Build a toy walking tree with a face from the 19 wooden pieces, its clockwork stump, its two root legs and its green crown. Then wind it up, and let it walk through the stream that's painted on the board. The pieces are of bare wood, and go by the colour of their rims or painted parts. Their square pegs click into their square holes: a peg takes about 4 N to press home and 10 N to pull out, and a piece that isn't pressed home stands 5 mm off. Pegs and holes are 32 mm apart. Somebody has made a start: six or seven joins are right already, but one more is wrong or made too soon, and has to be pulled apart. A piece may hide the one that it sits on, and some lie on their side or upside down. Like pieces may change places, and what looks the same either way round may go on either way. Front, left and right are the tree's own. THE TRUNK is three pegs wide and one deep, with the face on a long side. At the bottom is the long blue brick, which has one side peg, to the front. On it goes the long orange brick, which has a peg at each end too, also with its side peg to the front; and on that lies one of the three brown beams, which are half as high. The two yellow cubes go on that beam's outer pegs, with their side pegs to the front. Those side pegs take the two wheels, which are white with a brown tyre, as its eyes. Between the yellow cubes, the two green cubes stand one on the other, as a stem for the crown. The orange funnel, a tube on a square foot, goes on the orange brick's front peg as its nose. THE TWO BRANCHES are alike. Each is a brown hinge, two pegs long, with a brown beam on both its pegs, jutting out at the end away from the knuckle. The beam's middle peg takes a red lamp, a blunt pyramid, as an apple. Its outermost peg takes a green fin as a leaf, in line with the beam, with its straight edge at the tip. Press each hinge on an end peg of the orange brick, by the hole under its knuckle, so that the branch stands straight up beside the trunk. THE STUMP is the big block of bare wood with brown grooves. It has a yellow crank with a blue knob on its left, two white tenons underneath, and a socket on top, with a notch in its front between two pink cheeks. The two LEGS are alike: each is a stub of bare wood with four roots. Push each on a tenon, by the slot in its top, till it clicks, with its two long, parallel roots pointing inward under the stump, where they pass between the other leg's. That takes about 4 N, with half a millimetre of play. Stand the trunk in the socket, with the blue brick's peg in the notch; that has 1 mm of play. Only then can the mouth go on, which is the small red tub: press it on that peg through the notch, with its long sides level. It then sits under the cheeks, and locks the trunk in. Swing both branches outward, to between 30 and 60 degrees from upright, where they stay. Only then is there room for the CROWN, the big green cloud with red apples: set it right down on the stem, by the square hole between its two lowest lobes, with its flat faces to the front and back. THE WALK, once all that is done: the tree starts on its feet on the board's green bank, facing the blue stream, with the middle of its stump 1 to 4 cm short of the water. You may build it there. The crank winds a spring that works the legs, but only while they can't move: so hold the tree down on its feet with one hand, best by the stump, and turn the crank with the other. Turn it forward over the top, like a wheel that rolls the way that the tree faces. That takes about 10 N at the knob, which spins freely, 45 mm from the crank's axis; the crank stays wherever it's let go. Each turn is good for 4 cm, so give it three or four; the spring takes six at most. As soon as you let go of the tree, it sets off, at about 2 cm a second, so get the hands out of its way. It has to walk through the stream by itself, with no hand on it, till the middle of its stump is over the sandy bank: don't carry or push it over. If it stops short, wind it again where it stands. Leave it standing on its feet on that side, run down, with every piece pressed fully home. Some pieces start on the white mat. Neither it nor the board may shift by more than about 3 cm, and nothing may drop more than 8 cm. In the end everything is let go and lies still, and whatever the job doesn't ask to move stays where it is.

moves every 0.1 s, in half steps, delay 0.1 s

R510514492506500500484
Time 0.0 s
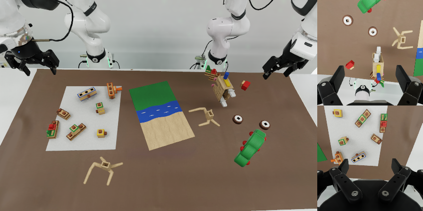C554 R394634384496599510401497488088e401579495 L614635388497600507402499482088e607580501

R522526486510502500484
R544554470516502500484
R562574457520504500500
R583598441524504500500
R597616429526506500500
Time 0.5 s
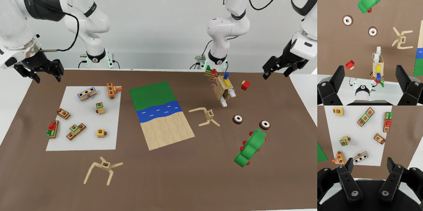C554 R399642382496599516401498488072e403581488 L614635388497600507402499482088e607580501

R605626423526506500500
R607632421526506500500
R607634423526506498500
R605632425526506498500
R599630431526506498500
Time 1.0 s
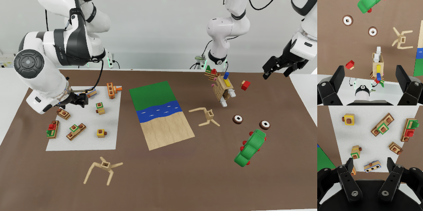C554 R418668370495594532401498489072e407594465 L614635388497600507402499482088e607580501

R593628435524506498500
R580620445522506498500
R570612453518506498500
R552594468514506498500
R538580482512506498500
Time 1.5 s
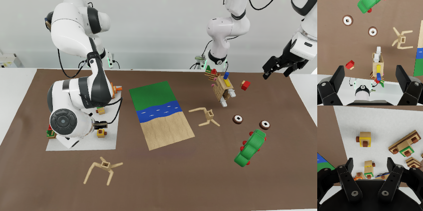C554 R433695362494588547400499491072e414619444 L614635388497600507402499482088e607580501

R524556492506506498500
R516536500504506498500
R512514502
R512500498
R512496498
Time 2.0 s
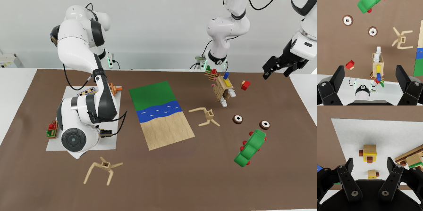C554 R435704362494586551400498491072e415628440 L614635388497600507402499482088e607580501

R512496498
R512496498
R512496498
R510496496
R506496498
R502496498
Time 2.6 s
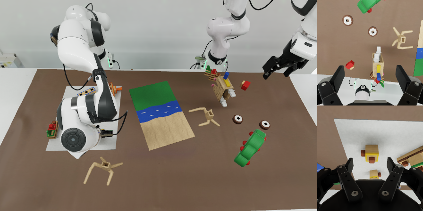C554 R436704361496586551400499493072e415628440 L614635388497600507402499482088e607580501

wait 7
R500512506
R498522512
R498534518
R496540526
R496540534
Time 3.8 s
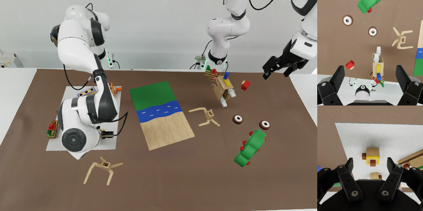C554 R436707361496587549400500493072e415628440 L614635388497600507402499482088e607580501

R496538536
R494532538
R494528536
R494518530
R494508524
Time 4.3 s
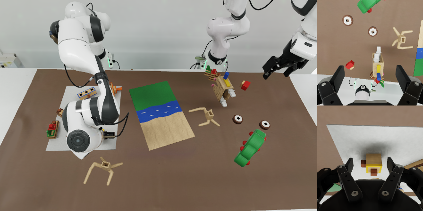C554 R436714365496587550400499493072e415624442 L614635388497600507402499482088e607580501

R496502518
R496500514
R496500512
R496502510
R496502510
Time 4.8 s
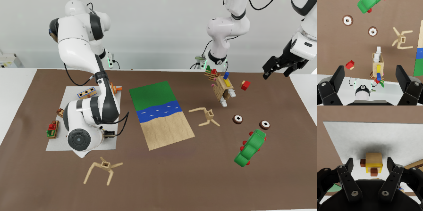C554 R436714366496586550400499493072e415622443 L614635388497600507402499482088e607580501

R498500506
hold
hold
hold
hold
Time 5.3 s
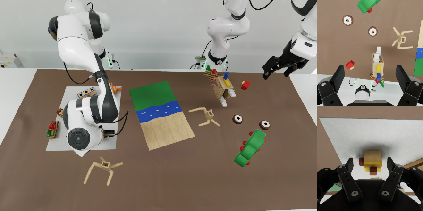C554 R436714367496586550400499494072e415621443 L614635388497600507402499482088e607580501

hold
R500502498498500498460
R500502498498500498460
R498500500500500500460
R498498502500500500460
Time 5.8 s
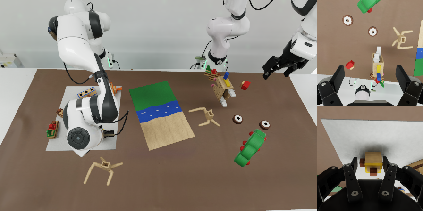C554 R436715367497587550400500494049e415620443 L614635388497600507402499482088e607580501

R500498502500500500460
R500498502500500500460
R500478502500500500460
R500460500
R494420502500508500490
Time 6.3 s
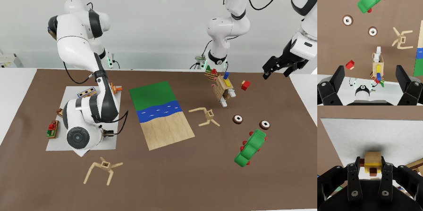C554 R436714367497587549400500494043e414619444 L614635388497600507402499482088e607580501

R488388506502516500490
R460358516502538500490
R434342521502556500490
R400372533502576502490
R374410547502590502490
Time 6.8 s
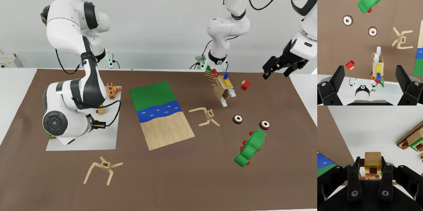C554 R431692368507587548401501513043e409611449 L614635388497600507402499482088e607580501

R384488553504586502490
R406550549504576502490
R448588540504554502490
R482602528504534502490
R504582514504518504490
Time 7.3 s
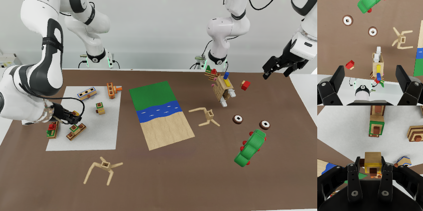C554 R411691375530586540418502557043e399598460 L614635388497600507402499482088e607580501

R510560504502510504490
R508532494500506504490
R506516488
R504506486
R504504486
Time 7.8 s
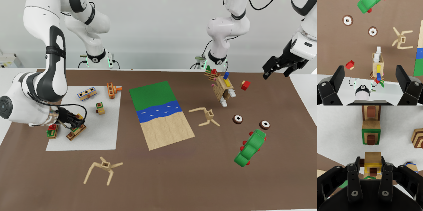C554 R411700377532586540421501561043e399597460 L614635388497600507402499482088e607580501

R504502488
R502502488
R500502490
R498502490
R498502492
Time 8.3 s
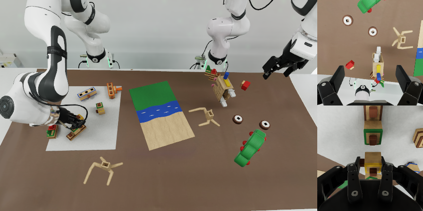C554 R412701377531587539422500562043e400597460 L614635388497600507402499482088e607580501

R498502492
R498502494
R500502496
hold
hold
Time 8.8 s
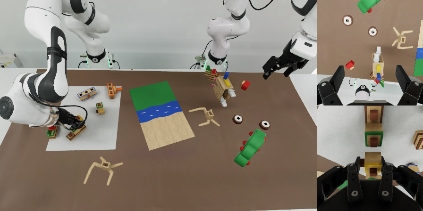C554 R411701376531587539422500562043e400598460 L614635388497600507402499482088e607580501

hold
R500496504
R500496504
R500498504
hold
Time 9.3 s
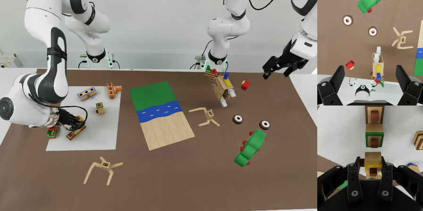C554 R411701375531587539422500562043e400598459 L614635388497600507402499482088e607580501

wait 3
R498508500
R498518500
R498526500
R498532500
R496530496
R496528494
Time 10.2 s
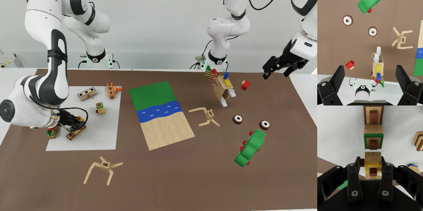C554 R411703376531586540422499562043e400599458 L614635388497600507402499482088e607580501

R496522492
R494518490
R496514490
R496512490
R496512492
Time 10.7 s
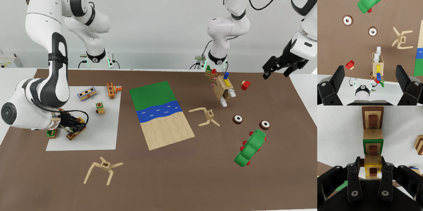C554 R411706376531586541422499562043e400600457 L614635388497600507402499482088e607580501

R496512492
R498512494
R498510496
R498508496
R498508496
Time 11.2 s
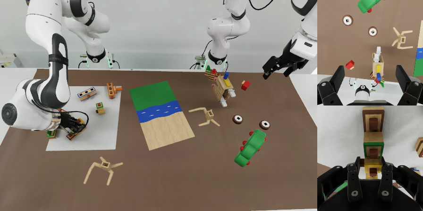C554 R411707375531586540422499563043e400601457 L614635388497600507402499482088e607580501

R498508496
R498508496
R498508498
R500506500
R498504500500494498490
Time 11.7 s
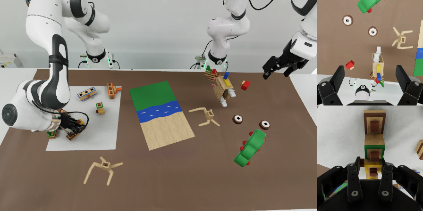C554 R411708375531587539422500562043e400601456 L614635388497600507402499482088e607580501

R496502500500490498490
R496502500500492500490
R496504498
R498504498502504502490
R500504496502510502490
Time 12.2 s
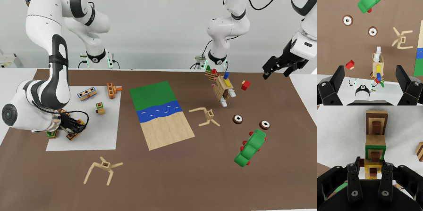C554 R411708375531587539420501560043e400601456 L614635388497600507402499482088e607580501

R502504498502512502490
R504504500502514502490
R502504504502508502490
R502504508502502502490
R500504510502494504490
R498504512502490504490
R494504510502490504490
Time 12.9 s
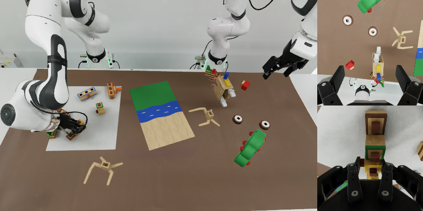C554 R411708374533586539422502562043e399601456 L614635388497600507402499482088e607580501

R492504510502490504490
R492504508502498504490
R490504504504504506490
R490504502504508506490
R492504500504512506490
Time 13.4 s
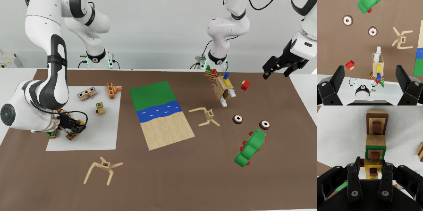C554 R411708374533586539421503561043e399601456 L614635388497600507402499482088e607580501

R494504500502508504490
R498504500502504504490
R500506504502500504490
R502506506502498504490
R502506506
R502508506
R502508506
R502508506
R502508506
R502508506
R502508506
R502508506
R500508506
R500508506
R500508506
R500508506
R500508506
R500508506
R500508506
R500496506
R498484506
R498484506
R498484506
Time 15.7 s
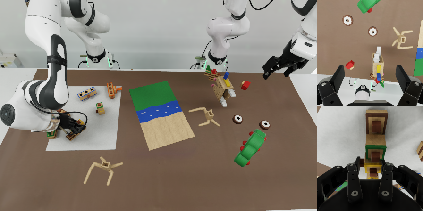C554 R411708374533586539422502562043e399601456 L614635388497600507402499482088e607580501

R496486506
R496488506
R496490506
R496492504
R496492504
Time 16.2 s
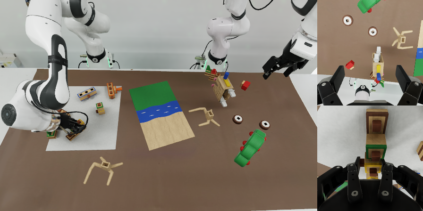C554 R411708375532586539421501562043e399601456 L614635388497600507402499482088e607580501

R496492504
R496492504
R496492504
R498492502
R498492502
R500492500
R500494500
R500496500
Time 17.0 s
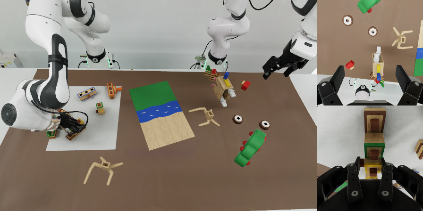C554 R411707375531586540422500562043e399601457 L614635388497600507402499482088e607580501

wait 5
R498502498
hold
hold
R498504498
R498506498
R498506498
R498506498
R500508498
R500510498
R500510498
R500510498
R500510498
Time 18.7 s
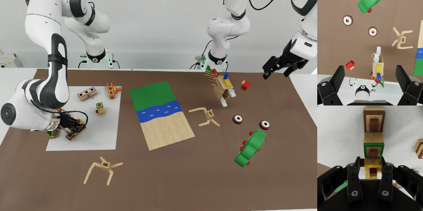C554 R410707375531586540422500562043e399601457 L614635388497600507402499482088e607580501

R500510498
R500508496
R500506496
R498504496500494500490
R496504494500490500490
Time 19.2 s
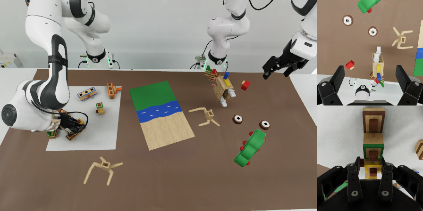C554 R410708375531586540422499562043e399601456 L614635388497600507402499482088e607580501

R496504492500492498490
R496504492
R498504492500502498490
R500504492500508498490
R504504494500510498490
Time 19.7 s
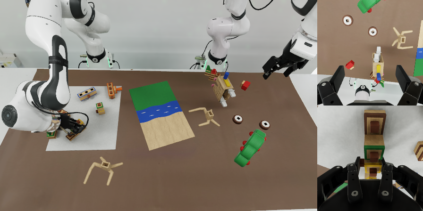C554 R410708375530586541421499561043e399602456 L614635388497600507402499482088e607580501

R508502496500512498490
R510500498500508498490
R512500500498502496490
R510500502498496496490
R508500504498490496490
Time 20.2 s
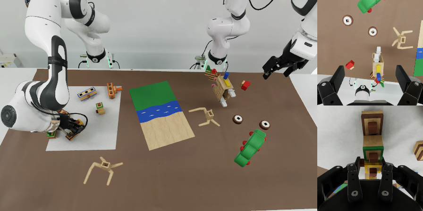C554 R410708375530586541422498563043e399602456 L614635388497600507402499482088e607580501

R504500504498490496490
R500500504498492498490
R496500502500498498490
R496500500500504498490
R496500498500510498490
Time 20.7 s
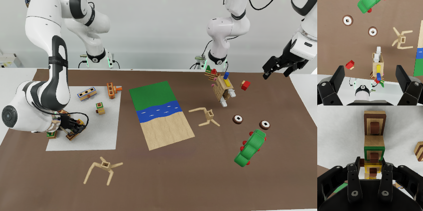C554 R410708375530586541421499561043e399602456 L614635388497600507402499482088e607580501

R496500496500512498490
R502500494500510498490
R508500494498504498490
R514502498498500496490
R516504500498498496490
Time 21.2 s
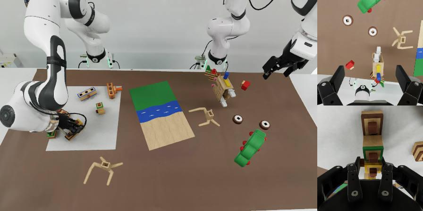C554 R409708375531586540422498563043e398602456 L614635388497600507402499482088e607580501

R514504500
R512504500
R510504500
R510504500
R510504498
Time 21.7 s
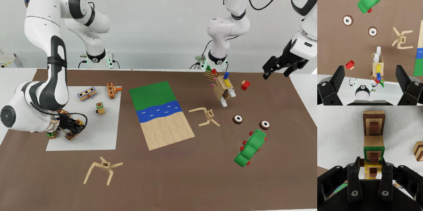C554 R409709375531586541422498562043e399602456 L614635388497600507402499482088e607580501

R508502498
R506502500
R504502500
hold
hold
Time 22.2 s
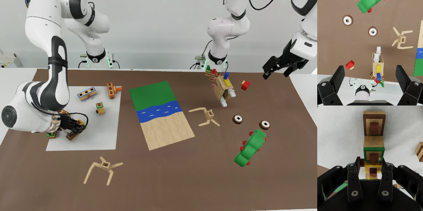C554 R410709375531586540421500562043e399602456 L614635388497600507402499482088e607580501

R498506500
R496510498
R494516498
R494522498
R494522498
R492524496502500502490
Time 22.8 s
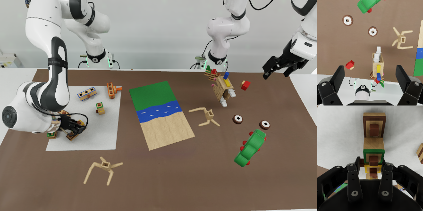C554 R411710375532586540422501562043e399602455 L614635388497600507402499482088e607580501

R492528496
R492526496
R492526496
R492526496
R494518496
R494512498
R494512498
R494512498
R494512498
R494512498
R494512498
R494512498
R494512498
R494512498
R494512498
R494512498
R494512498
R494512498
R494512498
R498506498500500502524
R500500500500500500524
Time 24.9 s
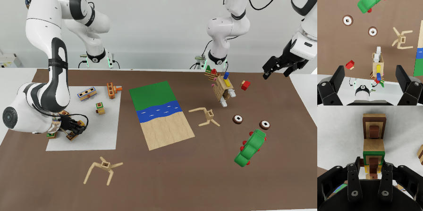C554 R411711375532586540422501562043e399602455 L614635388497600507402499482088e607580501

R500500500500500500524
R500500500500500500518
R496482494500500500505
R492466488
R486452482
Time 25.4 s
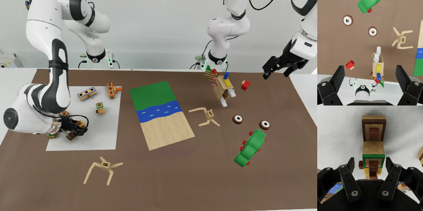C554 R410712374532586540422500562067e399603455 L614635388497600507402499482088e607580501

R484442480
R482436480
R482434480
R476426474502498500500
R470416470
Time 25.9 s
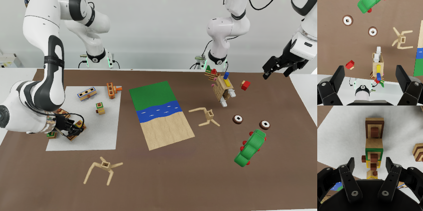C554 R408705371532586539422501562067e399603455 L614635388497600507402499482088e607580501

R440390465488480504493
R412370461476462510493
R386382485462442516493
R376396511456430520500
R380440539450424522500
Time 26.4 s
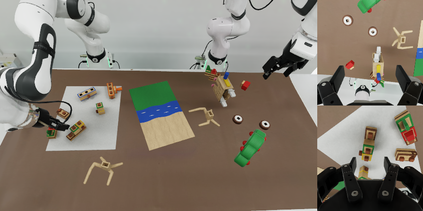C554 R396688363523592531411507545060e397600458 L614635388497600507402499482088e607580501

R387482563448422522500
R411534577454430520500
R431570585462438518500
R457582574474456514500
R475580558482468512500
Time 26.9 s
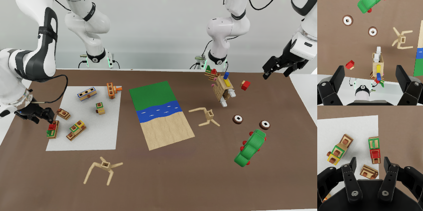C554 R378691367504600506400505500060e397587474 L614635388497600507402499482088e607580501

R488556538490482508500
R492536524496488508500
R494510514498494506500
R494494508498496506500
R494486504498496506500
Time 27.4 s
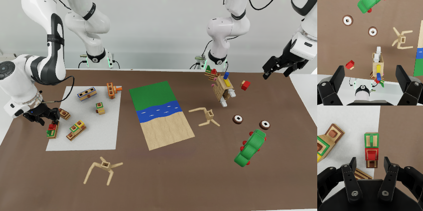C554 R376703372502600500400502490060e397585478 L614635388497600507402499482088e607580501

R494486504500496506500
R494486506500496506500
R494486506500496506500
R496486506
R498486506
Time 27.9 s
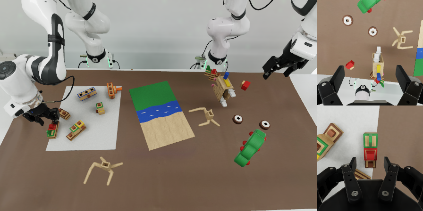C554 R376703372501600500401501489060e397585478 L614635388497600507402499482088e607580501

R500490506
R500494508
R500500506
R500502506
hold
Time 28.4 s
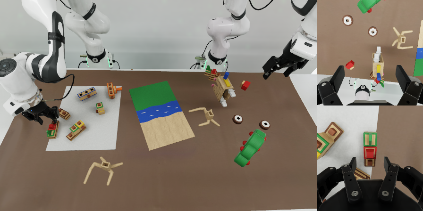C554 R375701373500600499401500488060e397585479 L614635388497600507402499482088e607580501

hold
hold
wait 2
R500514498
R500528498
R500542498
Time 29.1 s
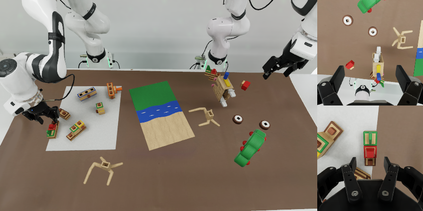C554 R375702374500600500401500489060e397585479 L614635388497600507402499482088e607580501

R498552494
R498560488
R498564486
R498562484
R496558484
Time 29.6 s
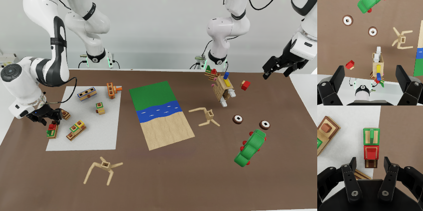C554 R376709375500600501401500488060e397586477 L614635388497600507402499482088e607580501

R496542482
R496530482
R498518484
R498514484
R498512484
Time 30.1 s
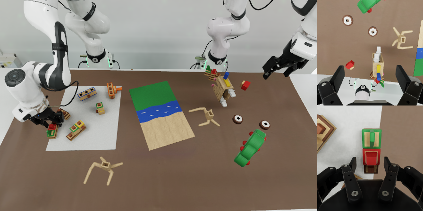C554 R376713375500600501401500488060e396587474 L614635388497600507402499482088e607580501

R498512484
R498512486
R498510488
R500506492
R500502492
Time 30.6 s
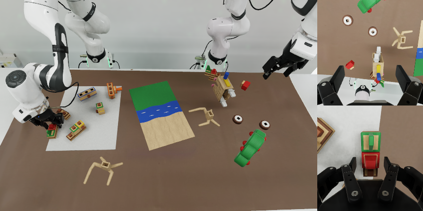C554 R375715374499600500401499488060e396588474 L614635388497600507402499482088e607580501

R500498492
R500496494
R502496496
hold
hold
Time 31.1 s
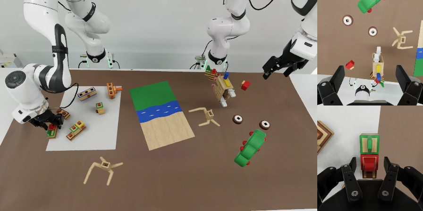C554 R375715373499600499401499488060e396588473 L614635388497600507402499482088e607580501

hold
hold
hold
hold
R500500502500500498460
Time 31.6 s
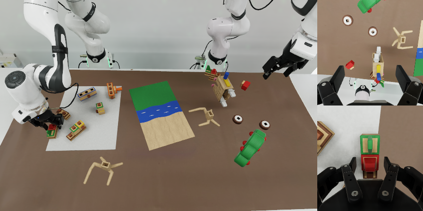C554 R375715373500600500401500489060e396588473 L614635388497600507402499482088e607580501

R500500502500500500460
R498500502500500500460
R498500502500498500460
R498500502500498500469
R498500502500498500469
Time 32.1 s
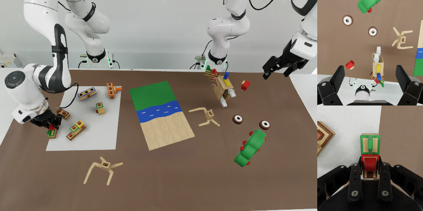C554 R376715373500600500401500489032e396588473 L614635388497600507402499482088e607580501

R498500502500498500469
hold
hold
hold
hold
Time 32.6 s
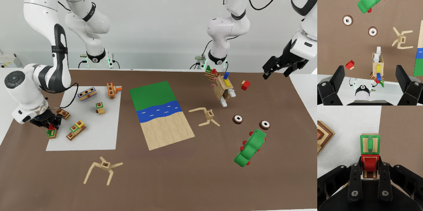C554 R375715373500600500401500488032e396588473 L614635388497600507402499482088e607580501

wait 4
R502480500
R502460500
R502436506514492496490
R504414510528484494490
R506406514542472488490
R508410514550466484490
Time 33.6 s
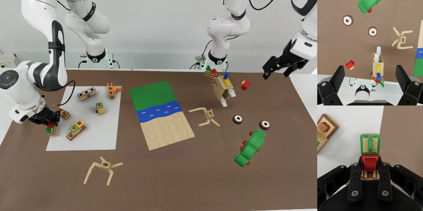C554 R376708376502599510401504483032e396588473 L614635388497600507402499482088e607580501

R512426518556456476490
R512444520558450473490
R516462528538436468490
R520470534516428466490
R518482540482428476490
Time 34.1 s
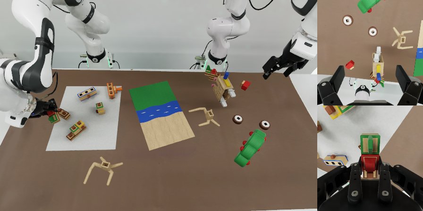C554 R380694384510590543415530457032e395592467 L614635388497600507402499482088e607580501

R518484548456434486490
R514496554438442497490
R513504568430448503490
R509524570436458509490
R505544564444466512490
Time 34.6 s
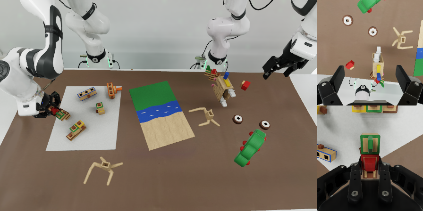C554 R383695385506598519443519420032e397584480 L614635388497600507402499482088e607580501

R502548552464480510490
R500548536480488508490
R498528520492494506490
R496510508494496504490
R496498502496498504490
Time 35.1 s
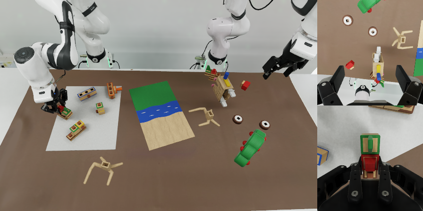C554 R384703392502600502452503413032e399579494 L614635388497600507402499482088e607580501

R496496500496498504490
R496496500496498504490
R496496500496498504490
R496496502
R496498504
R496496506
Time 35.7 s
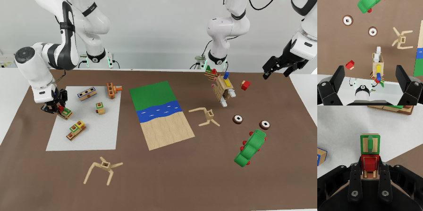C554 R384703391502600500452501412032e399579494 L614635388497600507402499482088e607580501

R496496506
R498496506
R498496504
hold
hold
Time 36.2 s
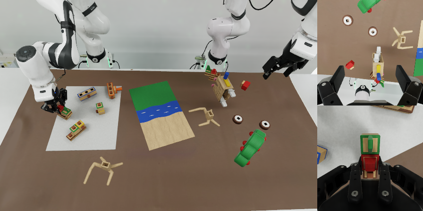C554 R383703392501600500453500412032e400579495 L614635388497600507402499482088e607580501

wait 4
R502502498500502498490
R502504498
R502508498
R502508498
R502510498
R502508496
R502508496
R502508494
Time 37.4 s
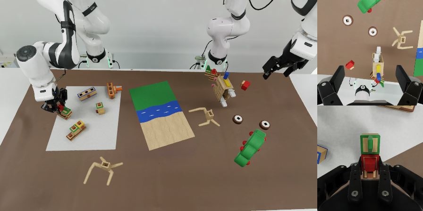C554 R383703392501600500453500412032e400579495 L614635388497600507402499482088e607580501

R502510494
R502510494
R502510496
R502510496
R502510496
R502510496
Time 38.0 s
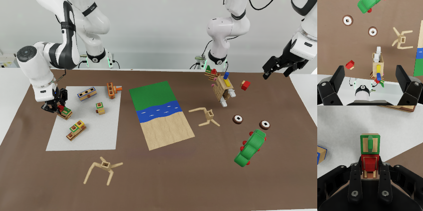C554 R383704392501600499453500412032e400579495 L614635388497600507402499482088e607580501

R502508494
R504508496
R504506496
R506506496
R506506498
R506506500
R506506500
R504506502
R502506504
R500506502
R498506502
R498506500
R496506498
R498506496
R500506494
R504506492
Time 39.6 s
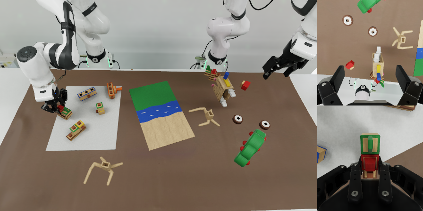C554 R383704392501600499452499412032e399579495 L614635388497600507402499482088e607580501

R506506492
R508506492
R510506494
R510506496
R510506498
R506508496
R504508494
R504508494
R504510494
R504510494
R504510494
R504510494
R504510494
R504510494
R504510494
R504510496
R504510496
R504510496
R504510496
R504510496
R504510496
R504510496
R504496496
R504484496
R504484496
R504484496
R504486496
R504490496
R504492498
R502494498
R500496500
R500494500
R500494500
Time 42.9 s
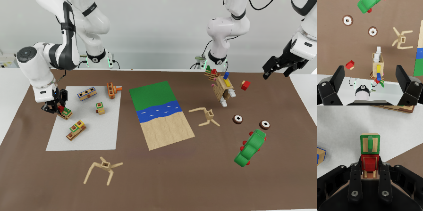C554 R384704392501600499452500412032e399579495 L614635388497600507402499482088e607580501

R500492500
R500494502
R500494502
R500496502
hold
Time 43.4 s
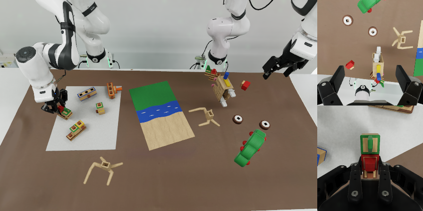C554 R384703392501600500452500412032e399579494 L614635388497600507402499482088e607580501

hold
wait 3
R500500502498500498490
hold
R500502502
R500504502
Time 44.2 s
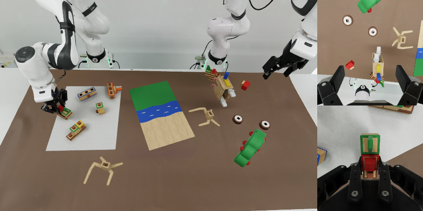C554 R384703392502600500452501412032e399579494 L614635388497600507402499482088e607580501

R500504502
R500506502
R500506502
R500508502
R500508502
R500510502
R500510502
R500510502
R500512502
R500512504
R500510508
R498508506
R496506504
R498506502
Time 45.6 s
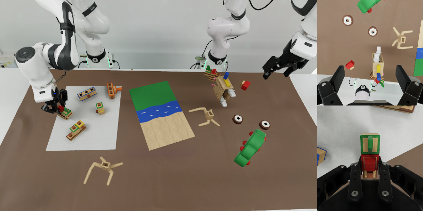C554 R384704392502600499452501412032e399579494 L614635388497600507402499482088e607580501

R498502498
R500502496
R502502494
R504502494
R506502494
R506502496
R508502498
R506502500
R506502504
R502502504
R500500506
R498498504
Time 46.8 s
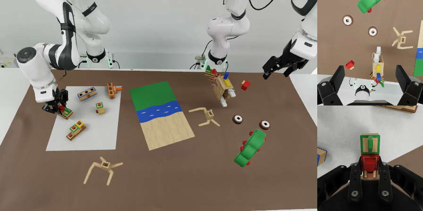C554 R384705393502600499452501412032e399579494 L614635388497600507402499482088e607580501

R496498502
R494498500
R496498498
R498498496
R500500492
R500500492
R500502492
R500502494
R500502494
R500502494
R500502494
R500502494
R500502496
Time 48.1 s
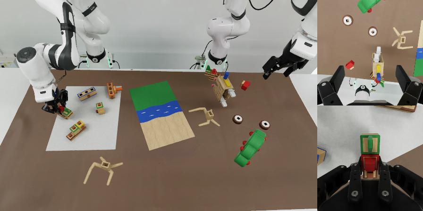C554 R384705392502600499452500412032e399579494 L614635388497600507402499482088e607580501

R500502496
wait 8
R500506504
R500512508502500500490
R502518512
R502524514504500500490
R502528518
R502534520
R502538522506500496490
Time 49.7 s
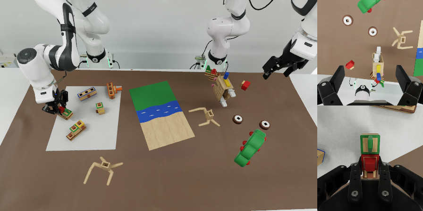C554 R384706392502600499452500412032e399579494 L614635388497600507402499482088e607580501

R504542526506498492490
R504540526504500492490
R502536526502500494490
R502536526502500498490
R502536526502502502490
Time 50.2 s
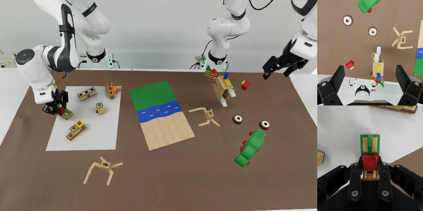C554 R384707392505600499452501412032e399579493 L614635388497600507402499482088e607580501

R502536526504500504490
R502536526504500506490
R502536526506498508490
R502536526508496512490
R502536526510498512490
R502536524510500510490
R502536524510502506490
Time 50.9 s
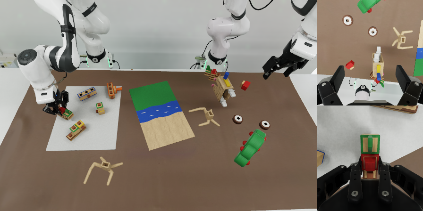C554 R384707392502600499452500412032e399579493 L614635388497600507402499482088e607580501

R502536524510502502490
R502536524508500500490
R502536526506500498490
R500524518504500498490
R498512510502500500490
R498512510
R498512510
R498512510
R498512510
R498512510
R498512510
R498512510
R498512510
R498512510
R498512510
R498512510
R498512510
R498512510
R500506504500500500524
R500500500500500500524
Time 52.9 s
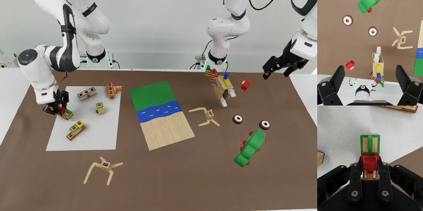C554 R384707392502600499452500412032e399579493 L614635388497600507402499482088e607580501

R500500500500500500524
R500498500500500500517
R500480498
R498460496
R498444496
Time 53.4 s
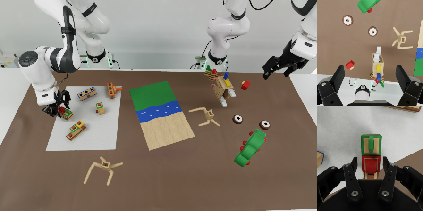C554 R384708392502600500452501412056e399580492 L614635388497600507402499482088e607580501

R498432498
R498424504
R500420508
R506394512500494506505
R514370516500486514505
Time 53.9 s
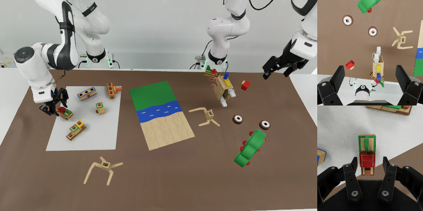C554 R384702390502600500452501412056e400579495 L614635388497600507402499482088e607580501

R556360526502470532500
R594360537502456548500
R634388545501448558500
R652414551499446562500
R652448553499444564500
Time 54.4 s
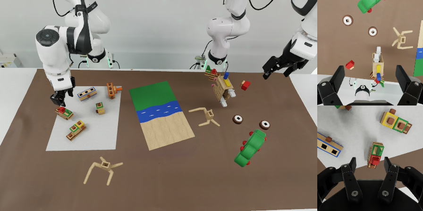C554 R400683393482598500475495403061e405577505 L614635388497600507402499482088e607580501

R644472551499444566500
R628498545497446566500
R618516537497448564500
R590542521497452558500
R566560509498458552500
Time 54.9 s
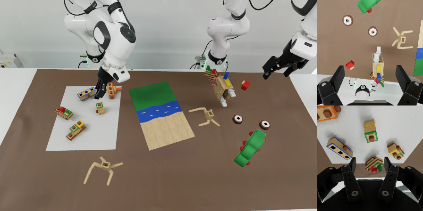C554 R431683403449585487515495401061e412578507 L614635388497600507402499482088e607580501

R526564492498468540500
R498562484498478532500
R478540478496488520500
R472522480492496514500
R476498482490498510500
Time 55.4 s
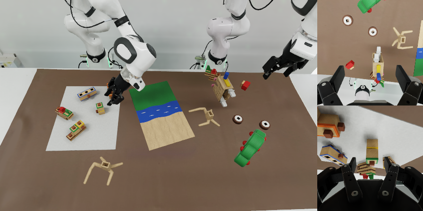C554 R438698404437574479534503406061e415580494 L614635388497600507402499482088e607580501

R480482482488498508500
R484474482488498506500
R484472484488500506500
R484472484488500506500
R484472484488500506500
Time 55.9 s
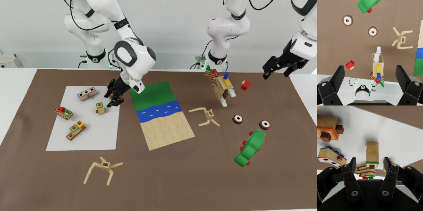C554 R437700404436574479534503406061e416581491 L614635388497600507402499482088e607580501

R486474488490500506500
R488478494494500504500
R492482498
R494486500
R496492502
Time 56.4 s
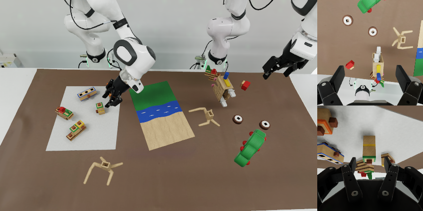C554 R435698402434571476534500406061e415581492 L614635388497600507402499482088e607580501

R498498504
R500504504
R500504504
R500504504
R502502502
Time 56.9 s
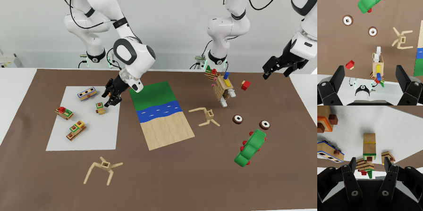C554 R435697402434571476534500406061e415581493 L614635388497600507402499482088e607580501

R502502502
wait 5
R492510496
R484518494
R476526490
R472534486
R474536486
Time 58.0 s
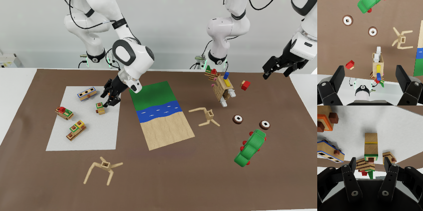C554 R433698402433570476535501406061e415581493 L614635388497600507402499482088e607580501

R478538486
R488532488
R496526488
R502522490
R504520490
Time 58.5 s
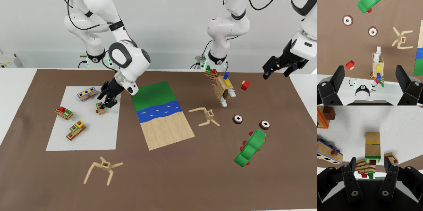C554 R429701401433570475536501407061e414581492 L614635388497600507402499482088e607580501

R504520490
R504518490
R504518490
R504512492
R504506494
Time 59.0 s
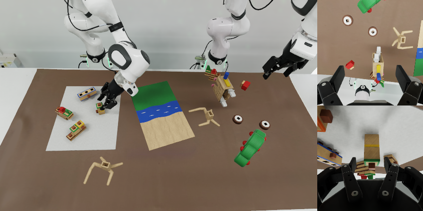C554 R429703401434571476535500406061e414581491 L614635388497600507402499482088e607580501

R506498494
R506494494
R506494496
R502496500
hold
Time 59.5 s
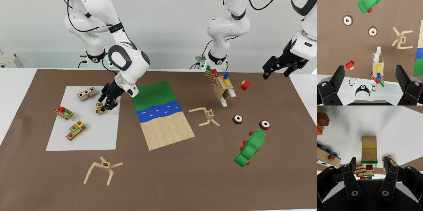C554 R429703400434571475535500406061e414581490 L614635388497600507402499482088e607580501

R498500504
R496500502
R496500502
R498498502
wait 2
R500500502500500500460
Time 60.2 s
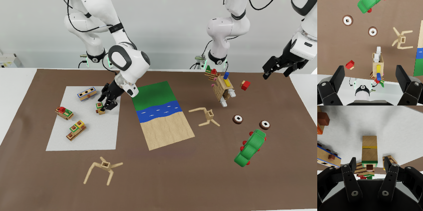C554 R429703400434571476535500406061e414582489 L614635388497600507402499482088e607580501

R500500500500500500460
R500500500500500500460
R500500500500500500460
R500500500500500500469
R500500500500500500469
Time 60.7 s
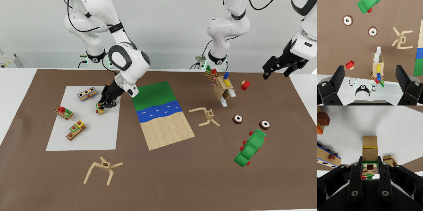C554 R429703400434571476535500406032e414582489 L614635388497600507402499482088e607580501

R500500500500500500469
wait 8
R500480500
R500462500
R498444500498522498490
R494428502496546494490
R492428500496570492490
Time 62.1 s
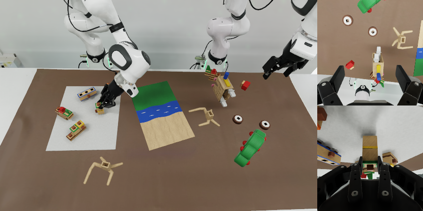C554 R429700399432570478529499404032e414582489 L614635388497600507402499482088e607580501

R490438494494584490490
R488458484496592490490
R486478476498598488490
R486490470500600490490
R488494466500600490490
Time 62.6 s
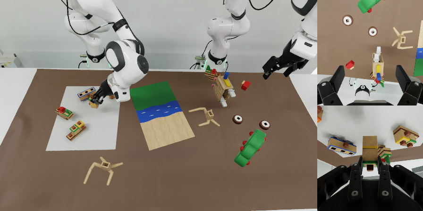C554 R424686398431572511477493403032e414585481 L614635388497600507402499482088e607580501

R490492464500600492490
R492488464500600492490
R492484462500600492490
R492480458500598492490
R492480454500598490490
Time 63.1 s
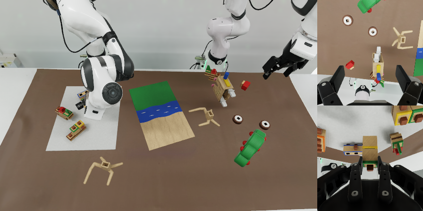C554 R418684393452573548423492437032e411595463 L614635388497600507402499482088e607580501

R492480452500598490490
R490482450498598490490
R488482448498598490490
R488482448496598492490
R486482448494596492490
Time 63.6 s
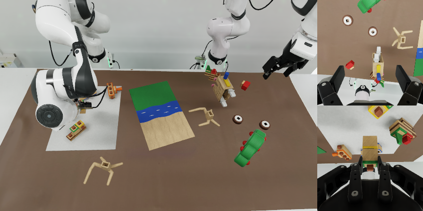C554 R413681386492575566400494495032e403605453 L614635388497600507402499482088e607580501

R486482448494596492490
R488480448492596492490
R488484448490596492490
R486484452488598492490
R486484462490598494490
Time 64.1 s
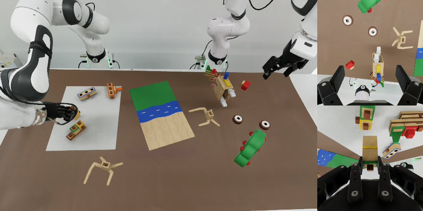C554 R407681376533576555416497555032e393607452 L614635388497600507402499482088e607580501

R486482474490598494490
R488480480492600494490
R490482486492600494490
R490486490494602494490
R490490492494602494490
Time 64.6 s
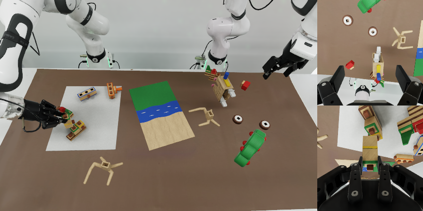C554 R402681366560577523464501593032e388597462 L614635388497600507402499482088e607580501

R490492494494602492490
R488496498496602490490
R486500502498602490490
R484506504498604488490
R488516510498592490490
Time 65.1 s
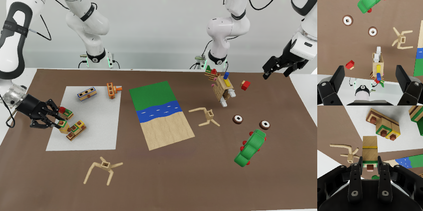C554 R400683360565574481526502597032e391587476 L614635388497600507402499482088e607580501

R492526518500580490490
R498528522500554494490
R498524520500532496490
R496508514498518498490
R494494508496512500490
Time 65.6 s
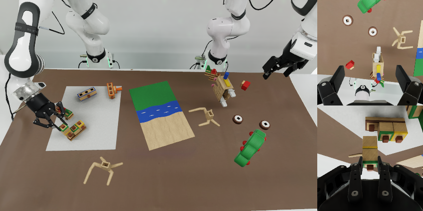C554 R399691361557572461558498581032e395583483 L614635388497600507402499482088e607580501

R492488504494510500490
R494486504494510500490
R494486504494510500490
R494486504494508502490
R496486508496506502490
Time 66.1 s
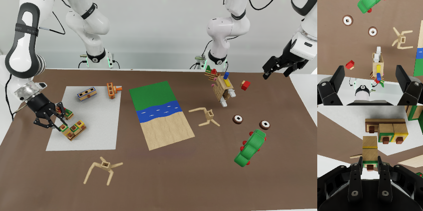C554 R398692360557571459561498579032e395583483 L614635388497600507402499482088e607580501

R500486508
R502490508
R502494504
hold
R500504498
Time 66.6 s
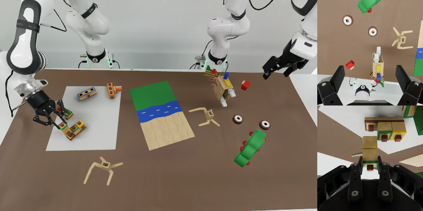C554 R398689362555571456563500578032e396582486 L614635388497600507402499482088e607580501

R500504496
R498504496
R498504496
R498504496
R498504496
R498504496
R498504496
R498514496
R498522496
R498528496
R498530496
R500526498
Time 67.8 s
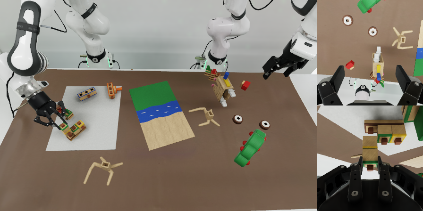C554 R398692362555571456562500578032e395582485 L614635388497600507402499482088e607580501

R502520498
R504514500
R504510500
R504508502
R504508502
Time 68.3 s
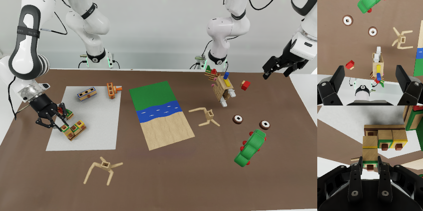C554 R398695362555571456562500578032e395583483 L614635388497600507402499482088e607580501

R502506502
R502506500
R502506500
R502506500
R502506500
R502506500
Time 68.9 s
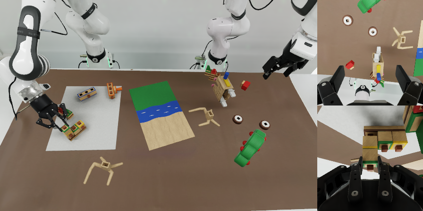C554 R398696362555571456562500578032e395583482 L614635388497600507402499482088e607580501

R502506500
R502504500
R502504500
R500504500
R500504502500494500490
R500502504500490500490
R500500506500492498490
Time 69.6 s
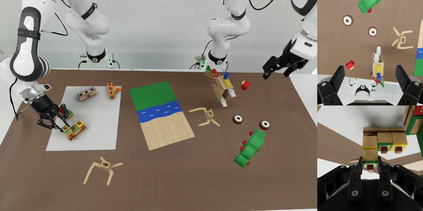C554 R399697362555571457562500579032e395584482 L614635388497600507402499482088e607580501

R498498506502494498490
R496496504502502498490
R494496504502508498490
R492496502502510498490
R492496500502512498490
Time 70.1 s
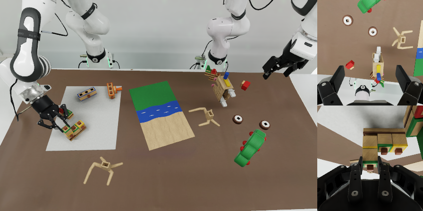C554 R398698362555571456562500578032e395584481 L614635388497600507402499482088e607580501

R496494500502504498490
R500494500502498500490
R502494500502492500490
R506494500502488500490
R506494500502488500490
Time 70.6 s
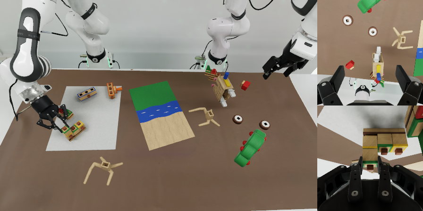C554 R398698362555571455563500577032e395584482 L614635388497600507402499482088e607580501

R508494502502488500490
R504496504504496500490
R504496506504502500490
R502496508504506500490
R500496510504510500490
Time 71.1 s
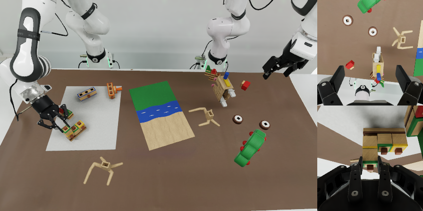C554 R399698362555570455562501578032e395584482 L614635388497600507402499482088e607580501

R500494508504506498490
R498494508
R498494504504498498490
R500496502504496498490
R500496502
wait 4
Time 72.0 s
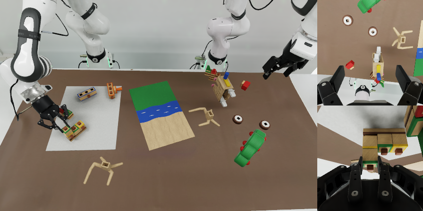C554 R399698362555570455563501578032e395584482 L614635388497600507402499482088e607580501

hold
R494498498
R494500498
R496500496
R496500498
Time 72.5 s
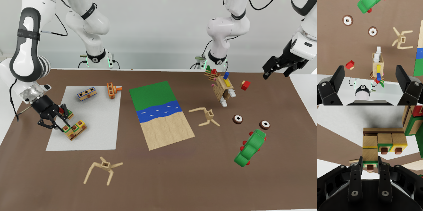C554 R399698363556571457562499579032e395584481 L614635388497600507402499482088e607580501

R498500498
hold
R500506502
R500514506
R498520508500500502490
R498524510
R496532514
R496538516502500504490
R494542518
R494546520
R494544518
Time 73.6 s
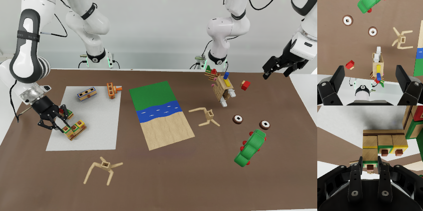C554 R399699363556571458562498579032e394584481 L614635388497600507402499482088e607580501

R494540518
R494540518
R494540518
R498526510
R500512504498500502490
R500512504
R500512504
R500512504
R500512504
R500512504
R500512504
R500512504
R500512504
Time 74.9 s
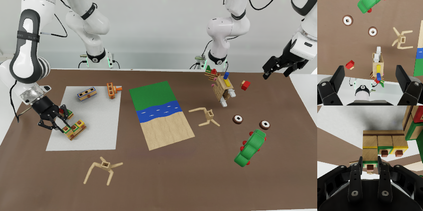C554 R399699363556571458561498579032e394584480 L614635388497600507402499482088e607580501

R500512504
R500512504
R500512504
R500512504
R500512504
R500506502
R500500500500500500490
R500482500
R500462500
R532442500496480506490 L486506506502492484471
R564424501492460512490 L470512512504484468471
R604414503486436516490 L438524521500480452473
R628416509480422520490 L408534531498478446489
R636428519478412522490 L380546545489480440500
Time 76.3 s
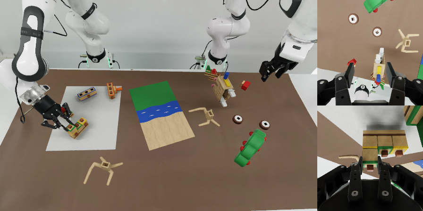C554 R407694363560573468543504590032e396584481 L609636389511599509404513476059e605580502

R634442525478410522490 L368552553481480438500
R624454533478408522490 L361554557471486438500
R614462537478406520490 L361556557463492442500
R604470541480406520490 L362558551454498448500
R598478541482406518490 L364558547450502452500
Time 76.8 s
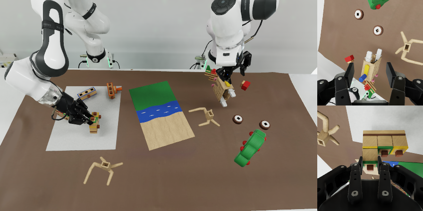C554 R432687369561579494484520597032e400584480 L580646397548588501418544463059e598579505

R590484541484406518490 L362558543448508460500
R582488543484404518490 L358560537446514464500
R574490543486404516490 L352564527444518472500
R566490545488404516490 L346570523444522478500
R556490542490404516490 L342572519446528484500
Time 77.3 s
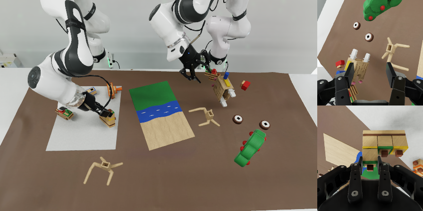C554 R448687379547586520429524566032e404586476 L552656407567568470428550452059e592580505

R550490542490404516490 L340572519446530490500
R542490538492404518490 L340572519448534496500
R536490536494404518490 L338570519448538500500
R530488532498404518490 L338570517450544506500
R526488526500406520490 L336570515452546510500
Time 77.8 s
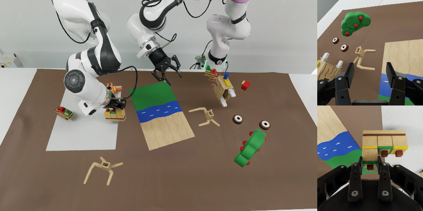C554 R458689389520591537402518508032e410589472 L520668412558548434419537455059e582585496

R520486520502406520490 L334572511458552516500
R516484514502406522490 L332574507462556520500
R514480508504406524490 L336576497470562526500
R514476502506408526490 L344576489476564530500
R514470496508408528490 L368570473484562530500
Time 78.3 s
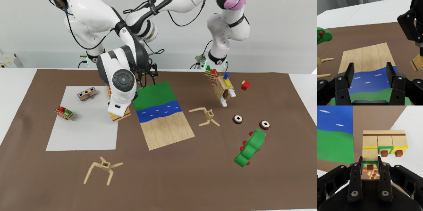C554 R461690395483590540415507448032e418594467 L488680413524531408404518480059e571592487

R516468490510410530490 L388564461490560528500
R520466482512412534490 L420550449496550522500
R524466478512414538490 L447542444500542518500
R528470476512422538490 L470530448502526512500
R530474476510430536490 L484522458502514508500
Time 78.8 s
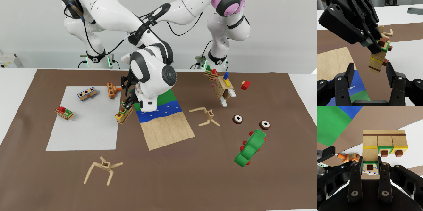C554 R465688394446580524459500409032e428600464 L470690405488526404401503513059e569597481

R520476480506456524490 L486514478502508506500
R510474482502478514490 L482508492502506504500
R498470484498492508490 L482506498502506504500
R492466482496498506490 L484506500502506504500
R492466486496500504490 L484506500500506504500
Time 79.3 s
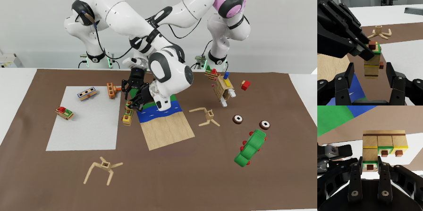C554 R469689393432572513483502402032e436605463 L470691401485526405401501515059e570597479

R492468488496500504490 L486506498
R496474492 L490508498
R498484496 L494508496
R500492500 L496506496
L496502498
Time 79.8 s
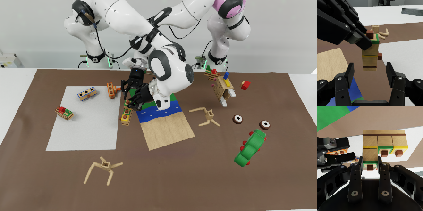C554 R468686391431571512483500402032e436605463 L468692401483526405402500518059e570598478

hold
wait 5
L496502488
L492506474502500498500
L490512460
L488516450
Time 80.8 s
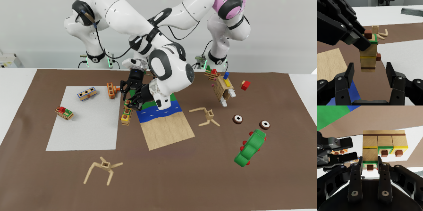C554 R468685391431571512483500401032e436605463 L467692399482526405402499518059e569599477

L490520448
L490520450
L492516466
L494510480
L496504490
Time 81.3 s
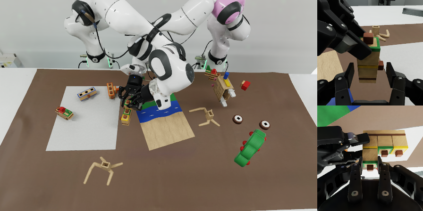C554 R468685391431571512483500401032e436605463 L466695391483526405402498518059e568602474

L498500494
L500498496
L500498496
hold
hold
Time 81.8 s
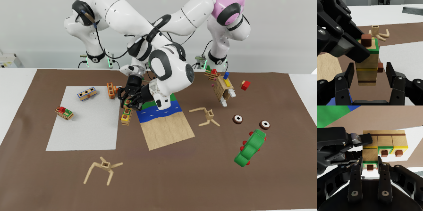C554 R468685392431571512483500401032e436605463 L465695391482526405402500518059e568603473

hold
hold
hold
hold
hold
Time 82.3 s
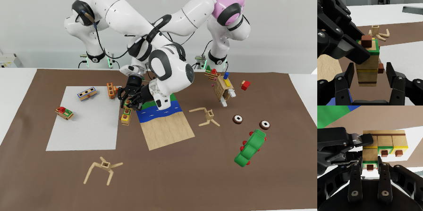C554 R468685392431571512483500401032e436605463 L465695390482527405402500518059e568603473

hold
hold
L502500500500498500460
L502500500500498500460
L502500500500498500460
L502500500500498500460
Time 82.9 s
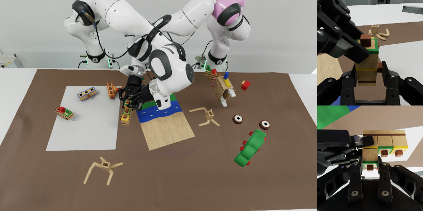C554 R468685392431571512483500402032e436605463 L465695390482527405402500518043e568603472

L502500500500498500460
L504500500500498500460
hold
hold
hold
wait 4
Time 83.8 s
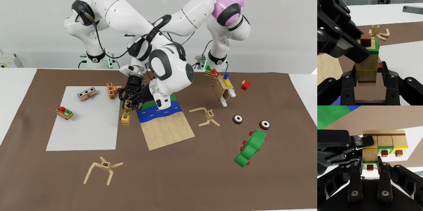C554 R468685392431571512483500401032e435604463 L466695390483527405402500518043e568603472

hold
R496494500500502496490 L502510502
R494488500500502492490 L504520504504500500490
R492484500500502494490 L504528506
R490482502 L504534510
R490480502500502504490 L504540510506500500490
R490478502500500510490 L506546512508500500490
R488474502500498514490 L506550512508500498490
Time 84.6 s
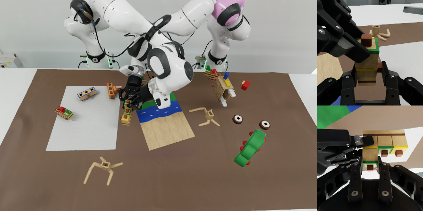C554 R468685391432573511483499401032e434603464 L466695390483527405402500518043e568603472

R488470502498498516490 L508554512508500498490
R488466500498500512490 L508558512508500498490
R486464500500502508490 L510562512510500498490
R484462498502504502490 L510566514510500498490
R482458498502506496490 L510570514512502498490
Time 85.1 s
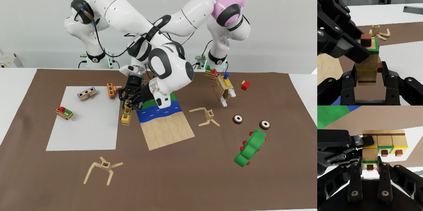C554 R468685392431572510484498401032e435603464 L466695391483527405402500517043e568604472

R480456498502506496490 L512574514512500498490
R480454498 L512578516512500498490
R480452498500502504490 L512580516512500498490
R482462498500498510490 L510562512510502500490
R492482500502494514490 L504530506504502502490
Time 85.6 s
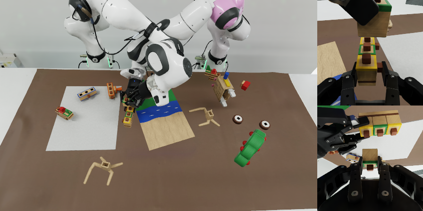C554 R466680392432573511481497402032e433601465 L467705392485532406401502517043e567606470

R498494500504492516490 L500508502
R502498500504494510490 L498498502500502506490
R502500498504496504490 L496500504500502506490
R500500496506500498490 L498504504502502506490
R498498494506502492490 L498506504502502506490
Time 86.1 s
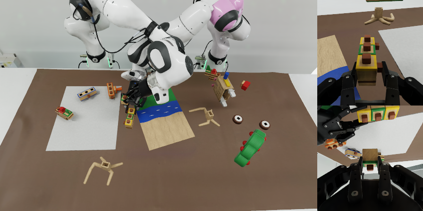C554 R465678392429569509483495402032e434601466 L468708393485533407401503517043e566607469

R498496496506500494490 L498508504502502506490
R502496498506498498490 L498512506502502506490
R506498500506498498490 L498512506502502506490
R508502502506498498490 L498512506502502506490
R508502502506498498490 L498510506502502506490
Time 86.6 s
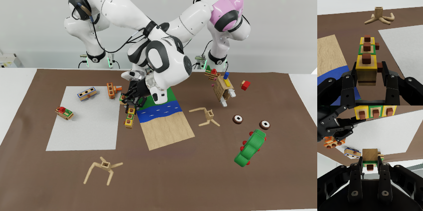C554 R463677391429570509483495402032e433600466 L468708393485534407401503516043e566608469

R508502502506498498490 L498510506502502506490
R508502502506498498490 L498510506
R508502502 L498510504
R508502502 L498508504
R508502502 L498508504
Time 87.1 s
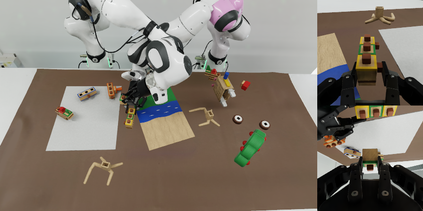C554 R464677392429570509484497401032e433600466 L468709393485534407401500516043e566608469

R506502500 L498504502
R506500500
R504500498
hold
hold
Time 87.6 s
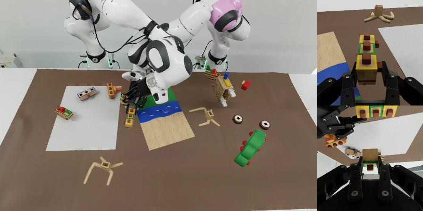C554 R464677392430570510484498401032e433600466 L468710394484534407401500517043e566608469

R502504500
R502504500
R502504500
hold
hold
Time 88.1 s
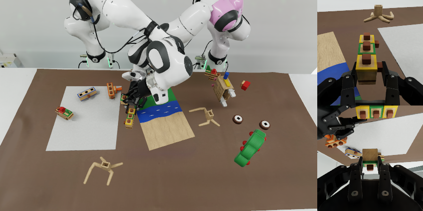C554 R464677392429570511483498401032e434601466 L468710394484534407401500517043e566608469

hold
hold
hold
R500500502500528500490 L500498500500500500524
R500502502500558500490 L502500502500500500524
R504508498500580500490 L502500500500500500524
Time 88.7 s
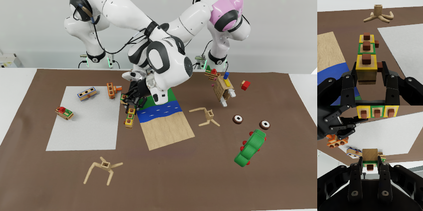C554 R464677393430570515477499403032e434603464 L468710394483534408402500518047e566608469

R508518486500592500490 L502496498498498500516
R512524482500596500490 L506486510
R516528480498596500490 L508480524
R516526480498596498490 L512472542
R514522480496596498490 L516462556494496500500
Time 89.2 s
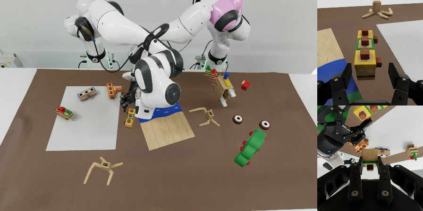C554 R464678394449569552428499430032e437619452 L467712396482536409402499519067e566607470

R508518480496598498490 L551434564498484506500
R504514480498598500490 L587410569502470514500
R500510484498598500490 L620394547504460518500
R500510486498598500490 L640386523504458518500
R498510498500598504490 L640398501502460516500
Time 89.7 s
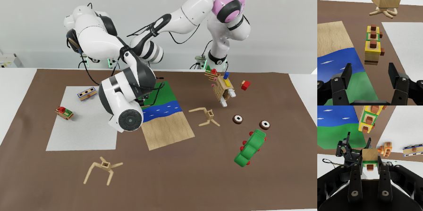C554 R468683389496570571400502492032e426626444 L476704406490541409401489506067e571598477

R494506512504598506490 L628418493504464514500
R490504522504598506490 L602442495504470512500
R488506528504598506490 L578458499504474510500
R486510532504598506490 L552470504502480506500
R484514534504600506490 L534480508500486502500
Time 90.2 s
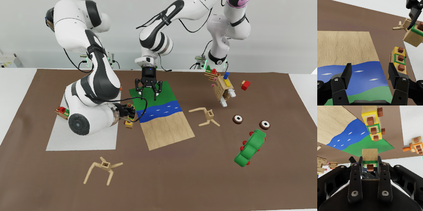C554 R470684385535569564411503545032e413610450 L491694403500543410402481490067e579589486

R484518536504600506490 L524484510500490500500
R484520536506602506490 L520486510500492498500
R484522536506602506490 L520486508500492498500
R482522536506602508490 L520484508498494498500
R478524536504602508490 L518482506498494498500
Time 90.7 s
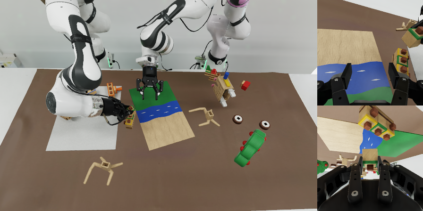C554 R471687383567566534453502588032e407593467 L493694404502545411403479487067e580588487

R476524536504602508490 L516484504496496496500
R474532538504590508490 L512488502
R476538542506576508490 L506494500
R476544540506550508490
R478544536504530508490
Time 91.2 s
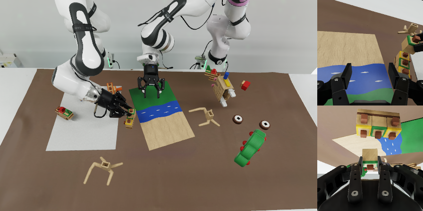C554 R471691383575566495506500600032e407583484 L495692405504543410403479485067e581587489

R478534526504518506490 L498502498
R480522520502512506490 L496502498
R482514518500508504490 L496502498
R484510516500508504490 L496502498
R484510518500506504490 L496502498
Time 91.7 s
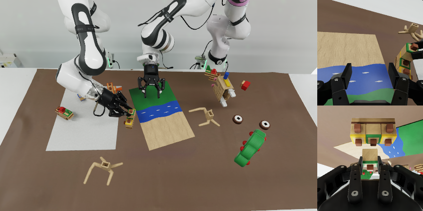C554 R470695385574567491513499599032e408582486 L495692405505543410403480486067e581587489

R484512518500506506490 L496502498
R486508518500504504490 L496502498
R490500514 L496502498
R494494510 L496502498
R496492504 L496502498
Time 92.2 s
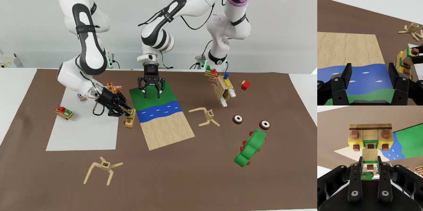C554 R469697387572568489516499599032e408582487 L495692405505543410403481486067e581587489

R496496500 L496502498
R498500498 L496502498
L496504498
R502504498 L498504500
R502504498 L498506500
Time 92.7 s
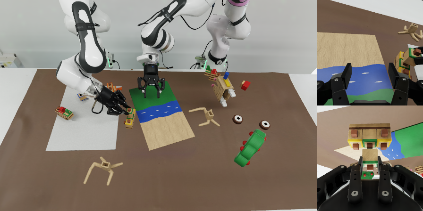C554 R468696387572568489516499599032e408581489 L495691405505543410403480486067e581587489

R502504498 L498506500
R502504498 L498504500
R502504498
R502504498
R502502498
R502502498
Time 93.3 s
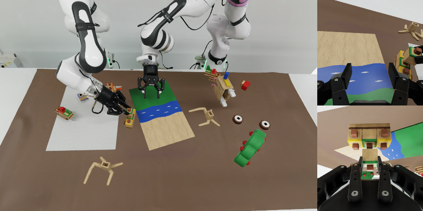C554 R468696387572568489516499599032e408581488 L495692405505544410403480485067e581588488

R502502498502498500490
R502502498502496502490
R502504498
R502506496
R500506496
R500506496
R500504496
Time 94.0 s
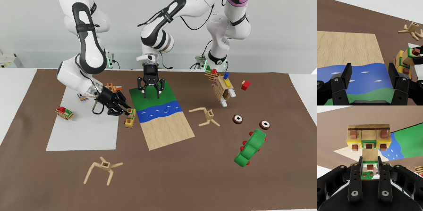C554 R468697388572568489516498599032e408581488 L495692405505544410403480485067e581588488

R500504496
R498502496
R498504496
R498504496
R498504496
R498504496
R498504496
R498506498
R498506498
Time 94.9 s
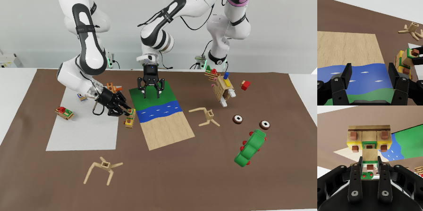C554 R469697387572568490515498599032e408582487 L495692405505544410403480485067e580588488

R498506500500494502490
R496506502500490500490
R498506502502492500490
R498506502
R498506504502506500490
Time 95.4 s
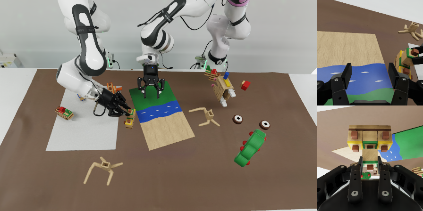C554 R469697387572569493511499599032e408582486 L495692405505544410403480485067e580588488

R498506506500512500490
R496506508500516500490
R494506510500518500490
R492506512500512502490
R490506512500506502490
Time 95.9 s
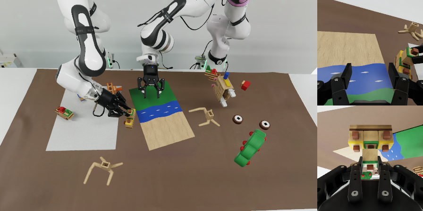C554 R469697386573568492513498599032e408582485 L495692405505544410403480485067e580588488

R490506510500500504490
R488506508500494504490
R490506506500494502490
R492506504
R496506502500504500490
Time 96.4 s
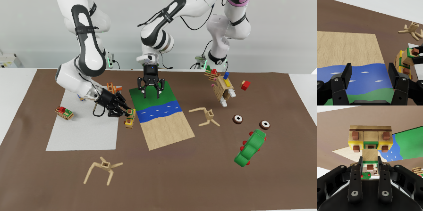C554 R468697387573568493511499599032e408582485 L495692405505544410403480485067e580588488

R498506500500510502490
R500506500500514502490
R502506502500518502490
R502506504500514502490
R502506510500510502490
R500508510500506502490
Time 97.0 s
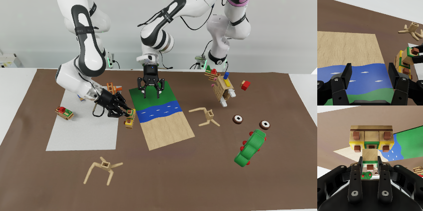C554 R468697386573568492513499599032e408582485 L495692405505544410403480485067e581588488

R500508508500504502490
R500510508
R500510508
R500510508
R500510508
R500510508
R500510508
R500510508
R500510508
R500510508
R500510508
R500510508
R500510508
R500510508
R500510508
R500510508
R500498508
R500484508
R500484508
R500484508
R500488508
R500490508
R500492510
R498494510
R498494510
R498494510
R498494510
R498494510
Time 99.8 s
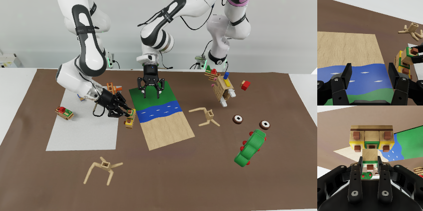C554 R469697386572569491513499599032e408582486 L495692405505543410403480485067e581588489

R498492510
R500492508
R500492506
R498492500
R500492496
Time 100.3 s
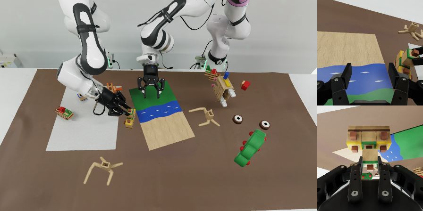C554 R468697388571569491514498599032e408582487 L495692405505543410403481485067e581588489

R500494494
R502494494
R502496496
R504496496
R502496496
R502498496
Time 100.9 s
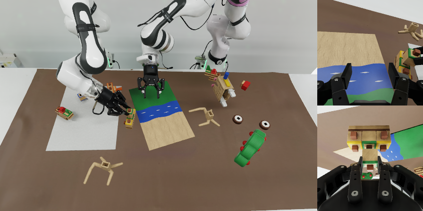C554 R468697388572569490515499599032e408581488 L495692405505543410403481485067e581588489

R502498496
R502498498
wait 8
R500502498
R500504498498498502490
R500504498
R500506498
R498508498
R498508498
R498510498
R498510498
R498512498
R498512498
R498514498
R498514498
R498516498
R498516498
R496516498500494502490
R496516498500490502490
R498516498500492502490
R498514496
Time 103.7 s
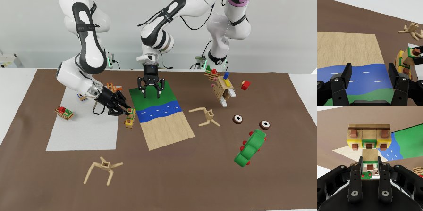C554 R469696387572569491513499599032e408581487 L495692405505543410403481485067e581588489

R500512498500502502490
R500510500500508502490
R500508502500510502490
R498510506500512502490
R494510510500506504490
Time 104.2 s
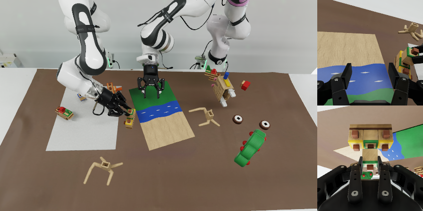C554 R469697386573568489515499599032e408582487 L495692405505543410403481485067e581588489

R492508512500500504490
R490506510500492504490
R488506510500488504490
R486506506500488504490
R486506502500490504490
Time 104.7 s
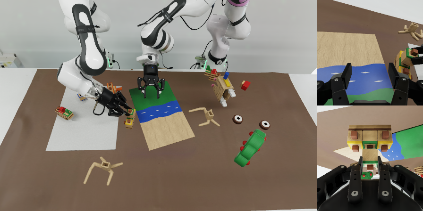C554 R469697387573568490514499599032e408582487 L495692405505543410403481486067e581588489

R490506498500498504490
R494506496500504504490
R496508496502508504490
R498508496502512504490
R502506500502508502490
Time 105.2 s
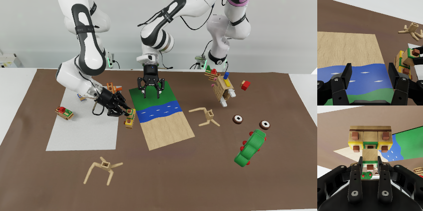C554 R468697387572568490514500599032e408582487 L495692405505543410403481486067e581588489

R504506506
R504508508502500502490
R502510506502498502490
R502510506
R502512506
R502512506
R502510506
R502510506
R502510506
R500510506
R500510506
R500510506
R500510504
R498510504
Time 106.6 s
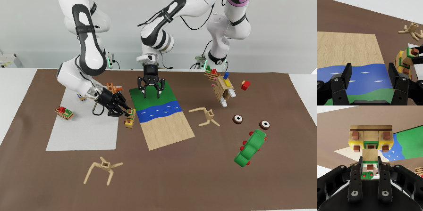C554 R469697387572568489515500599032e408582486 L495692405505543410403480485067e581588489

R496510502
R492510502
R492510502
R492510502
R490506502500494504490
R486504504500490504490
R486504500502492502490
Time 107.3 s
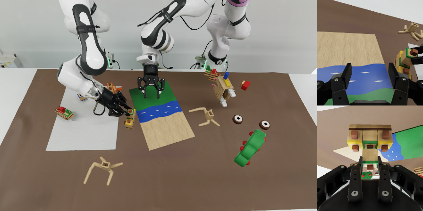C554 R469697387572569491513500599032e408582486 L495692405505543410403480485067e581588489

R488504496502498500490
R494502492502506500490
R498502490502512500490
R502502490500514500490
R506502492500516500490
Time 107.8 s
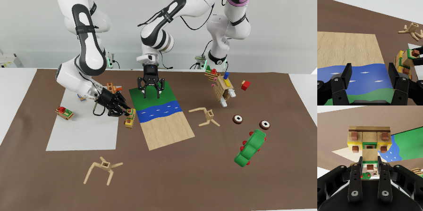C554 R468698387572569492512499599032e408582486 L495692405505543410403480485067e581588489

R510496496498510498490
R512488500498504498490
R508488504498498498490
R506488508498492498490
R502488510498492498490
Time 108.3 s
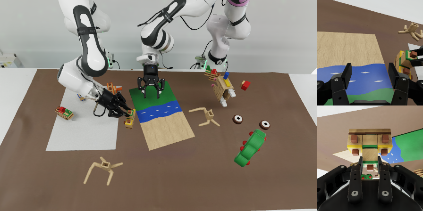C554 R468699387571570491514499599032e408582485 L495692405505543410403480485067e581588489

R498488510498494498490
R494486506498500496490
R490486504498506496490
R490486500498510496490
R488486496498514496490
R490486494498512498490
R492486490498508498490
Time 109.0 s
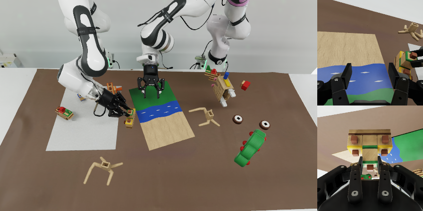C554 R468700388571570492513498599032e408582485 L495692405505543410403480485067e581588489

R496484490496502498490
R500484490496496498490
R500486492496498498490
R502488494496502498490
R500490494
R500490494
R500490494
R500490494
R500490494
R500490494
R500490494
R500490496
R500492496
R500492498
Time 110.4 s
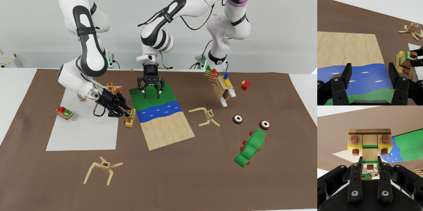C554 R468699387572569491514499599032e408582485 L495692405505543410403480485067e581588489

R500494500
R500494500
R500494502
R500496504
R500496504
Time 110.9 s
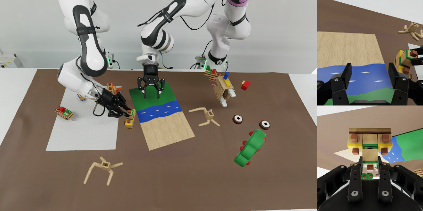C554 R468699387571569490514500599032e408582486 L495692405505543410403480485067e581588489

R500496504
R500496504
R500498504
R500498504
R502498502
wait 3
R500506502
R496512502502500500490
R494518504
R492524504502498502490
R490530506
R488536508
R488542508
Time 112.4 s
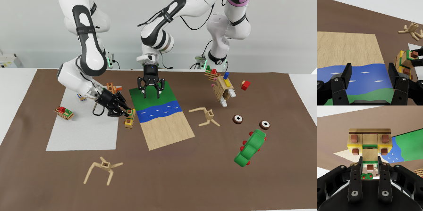C554 R468699387572569489515500599032e408582486 L495692405505543410403480485067e581588489

R486546510504498504490
R488546508504498504490
R488542506504498504490
R490540504504498504490
R490540504504498504490
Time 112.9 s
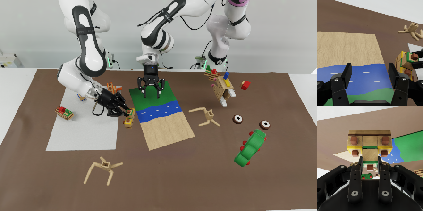C554 R467700388572569489515500599032e408582486 L495692405505543410403480485067e581587489

R496526500
R502512494502498502490
R502512494
R502512494
R502512494
R502512494
R502512494
R502512494
R502512494
R502512496
R502512496
R502512496
R502512496
R502512496
R502512496
R500506498 L516492500504490508500
R500500500500500500490 L532484502508480514500
R500482500 L564468505514470520500
R500464500 L590454507516464522500
R514440496488486510490 L622434511518458526500
R526418492474472520490 L646422515518454528500
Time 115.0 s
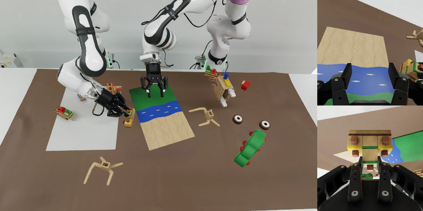C554 R467700388571569490514500599032e408582486 L502689404513550414409472470067e584585495

R558412481460458532490 L662412519518452528500
R586414473450452538490 L670408522518454526500
R612430467446448542490 L672408524518456526500
R626446463444444542490 L670412526518458526500
R632462457444444542490 L666418525518460526500
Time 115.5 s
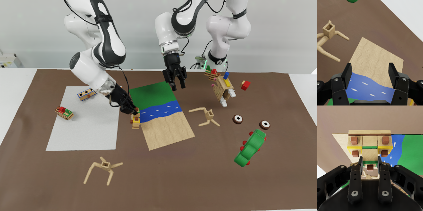C554 R479691385557582489480526595032e411581489 L531673405527564428431461440067e596579519

R634478447446444540490 L662422527520460526500
R637490439446444540490 L650430527520462526500
R641496433448444540490 L640436529522464526500
R641500431448446538490 L622448531522466522500
R641500431448448538490 L606456531524468520500
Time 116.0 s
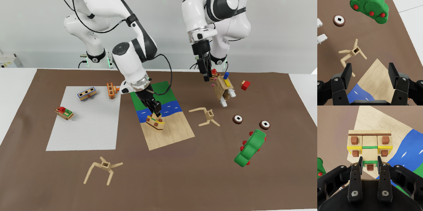C554 R504690379537590477436542564032e420586482 L562656406531575442459455420067e607581540

R635502429448448536490 L584468531524472518500
R631502429448450536490 L568472527522476516500
R631504429448450538490 L548478520522478514500
R631504427446450538490 L532484516522480514500
R629508427444448538490 L516492512518488508500
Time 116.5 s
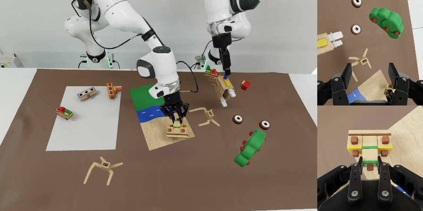C554 R529696372525588460408535520032e436597473 L578649409531584454483458411067e612583546

R627514425442446539490 L504498510516496504500
R613522429442446539490 L496504508514500500500
R601526431440444539490 L494506510512502498500
R569530443454458528490 L494506508512502498500
R540530452468474516490 L494506508512502498500
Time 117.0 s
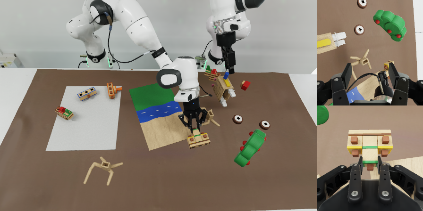C554 R550706365521577440403508476032e452612470 L581648410530586458489459409067e612583546

R518516458480488506490 L492504504510502498500
R506498462486496500490 L492504500508502498500
R500490468492502498490 L494504496
R498488474494504498490 L496504494
R498490476496504498490 L498504496
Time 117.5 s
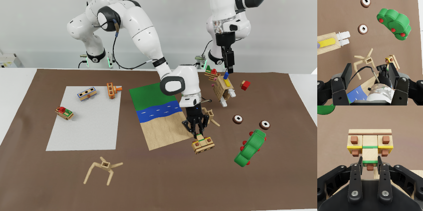C554 R554713363523573436406500465032e458620469 L580648411530587462487464408067e611583546

R498492476496504498490
R498494476496504498490
R498496476496504498490
R498496476496504498490 L502498502
R498496476496504498490 L502498502
R498496476496504498490
R498496476496504498490
R498496476496504498490
R498496476496504498490
R498496476496504498490
R498496476496504498490
R496496476496504498490
R496496476496504498490
R496496476496504498490
R496496476496504498490
R496496476496504498490
R496496476496504498490
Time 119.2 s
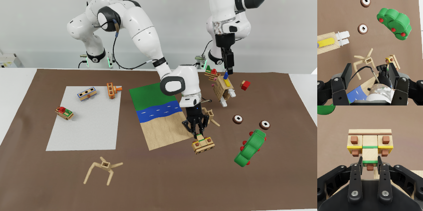C554 R554713362523573436406499465032e458620469 L580648410530588462487464407067e611583544

R496496476496504498490
R496496476496504498490
R496496476496504498490
R498498488498502498514 L510516498526490490514
R500498500500500500514 L522530494550480482514
R500498500500500500514 L530550474574476481512
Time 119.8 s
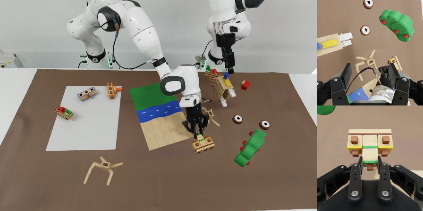C554 R554713362523573436406499465034e458620469 L582649413533589468490469405074e610582541

R500498498500500500510 L530572444588474483500
R496478502 L541608416592476495500
R492456506 L553638400594476507500
R484438520 L565660395572482527500
R474422536500506496500 L575666397548486540500
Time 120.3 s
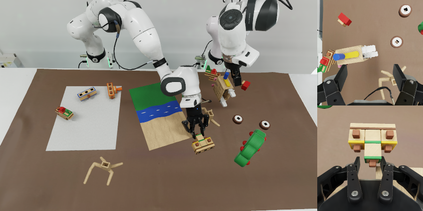C554 R555716364523574436407498464046e458620470 L593663409538590520503520402081e603579511

R436400541504516494500 L573658411510490546500
R398386541508526492500 L567646421480492548500
R370388531510532492500 L553626440458492540500
R356396525512536492500 L542616462450492532500
R364416521514534492500 L526604484452494522500
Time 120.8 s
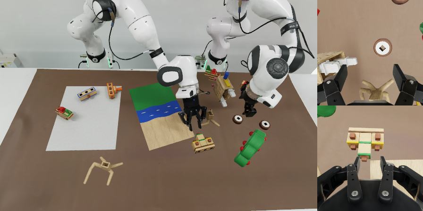C554 R547704369521574437404502471046e453609475 L607692392509597522503522403081e605583489

R378432517514532490500 L512594498456494516500
R402450513514528490500 L502574506470496508500
R422460511512526490500 L496558508484498504500
R446468512510520492500 L496534506492500502500
R464472512506516494500 L496518498
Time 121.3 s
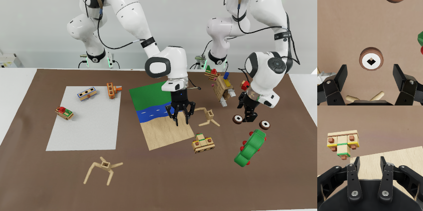C554 R531696370514577438402505484046e444598479 L610707391500600502505502400081e607582493

R474474510504512494500 L496510496
R478474508504512494500 L498510496
R478472508504510494500 L498510496
R480472508504510494500 L498510496
R482474508502508496500 L498510498
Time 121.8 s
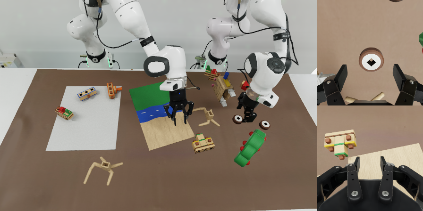C554 R529696370513578439401507487046e443597479 L610708391500600500505500400081e607582493

R484480506502506498500 L498508498
R490490504 L498506498
L498504498
R502506500 L496502498
R504506498 L496502498
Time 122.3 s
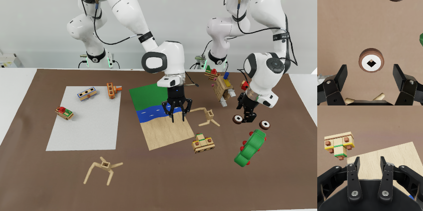C554 R526692371512579439401508490046e440594481 L610708391500600500505500400081e607582493

R506504496 L498502498
R506504494
R504502494
R504502494
R504502494
R506502494
R506502494
R506502494 L500512496
R506502494 L498522496
R506500494 L498532496
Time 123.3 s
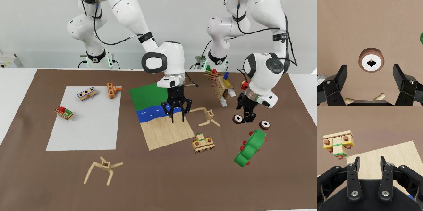C554 R526693372512579440401508490046e440595481 L610709391500600500505500400081e607582493

R504498494 L498540496
R504498496 L498538498
L498534500
L498520500
L498508502
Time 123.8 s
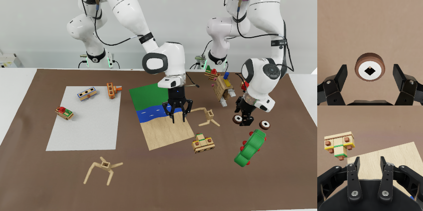C554 R527693371512579439401508490046e441595481 L610716390500600500505500400081e607583489

hold
L498496502
L498496502
L498496502
L498496502
L498496502
L498496502
L500496502
L500496502
L500496502
L500496502
L500496502500500500460
L500498502500500500460
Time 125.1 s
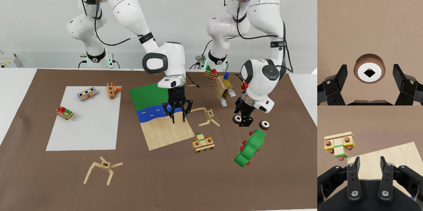C554 R527693371512579439401508490046e441595481 L609717390500600500505500400080e607584488

L500498504500500500460
L500500504500500500460
L500500504502500500460
L500500502502500500460
L500500500500500500460
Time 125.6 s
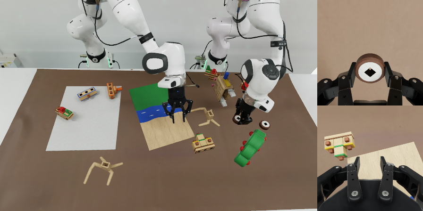C554 R527693371512579439401508490046e441595481 L609716391500600500505500400052e607583489

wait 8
L500480500
L500460500
L484426490502508500490
L468400480502516500490
L430390447502530500490
L399396421502540500490
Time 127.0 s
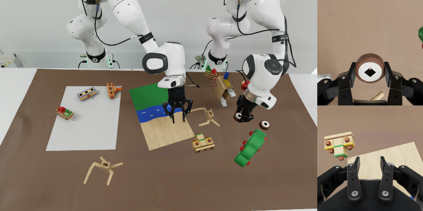C554 R527693371512579439401508490046e441595481 L607707389499600499501499400052e606582492

L371420399502546498490
L359446383504548498490
L359478373506548498490
L367504367506548496490
L385534371506544496490
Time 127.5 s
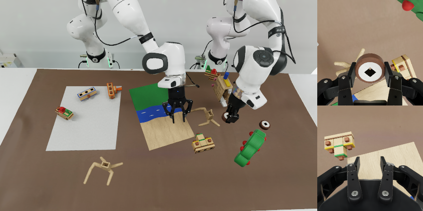C554 R527693371512579439401508490046e441595481 L581689374498600497474497403052e602584488

L401552379506542494490
L437572405506534494490
L465584430504528492490
L490578454504518492490
L504566468502512494490
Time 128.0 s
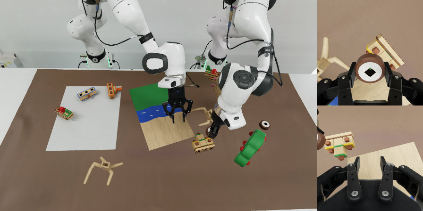C554 R527693371512579439401508490046e441595481 L563698360497600500454498411052e598593470

L508542472500508494490
L508524474498506494490
L510514474496506494490
L510512474496506494490
L510514476496506494490
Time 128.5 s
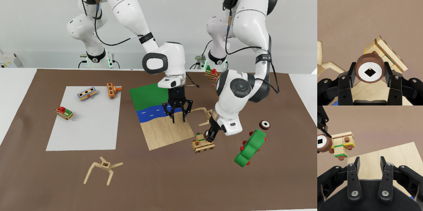C554 R527693371512579439401508490046e441595481 L563703359497600501452500412052e597596467

L510514478498504494490
L506514480
L504514484
L502510490
L502504494
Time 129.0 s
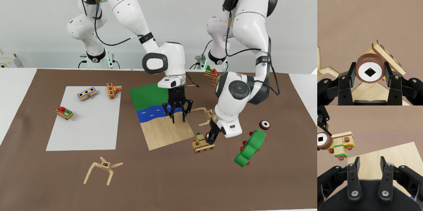C554 R527693371512579439401508490046e441595481 L564704357499600500451500413052e597598465

hold
L502496502
L502496504
L502496506
L502496506
L502496506
L502496506
L502496506
L502496506
L502498506
L502500504
L502500504
L502502506
L500502506
L500504506
L500504506
L500506506
L500506506
L500508506
L500508506
L500510506
L500510506
L500510504
L500510504
L500510504
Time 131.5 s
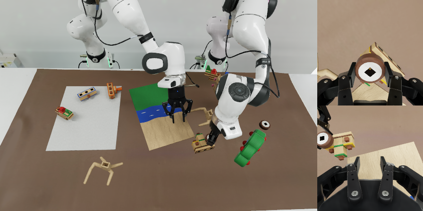C554 R527693371513579439401508490045e441595481 L564705356499600500451500413052e597599464

L500510506500490500490
L502510508498482500490
L498508508498486500490
L494506506498492500490
L492506504498506500490
L492506504498516500490
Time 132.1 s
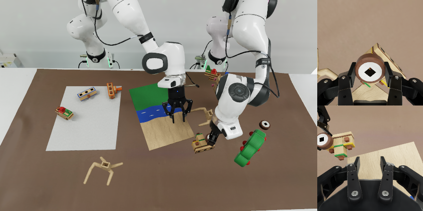C554 R527693371513579439401508490045e441595481 L565706356500600501454501411052e596598464

L492506500498520500490
L492506498498520502490
L494506496498508502490
L496506494498496502490
L498506494498484502490
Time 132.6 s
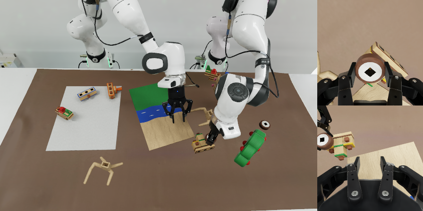C554 R527693371513579439401508490045e441595481 L564706356500600501447501415052e596598464

L500506494498474502490
L502506496498476502490
L502506498498482502490
L500506500498498502490
L498506504498510502490
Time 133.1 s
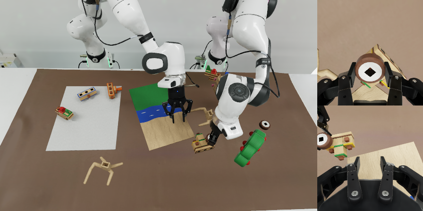C554 R527693371513579439401508490045e441595481 L566706356501600501454501411052e596598464

L494506506498518502490
L494506508498524502490
L492506506498514502490
L490506506498502502490
L490508502498494502490
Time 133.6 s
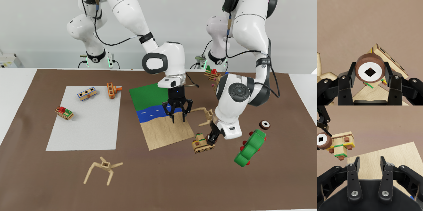C554 R527693371513579439401508490045e441595481 L566706356501600501447501415052e596598464

L490508498498488502490
L490508498498488502490
L490510498498490502490
L490510498498494502490
L490510498498494502490
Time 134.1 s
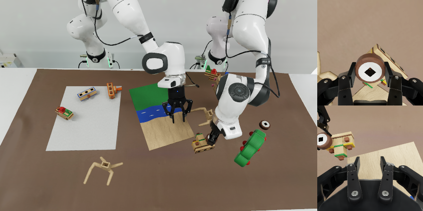C554 R527693371513579439401508490045e441595481 L566706356501600501449501414052e596598464

L490510498498494502490
L490510498498494502490
L490510498
L492510500
L494510502
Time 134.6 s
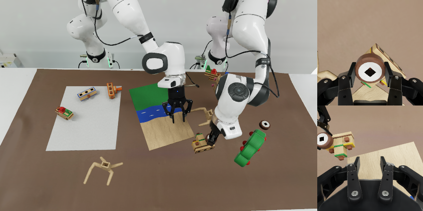C554 R527693371513579439401508490045e441595481 L565706356500600500451500413052e596598464

L496510502
L496510502
L496510502
L496510504
L496510504
L496510504
L498510504
L498510504
L496496504
L496484504
L496484504
L496484504
L498486504
L498490502
L500490502
L502492502
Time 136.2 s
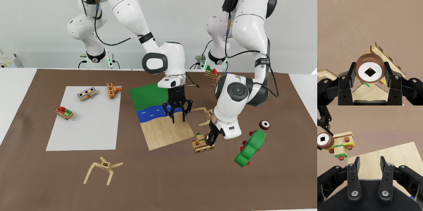C554 R527693371513579439401508490045e441595481 L564706356500600500451500413052e596598464

L502492502
L502492502
L502492502
L502492502
L502492502
L502492502
L502494502
L502496502
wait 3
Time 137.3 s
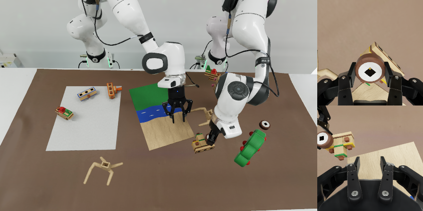C554 R527693371513579439401508490045e441595481 L564705356500600499451499413052e596598465

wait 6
L498502500
L498504500
L498504500
L498506500
L500506498
L500508498
L500508498
L500510498
L500510498
L500512498
L500512498
L500512498
L498510500500492500490
L498510502500484500490
L498508500498486500490
L496508498498494498490
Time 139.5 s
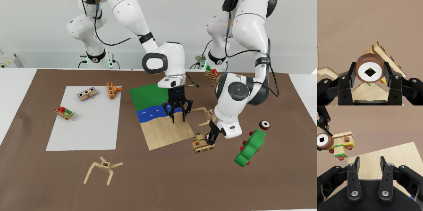C554 R527693371513579439401508490045e441595481 L564705357500600501454500411052e596598465

L496508496498508498490
L496506492498518498490
L498506490498524498490
L502506488498524498490
L506506488498512498490
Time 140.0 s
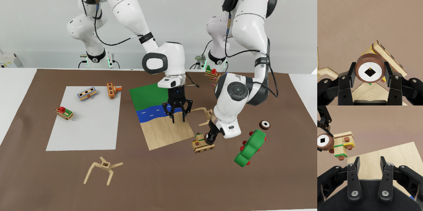C554 R527693371513579439401508490045e441595481 L564705357499600501450500413052e596598465

L508506488498500498490
L510506492498488498490
L510506494498478498490
L506506496498480498490
L504508500498486498490
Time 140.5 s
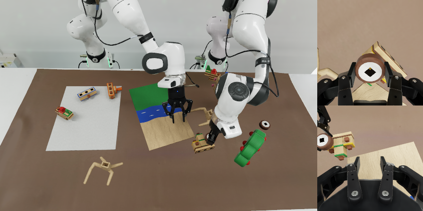C554 R527693371513579439401508490045e441595481 L564705357499600501453500412052e597598465

L502508500498502498490
L500506502498514498490
L498506500498520498490
L496506500498526498490
L496506498498516498490
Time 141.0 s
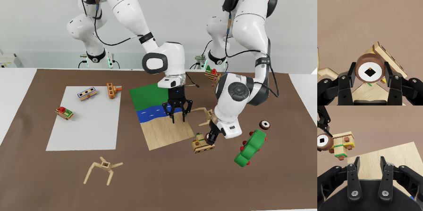C554 R527693371513579439401508490045e441595481 L564706357499600501451500413052e596598465

L498506494498506498490
L502506492498498498490
L504508490498492498490
L504508490498492498490
L504510490498494498490
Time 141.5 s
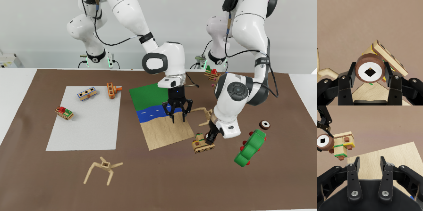C554 R527693371513579439401508490045e441595481 L564706357499600501449500414052e596598465

L504510490
L504510490
L504510490
L504510490
L504510490
L502510490
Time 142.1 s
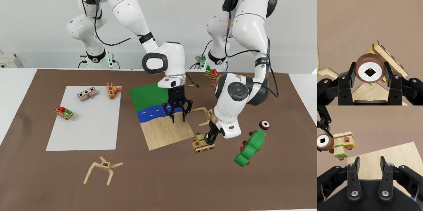C554 R527693371513579439401508490045e441595481 L564706357499600501451500413052e596598465

L502510490
L502508490
L502508490
L502508492
L502508492
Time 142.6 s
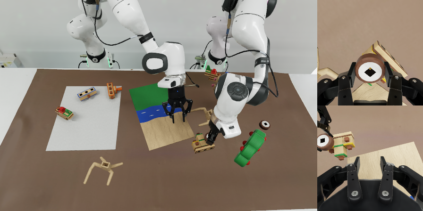C554 R527693371513579439401508490045e441595481 L564706357500600501451501413052e596598465

L502508492
L502508492
L502506490498484500490
L502504490498468500490
L504504492498476500490
L504502498500492500490
L504504502500520500490
L506504506502542500490
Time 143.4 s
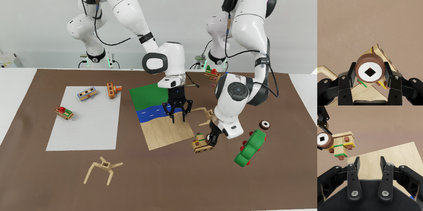C554 R527693371513579439401508490045e441595481 L565706356500600499461499408052e596598465

L504504510502550500490
L502504514502548500490
L498504514502520500490
L494504516502496500490
L492504514502472500490
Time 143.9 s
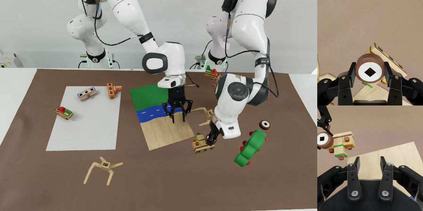C554 R527693371513579439401508490045e441595481 L565706356500600499445499417052e596598465

L488504512502454500490
L488504508502464500490
L488504504502478500490
L490504500502510500490
L492504498502534500490
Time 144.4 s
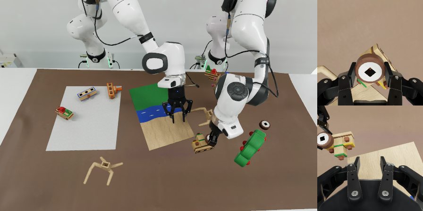C554 R527693371513579439401508490045e441595481 L565706356500600499462499408052e595598465

L496504496502548500490
L500504496502554500490
L504504500502532500490
L508504504502510500490
L508504508502482500490
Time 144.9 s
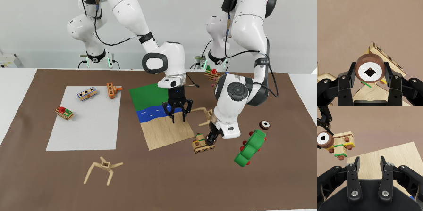C554 R527693371513579439401508490045e441595481 L564706355500600499445499417052e595598464

L506504510502462500490
L502506510502476500490
L498508508502500500490
L496508508502510500490
L496508508502510500490
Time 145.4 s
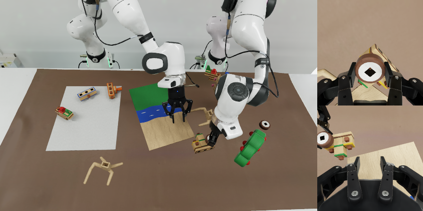C554 R527693371513579439401508490045e441595481 L565706355500600499455499411052e596598464

L496508508502510500490
L496508508502510500490
L496508508502510500490
L496508508502508500490
L498508508
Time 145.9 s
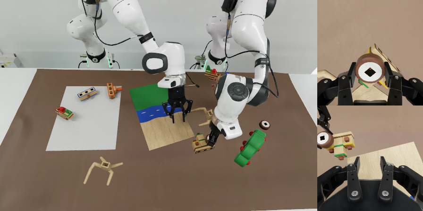C554 R527693371513579439401508490045e441595481 L565706355500600499453499412052e596598464

L498508508
L498508508
L498508508
L498508508
L498508508
L498508508
L498508508
L498508508
L496496508
L496484510
L496484510
L496484510
L496486510
L496488510
L496490510
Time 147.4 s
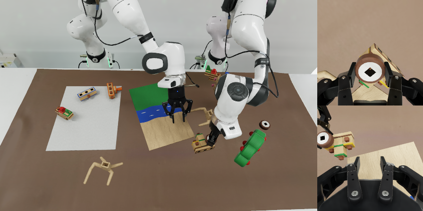C554 R527693371513579439401508490045e441595481 L564706355500600499451499413052e595598464

L500492508
L506492506
L508492504
L508492504
L508492504
L508492504
L508492504
L508492504
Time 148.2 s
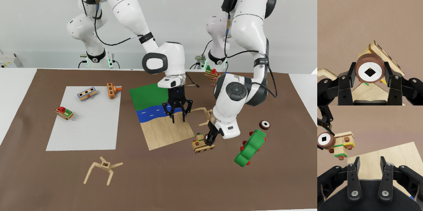C554 R527693371513579439401508490045e441595481 L563706356500600499451499413052e595598464

L506492504
L504492502
L500492502
L498492500
L498492500
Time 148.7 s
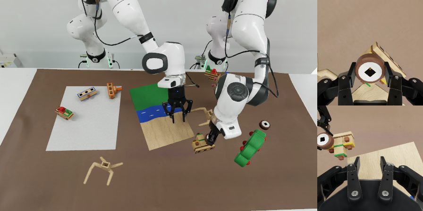C554 R527693371513579439401508490045e441595481 L564705356500600500451500413052e596598465

L500494500
hold
hold
hold
hold
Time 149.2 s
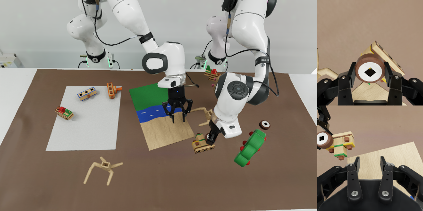C554 R527693371513579439401508490045e441595481 L564704356500600500451500413052e596598465

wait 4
L502504500
L500504500
L500504498
L500504498
L500506498
L500506496
L500506496
L500506496
L500506494
L500506494
L500506494
L500508494
L500508492
L500506494498490500490
L502506494498482500490
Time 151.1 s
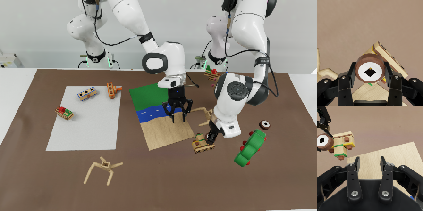C554 R527693371513579439401508490045e441595481 L564705357501600500451501413052e596598465

L502506494498486500490
L500504496498494500490
L498504498498508500490
L498504500498518500490
L496504500498522500490
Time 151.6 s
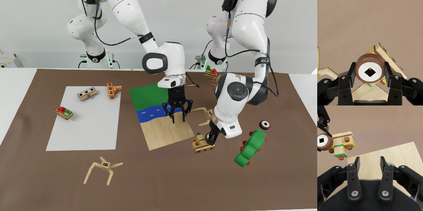C554 R527693371513579439401508490045e441595481 L565706357501600500454501411052e596598465

L492504500498522500490
L490504500498510500490
L488504498498498502490
L488504496498486502490
L488504494498476502490
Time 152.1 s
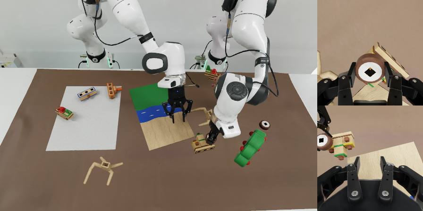C554 R527693371513579439401508490045e441595481 L565706357501600500448501415052e596598465

L490504492498478502490
L492504490498486502490
L496504490498500502490
L498506492498512502490
L498506494498520502490
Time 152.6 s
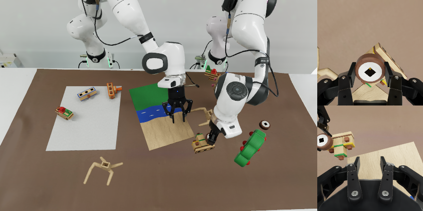C554 R527693371513579439401508490045e441595481 L565706357501600500454501411052e596598465

L500506496498526502490
L500506498500516502490
L498506500500504502490
L494506498500494502490
L492508496500490502490
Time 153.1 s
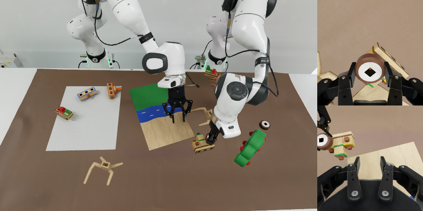C554 R527693371513579439401508490045e441595481 L565706357501600500447500415052e596598465

L492508496500490502490
L494508496500492502490
L494508496500494502490
L492508496
L494508496
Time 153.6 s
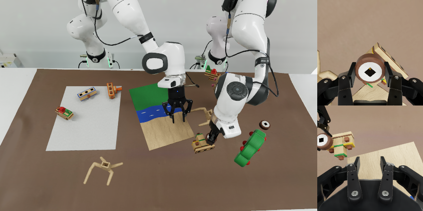C554 R527693371513579439401508490045e441595481 L565706357501600500450500414052e596598465

L494508496
L494508496
L494508496
L494508496
L494508498
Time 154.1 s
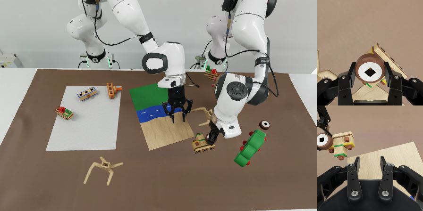C554 R527693371513579439401508490045e441595481 L565706356501600499451500413052e596598465

L494508498
L496508498
L496508498
L498508500
hold
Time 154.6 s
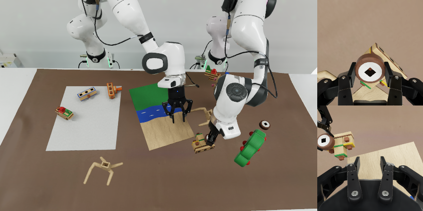C554 R527693371513579439401508490045e441595481 L564708356501600500451500413052e596598464

L500488498
L500486498
L500486498
L500496502
L502504504
L504510506
L504512506
L504518508500500500490
L504522512502500500490
L504522512
L504522512
L504522512
L504518510
L504512506
L504512506
L504512506
L504512506
L504512506
L504512506
L504512506
L504512506
L504512506
L504512506
L504512506
L504512506
L504512506
L504512506
L502506504500500500524
L500500502500500500524
L500500502500500500524
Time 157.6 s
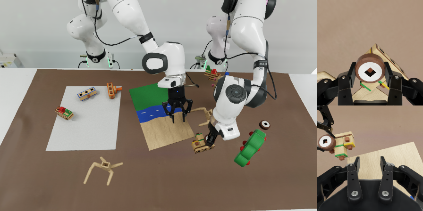C554 R527693371513579439401508490045e441595481 L564709356500600500451500413056e595599464

L500498500500500500516
L500476498498500500505
L500454496
L502424496498500500505
L504396500
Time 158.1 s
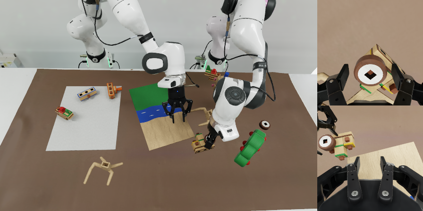C554 R527693371513579439401508490045e441595481 L564709356500600500452500412076e596599464

L522356512
L540324520
L580316537500500498500
L612322549
L647354563500500500500
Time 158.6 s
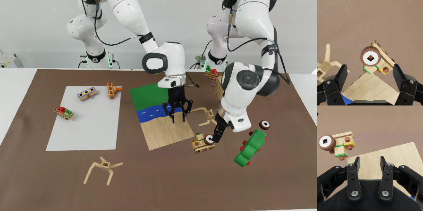C554 R527693371513579439401508490045e441595481 L569688356501600500453500412081e597594469

L667384575
L679428588502500502500
L681456594
L679486598502500502500
L675506596
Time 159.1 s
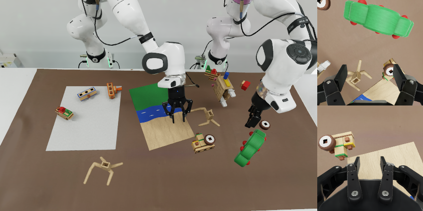C554 R527693371513579439401508490045e441595481 L601672364500600500456500410081e605586482

L665534589
L655554583498502500500
L633582575
L615600567
L580608553496502502500
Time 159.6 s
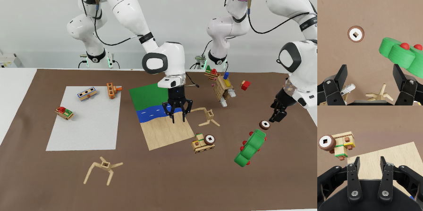C554 R527693371513579439401508490045e441595481 L633683376500600502458502409081e611584488

L556610538
L530600524
L516588514
L506564506
L504544504498506500500
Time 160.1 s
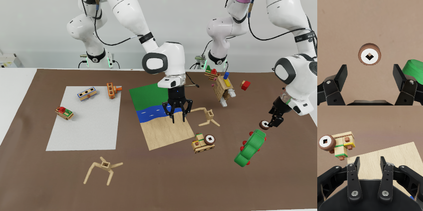C554 R527693371512579439401508490045e441595481 L643705382500600501459501409081e613585484

L504518502498506500500
L502500502498506500500
L502488502496506500500
L502484502496506500500
L502484504496506500500
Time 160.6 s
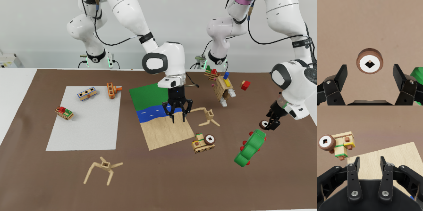C554 R527693371512579439401508490045e441595481 L643710382500600501459501409081e614587481

L500486504496506500500
L500486506
L500486508
L498488508
L496492508
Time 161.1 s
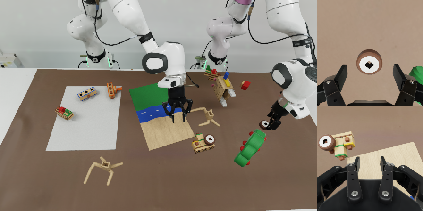C554 R527693371512579439401508490045e441595481 L644709382500600500457500410081e614587482

L494496506
L496500504
hold
L502504498
L502504496
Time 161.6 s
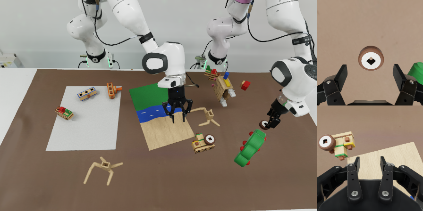C554 R527693371512579439401508490045e441595481 L643708383500600499457499410081e614586484

L502502496
L502502496
L502502496
L502502496
L502502496
L502502496
L500514496502498500500
L500524496
L500536496502496500500
L500544494
L500542496
L500540496
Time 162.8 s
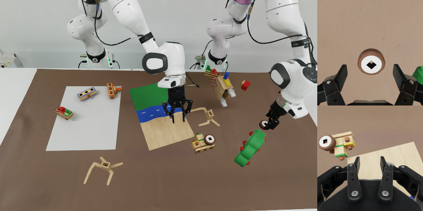C554 R527693371512579439401508490045e441595481 L643712383500600500457500410081e614587482

L498526498
L498516498
L498508498
L496504498
L496504498
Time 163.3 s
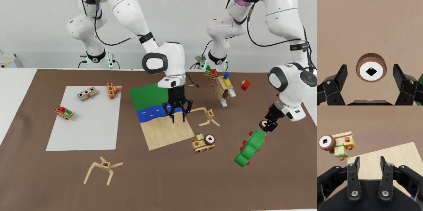C554 R527693371512579439401508490045e441595481 L643716383500600500457500410081e614588479

L496504498
L498504500
hold
hold
hold
hold
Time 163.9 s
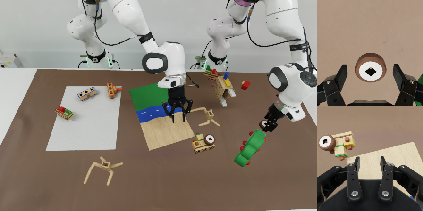C554 R527693371512579439401508490045e441595481 L643716382500600500458500409081e614588479

L500500500500498500460
L500498500500500500460
L500498500500500500460
L500498500500500500460
L500500500500500500460
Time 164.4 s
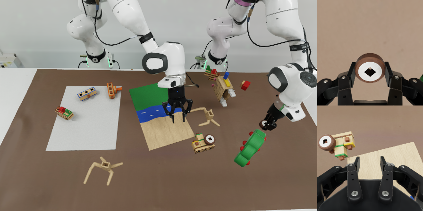C554 R527693371512579439401508490045e441595481 L643716382500600500459500409052e614588479

L500500500500500500460
L500500500500500500460
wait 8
L500480500
L500462500
L494422498
L490384500
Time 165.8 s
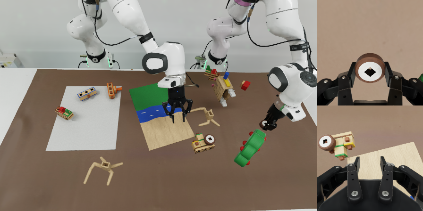C554 R527693371512579439401508490045e441595481 L643715382500600500459500409052e614588480

L462348498
L440328493502504500490
L406334485
L384348479504506496490
L366376471504506496490
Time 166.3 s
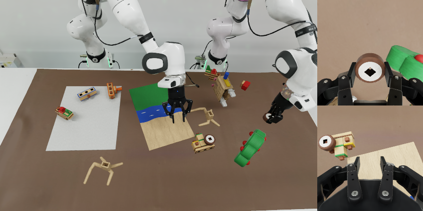C554 R527693371512579439401508490045e441595481 L633690378497600498458497409052e611583489

L360398465506506494490
L356422459506504492490
L356438455506504492490
L352458449506504492490
L351474443506504492490
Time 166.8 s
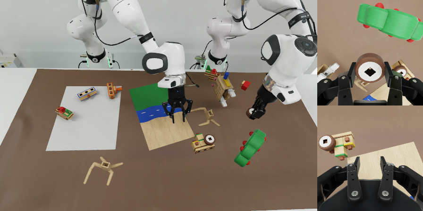C554 R527693371512579439401508490045e441595481 L602672370496600497456496410052e606583490

L351494439506504492490
L351508435506504492490
L353532435506504492490
L357548433504504492490
L373574439504504490490
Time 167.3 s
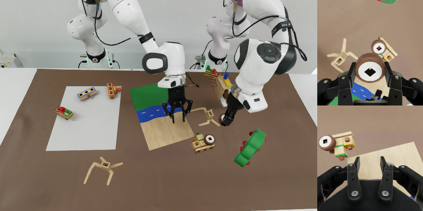C554 R527693371512579439401508490045e441595481 L569673361496600498453497412052e599589478

L389594443504504490490
L420606451502504492490
L446610458500502492490
L478598466498502492490
L496584476496502492490
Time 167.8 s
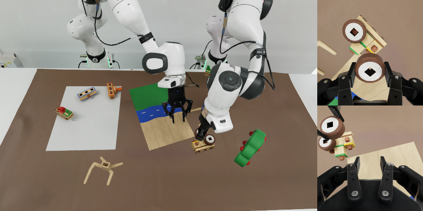C554 R527693371512579439401508490045e441595481 L548693355496600502451500413052e592599464

L506558482496500492490
L508540488496500492490
L510518492496500492490
L512504494496502492490
L512498496496502492490
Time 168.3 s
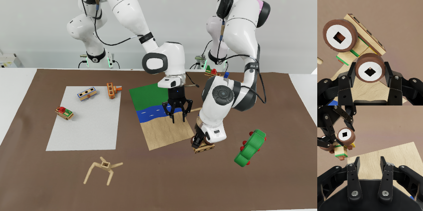C554 R527693371512579439401508490045e441595481 L547704352496600502452499412052e591604459

L514496498496502492490
L514496498496502492490
L514496498498502492490
L510496500498502492490
L508496502
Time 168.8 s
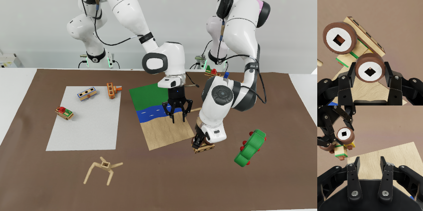C554 R527693371512579439401508490045e441595481 L548704352498600501451499413052e591604459

L504496502
L504496504
L504496502
L504496502
L504496504
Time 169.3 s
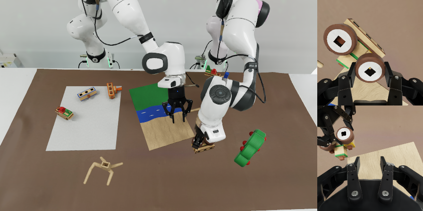C554 R527693371512579439401508490045e441595481 L548704352500600500451500413052e590604460

L502496504
L502498504
L500500506
L500502506
L500502504
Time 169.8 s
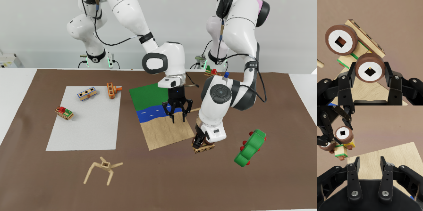C554 R527693371512579439401508490045e441595481 L548704352500600500451500413052e590604460

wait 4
L500502500
L500504500
L500506500
L500506500
L500506498
L500504496
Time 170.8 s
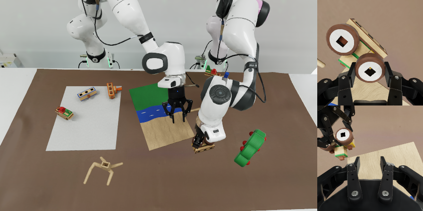C554 R527693371512579439401508490045e441595481 L548704352500600501451501413052e590604460

L498504496
L498506496
L498506496
L498506494
L498506494
L498506494
L498508494
L498508494
L496506494498492502490
L496504494496484502490
L496504490496488502490
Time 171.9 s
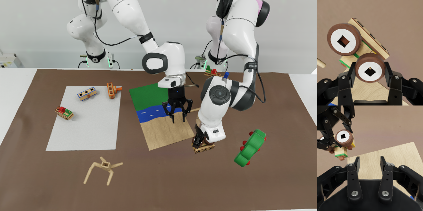C554 R527693371512579439401508490045e441595481 L549705353500600501452501412052e590604460

L496504490496496502490
L496502490498510502490
L498502490498520502490
L500502490498524502490
L502502492498526502490
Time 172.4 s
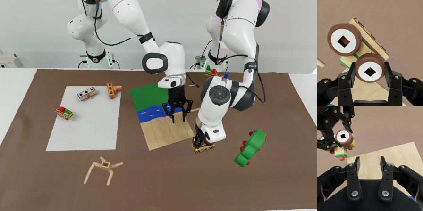C554 R527693371512579439401508490045e441595481 L549705353501600501452501412052e590604460

L502502494498514502490
L502502496498502502490
L500502498498488502490
L498502500498480502490
L496502500498482502490
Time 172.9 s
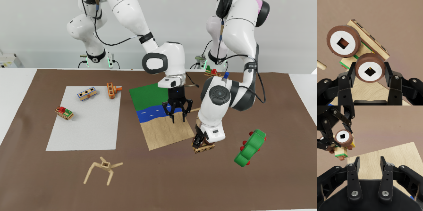C554 R527693371512579439401508490045e441595481 L549706353501600501451501413052e590604460

L492502500498488502490
L490502498498502502490
L490502496498516504490
L490502492498522504490
L492502490498528504490
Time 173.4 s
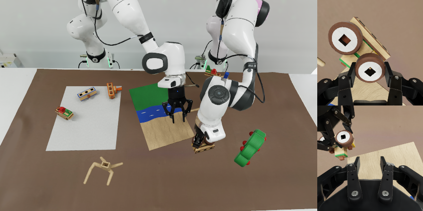C554 R527693371512579439401508490045e441595481 L549706353501600501453501412052e590604460

L496502488498518504490
L498502488498508504490
L498504488498500504490
L498504488498494504490
L498506488498494504490
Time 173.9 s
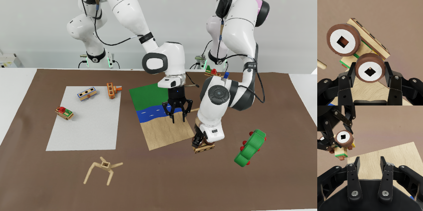C554 R527693371512579439401508490045e441595481 L549706353501600501449501414052e590604460

L496506488498496504490
L496506488
L496506488
L496506488
L496506490
L496506492
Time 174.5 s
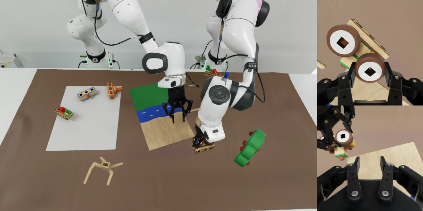C554 R527693371512579439401508490045e441595481 L549705353501600500450501413052e590604460

L494506496
L494506498
L494506498
L494506498
L494506498
L494506498
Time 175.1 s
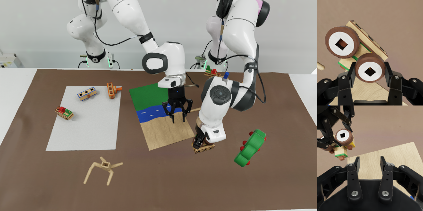C554 R527693371512579439401508490045e441595481 L549706352500600500451500413052e590604460

L494506498
L494506498
L494506498
L494506498
L494506498
L496506500
L496494500
L496484498
L496484498
L500482498
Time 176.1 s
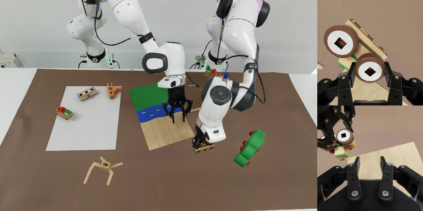C554 R527693371512579439401508490045e441595481 L548706352499600500451499413052e590604460

L502484500
L504486500
L504486500
L504486500
L504482500
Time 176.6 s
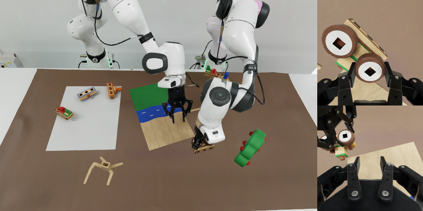C554 R527693371512579439401508490045e441595481 L548707352499600500451500413052e590605459

L504480500
L504480500
L504480500
L506482502
L506484504
L506488506
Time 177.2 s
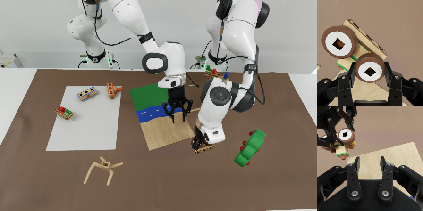C554 R527693371512579439401508490045e441595481 L548706351498600499451499413052e590605459

L508490510
L508492510
L506494508
L506498506
L504500504
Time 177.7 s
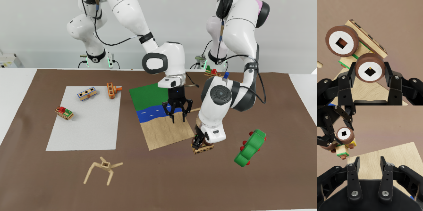C554 R527693371512579439401508490045e441595481 L548704351499600500451499413052e590605459

L504502504
L504504504
L504504502
L504502502
hold
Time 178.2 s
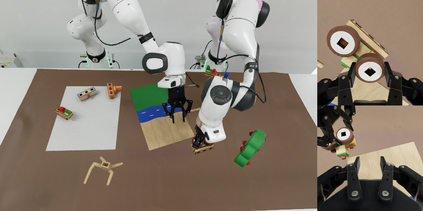C554 R527693371512579439401508490045e441595481 L548705352499600501450500413052e590604459

hold
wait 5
L496502494498494500490
L492502490498488500490
L492502490498488500490
L490502490498488500490
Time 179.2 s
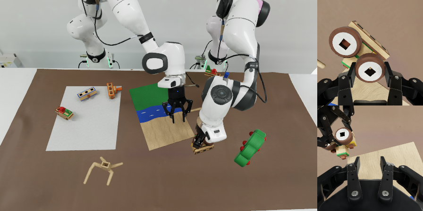C554 R527693371512579439401508490045e441595481 L549704352499600501451500413052e590604460

L490502490498490500490
L490502492498492500490
L490502492498492500490
L490502492498492500490
L490504492498494500490
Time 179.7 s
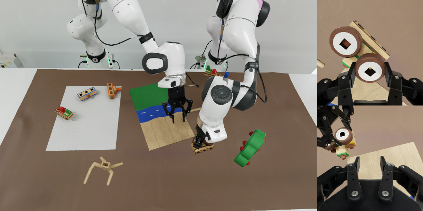C554 R527693371512579439401508490045e441595481 L549704352500600500453500412052e590604460

L492506492
L496506492
L498508492
L498510492
L498510494
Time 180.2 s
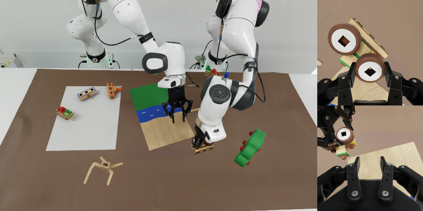C554 R527693371512579439401508490045e441595481 L548704352500600500455499411052e590604460

L498512494
L498512494
L498512494
L498512494
L498512494
L498510494
L498508496500492500490
L498504496500484500490
L500504496500488500490
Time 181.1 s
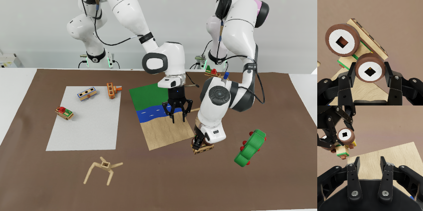C554 R527693371512579439401508490045e441595481 L548706351500600499457499410052e589605459

L500504496500496500490
L502504496500510500490
L504504498502520500490
L506504500502526500490
L506504502502526500490
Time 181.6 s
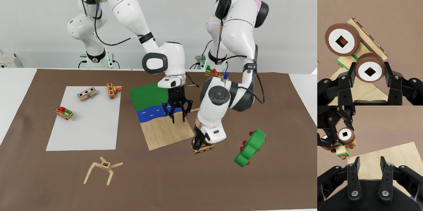C554 R527693371512579439401508490045e441595481 L548706351500600499457499410052e589605459

L506504504502514500490
L504502506502502500490
L502502506502490500490
L500500508500480500490
L498500506500482500490
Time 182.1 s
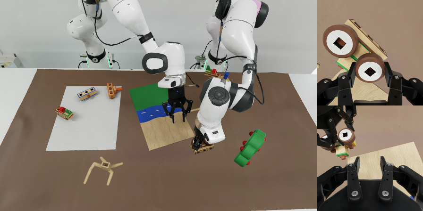C554 R527693371512579439401508490045e441595481 L548706351500600499455499411052e589605459

L496498504500488500490
L496500502502504500490
L496500500502516500490
L498500498502524500490
L500498496502530500490
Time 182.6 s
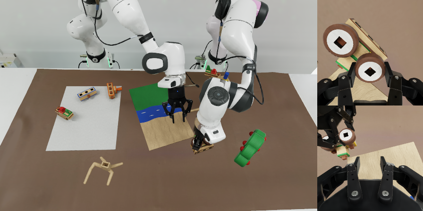C554 R527693371512579439401508490045e441595481 L547706351500600499458499409052e589605459

L504498496502520500490
L506496498502508500490
L504498500502500500490
L504498502502494500490
L504500502
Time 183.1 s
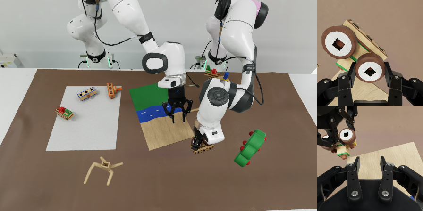C554 R527693371512579439401508490045e441595481 L547707351500600499453499412052e589605459

L504500502
L504500502
L504498502
L504498502
L504498502
L504498502
L504498502
hold
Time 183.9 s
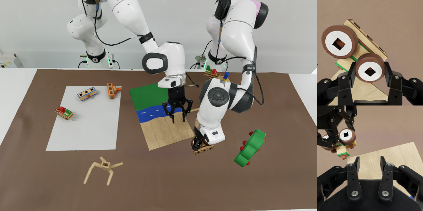C554 R527693371512579439401508490045e441595481 L548707351500600499455499411052e589606459

hold
hold
hold
hold
hold
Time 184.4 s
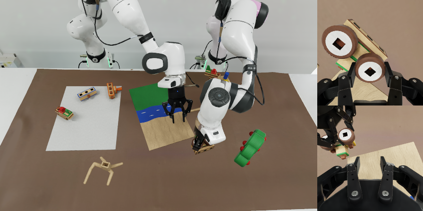C554 R527693371512579439401508490045e441595481 L548707351500600500455500410052e589606459

hold
L500506502
L502512504
L502518504
L502524506
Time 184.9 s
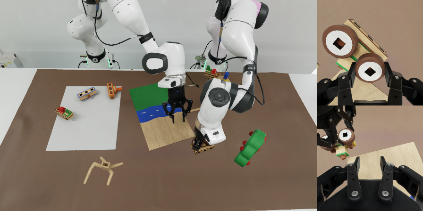C554 R527693371512579439401508490045e441595481 L548707351500600500455500410052e589606459

L502522506
L502526506502500500490
L504532508
L504532508
L504532508
L502530508
L502522506
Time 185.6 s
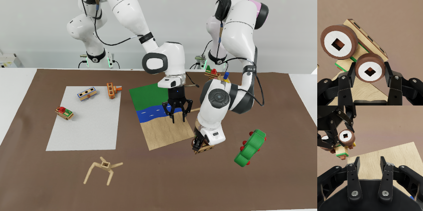C554 R527693371512579439401508490045e441595481 L548708351500600501456501410052e589606458

L500514502
L500512502
L500512502
L500512502
L500512502
L500512502
L500512502
L500512502
L500512502
L500512502
L500512502
L500512502
L500512502
L500512502
R490500496502484518518 L500506500500500500524
R478500492502468536518 L500500500500500500524
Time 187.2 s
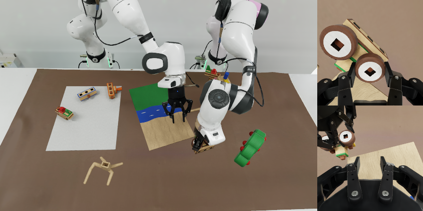C554 R527693371512579439401507489046e441595480 L548708351500600501456501410052e589606458

R458498486504454554518 L500500500500500500524
R446496480503446562505 L500498500500500500516
R430496473505442568500 L500480498498500500505
R420496473505440570500 L500462496
R412496471505438574500 L500450494
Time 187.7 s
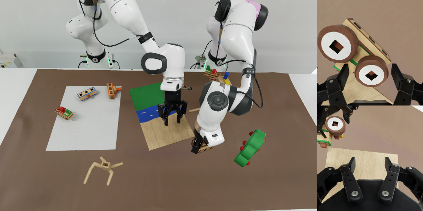C554 R518693367502581442412474461063e439595478 L548711352500600502456502410076e589607457

R406494469505436574500 L500440496
R402490467503434576500 L500436500
R396490465503434578500 L502436502
R394488465503434578500 L502446504
R392490467503434578500 L500456506
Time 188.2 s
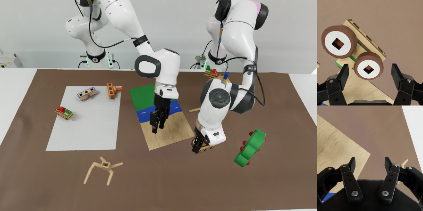C554 R501694358487580441456442432063e436595476 L548706351500600501456501410076e589606458

R388494469505434578500 L500466506
R384498473505434578500 L500470506
R382498473505434580500 L500470506
R384498473505434578500 L500470506
R388500473505434578500 L500472504
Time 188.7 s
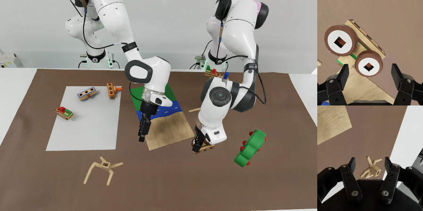C554 R482694348475570434518436425063e433595473 L548704351500600501456501410076e589606459

R390500473505434576500 L500478504
R392504473507434576500 L500488502
R396506473507434576500
R402512471507434578500 L500506502
R410518467507434578500 L500508502
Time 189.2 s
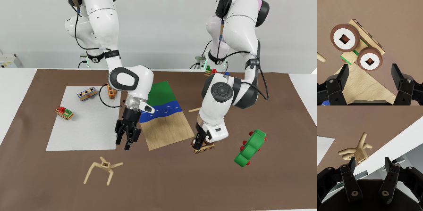C554 R462695339472558423573460444063e430595471 L548700351500600501456501410076e590604460

R428532465507440572500 L500508500
R444544464507444566500 L500508500
R468546468506462544500 L500506498
R486540468504478526500 L500504498
R500522474502488514500 L500504496
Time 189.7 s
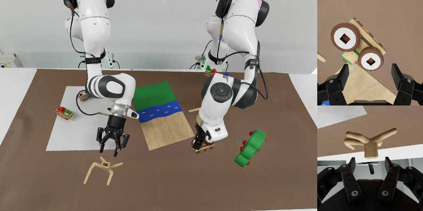C554 R449702333478550416596495472063e428597467 L548701352500600501456501410076e590604460

R506508480502492510500 L500502496
R506500488500494506500 L500502496
R504494492500494504500 L500502496
R502494494500494504500 L500502496
R502496496500494504500 L500502496
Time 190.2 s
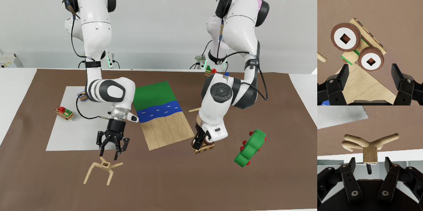C554 R449704330479550416597498474063e429600464 L548701352500600501456501410076e590604460

R500496496 L500502496
R498498498 L500500496
L500500496
hold
hold
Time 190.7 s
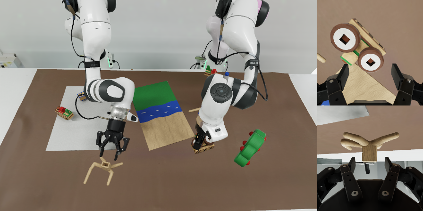C554 R450704330480550416597500476063e429600464 L548701352500600501456501410076e589604460

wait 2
R498506490
R494512478
R492518468
R490524462
R492526462
R494524464
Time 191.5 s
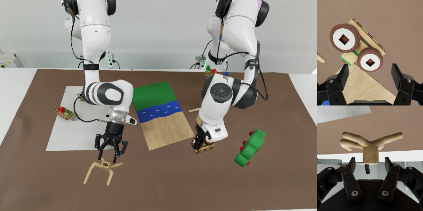C554 R448705326479550416597500476063e429602462 L548701351500600501456501410076e589604460

R500516474
R502510484
R504504492
R504500496
R504500498
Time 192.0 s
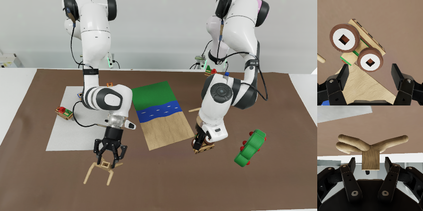C554 R447708323479550416597500476063e430606459 L548701351500600501456501410076e589604460

hold
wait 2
R502502498500500500460
R502502498500500500460
R502502500500500500460
R500500500500500500460
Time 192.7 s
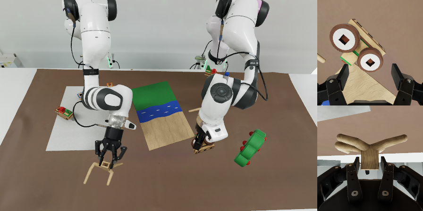C554 R448708322480550416597500477041e430606458 L548701351500600501456501410076e589604460

R500500500500500500466
R498500500500500500466
R500500500500500500466
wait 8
R498480500
R498460500
R500432506502518484490
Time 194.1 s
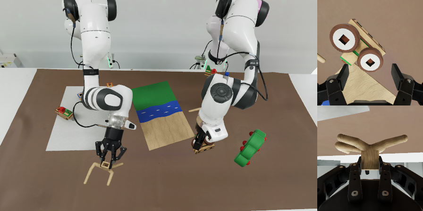C554 R448708322480549415597500477035e429606459 L548701351500600501456501410076e589604460

R502408516504536468490
R510400534504554454490
R512402552504566446490
R513422572507576442490
R511440590511580442490
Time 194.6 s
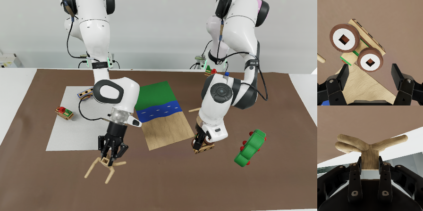C554 R451693322471556422585478452035e428601463 L548701351500600501456501410076e589604460

R513454600513582442490
R513460604513582442490
R517466602510586444490
R521468598508588446490
R529472598510590448490
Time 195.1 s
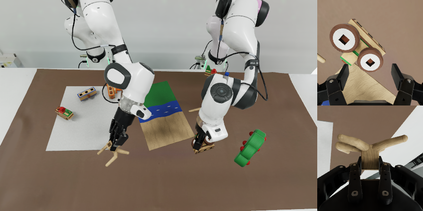C554 R455685336460573445538458417035e427595469 L548701351500600501456501410076e589604460

R535476598510590450490
R539480598512592452490
R541482600514592454490
R543486600516594456490
R545488600518594458490
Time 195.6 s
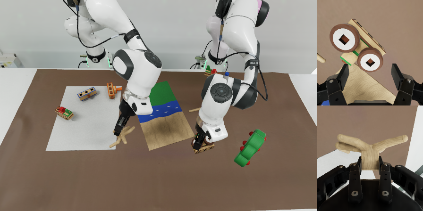C554 R461680352462588473473462412035e428594471 L548701351500600501456501410076e589604460

R549492600520594460490
R551496600522594462490
R551500598524594464490
R551502598528594464490
R551502598530594464490
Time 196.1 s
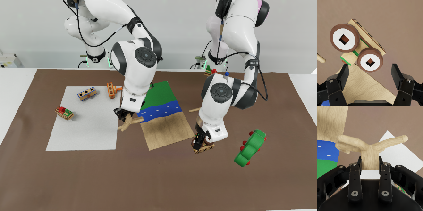C554 R469679369478597502420483442035e427594471 L548701351500600501456501410076e589604460

R551500600532594466490
R551500604536592466490
R549500612538592468490
R545502618540590468490
R543504622542590468490
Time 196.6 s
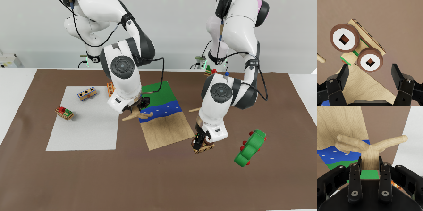C554 R478682382507596526400509496035e424593470 L548701351500600501456501410076e589604460

R541506618544590468490
R541510616546590468490
R537516612548590468490
R537522610548590468490
R533528606550588468490
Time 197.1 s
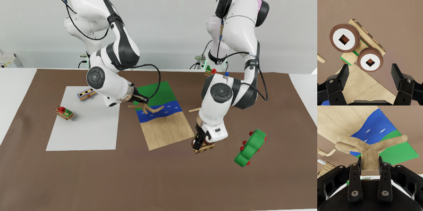C554 R487686397543582538417519553035e418588476 L548701351500600501456501410076e589604460

R529534602552588468490
R523544590554586466490
R519552580556584466490
R509560560544564474490
R504562542532546482490
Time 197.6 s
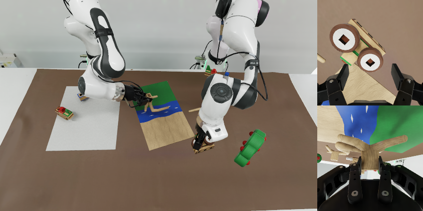C554 R493696410576558529459508591035e415585480 L548701351500600501456501410076e589604460

R504548524518528488490
R506538512508516490490
R508524506504510492490
R508514506502508494490
R510504504500506494490
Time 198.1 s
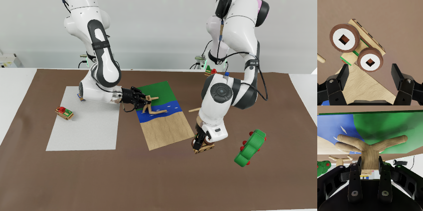C554 R492706414582552525471499596035e416587478 L548701351500600501456501410076e589604460

R510500504500506494490
R510500504500506494490
R508502502500506494490
R508502502500506494490
R508500502500506494490
R508500502500506496490
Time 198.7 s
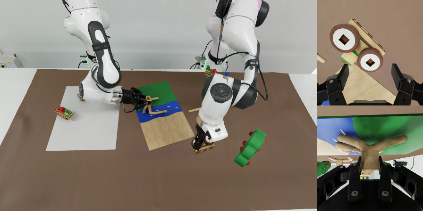C554 R492707414582552525471500596035e416587477 L548701351500600501456501410076e589604460

R508500502500506496490
R506500504500506496490
R504500506
R500498506
R500498506
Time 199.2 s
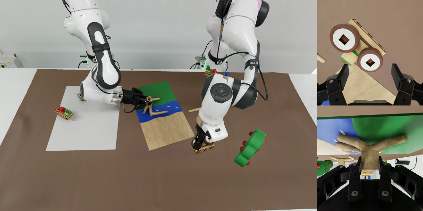C554 R493707413584550523474500597035e416587477 L548701351500600501456501410076e589604460

R500496504
R500496504
R500496506
R500496506
R500496506
R498496504
R500496502
hold
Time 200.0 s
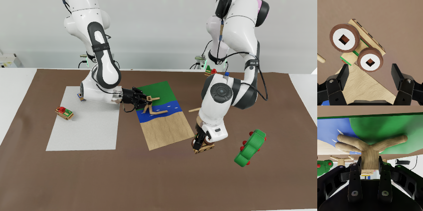C554 R493707414584550522474500597035e416587477 L548701351500600501456501410076e589604460

hold
hold
hold
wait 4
R500500498500500500524 L508494514500510500509
R500502500500500500524 L518488528500518500509
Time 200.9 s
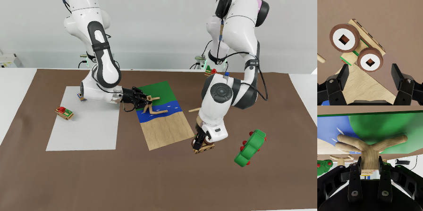C554 R494707414584550522474500597035e416587478 L548701351500600501455501411076e590604460

R500502500500500500524 L535474560500528500508
R500502500500500500518 L553460590500532500500
R490496498500500500505 L573444629500538500500
R480490494 L587432659500540502500
R470484492 L594428681498542502500
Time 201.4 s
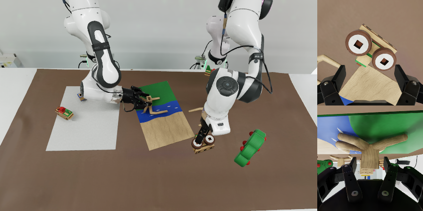C554 R493707414584550522474500597059e416587478 L555697359500600501439501420085e593597468

R462480494 L600430691498544500500
R460478498 L600436697496544500500
R458480504 L598442697496544500500
R466486510504494502500 L598450693496544500500
R476492512504494502500 L600454691496544500500
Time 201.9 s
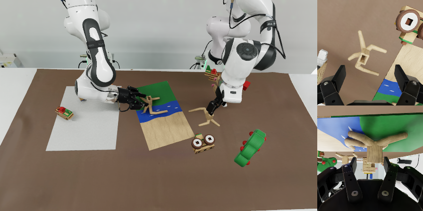C554 R489703411585550519476502597059e414586479 L572684387500600502419501441085e601582496

R484498516506494502500 L598462685496542500500
R488500516506494502500 L596468683496542498500
R488502516506494502500 L587482669498540498500
R488502514506494502500 L579494657498540498500
R488502510 L561520625498534498500
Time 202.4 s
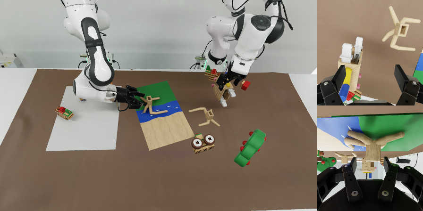C554 R487702411584550521475502597059e413585480 L588677414499600501406499465085e607578526

R492500506 L547540596498532498500
R496500502 L531550566498522496500
L522552540498512494500
L514538522496506494500
L512524516496504494500
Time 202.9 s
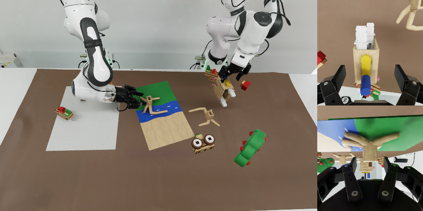C554 R486702412584550523474500597059e413585480 L594682426497600501402498479085e610581540

L512514512496504494500
L512508512496504494500
L512508512498504494500
L512508512498504494500
L510506512498504494500
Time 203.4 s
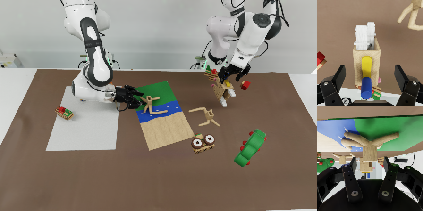C554 R486702412584550523474500596059e413585480 L594684427498600501402498479085e610581540

L508504510
L504500508
L502496504
L502496502
hold
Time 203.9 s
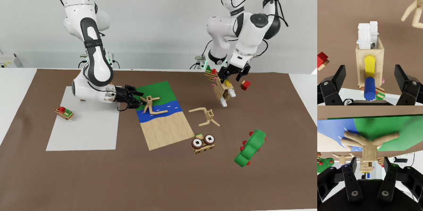C554 R486702413584550523474500596059e413585480 L595684428500600500402500481085e610581541

hold
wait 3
L500514498
L500524498
L500536498
L500544498
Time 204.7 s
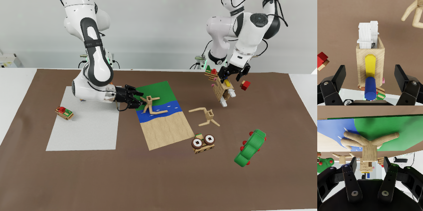C554 R486702413584550523474500596059e413585480 L596685429500600500402500481085e610582542

L500550496
L500552494
L500552492
L500552490
L500548490
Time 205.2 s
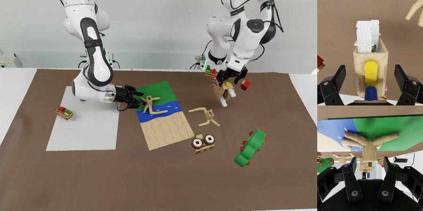C554 R486702412584550523474500596059e413585480 L596693430500600499402500481085e610581540

L500546490
L500534490
L500522490
L500514490
L500508490
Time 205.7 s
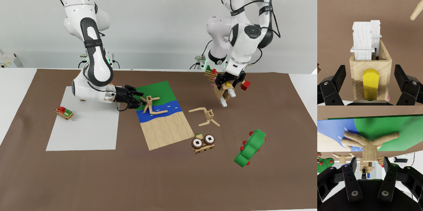C554 R486702412584550523474500596059e413585480 L595698429500600499402500481085e609580536

L500508490
L500508490
L500508492
L500506492
L500502492
L500498492
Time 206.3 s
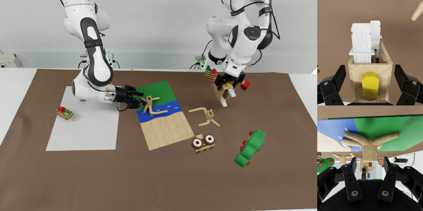C554 R486702412584550523474500596059e413585480 L595699429500600500402500481085e609580535

L500496496
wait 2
L502498504
L502498504
L502498504
L502498504
L502498504
L502498504
L502498504
L500498504
L500498504500498500460
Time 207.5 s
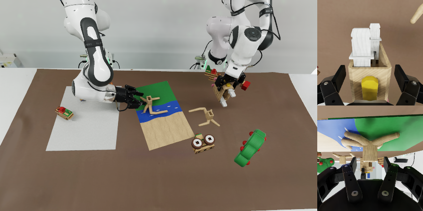C554 R486702412584550523474500596059e413585480 L596699428500600500402500481085e609579533

L500498504500498500460
L500498504500500500460
L500498504500500500460
L500498502498500500460
L500498502498500500460
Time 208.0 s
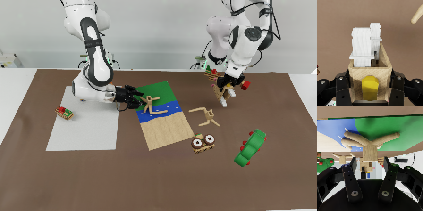C554 R486702412584550523474500596059e413585480 L596699428500600500402500480057e609579533

L500498502498500500460
hold
hold
hold
hold
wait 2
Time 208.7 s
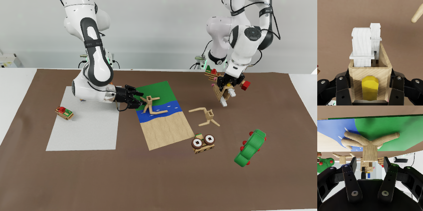C554 R486702412584550523474500596059e413585480 L596699429500600500402500480057e609580534

hold
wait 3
L498482498
L498462498
L492424492510488516490
L486392486520474530490
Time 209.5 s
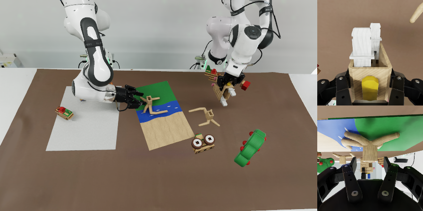C554 R486702412584550523474500596059e413585480 L596697428500600500402500480057e609580535

L470380466532460550490
L458384446537450564490
L449408428543446570490
L443432413547444572490
L437458399551444572490
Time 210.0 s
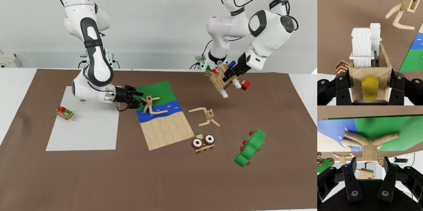C554 R486702412584550523474500596059e413585480 L590676425466593511416475452057e611580533

L435470393553444570490
L435480389551446570490
L437482389549446570490
L439488391549444572490
L443492395547444572490
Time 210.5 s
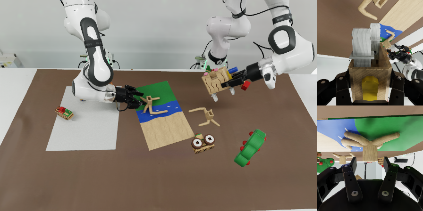C554 R486702412584550523474500596059e413585480 L577669410424563513456464418057e612579510

L449504400547442572490
L453514402547442572490
L459538410545442572490
L465558418545442572490
L479576440537452560490
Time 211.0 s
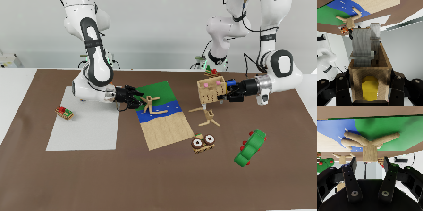C554 R486703412584550523474500596059e413585480 L566669394403522492504481402057e611582493

L490586456530462546490
L500576468518476528490
L506560474506486516490
L508534476498492510490
L510516476494494508490
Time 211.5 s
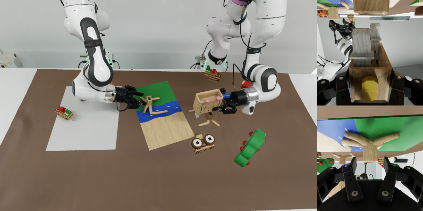C554 R486703412584550523474500596059e413585480 L563682391403503477523501403057e609587480

L508508476494494506490
L506506476494494506490
L506506476494494504490
L504508476494494504490
L504510480496496504490
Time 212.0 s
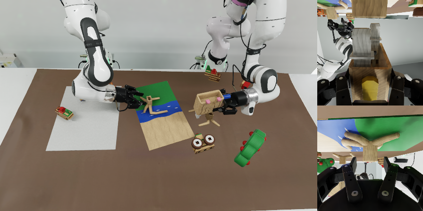C554 R486703412584550523474500596059e413585480 L563683390403502475525501403057e609588478

L504510486
L502510492
L502504496
hold
L500496500
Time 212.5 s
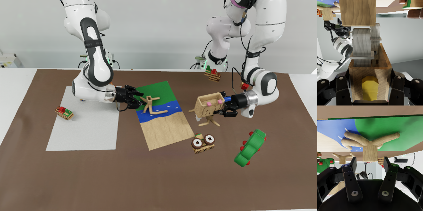C554 R486703412584550523474500596059e413585480 L564685387404500474526500404057e609590475

L500494502
L500496504
L498496504
L500496504
L500496504
L500496504
L500496504
L498500504
L498502504
L498502504
L498502504
L500504504
L500506504
L500506504
L500506502
L500506502
L500508502
L500508500
L500510500
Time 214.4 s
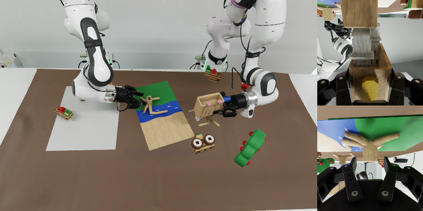C554 R486703412584550523474500596059e413585480 L564685388403500474526500403057e609590475

L500512498
L500514498
L500516498
L500520498
L500520496
L500520496
L500516494
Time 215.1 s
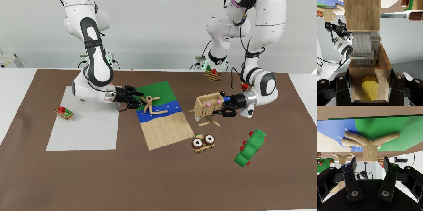C554 R486703412584550523474500596059e413585480 L564686389404500474526500404057e609590475

L500514494
L500514494
L500514494
L500512494
L500508494
L500504494
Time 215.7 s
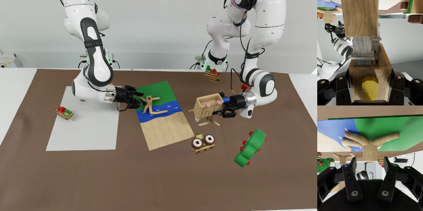C554 R486703412584550523474500596059e413585480 L564688388404500473527500404057e609591474

L500500494
L500496496
L500496498
hold
hold
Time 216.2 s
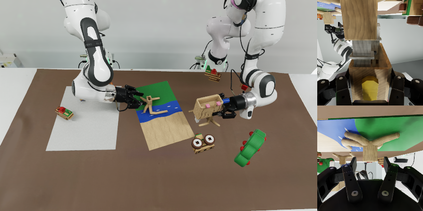C554 R486703412584550523474500596059e413585480 L564688388404500474526500404057e609591473

hold
L500508502
L500516502
L500524502
L500528500
L500530500
L500530500500500498490
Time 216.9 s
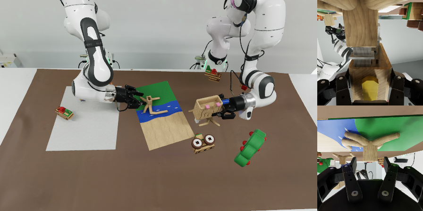C554 R486703412584550523474500596059e413585480 L564691388404500474526500404057e609592471

L500530500
L500528500
L500530500
L500534500500500496490
L500536500
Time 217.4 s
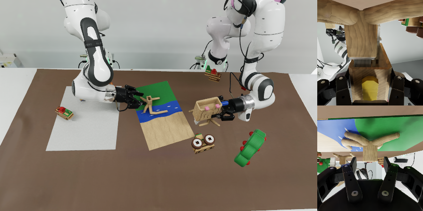C554 R486703412584550523474500596059e413585480 L564693388403499474526500403057e609594469

L500536500502500494490
L498536500502500492490
L498536500502500492490
L498536500502500492490
L498526500500500494490
L498514498
L498514498
L498514498
L498514498
L498514498
L498514498
L498514498
L500514500
L500514500
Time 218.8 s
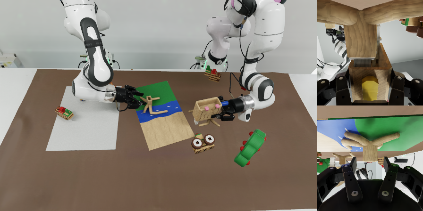C554 R486702412584550523474500596059e413585480 L564693388403499474526500403057e609594468

L500514500
L500514500
L500514500
L500514500
L500514500
R488488498496498504500 L500506500500500498490
R476476496494496508500 L500500500500500500490
R452454494492494514500 L500480500
R428434493490492518500 L500460502
R418422493490492520500 L484426512
R420420499492492520500 L466392524
R434434507494492516500 L422368551
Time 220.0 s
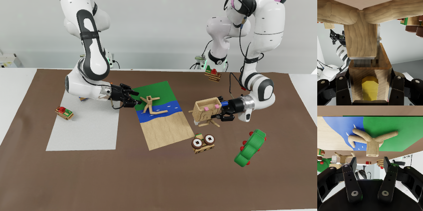C554 R479696409580556523471503596059e410583484 L563692387403500474526498403057e609593470

R448450512496494516500 L385356579504500504490
R462472516498494512500 L355366603506500506490
R472486516500496510500 L341382619508498506490
R478494516502496508500 L341402625508498506490
R478496516502496506500 L345418625508498506490
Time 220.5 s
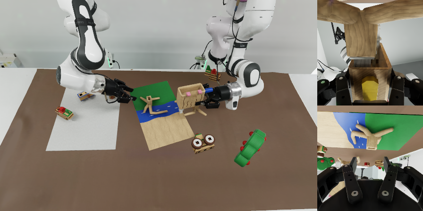C554 R474688408576561522468506595059e407580490 L539676396403501476524496403057e605583488

R480496516502498506500 L351438621508500508490
R480496516502498506500 L357452615506500508490
R482494514 L383486597504500508490
R488492512 L407514579502500506490
R492494510 L452538550500498506490
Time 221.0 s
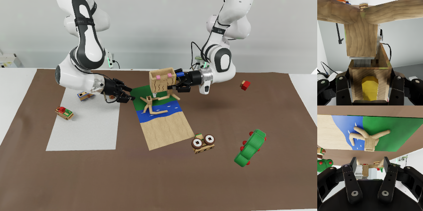C554 R472688408575562523467504594059e407580491 L508672416403502477523500403057e600580501

R496498510 L484554524500498506490
R498502508 L502552504500496506490
R500504504 L506538498500498510490
L504508494500498512490
L504488492500498512490
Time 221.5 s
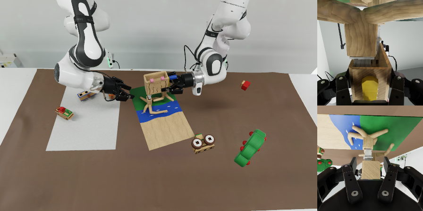C554 R471688410574563524467504594059e406580492 L504685421403504477523500403057e596582495

L504474492498498512490
R500500496 L504464492498498512490
L506462492498498512490
L506462492498498512490
L506468494498498510490
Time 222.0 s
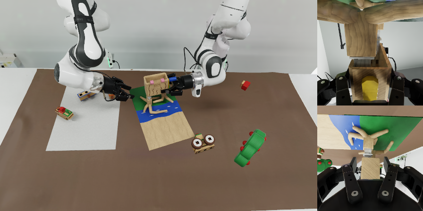C554 R471688410574563524467503594059e406580492 L504687421403503477523500403057e595583492

L504476498500498506490
L504484502
L502490506
L502492508
L502494508
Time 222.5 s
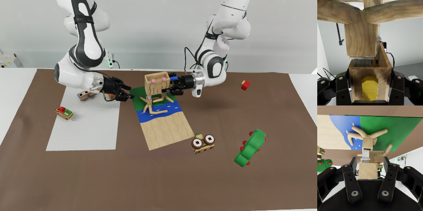C554 R471688410574563523467504594059e406580492 L504684419403499475525500403057e596583492

L502498508
L502500508
L500502506
hold
hold
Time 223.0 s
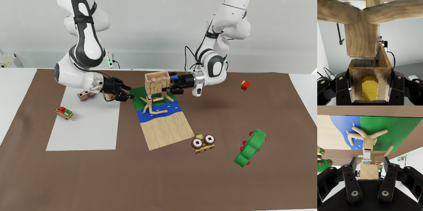C554 R471688410574563523467504594059e406580492 L504683420403499476524500403057e596582493

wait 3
L500502498
L500504500
L500506500
L500508500
L500508500
L500510500
L500510500
L500512500
L500512500
L500512500
L498514498
L498514498
L498518498
L498520498
L498522498
L498524496
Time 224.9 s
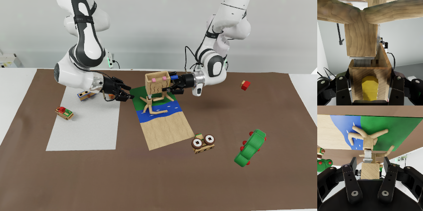C554 R471688410574563523467504594059e406580492 L505684421403500476524501403057e596582494

L498522496
L496522496
L496518496
L496518496
L496518496
L496518496
L496518496
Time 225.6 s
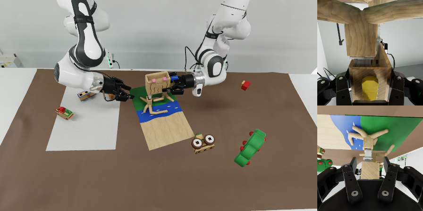C554 R471688410574563523467504594059e406580492 L505685421403500475525502403057e595583492

L496516494
L496512494
L496500494
L498490494
L500486496
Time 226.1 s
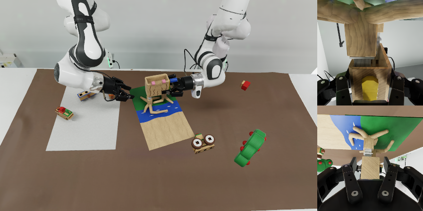C554 R471688410574563523467504594059e406580492 L504689421403500475525501403057e594584489

L502486500
L502490502
L504492504
L504492504
L504494504
L504494504
L504494504
L504494504
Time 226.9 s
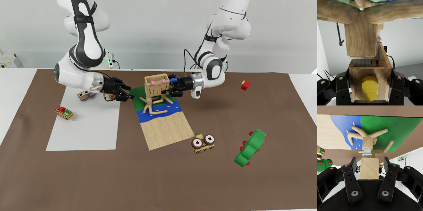C554 R471688410574563523467504594059e406580492 L504688420403499476524501403057e594584489

L504496504
L502508504502502498490
L500520502
L498528502
L498534502504502498490
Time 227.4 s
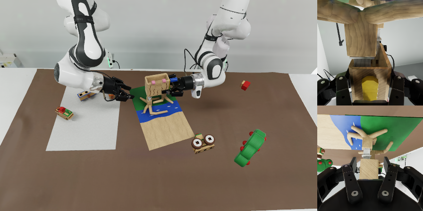C554 R471688410574563523467504594059e406580492 L504687420403499475525500403057e594584490

L498538502
L498544500504502496490
L496546500
L496548500
L494548500
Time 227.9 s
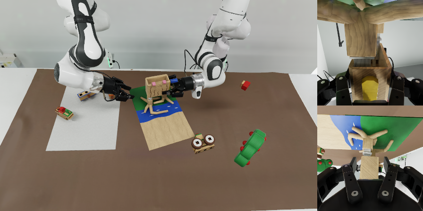C554 R471688410574563523467504594059e406580492 L505690420403501475525502403057e594584488

L494548498500502496490
L494548498
L494552498
L494548496
L494544494
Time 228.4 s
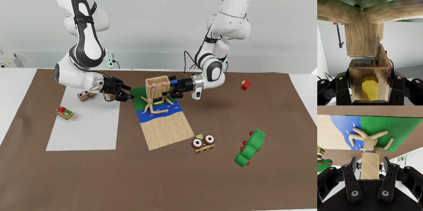C554 R471688410574563523467504594059e406580492 L505692421403501475525502403057e593585486

L492544494502502496490
L492544494502502494490
L492528492502502496490
L492512492502502498490
L494512496
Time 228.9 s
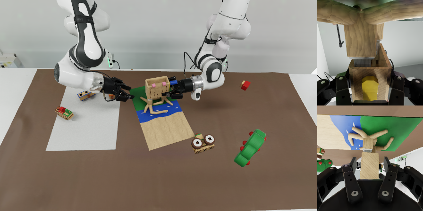C554 R471688410574563523467504594059e406580492 L505693420403500475525501403057e593586485

L496512500
L496512502
L498512502
L498512502
L498512502
L498512502
L498512502
L498512502
L498512502
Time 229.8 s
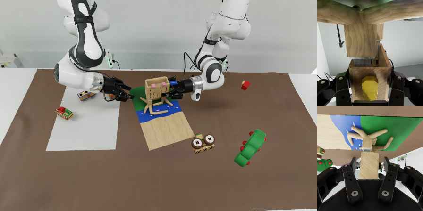C554 R471688410574563523467504594059e406580492 L504693420403500476524501403057e593586485

L498512502
L498512502
L498512502
R488488498498498506500 L498506500502500500524
R476476496496496510500 L500500500500500500524
R452452494492492516500 L500500500500500500524
R426432493490490524500 L500496500500500500516
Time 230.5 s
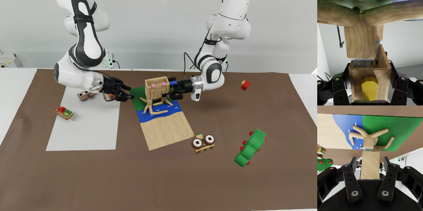C554 R471687408574564523466505594059e406580493 L504693420403500476524501403071e593586484

R400400495490490528500 L514490504498500502505
R380376497490492530500 L528486508
R374368497488492530500 L542484512
R372372499488492532500 L552482516
R386388501490494530500 L556480522
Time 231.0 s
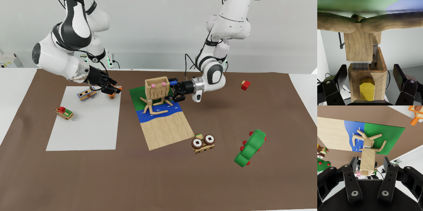C554 R454669404562575522459508591059e402578500 L507696419403502476524501403081e593587483

R398404501492494528500 L558474527
R414424501494496526500 L572456531496500502507
R422438501494496526500 L588440533492502500507
R436454503496496524500 L604394539484512486506
R446464508496498522500 L612352543476520472500
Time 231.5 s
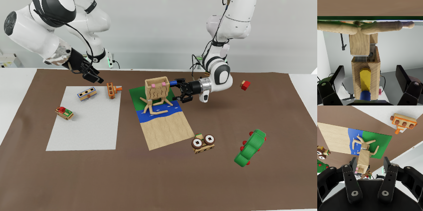C554 R438652401550584519452509588059e400577506 L519696421402505480520498402088e598584490

R460478510498500518500 L580328547468528454500
R468486514500502514500 L546320552461530442500
R474492516500502510500 L489340562457534438500
R476494516502502510500 L451368566455536434500
R476494516502504510500 L413408561455540434500
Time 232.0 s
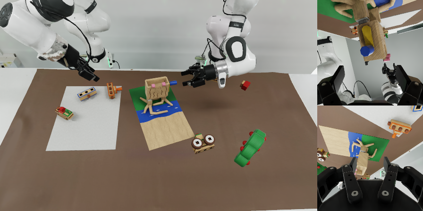C554 R436650400547586518451509587059e400577506 L528673425406535497494476403088e607578518

R476494516502504510500 L392434555457540434500
R482492514500504508500 L380460545461540438500
R488494512 L374474539463538440500
R494496510 L374488533466536444500
R500502508 L370500527468534446500
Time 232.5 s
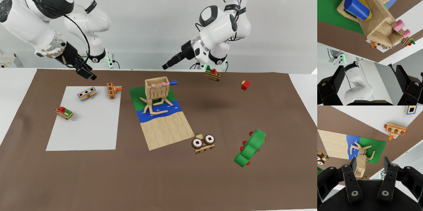C554 R433648402544588518452506587059e400577508 L508662434432574504453462420088e604579531

R502508506 L362516521470534448500
R502510504 L356526515470532448500
R502508502 L350540511472532448500
R502504498 L386532505482522466500
R502500496 L388536505486520470500
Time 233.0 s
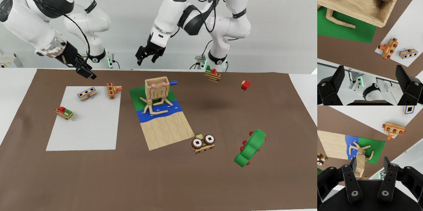C554 R433649403543588519452505588059e399577509 L483666439466594496423469444088e594579518

R502500496 L422532499490514476500
R502500496 L410548507488516470500
R502500496 L432540513494512474500
L406556521490516466500
L396576519486518462500
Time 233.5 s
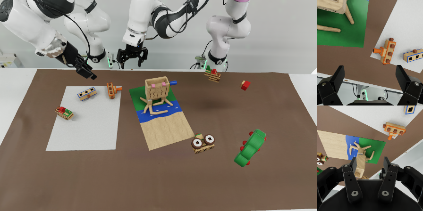C554 R433649403543588518452506588059e399577509 L466673437481597487412478457088e584585495

L380596521484520458500
L386608519486516464500
L398612511488514468500
L426596503490508474500
L448574498492504480500
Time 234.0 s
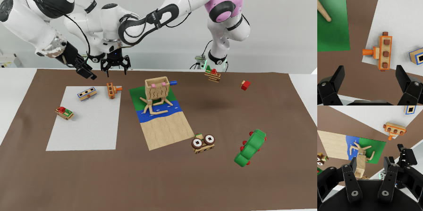C554 R433649402543588518452506588059e399577509 L446692439500598478404493472088e563603478

L474544498494502486500
L492522498494500490500
L504498502494500494500
L508484504494500494500
L510478508494500494500
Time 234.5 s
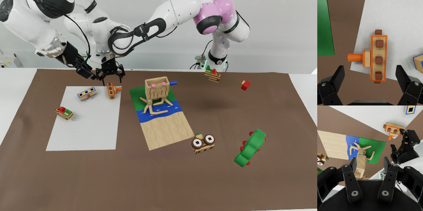C554 R433649402543588518452506588059e399577509 L440704438504597478404498473088e553614476

L510478512494500494500
L510480512494500494500
L510480514494500494500
L510480512496500494500
L510482508
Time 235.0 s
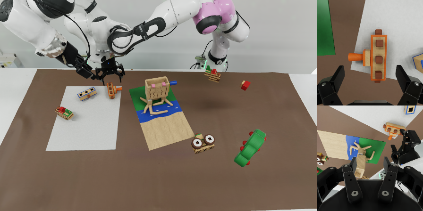C554 R433649402543588518452506588059e399577509 L440703438506597477404499473088e552614476

L510486502
L508492500
L506500500
L504504502
L504506504
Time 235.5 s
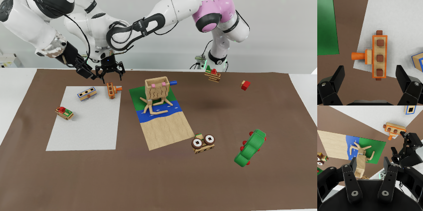C554 R433649402543588518452506588059e399577509 L441701438507596475404500473088e552613478

L502506506
L502506506
L502504506
L500502504
hold
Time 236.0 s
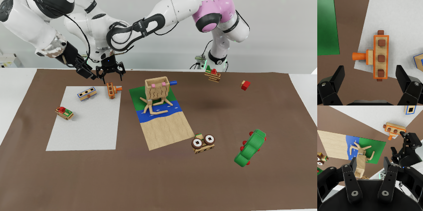C554 R433649402543588518452506588059e399577509 L441701439508596475404501473088e552613478

hold
hold
hold
hold
hold
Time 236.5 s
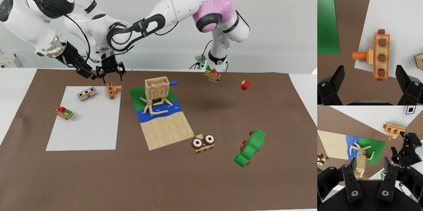C554 R433649402543588518452506588059e399577509 L441701439508597476404501473088e552613477

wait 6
L500512498
L502524496
L502536492
L502544490
L500550486
L498552484
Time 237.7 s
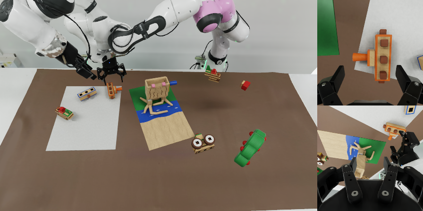C554 R433649402543588518452506588059e399577509 L442705439507597476404501473088e553613477

L496554482
L494554482
L492550482
L492546482
L494536484
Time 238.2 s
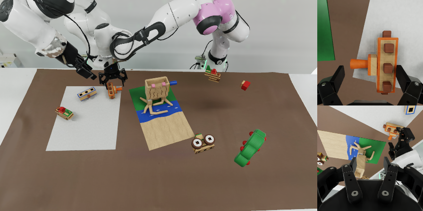C554 R433649402543588518452506588059e399577509 L443712437507597478404501473088e552615475

L492526486494500500500
L492518486494500500500
L490512486492500500500
L490512486492500500500
L492512486492500500500
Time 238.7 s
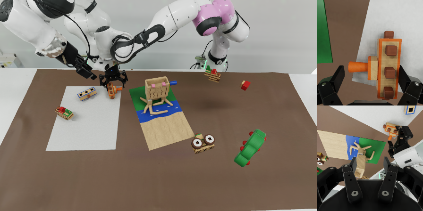C554 R433649402543588518452506588059e399577509 L443714437507597478404501473088e552616475

L492512490
L492510494
L492504496
L492500498
L494496498
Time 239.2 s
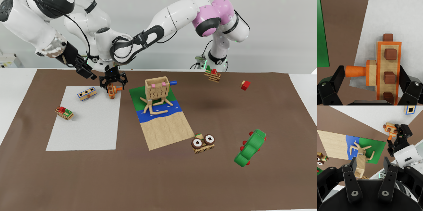C554 R433649402543588518452506588059e399577509 L443716436507597475404500473088e551617474

L496496496
L498496498
hold
hold
hold
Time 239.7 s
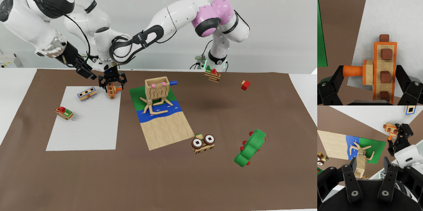C554 R433649402543588518452506588059e399577509 L442716435507597475404499473088e551617475

hold
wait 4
L502500500502500500460
L502500500502500500460
L502500500502500500460
L502502500502500500460
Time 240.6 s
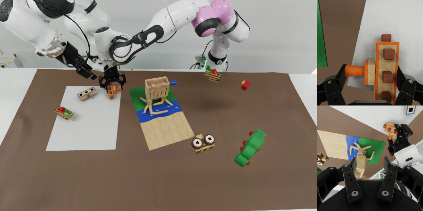C554 R433649402543588518452506588059e399577509 L442716435507597475404500473079e551618475

L502500502502500500460
L502500500502500500460
hold
hold
hold
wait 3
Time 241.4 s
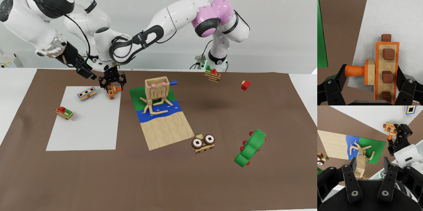C554 R433649402543588518452506588059e399577509 L442716435507597475404500472079e551618475

L500500504
L500500504
L500500504
L500500504
L500500504
L500500504
L500500504
L500502504
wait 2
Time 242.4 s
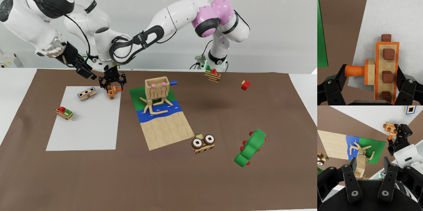C554 R433649402544588518452506588059e399577509 L442716435507597476404500473079e551617474

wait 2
L500484500
L500466500
L504428498506498504490
L506392492514496508490
L510404486510496508490
L512428484504498504490
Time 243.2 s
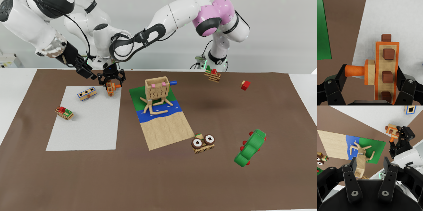C554 R433649402544588518452506588059e399577509 L441709437505598482404500472079e552616474

L512462490
L508486500
L506494502
L506494500
L504492500
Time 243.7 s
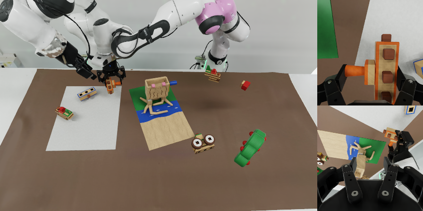C554 R433649402544588518452506588059e399577509 L442703435504599484404499471079e555613474

L504492498
L504492498
L506492498
L506494496
L506498496
L504500496
hold
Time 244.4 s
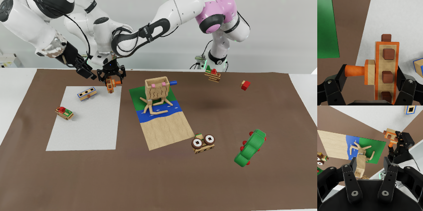C554 R433649402544588518452506588059e399577509 L443702435504598483404499472079e555612475

hold
hold
hold
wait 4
L498504502e498500504
L500514506500500498490e492498512
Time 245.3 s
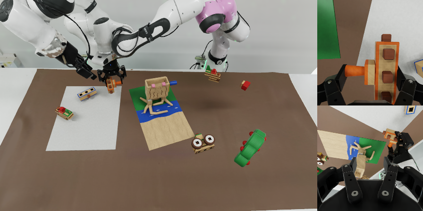C554 R433649402544588518452506588059e399577509 L443702435505598482404499472079e555612475

L502524510502500496490e482496526
L502528512500502496490e476492542
L500522508500506496490e474488554
L498508500498508500490e475484562
L496490494496506502490e479480562
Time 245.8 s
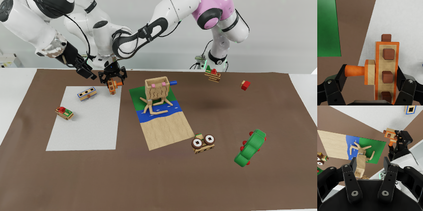C554 R433649402544588518452506588059e399577509 L444706437508599485405503469079e551612481

L494478488494506506490e487478558
L494474490496506506490e494480548
L496482494496506504490e496484534
L498494498498508502490e498492518
L498508502500508502490
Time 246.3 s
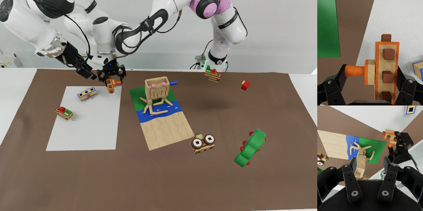C554 R433649402544588518452506588059e399577509 L443701435505598482405499468079e549608490

L498516504500508500490
L500518504500508500490
L498516506500508500490
L498514508500508500490
L498512508502508500490
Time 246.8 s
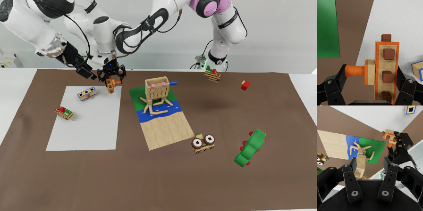C554 R433649402544588518452506588059e399577509 L443701434504598482405498468079e549608491

L498508506
L498504502
hold
hold
hold
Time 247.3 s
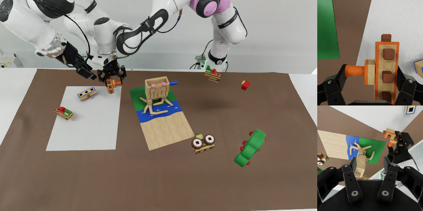C554 R433649402544588518452506588059e399577509 L443702435504598482404499471079e549607491

R488514508500496504513 L514450492518494508490
R476528516498494506513 L528400482536490516490
R452560532496492512512 L554358464552486524490
R428584543494490518500 L578334451562482529490
R405614559492488522500 L594336445570482531490
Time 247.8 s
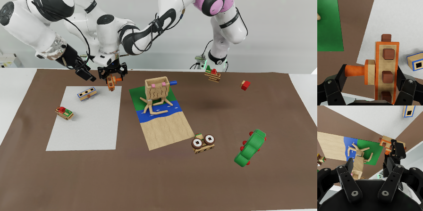C554 R430654404542589518450506587072e399577510 L446690433494600500406495466079e555604487

R395630571492488524500 L600348447574482533490
R395642577492488524500 L602368447578482533490
R399646579492488524500 L600382445580482535490
R415636569492488522500 L599394441582482535490
R429626559492488520500 L599400437582482537490
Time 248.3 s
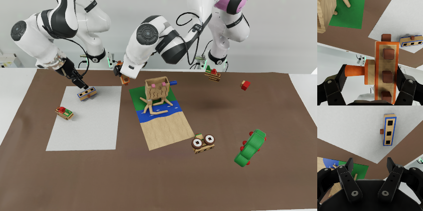C554 R413680415530594518445502583072e398576515 L467662421468584544414494449079e572598477

R452606544494490516500 L599410433582482537490
R468592532494490514500 L597420429582482539490
R480568518496492512500 L597434427582484539490
R486552508498494510500 L599442427584484539490
R488530500498494510500 L597454429586484539490
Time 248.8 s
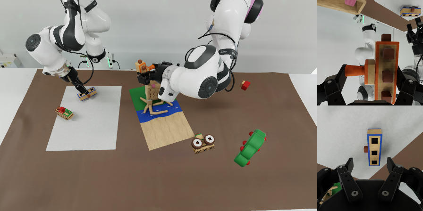C554 R407699423525596516442502582072e398577516 L489645408442541570424502435079e585603463

R488518494500494508500 L597460431588486539490
R490510492500494508500 L595480435588486537490
R490506490500494508500 L593496443588486539490
R490506490500494508500 L574518457580490535490
R490506490500494508500 L558534471572492531490
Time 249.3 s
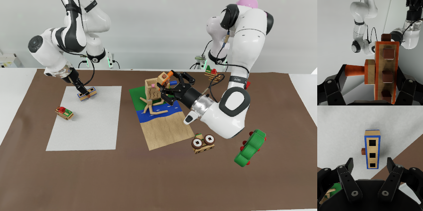C554 R406701424524596515442502581072e398577516 L507641394427486567431517429079e596613451

R492506490500494506500 L536534486556498522490
R496504492 L520530496542502516490
R498502492 L512510502526504510490
R500498492 L508494504516506506490
R500496494 L510484504510508504490
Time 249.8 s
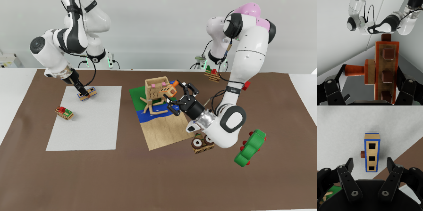C554 R405703423521597515440500580072e398576515 L512650390426461555433527431079e601619447

R500496496 L510482504508508504490
L512482502508508504490
L510486500508506502490
L508494498506504502490
L504500498
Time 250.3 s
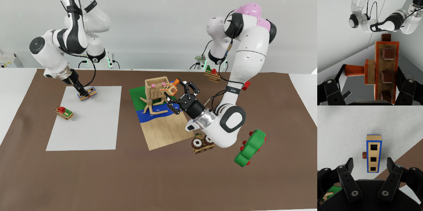C554 R405702422521597515439500580072e398576514 L513647391428458556431528433079e601619447

hold
L498504498
hold
hold
hold
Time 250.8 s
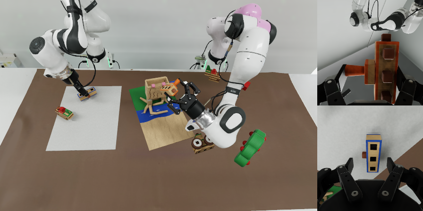C554 R405702423521597516439500580072e398576514 L513648391429456555431529434079e602620446

hold
hold
hold
hold
hold
hold
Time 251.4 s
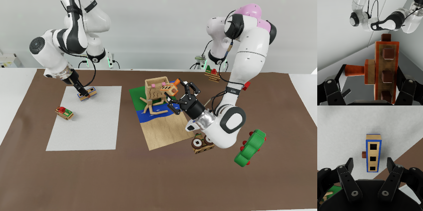C554 R406702423521597516439500580072e398576514 L513647390429456555431529434079e602620446

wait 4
R502512504
R504526506
R508540508
R510554510
R514558508
R516558506
R516544504
R514530500
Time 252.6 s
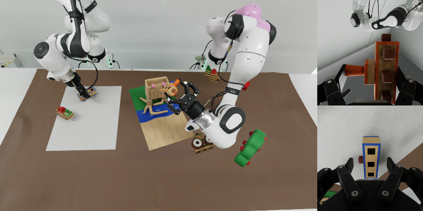C554 R406709424519597517439498579072e399577511 L513647391429456556431529434079e601620446

R514518498
R514514498496502496500
R514512498496502496500
R514512498496502496500
R512512500
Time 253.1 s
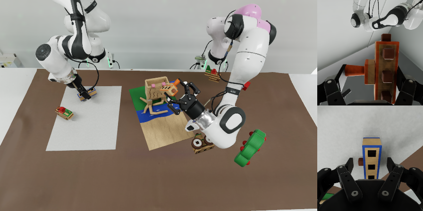C554 R406710424519597517440498580072e399577509 L513647391429456556431529434079e601620446

R508510502
R504506500
hold
hold
hold
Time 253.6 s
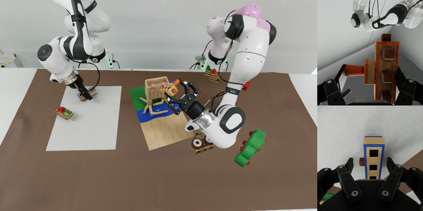C554 R408712424521597516440500580072e399577509 L513647391429456556431529434079e601620446

R498498500500500500460
R498498500500500500460
R498498500500500500460
R498498500500500500460
R498498500500500500460
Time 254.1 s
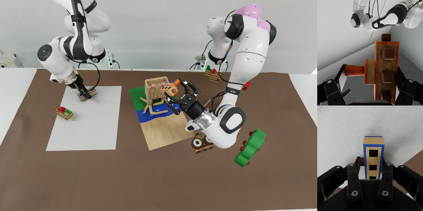C554 R408712424521597516440500580043e399577509 L513648390429456556431529434079e601620446

R498498500500500500460
R498498500500500500460
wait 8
R498480500 L492492506
R498462500 L484484512
R512426496492486498490 L476476518
R526394494482474496490 L470468522
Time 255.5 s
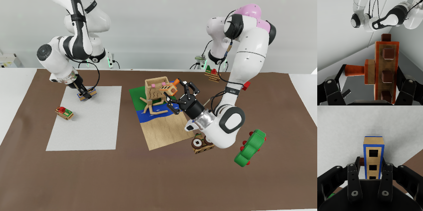C554 R408710424521597516439500580043e399577511 L512647391430457556430529434079e601620446

R560368487470456494490 L470466520
R590354485462446494490 L474468516
R616352481460440494490 L480478508504496498490
R630358481460438494490 L486486502506494498490
R636368477462440494490 L490490498506492498490
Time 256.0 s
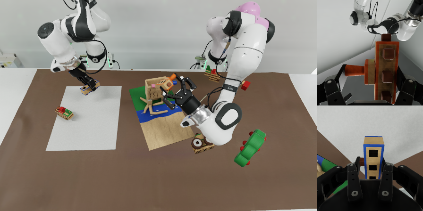C554 R421688418523597502420518557043e397577525 L509643394431458559428527436079e599618448

R638376473462440492490 L492492498506492500490
R642382467464442492490 L492492498506492500490
R644384463464442490490 L492492498506492500490
R648388457462442490490 L494490498504494500490
R652392455462442490490 L498490500504496500490
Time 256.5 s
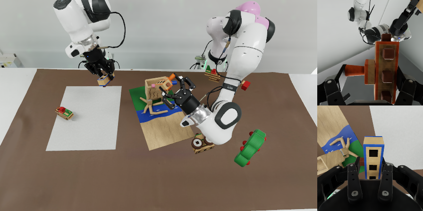C554 R447665412530595488406532516043e394579532 L508643394430458558429528435079e599617448

R654398451462442490490 L500492498
R658404447464442492490 L502496498
R661416441464442492490
R661426437464442492490
R651444439466444492490
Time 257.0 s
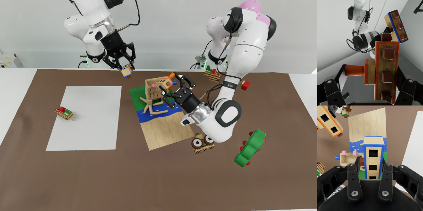C554 R474645405543588478411536471043e394578526 L508642394429457556431529434079e600615449

R639456441470448494490
R618476447472454494490
R602492451474460494490
R576506461484474496490
R556516468492484496490
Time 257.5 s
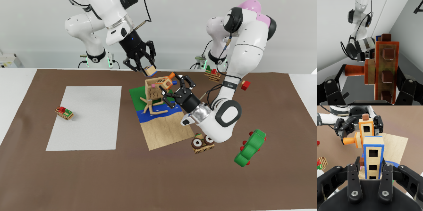C554 R495639396553581476427530438043e400576514 L508642395429457556430529434079e600615449

R538510478496494498490
R526502486
R520496492
R516494496
R516496498
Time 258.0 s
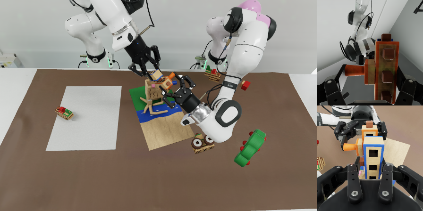C554 R499641393554580476430528434043e403577510 L508642395429457556430529434079e600615449

R514496498
R512498498
R510500496
R506502496
R504502496
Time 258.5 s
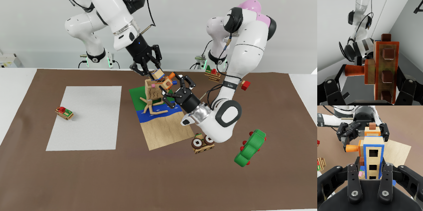C554 R501640393555580476431528434043e404577510 L508642394429457556431529434079e600615449

hold
hold
hold
hold
hold
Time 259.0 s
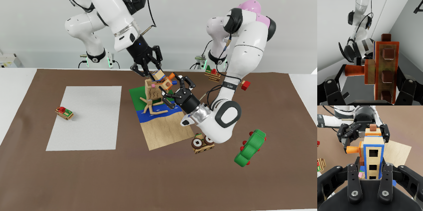C554 R502640393555580476431528434043e404577509 L507642394429457556430529434079e600616449

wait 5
L502500500
L504500498502504500490
L502500500
hold
L500498502
hold
L500498504
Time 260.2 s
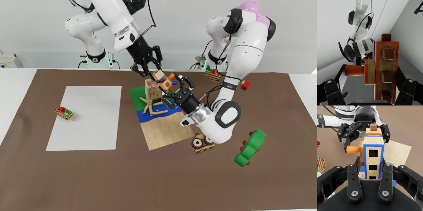C554 R502640393555580476430528434043e404577509 L507642394430457557430530435079e600616449

L500498504
L500498504
L498496504
L498496504
L498496502
hold
L500496502
L500494504
L502492504
L502492502
L502490500
L502492498
L500492496
L496496498
L494500498
L492504500
L492506502
L492506504
L494506508
L498504508
L500502510
L502498510
L506496508
L506492506
L506490504
L504492502
L502492500
L500494502
L496498504
L496498504
L496496504
L496496504
L496496504
L496496504
L496496504
L496496504
L496496504
L496498504
L496498504
L496498504
L498498504
L498498502
L498498502
L498498502
L498498502
L498498502
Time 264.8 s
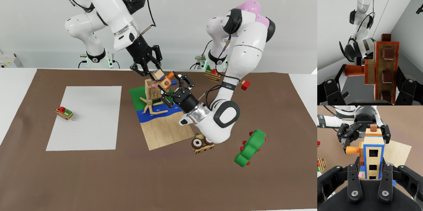C554 R501640393555580476430529434043e404577509 L507641395431456557429530436079e599616449

hold
hold
hold
hold
L502502496
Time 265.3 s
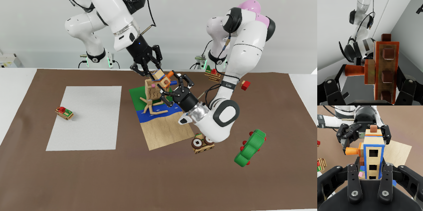C554 R501640393555580476430529434043e404577509 L506640395430457557429530436079e599615449

L502502496
R502504498 L498496502
R506506498 L494488506
R508510496 L492482510500502500490
R512514496 L488476514
R514518494 L486472516498504502490
R516522494 L482466520498504504490
R520526492 L480460522498506504490
R522530492502500502490 L478456526498506506490
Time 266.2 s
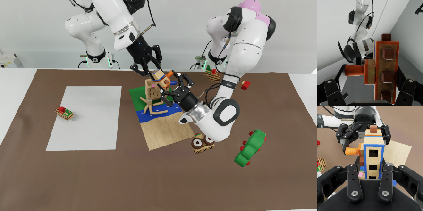C554 R501640393555580476431528434043e404577509 L506640395430457557430530436079e599615450

R524534490 L476450528496512506490
R526538490 L472446530494516504490
R526538490 L472448530492514502490
R526538490 L474450528492510500490
R526538490 L476454528494508500490
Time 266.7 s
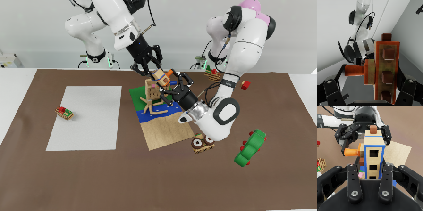C554 R502640393555580476431528434044e404577509 L505639396430458558429529436079e599614450

R526540490 L476456528496504500490
R526540490 L474458528500504502490
R526540490 L474460528504504504490
R524540490 L474460528506504506490
R524540490 L474460526510506508490
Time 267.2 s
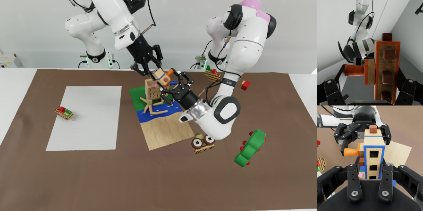C554 R502640393555580476431528433044e404577509 L506638396429458557430530435079e599613451

R524540488 L474460526508506510490
R524538488 L474460526504508512490
R524536488 L476460526500510514490
R524536488 L476460526496510514490
R524536488 L476460526494512510490
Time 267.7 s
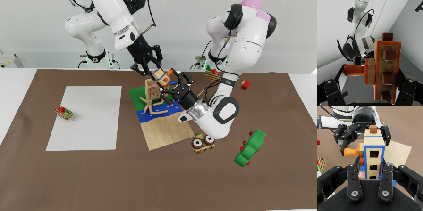C554 R502640393555580476431528433044e404577509 L505638396429456555430531435079e599613451

R524536488 L476460526494512506490
R520530490 L480468520494510504490
R516526492 L482474518494510504490
R514522492 L486480514494508502490
R512518494 L488484512494508502490
R510516494 L490490510494508500490
R506512496 L492494506496506500490
R504508496502502500490 L494500504496506500490
R504508496 L494500504496506500490
R504508496 L494500504496506500490
R504508496 L494500504496506500490
R504508496 L494500504496506500490
R504508496 L494500504496506500490
R504508496 L494500504496506500490
R504508496 L494500504496506500490
R504508496 L496500504
R504506496 L496500504
R506506498 L496500504
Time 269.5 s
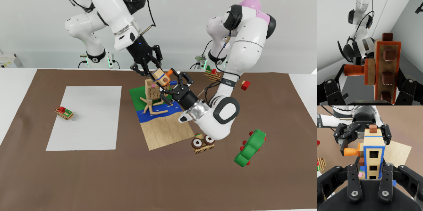C554 R501640393555580476431528433044e404577509 L505638396430457557430530435079e599613451

R506506498 L496500504
R506506498 L498498504
R506506498 L498498506
R508504498 L498498506
R504502498500500500514 L500500502500502500490
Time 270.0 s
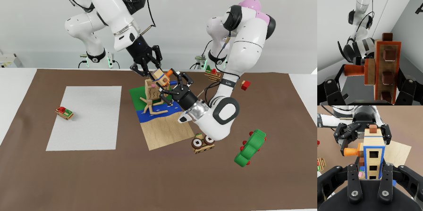C554 R501640393555580476431528434044e404577509 L505638396430458557430530435079e599614450

R500500500500500500514 L500500500500500500490
R500500500500500500514
R500500498500500500510
R496494494 L508506494
R496492492 L516510490
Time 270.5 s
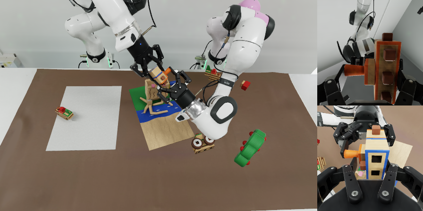C554 R502641394555580477431528433058e404577509 L503637397431458559428528436079e598614451

R496492492 L516510490
R496492492 L516510490
R496492492 L516510490
R496492492 L514510490
R496492492 L512510494
R496492492 L508508498
R490480498 L502506502
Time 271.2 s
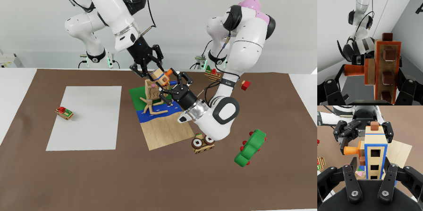C554 R501641394555580476431528433057e404577510 L505638396430458557430529435079e599614450

R484470504 L500502504
R478462510 L498504510472500492490
R470458518 L496508514444498484490
R454448526502500502500 L494510518418500481490
R442440531504502504500 L490504520402502481490
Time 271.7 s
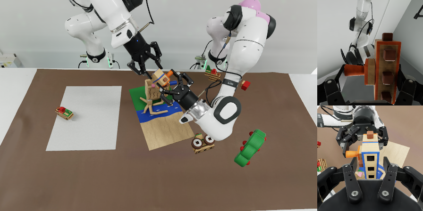C554 R499636393556579475431528434057e403577511 L505641397429468562430524433079e599613451

R400456527508508510500 L486502524396508487490
R366476523512514516500 L484506524396514491490
R354506517516518518500 L486510524398522497490
R358526513516518518500 L488514522400528501490
R384540513514518516500 L490516520402534505490
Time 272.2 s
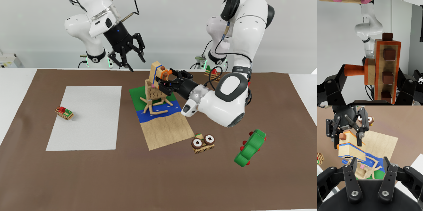C554 R480630394549584476426526438057e397577517 L505643402434516573425488435079e595605458

R404544515514516516500 L490516516404538507490
R430538517512514514500 L492516516408542509490
R446530520510512512500 L494514516410546509490
R466518520506510508500 L496512518412550509490
R478512520504506506500 L498512518414554511490
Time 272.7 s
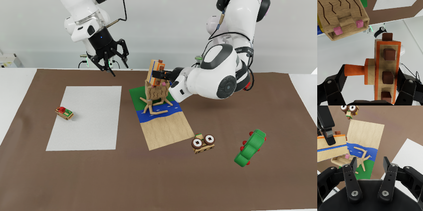C554 R465635392541589478420524446057e396577519 L503648406451556566414457472079e590599465

R486508522504504504500 L500512520416558511490
R488508522504504504500 L502514524418562511490
R488506522504504504500 L506516526422566509490
R488506520502504504500 L506516530424568509490
R490504518 L506516530426570507490
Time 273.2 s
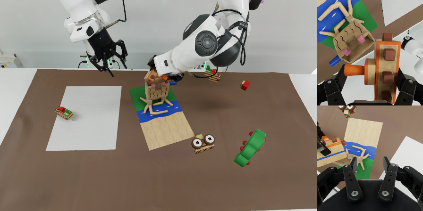C554 R463636393540589479419524447057e396577519 L501651407468583545417453529079e588591477

R494502516 L508518528426572507490
R498502512 L510518528428574505490
R502500506 L512520526428576503490
R504500500 L514522524430576501490
R504500496 L516522522430578499490
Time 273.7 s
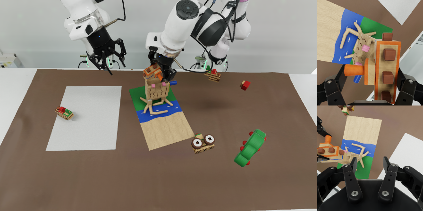C554 R462637396539590479418523448057e395577522 L500655410478596516443474578079e590584492

R504502496 L516534518446560500490
R502502494 L518546516462544498490
R502502494 L518548510478526498490
R502502494 L514544504486516500490
R502502494 L508524500490512500490
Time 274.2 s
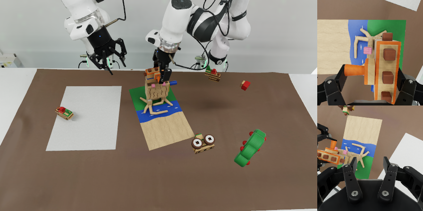C554 R462637396539590479418523448057e395577522 L501664413480598497469497595079e593580502

R502502494 L504506500490510500490
R502502494 L502492498492508500490
R502502494 L500488498492508500490
R502500494 L500488498492506500490
R502500494 L500488498492506502490
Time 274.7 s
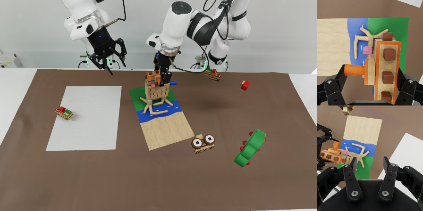C554 R462637396539590479418523448057e395577522 L502667413481598496470498595079e594580503

R502500494 L500488500494506502490
R502498494 L504492502
R502498496 L506496504
R500496498 L504500502
R500496498
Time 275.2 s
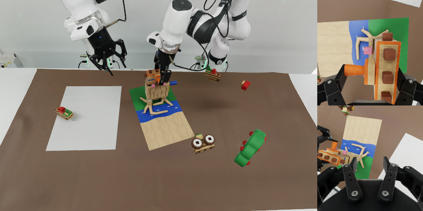C554 R462637395538590479418523448057e395577521 L502665413480598494473501596079e594580504

R500496498
hold
hold
hold
hold
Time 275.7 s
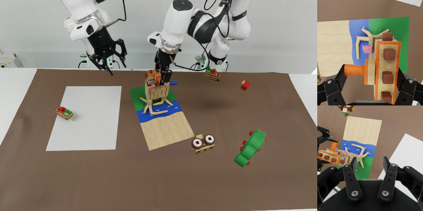C554 R463637395538590479418523448057e395577521 L502666413480598494473501596079e594580504

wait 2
L498504498
L498506498498498502490
L498506498
L500506500
L500506502
L500504502
hold
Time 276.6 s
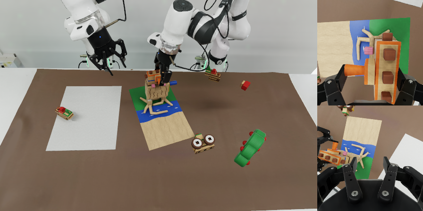C554 R463637395538590479418523448057e395577521 L502666412479598493473502596079e594580504

L500504502
hold
L500504500
L500504500
L500504500
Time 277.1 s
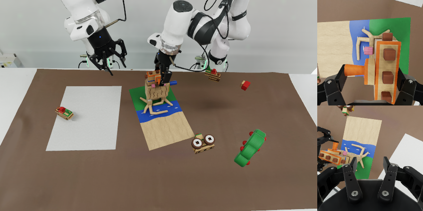C554 R462637395538590479418523448057e395577521 L502667412479598492473502596079e594580504

L500506500
L500508500
L500510500
L498512500
L498510500
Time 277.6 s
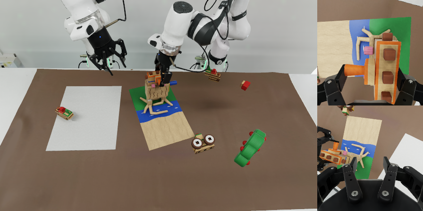C554 R462637395538590479418523448057e395577521 L502668412479598492473502596079e594580504

L498508500
L498506500
L498504498
L498502498
hold
hold
hold
L496502498
L496502500
L496502500
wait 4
L500508500
L502514500
L502520500
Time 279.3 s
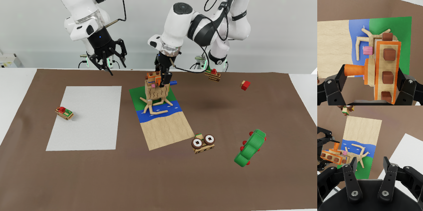C554 R462637395538590479418523448057e395577521 L502669413479598492473502596079e594580504

L502526502
L502520502
L504516502
L504514504502500498490
L504512504
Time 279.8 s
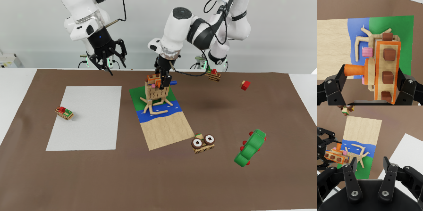C554 R462637395538590479418523448057e395577521 L502673413479598493472501596079e594580503

L504514504
L506516504
L506514502
L506514504
L506514504
L506514504
L506514504
L506514504
L506514504
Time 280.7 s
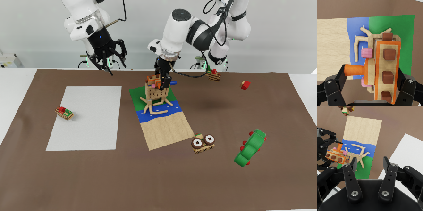C554 R462637395538590479418523448057e395577521 L502675413480598493472501596079e593580503

L506512504
L508512504
L508512504
L508512504
L508512504
L508512504
L508512504
L508512504
L508512504
R502512506528514490528 L504506502500500500514
R504524512554526482528 L500500500500500500509
R510540512574538477527 L500500500500500500509
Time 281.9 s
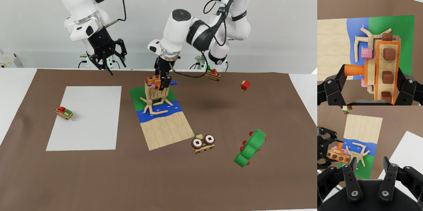C554 R462638397539591484417527452064e396577520 L502675413479598493472501596081e593580503

R516552502582542475515 L500498500500500500505
R522566498586544473500 L500478500
R528574500588544473500 L502460500
R528576504588544473500 L506446502
R528576508588544475500 L508432504
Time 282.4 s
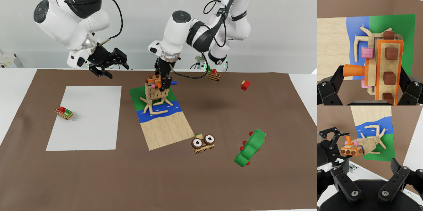C554 R464648402555582519417556497085e401577505 L502676412479598493472501596088e594580503

R528576510588544475500 L512424508
R530576512588546475500 L516420512
R532578514588546475500 L520412514
R532582518590546475500 L522404516504498498500
R534584524590546475500 L562412525520474496493
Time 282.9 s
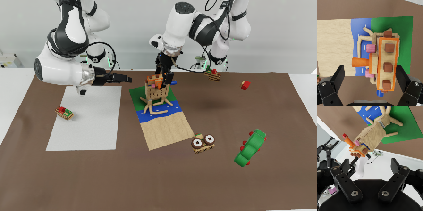C554 R469663406575553540434555551085e406581488 L504667412479597492472502596088e595580505

R534586526590546475500 L600424535534450494493
R540584528590546475500 L642452541542434492493
R544584528590546475500 L666474545544430492500
R552576526582542477500 L678494552544432492500
R558568525574536479500 L679510558542434494500
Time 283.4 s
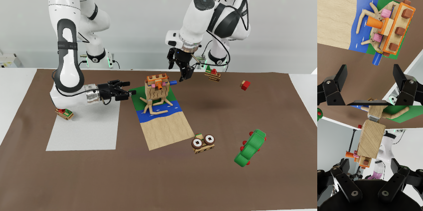C554 R476678411592515537460523589085e410588474 L525661415485599506442486580081e600578510

R552550520550524486500 L677518564540436494500
R544534516528514494500 L673522566538436494500
R526516506514508498500 L671524568538438496500
R514502500508506500500 L667524567538438496500
R506500498506506502500 L663526565538438496500
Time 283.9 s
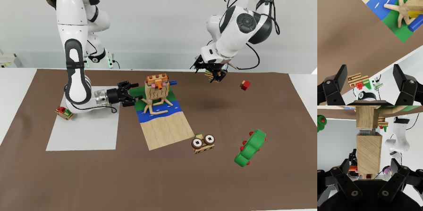C554 R484686414596500529471503596085e413593467 L560669421484596524414474544081e607578516

R504502498506506502500 L659526563536440496500
R504502498506506502500 L657530561536440496500
R504502502504506502500 L657532559536440494500
R504504504 L661534557536440492500
R502504504 L664538553538442492500
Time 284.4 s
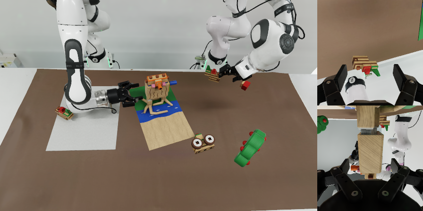C554 R484686413596499527473500596085e413593467 L592679430473589537404471501081e611578517

R504500504 L662546549540442490500
R504496504 L662552545544440490500
R502496502 L654556543546440490500
R502496502 L650558541546442492500
L632554535546444492500
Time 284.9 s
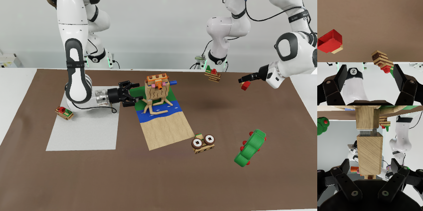C554 R485687414597500526474500597085e413592468 L622692439460581542413479456081e614579509

L618550529544446492500
L580546521540452494500
L548542514536456496500
L514530506524470500500
L496520500516482502500
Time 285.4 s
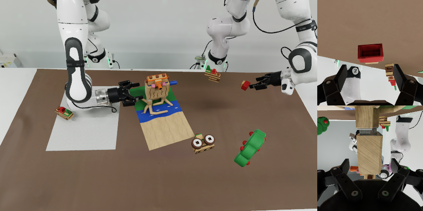C554 R485686414597500526474500597085e413592468 L640706447450574545431497428081e618583493

L492504492506490502500
L496492486502494502500
L496486484
L496484484
L496484484
L496484484
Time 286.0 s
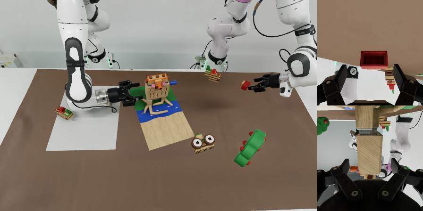C554 R485686414597500526474500597085e413592468 L640709449448571547434501425081e619584489

L498484488
L498486492
L496488498
L496492502
L498496502
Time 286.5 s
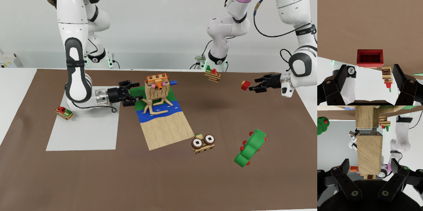C554 R485686414597500526474500597085e413592468 L640708446447571546435500424081e619584489

L498498502
hold
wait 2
R512502502 L494508506
R526502504 L488518512
R540502506 L480526518
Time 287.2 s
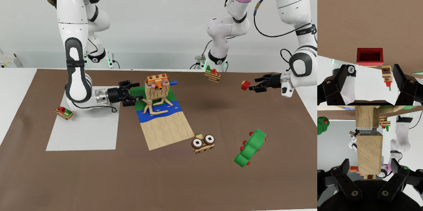C554 R485686414597500526474500597085e413592468 L640707447446571546435500424081e619584489

R550502510 L474536524
R552502512498498500500 L476540524
R550502512 L478540520
R548502512 L484532514
R548500512 L490522508
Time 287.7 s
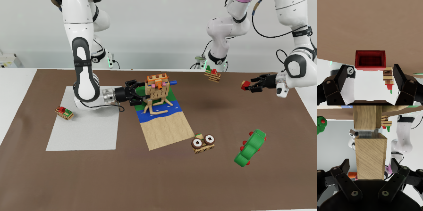C554 R494687416596500526474500596085e416592469 L636711450445569547435501424081e619584489

R544500510 L494516504
R542500510 L496514502
R528498508 L498514500
R514498504 L498514500
R506498500 L496510502
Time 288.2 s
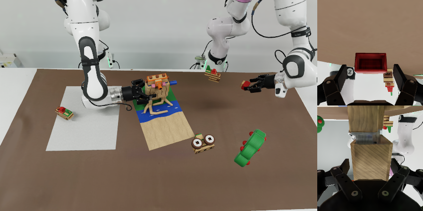C554 R501687418596500527473500596085e418592469 L636713451446570547436501424081e619584489

L494506502
L496500502
hold
L500494500
L502494500
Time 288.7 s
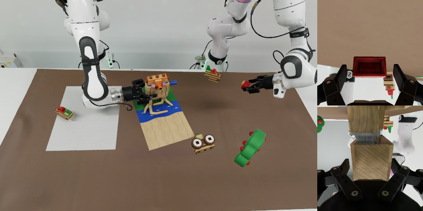C554 R501687418596500527473500596085e418592470 L635714451447571546435501424081e618584489

L502496502
hold
hold
hold
hold
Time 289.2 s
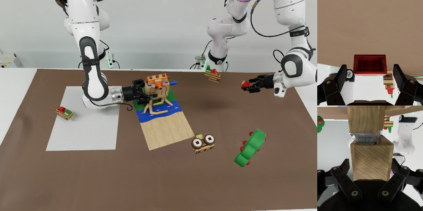C554 R502687418596500526474500596085e418592470 L635713451446571545436500424081e618584490

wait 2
R498498500500500500460 L502502500500502500460
R498498500500500500460 L502502500500502500460
R498498500500500500460 L502502500500502500460
R498498500500500500460 L502502500500500500460
R498498500500500500460 L502502500500500500460
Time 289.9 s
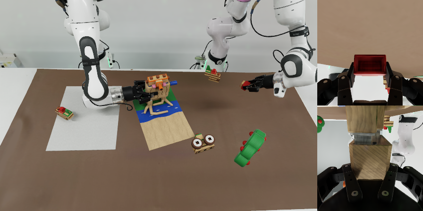C554 R502687418596500526474500596058e418592470 L635713451446571546435500424053e618584490

R498498500500500500460 L502502500500500500460
R498498500500500500460 L502502500500500500460
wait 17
L502482500
L502464500
L480436490500506500490
L456408478502512500490
L410394457502520500490
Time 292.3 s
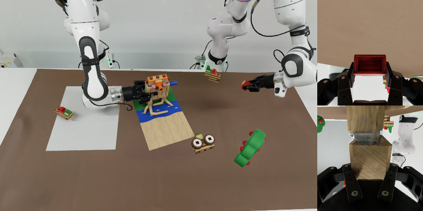C554 R501687418597500526474500597058e418592470 L634712450446571545435499424053e618583491

L373392441502524498490
L347404431504524496490
L333416425504522496490
L329428424506518498490
L331434424506516498490
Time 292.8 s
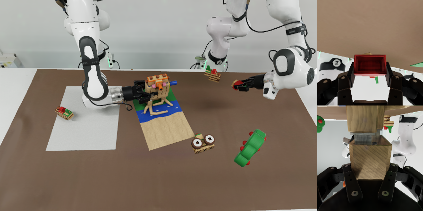C554 R501687418597500526474500597058e418592470 L611698437454572552424498435053e612581495

L333440425506516500490
L337446423508516500490
L335450421510516498490
L335454421510518498490
L331458418510518498490
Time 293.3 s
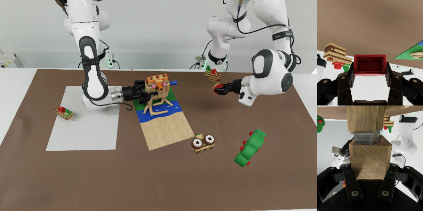C554 R501687418597500526474500597058e418592470 L580690422460573555417497445053e605583489

L329458418510518498490
L329458420510518496490
L327458422510518496490
L325456424510520496490
L323456426510520496490
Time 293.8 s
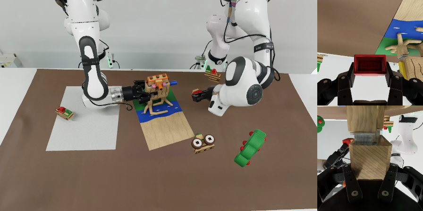C554 R501687418596500526474500596058e418592470 L548686408468573560410497456053e594592475

L327458432510520496490
L329460436508520496490
L342464457508520496490
L356466473508520496490
L394470509506516496490
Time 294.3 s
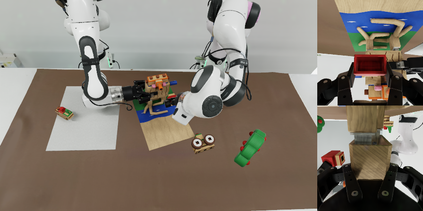C554 R501687418596500526474500596058e418592470 L517682397477573565405498468053e581608459

L428472537506512496490
L462470552504506496490
L482462556506502496490
L496460544504498496490
L502462536504496496490
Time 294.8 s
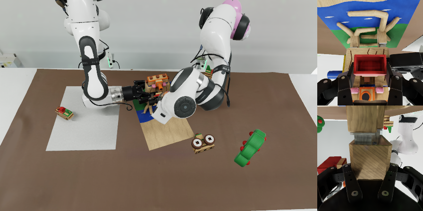C554 R501687418596500526474500596058e418592470 L504683400482572567403498476053e574617455

L502466528504496496490
L502468524504496496490
L500472522502496496490
L500472522502496498490
L498472520
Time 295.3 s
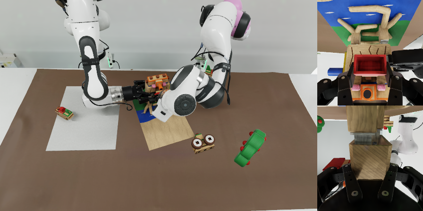C554 R501687418596500526474500596058e418592470 L505681402483572567403499476053e574615457

L498478516
L498488508
hold
L498506498
L498508496
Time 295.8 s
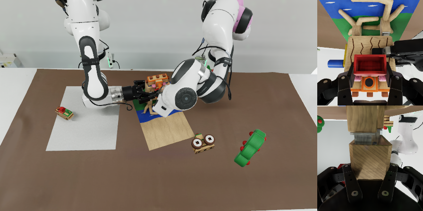C554 R501687418596500526474500596058e418592470 L505677405482572567403500475053e575612459

L498506496
L496502496
L496500496
L498500496
L498500496
L498502494
L498502494
R500502500 L500502498500498500490
R500506500 L500502502498494502490
R500506500
R500506500 L504500506
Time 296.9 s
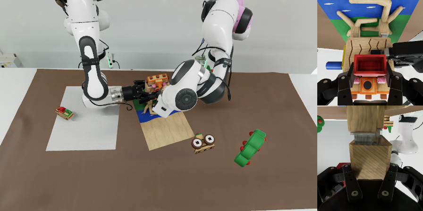C554 R501687418596500526474500596058e418592470 L504679404481572567404499474053e575611459

R500506500 L508496512
R500506500 L510492514
R500506500 L508492514
R500506500 L506492512
R500504500 L504494510
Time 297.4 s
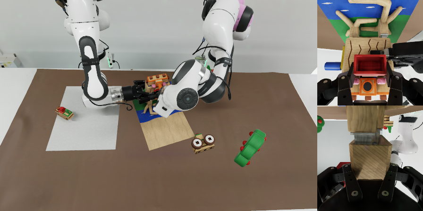C554 R501687418596500526474500596058e418592470 L504678405480572567404499472053e576610460

R500504500 L504498508
R500504498 L502500508
R500504498 L502500508
R500504498 L500500508
R500504498 L500498508
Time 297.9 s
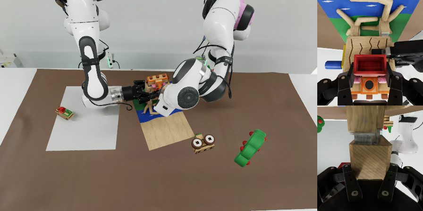C554 R501687418596500526474500596058e418592470 L504678406479572567404499472053e576609461

R502504498 L500498506
L500498506
L500496508500502494490
L502494510502502490490
L502492508502502492490
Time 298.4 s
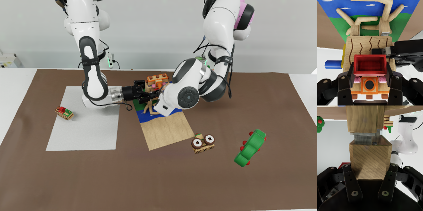C554 R501687418596500526474500596058e418592470 L504678406479572567404499471053e576609461

L504490506500502494490
R502504498 L502488504498502500490
R502504498 L500488504498502506490
R502504498 L498492504498502508490
R502504498 L496494502496504510490
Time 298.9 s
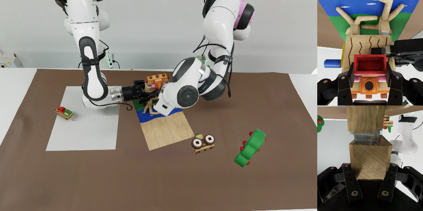C554 R501687418596500527473500596058e418592470 L504678407479572566404499471053e576608462

R502504498 L496500502498504506490
R502504498 L496504502500504502490
R502504498 L498508504502504496490
R502504498 L500510504504504490490
R502504498 L504510504504504490490
R502504498 L506510506504504490490
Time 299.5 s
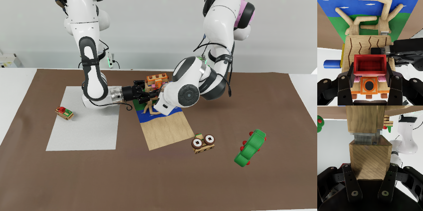C554 R501687418596500527473500596058e418592469 L504678407479572566404498471053e577607462

R502502498 L508506506502504496490
R502502498 L510502506500504502490
R502502498 L510498506500504506490
R502502498 L508492506498506510490
L506490504498506508490
L502490504500504504490
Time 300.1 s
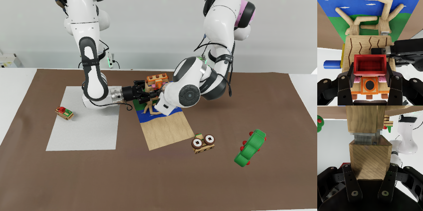C554 R501687418596500527473501596058e418592469 L504678407478572566405498470053e577607462

L500496504502504500490
L498504504502504496490
L498504506
L498504506
L498504506
L498504506
L498504506
L498504506
L498504506
hold
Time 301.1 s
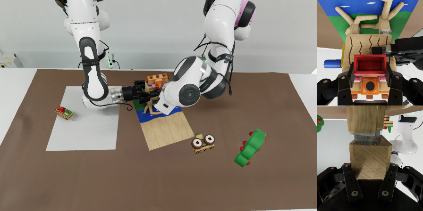C554 R501687418596500527473501596058e418592469 L504678408479572566404498471053e577606463

hold
L502498494
L502498494
L502498494
L502498496
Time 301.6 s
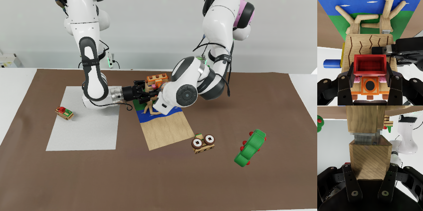C554 R501687418596500527473501596058e418592469 L504678408480572567404499472053e576607462

L502498496
L502498496
L502498496
hold
R500504494 L500498504
R502506488 L498498510
R502504482500502500490 L496496514502500500490
R504504474 L494494520
R504504470500504500490 L492492524
R504504464 L492490530504502500490
R504504460500506500490 L490490534
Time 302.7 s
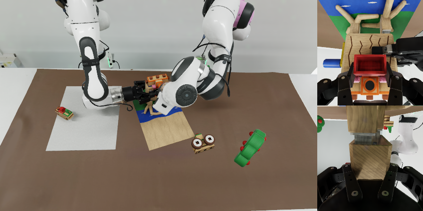C554 R502687417596500527473501596058e418592469 L504678408481572567404500472053e576607462

R504502456500508500490 L488488538
R504502454500508500490 L486484544504504498490
R504502448502510500490 L484482548502506498490
R504502448502510500490 L484482548500504498490
R504500450502510500490 L486482550500502500490
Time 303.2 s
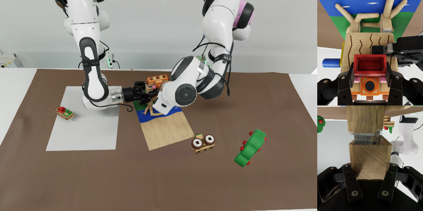C554 R502687416596500527473501596058e419593469 L504678408481573566404500473053e576607462

R504500450502510500490 L486482552502500502490
R504500452502510500490 L486484554504498504490
R504500454502510500490 L486484554510496504490
R504500454502510498490 L486486554514496504490
R504500454502510498490 L486486554518498504490
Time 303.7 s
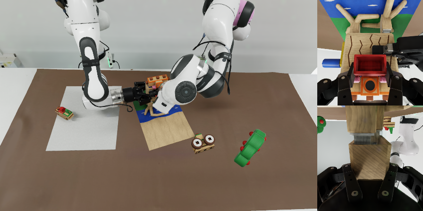C554 R502687416596501526474501596058e419593469 L504678407481574564404500472053e576606463

R504500454502510498490 L486486554522500504490
R504500454502510498490 L484486554522502506490
R504500454502510498490 L484486554522504506490
R504500454502510498490 L482486554520508508490
R504500454502510498490 L482486554518510508490
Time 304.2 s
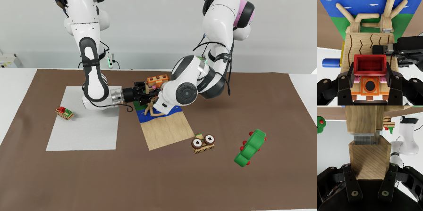C554 R502687416596501526474501596058e419593469 L504678407481573565404500471053e576607463

R504500454502510498490 L482484554514506506490
R504500454502510498490 L484484554510504504490
R502500464502508498490 L486486546508504504490
R502500472502506498490 L486488542508504504490
R500502478 L488490538506502504490
R500502484 L490492534506502504490
R498502490502504498490 L490494530506502504490
R498502496 L492496526504502504490
R498502502502502498490 L492498522
R498502504 L492498520
R498502504 L492498520
R498502504 L492498520
R498502504 L492498520
R498502504 L492498520
R498502504 L492498520
R498502504 L492498520
R498502504 L492498520
R498502504 L492498520
R498502504 L494498520
R498502504 L492498520
R498502504 L494498520
R498502504 L494498520
R498502504 L494498520
R498502504 L496498510502500502514
R498502504 L500500500500500500514
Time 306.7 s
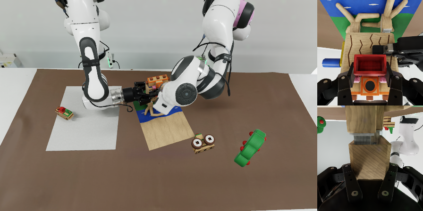C554 R502687416596501526474501596058e419593469 L504678407481573566404501472053e576607462

R498502504 L500500500500500500514
R498502504 L500500498500500500507
R496502502 L506488486
R496502502 L510478476
R496502502 L512468468
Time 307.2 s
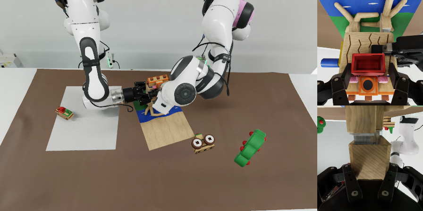C554 R502687416596501527473500596058e419593469 L504678408482573566404501472067e576608462

R496502502 L514458460
R496502502 L516454454
R494502502 L514458450
R494502502 L519460434492496498482
R494502504 L523462422486494496482
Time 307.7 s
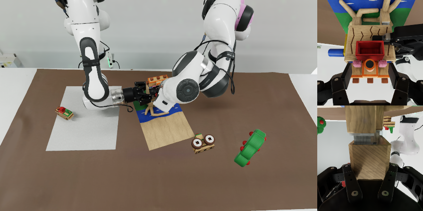C554 R502687416596501526474500596058e419593469 L505670404483573566403500474066e576610460

R494502504 L543478412464494488484
R494502504 L565496409442494479500
R494502504 L581520415428494475500
R494502504 L591530433422498475500
R494502504 L606542455422500475500
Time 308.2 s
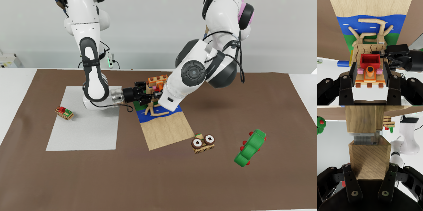C554 R502687416597501526474500597058e419593469 L511667389487589543405501470049e577607463

R494502504 L620554469424502475500
R494502504 L628568475424502475500
R494502504 L630576479424502475500
R494502504 L624582483424500477500
R494502504 L614584485426500479500
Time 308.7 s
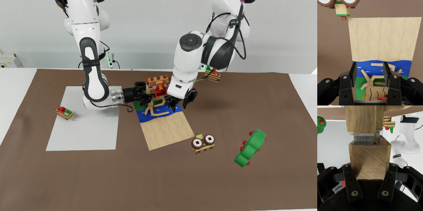C554 R502687416597501526474500597058e419593469 L527678378504600495405502469049e584589483

R494502504 L598576487432502481500
R494502504 L584568489440502485500
R494502504 L566556489448504490500
R494502504 L554548486454504492500
R494502504 L546544482458504492500
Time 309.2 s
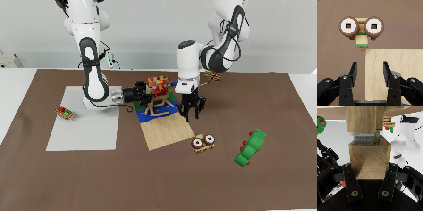C554 R502687416597501526474500597058e419593469 L543693374518587455406503467049e590584490

R494502504 L538542480462504492500
R494502504 L530548476466504494500
R494502504 L522556470470504494500
R494502504 L512556470480504496500
R494502504 L506554470490506498500
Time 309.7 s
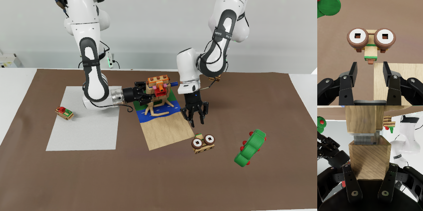C554 R502687416597501526474500597058e419593469 L551700371524573436406501466049e589585489

R494502504 L502536474496506500500
R494502504 L500518474498506500500
R494502504 L500506476498506502500
R494502504 L498502480496506502500
R494502504 L498502482498506502500
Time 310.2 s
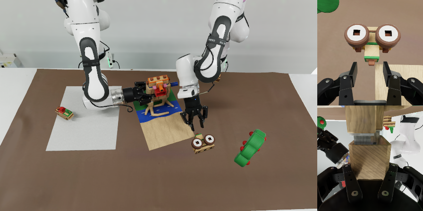C554 R502687416597500526474500597058e419593469 L551706369525571434406501466049e586587486

R494502504 L500504484498506500500
R494502504 L500504486
R494502504 L500506490
R494502504 L498504494
R494502504 L498502498
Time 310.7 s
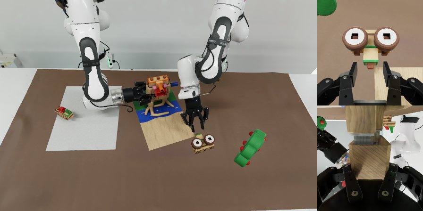C554 R502687416597500526474500597058e419593469 L551706368523571433405500468049e586588485

R494502504
R494502504
R494502504
R494502504
R494502504 L502506494
R494502504 L506516486
R494502504 L508524476
R494502504 L510532470
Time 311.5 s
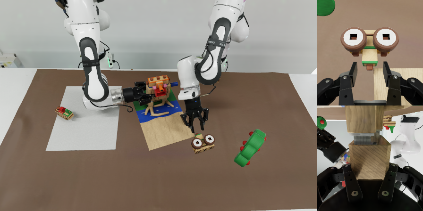C554 R502687416597500526474500597058e419593469 L552707366523571433405500468049e584589483

R494502504 L510534468
R494504504 L510534468
R494502504 L506524476
R494502504 L504514484
R494504504 L502506490
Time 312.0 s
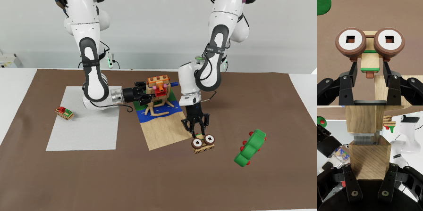C554 R502687416597500526474500597058e419593469 L553712362523571433405501468049e582591480

R494504504 L502500494
R494504504 L504500496
R494504504 L504500498
R494504504
R494504504
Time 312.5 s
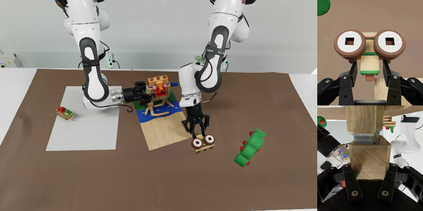C554 R502687416597500526474500597058e419593469 L553712361523571433405500468049e581592479

R494504504
R494504504
R494504504
R494504504
R494502504
R494502504
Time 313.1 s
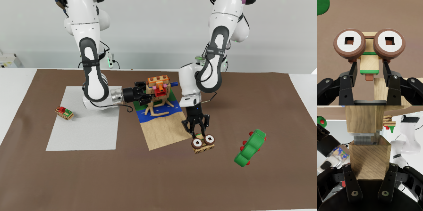C554 R502687416597500526474500597058e419593469 L553712362522571433405500468049e582592479

R494502504
R494502504 L502500500500500500460
R494502504 L502500500500500500460
R494504504 L500500500500500500460
R494502504 L500500500500500500469
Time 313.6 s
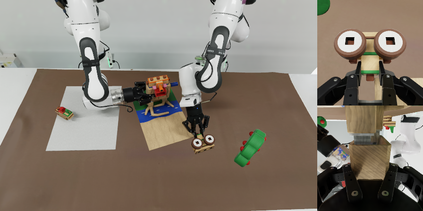C554 R502687416597500525475500597058e419593469 L553712362522571433405500468032e582592479

R494502504 L500500500500500500469
R494502504 L500500500500500500469
R494502504
R494502504
R494502504
R494502504
R494504504
R494502506
R494502504
R494502506
R494502506
R494502506
R494502506
R494502506
R494502506
R494504506
R494502506
R494502506
R494502506
R494502506 L500480500
R494504506 L500460500
R494502506 L496430504508500502490
R494504506 L494404512516500504490
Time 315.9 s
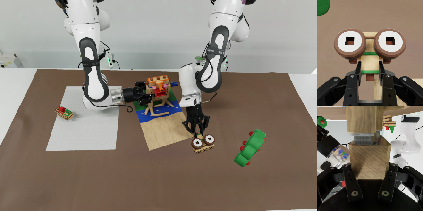C554 R502687416597500525475500597058e419593469 L553711361522571433405500468032e582591479

R496502506 L490388524526502506490
R496502506 L490382534530502508490
R496504506 L484386550534502508490
R496504506 L475392564538502508490
R496504506 L459388580546504510490
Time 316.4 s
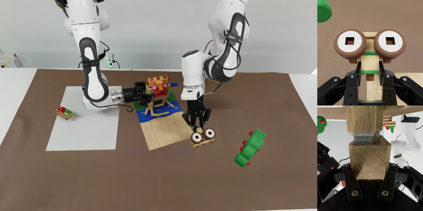C554 R502687416597500525475500597058e418593469 L549693363518582445405499468032e589586486

R496504506 L445380586552504512490
R496504506 L429366595558506517490
R496502506 L417358603564508519490
R496502506 L405358609568508521490
R496504506 L395360613570510523490
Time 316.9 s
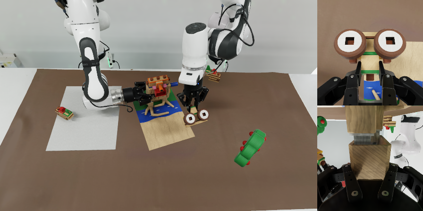C554 R502687416597500525475500597058e418593469 L538670378510597476406501467032e592583493

R496504506 L385368615574510525490
R496504506 L377378611576512527490
R496502506 L371392605580512527490
R496504506 L367402601582512529490
R496504506 L373430593584512531490
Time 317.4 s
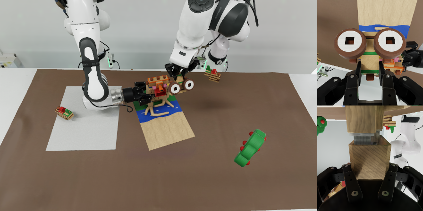C554 R502687416597500525475500597058e418593469 L520645401495597522406502467032e587587487

R496504506 L379450587584512531490
R496504506 L409496561570510527490
R496502506 L436528541556508520490
R496504506 L462536526536506514490
R496504506 L476524524522506512490
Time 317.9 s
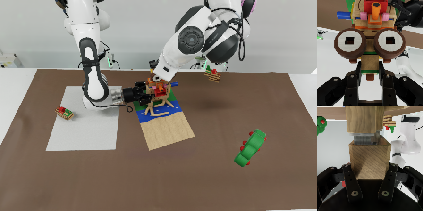C554 R502687415597500525475500597058e418593469 L505645412484578561404503471032e577600469

R496504506 L482496526512506510490
R496502504 L484490526508506508490
R496502504 L484490526506506508490
R496502504 L484490526506506508490
R496502504 L484490526506506508490
R496502504 L484490526506506508490
R496502504 L486492524506506508490
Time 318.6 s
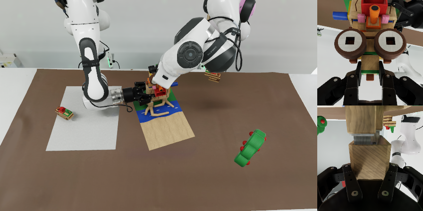C554 R502687416597500525475500597058e418593468 L504647413483575564404503471032e577603466

R496502506 L490492520506504506490
R496502506 L498492512504502504490
R496502506 L504492504
R496502506 L508494500
R496502506 L508494498
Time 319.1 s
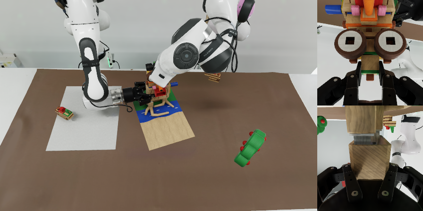C554 R502687416597500525475500597058e418593468 L501646416482572567404501473032e576603467

R496502506 L508496498
R496502506 L506496498
R496502506 L504498500
R496502506
R496502506
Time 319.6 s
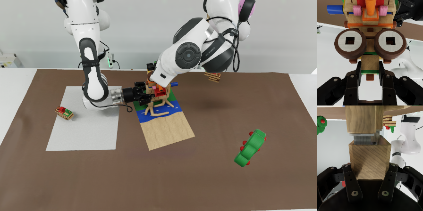C554 R502687416597500525475500597058e418593468 L502646415482572567404501473032e577603467

R496502506
R496502506
R496502506
R496502506
R496502506
R498504502 L496502498500504500490
R500506500 L496504498500506498490
R500506500 L496506498500506498490
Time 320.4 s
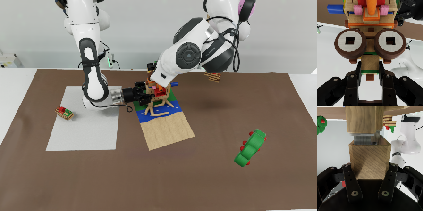C554 R502687415597500525475500597058e418593468 L502646416482572567404501474032e577602467

R500506500 L496508496
R500506500 L494508494
R500506500 L494510492
R500506500 L496510492
R500506500 L496512492
R500506500 L496512492
R500506500 L496514492
R500506500 L496514492
R500506500 L496514492
R500506500 L496514492
R500506500 L496514492
R500506500 L496512492
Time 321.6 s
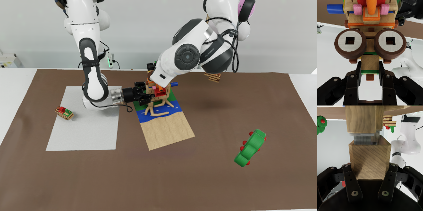C554 R502687415597500525475500597058e418593468 L502647416483571568403501475032e576603467

R500506500 L496508490
R500506500 L494506488
R500506500 L494506488
R500506500 L496506488
R500506500 L498506490
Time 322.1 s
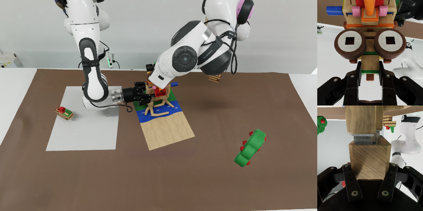C554 R502687415597500525475500597058e418593468 L502647415484571568403501476032e575605465

R500506500 L502506490
R500506500 L504506490
R500506500 L506506492
R500506500 L508506494
R500506500 L508506496
R500506500 L508506498
R500506500 L506506500
R500506500 L504506502
R500506500 L502506502
R500506500 L500506502
R500506500 L498506500
R500506500 L496506498
R500506500 L498506496
R500506500 L500506494
R500506500 L502508496
R500506500 L502508498
R500506500 L502510498
R500506500 L502510498
R500506500 L502510498
R500506500 L502510498
R500506500 L502510498
R500506500 L502510498
R500506500 L502510498
R500506500 L502510500
R500506500 L504510500
R500506500 L504510500
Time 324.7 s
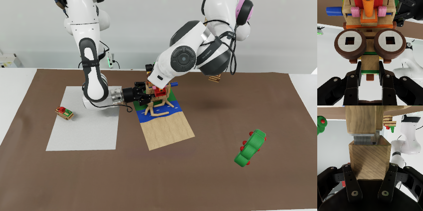C554 R502687415597500525475500597058e418593468 L501647415485572568403501477032e575605465

R500506500 L502510500
R500506500 L502510500
R500506500 L502508500
R500506500 L502508500
R500506500 L502508500
R500506500 L502496500
R500506500 L502484500
R500506500 L502484500
R500506500 L502484500
R500506500 L502486500
R500506500 L502490500
R500506500 L502490500
R500506500 L500492502
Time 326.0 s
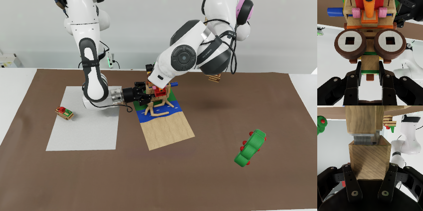C554 R502687415597500525475500597058e418593468 L502647415485572567403501477032e575605465

R500506500 L500492502
R500506500 L500492502
R500506500 L498490502
R500506500 L498490502
R500506500 L498490502
R500506500 L500492502
R500506500 L500492502
R500506500 L500494502
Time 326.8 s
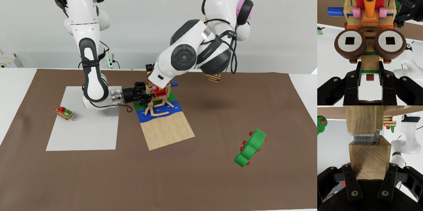C554 R502687415597500525475500597058e418593468 L502647415485572567403502476032e575605465

R500506500 L500496502
R500506500 L498498502
R500506500 L498498502
R500506500
R500506500
R500506500 L500500502
R500506500 L502500500
R500506500 L502502500
R500506500 L502502500
R500506500 L500504502
R500506500 L500506502
R500506500 L500506502
R500506500 L500508502
R500506500 L500508502
R500506500 L500510502
R500506500 L500510502
R500506500 L500510502
R500506500 L500512502
R500506500 L500512502
R500506500 L500510500
R500506500 L500506500
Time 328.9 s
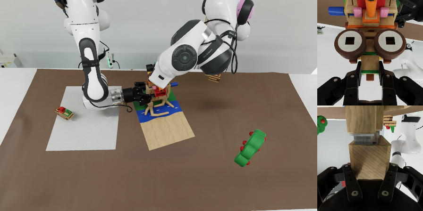C554 R502687415597500525475500597058e418593468 L502647415485572568403502476032e575605465

R500506500 L500504500
R500506500 L498504500
R500506500
R500506500 L496498498
R500506500 L496498496
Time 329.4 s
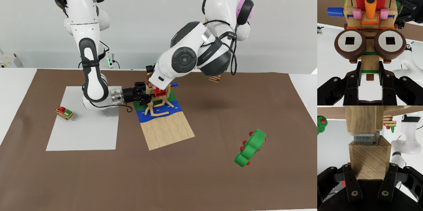C554 R502687415597499525475500597058e418593468 L502648415484572568403502475032e575605465

R500506500 L496498494
R500506500 L498498492
R500506500 L500498492
R500506500 L502498492
R500506500 L504498492
R500506500 L506498494
R500506500 L506498496
R500506500 L506498498
R500506500 L504498502
R500506500 L502498502
R500506500 L500496504
R500506500 L500496502
R500506500 L498496502
R500506500
R500506500 L500498502
R500506500
R500506500
R500506500
R500506500
R500506500
R500506500
R500506500
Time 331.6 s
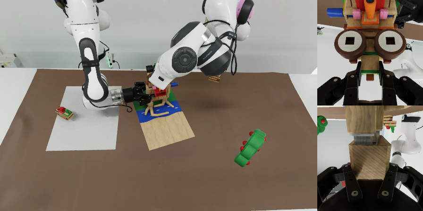C554 R502687415597499525475500597058e418593468 L502648415484572568403501476032e576605465

R500506500
R500506500
R500506500
R500506500
R500506500
R500506500
R500506502
R500506502
R500506500 L500508496
R500506500500500500490 L500514494500502498490
R500506500 L500520490
R500506500 L500526488
R500506500 L502532484
R500504500 L502538482500502496490
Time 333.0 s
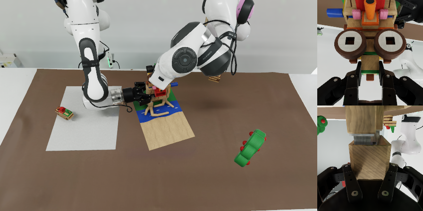C554 R502687415597499525475500597058e418593468 L502649415484572568403501476032e576604466

R500504500 L502546480
R500504500 L502552476
R500504500 L502558474498502494490
R500504500 L502564472498502494490
R500504500 L502570470496500490490
R500504500 L502576468492500488490
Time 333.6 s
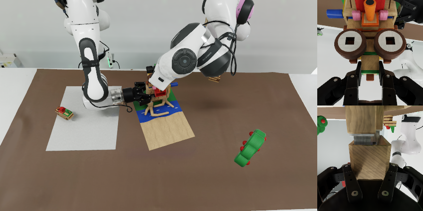C554 R502687415597499525475500597058e418593468 L502649415484572568403501476032e575605465

R500504500 L502572470490500490490
R500504500 L502568474490502492490
R500504500 L504568474492502494490
R500504500 L504568472494504496490
R500504500 L506568470496502498490
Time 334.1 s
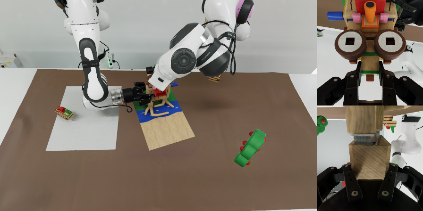C554 R502687415597499525475500597058e418593468 L502650415485573567403501476032e575604466

R500504500 L506568470500500498490
R500504500 L506568468502498498490
R500504500 L506568466506498498490
R500504500 L504568466508498496490
R500504500 L504568466508500494490
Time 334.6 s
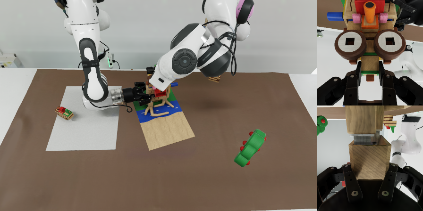C554 R502687415597499525475500597058e418593468 L502650414484572567403501476032e575604466

R500504500 L500568468506502492490
R500506500 L500568468504504488490
R500506500 L500568472500502490490
R500504500 L500568474498500492490
R500504500 L500556480498498492490
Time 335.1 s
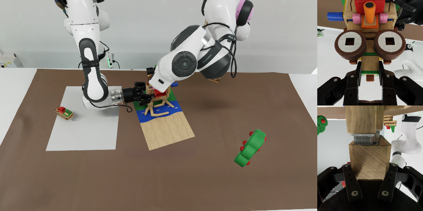C554 R502687415597499524476500597058e418593468 L503650414485571568403501477032e575606464

R500506500 L498546484498498494490
R500506500 L498540488498498494490
R500506500 L498534492
R500506500 L498528494
R500506500 L496522496
R500506500 L496518498500498496490
R500506500 L496512502
R500506500 L496510502
R500506500 L496510502
R500506500 L496510502
R500506500 L496510502
R500506500 L496510502
R500506500 L496510500
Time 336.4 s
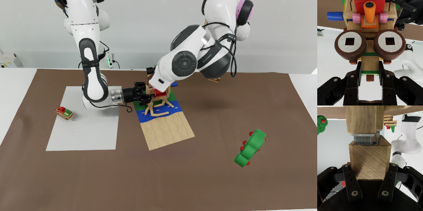C554 R502687415597499524476500597058e418593468 L502650414485572568403501477032e575606465

R500506500 L496510500
R500506500 L496510500
R500506500 L498510498
R500506500 L498510498
R500504500 L498510496
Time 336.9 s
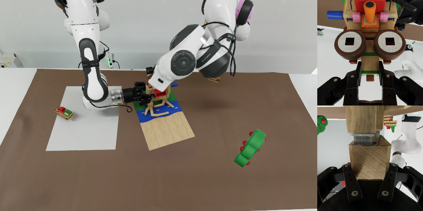C554 R502687415597499524476500597058e418593468 L502650415485572568403502477032e575605465

R500504500 L498510496
R500504500 L498510496
R500506500 L498510496
R500506500 L500504498500500500514
R500506500 L500500500500500500514
R500506500 L500500500500500500514
R500506500 L500498500500500500507
R500506500 L506482490
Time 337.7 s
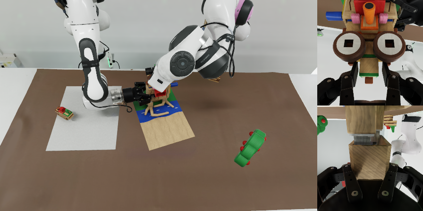C554 R502687415597499524476500597058e418593468 L502651415485572568403502477046e575606465

R500506500 L510472478
R500506500 L512460468
R500506500 L514450458
R500506500 L542436464502506500500
R500506500 L566428473502510500500
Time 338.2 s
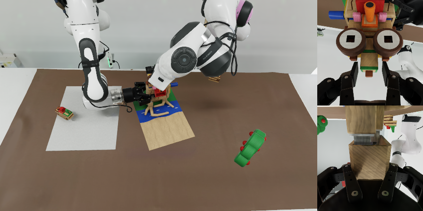C554 R502687415597499524476500597058e418593468 L503647413485573567403502476046e575607463

R500506500 L604418495500518498500
R500506500 L634408515498526498500
R500506500 L656410543496540496500
R500506500 L665414569494550496500
R500506500 L663432597496560494500
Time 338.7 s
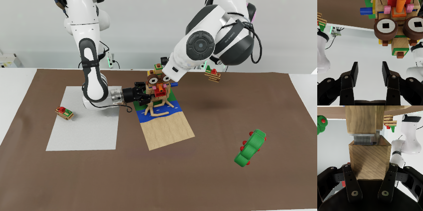C554 R502687415597499524476500597058e418593468 L522635413497574567401506489046e578606463

R500506500 L661452621498566492500
R500506500 L655478643502572490500
R500506500 L651500653504576490500
R500506500 L647524653504582490500
R500506500 L645542649506586490500
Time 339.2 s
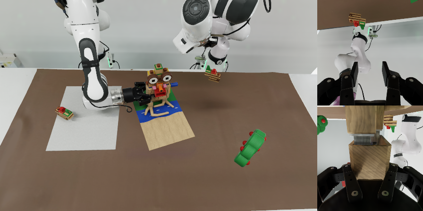C554 R502687415597499524476500597058e418593468 L548629431531576557406515532046e587588485

R500506500 L643560641508588490500
R500506500 L641570633510592490500
R500506500 L631582619512592488500
R500506500 L621588607512592488500
R500506500 L601598589516592486500
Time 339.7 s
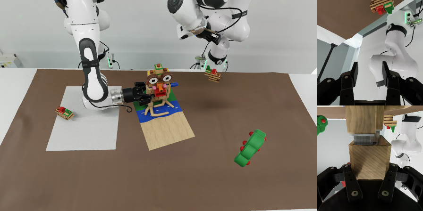C554 R502687415597499524476500597058e418593468 L571641454566568532442519579046e603578513

R500506500 L585604577518592486500
R500506500 L555618560520592482500
R500506500 L532630550520592480500
R500506500 L498634538520582480500
R500506500 L472632528520572478500
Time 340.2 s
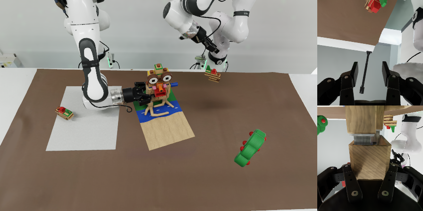C554 R502687415597499524476500597057e418593468 L581666469581558493499513599046e617579528

R500506500 L452612516518556482500
R500506500 L436596507516542482500
R500506500 L434578499514528484500
R500506500 L436566497512518486500
R500506500 L458548492508508490500
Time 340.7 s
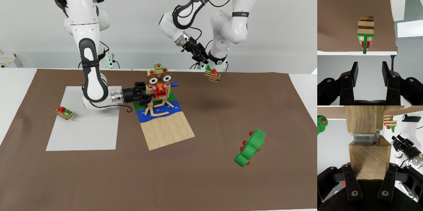C554 R502687415597499524476500597057e418593468 L576689473579552469534504594046e610578524

R500506500 L474532488502500494500
R500506500 L480512486
R500506500 L480498488498494498500
R500506500 L480490488498494500500
R500506500 L480488488498494500500
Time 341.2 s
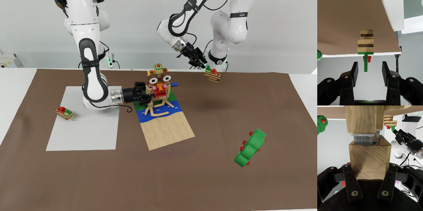C554 R502687415597499524476500597057e418593468 L575696473580550467539500592046e602578519

R500506500 L480488490498494500500
R500506500 L480488490498492500500
R500506500 L482490490500492500500
R500506500 L488492492500494498500
R500506500 L496494496500494496500
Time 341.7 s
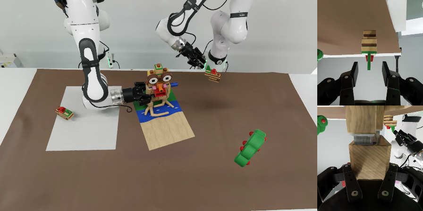C554 R502687415597499524476500597057e418593468 L572695472579551467538501593046e601578519

R500506500
R500506500
R500506500
R500506500
R500506500
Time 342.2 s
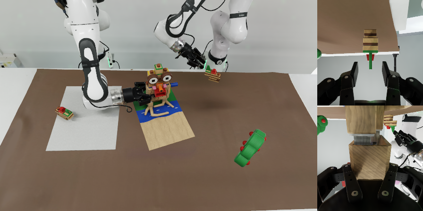C554 R502687415597499524476500597057e418593468 L572695472581549469535500594046e598578517

R500506500
R500506500
R500506500
R500506500
R500506500
R500506500 L512504496
R500506500 L522510492
R500506500 L534518488
R500506502 L544524484
R500506500 L546530482
R500506502 L546534482502502506500
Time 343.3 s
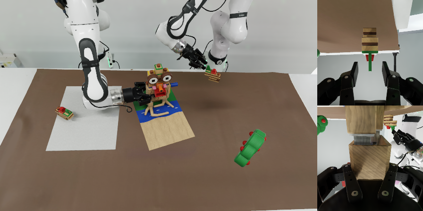C554 R502687415597499524476500597057e418593468 L575696471582548469535500594046e598578517

R500506502 L546534482502502506500
R500506502 L544532482500502508500
R500506502 L544532482500502508500
R500506502 L544532482500502508500
R500506502 L542530484500502508500
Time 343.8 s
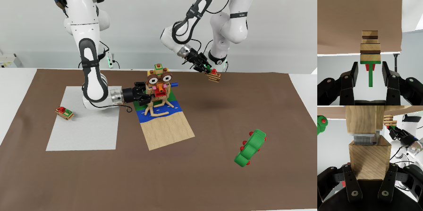C554 R502687415597499524476500597057e418593468 L582700468583547470535499594046e599578516

R500506502 L540528486500502508500
R500506502 L528522490500502506500
R500506502 L518516494500502506500
R500506502 L510512496500504508500
R500506502 L506510496500504508500
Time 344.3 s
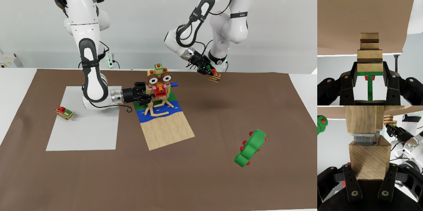C554 R502687415597499524476500597057e418593468 L587703466583547470535499594046e601578516

R500506502 L506510496500502508500
R500506502 L508506498
R500506502 L506504498
R500506502 L504502498
R500506502
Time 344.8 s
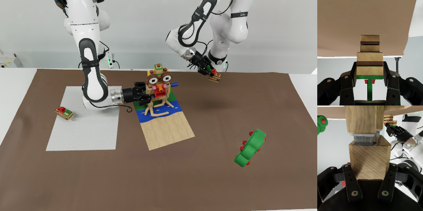C554 R502687415597499524476500597057e418593468 L588704466581550469535501593046e603578517

R500506502
R500506502
R500506502
R500506502
R500506502 L498500500502502498460
R500506502 L498500500502502498460
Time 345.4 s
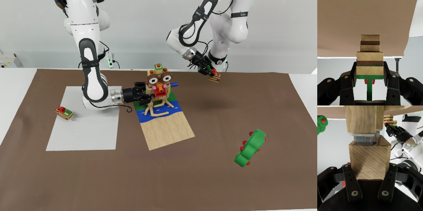C554 R502687415597499524476500597057e418593468 L588704466580550469536501593044e603578518

R500506502 L498500500502500498460
R500506502 L498500500502500498469
R500506502 L498500500502500498469
R500506502 L498500500502500498469
R500506502
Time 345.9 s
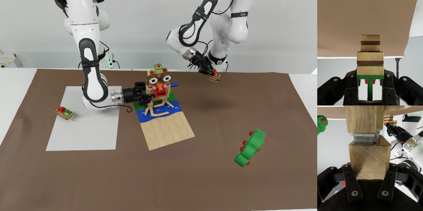C554 R502687415597499524476500597057e418593468 L588704466580550468536501593032e603578518

R500506502
R500506502
R500506502
R500506502
R500506502
R500506502
R500506502
R500506502
R500506502
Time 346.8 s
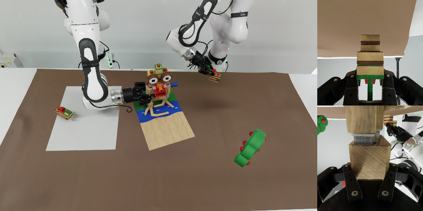C554 R502687415597499524476500597057e418593468 L588704466581550469536500593032e603578518

R500506502
R500506502
R500506502
R500506502
R500506502
R500506502
R500506502
R500506502 L500482502
R500506502 L500462502
R500506502 L492430494512488516490
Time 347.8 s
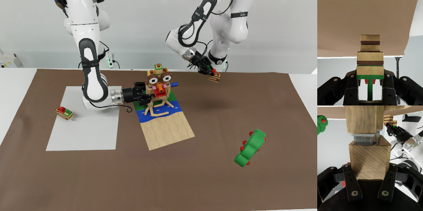C554 R502687415597499524476500597057e418593468 L588704465581550469536500593032e604578518

R500506502 L484400488524476530490
R500506502 L464386470536464554490
R500506502 L452382456539456570490
R500506502 L437392443535456584490
R500506502 L427402437531456586490
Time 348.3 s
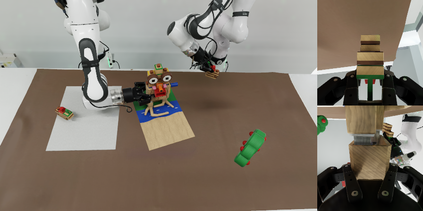C554 R502687415597499524476500597057e418593468 L581690458570571493519491598032e615578522

R500506502 L411416433523462588490
R500506502 L397428427515464590490
R500506502 L387434423503466592490
R500506502 L381436421495466592490
R500506502 L377436423485466592490
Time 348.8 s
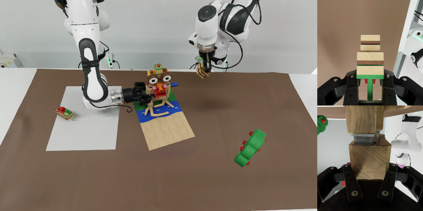C554 R502687415597499524476500597057e418593468 L565676442519597516499484599032e624580523

R500506502 L375436427477466590490
R500506502 L379440439471468584490
R500506502 L380448453467470576490
R500506502 L390462479471478562490
R500506502 L398474499478484548490
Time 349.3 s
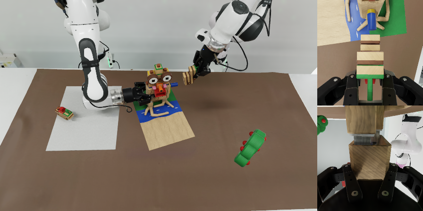C554 R502687415597499524476500597057e418593468 L543667422467594497481497598032e628581523

R500506502 L418480513488490532490
R500506502 L434484519494496520490
R500506502 L456484522500498514490
R500506502 L470486520502498510490
R500506502 L478488518502498510490
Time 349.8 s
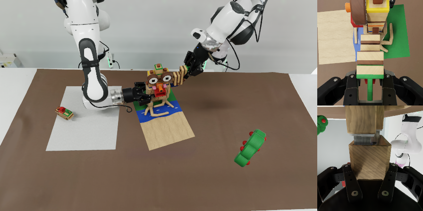C554 R502687415597499524476500597057e418593468 L533665420455588488476502597032e630581522

R500506502 L480488518502498508490
R500506502 L480488518502498508490
R500506502 L480488518502498508490
R500506502 L482490516500498508490
R500506502 L490492514
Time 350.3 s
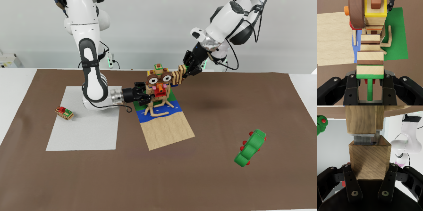C554 R502687415597499524476500597057e418593468 L531664421453588488476501597032e630582522

R500506502 L498494512
R500506502 L502496510
R500506502 L504496508
R500506502 L504496506
R500506502 L502498504
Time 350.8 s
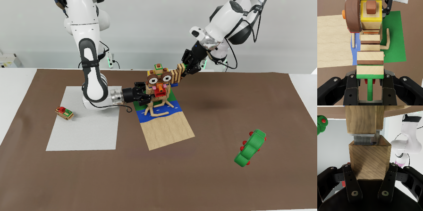C554 R502687415597499524476500597057e418593468 L530664422452587487475500597032e631582522

R500506502
R500506502
R500506502 L500502496
R500506502 L500502496
R500506502 L500502496
R500506502 L500502496
R500506502 L500502496
R500506502 L500502496
R500506502 L500502496
R500506500 L500502496
R500506500 L498500494
R500506500 L496500494
R500506500 L496500494
R500506500 L494500494
R500506500 L492500494
R500506500 L492500494
R500506500 L492500494
R500506500 L490500494
R500506500 L490500494
R500506500 L488500494
R500506500 L488500494
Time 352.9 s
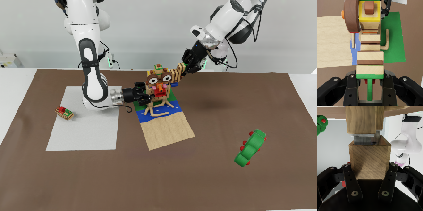C554 R502687415597499524476500597057e418593468 L529663422451586487475500597032e632582523

R500506500 L490500496
R500506500 L494500496
R500506500 L496498496506500500490
R500506500 L496496494510500502490
R500506500 L496498496508502502490
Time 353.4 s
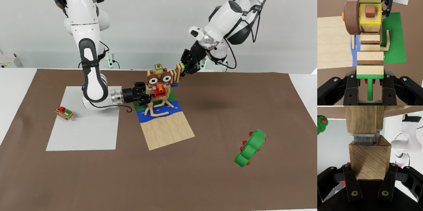C554 R502687415597499524476500597057e418593468 L528664422451586487475500597032e630582522

R500506500 L498502498506502500490
R500506500 L500504502498502498490
R500506500 L502504506492502498490
R500506500 L502504510490502498490
R500506500 L502502512488502496490
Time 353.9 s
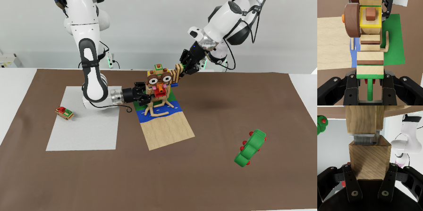C554 R502687415597499524476500597057e418593468 L527664421451586488474499597032e629581521

R500506500 L506496512492502496490
R500506500 L508490510498502498490
R500506500 L510488506506502500490
R500506500 L512484504510502502490
R500506500 L510484500510502502490
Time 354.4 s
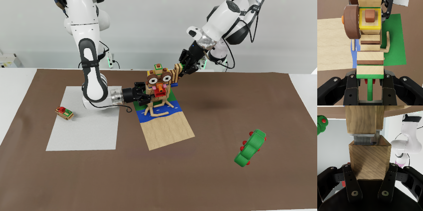C554 R502687415597499524476500597057e418593468 L527664421452587487475500597032e629581521

R500506500 L508484498508502502490
R500506500 L504490498500502502490
R500506500 L504496498494502500490
R500506500 L504502500490502498490
R500506500 L504506500486502498490
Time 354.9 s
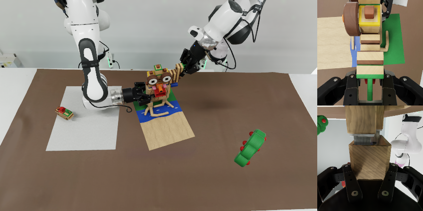C554 R502687415597499524476500597057e418593468 L527663421451587488475499597032e629581521

R500506500 L504508502490502498490
R502506502 L506506504494502498490
R502506502 L506502504498502500490
R502506502 L506498504502502500490
R502506502 L504500504
R502506502 L504500504
R502506502 L504500504
R502506502 L504500504
R502506502 L504500504
R502506502 L504500504
R502506502 L504500504
R502506502 L504498504
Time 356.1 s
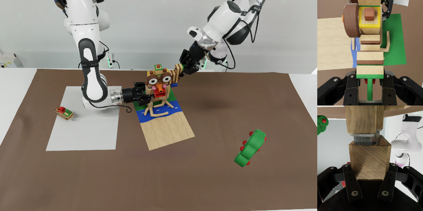C554 R502687415597499524476500597057e418593468 L527664421452587487475500597032e629581521

R502506502 L502498504
R502506502 L502498504
R502506502
R502506502
R502506502
R502506502
R502506502
R502506502
R504506504 L496498500
R506506504 L488496498498502502490
R510508508 L482494496
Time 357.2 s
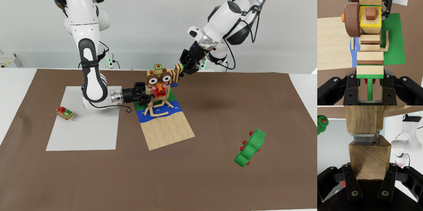C554 R502687415597499524476500597057e418593468 L527663421452587488475499597032e629581520

R514508510 L476492496
R516508514 L472490494498500504490
R520510516 L466488494
R522510518500496502490 L462488494498498508490
R526510520 L456488494498496512490
R526510520 L458490492496498514490
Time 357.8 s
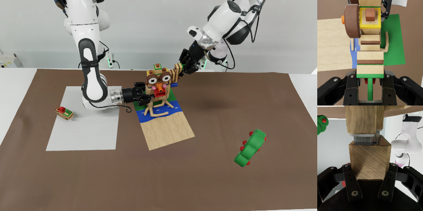C554 R502687415597499524476500597057e418593468 L526663421451586488476499597032e630581520

R526510520 L462492492494500512490
R526510520 L464492492492502508490
R526510520 L468494492492504506490
R526510520 L468492492494504502490
R526510520 L468490492498504498490
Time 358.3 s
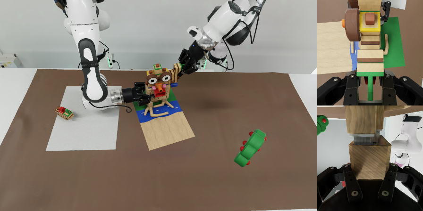C554 R502687415597499524476500597057e418593468 L525662421449585488477500597032e630581519

R526510520 L468488492500502496490
R526510520 L466486492502500492490
R526512520 L466486494500498492490
R526512520500494502490 L466488496498496492490
R528512522500494502490 L468490498496492494490
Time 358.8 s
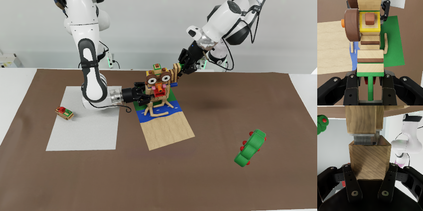C554 R502687415597498523477500597057e418593468 L525662421451586490478499598032e629581518

R528512522498494502490 L470492500494490496490
R528512522498494504490 L472494498494492502490
R530512522500494504490 L474496498496496506490
R526512518500494504490 L480500498496496506490
R522512516 L484502498496496506490
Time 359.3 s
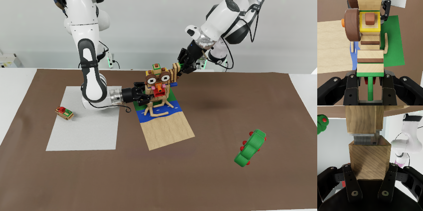C554 R501687415597498523477500597057e418593468 L524662421452587489477499597032e628581519

R518510512500496502490 L490506498496496504490
R514510510 L496508500496496504490
R512508506 L498510500
R512508506 L498510500
R512508506 L498510500
R512508506 L498510500
R512508506 L498510500
R512508506 L498508500
R512508508 L498506500
R512508506 L496504498
R512508506 L496504498
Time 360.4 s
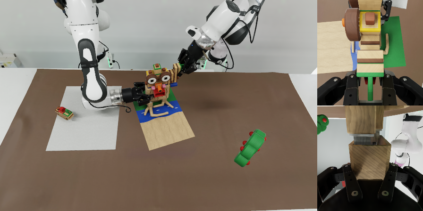C554 R501687415597498523477500597057e418593468 L525662421450586487476501597032e629581519

R512508508 L496504498
R512508508 L496504498
R512508508 L496502498
R512508508 L496502498
R512508508 L496502498
R512508508 L496502498
R512508508 L496502498
R512508508 L496502498
R506502508500498500490 L496500502
R500494510 L498496504500500500490
R498492516500498498490 L496496510
R496490522 L494496514
R496490528 L492496518
R496490532 L492496522
R496490534 L494496526
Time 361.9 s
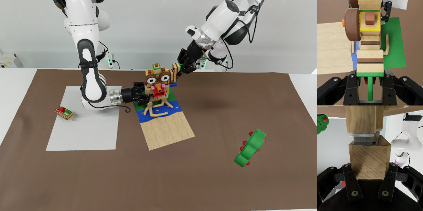C554 R501687415597498523477500597057e418593468 L524662421450586487476501597032e629581519

R496490536 L494496528
R498490536 L498496526
R500490536 L500496526
R502494530 L502498524
R504496524 L506498520
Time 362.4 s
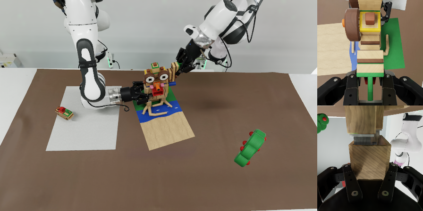C554 R500687416597497522478501597057e417593468 L522662422450586486476502597032e629581520

R504498522502498502490 L506500518
R504500518 L508500518
R504500518 L508500518
R504500518 L506500518
R504500518 L506500518
R504500518 L506500518
R504500518 L506500518
R504500518 L506498516
R504500518 L506498516
R504498518 L504498514
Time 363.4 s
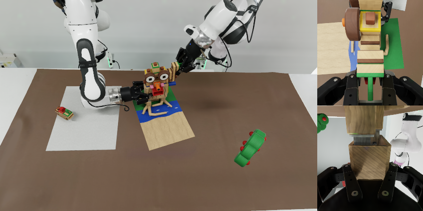C554 R500687417597497522478501597058e417593469 L523663423450585486475501597032e630581520

R504498516 L504498510
R504498512 L504496508
R502498510 L504496506
R502498510 L504496504
R502498508 L502496502
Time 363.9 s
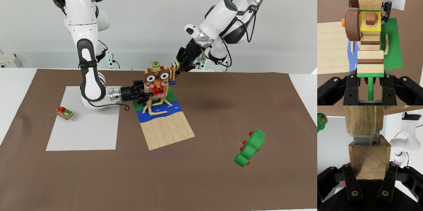C554 R500687418597496523477500597058e417592469 L523663425450585486475501597032e631582521

R502498506 L502496500
R502498504
L502496498
L500496498
L500496496
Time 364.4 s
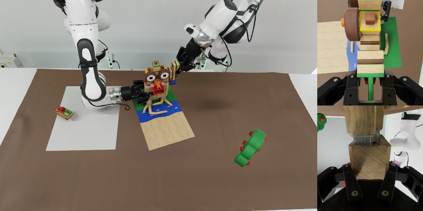C554 R500687418597496523477500597058e417592469 L523663425450586487476501597032e631582521

L500496496
L500496496
L500496496
R500500500500500502524 L500498496
R500500500500500500524 L500498496
R500500500500500500524 L500498496
R502496500500500498518 L500498494
R498484496498498496505 L498500490
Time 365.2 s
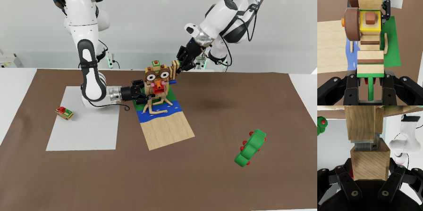C554 R500689419597498522478499597079e417593469 L523662426450586488476500597032e631582521

R492478492 L498500488
R480478490 L498500488
R468478488496498496500 L498500488
R456472488496496496500 L498500488
R448468492496494496500 L498500488
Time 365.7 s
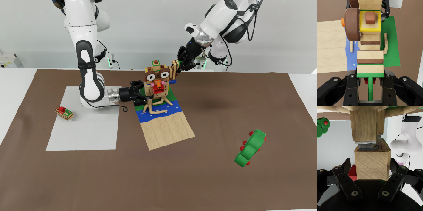C554 R497690417598498521479498598081e416593468 L523662426450586488476500597032e631582521

R452458496496494496500 L498500490
R458448498496494496500 L498500490
R466440502496492496500 L498500492
R470434504498492498500 L498500492
R470432506498492500500 L498502494
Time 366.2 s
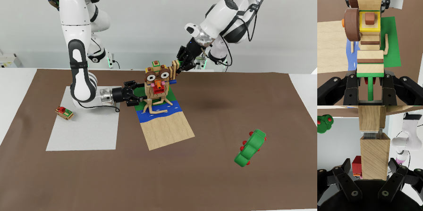C554 R490687414598496519481500598081e413592469 L523662426450586488476500597032e631582521

R468432506500492500500 L498502494
R446414504502496512479 L498502496
R424396499504502526479 L498502496
R382396493508510546480 L498502496
R352402491507518562495
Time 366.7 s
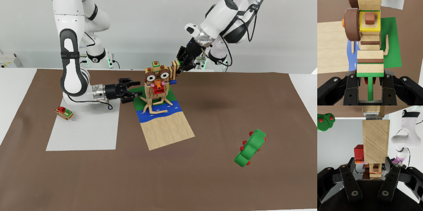C554 R481678411598503519481497598063e409587476 L523662425450586487476500597032e631582521

R332420493507522570500
R324438494507524570500
R324464494509526570500
R326484490509526568500
R328502486509524568500
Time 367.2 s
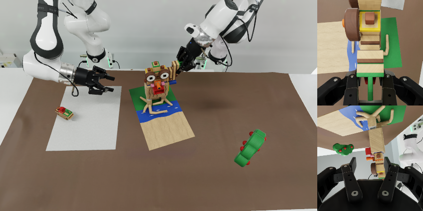C554 R449668406589545507499486599060e398577502 L523662425450586487476501597032e631582521

R330510482509524568500
R328516476509524570500
R328516470509524570500
R330522466509524572500
R332528467511524572500
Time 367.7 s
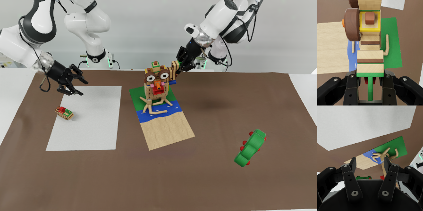C554 R415675402561580499522485596060e397577511 L523662425450586487476501597032e631582521

R342538467509524570500
R348548467509524570500
R370560467509522564500
R390568469509522560500
R424572475508518548500
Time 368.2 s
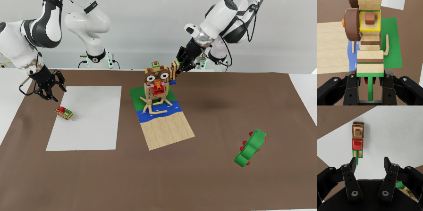C554 R385686397517598498542495590060e398577508 L523662425450586487475501597032e631582521

R450572482506514540500
R470558490504508526500
R482542494502506516500
R484518496500504510500
R484502496500502508500
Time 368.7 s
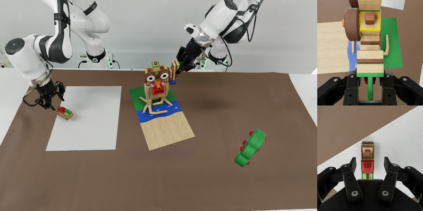C554 R381698396503600501547498588060e398578500 L523662425450586487475501597032e631582521

R484492496498502508500
R486490496498502508500
R488490496498502508500
R488490496498502508500
R492490496
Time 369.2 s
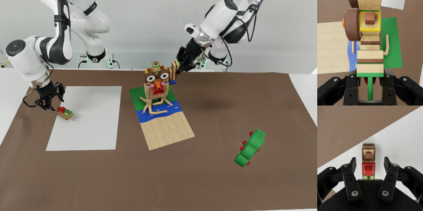C554 R379698395502600501548499588060e398578499 L523662425450586487476501597032e631582521

R494490498
R496492500
R498492500
R500492500
R502494500
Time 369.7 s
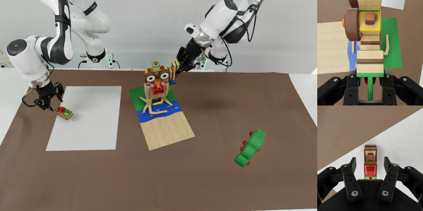C554 R378698395499600500548500588060e399578500 L523662425450586487476501597032e631582521

R502496502
hold
hold
hold
hold
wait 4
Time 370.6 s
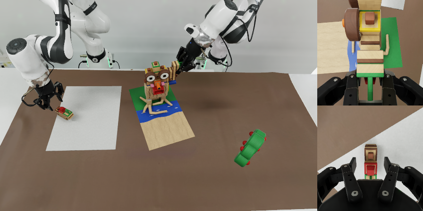C554 R379697395499600500548501588060e399578500 L523662425450586487476501597032e631582521

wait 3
R500514500
R500528500
R500542498
R498554494
R498560490
R498566486
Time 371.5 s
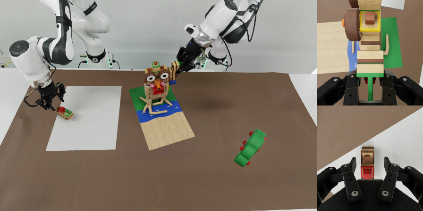C554 R379701397500600501548500588060e399578499 L523662425450586487476501597032e631582521

R498562484
R498558484
R500542484
R500530484
R502518484
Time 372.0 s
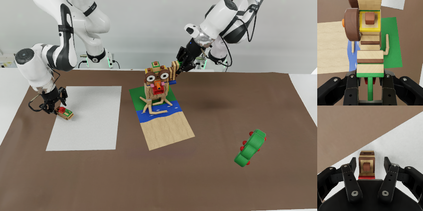C554 R378709397499600501548500588060e398579494 L523662425450586487476501597032e631582521

R502514484
R502512484
R502512484
R502512486
R502510490
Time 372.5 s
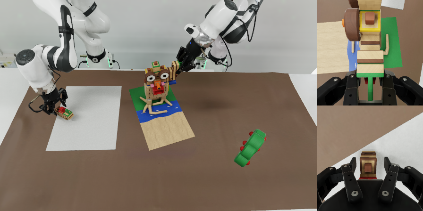C554 R378710396498600500548501588060e398579494 L523662425450586487476501597032e631582521

R502506492
R502502494
R502498494
R500496494
R500496496
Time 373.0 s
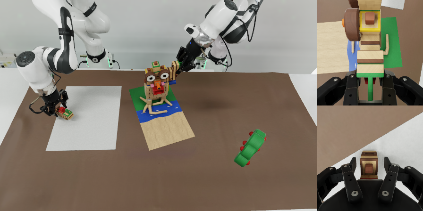C554 R379711395499600500548500587060e398580492 L523662425450586487476501597032e631582521

hold
hold
hold
hold
R500500502502500498460
R500500502502500498460
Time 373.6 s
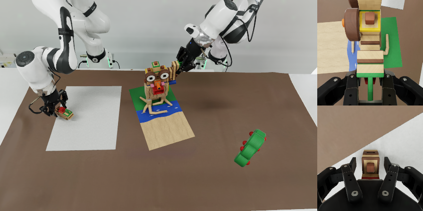C554 R379711395500600499548501588060e398580492 L523662425450586487476501597032e631582521

R500500502502500500460
R498498502502500500460
R498500502500500500469
R498500502500500500469
R498500500500500500469
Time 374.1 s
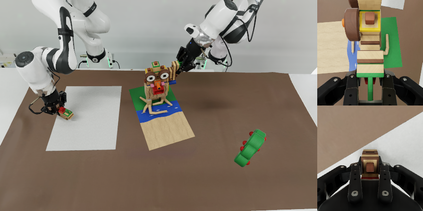C554 R379711395500600500548500588032e398580492 L523662425450586487476501597032e631582521

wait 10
R500480500
R500462500
R518432502498494484490
R534408506494488468490
R578394517490480444490
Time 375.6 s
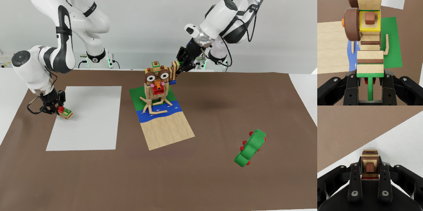C554 R380708394504600501547497588032e398580493 L523662425450586487476501597032e631582521

R614388527487474430490
R644398535485472422490
R662408537485470420490
R670422540485472422490
R674434538487472424490
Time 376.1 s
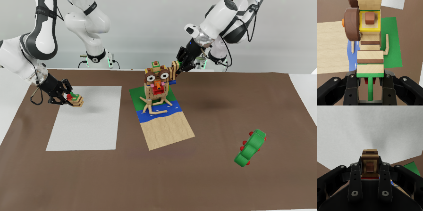C554 R403690398552586499526485595032e398578500 L523662425450586487476501597032e631582521

R676442540489472426490
R676452544491472426490
R674464544491474426490
R672472544493474426490
R666478543493474430490
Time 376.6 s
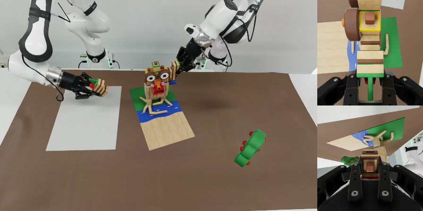C554 R438677403587548507499487599032e398579496 L523662425450586487476501597032e631582521

R664482543495474432490
R648486539495476438490
R634488535496478444490
R610492529496482456490
R594494523498486466490
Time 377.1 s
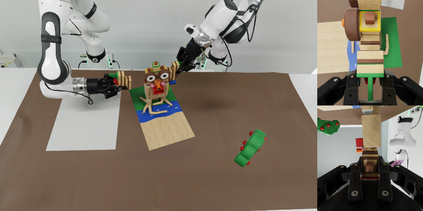C554 R467672410598508520480498598032e402583482 L523662425450586487476501597032e631582521

R570496519500490480490
R554496516502494490490
R532494514502496496490
R518494512
R510494510
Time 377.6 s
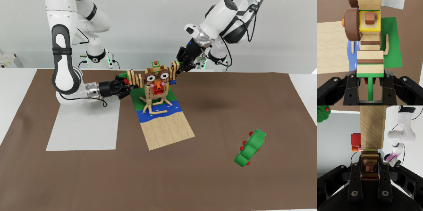C554 R478672412597497524476502597032e405587475 L523662425450586487476501597032e631582521

R508496510
R508496512
R508498512
R506498512
R504498510
R502498508
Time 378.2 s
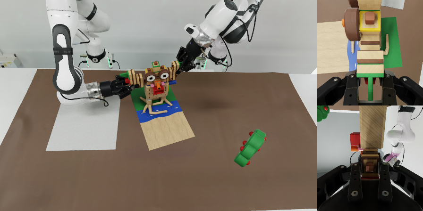C554 R479671412597496525475502597032e406587475 L523662425450586487476501597032e631582521

R500498506
R498498506
R498498504
R498498502
R498496502
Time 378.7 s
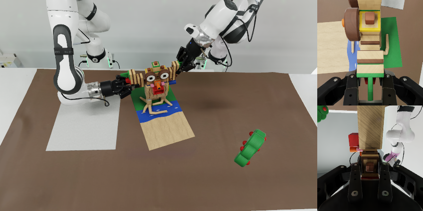C554 R479672413597496525475501597032e406587475 L523662425450586487476501597032e631582521

R498496500
R498496500
R498496500
hold
hold
hold
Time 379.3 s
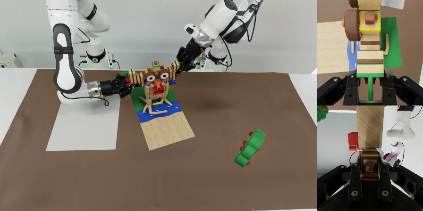C554 R479671413597496525475501597032e405586476 L523662425450586487476501597032e631582521

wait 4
R504502500 L500504500
R506502500500500498490 L500506500
R506502500 L500506500
R508502500 L500506500
R508502502 L500506500
R508502502 L500506500
R508502502 L500506500
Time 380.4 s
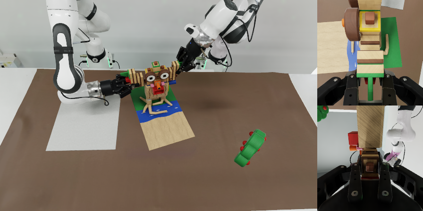C554 R479671413597496525475501597032e405586476 L523663425450586487476500597032e631582521

R508502500 L500506498
R508502500 L500504498
R508504500 L500504498
R506504500
R506504500
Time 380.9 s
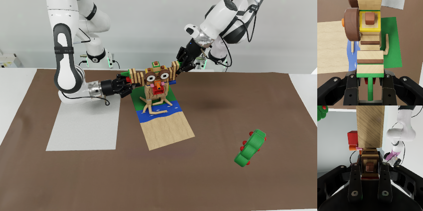C554 R480670414597495525475501597032e406586476 L523663425450586487475500597032e631582521

R506504500
R506504500
R508506502494500500490
R508508502490500498490
R506506500492500500490
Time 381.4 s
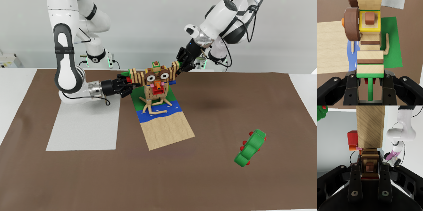C554 R481670414597495525475501597032e406586476 L523663425450586487476501597032e631582521

R506504498
R506500498502500502490
R506498498508500504490
R504494500510500504490
R502492502510500504490
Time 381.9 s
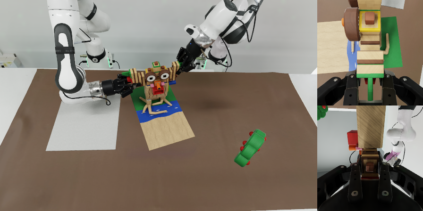C554 R481670414597495525475500597032e406586476 L523663425450586487476501597032e631582521

R500494504504500502490
R500496508498500500490
R498500508490500498490
R498504510486500498490
R500508510486500498490
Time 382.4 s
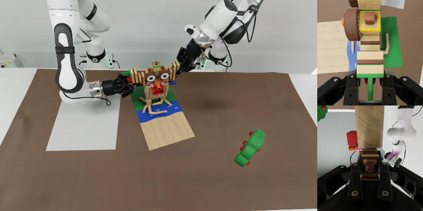C554 R481670414597495525475499597032e406586476 L523663425450586487476501597032e631582521

R500512508490500498490
R500514506498500502490
R500516504506500502490
R502514500510498504490
R502512498512498506490
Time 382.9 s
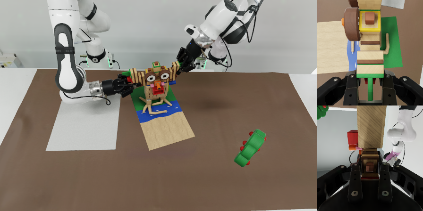C554 R481670414597495524476502597032e406586476 L523663425450586487476501597032e631582521

R502508498508498504490
R502504498502498502490
R502504500496498502490
R502506500494498500490
R504506500494500500490
R504506500
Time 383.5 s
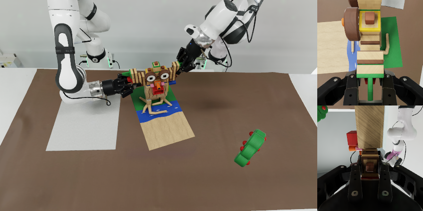C554 R481670414597495524476499597032e406586476 L523663425450586487476501597032e631582521

R504506500
R502506500
R502506500
R502506500
R502504500
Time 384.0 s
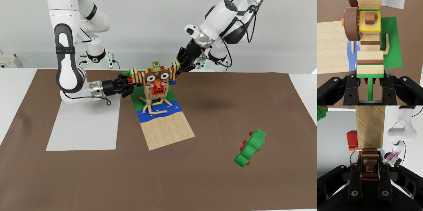C554 R482670414597494524476500597032e406586476 L523663425450586487476501597032e631582521

R502506500
R502506500
R502506500
R502506500
R502504500
R502504500
R502504500
R502504500
R506502504500498504490 L496500500
R510498506500498506490 L492502498
R516498510500496506490 L486498498500500502490
R520496514500496506490 L482496498
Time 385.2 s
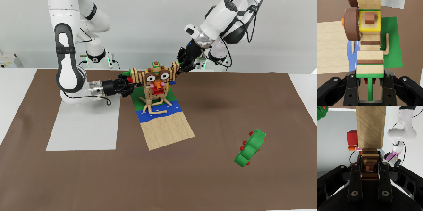C554 R482670414597495524476501597032e406586476 L523663425450586487476501597032e631582521

R524496518498498508490 L476494498
R528496522496498510490 L472490498498500504490
R530494522498496510490 L472490498
R530494522500492510490 L472490498
R530496522502488506490 L472490498
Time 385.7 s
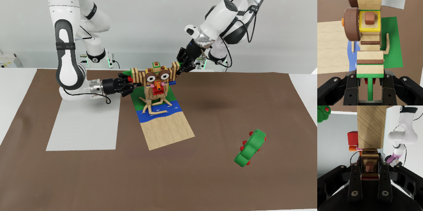C554 R482670414597499523477502597032e406585479 L523663424450586487476501597032e631582521

R528496520504486502490 L472490500
R528498520504486498490 L472490500
R524498518504484494490 L474492500
R524498518502486490490 L474492500
R524500518502486486490 L474492500
R522500518504490486490 L474492500
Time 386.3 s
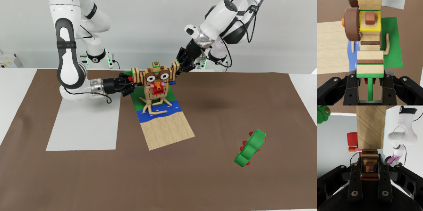C554 R483670414597500523477501597032e406585479 L523663424450586487476501597032e631582520

R522498518504492486490 L476492498
R522498518506494488490 L476492498
R522498520506496492490 L476494500
R522498520504494496490 L476494500
R522496520502492500490 L476494500
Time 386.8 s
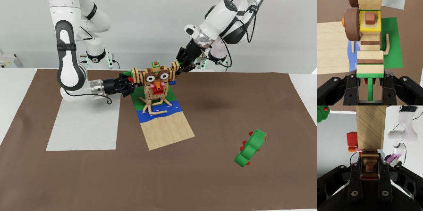C554 R483670414597498523477501597032e406585478 L523663424450586487476501597032e630582520

R518496516500494500490 L480496500
R514496512500494500490 L486500502500500502490
R510498510 L490502502
R510498510 L490502502
R510498510 L490502502
R510498510 L490502502
R510498510 L490502502
R510498510 L490502502
R510498510 L490502502
R510498510 L490502502
R510498510 L490502502
R510498510 L490502502
R510498510 L490502502
R510498510 L490502502
R510498510 L490502502
R510498510 L490502502
R506498504500498500524 L496500500500500500514
R500500500500500500524 L500500500500500500514
R500500500500500500524 L500500500500500500514
R500496502500500498517 L502500500500500500507
R482488500 L512486500
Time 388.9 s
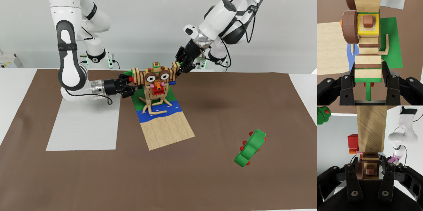C554 R484672414597500523477501597054e406585478 L522663425450586487476501597046e630582520

R464486496502498494500 L522472500
R450486492502498494500 L530460504
R438486489502498494500 L540454508
R432486493502496494500 L548450514
R430484495502494492500 L552446518
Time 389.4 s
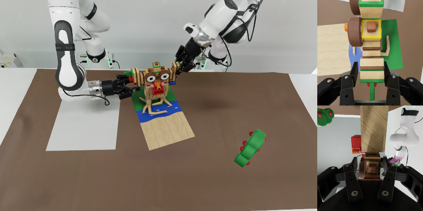C554 R480673412598501521479501598056e405585478 L522660423450585487476501597046e630582520

R400482503500492498500 L554446522
R368478509498492504505 L554446524
R342450517496492522505 L558440527
R328418522492494536500 L560436527
R360366527487494558500 L532430518504496478515
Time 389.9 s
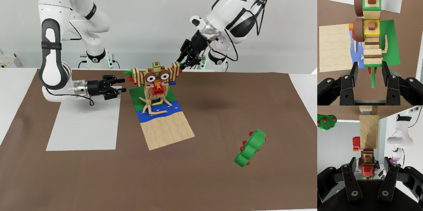C554 R461673411597508521479501598061e401584482 L527651424449585488477500597046e634583523

R398326527485494574500 L500430510508496458515
R472322518483496584500 L476456500510496450514
R528334510481498588500 L460488482510496448500
R574390505485498574500 L468524472506494460500
R594444495491498560500 L486540472504494474500
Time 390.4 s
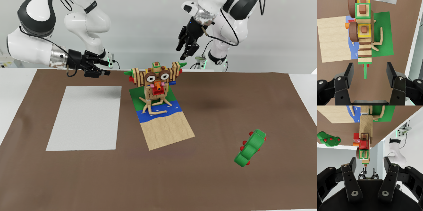C554 R451646411583552519477503597061e400577510 L524642427466594493478499598061e628581522

R582496489498498540500 L506530482502494484500
R560528483504498528500 L522508494500494492500
R528540486508498516500 L528490500498494496500
R506540490510500512500 L530484502498496496500
R492528492510500508500 L532486502498496496500
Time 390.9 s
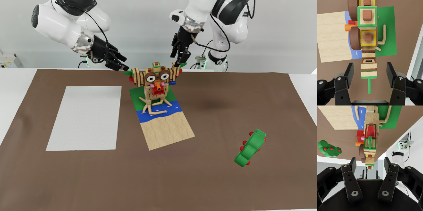C554 R469643411571569515476504597061e403576517 L519648424473596495478499598061e618579516

R486516496508500508500 L532488504498496496500
R484508500508500506500 L530490504
R484502502506498506500 L522492506
R484502502506498506500 L514496508
R484502502506498506500 L506502508
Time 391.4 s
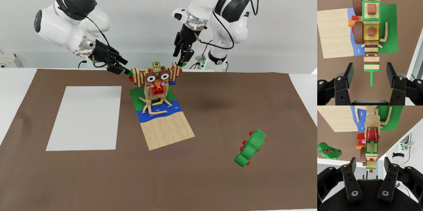C554 R470646410570569515476503597061e403576515 L523646423475597494476500597061e619579517

R484502502506500506500 L502508506
R488498502506500504500 L498510504
R490498500 L498506502
R494498500 L496502498
R496500498 L496498496
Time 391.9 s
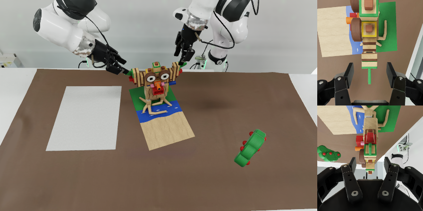C554 R468646410569571517476501597061e403576515 L524647425475597494476500597061e620579518

L498498494
L498498494
L496498496
L496498496
hold
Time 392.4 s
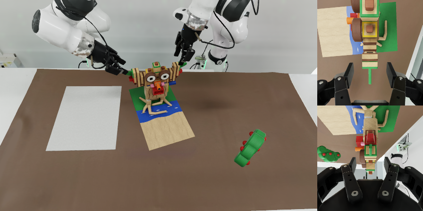C554 R468646410569571517476500597061e403576514 L524646424475597494476500597061e620579518

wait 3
R510508504 L496514498
R520518506 L494526498
R530528508 L492538498
R538538510 L490546498
R540546508 L488546496
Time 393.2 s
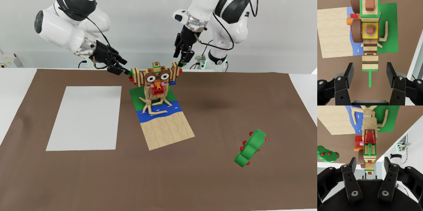C554 R470647411568571518474499597061e404576514 L523649424475596493476501597061e620579518

R542546508 L486542494
R542542508 L488530494
R540538506500504494500 L488520494
R532526504500504494500 L490512494
R522516502498504492500 L490508496
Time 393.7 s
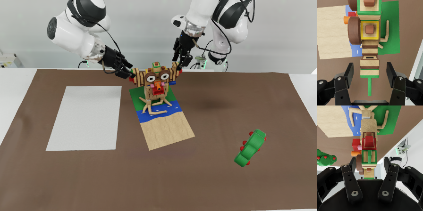C554 R475654412566573520473498596061e405576512 L522654424475597493476501597061e619579517

R516508498498506492500 L492508496
R514506498498506492500 L492508496
R514504500498506492500 L492508496
R514506500498506492500 L492506496
R510506502498504494500 L494502498
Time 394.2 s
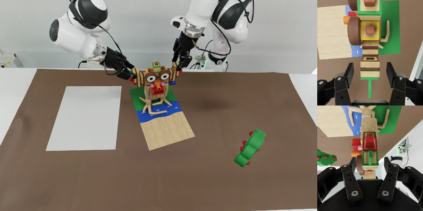C554 R476655412567572519474498597061e405577512 L522655424475597493476501597061e619579517

R504504502 L496498498
L498494498
R500496502 L498494498
R498494502 L498496500
R498494504 L498498502
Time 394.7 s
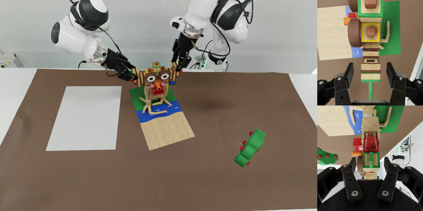C554 R478656412569570518476499597061e405577512 L521655423475597493476501597061e618579516

R498494504
R498496504
R498498504
hold
hold
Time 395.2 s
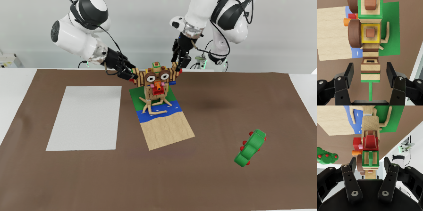C554 R478655412569570517476500597061e405576513 L521655423475597493476501597061e618579516

hold
hold
hold
R500500498500500500460 L504500500502500500460
R500500498500500500460 L502500500502500500460
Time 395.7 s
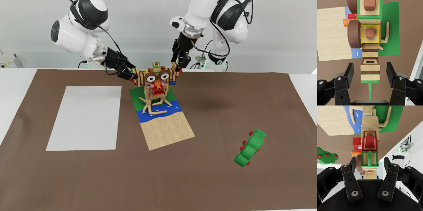C554 R477656413569570518476500597060e405576513 L521655424475597493476500597059e618579516

R500500498500500500460 L502500500500500500460
R500500498500500500460 L502500500500500498460
R500500498500500500469 L500500500500500498469
R500500498500500500469 L500500500500500498469
R500500498500500500469 L500500500500500500469
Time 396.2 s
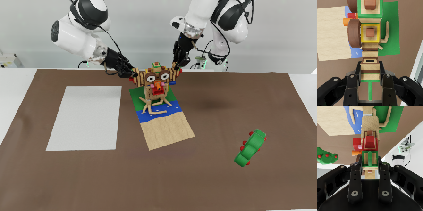C554 R477656413569570517476500597032e404576513 L521655423475597494476500597032e618579516

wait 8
R496502498502500492490 L506502502498500508490
R490502498504500484490 L510502502496500516490
R484506496506500474490 L516506504494500526490
R480508496508498466490 L522508508490500536490
R480510496510498460490 L528510512488498544490
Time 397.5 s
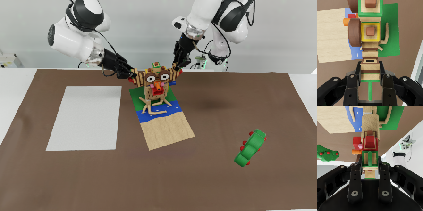C554 R476656412574565517477500597032e404577512 L522655423470595494477499597032e620579517

R480512496512496456490 L532512516486496550490
R480516496512496454490 L532516518486496552490
R478518496512496452490 L532518518486496554490
R480520496512496450490 L532520518486496552490
R480520496512496450490 L530520518486496552490
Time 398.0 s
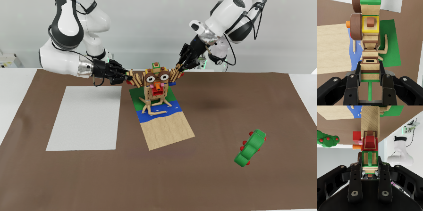C554 R471658411589541520478500597032e403577503 L526657423445583488478499597032e635583522

R482522498512496452490 L528520518486496548490
R486522498510496454490 L524518516488496542490
R490516498508496466490 L518514516490498532490
R492516500508496470490 L516512514492498528490
R494514498508494472490 L514510514494498524490
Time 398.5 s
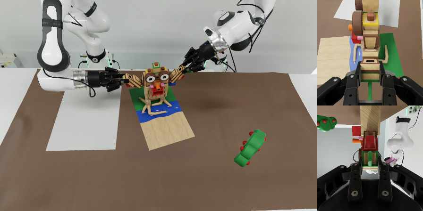C554 R468662410596514522478500598032e402580490 L530660424427566483477500597032e651591521

R494514498506494474490 L512510514494498522490
R494516498506494472490 L510508514494498518490
R494516498508494472490 L508504514496498514490
R498512498506494478490 L506502512498498510490
R500508496504494486490 L506502512498498506490
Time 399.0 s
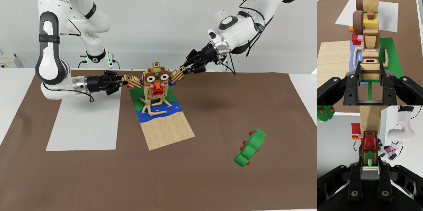C554 R467664410598499522478500598032e401583482 L531661425421559482477500597032e657596518

R500504496502494492490 L504502512498498506490
R502502498502494496490 L504502512498498506490
R502502498502494496490 L504500512498498506490
R502502498502494496490 L504500510
R500502498502496496490 L502500508
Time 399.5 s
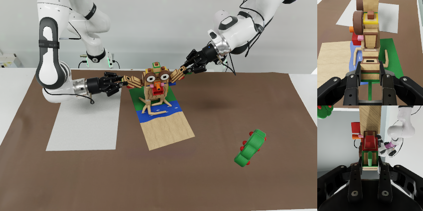C554 R467665410597495523477500597032e401585478 L531662425420557480476500597032e659597519

L502498506
L500498504
L498498502
L498498502
L498498502
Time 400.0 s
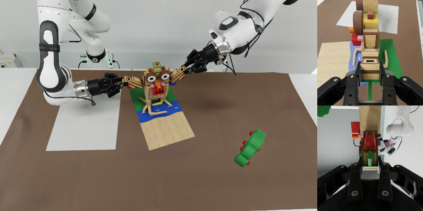C554 R467665410597493524476499597032e401586476 L532662426420556480476500597032e660598519

L498498502
L498498502
L498498502
L498498502
L498498502
R498500500500500500524 L498498500500500500524
R500500500500500500524 L500500500500500500524
R500500500500500500524 L500500500500500500524
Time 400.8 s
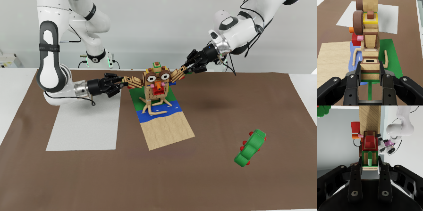C554 R467665410597493524476499597035e401586476 L532662426420556480476500597036e660598519

R502500500500500500517 L500500498500500500515
R508500504 L502498494
R510500506 L502496494
R512500508 L502496492
R510502506 L502496492
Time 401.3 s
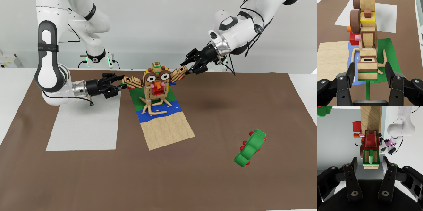C554 R466665409597493523477500597056e401586476 L531663427420557481477500597056e660598519

R506502504 L502496492
R504502502 L502496492
L502496492
L502496492
L502498492
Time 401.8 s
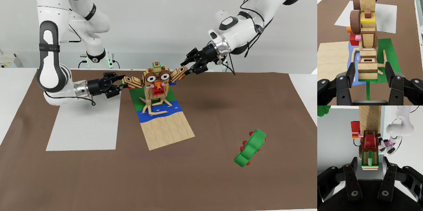C554 R467665410597493524476500597056e401586476 L531662427420556481477500597056e660599519

L502498494
L502500494
L502502496
hold
hold
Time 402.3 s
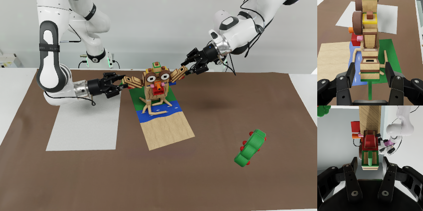C554 R467665410597493524476500597056e401586476 L532662426420556481477500597056e660599519

hold
L502500500e496496506
L510498496498498496500e484488522
L520494494498496494500e466474548
L530490494496496490500e441460573
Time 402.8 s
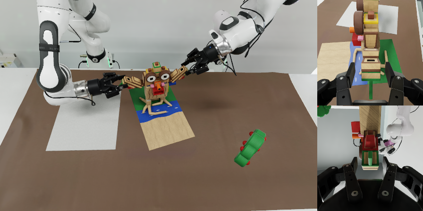C554 R467665410597493524476500597056e401586476 L532661425419556480475500597056e659598521

L534494498498498486500e411446595
L530506500498500484500e381436599
L518516500500502484500e357430589
L500526498502502486500e341430569
L482532496506504490500e336436545
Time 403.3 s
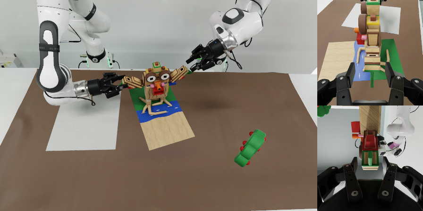C554 R467665410597493524476500597056e401586476 L538657426421556476473503596056e647592537

L470536494506506496500e342444521
L462536492506506500500e358452501
L464532490506506502500e384462489
L468528490506506502500e416472481
L476520492506506502500e446480478
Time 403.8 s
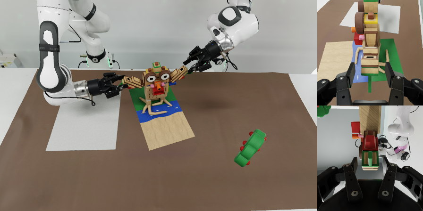C554 R467665410597493524476499597056e401586476 L534660427420556477474503596056e625585545

L482516494506504500500
L486512498504504500500
L486512500504504500500
L486512500504504500500
L486512500504504500500
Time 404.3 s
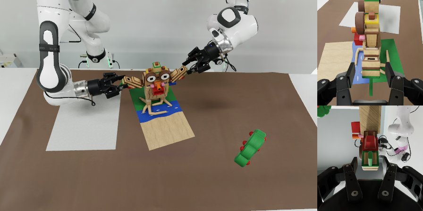C554 R467665410597493524476499597056e401586476 L533660426420556477474502597056e621584545

L488512498
L492510496
L496508496
L498504496
hold
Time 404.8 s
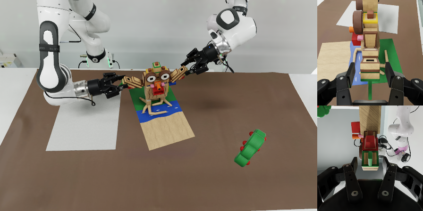C554 R467665410597493524476499597056e401586476 L532662426420557480476501597056e619583543

hold
L502496504
L502496504
L502496504
L502496504
L502498504
L502498504
L502498504
R486500498 L514488506
R472500494 L524480510
R460502492 L544468514
R452502490 L560462519
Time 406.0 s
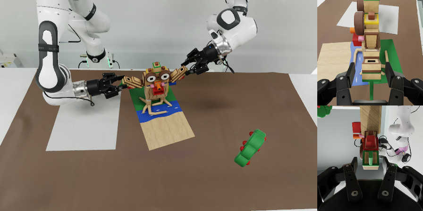C554 R466665409597494523477499597056e401586476 L532661425420556480476501597056e618583543

R446502492 L596464495508490488526
R444502496500494498500 L626470471516480478526
R444504494500492498500 L643486435520472472524
R448504494498490500500 L647494405522470470512
R462504496498490500500 L643510381522472470500
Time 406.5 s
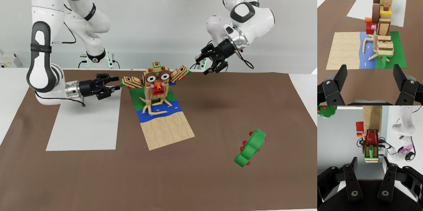C554 R458666407598493520480499598056e399587475 L551655420427563476468500595082e617585549

R474504498498490500500 L637526365524472470500
R484502502498490500500 L631542351526474468500
R488502504498490500500 L629550343528474468500
R488500506498490500500 L625554339528474468500
R488500506498490500500 L625556337526474470500
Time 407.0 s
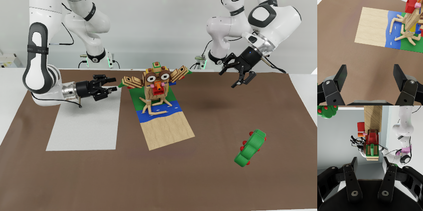C554 R455666406598493520479499598056e398588474 L577656399444577471452498588082e610580534

R490500502498492498500 L623558337526474470500
R492502500 L623562337526474470500
R496502500 L619566341524472470500
L613568345524472470500
L599574361522474470500
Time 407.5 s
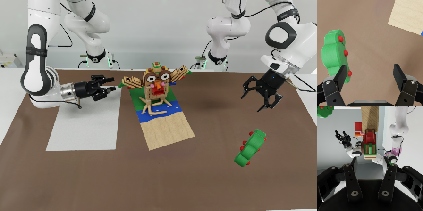C554 R453666406597493524476499597056e398589472 L600665372462589473438497579082e608579505

R504498502 L585574373522476470500
R502498502 L561578399518478474500
L543578420516480476500
L522570446512486482500
L510560464506490488500
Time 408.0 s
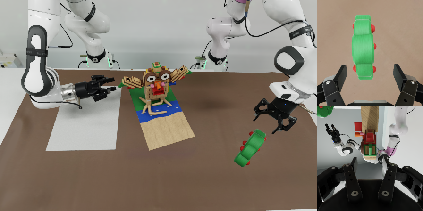C554 R454666406597492525475500597056e398589471 L612678355477595479429498570082e609585484

L504538474502494490500
L506524480500494490500
L504514482500494492500
L504512482500494492500
L504512482500494492500
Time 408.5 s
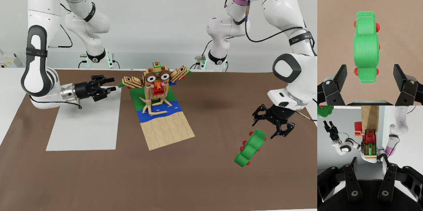C554 R454666406597492525475500597056e397589471 L613682353479596481428497569082e609588479

L504512482500494492500
L504512484500496492500
L502512486500498494500
L504508490
L504504496
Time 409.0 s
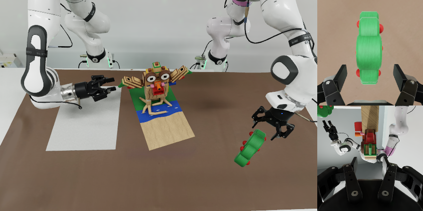C554 R454666406597492525475500597056e398589471 L613683351482597481426500568082e608588478

L504500500
L502496502
L500496504
L498498504
L498498504
L498498504
L498498504
L498498504
L498498504
L496510502
L494522500
L492536498
L490548494
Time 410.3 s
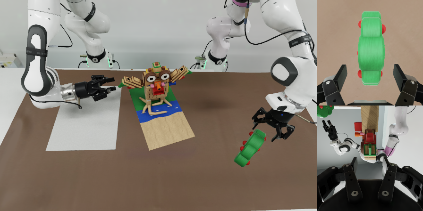C554 R454666406597493524475500597056e398589472 L613684350483597481426500568082e608589477

L490554490
L488556488
L488552488
L488546488
L490532490
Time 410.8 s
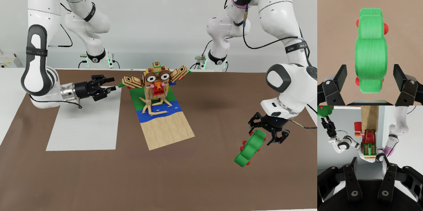C554 R454666406597493524476500597056e398589472 L612692349484597482426501568082e608591474

L492520494
L492512494
L492508496
L492508496
L492508496
L492508496
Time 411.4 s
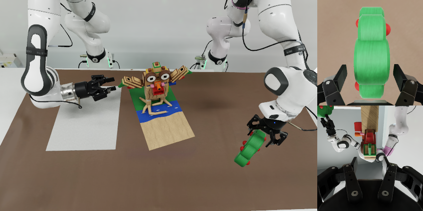C554 R454666406597493524476500597056e398589472 L612695349485597482426501567082e607592472

L494508498
L498504498
hold
hold
hold
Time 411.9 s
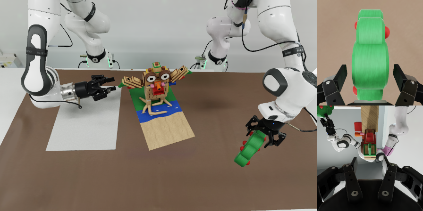C554 R454666406597493524476500597056e398589472 L611696348483597481426500567082e607592472

hold
L500498500500500500460
L500498500500500500460
L498498500500500500460
L500498500500500500460
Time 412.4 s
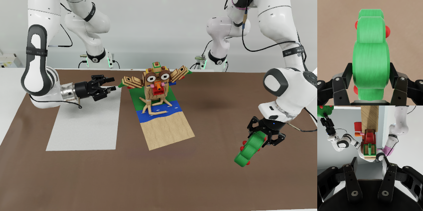C554 R454666406597493524476500597056e398589472 L611696348483597481426500568059e607592472

L500498500500500500460
L500498500500500500460
L500498500500500500460
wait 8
L500484500
L500468500
L492442506500504500490
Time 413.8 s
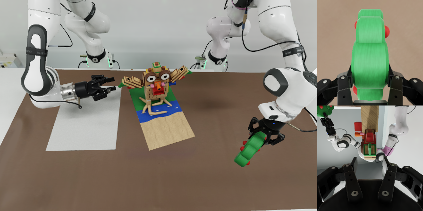C554 R454666406597493524476500597056e398589472 L611696348483597481426500568053e607592472

L484418514500506500490
L458400536502512500490
L436390553502516498490
L415390571504518496490
L403396583504518494490
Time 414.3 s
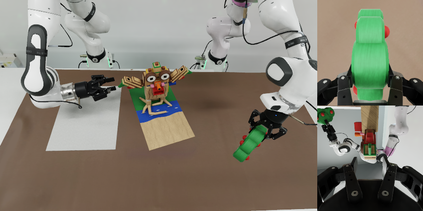C554 R454666406597493524476500597056e398589472 L604681350480596480430500572053e607588478

L399404593504514494490
L399412597504512494490
L401416599504510494490
L403418599504510494490
L403422599504510494490
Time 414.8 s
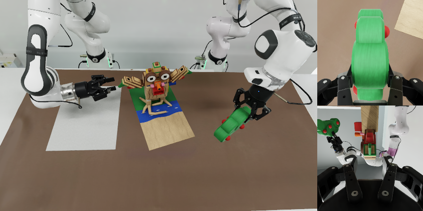C554 R454666406597493524476500597056e398589472 L582662362477596482440500580053e604582492

L403424597504508492490
L403426595504508492490
L403426593504508492490
L405428593502508494490
L407428589502508492490
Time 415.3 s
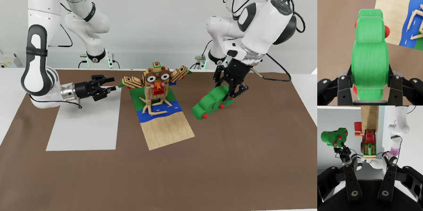C554 R454666406597493524476500597056e398589472 L560647377475596486449500586053e603579504

L407428587502508492490
L405426585502508492490
L403426581502508492490
L403426579502508492490
L401428577500508492490
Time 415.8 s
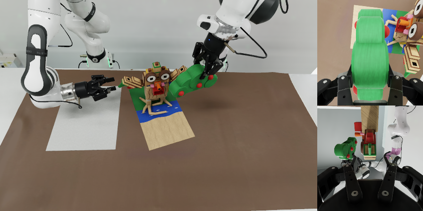C554 R454666406597493524476500597056e398589472 L537634394474596489458499591053e602578511

L401430575500508492490
L401434573500508492490
L401438571500508494490
L405448565500508494490
L409456557500508492490
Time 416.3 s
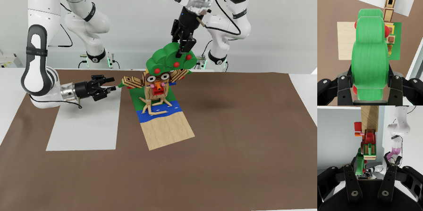C554 R454666406597493524476500597056e398589472 L515622410472596491469500595053e600578513

L424484543502510492490
L434506531502510492490
L460534510502504494490
L484550496502500494490
L498548486498496494490
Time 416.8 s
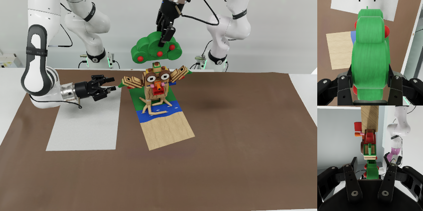C554 R454666406597493524476500597056e398589472 L500620420472596495478499598053e598579512

L504544484496494496490
L506530488496496496490
L506516492496496496490
L506506492496496496490
L506502492494496496490
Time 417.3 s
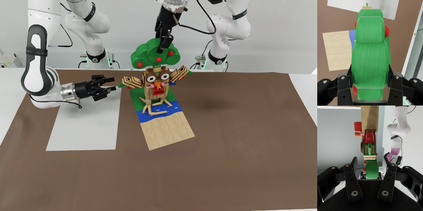C554 R454666406597493524476500597056e398589472 L500626419473596496478498597053e597579510

L506502492494496496490
L506502492494496496490
L506502494496496498490
L506502496
L506502496
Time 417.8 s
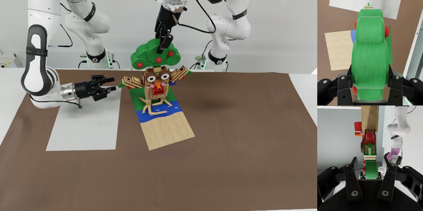C554 R454666406597493524476500597056e398589472 L500627419474596494478500598053e597579510

L506500498
L504500500
hold
hold
L502498504
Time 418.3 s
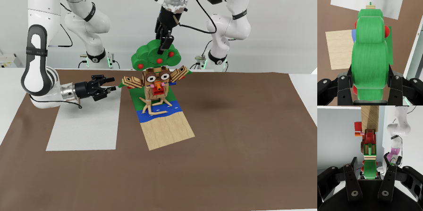C554 R454666406597493524476500597056e398589472 L500627418474596493476500597053e597579511

L502498502
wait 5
L502502500498502500490
L502504500494502502490
L502502500494502502490
L504502502
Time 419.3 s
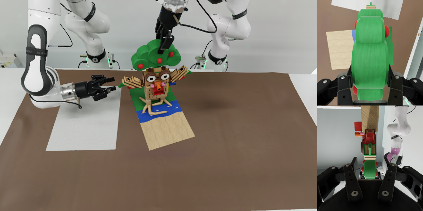C554 R454666406597493524476500597056e398589472 L500627418474596492476501597053e598579511

L504502502
L502504502
L500506500
L500506500
L500506500
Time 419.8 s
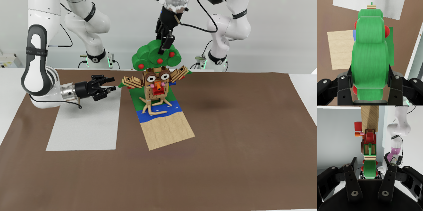C554 R454666406597493524476500597056e398589472 L501628418474596491475502597053e598578513

L500504500
hold
L500502500
L500504500
L500504500
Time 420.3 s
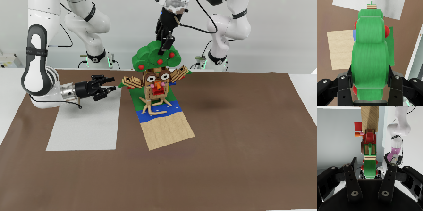C554 R454666406597493524476500597056e398589472 L501628418474596491475503597053e598578513

L500508500
L500508500
L500510500
L500510500
L500508500
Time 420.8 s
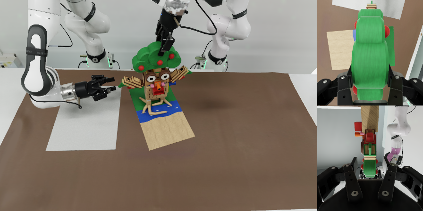C554 R454666406597493524476500597056e398589472 L501630418474596491476503597053e599578513

L500506500
L500506500
L500506500
L498506500
hold
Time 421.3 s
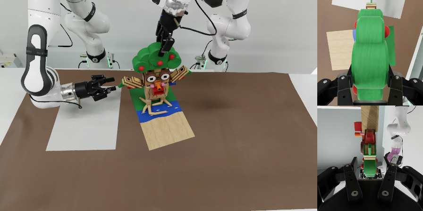C554 R454666406597493524476500597056e398589472 L501631418474596491476503597053e599578513

hold
L498496500
L498496500
L498496500
L498496500
L498496500
L498496500
L498496500
L498496500
L500504500
L502510502
L504512502
L504518502502500498490
L506524504
L506528504
L506530504
L506526504
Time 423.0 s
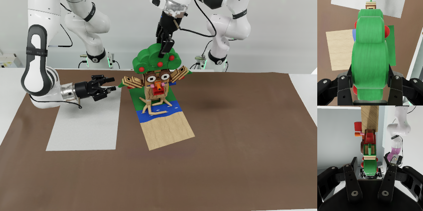C554 R454666406597493524476500597056e398589472 L501632418474596491477503597053e599578513

L506522504
L506518506
L506516506
L506516506
L506516506
L506516506
L506516506
L506516506
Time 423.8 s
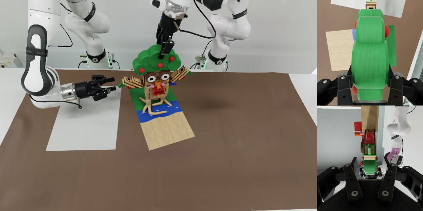C554 R454666406597493524476500597056e398589472 L501633418474596490477503597053e599578514

L506516504
L506516502
L506516502
L506516502
L506516502
L506516502
R484496506498500508526 L502508500502500498514
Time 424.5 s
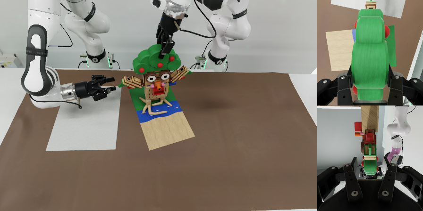C554 R454666406597493524476500597056e397588472 L501633419473596490477504597053e599578514

R466492512496500516526 L500500500500500500514
R458464524492500536526 L500500500500500500514
R456432542486498556513 L500498500500500500507
R486388554479496576500 L500476498
R515354564475498588500 L502456498
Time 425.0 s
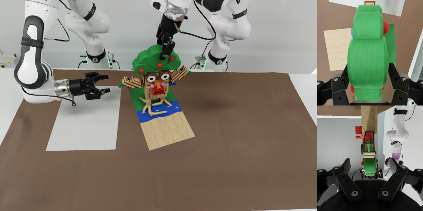C554 R448663406597507524476498597082e397585481 L502635419474596491477503597067e599578515

R553342570473498592500 L506442500
R575350573473500592500 L510432500
R589370565473500590500 L514426502
R594388549473500586500 L514422502
R602402527475500582500 L530388506502500508470
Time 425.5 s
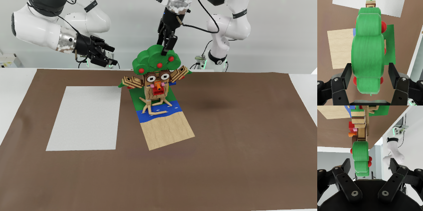C554 R461633416578559521475498597082e401576517 L504629420474596489477504597067e601578517

R608410511477500580500 L544356510502498516470
R612428495477500576500 L584356521500498530472
R614440483479500572500 L620372531498496542488
R610466471481500560500 L650438541498496550500
R604488461488500552500 L666502551498494556500
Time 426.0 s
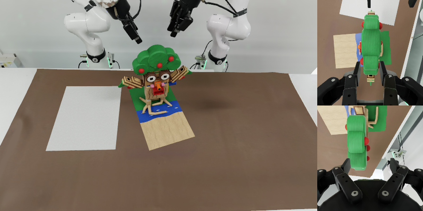C554 R484616423541590510475500597082e407577522 L515608421458590489475500597037e607579526

R580512457492500538500 L660564553496494556500
R562524459496500530500 L646602551494492556500
R532530464498500520500 L626626549494492554500
R512528474496500512500 L610632545494492552500
R496516482496500510500 L570588533496494536500
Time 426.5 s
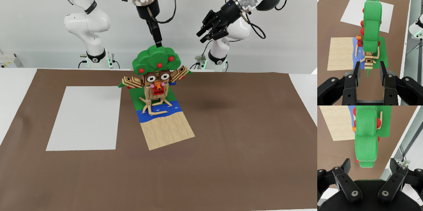C554 R500620420524597508475498597082e413577508 L545622428430570487474492596037e624587550

R490504486492500508500 L534538522496496522500
R488498488492500508500 L506492510496498510500
R488498488492500508500 L494468498496498504500
R488498488492502508500 L492466492
R488498488492502508500 L492468490
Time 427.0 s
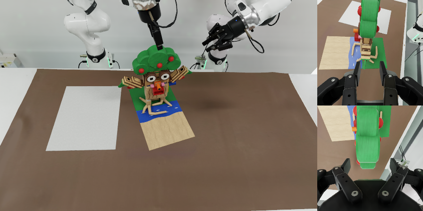C554 R500621419523597509475497597082e413578506 L552633432422561485473489596037e631594559

R492496490492502506500 L494470492
R496496494494500504500 L494478494
R498498496 L496488496
L498496498
hold
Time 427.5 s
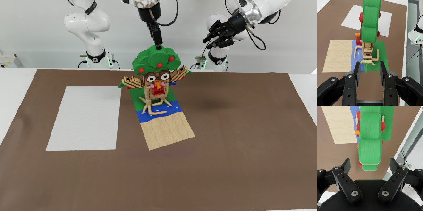C554 R500621418520598505474500597082e413578506 L552629431422560483473492596037e631594559

hold
hold
hold
hold
hold
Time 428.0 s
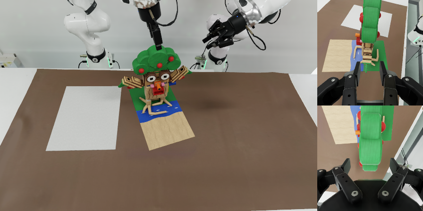C554 R499621418520598505475500597082e413578506 L552629431422560483472491596037e631594559

hold
hold
Le488496502
L502498502e458494512
L504498504e420490521
L506500500e384486525
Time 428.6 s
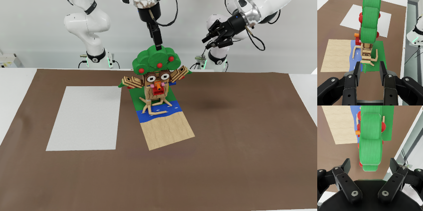C554 R499621417520598505475500597082e413578506 L551629432421560484473489596037e628593559

L510506494e370486521
L510510488494500496500e390490511
L510508488494500498500e428492503
L508504492
L506502496
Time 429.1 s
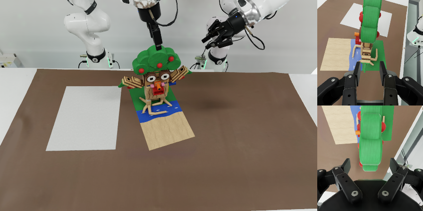C554 R499621417520598505475500597082e413578506 L551629431422561484471488595037e612591562

L504500498496504500500
L504500500496504500500
L504500498
L506502498
L504502498
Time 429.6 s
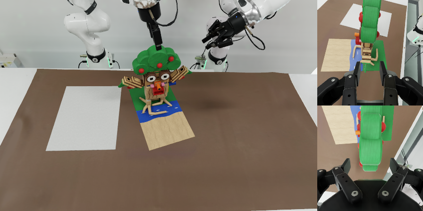C554 R499621417520598505475500597082e413578506 L551629431422560484472490596037e611591562

hold
hold
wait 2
L524548506498498516500
L552596510498498530500
L568648515498496542500
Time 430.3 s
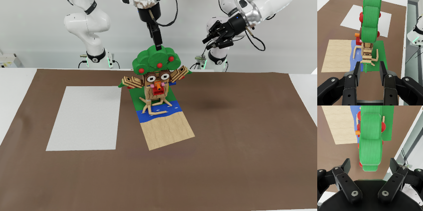C554 R499621418520598505475500597082e413578506 L552631431420558484473490596037e610591561

L570676517498494550500
L542686514498492552500
L518690508500492550500
L470678496500492544500
L434666485502496540500
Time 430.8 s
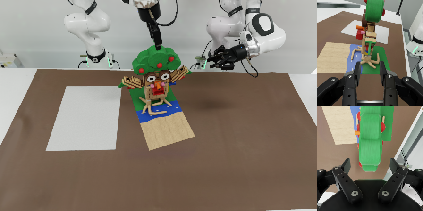C554 R499621418520598505475500597082e413578506 L562660433406527479474485595037e615587552

L402632477506500528500
L386604475508504518500
L392566477506506508500
L400536481504506502500
L420516489504506498500
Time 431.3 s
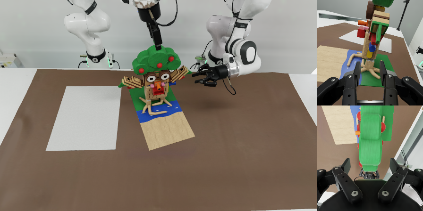C554 R499621418520598505475500597082e413578506 L546679428404510475474480594037e616579519

L434506497502506498500
L460506506
L478510510502502494500
L488514512502502494500
L490514512502502494500
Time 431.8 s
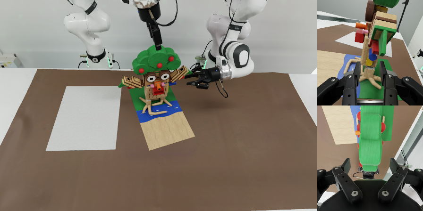C554 R499621418520598505475500597082e413578506 L537679425403508477476480595037e613578513

L490514514502502494500
L490514514504502494500
L490512512502502496500
L494506510
L498502508
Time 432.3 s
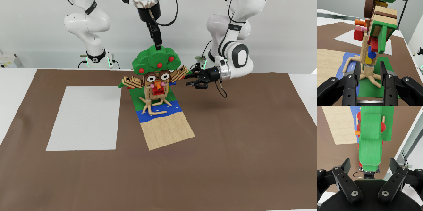C554 R499621418520598505475500597082e413578506 L536681426403511478476480595037e612578513

L502500504
L504500504
L504498502
L504498502
L504496500
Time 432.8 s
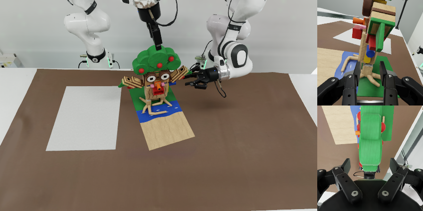C554 R499621418520598505475500597082e413578506 L536681427403511478476480595037e612578513

L502496500
L502496500
L500496500
L500496502
L500496502
R502512502 L486496498
R504524502 L472498496
R506536502502502500500 L458500494
R508542506 L448506492500504500500
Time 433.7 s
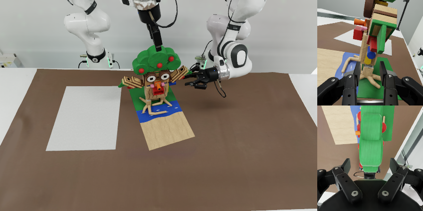C554 R499623417520598505475500597082e413578506 L535681426403510477475479595037e612578512

R510544508 L444512488
R510544508 L444518482498504496500
R510538510 L442524477498504494500
R510534510 L440528475498504494500
R508520510 L442530475500504494500
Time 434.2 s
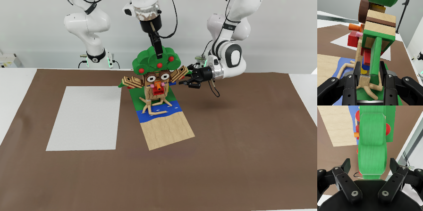C554 R501631417520598506476499597082e413578507 L526679426403508477476478595037e610578511

R506510510 L446530476500504494500
R504502508 L460530478500504494500
R504498508 L472526482498504494500
R504496508 L480524484498502494500
R506496508 L484522486498502494500
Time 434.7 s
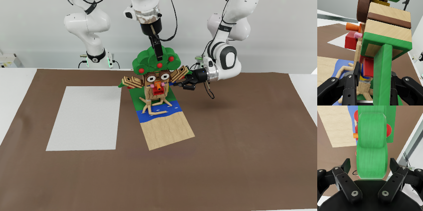C554 R501633417520598506476499597082e413578507 L521680424403509478477478595037e607579507

R504498506 L486520488498502494500
R504500504 L486520490498502494500
L486518490
L490514492
L496510494
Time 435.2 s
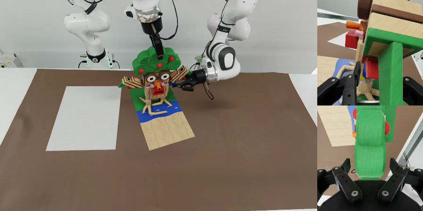C554 R502633418520598506475500597082e413578508 L519682423403511478477479595037e606579505

L500504496
hold
L504494502
L504494502
L504494504
L504494504
L504494504
L504494502
L504494504
L504494504
R500500500500500500460 L504494504500500502464
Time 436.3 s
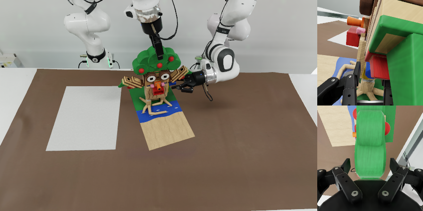C554 R501633418520598506475500597082e413578508 L518684422403512479477479595037e604579503

R500500500500500500460 L502494504500500502464
R500500500500500500460 L502494504500500502466
R500500500500500500460 L502496504500500502479
R500500500500500500460 L502496502500500502479
R500500500500500500460 L502496502500500502479
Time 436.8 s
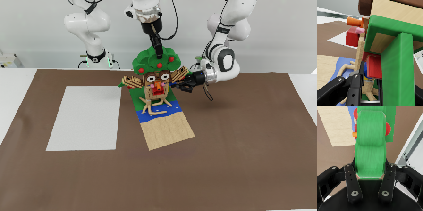C554 R501633418520598505475500597053e413578508 L518683422403511479477479595022e605579504

R500500500500500500460 L502496502
L502496502
L502496502
L502496502
L500496500
L500496500
L500496500
L500496500
L500496500
L500496500
L500496500
L500496498
L500496498
L500496498
L500496498
L500496498
L500496498
L500496498
R494530504504500504490 L510494472498494500490
R488558510508498508490 L522492446498486500490
R482588514512498512490 L535490420498480500490
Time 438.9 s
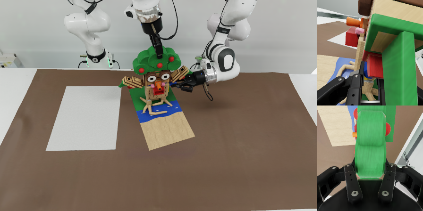C554 R502633418520598506475500597053e413578508 L519683423403511478477479595022e605579504

R480594516514498514490 L535488416498480500490
R480594516514496514490 L539512402500482496490
R480596520516496516490 L545536386502482492490
R480596520516496516490 L545542386502484492490
R480596520516496516490 L543572396504488488490
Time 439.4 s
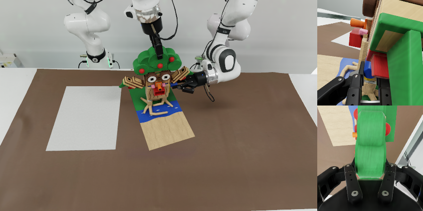C554 R502633418521598505476500597053e413578508 L520683420403511477475480595022e604579502

R480596520516496516490 L541600408506490486490
R480596520516496516490 L535624430508494482490
R480596520516496516490 L528648450508498480490
R478596520516496516490 L526640460510498478490
R478596520516496516490 L522632470510500478490
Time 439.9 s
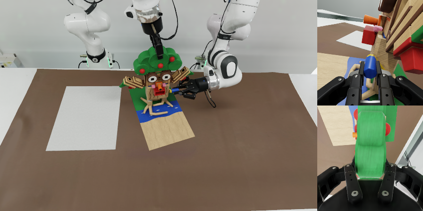C554 R502633418521598505476500597053e413578508 L522687413403509476474480595022e601581495

R476596520516496516490 L514644496510504476490
R476596520516496516490 L506660520510508476490
R476596520516496516490 L506652522512508476490
R476596520516496516490 L504646524512508476490
R476596520516496516490 L504638526512508476490
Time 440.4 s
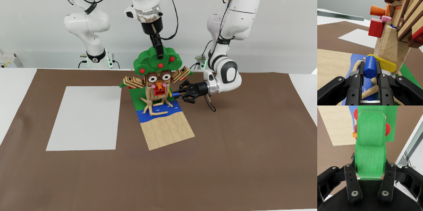C554 R502633418521598505476500597053e413578508 L522692411403509476475480595022e598584489

R476596520516496516490 L494642552512512478490
R476596520516496516490 L494634552512510478490
R476596520516496516490 L483642576512514480490
R476596520516496516490 L483634572510514480490
R476596520516496516490 L483626570510514482490
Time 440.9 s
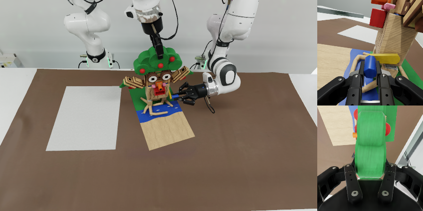C554 R502633418521598505475500597053e413578508 L523697412403511477475480595022e596585485

R476596520516496516490 L473618592510516484490
R476596520516496516490 L473610588510516486490
R476596520516496516490 L463604610510518488490
R476596518516496516490 L465596604510518488490
R476596518516496516490 L457578620510520492490
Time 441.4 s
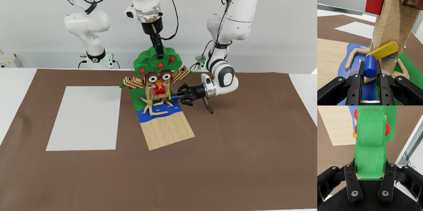C554 R502633418521598505475500597053e413578508 L522703415403512478476480595022e595587482

R476596518516496516490 L449560632508522496490
R476596518516496516490 L443534637506522502490
R476596518516496516490 L439508641502522506490
R476594516516498516490 L439476631500520508490
R476594516514498514490 L441448619500518510490
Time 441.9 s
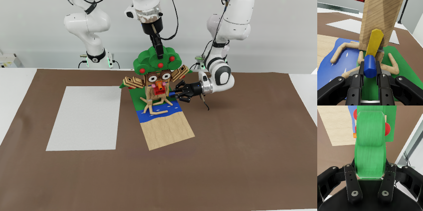C554 R502633418520598505475500597054e413578508 L519706425403511479477479595022e594587483

R476594516514498514490 L447418600498514512490
R478594516514498514490 L451392580496510514490
R476594516514498514490 L462376550494506514490
R476594516514498514490 L470368522494502514490
R476594516514498516490 L472392510498502512490
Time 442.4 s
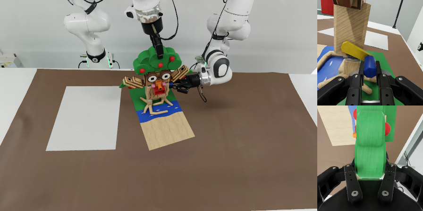C554 R502633418521598505475500597054e413578508 L517696434402506480479481596022e598582492

R478594518514496516490 L480400488500498508490
R478594518514496516490 L488408472502496506490
R478594518514496516490 L486428480504498506490
R478594518514496516490 L494430464504496504490
R480594518514496516490 L502426448504494504490
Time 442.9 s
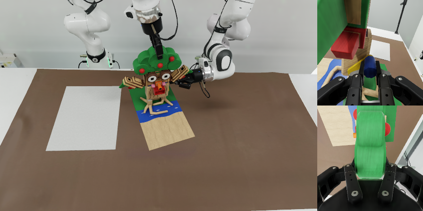C554 R502633418521598505476500597054e413578508 L518685431403504476476483596022e603579503

R480594520514496516490 L511428426504492502490
R480594520514496516490 L519434410504490500490
R482594520514496516490 L525452400506490498490
R482594522514496516490 L533468390506490496490
R482594522514496516490 L537492386508490494490
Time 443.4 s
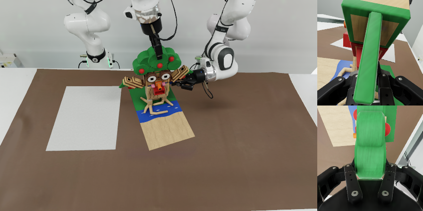C554 R501633417521598505476500597054e413578508 L519682424404507474473482595022e605579505

R482596524516496516490 L539514380508488492490
R482596524516494516490 L537544384510490490490
R482594526516494516490 L537572390510490486490
R482594526516494516490 L535600406512494484490
R482592526516494516490 L531626422514496482490
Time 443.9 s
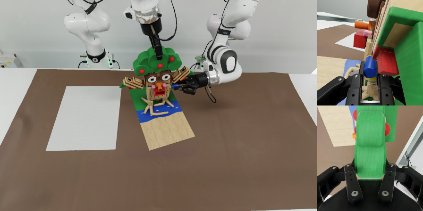C554 R501634417521598505476500597054e413578508 L522683417404509475474483595022e603580501

R482592526516494516490 L522646446514500480490
R482592524516494516490 L518638458514500480490
R480592524516496516490 L512656482514504476490
R480592524516496516490 L510644490512504476490
R480592524516496516490 L508636496512504476490
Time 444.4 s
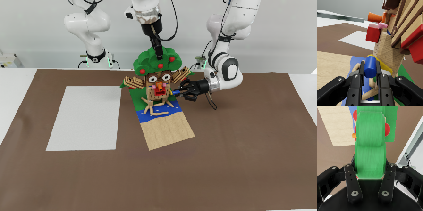C554 R502634417521598505476500597053e413578508 L523689411404509475474480594022e600582492

R480592524516496516490 L498648522512508476490
R480592524516496516490 L490660546512512476490
R480592524516496516490 L490654546512512476490
R478592522516496516490 L488642544512512478490
R476592520516496516490 L486630542512512478490
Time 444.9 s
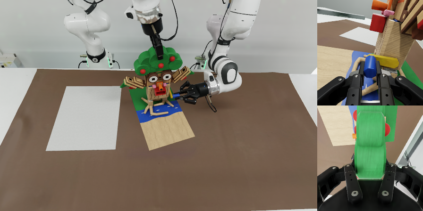C554 R502634418521598505476500597053e413578508 L524695411404510475474480594022e598584487

R476592520516496516490 L488612540512512478490
R476592520516496516490 L488596540512512478490
R476592520516496516490 L486568530510510484490
R476592520516496516490 L486548524508510490490
R476592520516496516490 L484536520506508492490
R478578518514496514490 L484530518506508494490
R480566516512498512490 L484526516504508494490
R482558514510498510490 L484522516504508496490
R484552514510498510490 L484520514504508496490
R486546512508498510490 L484516514504508496490
R486540512508498508490 L482516512504508496490
R488534510508498508490 L482514512504508496490
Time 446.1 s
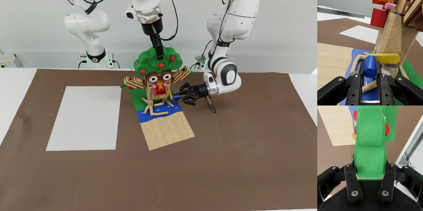C554 R502634418521598505476500597053e413578508 L524697411404511476474480594022e598585486

R488528510506498506490 L482512512504508498490
R490524510506498506490 L482512512504508498490
R490524510506498506490 L482514512504508498490
R490524510506498506490 L482516512504508496490
R490524510506498506490 L482520512504508496490
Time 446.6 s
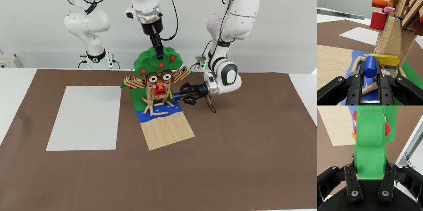C554 R502634418521598505476500597053e413578508 L524695411403509476474480595022e598585486

R490524510506498506490 L482520512504508494490
R490524510506498506490 L482522512506508494490
R490524510506498506490 L484522512506506494490
R490524510506498506490 L484522512506506494490
R490524510506498506490 L484522510506506494490
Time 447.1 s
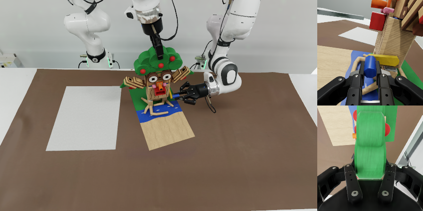C554 R502634418521598505476500597053e413578508 L524695411403509476475480595021e598585486

R490524508506498506490 L484520508504504496490
R490524508506498506490 L486520508504504496490
R490524508506498506490 L488520508504504496490
R490524508506498506490 L490518506
R492524508506498506490 L490518506
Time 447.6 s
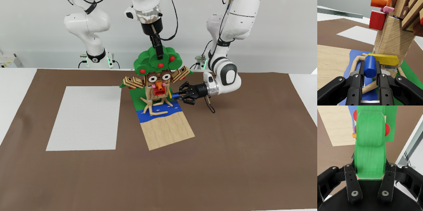C554 R502634418521598505476500597053e413578508 L523696412403510478476479595021e598585486

R492524508506498506490 L492518506
R492524508506498506490 L492518506
R492524508506498506490 L492518506
R492524508506498506490 L492518506
R492524508506498506490 L492518506
R492524508506498506490 L492518506
R492524508506498506490 L492518506
R492524508506498506490 L492518506
R488552510508498510490 L496548514504502490490
R484580514512496512490 L500576522508504482490
R480598516514496516490 L502594526510504478490
R480596516514496516490 L494608546508508482490
R480596516514496516490 L485616564508510486490
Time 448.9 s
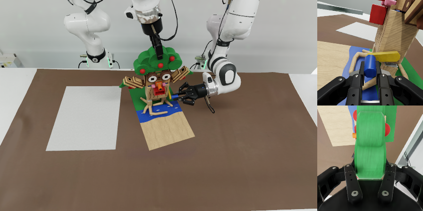C554 R502634418521598505476500597053e413578508 L522700413404515479476479595021e597585485

R480596516514496516490 L483608566506512490490
R480596516514496516490 L475590580502512494490
R480596516514496516490 L471574586498512498490
R480596516514496516490 L465556592496512500490
R480596516514496516490 L459542600496512504490
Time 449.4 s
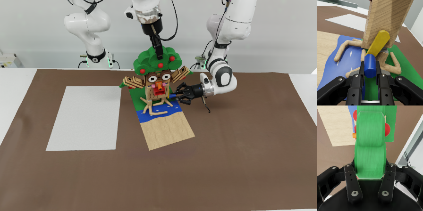C554 R502634418521598505476500597053e413578508 L520706421403516484480476595021e595587482

R480596516514496516490 L455522602496510506490
R480596516514496516490 L451502606494510508490
R480596516514496516490 L451478604492508510490
R480596514514496514490 L453454600492508512490
R480594514514496514490 L461428590490506514490
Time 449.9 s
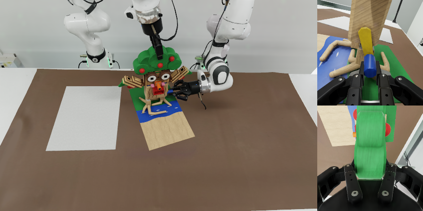C554 R502634418520598505476500597054e413578508 L516706429402512484482476595021e594586483

R480594512514496514490 L469404576488502516490
R480594512514496514490 L478384554486498516490
R482592512514496514490 L484366532486496518490
R482592512514496514490 L494356506486492518490
R482592512514496514490 L502348482488488520490
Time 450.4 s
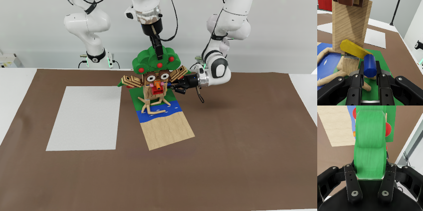C554 R502634418520598506476499597054e413578508 L514698435402510484482477596022e597583492

R482592512514496514490 L512352456490484518490
R482592512514496514490 L521354432490480518490
R482592512514496514490 L529370412492478516490
R484592514514496514490 L537382398492476514490
R486592516514496514490 L543402386494476512490
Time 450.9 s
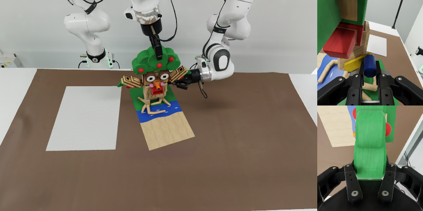C554 R501634418520598506476499597054e413578508 L515687432402510481479479596021e602579503

R486592516514496514490 L551420374494476508490
R486592518514494514490 L555442370496478504490
R488592518514494514490 L561464367498478502490
R488592518514494514490 L563490371500478500490
R488592520514494514490 L565516371500478498490
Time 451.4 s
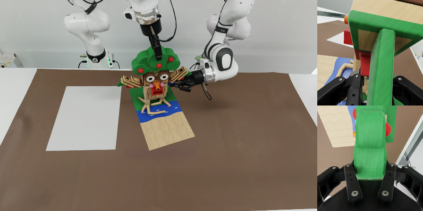C554 R501634417520598505477499597054e413578508 L517684423403512478476480595021e603579504

R488592520514494514490 L563542381502480496490
R488590520514494514490 L563568391504482492490
R488590520514494514490 L559594411506486490490
R488590520514494514490 L555616428508488488490
R488590520514494514490 L546632456508492486490
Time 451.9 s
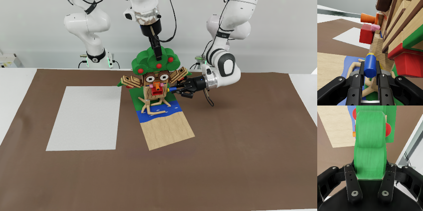C554 R501635417520598506477499597053e413578508 L519687414403514478476480595021e601581496

R488590520514494514490 L540646482506496486490
R488590520514494514490 L530648514504502486490
R488590520514494514490 L520646540504506488490
R488590518514494514490 L520612540504506488490
R486590516514496514490 L522578532502504488490
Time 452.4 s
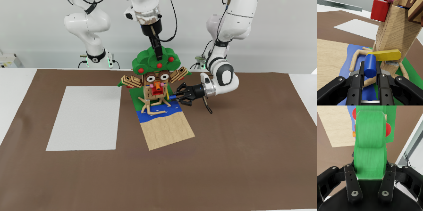C554 R501635418520598506476499597053e413578508 L519702414403517481477476594021e596585485

R484590516514496514490 L524530512498500494490
R484590516514496514490 L524498496494496500490
R484590516514496514490 L524484490492496504490
R488576512512496512490 L524478488492494506490
R490566512510496510490 L522472486492494506490
R492556510508496510490 L522470486492494508490
R492550508508496508490 L522466484492494508490
R494544508508496508490 L522464484490494508490
R494538506506498506490 L522460482490494510490
R496532506506498506490 L522458482490494510490
R498526504504498506490 L522456480490494510490
R498522504504498504490 L522454480490494510490
R498522504504498504490 L522454480490494510490
R498522504504498504490 L522454482490494510490
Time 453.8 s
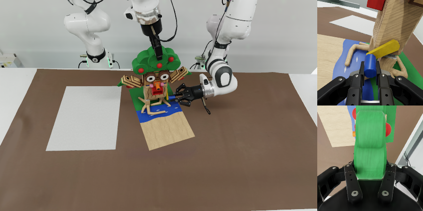C554 R501635418520598506476499597053e413578508 L519703415403517482478476595021e595587482

R498522504504498504490 L522456482490494510490
R498522504504498504490 L520458484490494510490
R498522504504498504490 L520458484492494510490
R498522504504498504490 L520458484492494510490
R498522504504498504490 L520462488492494510490
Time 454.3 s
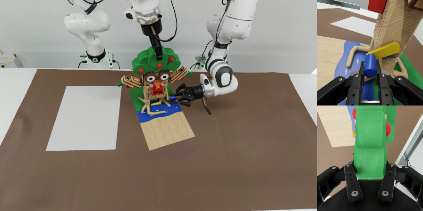C554 R501635418520598506476499597053e413578508 L519702414403516482478477595021e596586483

R498522504504498504490 L518472492494494506490
R498522504504498504490 L516486498496496504490
R498522504504498504490 L516502502
R498522504504498504490 L514512504
R498522504504498504490 L514518504
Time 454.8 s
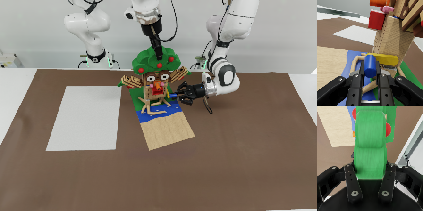C554 R501635418520598506476499597053e413578508 L520696412402510480479479595021e597585485

R496522504504498504490 L512520502
R496522502504498504490 L512520502502496496490
R496522502504498504490 L512520502502496496490
R496522502504498504490 L512520502502496496490
R496522502504498504490 L512520502502496496490
R496522502504498504490 L512520502502496496490
R490550508508498508490 L516550510506496488490
R484578512512496512490 L520580516508498480490
R480598516514496514490 L522600522510498476490
R480596516514496514490 L514620542510502476490
R480596514514496514490 L505640564510506478490
R480596514514496514490 L505638564510506478490
R480596514514496514490 L505632562512506478490
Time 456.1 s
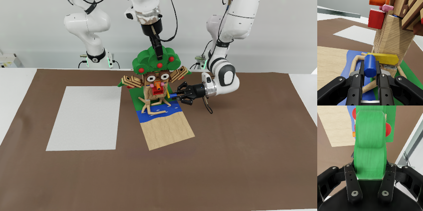C554 R502635418520598506476499597053e413578508 L520697413403511480478480596021e597586484

R480596514514496514490 L501626566512508480490
R478596514514496514490 L491614586510512484490
R478596514514496514490 L481606608508514488490
R478596514514496514490 L473588622508516492490
R478596514514496514490 L465566634506516496490
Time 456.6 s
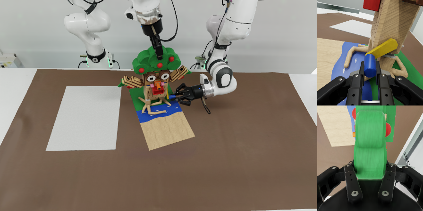C554 R502635418520598506475499597053e413578508 L519704417403513481479480596021e595587481

R478596512514496514490 L461536634506516500490
R478596512514496514490 L459506632502516504490
R478596512514496514490 L459476620500514508490
R478596512514496514490 L461452608498512510490
R478596512514496514490 L463428590498510510490
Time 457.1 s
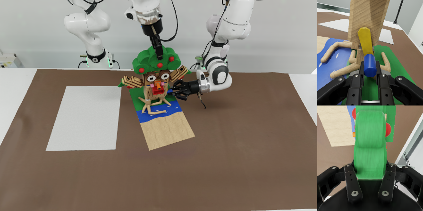C554 R502635418520598506475499597053e413578508 L516705429402510482481479596021e595587483

R478596512514496514490 L467406572496508512490
R478596512514496514490 L474392548496504514490
R478596512514496514490 L480380528496500514490
R478596512514496514490 L480402520500500512490
R478596512514496514490 L486402500500498510490
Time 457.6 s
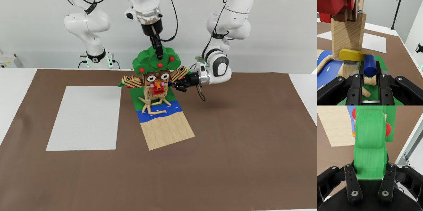C554 R502635418520598506475499597053e413578508 L515694435402504481480482596021e598582494

R478596512514496514490 L492402486502496508490
R478596512514496514490 L490416490502498508490
R480596514514496514490 L498412472502494508490
R482596516514496514490 L504406456502492508490
R482596516514496514490 L513408434502488508490
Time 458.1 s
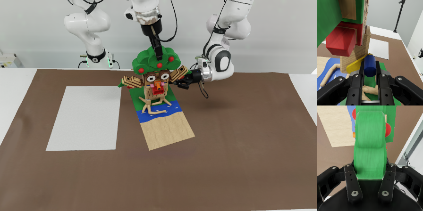C554 R501635418520598506476499597053e413578508 L516687432403505478477483596021e602579502

R482596516514496514490 L523406414502486506490
R482596516514496514490 L529420400504484504490
R482596516514496514490 L535432386504484502490
R482596518514496514490 L539452380504486500490
R482596518514496514490 L545470372504484498490
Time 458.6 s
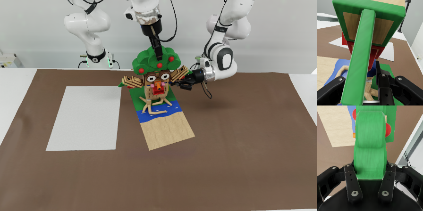C554 R501635418520598505476500597053e413578508 L519683425404508475474482595021e603579505

R482596520514496516490 L547496370506484494490
R482596522514494516490 L547522370508484492490
R480596522516494516490 L547552376510486490490
R480596522514494516490 L547578382512488486490
R480594522514494516490 L541604400514490484490
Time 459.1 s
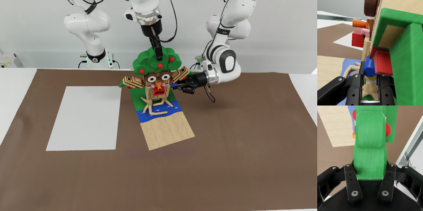C554 R502635417521598505476500597053e413578508 L521684419403510476474483595021e603580502

R480594520514494516490 L537630420516492482490
R478594520514496516490 L533622434516492482490
R478594518514496516490 L524638460514498480490
R476594518514496516490 L516652484514502478490
R476594518514496516490 L516642492512502478490
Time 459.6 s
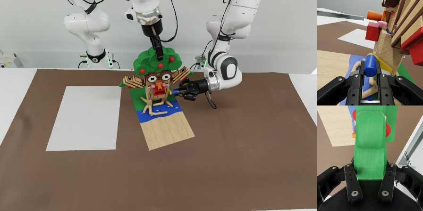C554 R502635418521598505476500597053e413578508 L522690412404511476474481595021e600582493

R476594518514496516490 L514632496512502478490
R476594518514496516490 L504638522512508480490
R476592518514496516490 L496646544512512480490
R476592518514496516490 L496636544512512482490
R476592518514496516490 L496616540512512482490
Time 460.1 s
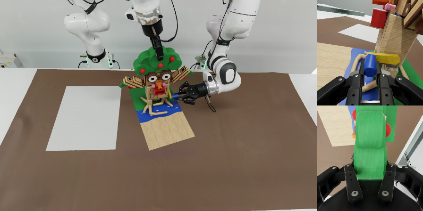C554 R502635418521598505476500597053e413578508 L523697412404513476474480594021e599584487

R476592516514496516490 L496594536510510482490
R476592516514496516490 L496556524506508488490
R476592516514496516490 L494530514504508492490
R476592516514496516490 L494514508502506496490
R478578514512496514490 L494508506502506498490
R480568512512496512490 L492504504502506500490
R482560512510498510490 L492500504
R484552510508498510490 L492496502
R484546510508498508490 L492494502500506502490
R486540508508498508490 L492492500
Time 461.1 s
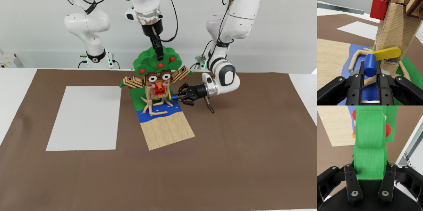C554 R502635418521598505476500597053e413578508 L523700413404513477474479594021e598585484

R486536508506498506490 L492490500
R488530506506498506490 L490492502
R488524506504498506490 L490492502500506502490
R488524506504498506490 L490496502
R488524506504498506490 L490498504
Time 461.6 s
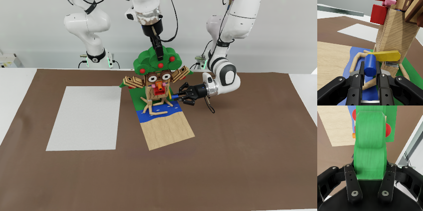C554 R502635418521598505476500597053e413578508 L523698412403512477475480595021e598585485

R488524506504498506490 L490502504
R488524506504498506490 L490504504502506498490
R488524506504498506490 L490504506502506498490
R488524506504498506490 L490506506502506498490
R488524506504498506490 L490506504504504498490
R488524506504498506490 L490506504
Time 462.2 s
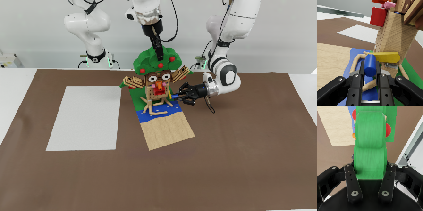C554 R502635418521598505476500597053e413578508 L523697412403511477475480595021e598585485

R488524506504498506490 L490506504
R488524506504498506490 L490506504
R488524506504498506490 L490506504
R490524506504498506490 L490506504
R490524506504498506490 L490506504
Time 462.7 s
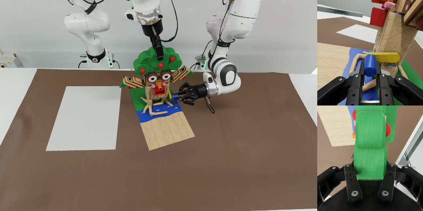C554 R502635418521598505476500597053e413578508 L523697412403511478476479595021e599585485

R490524506504498506490 L490506504
R486548508508498508490 L492534514502504492490
R484572512512496512490 L492564524504506486490
R482594514514496514490 L494592536508508480490
R480596514514496516490 L494594536508506480490
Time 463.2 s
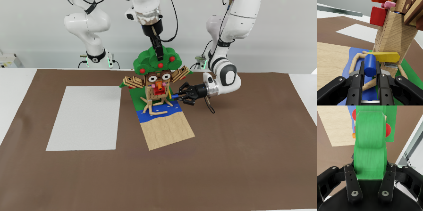C554 R502635418521598505476500597053e413578508 L523698413403512478476479595021e598585484

R480596514514496516490 L486604556508510484490
R480596514514496516490 L477610574506512490490
R480596514514496516490 L479598568504510492490
R480596514514496516490 L473582576500510496490
R480596514514496516490 L469568578498510498490
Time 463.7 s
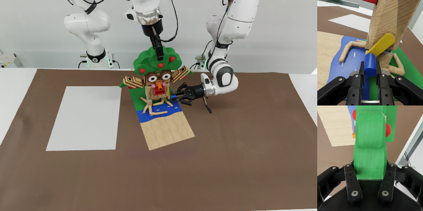C554 R502635418521598505476500597053e413578508 L521706419403517483479476595021e597587482

R480596514514496516490 L463554584498510500490
R480596514514496516490 L459544590496510504490
R480596514514496516490 L455528594496510506490
R480596514514496516490 L451512598494510508490
R480596514514496516490 L455514580496510506490
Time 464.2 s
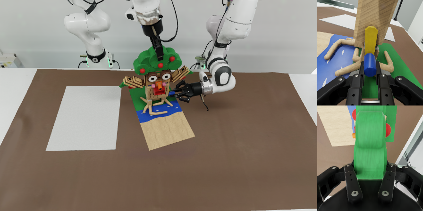C554 R502635418521598505476500597053e413578508 L519706426402514485482476595021e596587482

R480596514514496516490 L459516564496510502490
R480596514514496516490 L476512528494504500490
R480596512514496516490 L488506498492496502490
R480596512514496516490 L488506496492496502490
R480596512514496516490 L496502476492492502528
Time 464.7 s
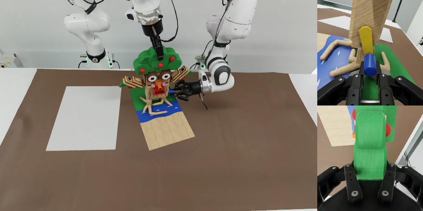C554 R502635418521598505476500597053e413578508 L518706428402512485482476595021e596587482

R480596512514496516490 L504496456492486502528
R480596512514496516490 L506496456492486502528
R480596512514496514490 L512498456492486502518
R486566508510498510490 L528502462494484500506
R492538504506498506490 L540502468494484500500
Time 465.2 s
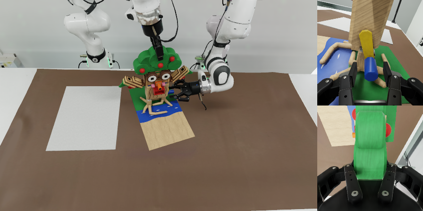C554 R502635418520598506476500597053e413578508 L517705427402511485483477596049e596587482

R494528502504498506490 L544502468494484500500
R496512500502500502535 L566500475494486500500
R498496498500500500535 L584496483494486500500
R496484494500500500535 L594492489494488502500
R496470490500500500527 L596484491494486504500
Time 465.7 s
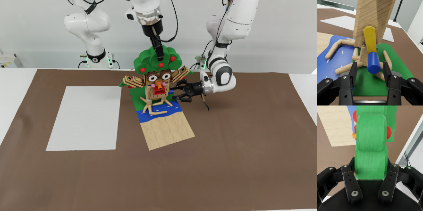C554 R502635418520598506476500597067e413578508 L522706426402513484482476595049e597587482

R494442488500498500515 L582480493492486504500
R492414486 L568480493492488504500
R492414486 L550480492492488504500
R478414482 L540482488492490504500
R466420476 L536484488492490504500
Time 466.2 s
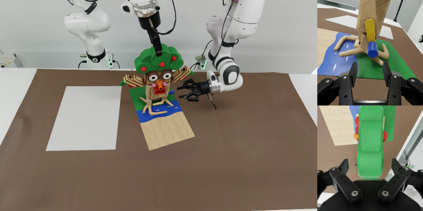C554 R499626417521598505476500597088e413578507 L531706427402513484481476595049e601586483

R470440478 L534484486492490504500
R454454474 L534484484492488504500
R440468473 L534484484492488504500
R430474473 L532484484492488504500
R446478482 L532484484492488504500
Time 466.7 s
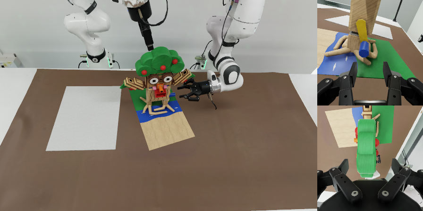C554 R491618413521598505477500597088e412577507 L531706428402513484481476595049e601586483

R452478490 L532484484492488504500
R460480496 L528488486492490502500
R460480500 L518492490494492502500
R462482502 L508494494
R466484504 L500498496
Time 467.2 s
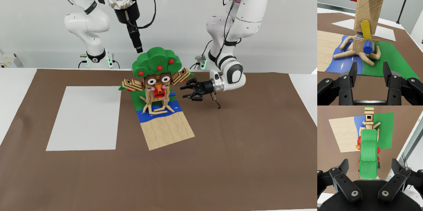C554 R481617409521598506477499597088e411577506 L535704426403511479478479595049e602585484

R472486506 L496502496
R476488508 L496502496
R478490508 L496502496
R478490508 L496504496
R478492510 L496504498
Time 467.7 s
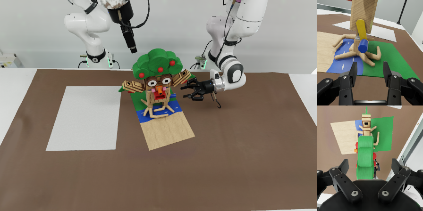C554 R477617407521598505477500597088e410577507 L536703426403510478477480595049e603585485

R484492512 L496504500
R490492514 L496504502
R494492516 L496504502
R496492516 L496504502
R496492514 L496504500
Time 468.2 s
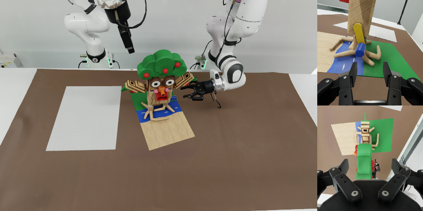C554 R475616407520598505476499597088e410577507 L535703426403510478476480595049e603585485

R498494512 L498504500
R498496508 L498504500
R502498506 L500504500
L500504500
L500504498
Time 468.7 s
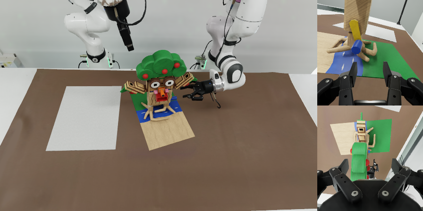C554 R474615409520598505475500597088e410577509 L535703426403510478477479595049e602585485

L500504498
L500504498
L500504498
L500504498
hold
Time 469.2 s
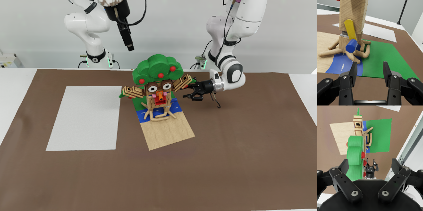C554 R474616409520598506475500597088e410577509 L535704426403510478477479595049e602585485

hold
hold
hold
hold
hold
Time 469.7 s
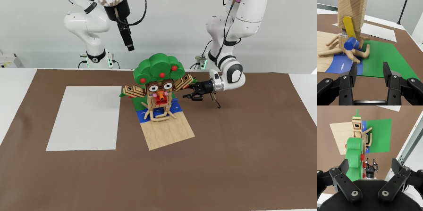C554 R474616409520598506475500597088e410577509 L535704426403510478477479595049e602585484

R480500496
R460500494
R418500491
R382500493
R346500495
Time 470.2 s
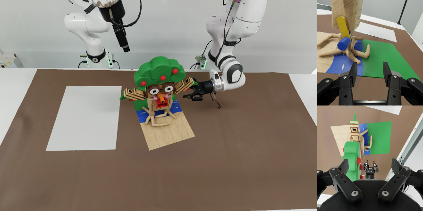C554 R468616407520598506475499597088e409577509 L535704426403510478477480595049e602585484

R328498498
R326500502
R332502503
R362504505
R390504505
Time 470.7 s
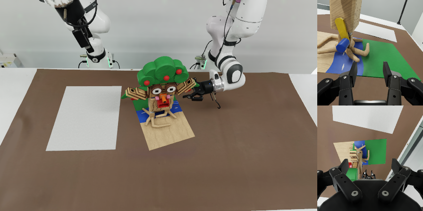C554 R437615404522597506475500597088e406577513 L535704426403510478477479595049e602585484

R428506505
R454506508500500506500
R474506508500500508500
R482504510500500508500
R484504510500498508500
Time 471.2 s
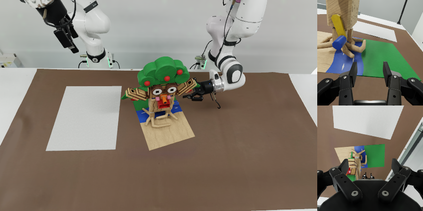C554 R427615403523597506476500597088e404576514 L535704426403510478477479595049e602585484

R484504510500498508500
R484504508500500508500
R484504508500500508500
R486504508500500506500
R492502506
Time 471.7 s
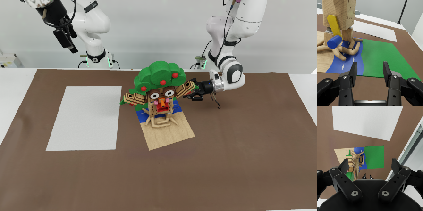C554 R425615404521597506476500597088e404576514 L535704426403510478477479595049e602585484

R496502504
hold
hold
hold
hold
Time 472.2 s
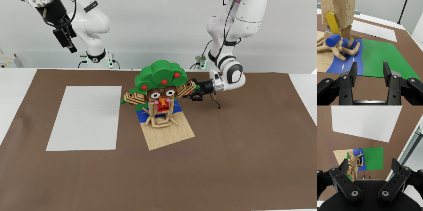C554 R424616405520598506475499597088e404576515 L535704426403510478477479595049e602585484

hold
hold
hold
hold
hold
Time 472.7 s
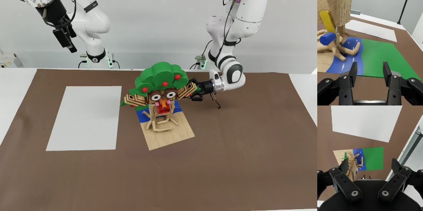C554 R424616405520598506475499597088e404576515 L535704426403510478477479595049e602585484

hold
hold
hold
hold
hold
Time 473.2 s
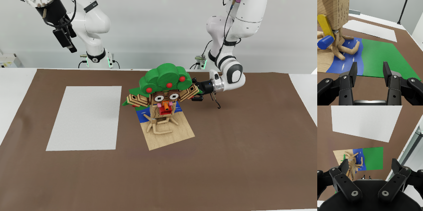C554 R424616405520598506475499597088e404576515 L535704426403510478477479595049e602585484

hold
hold
hold
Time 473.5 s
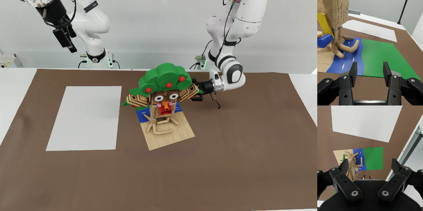C554 R424616405520598506475499597088e404576515 L535704426403510478477479595049e602585484

hold
hold
hold
hold
hold
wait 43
done
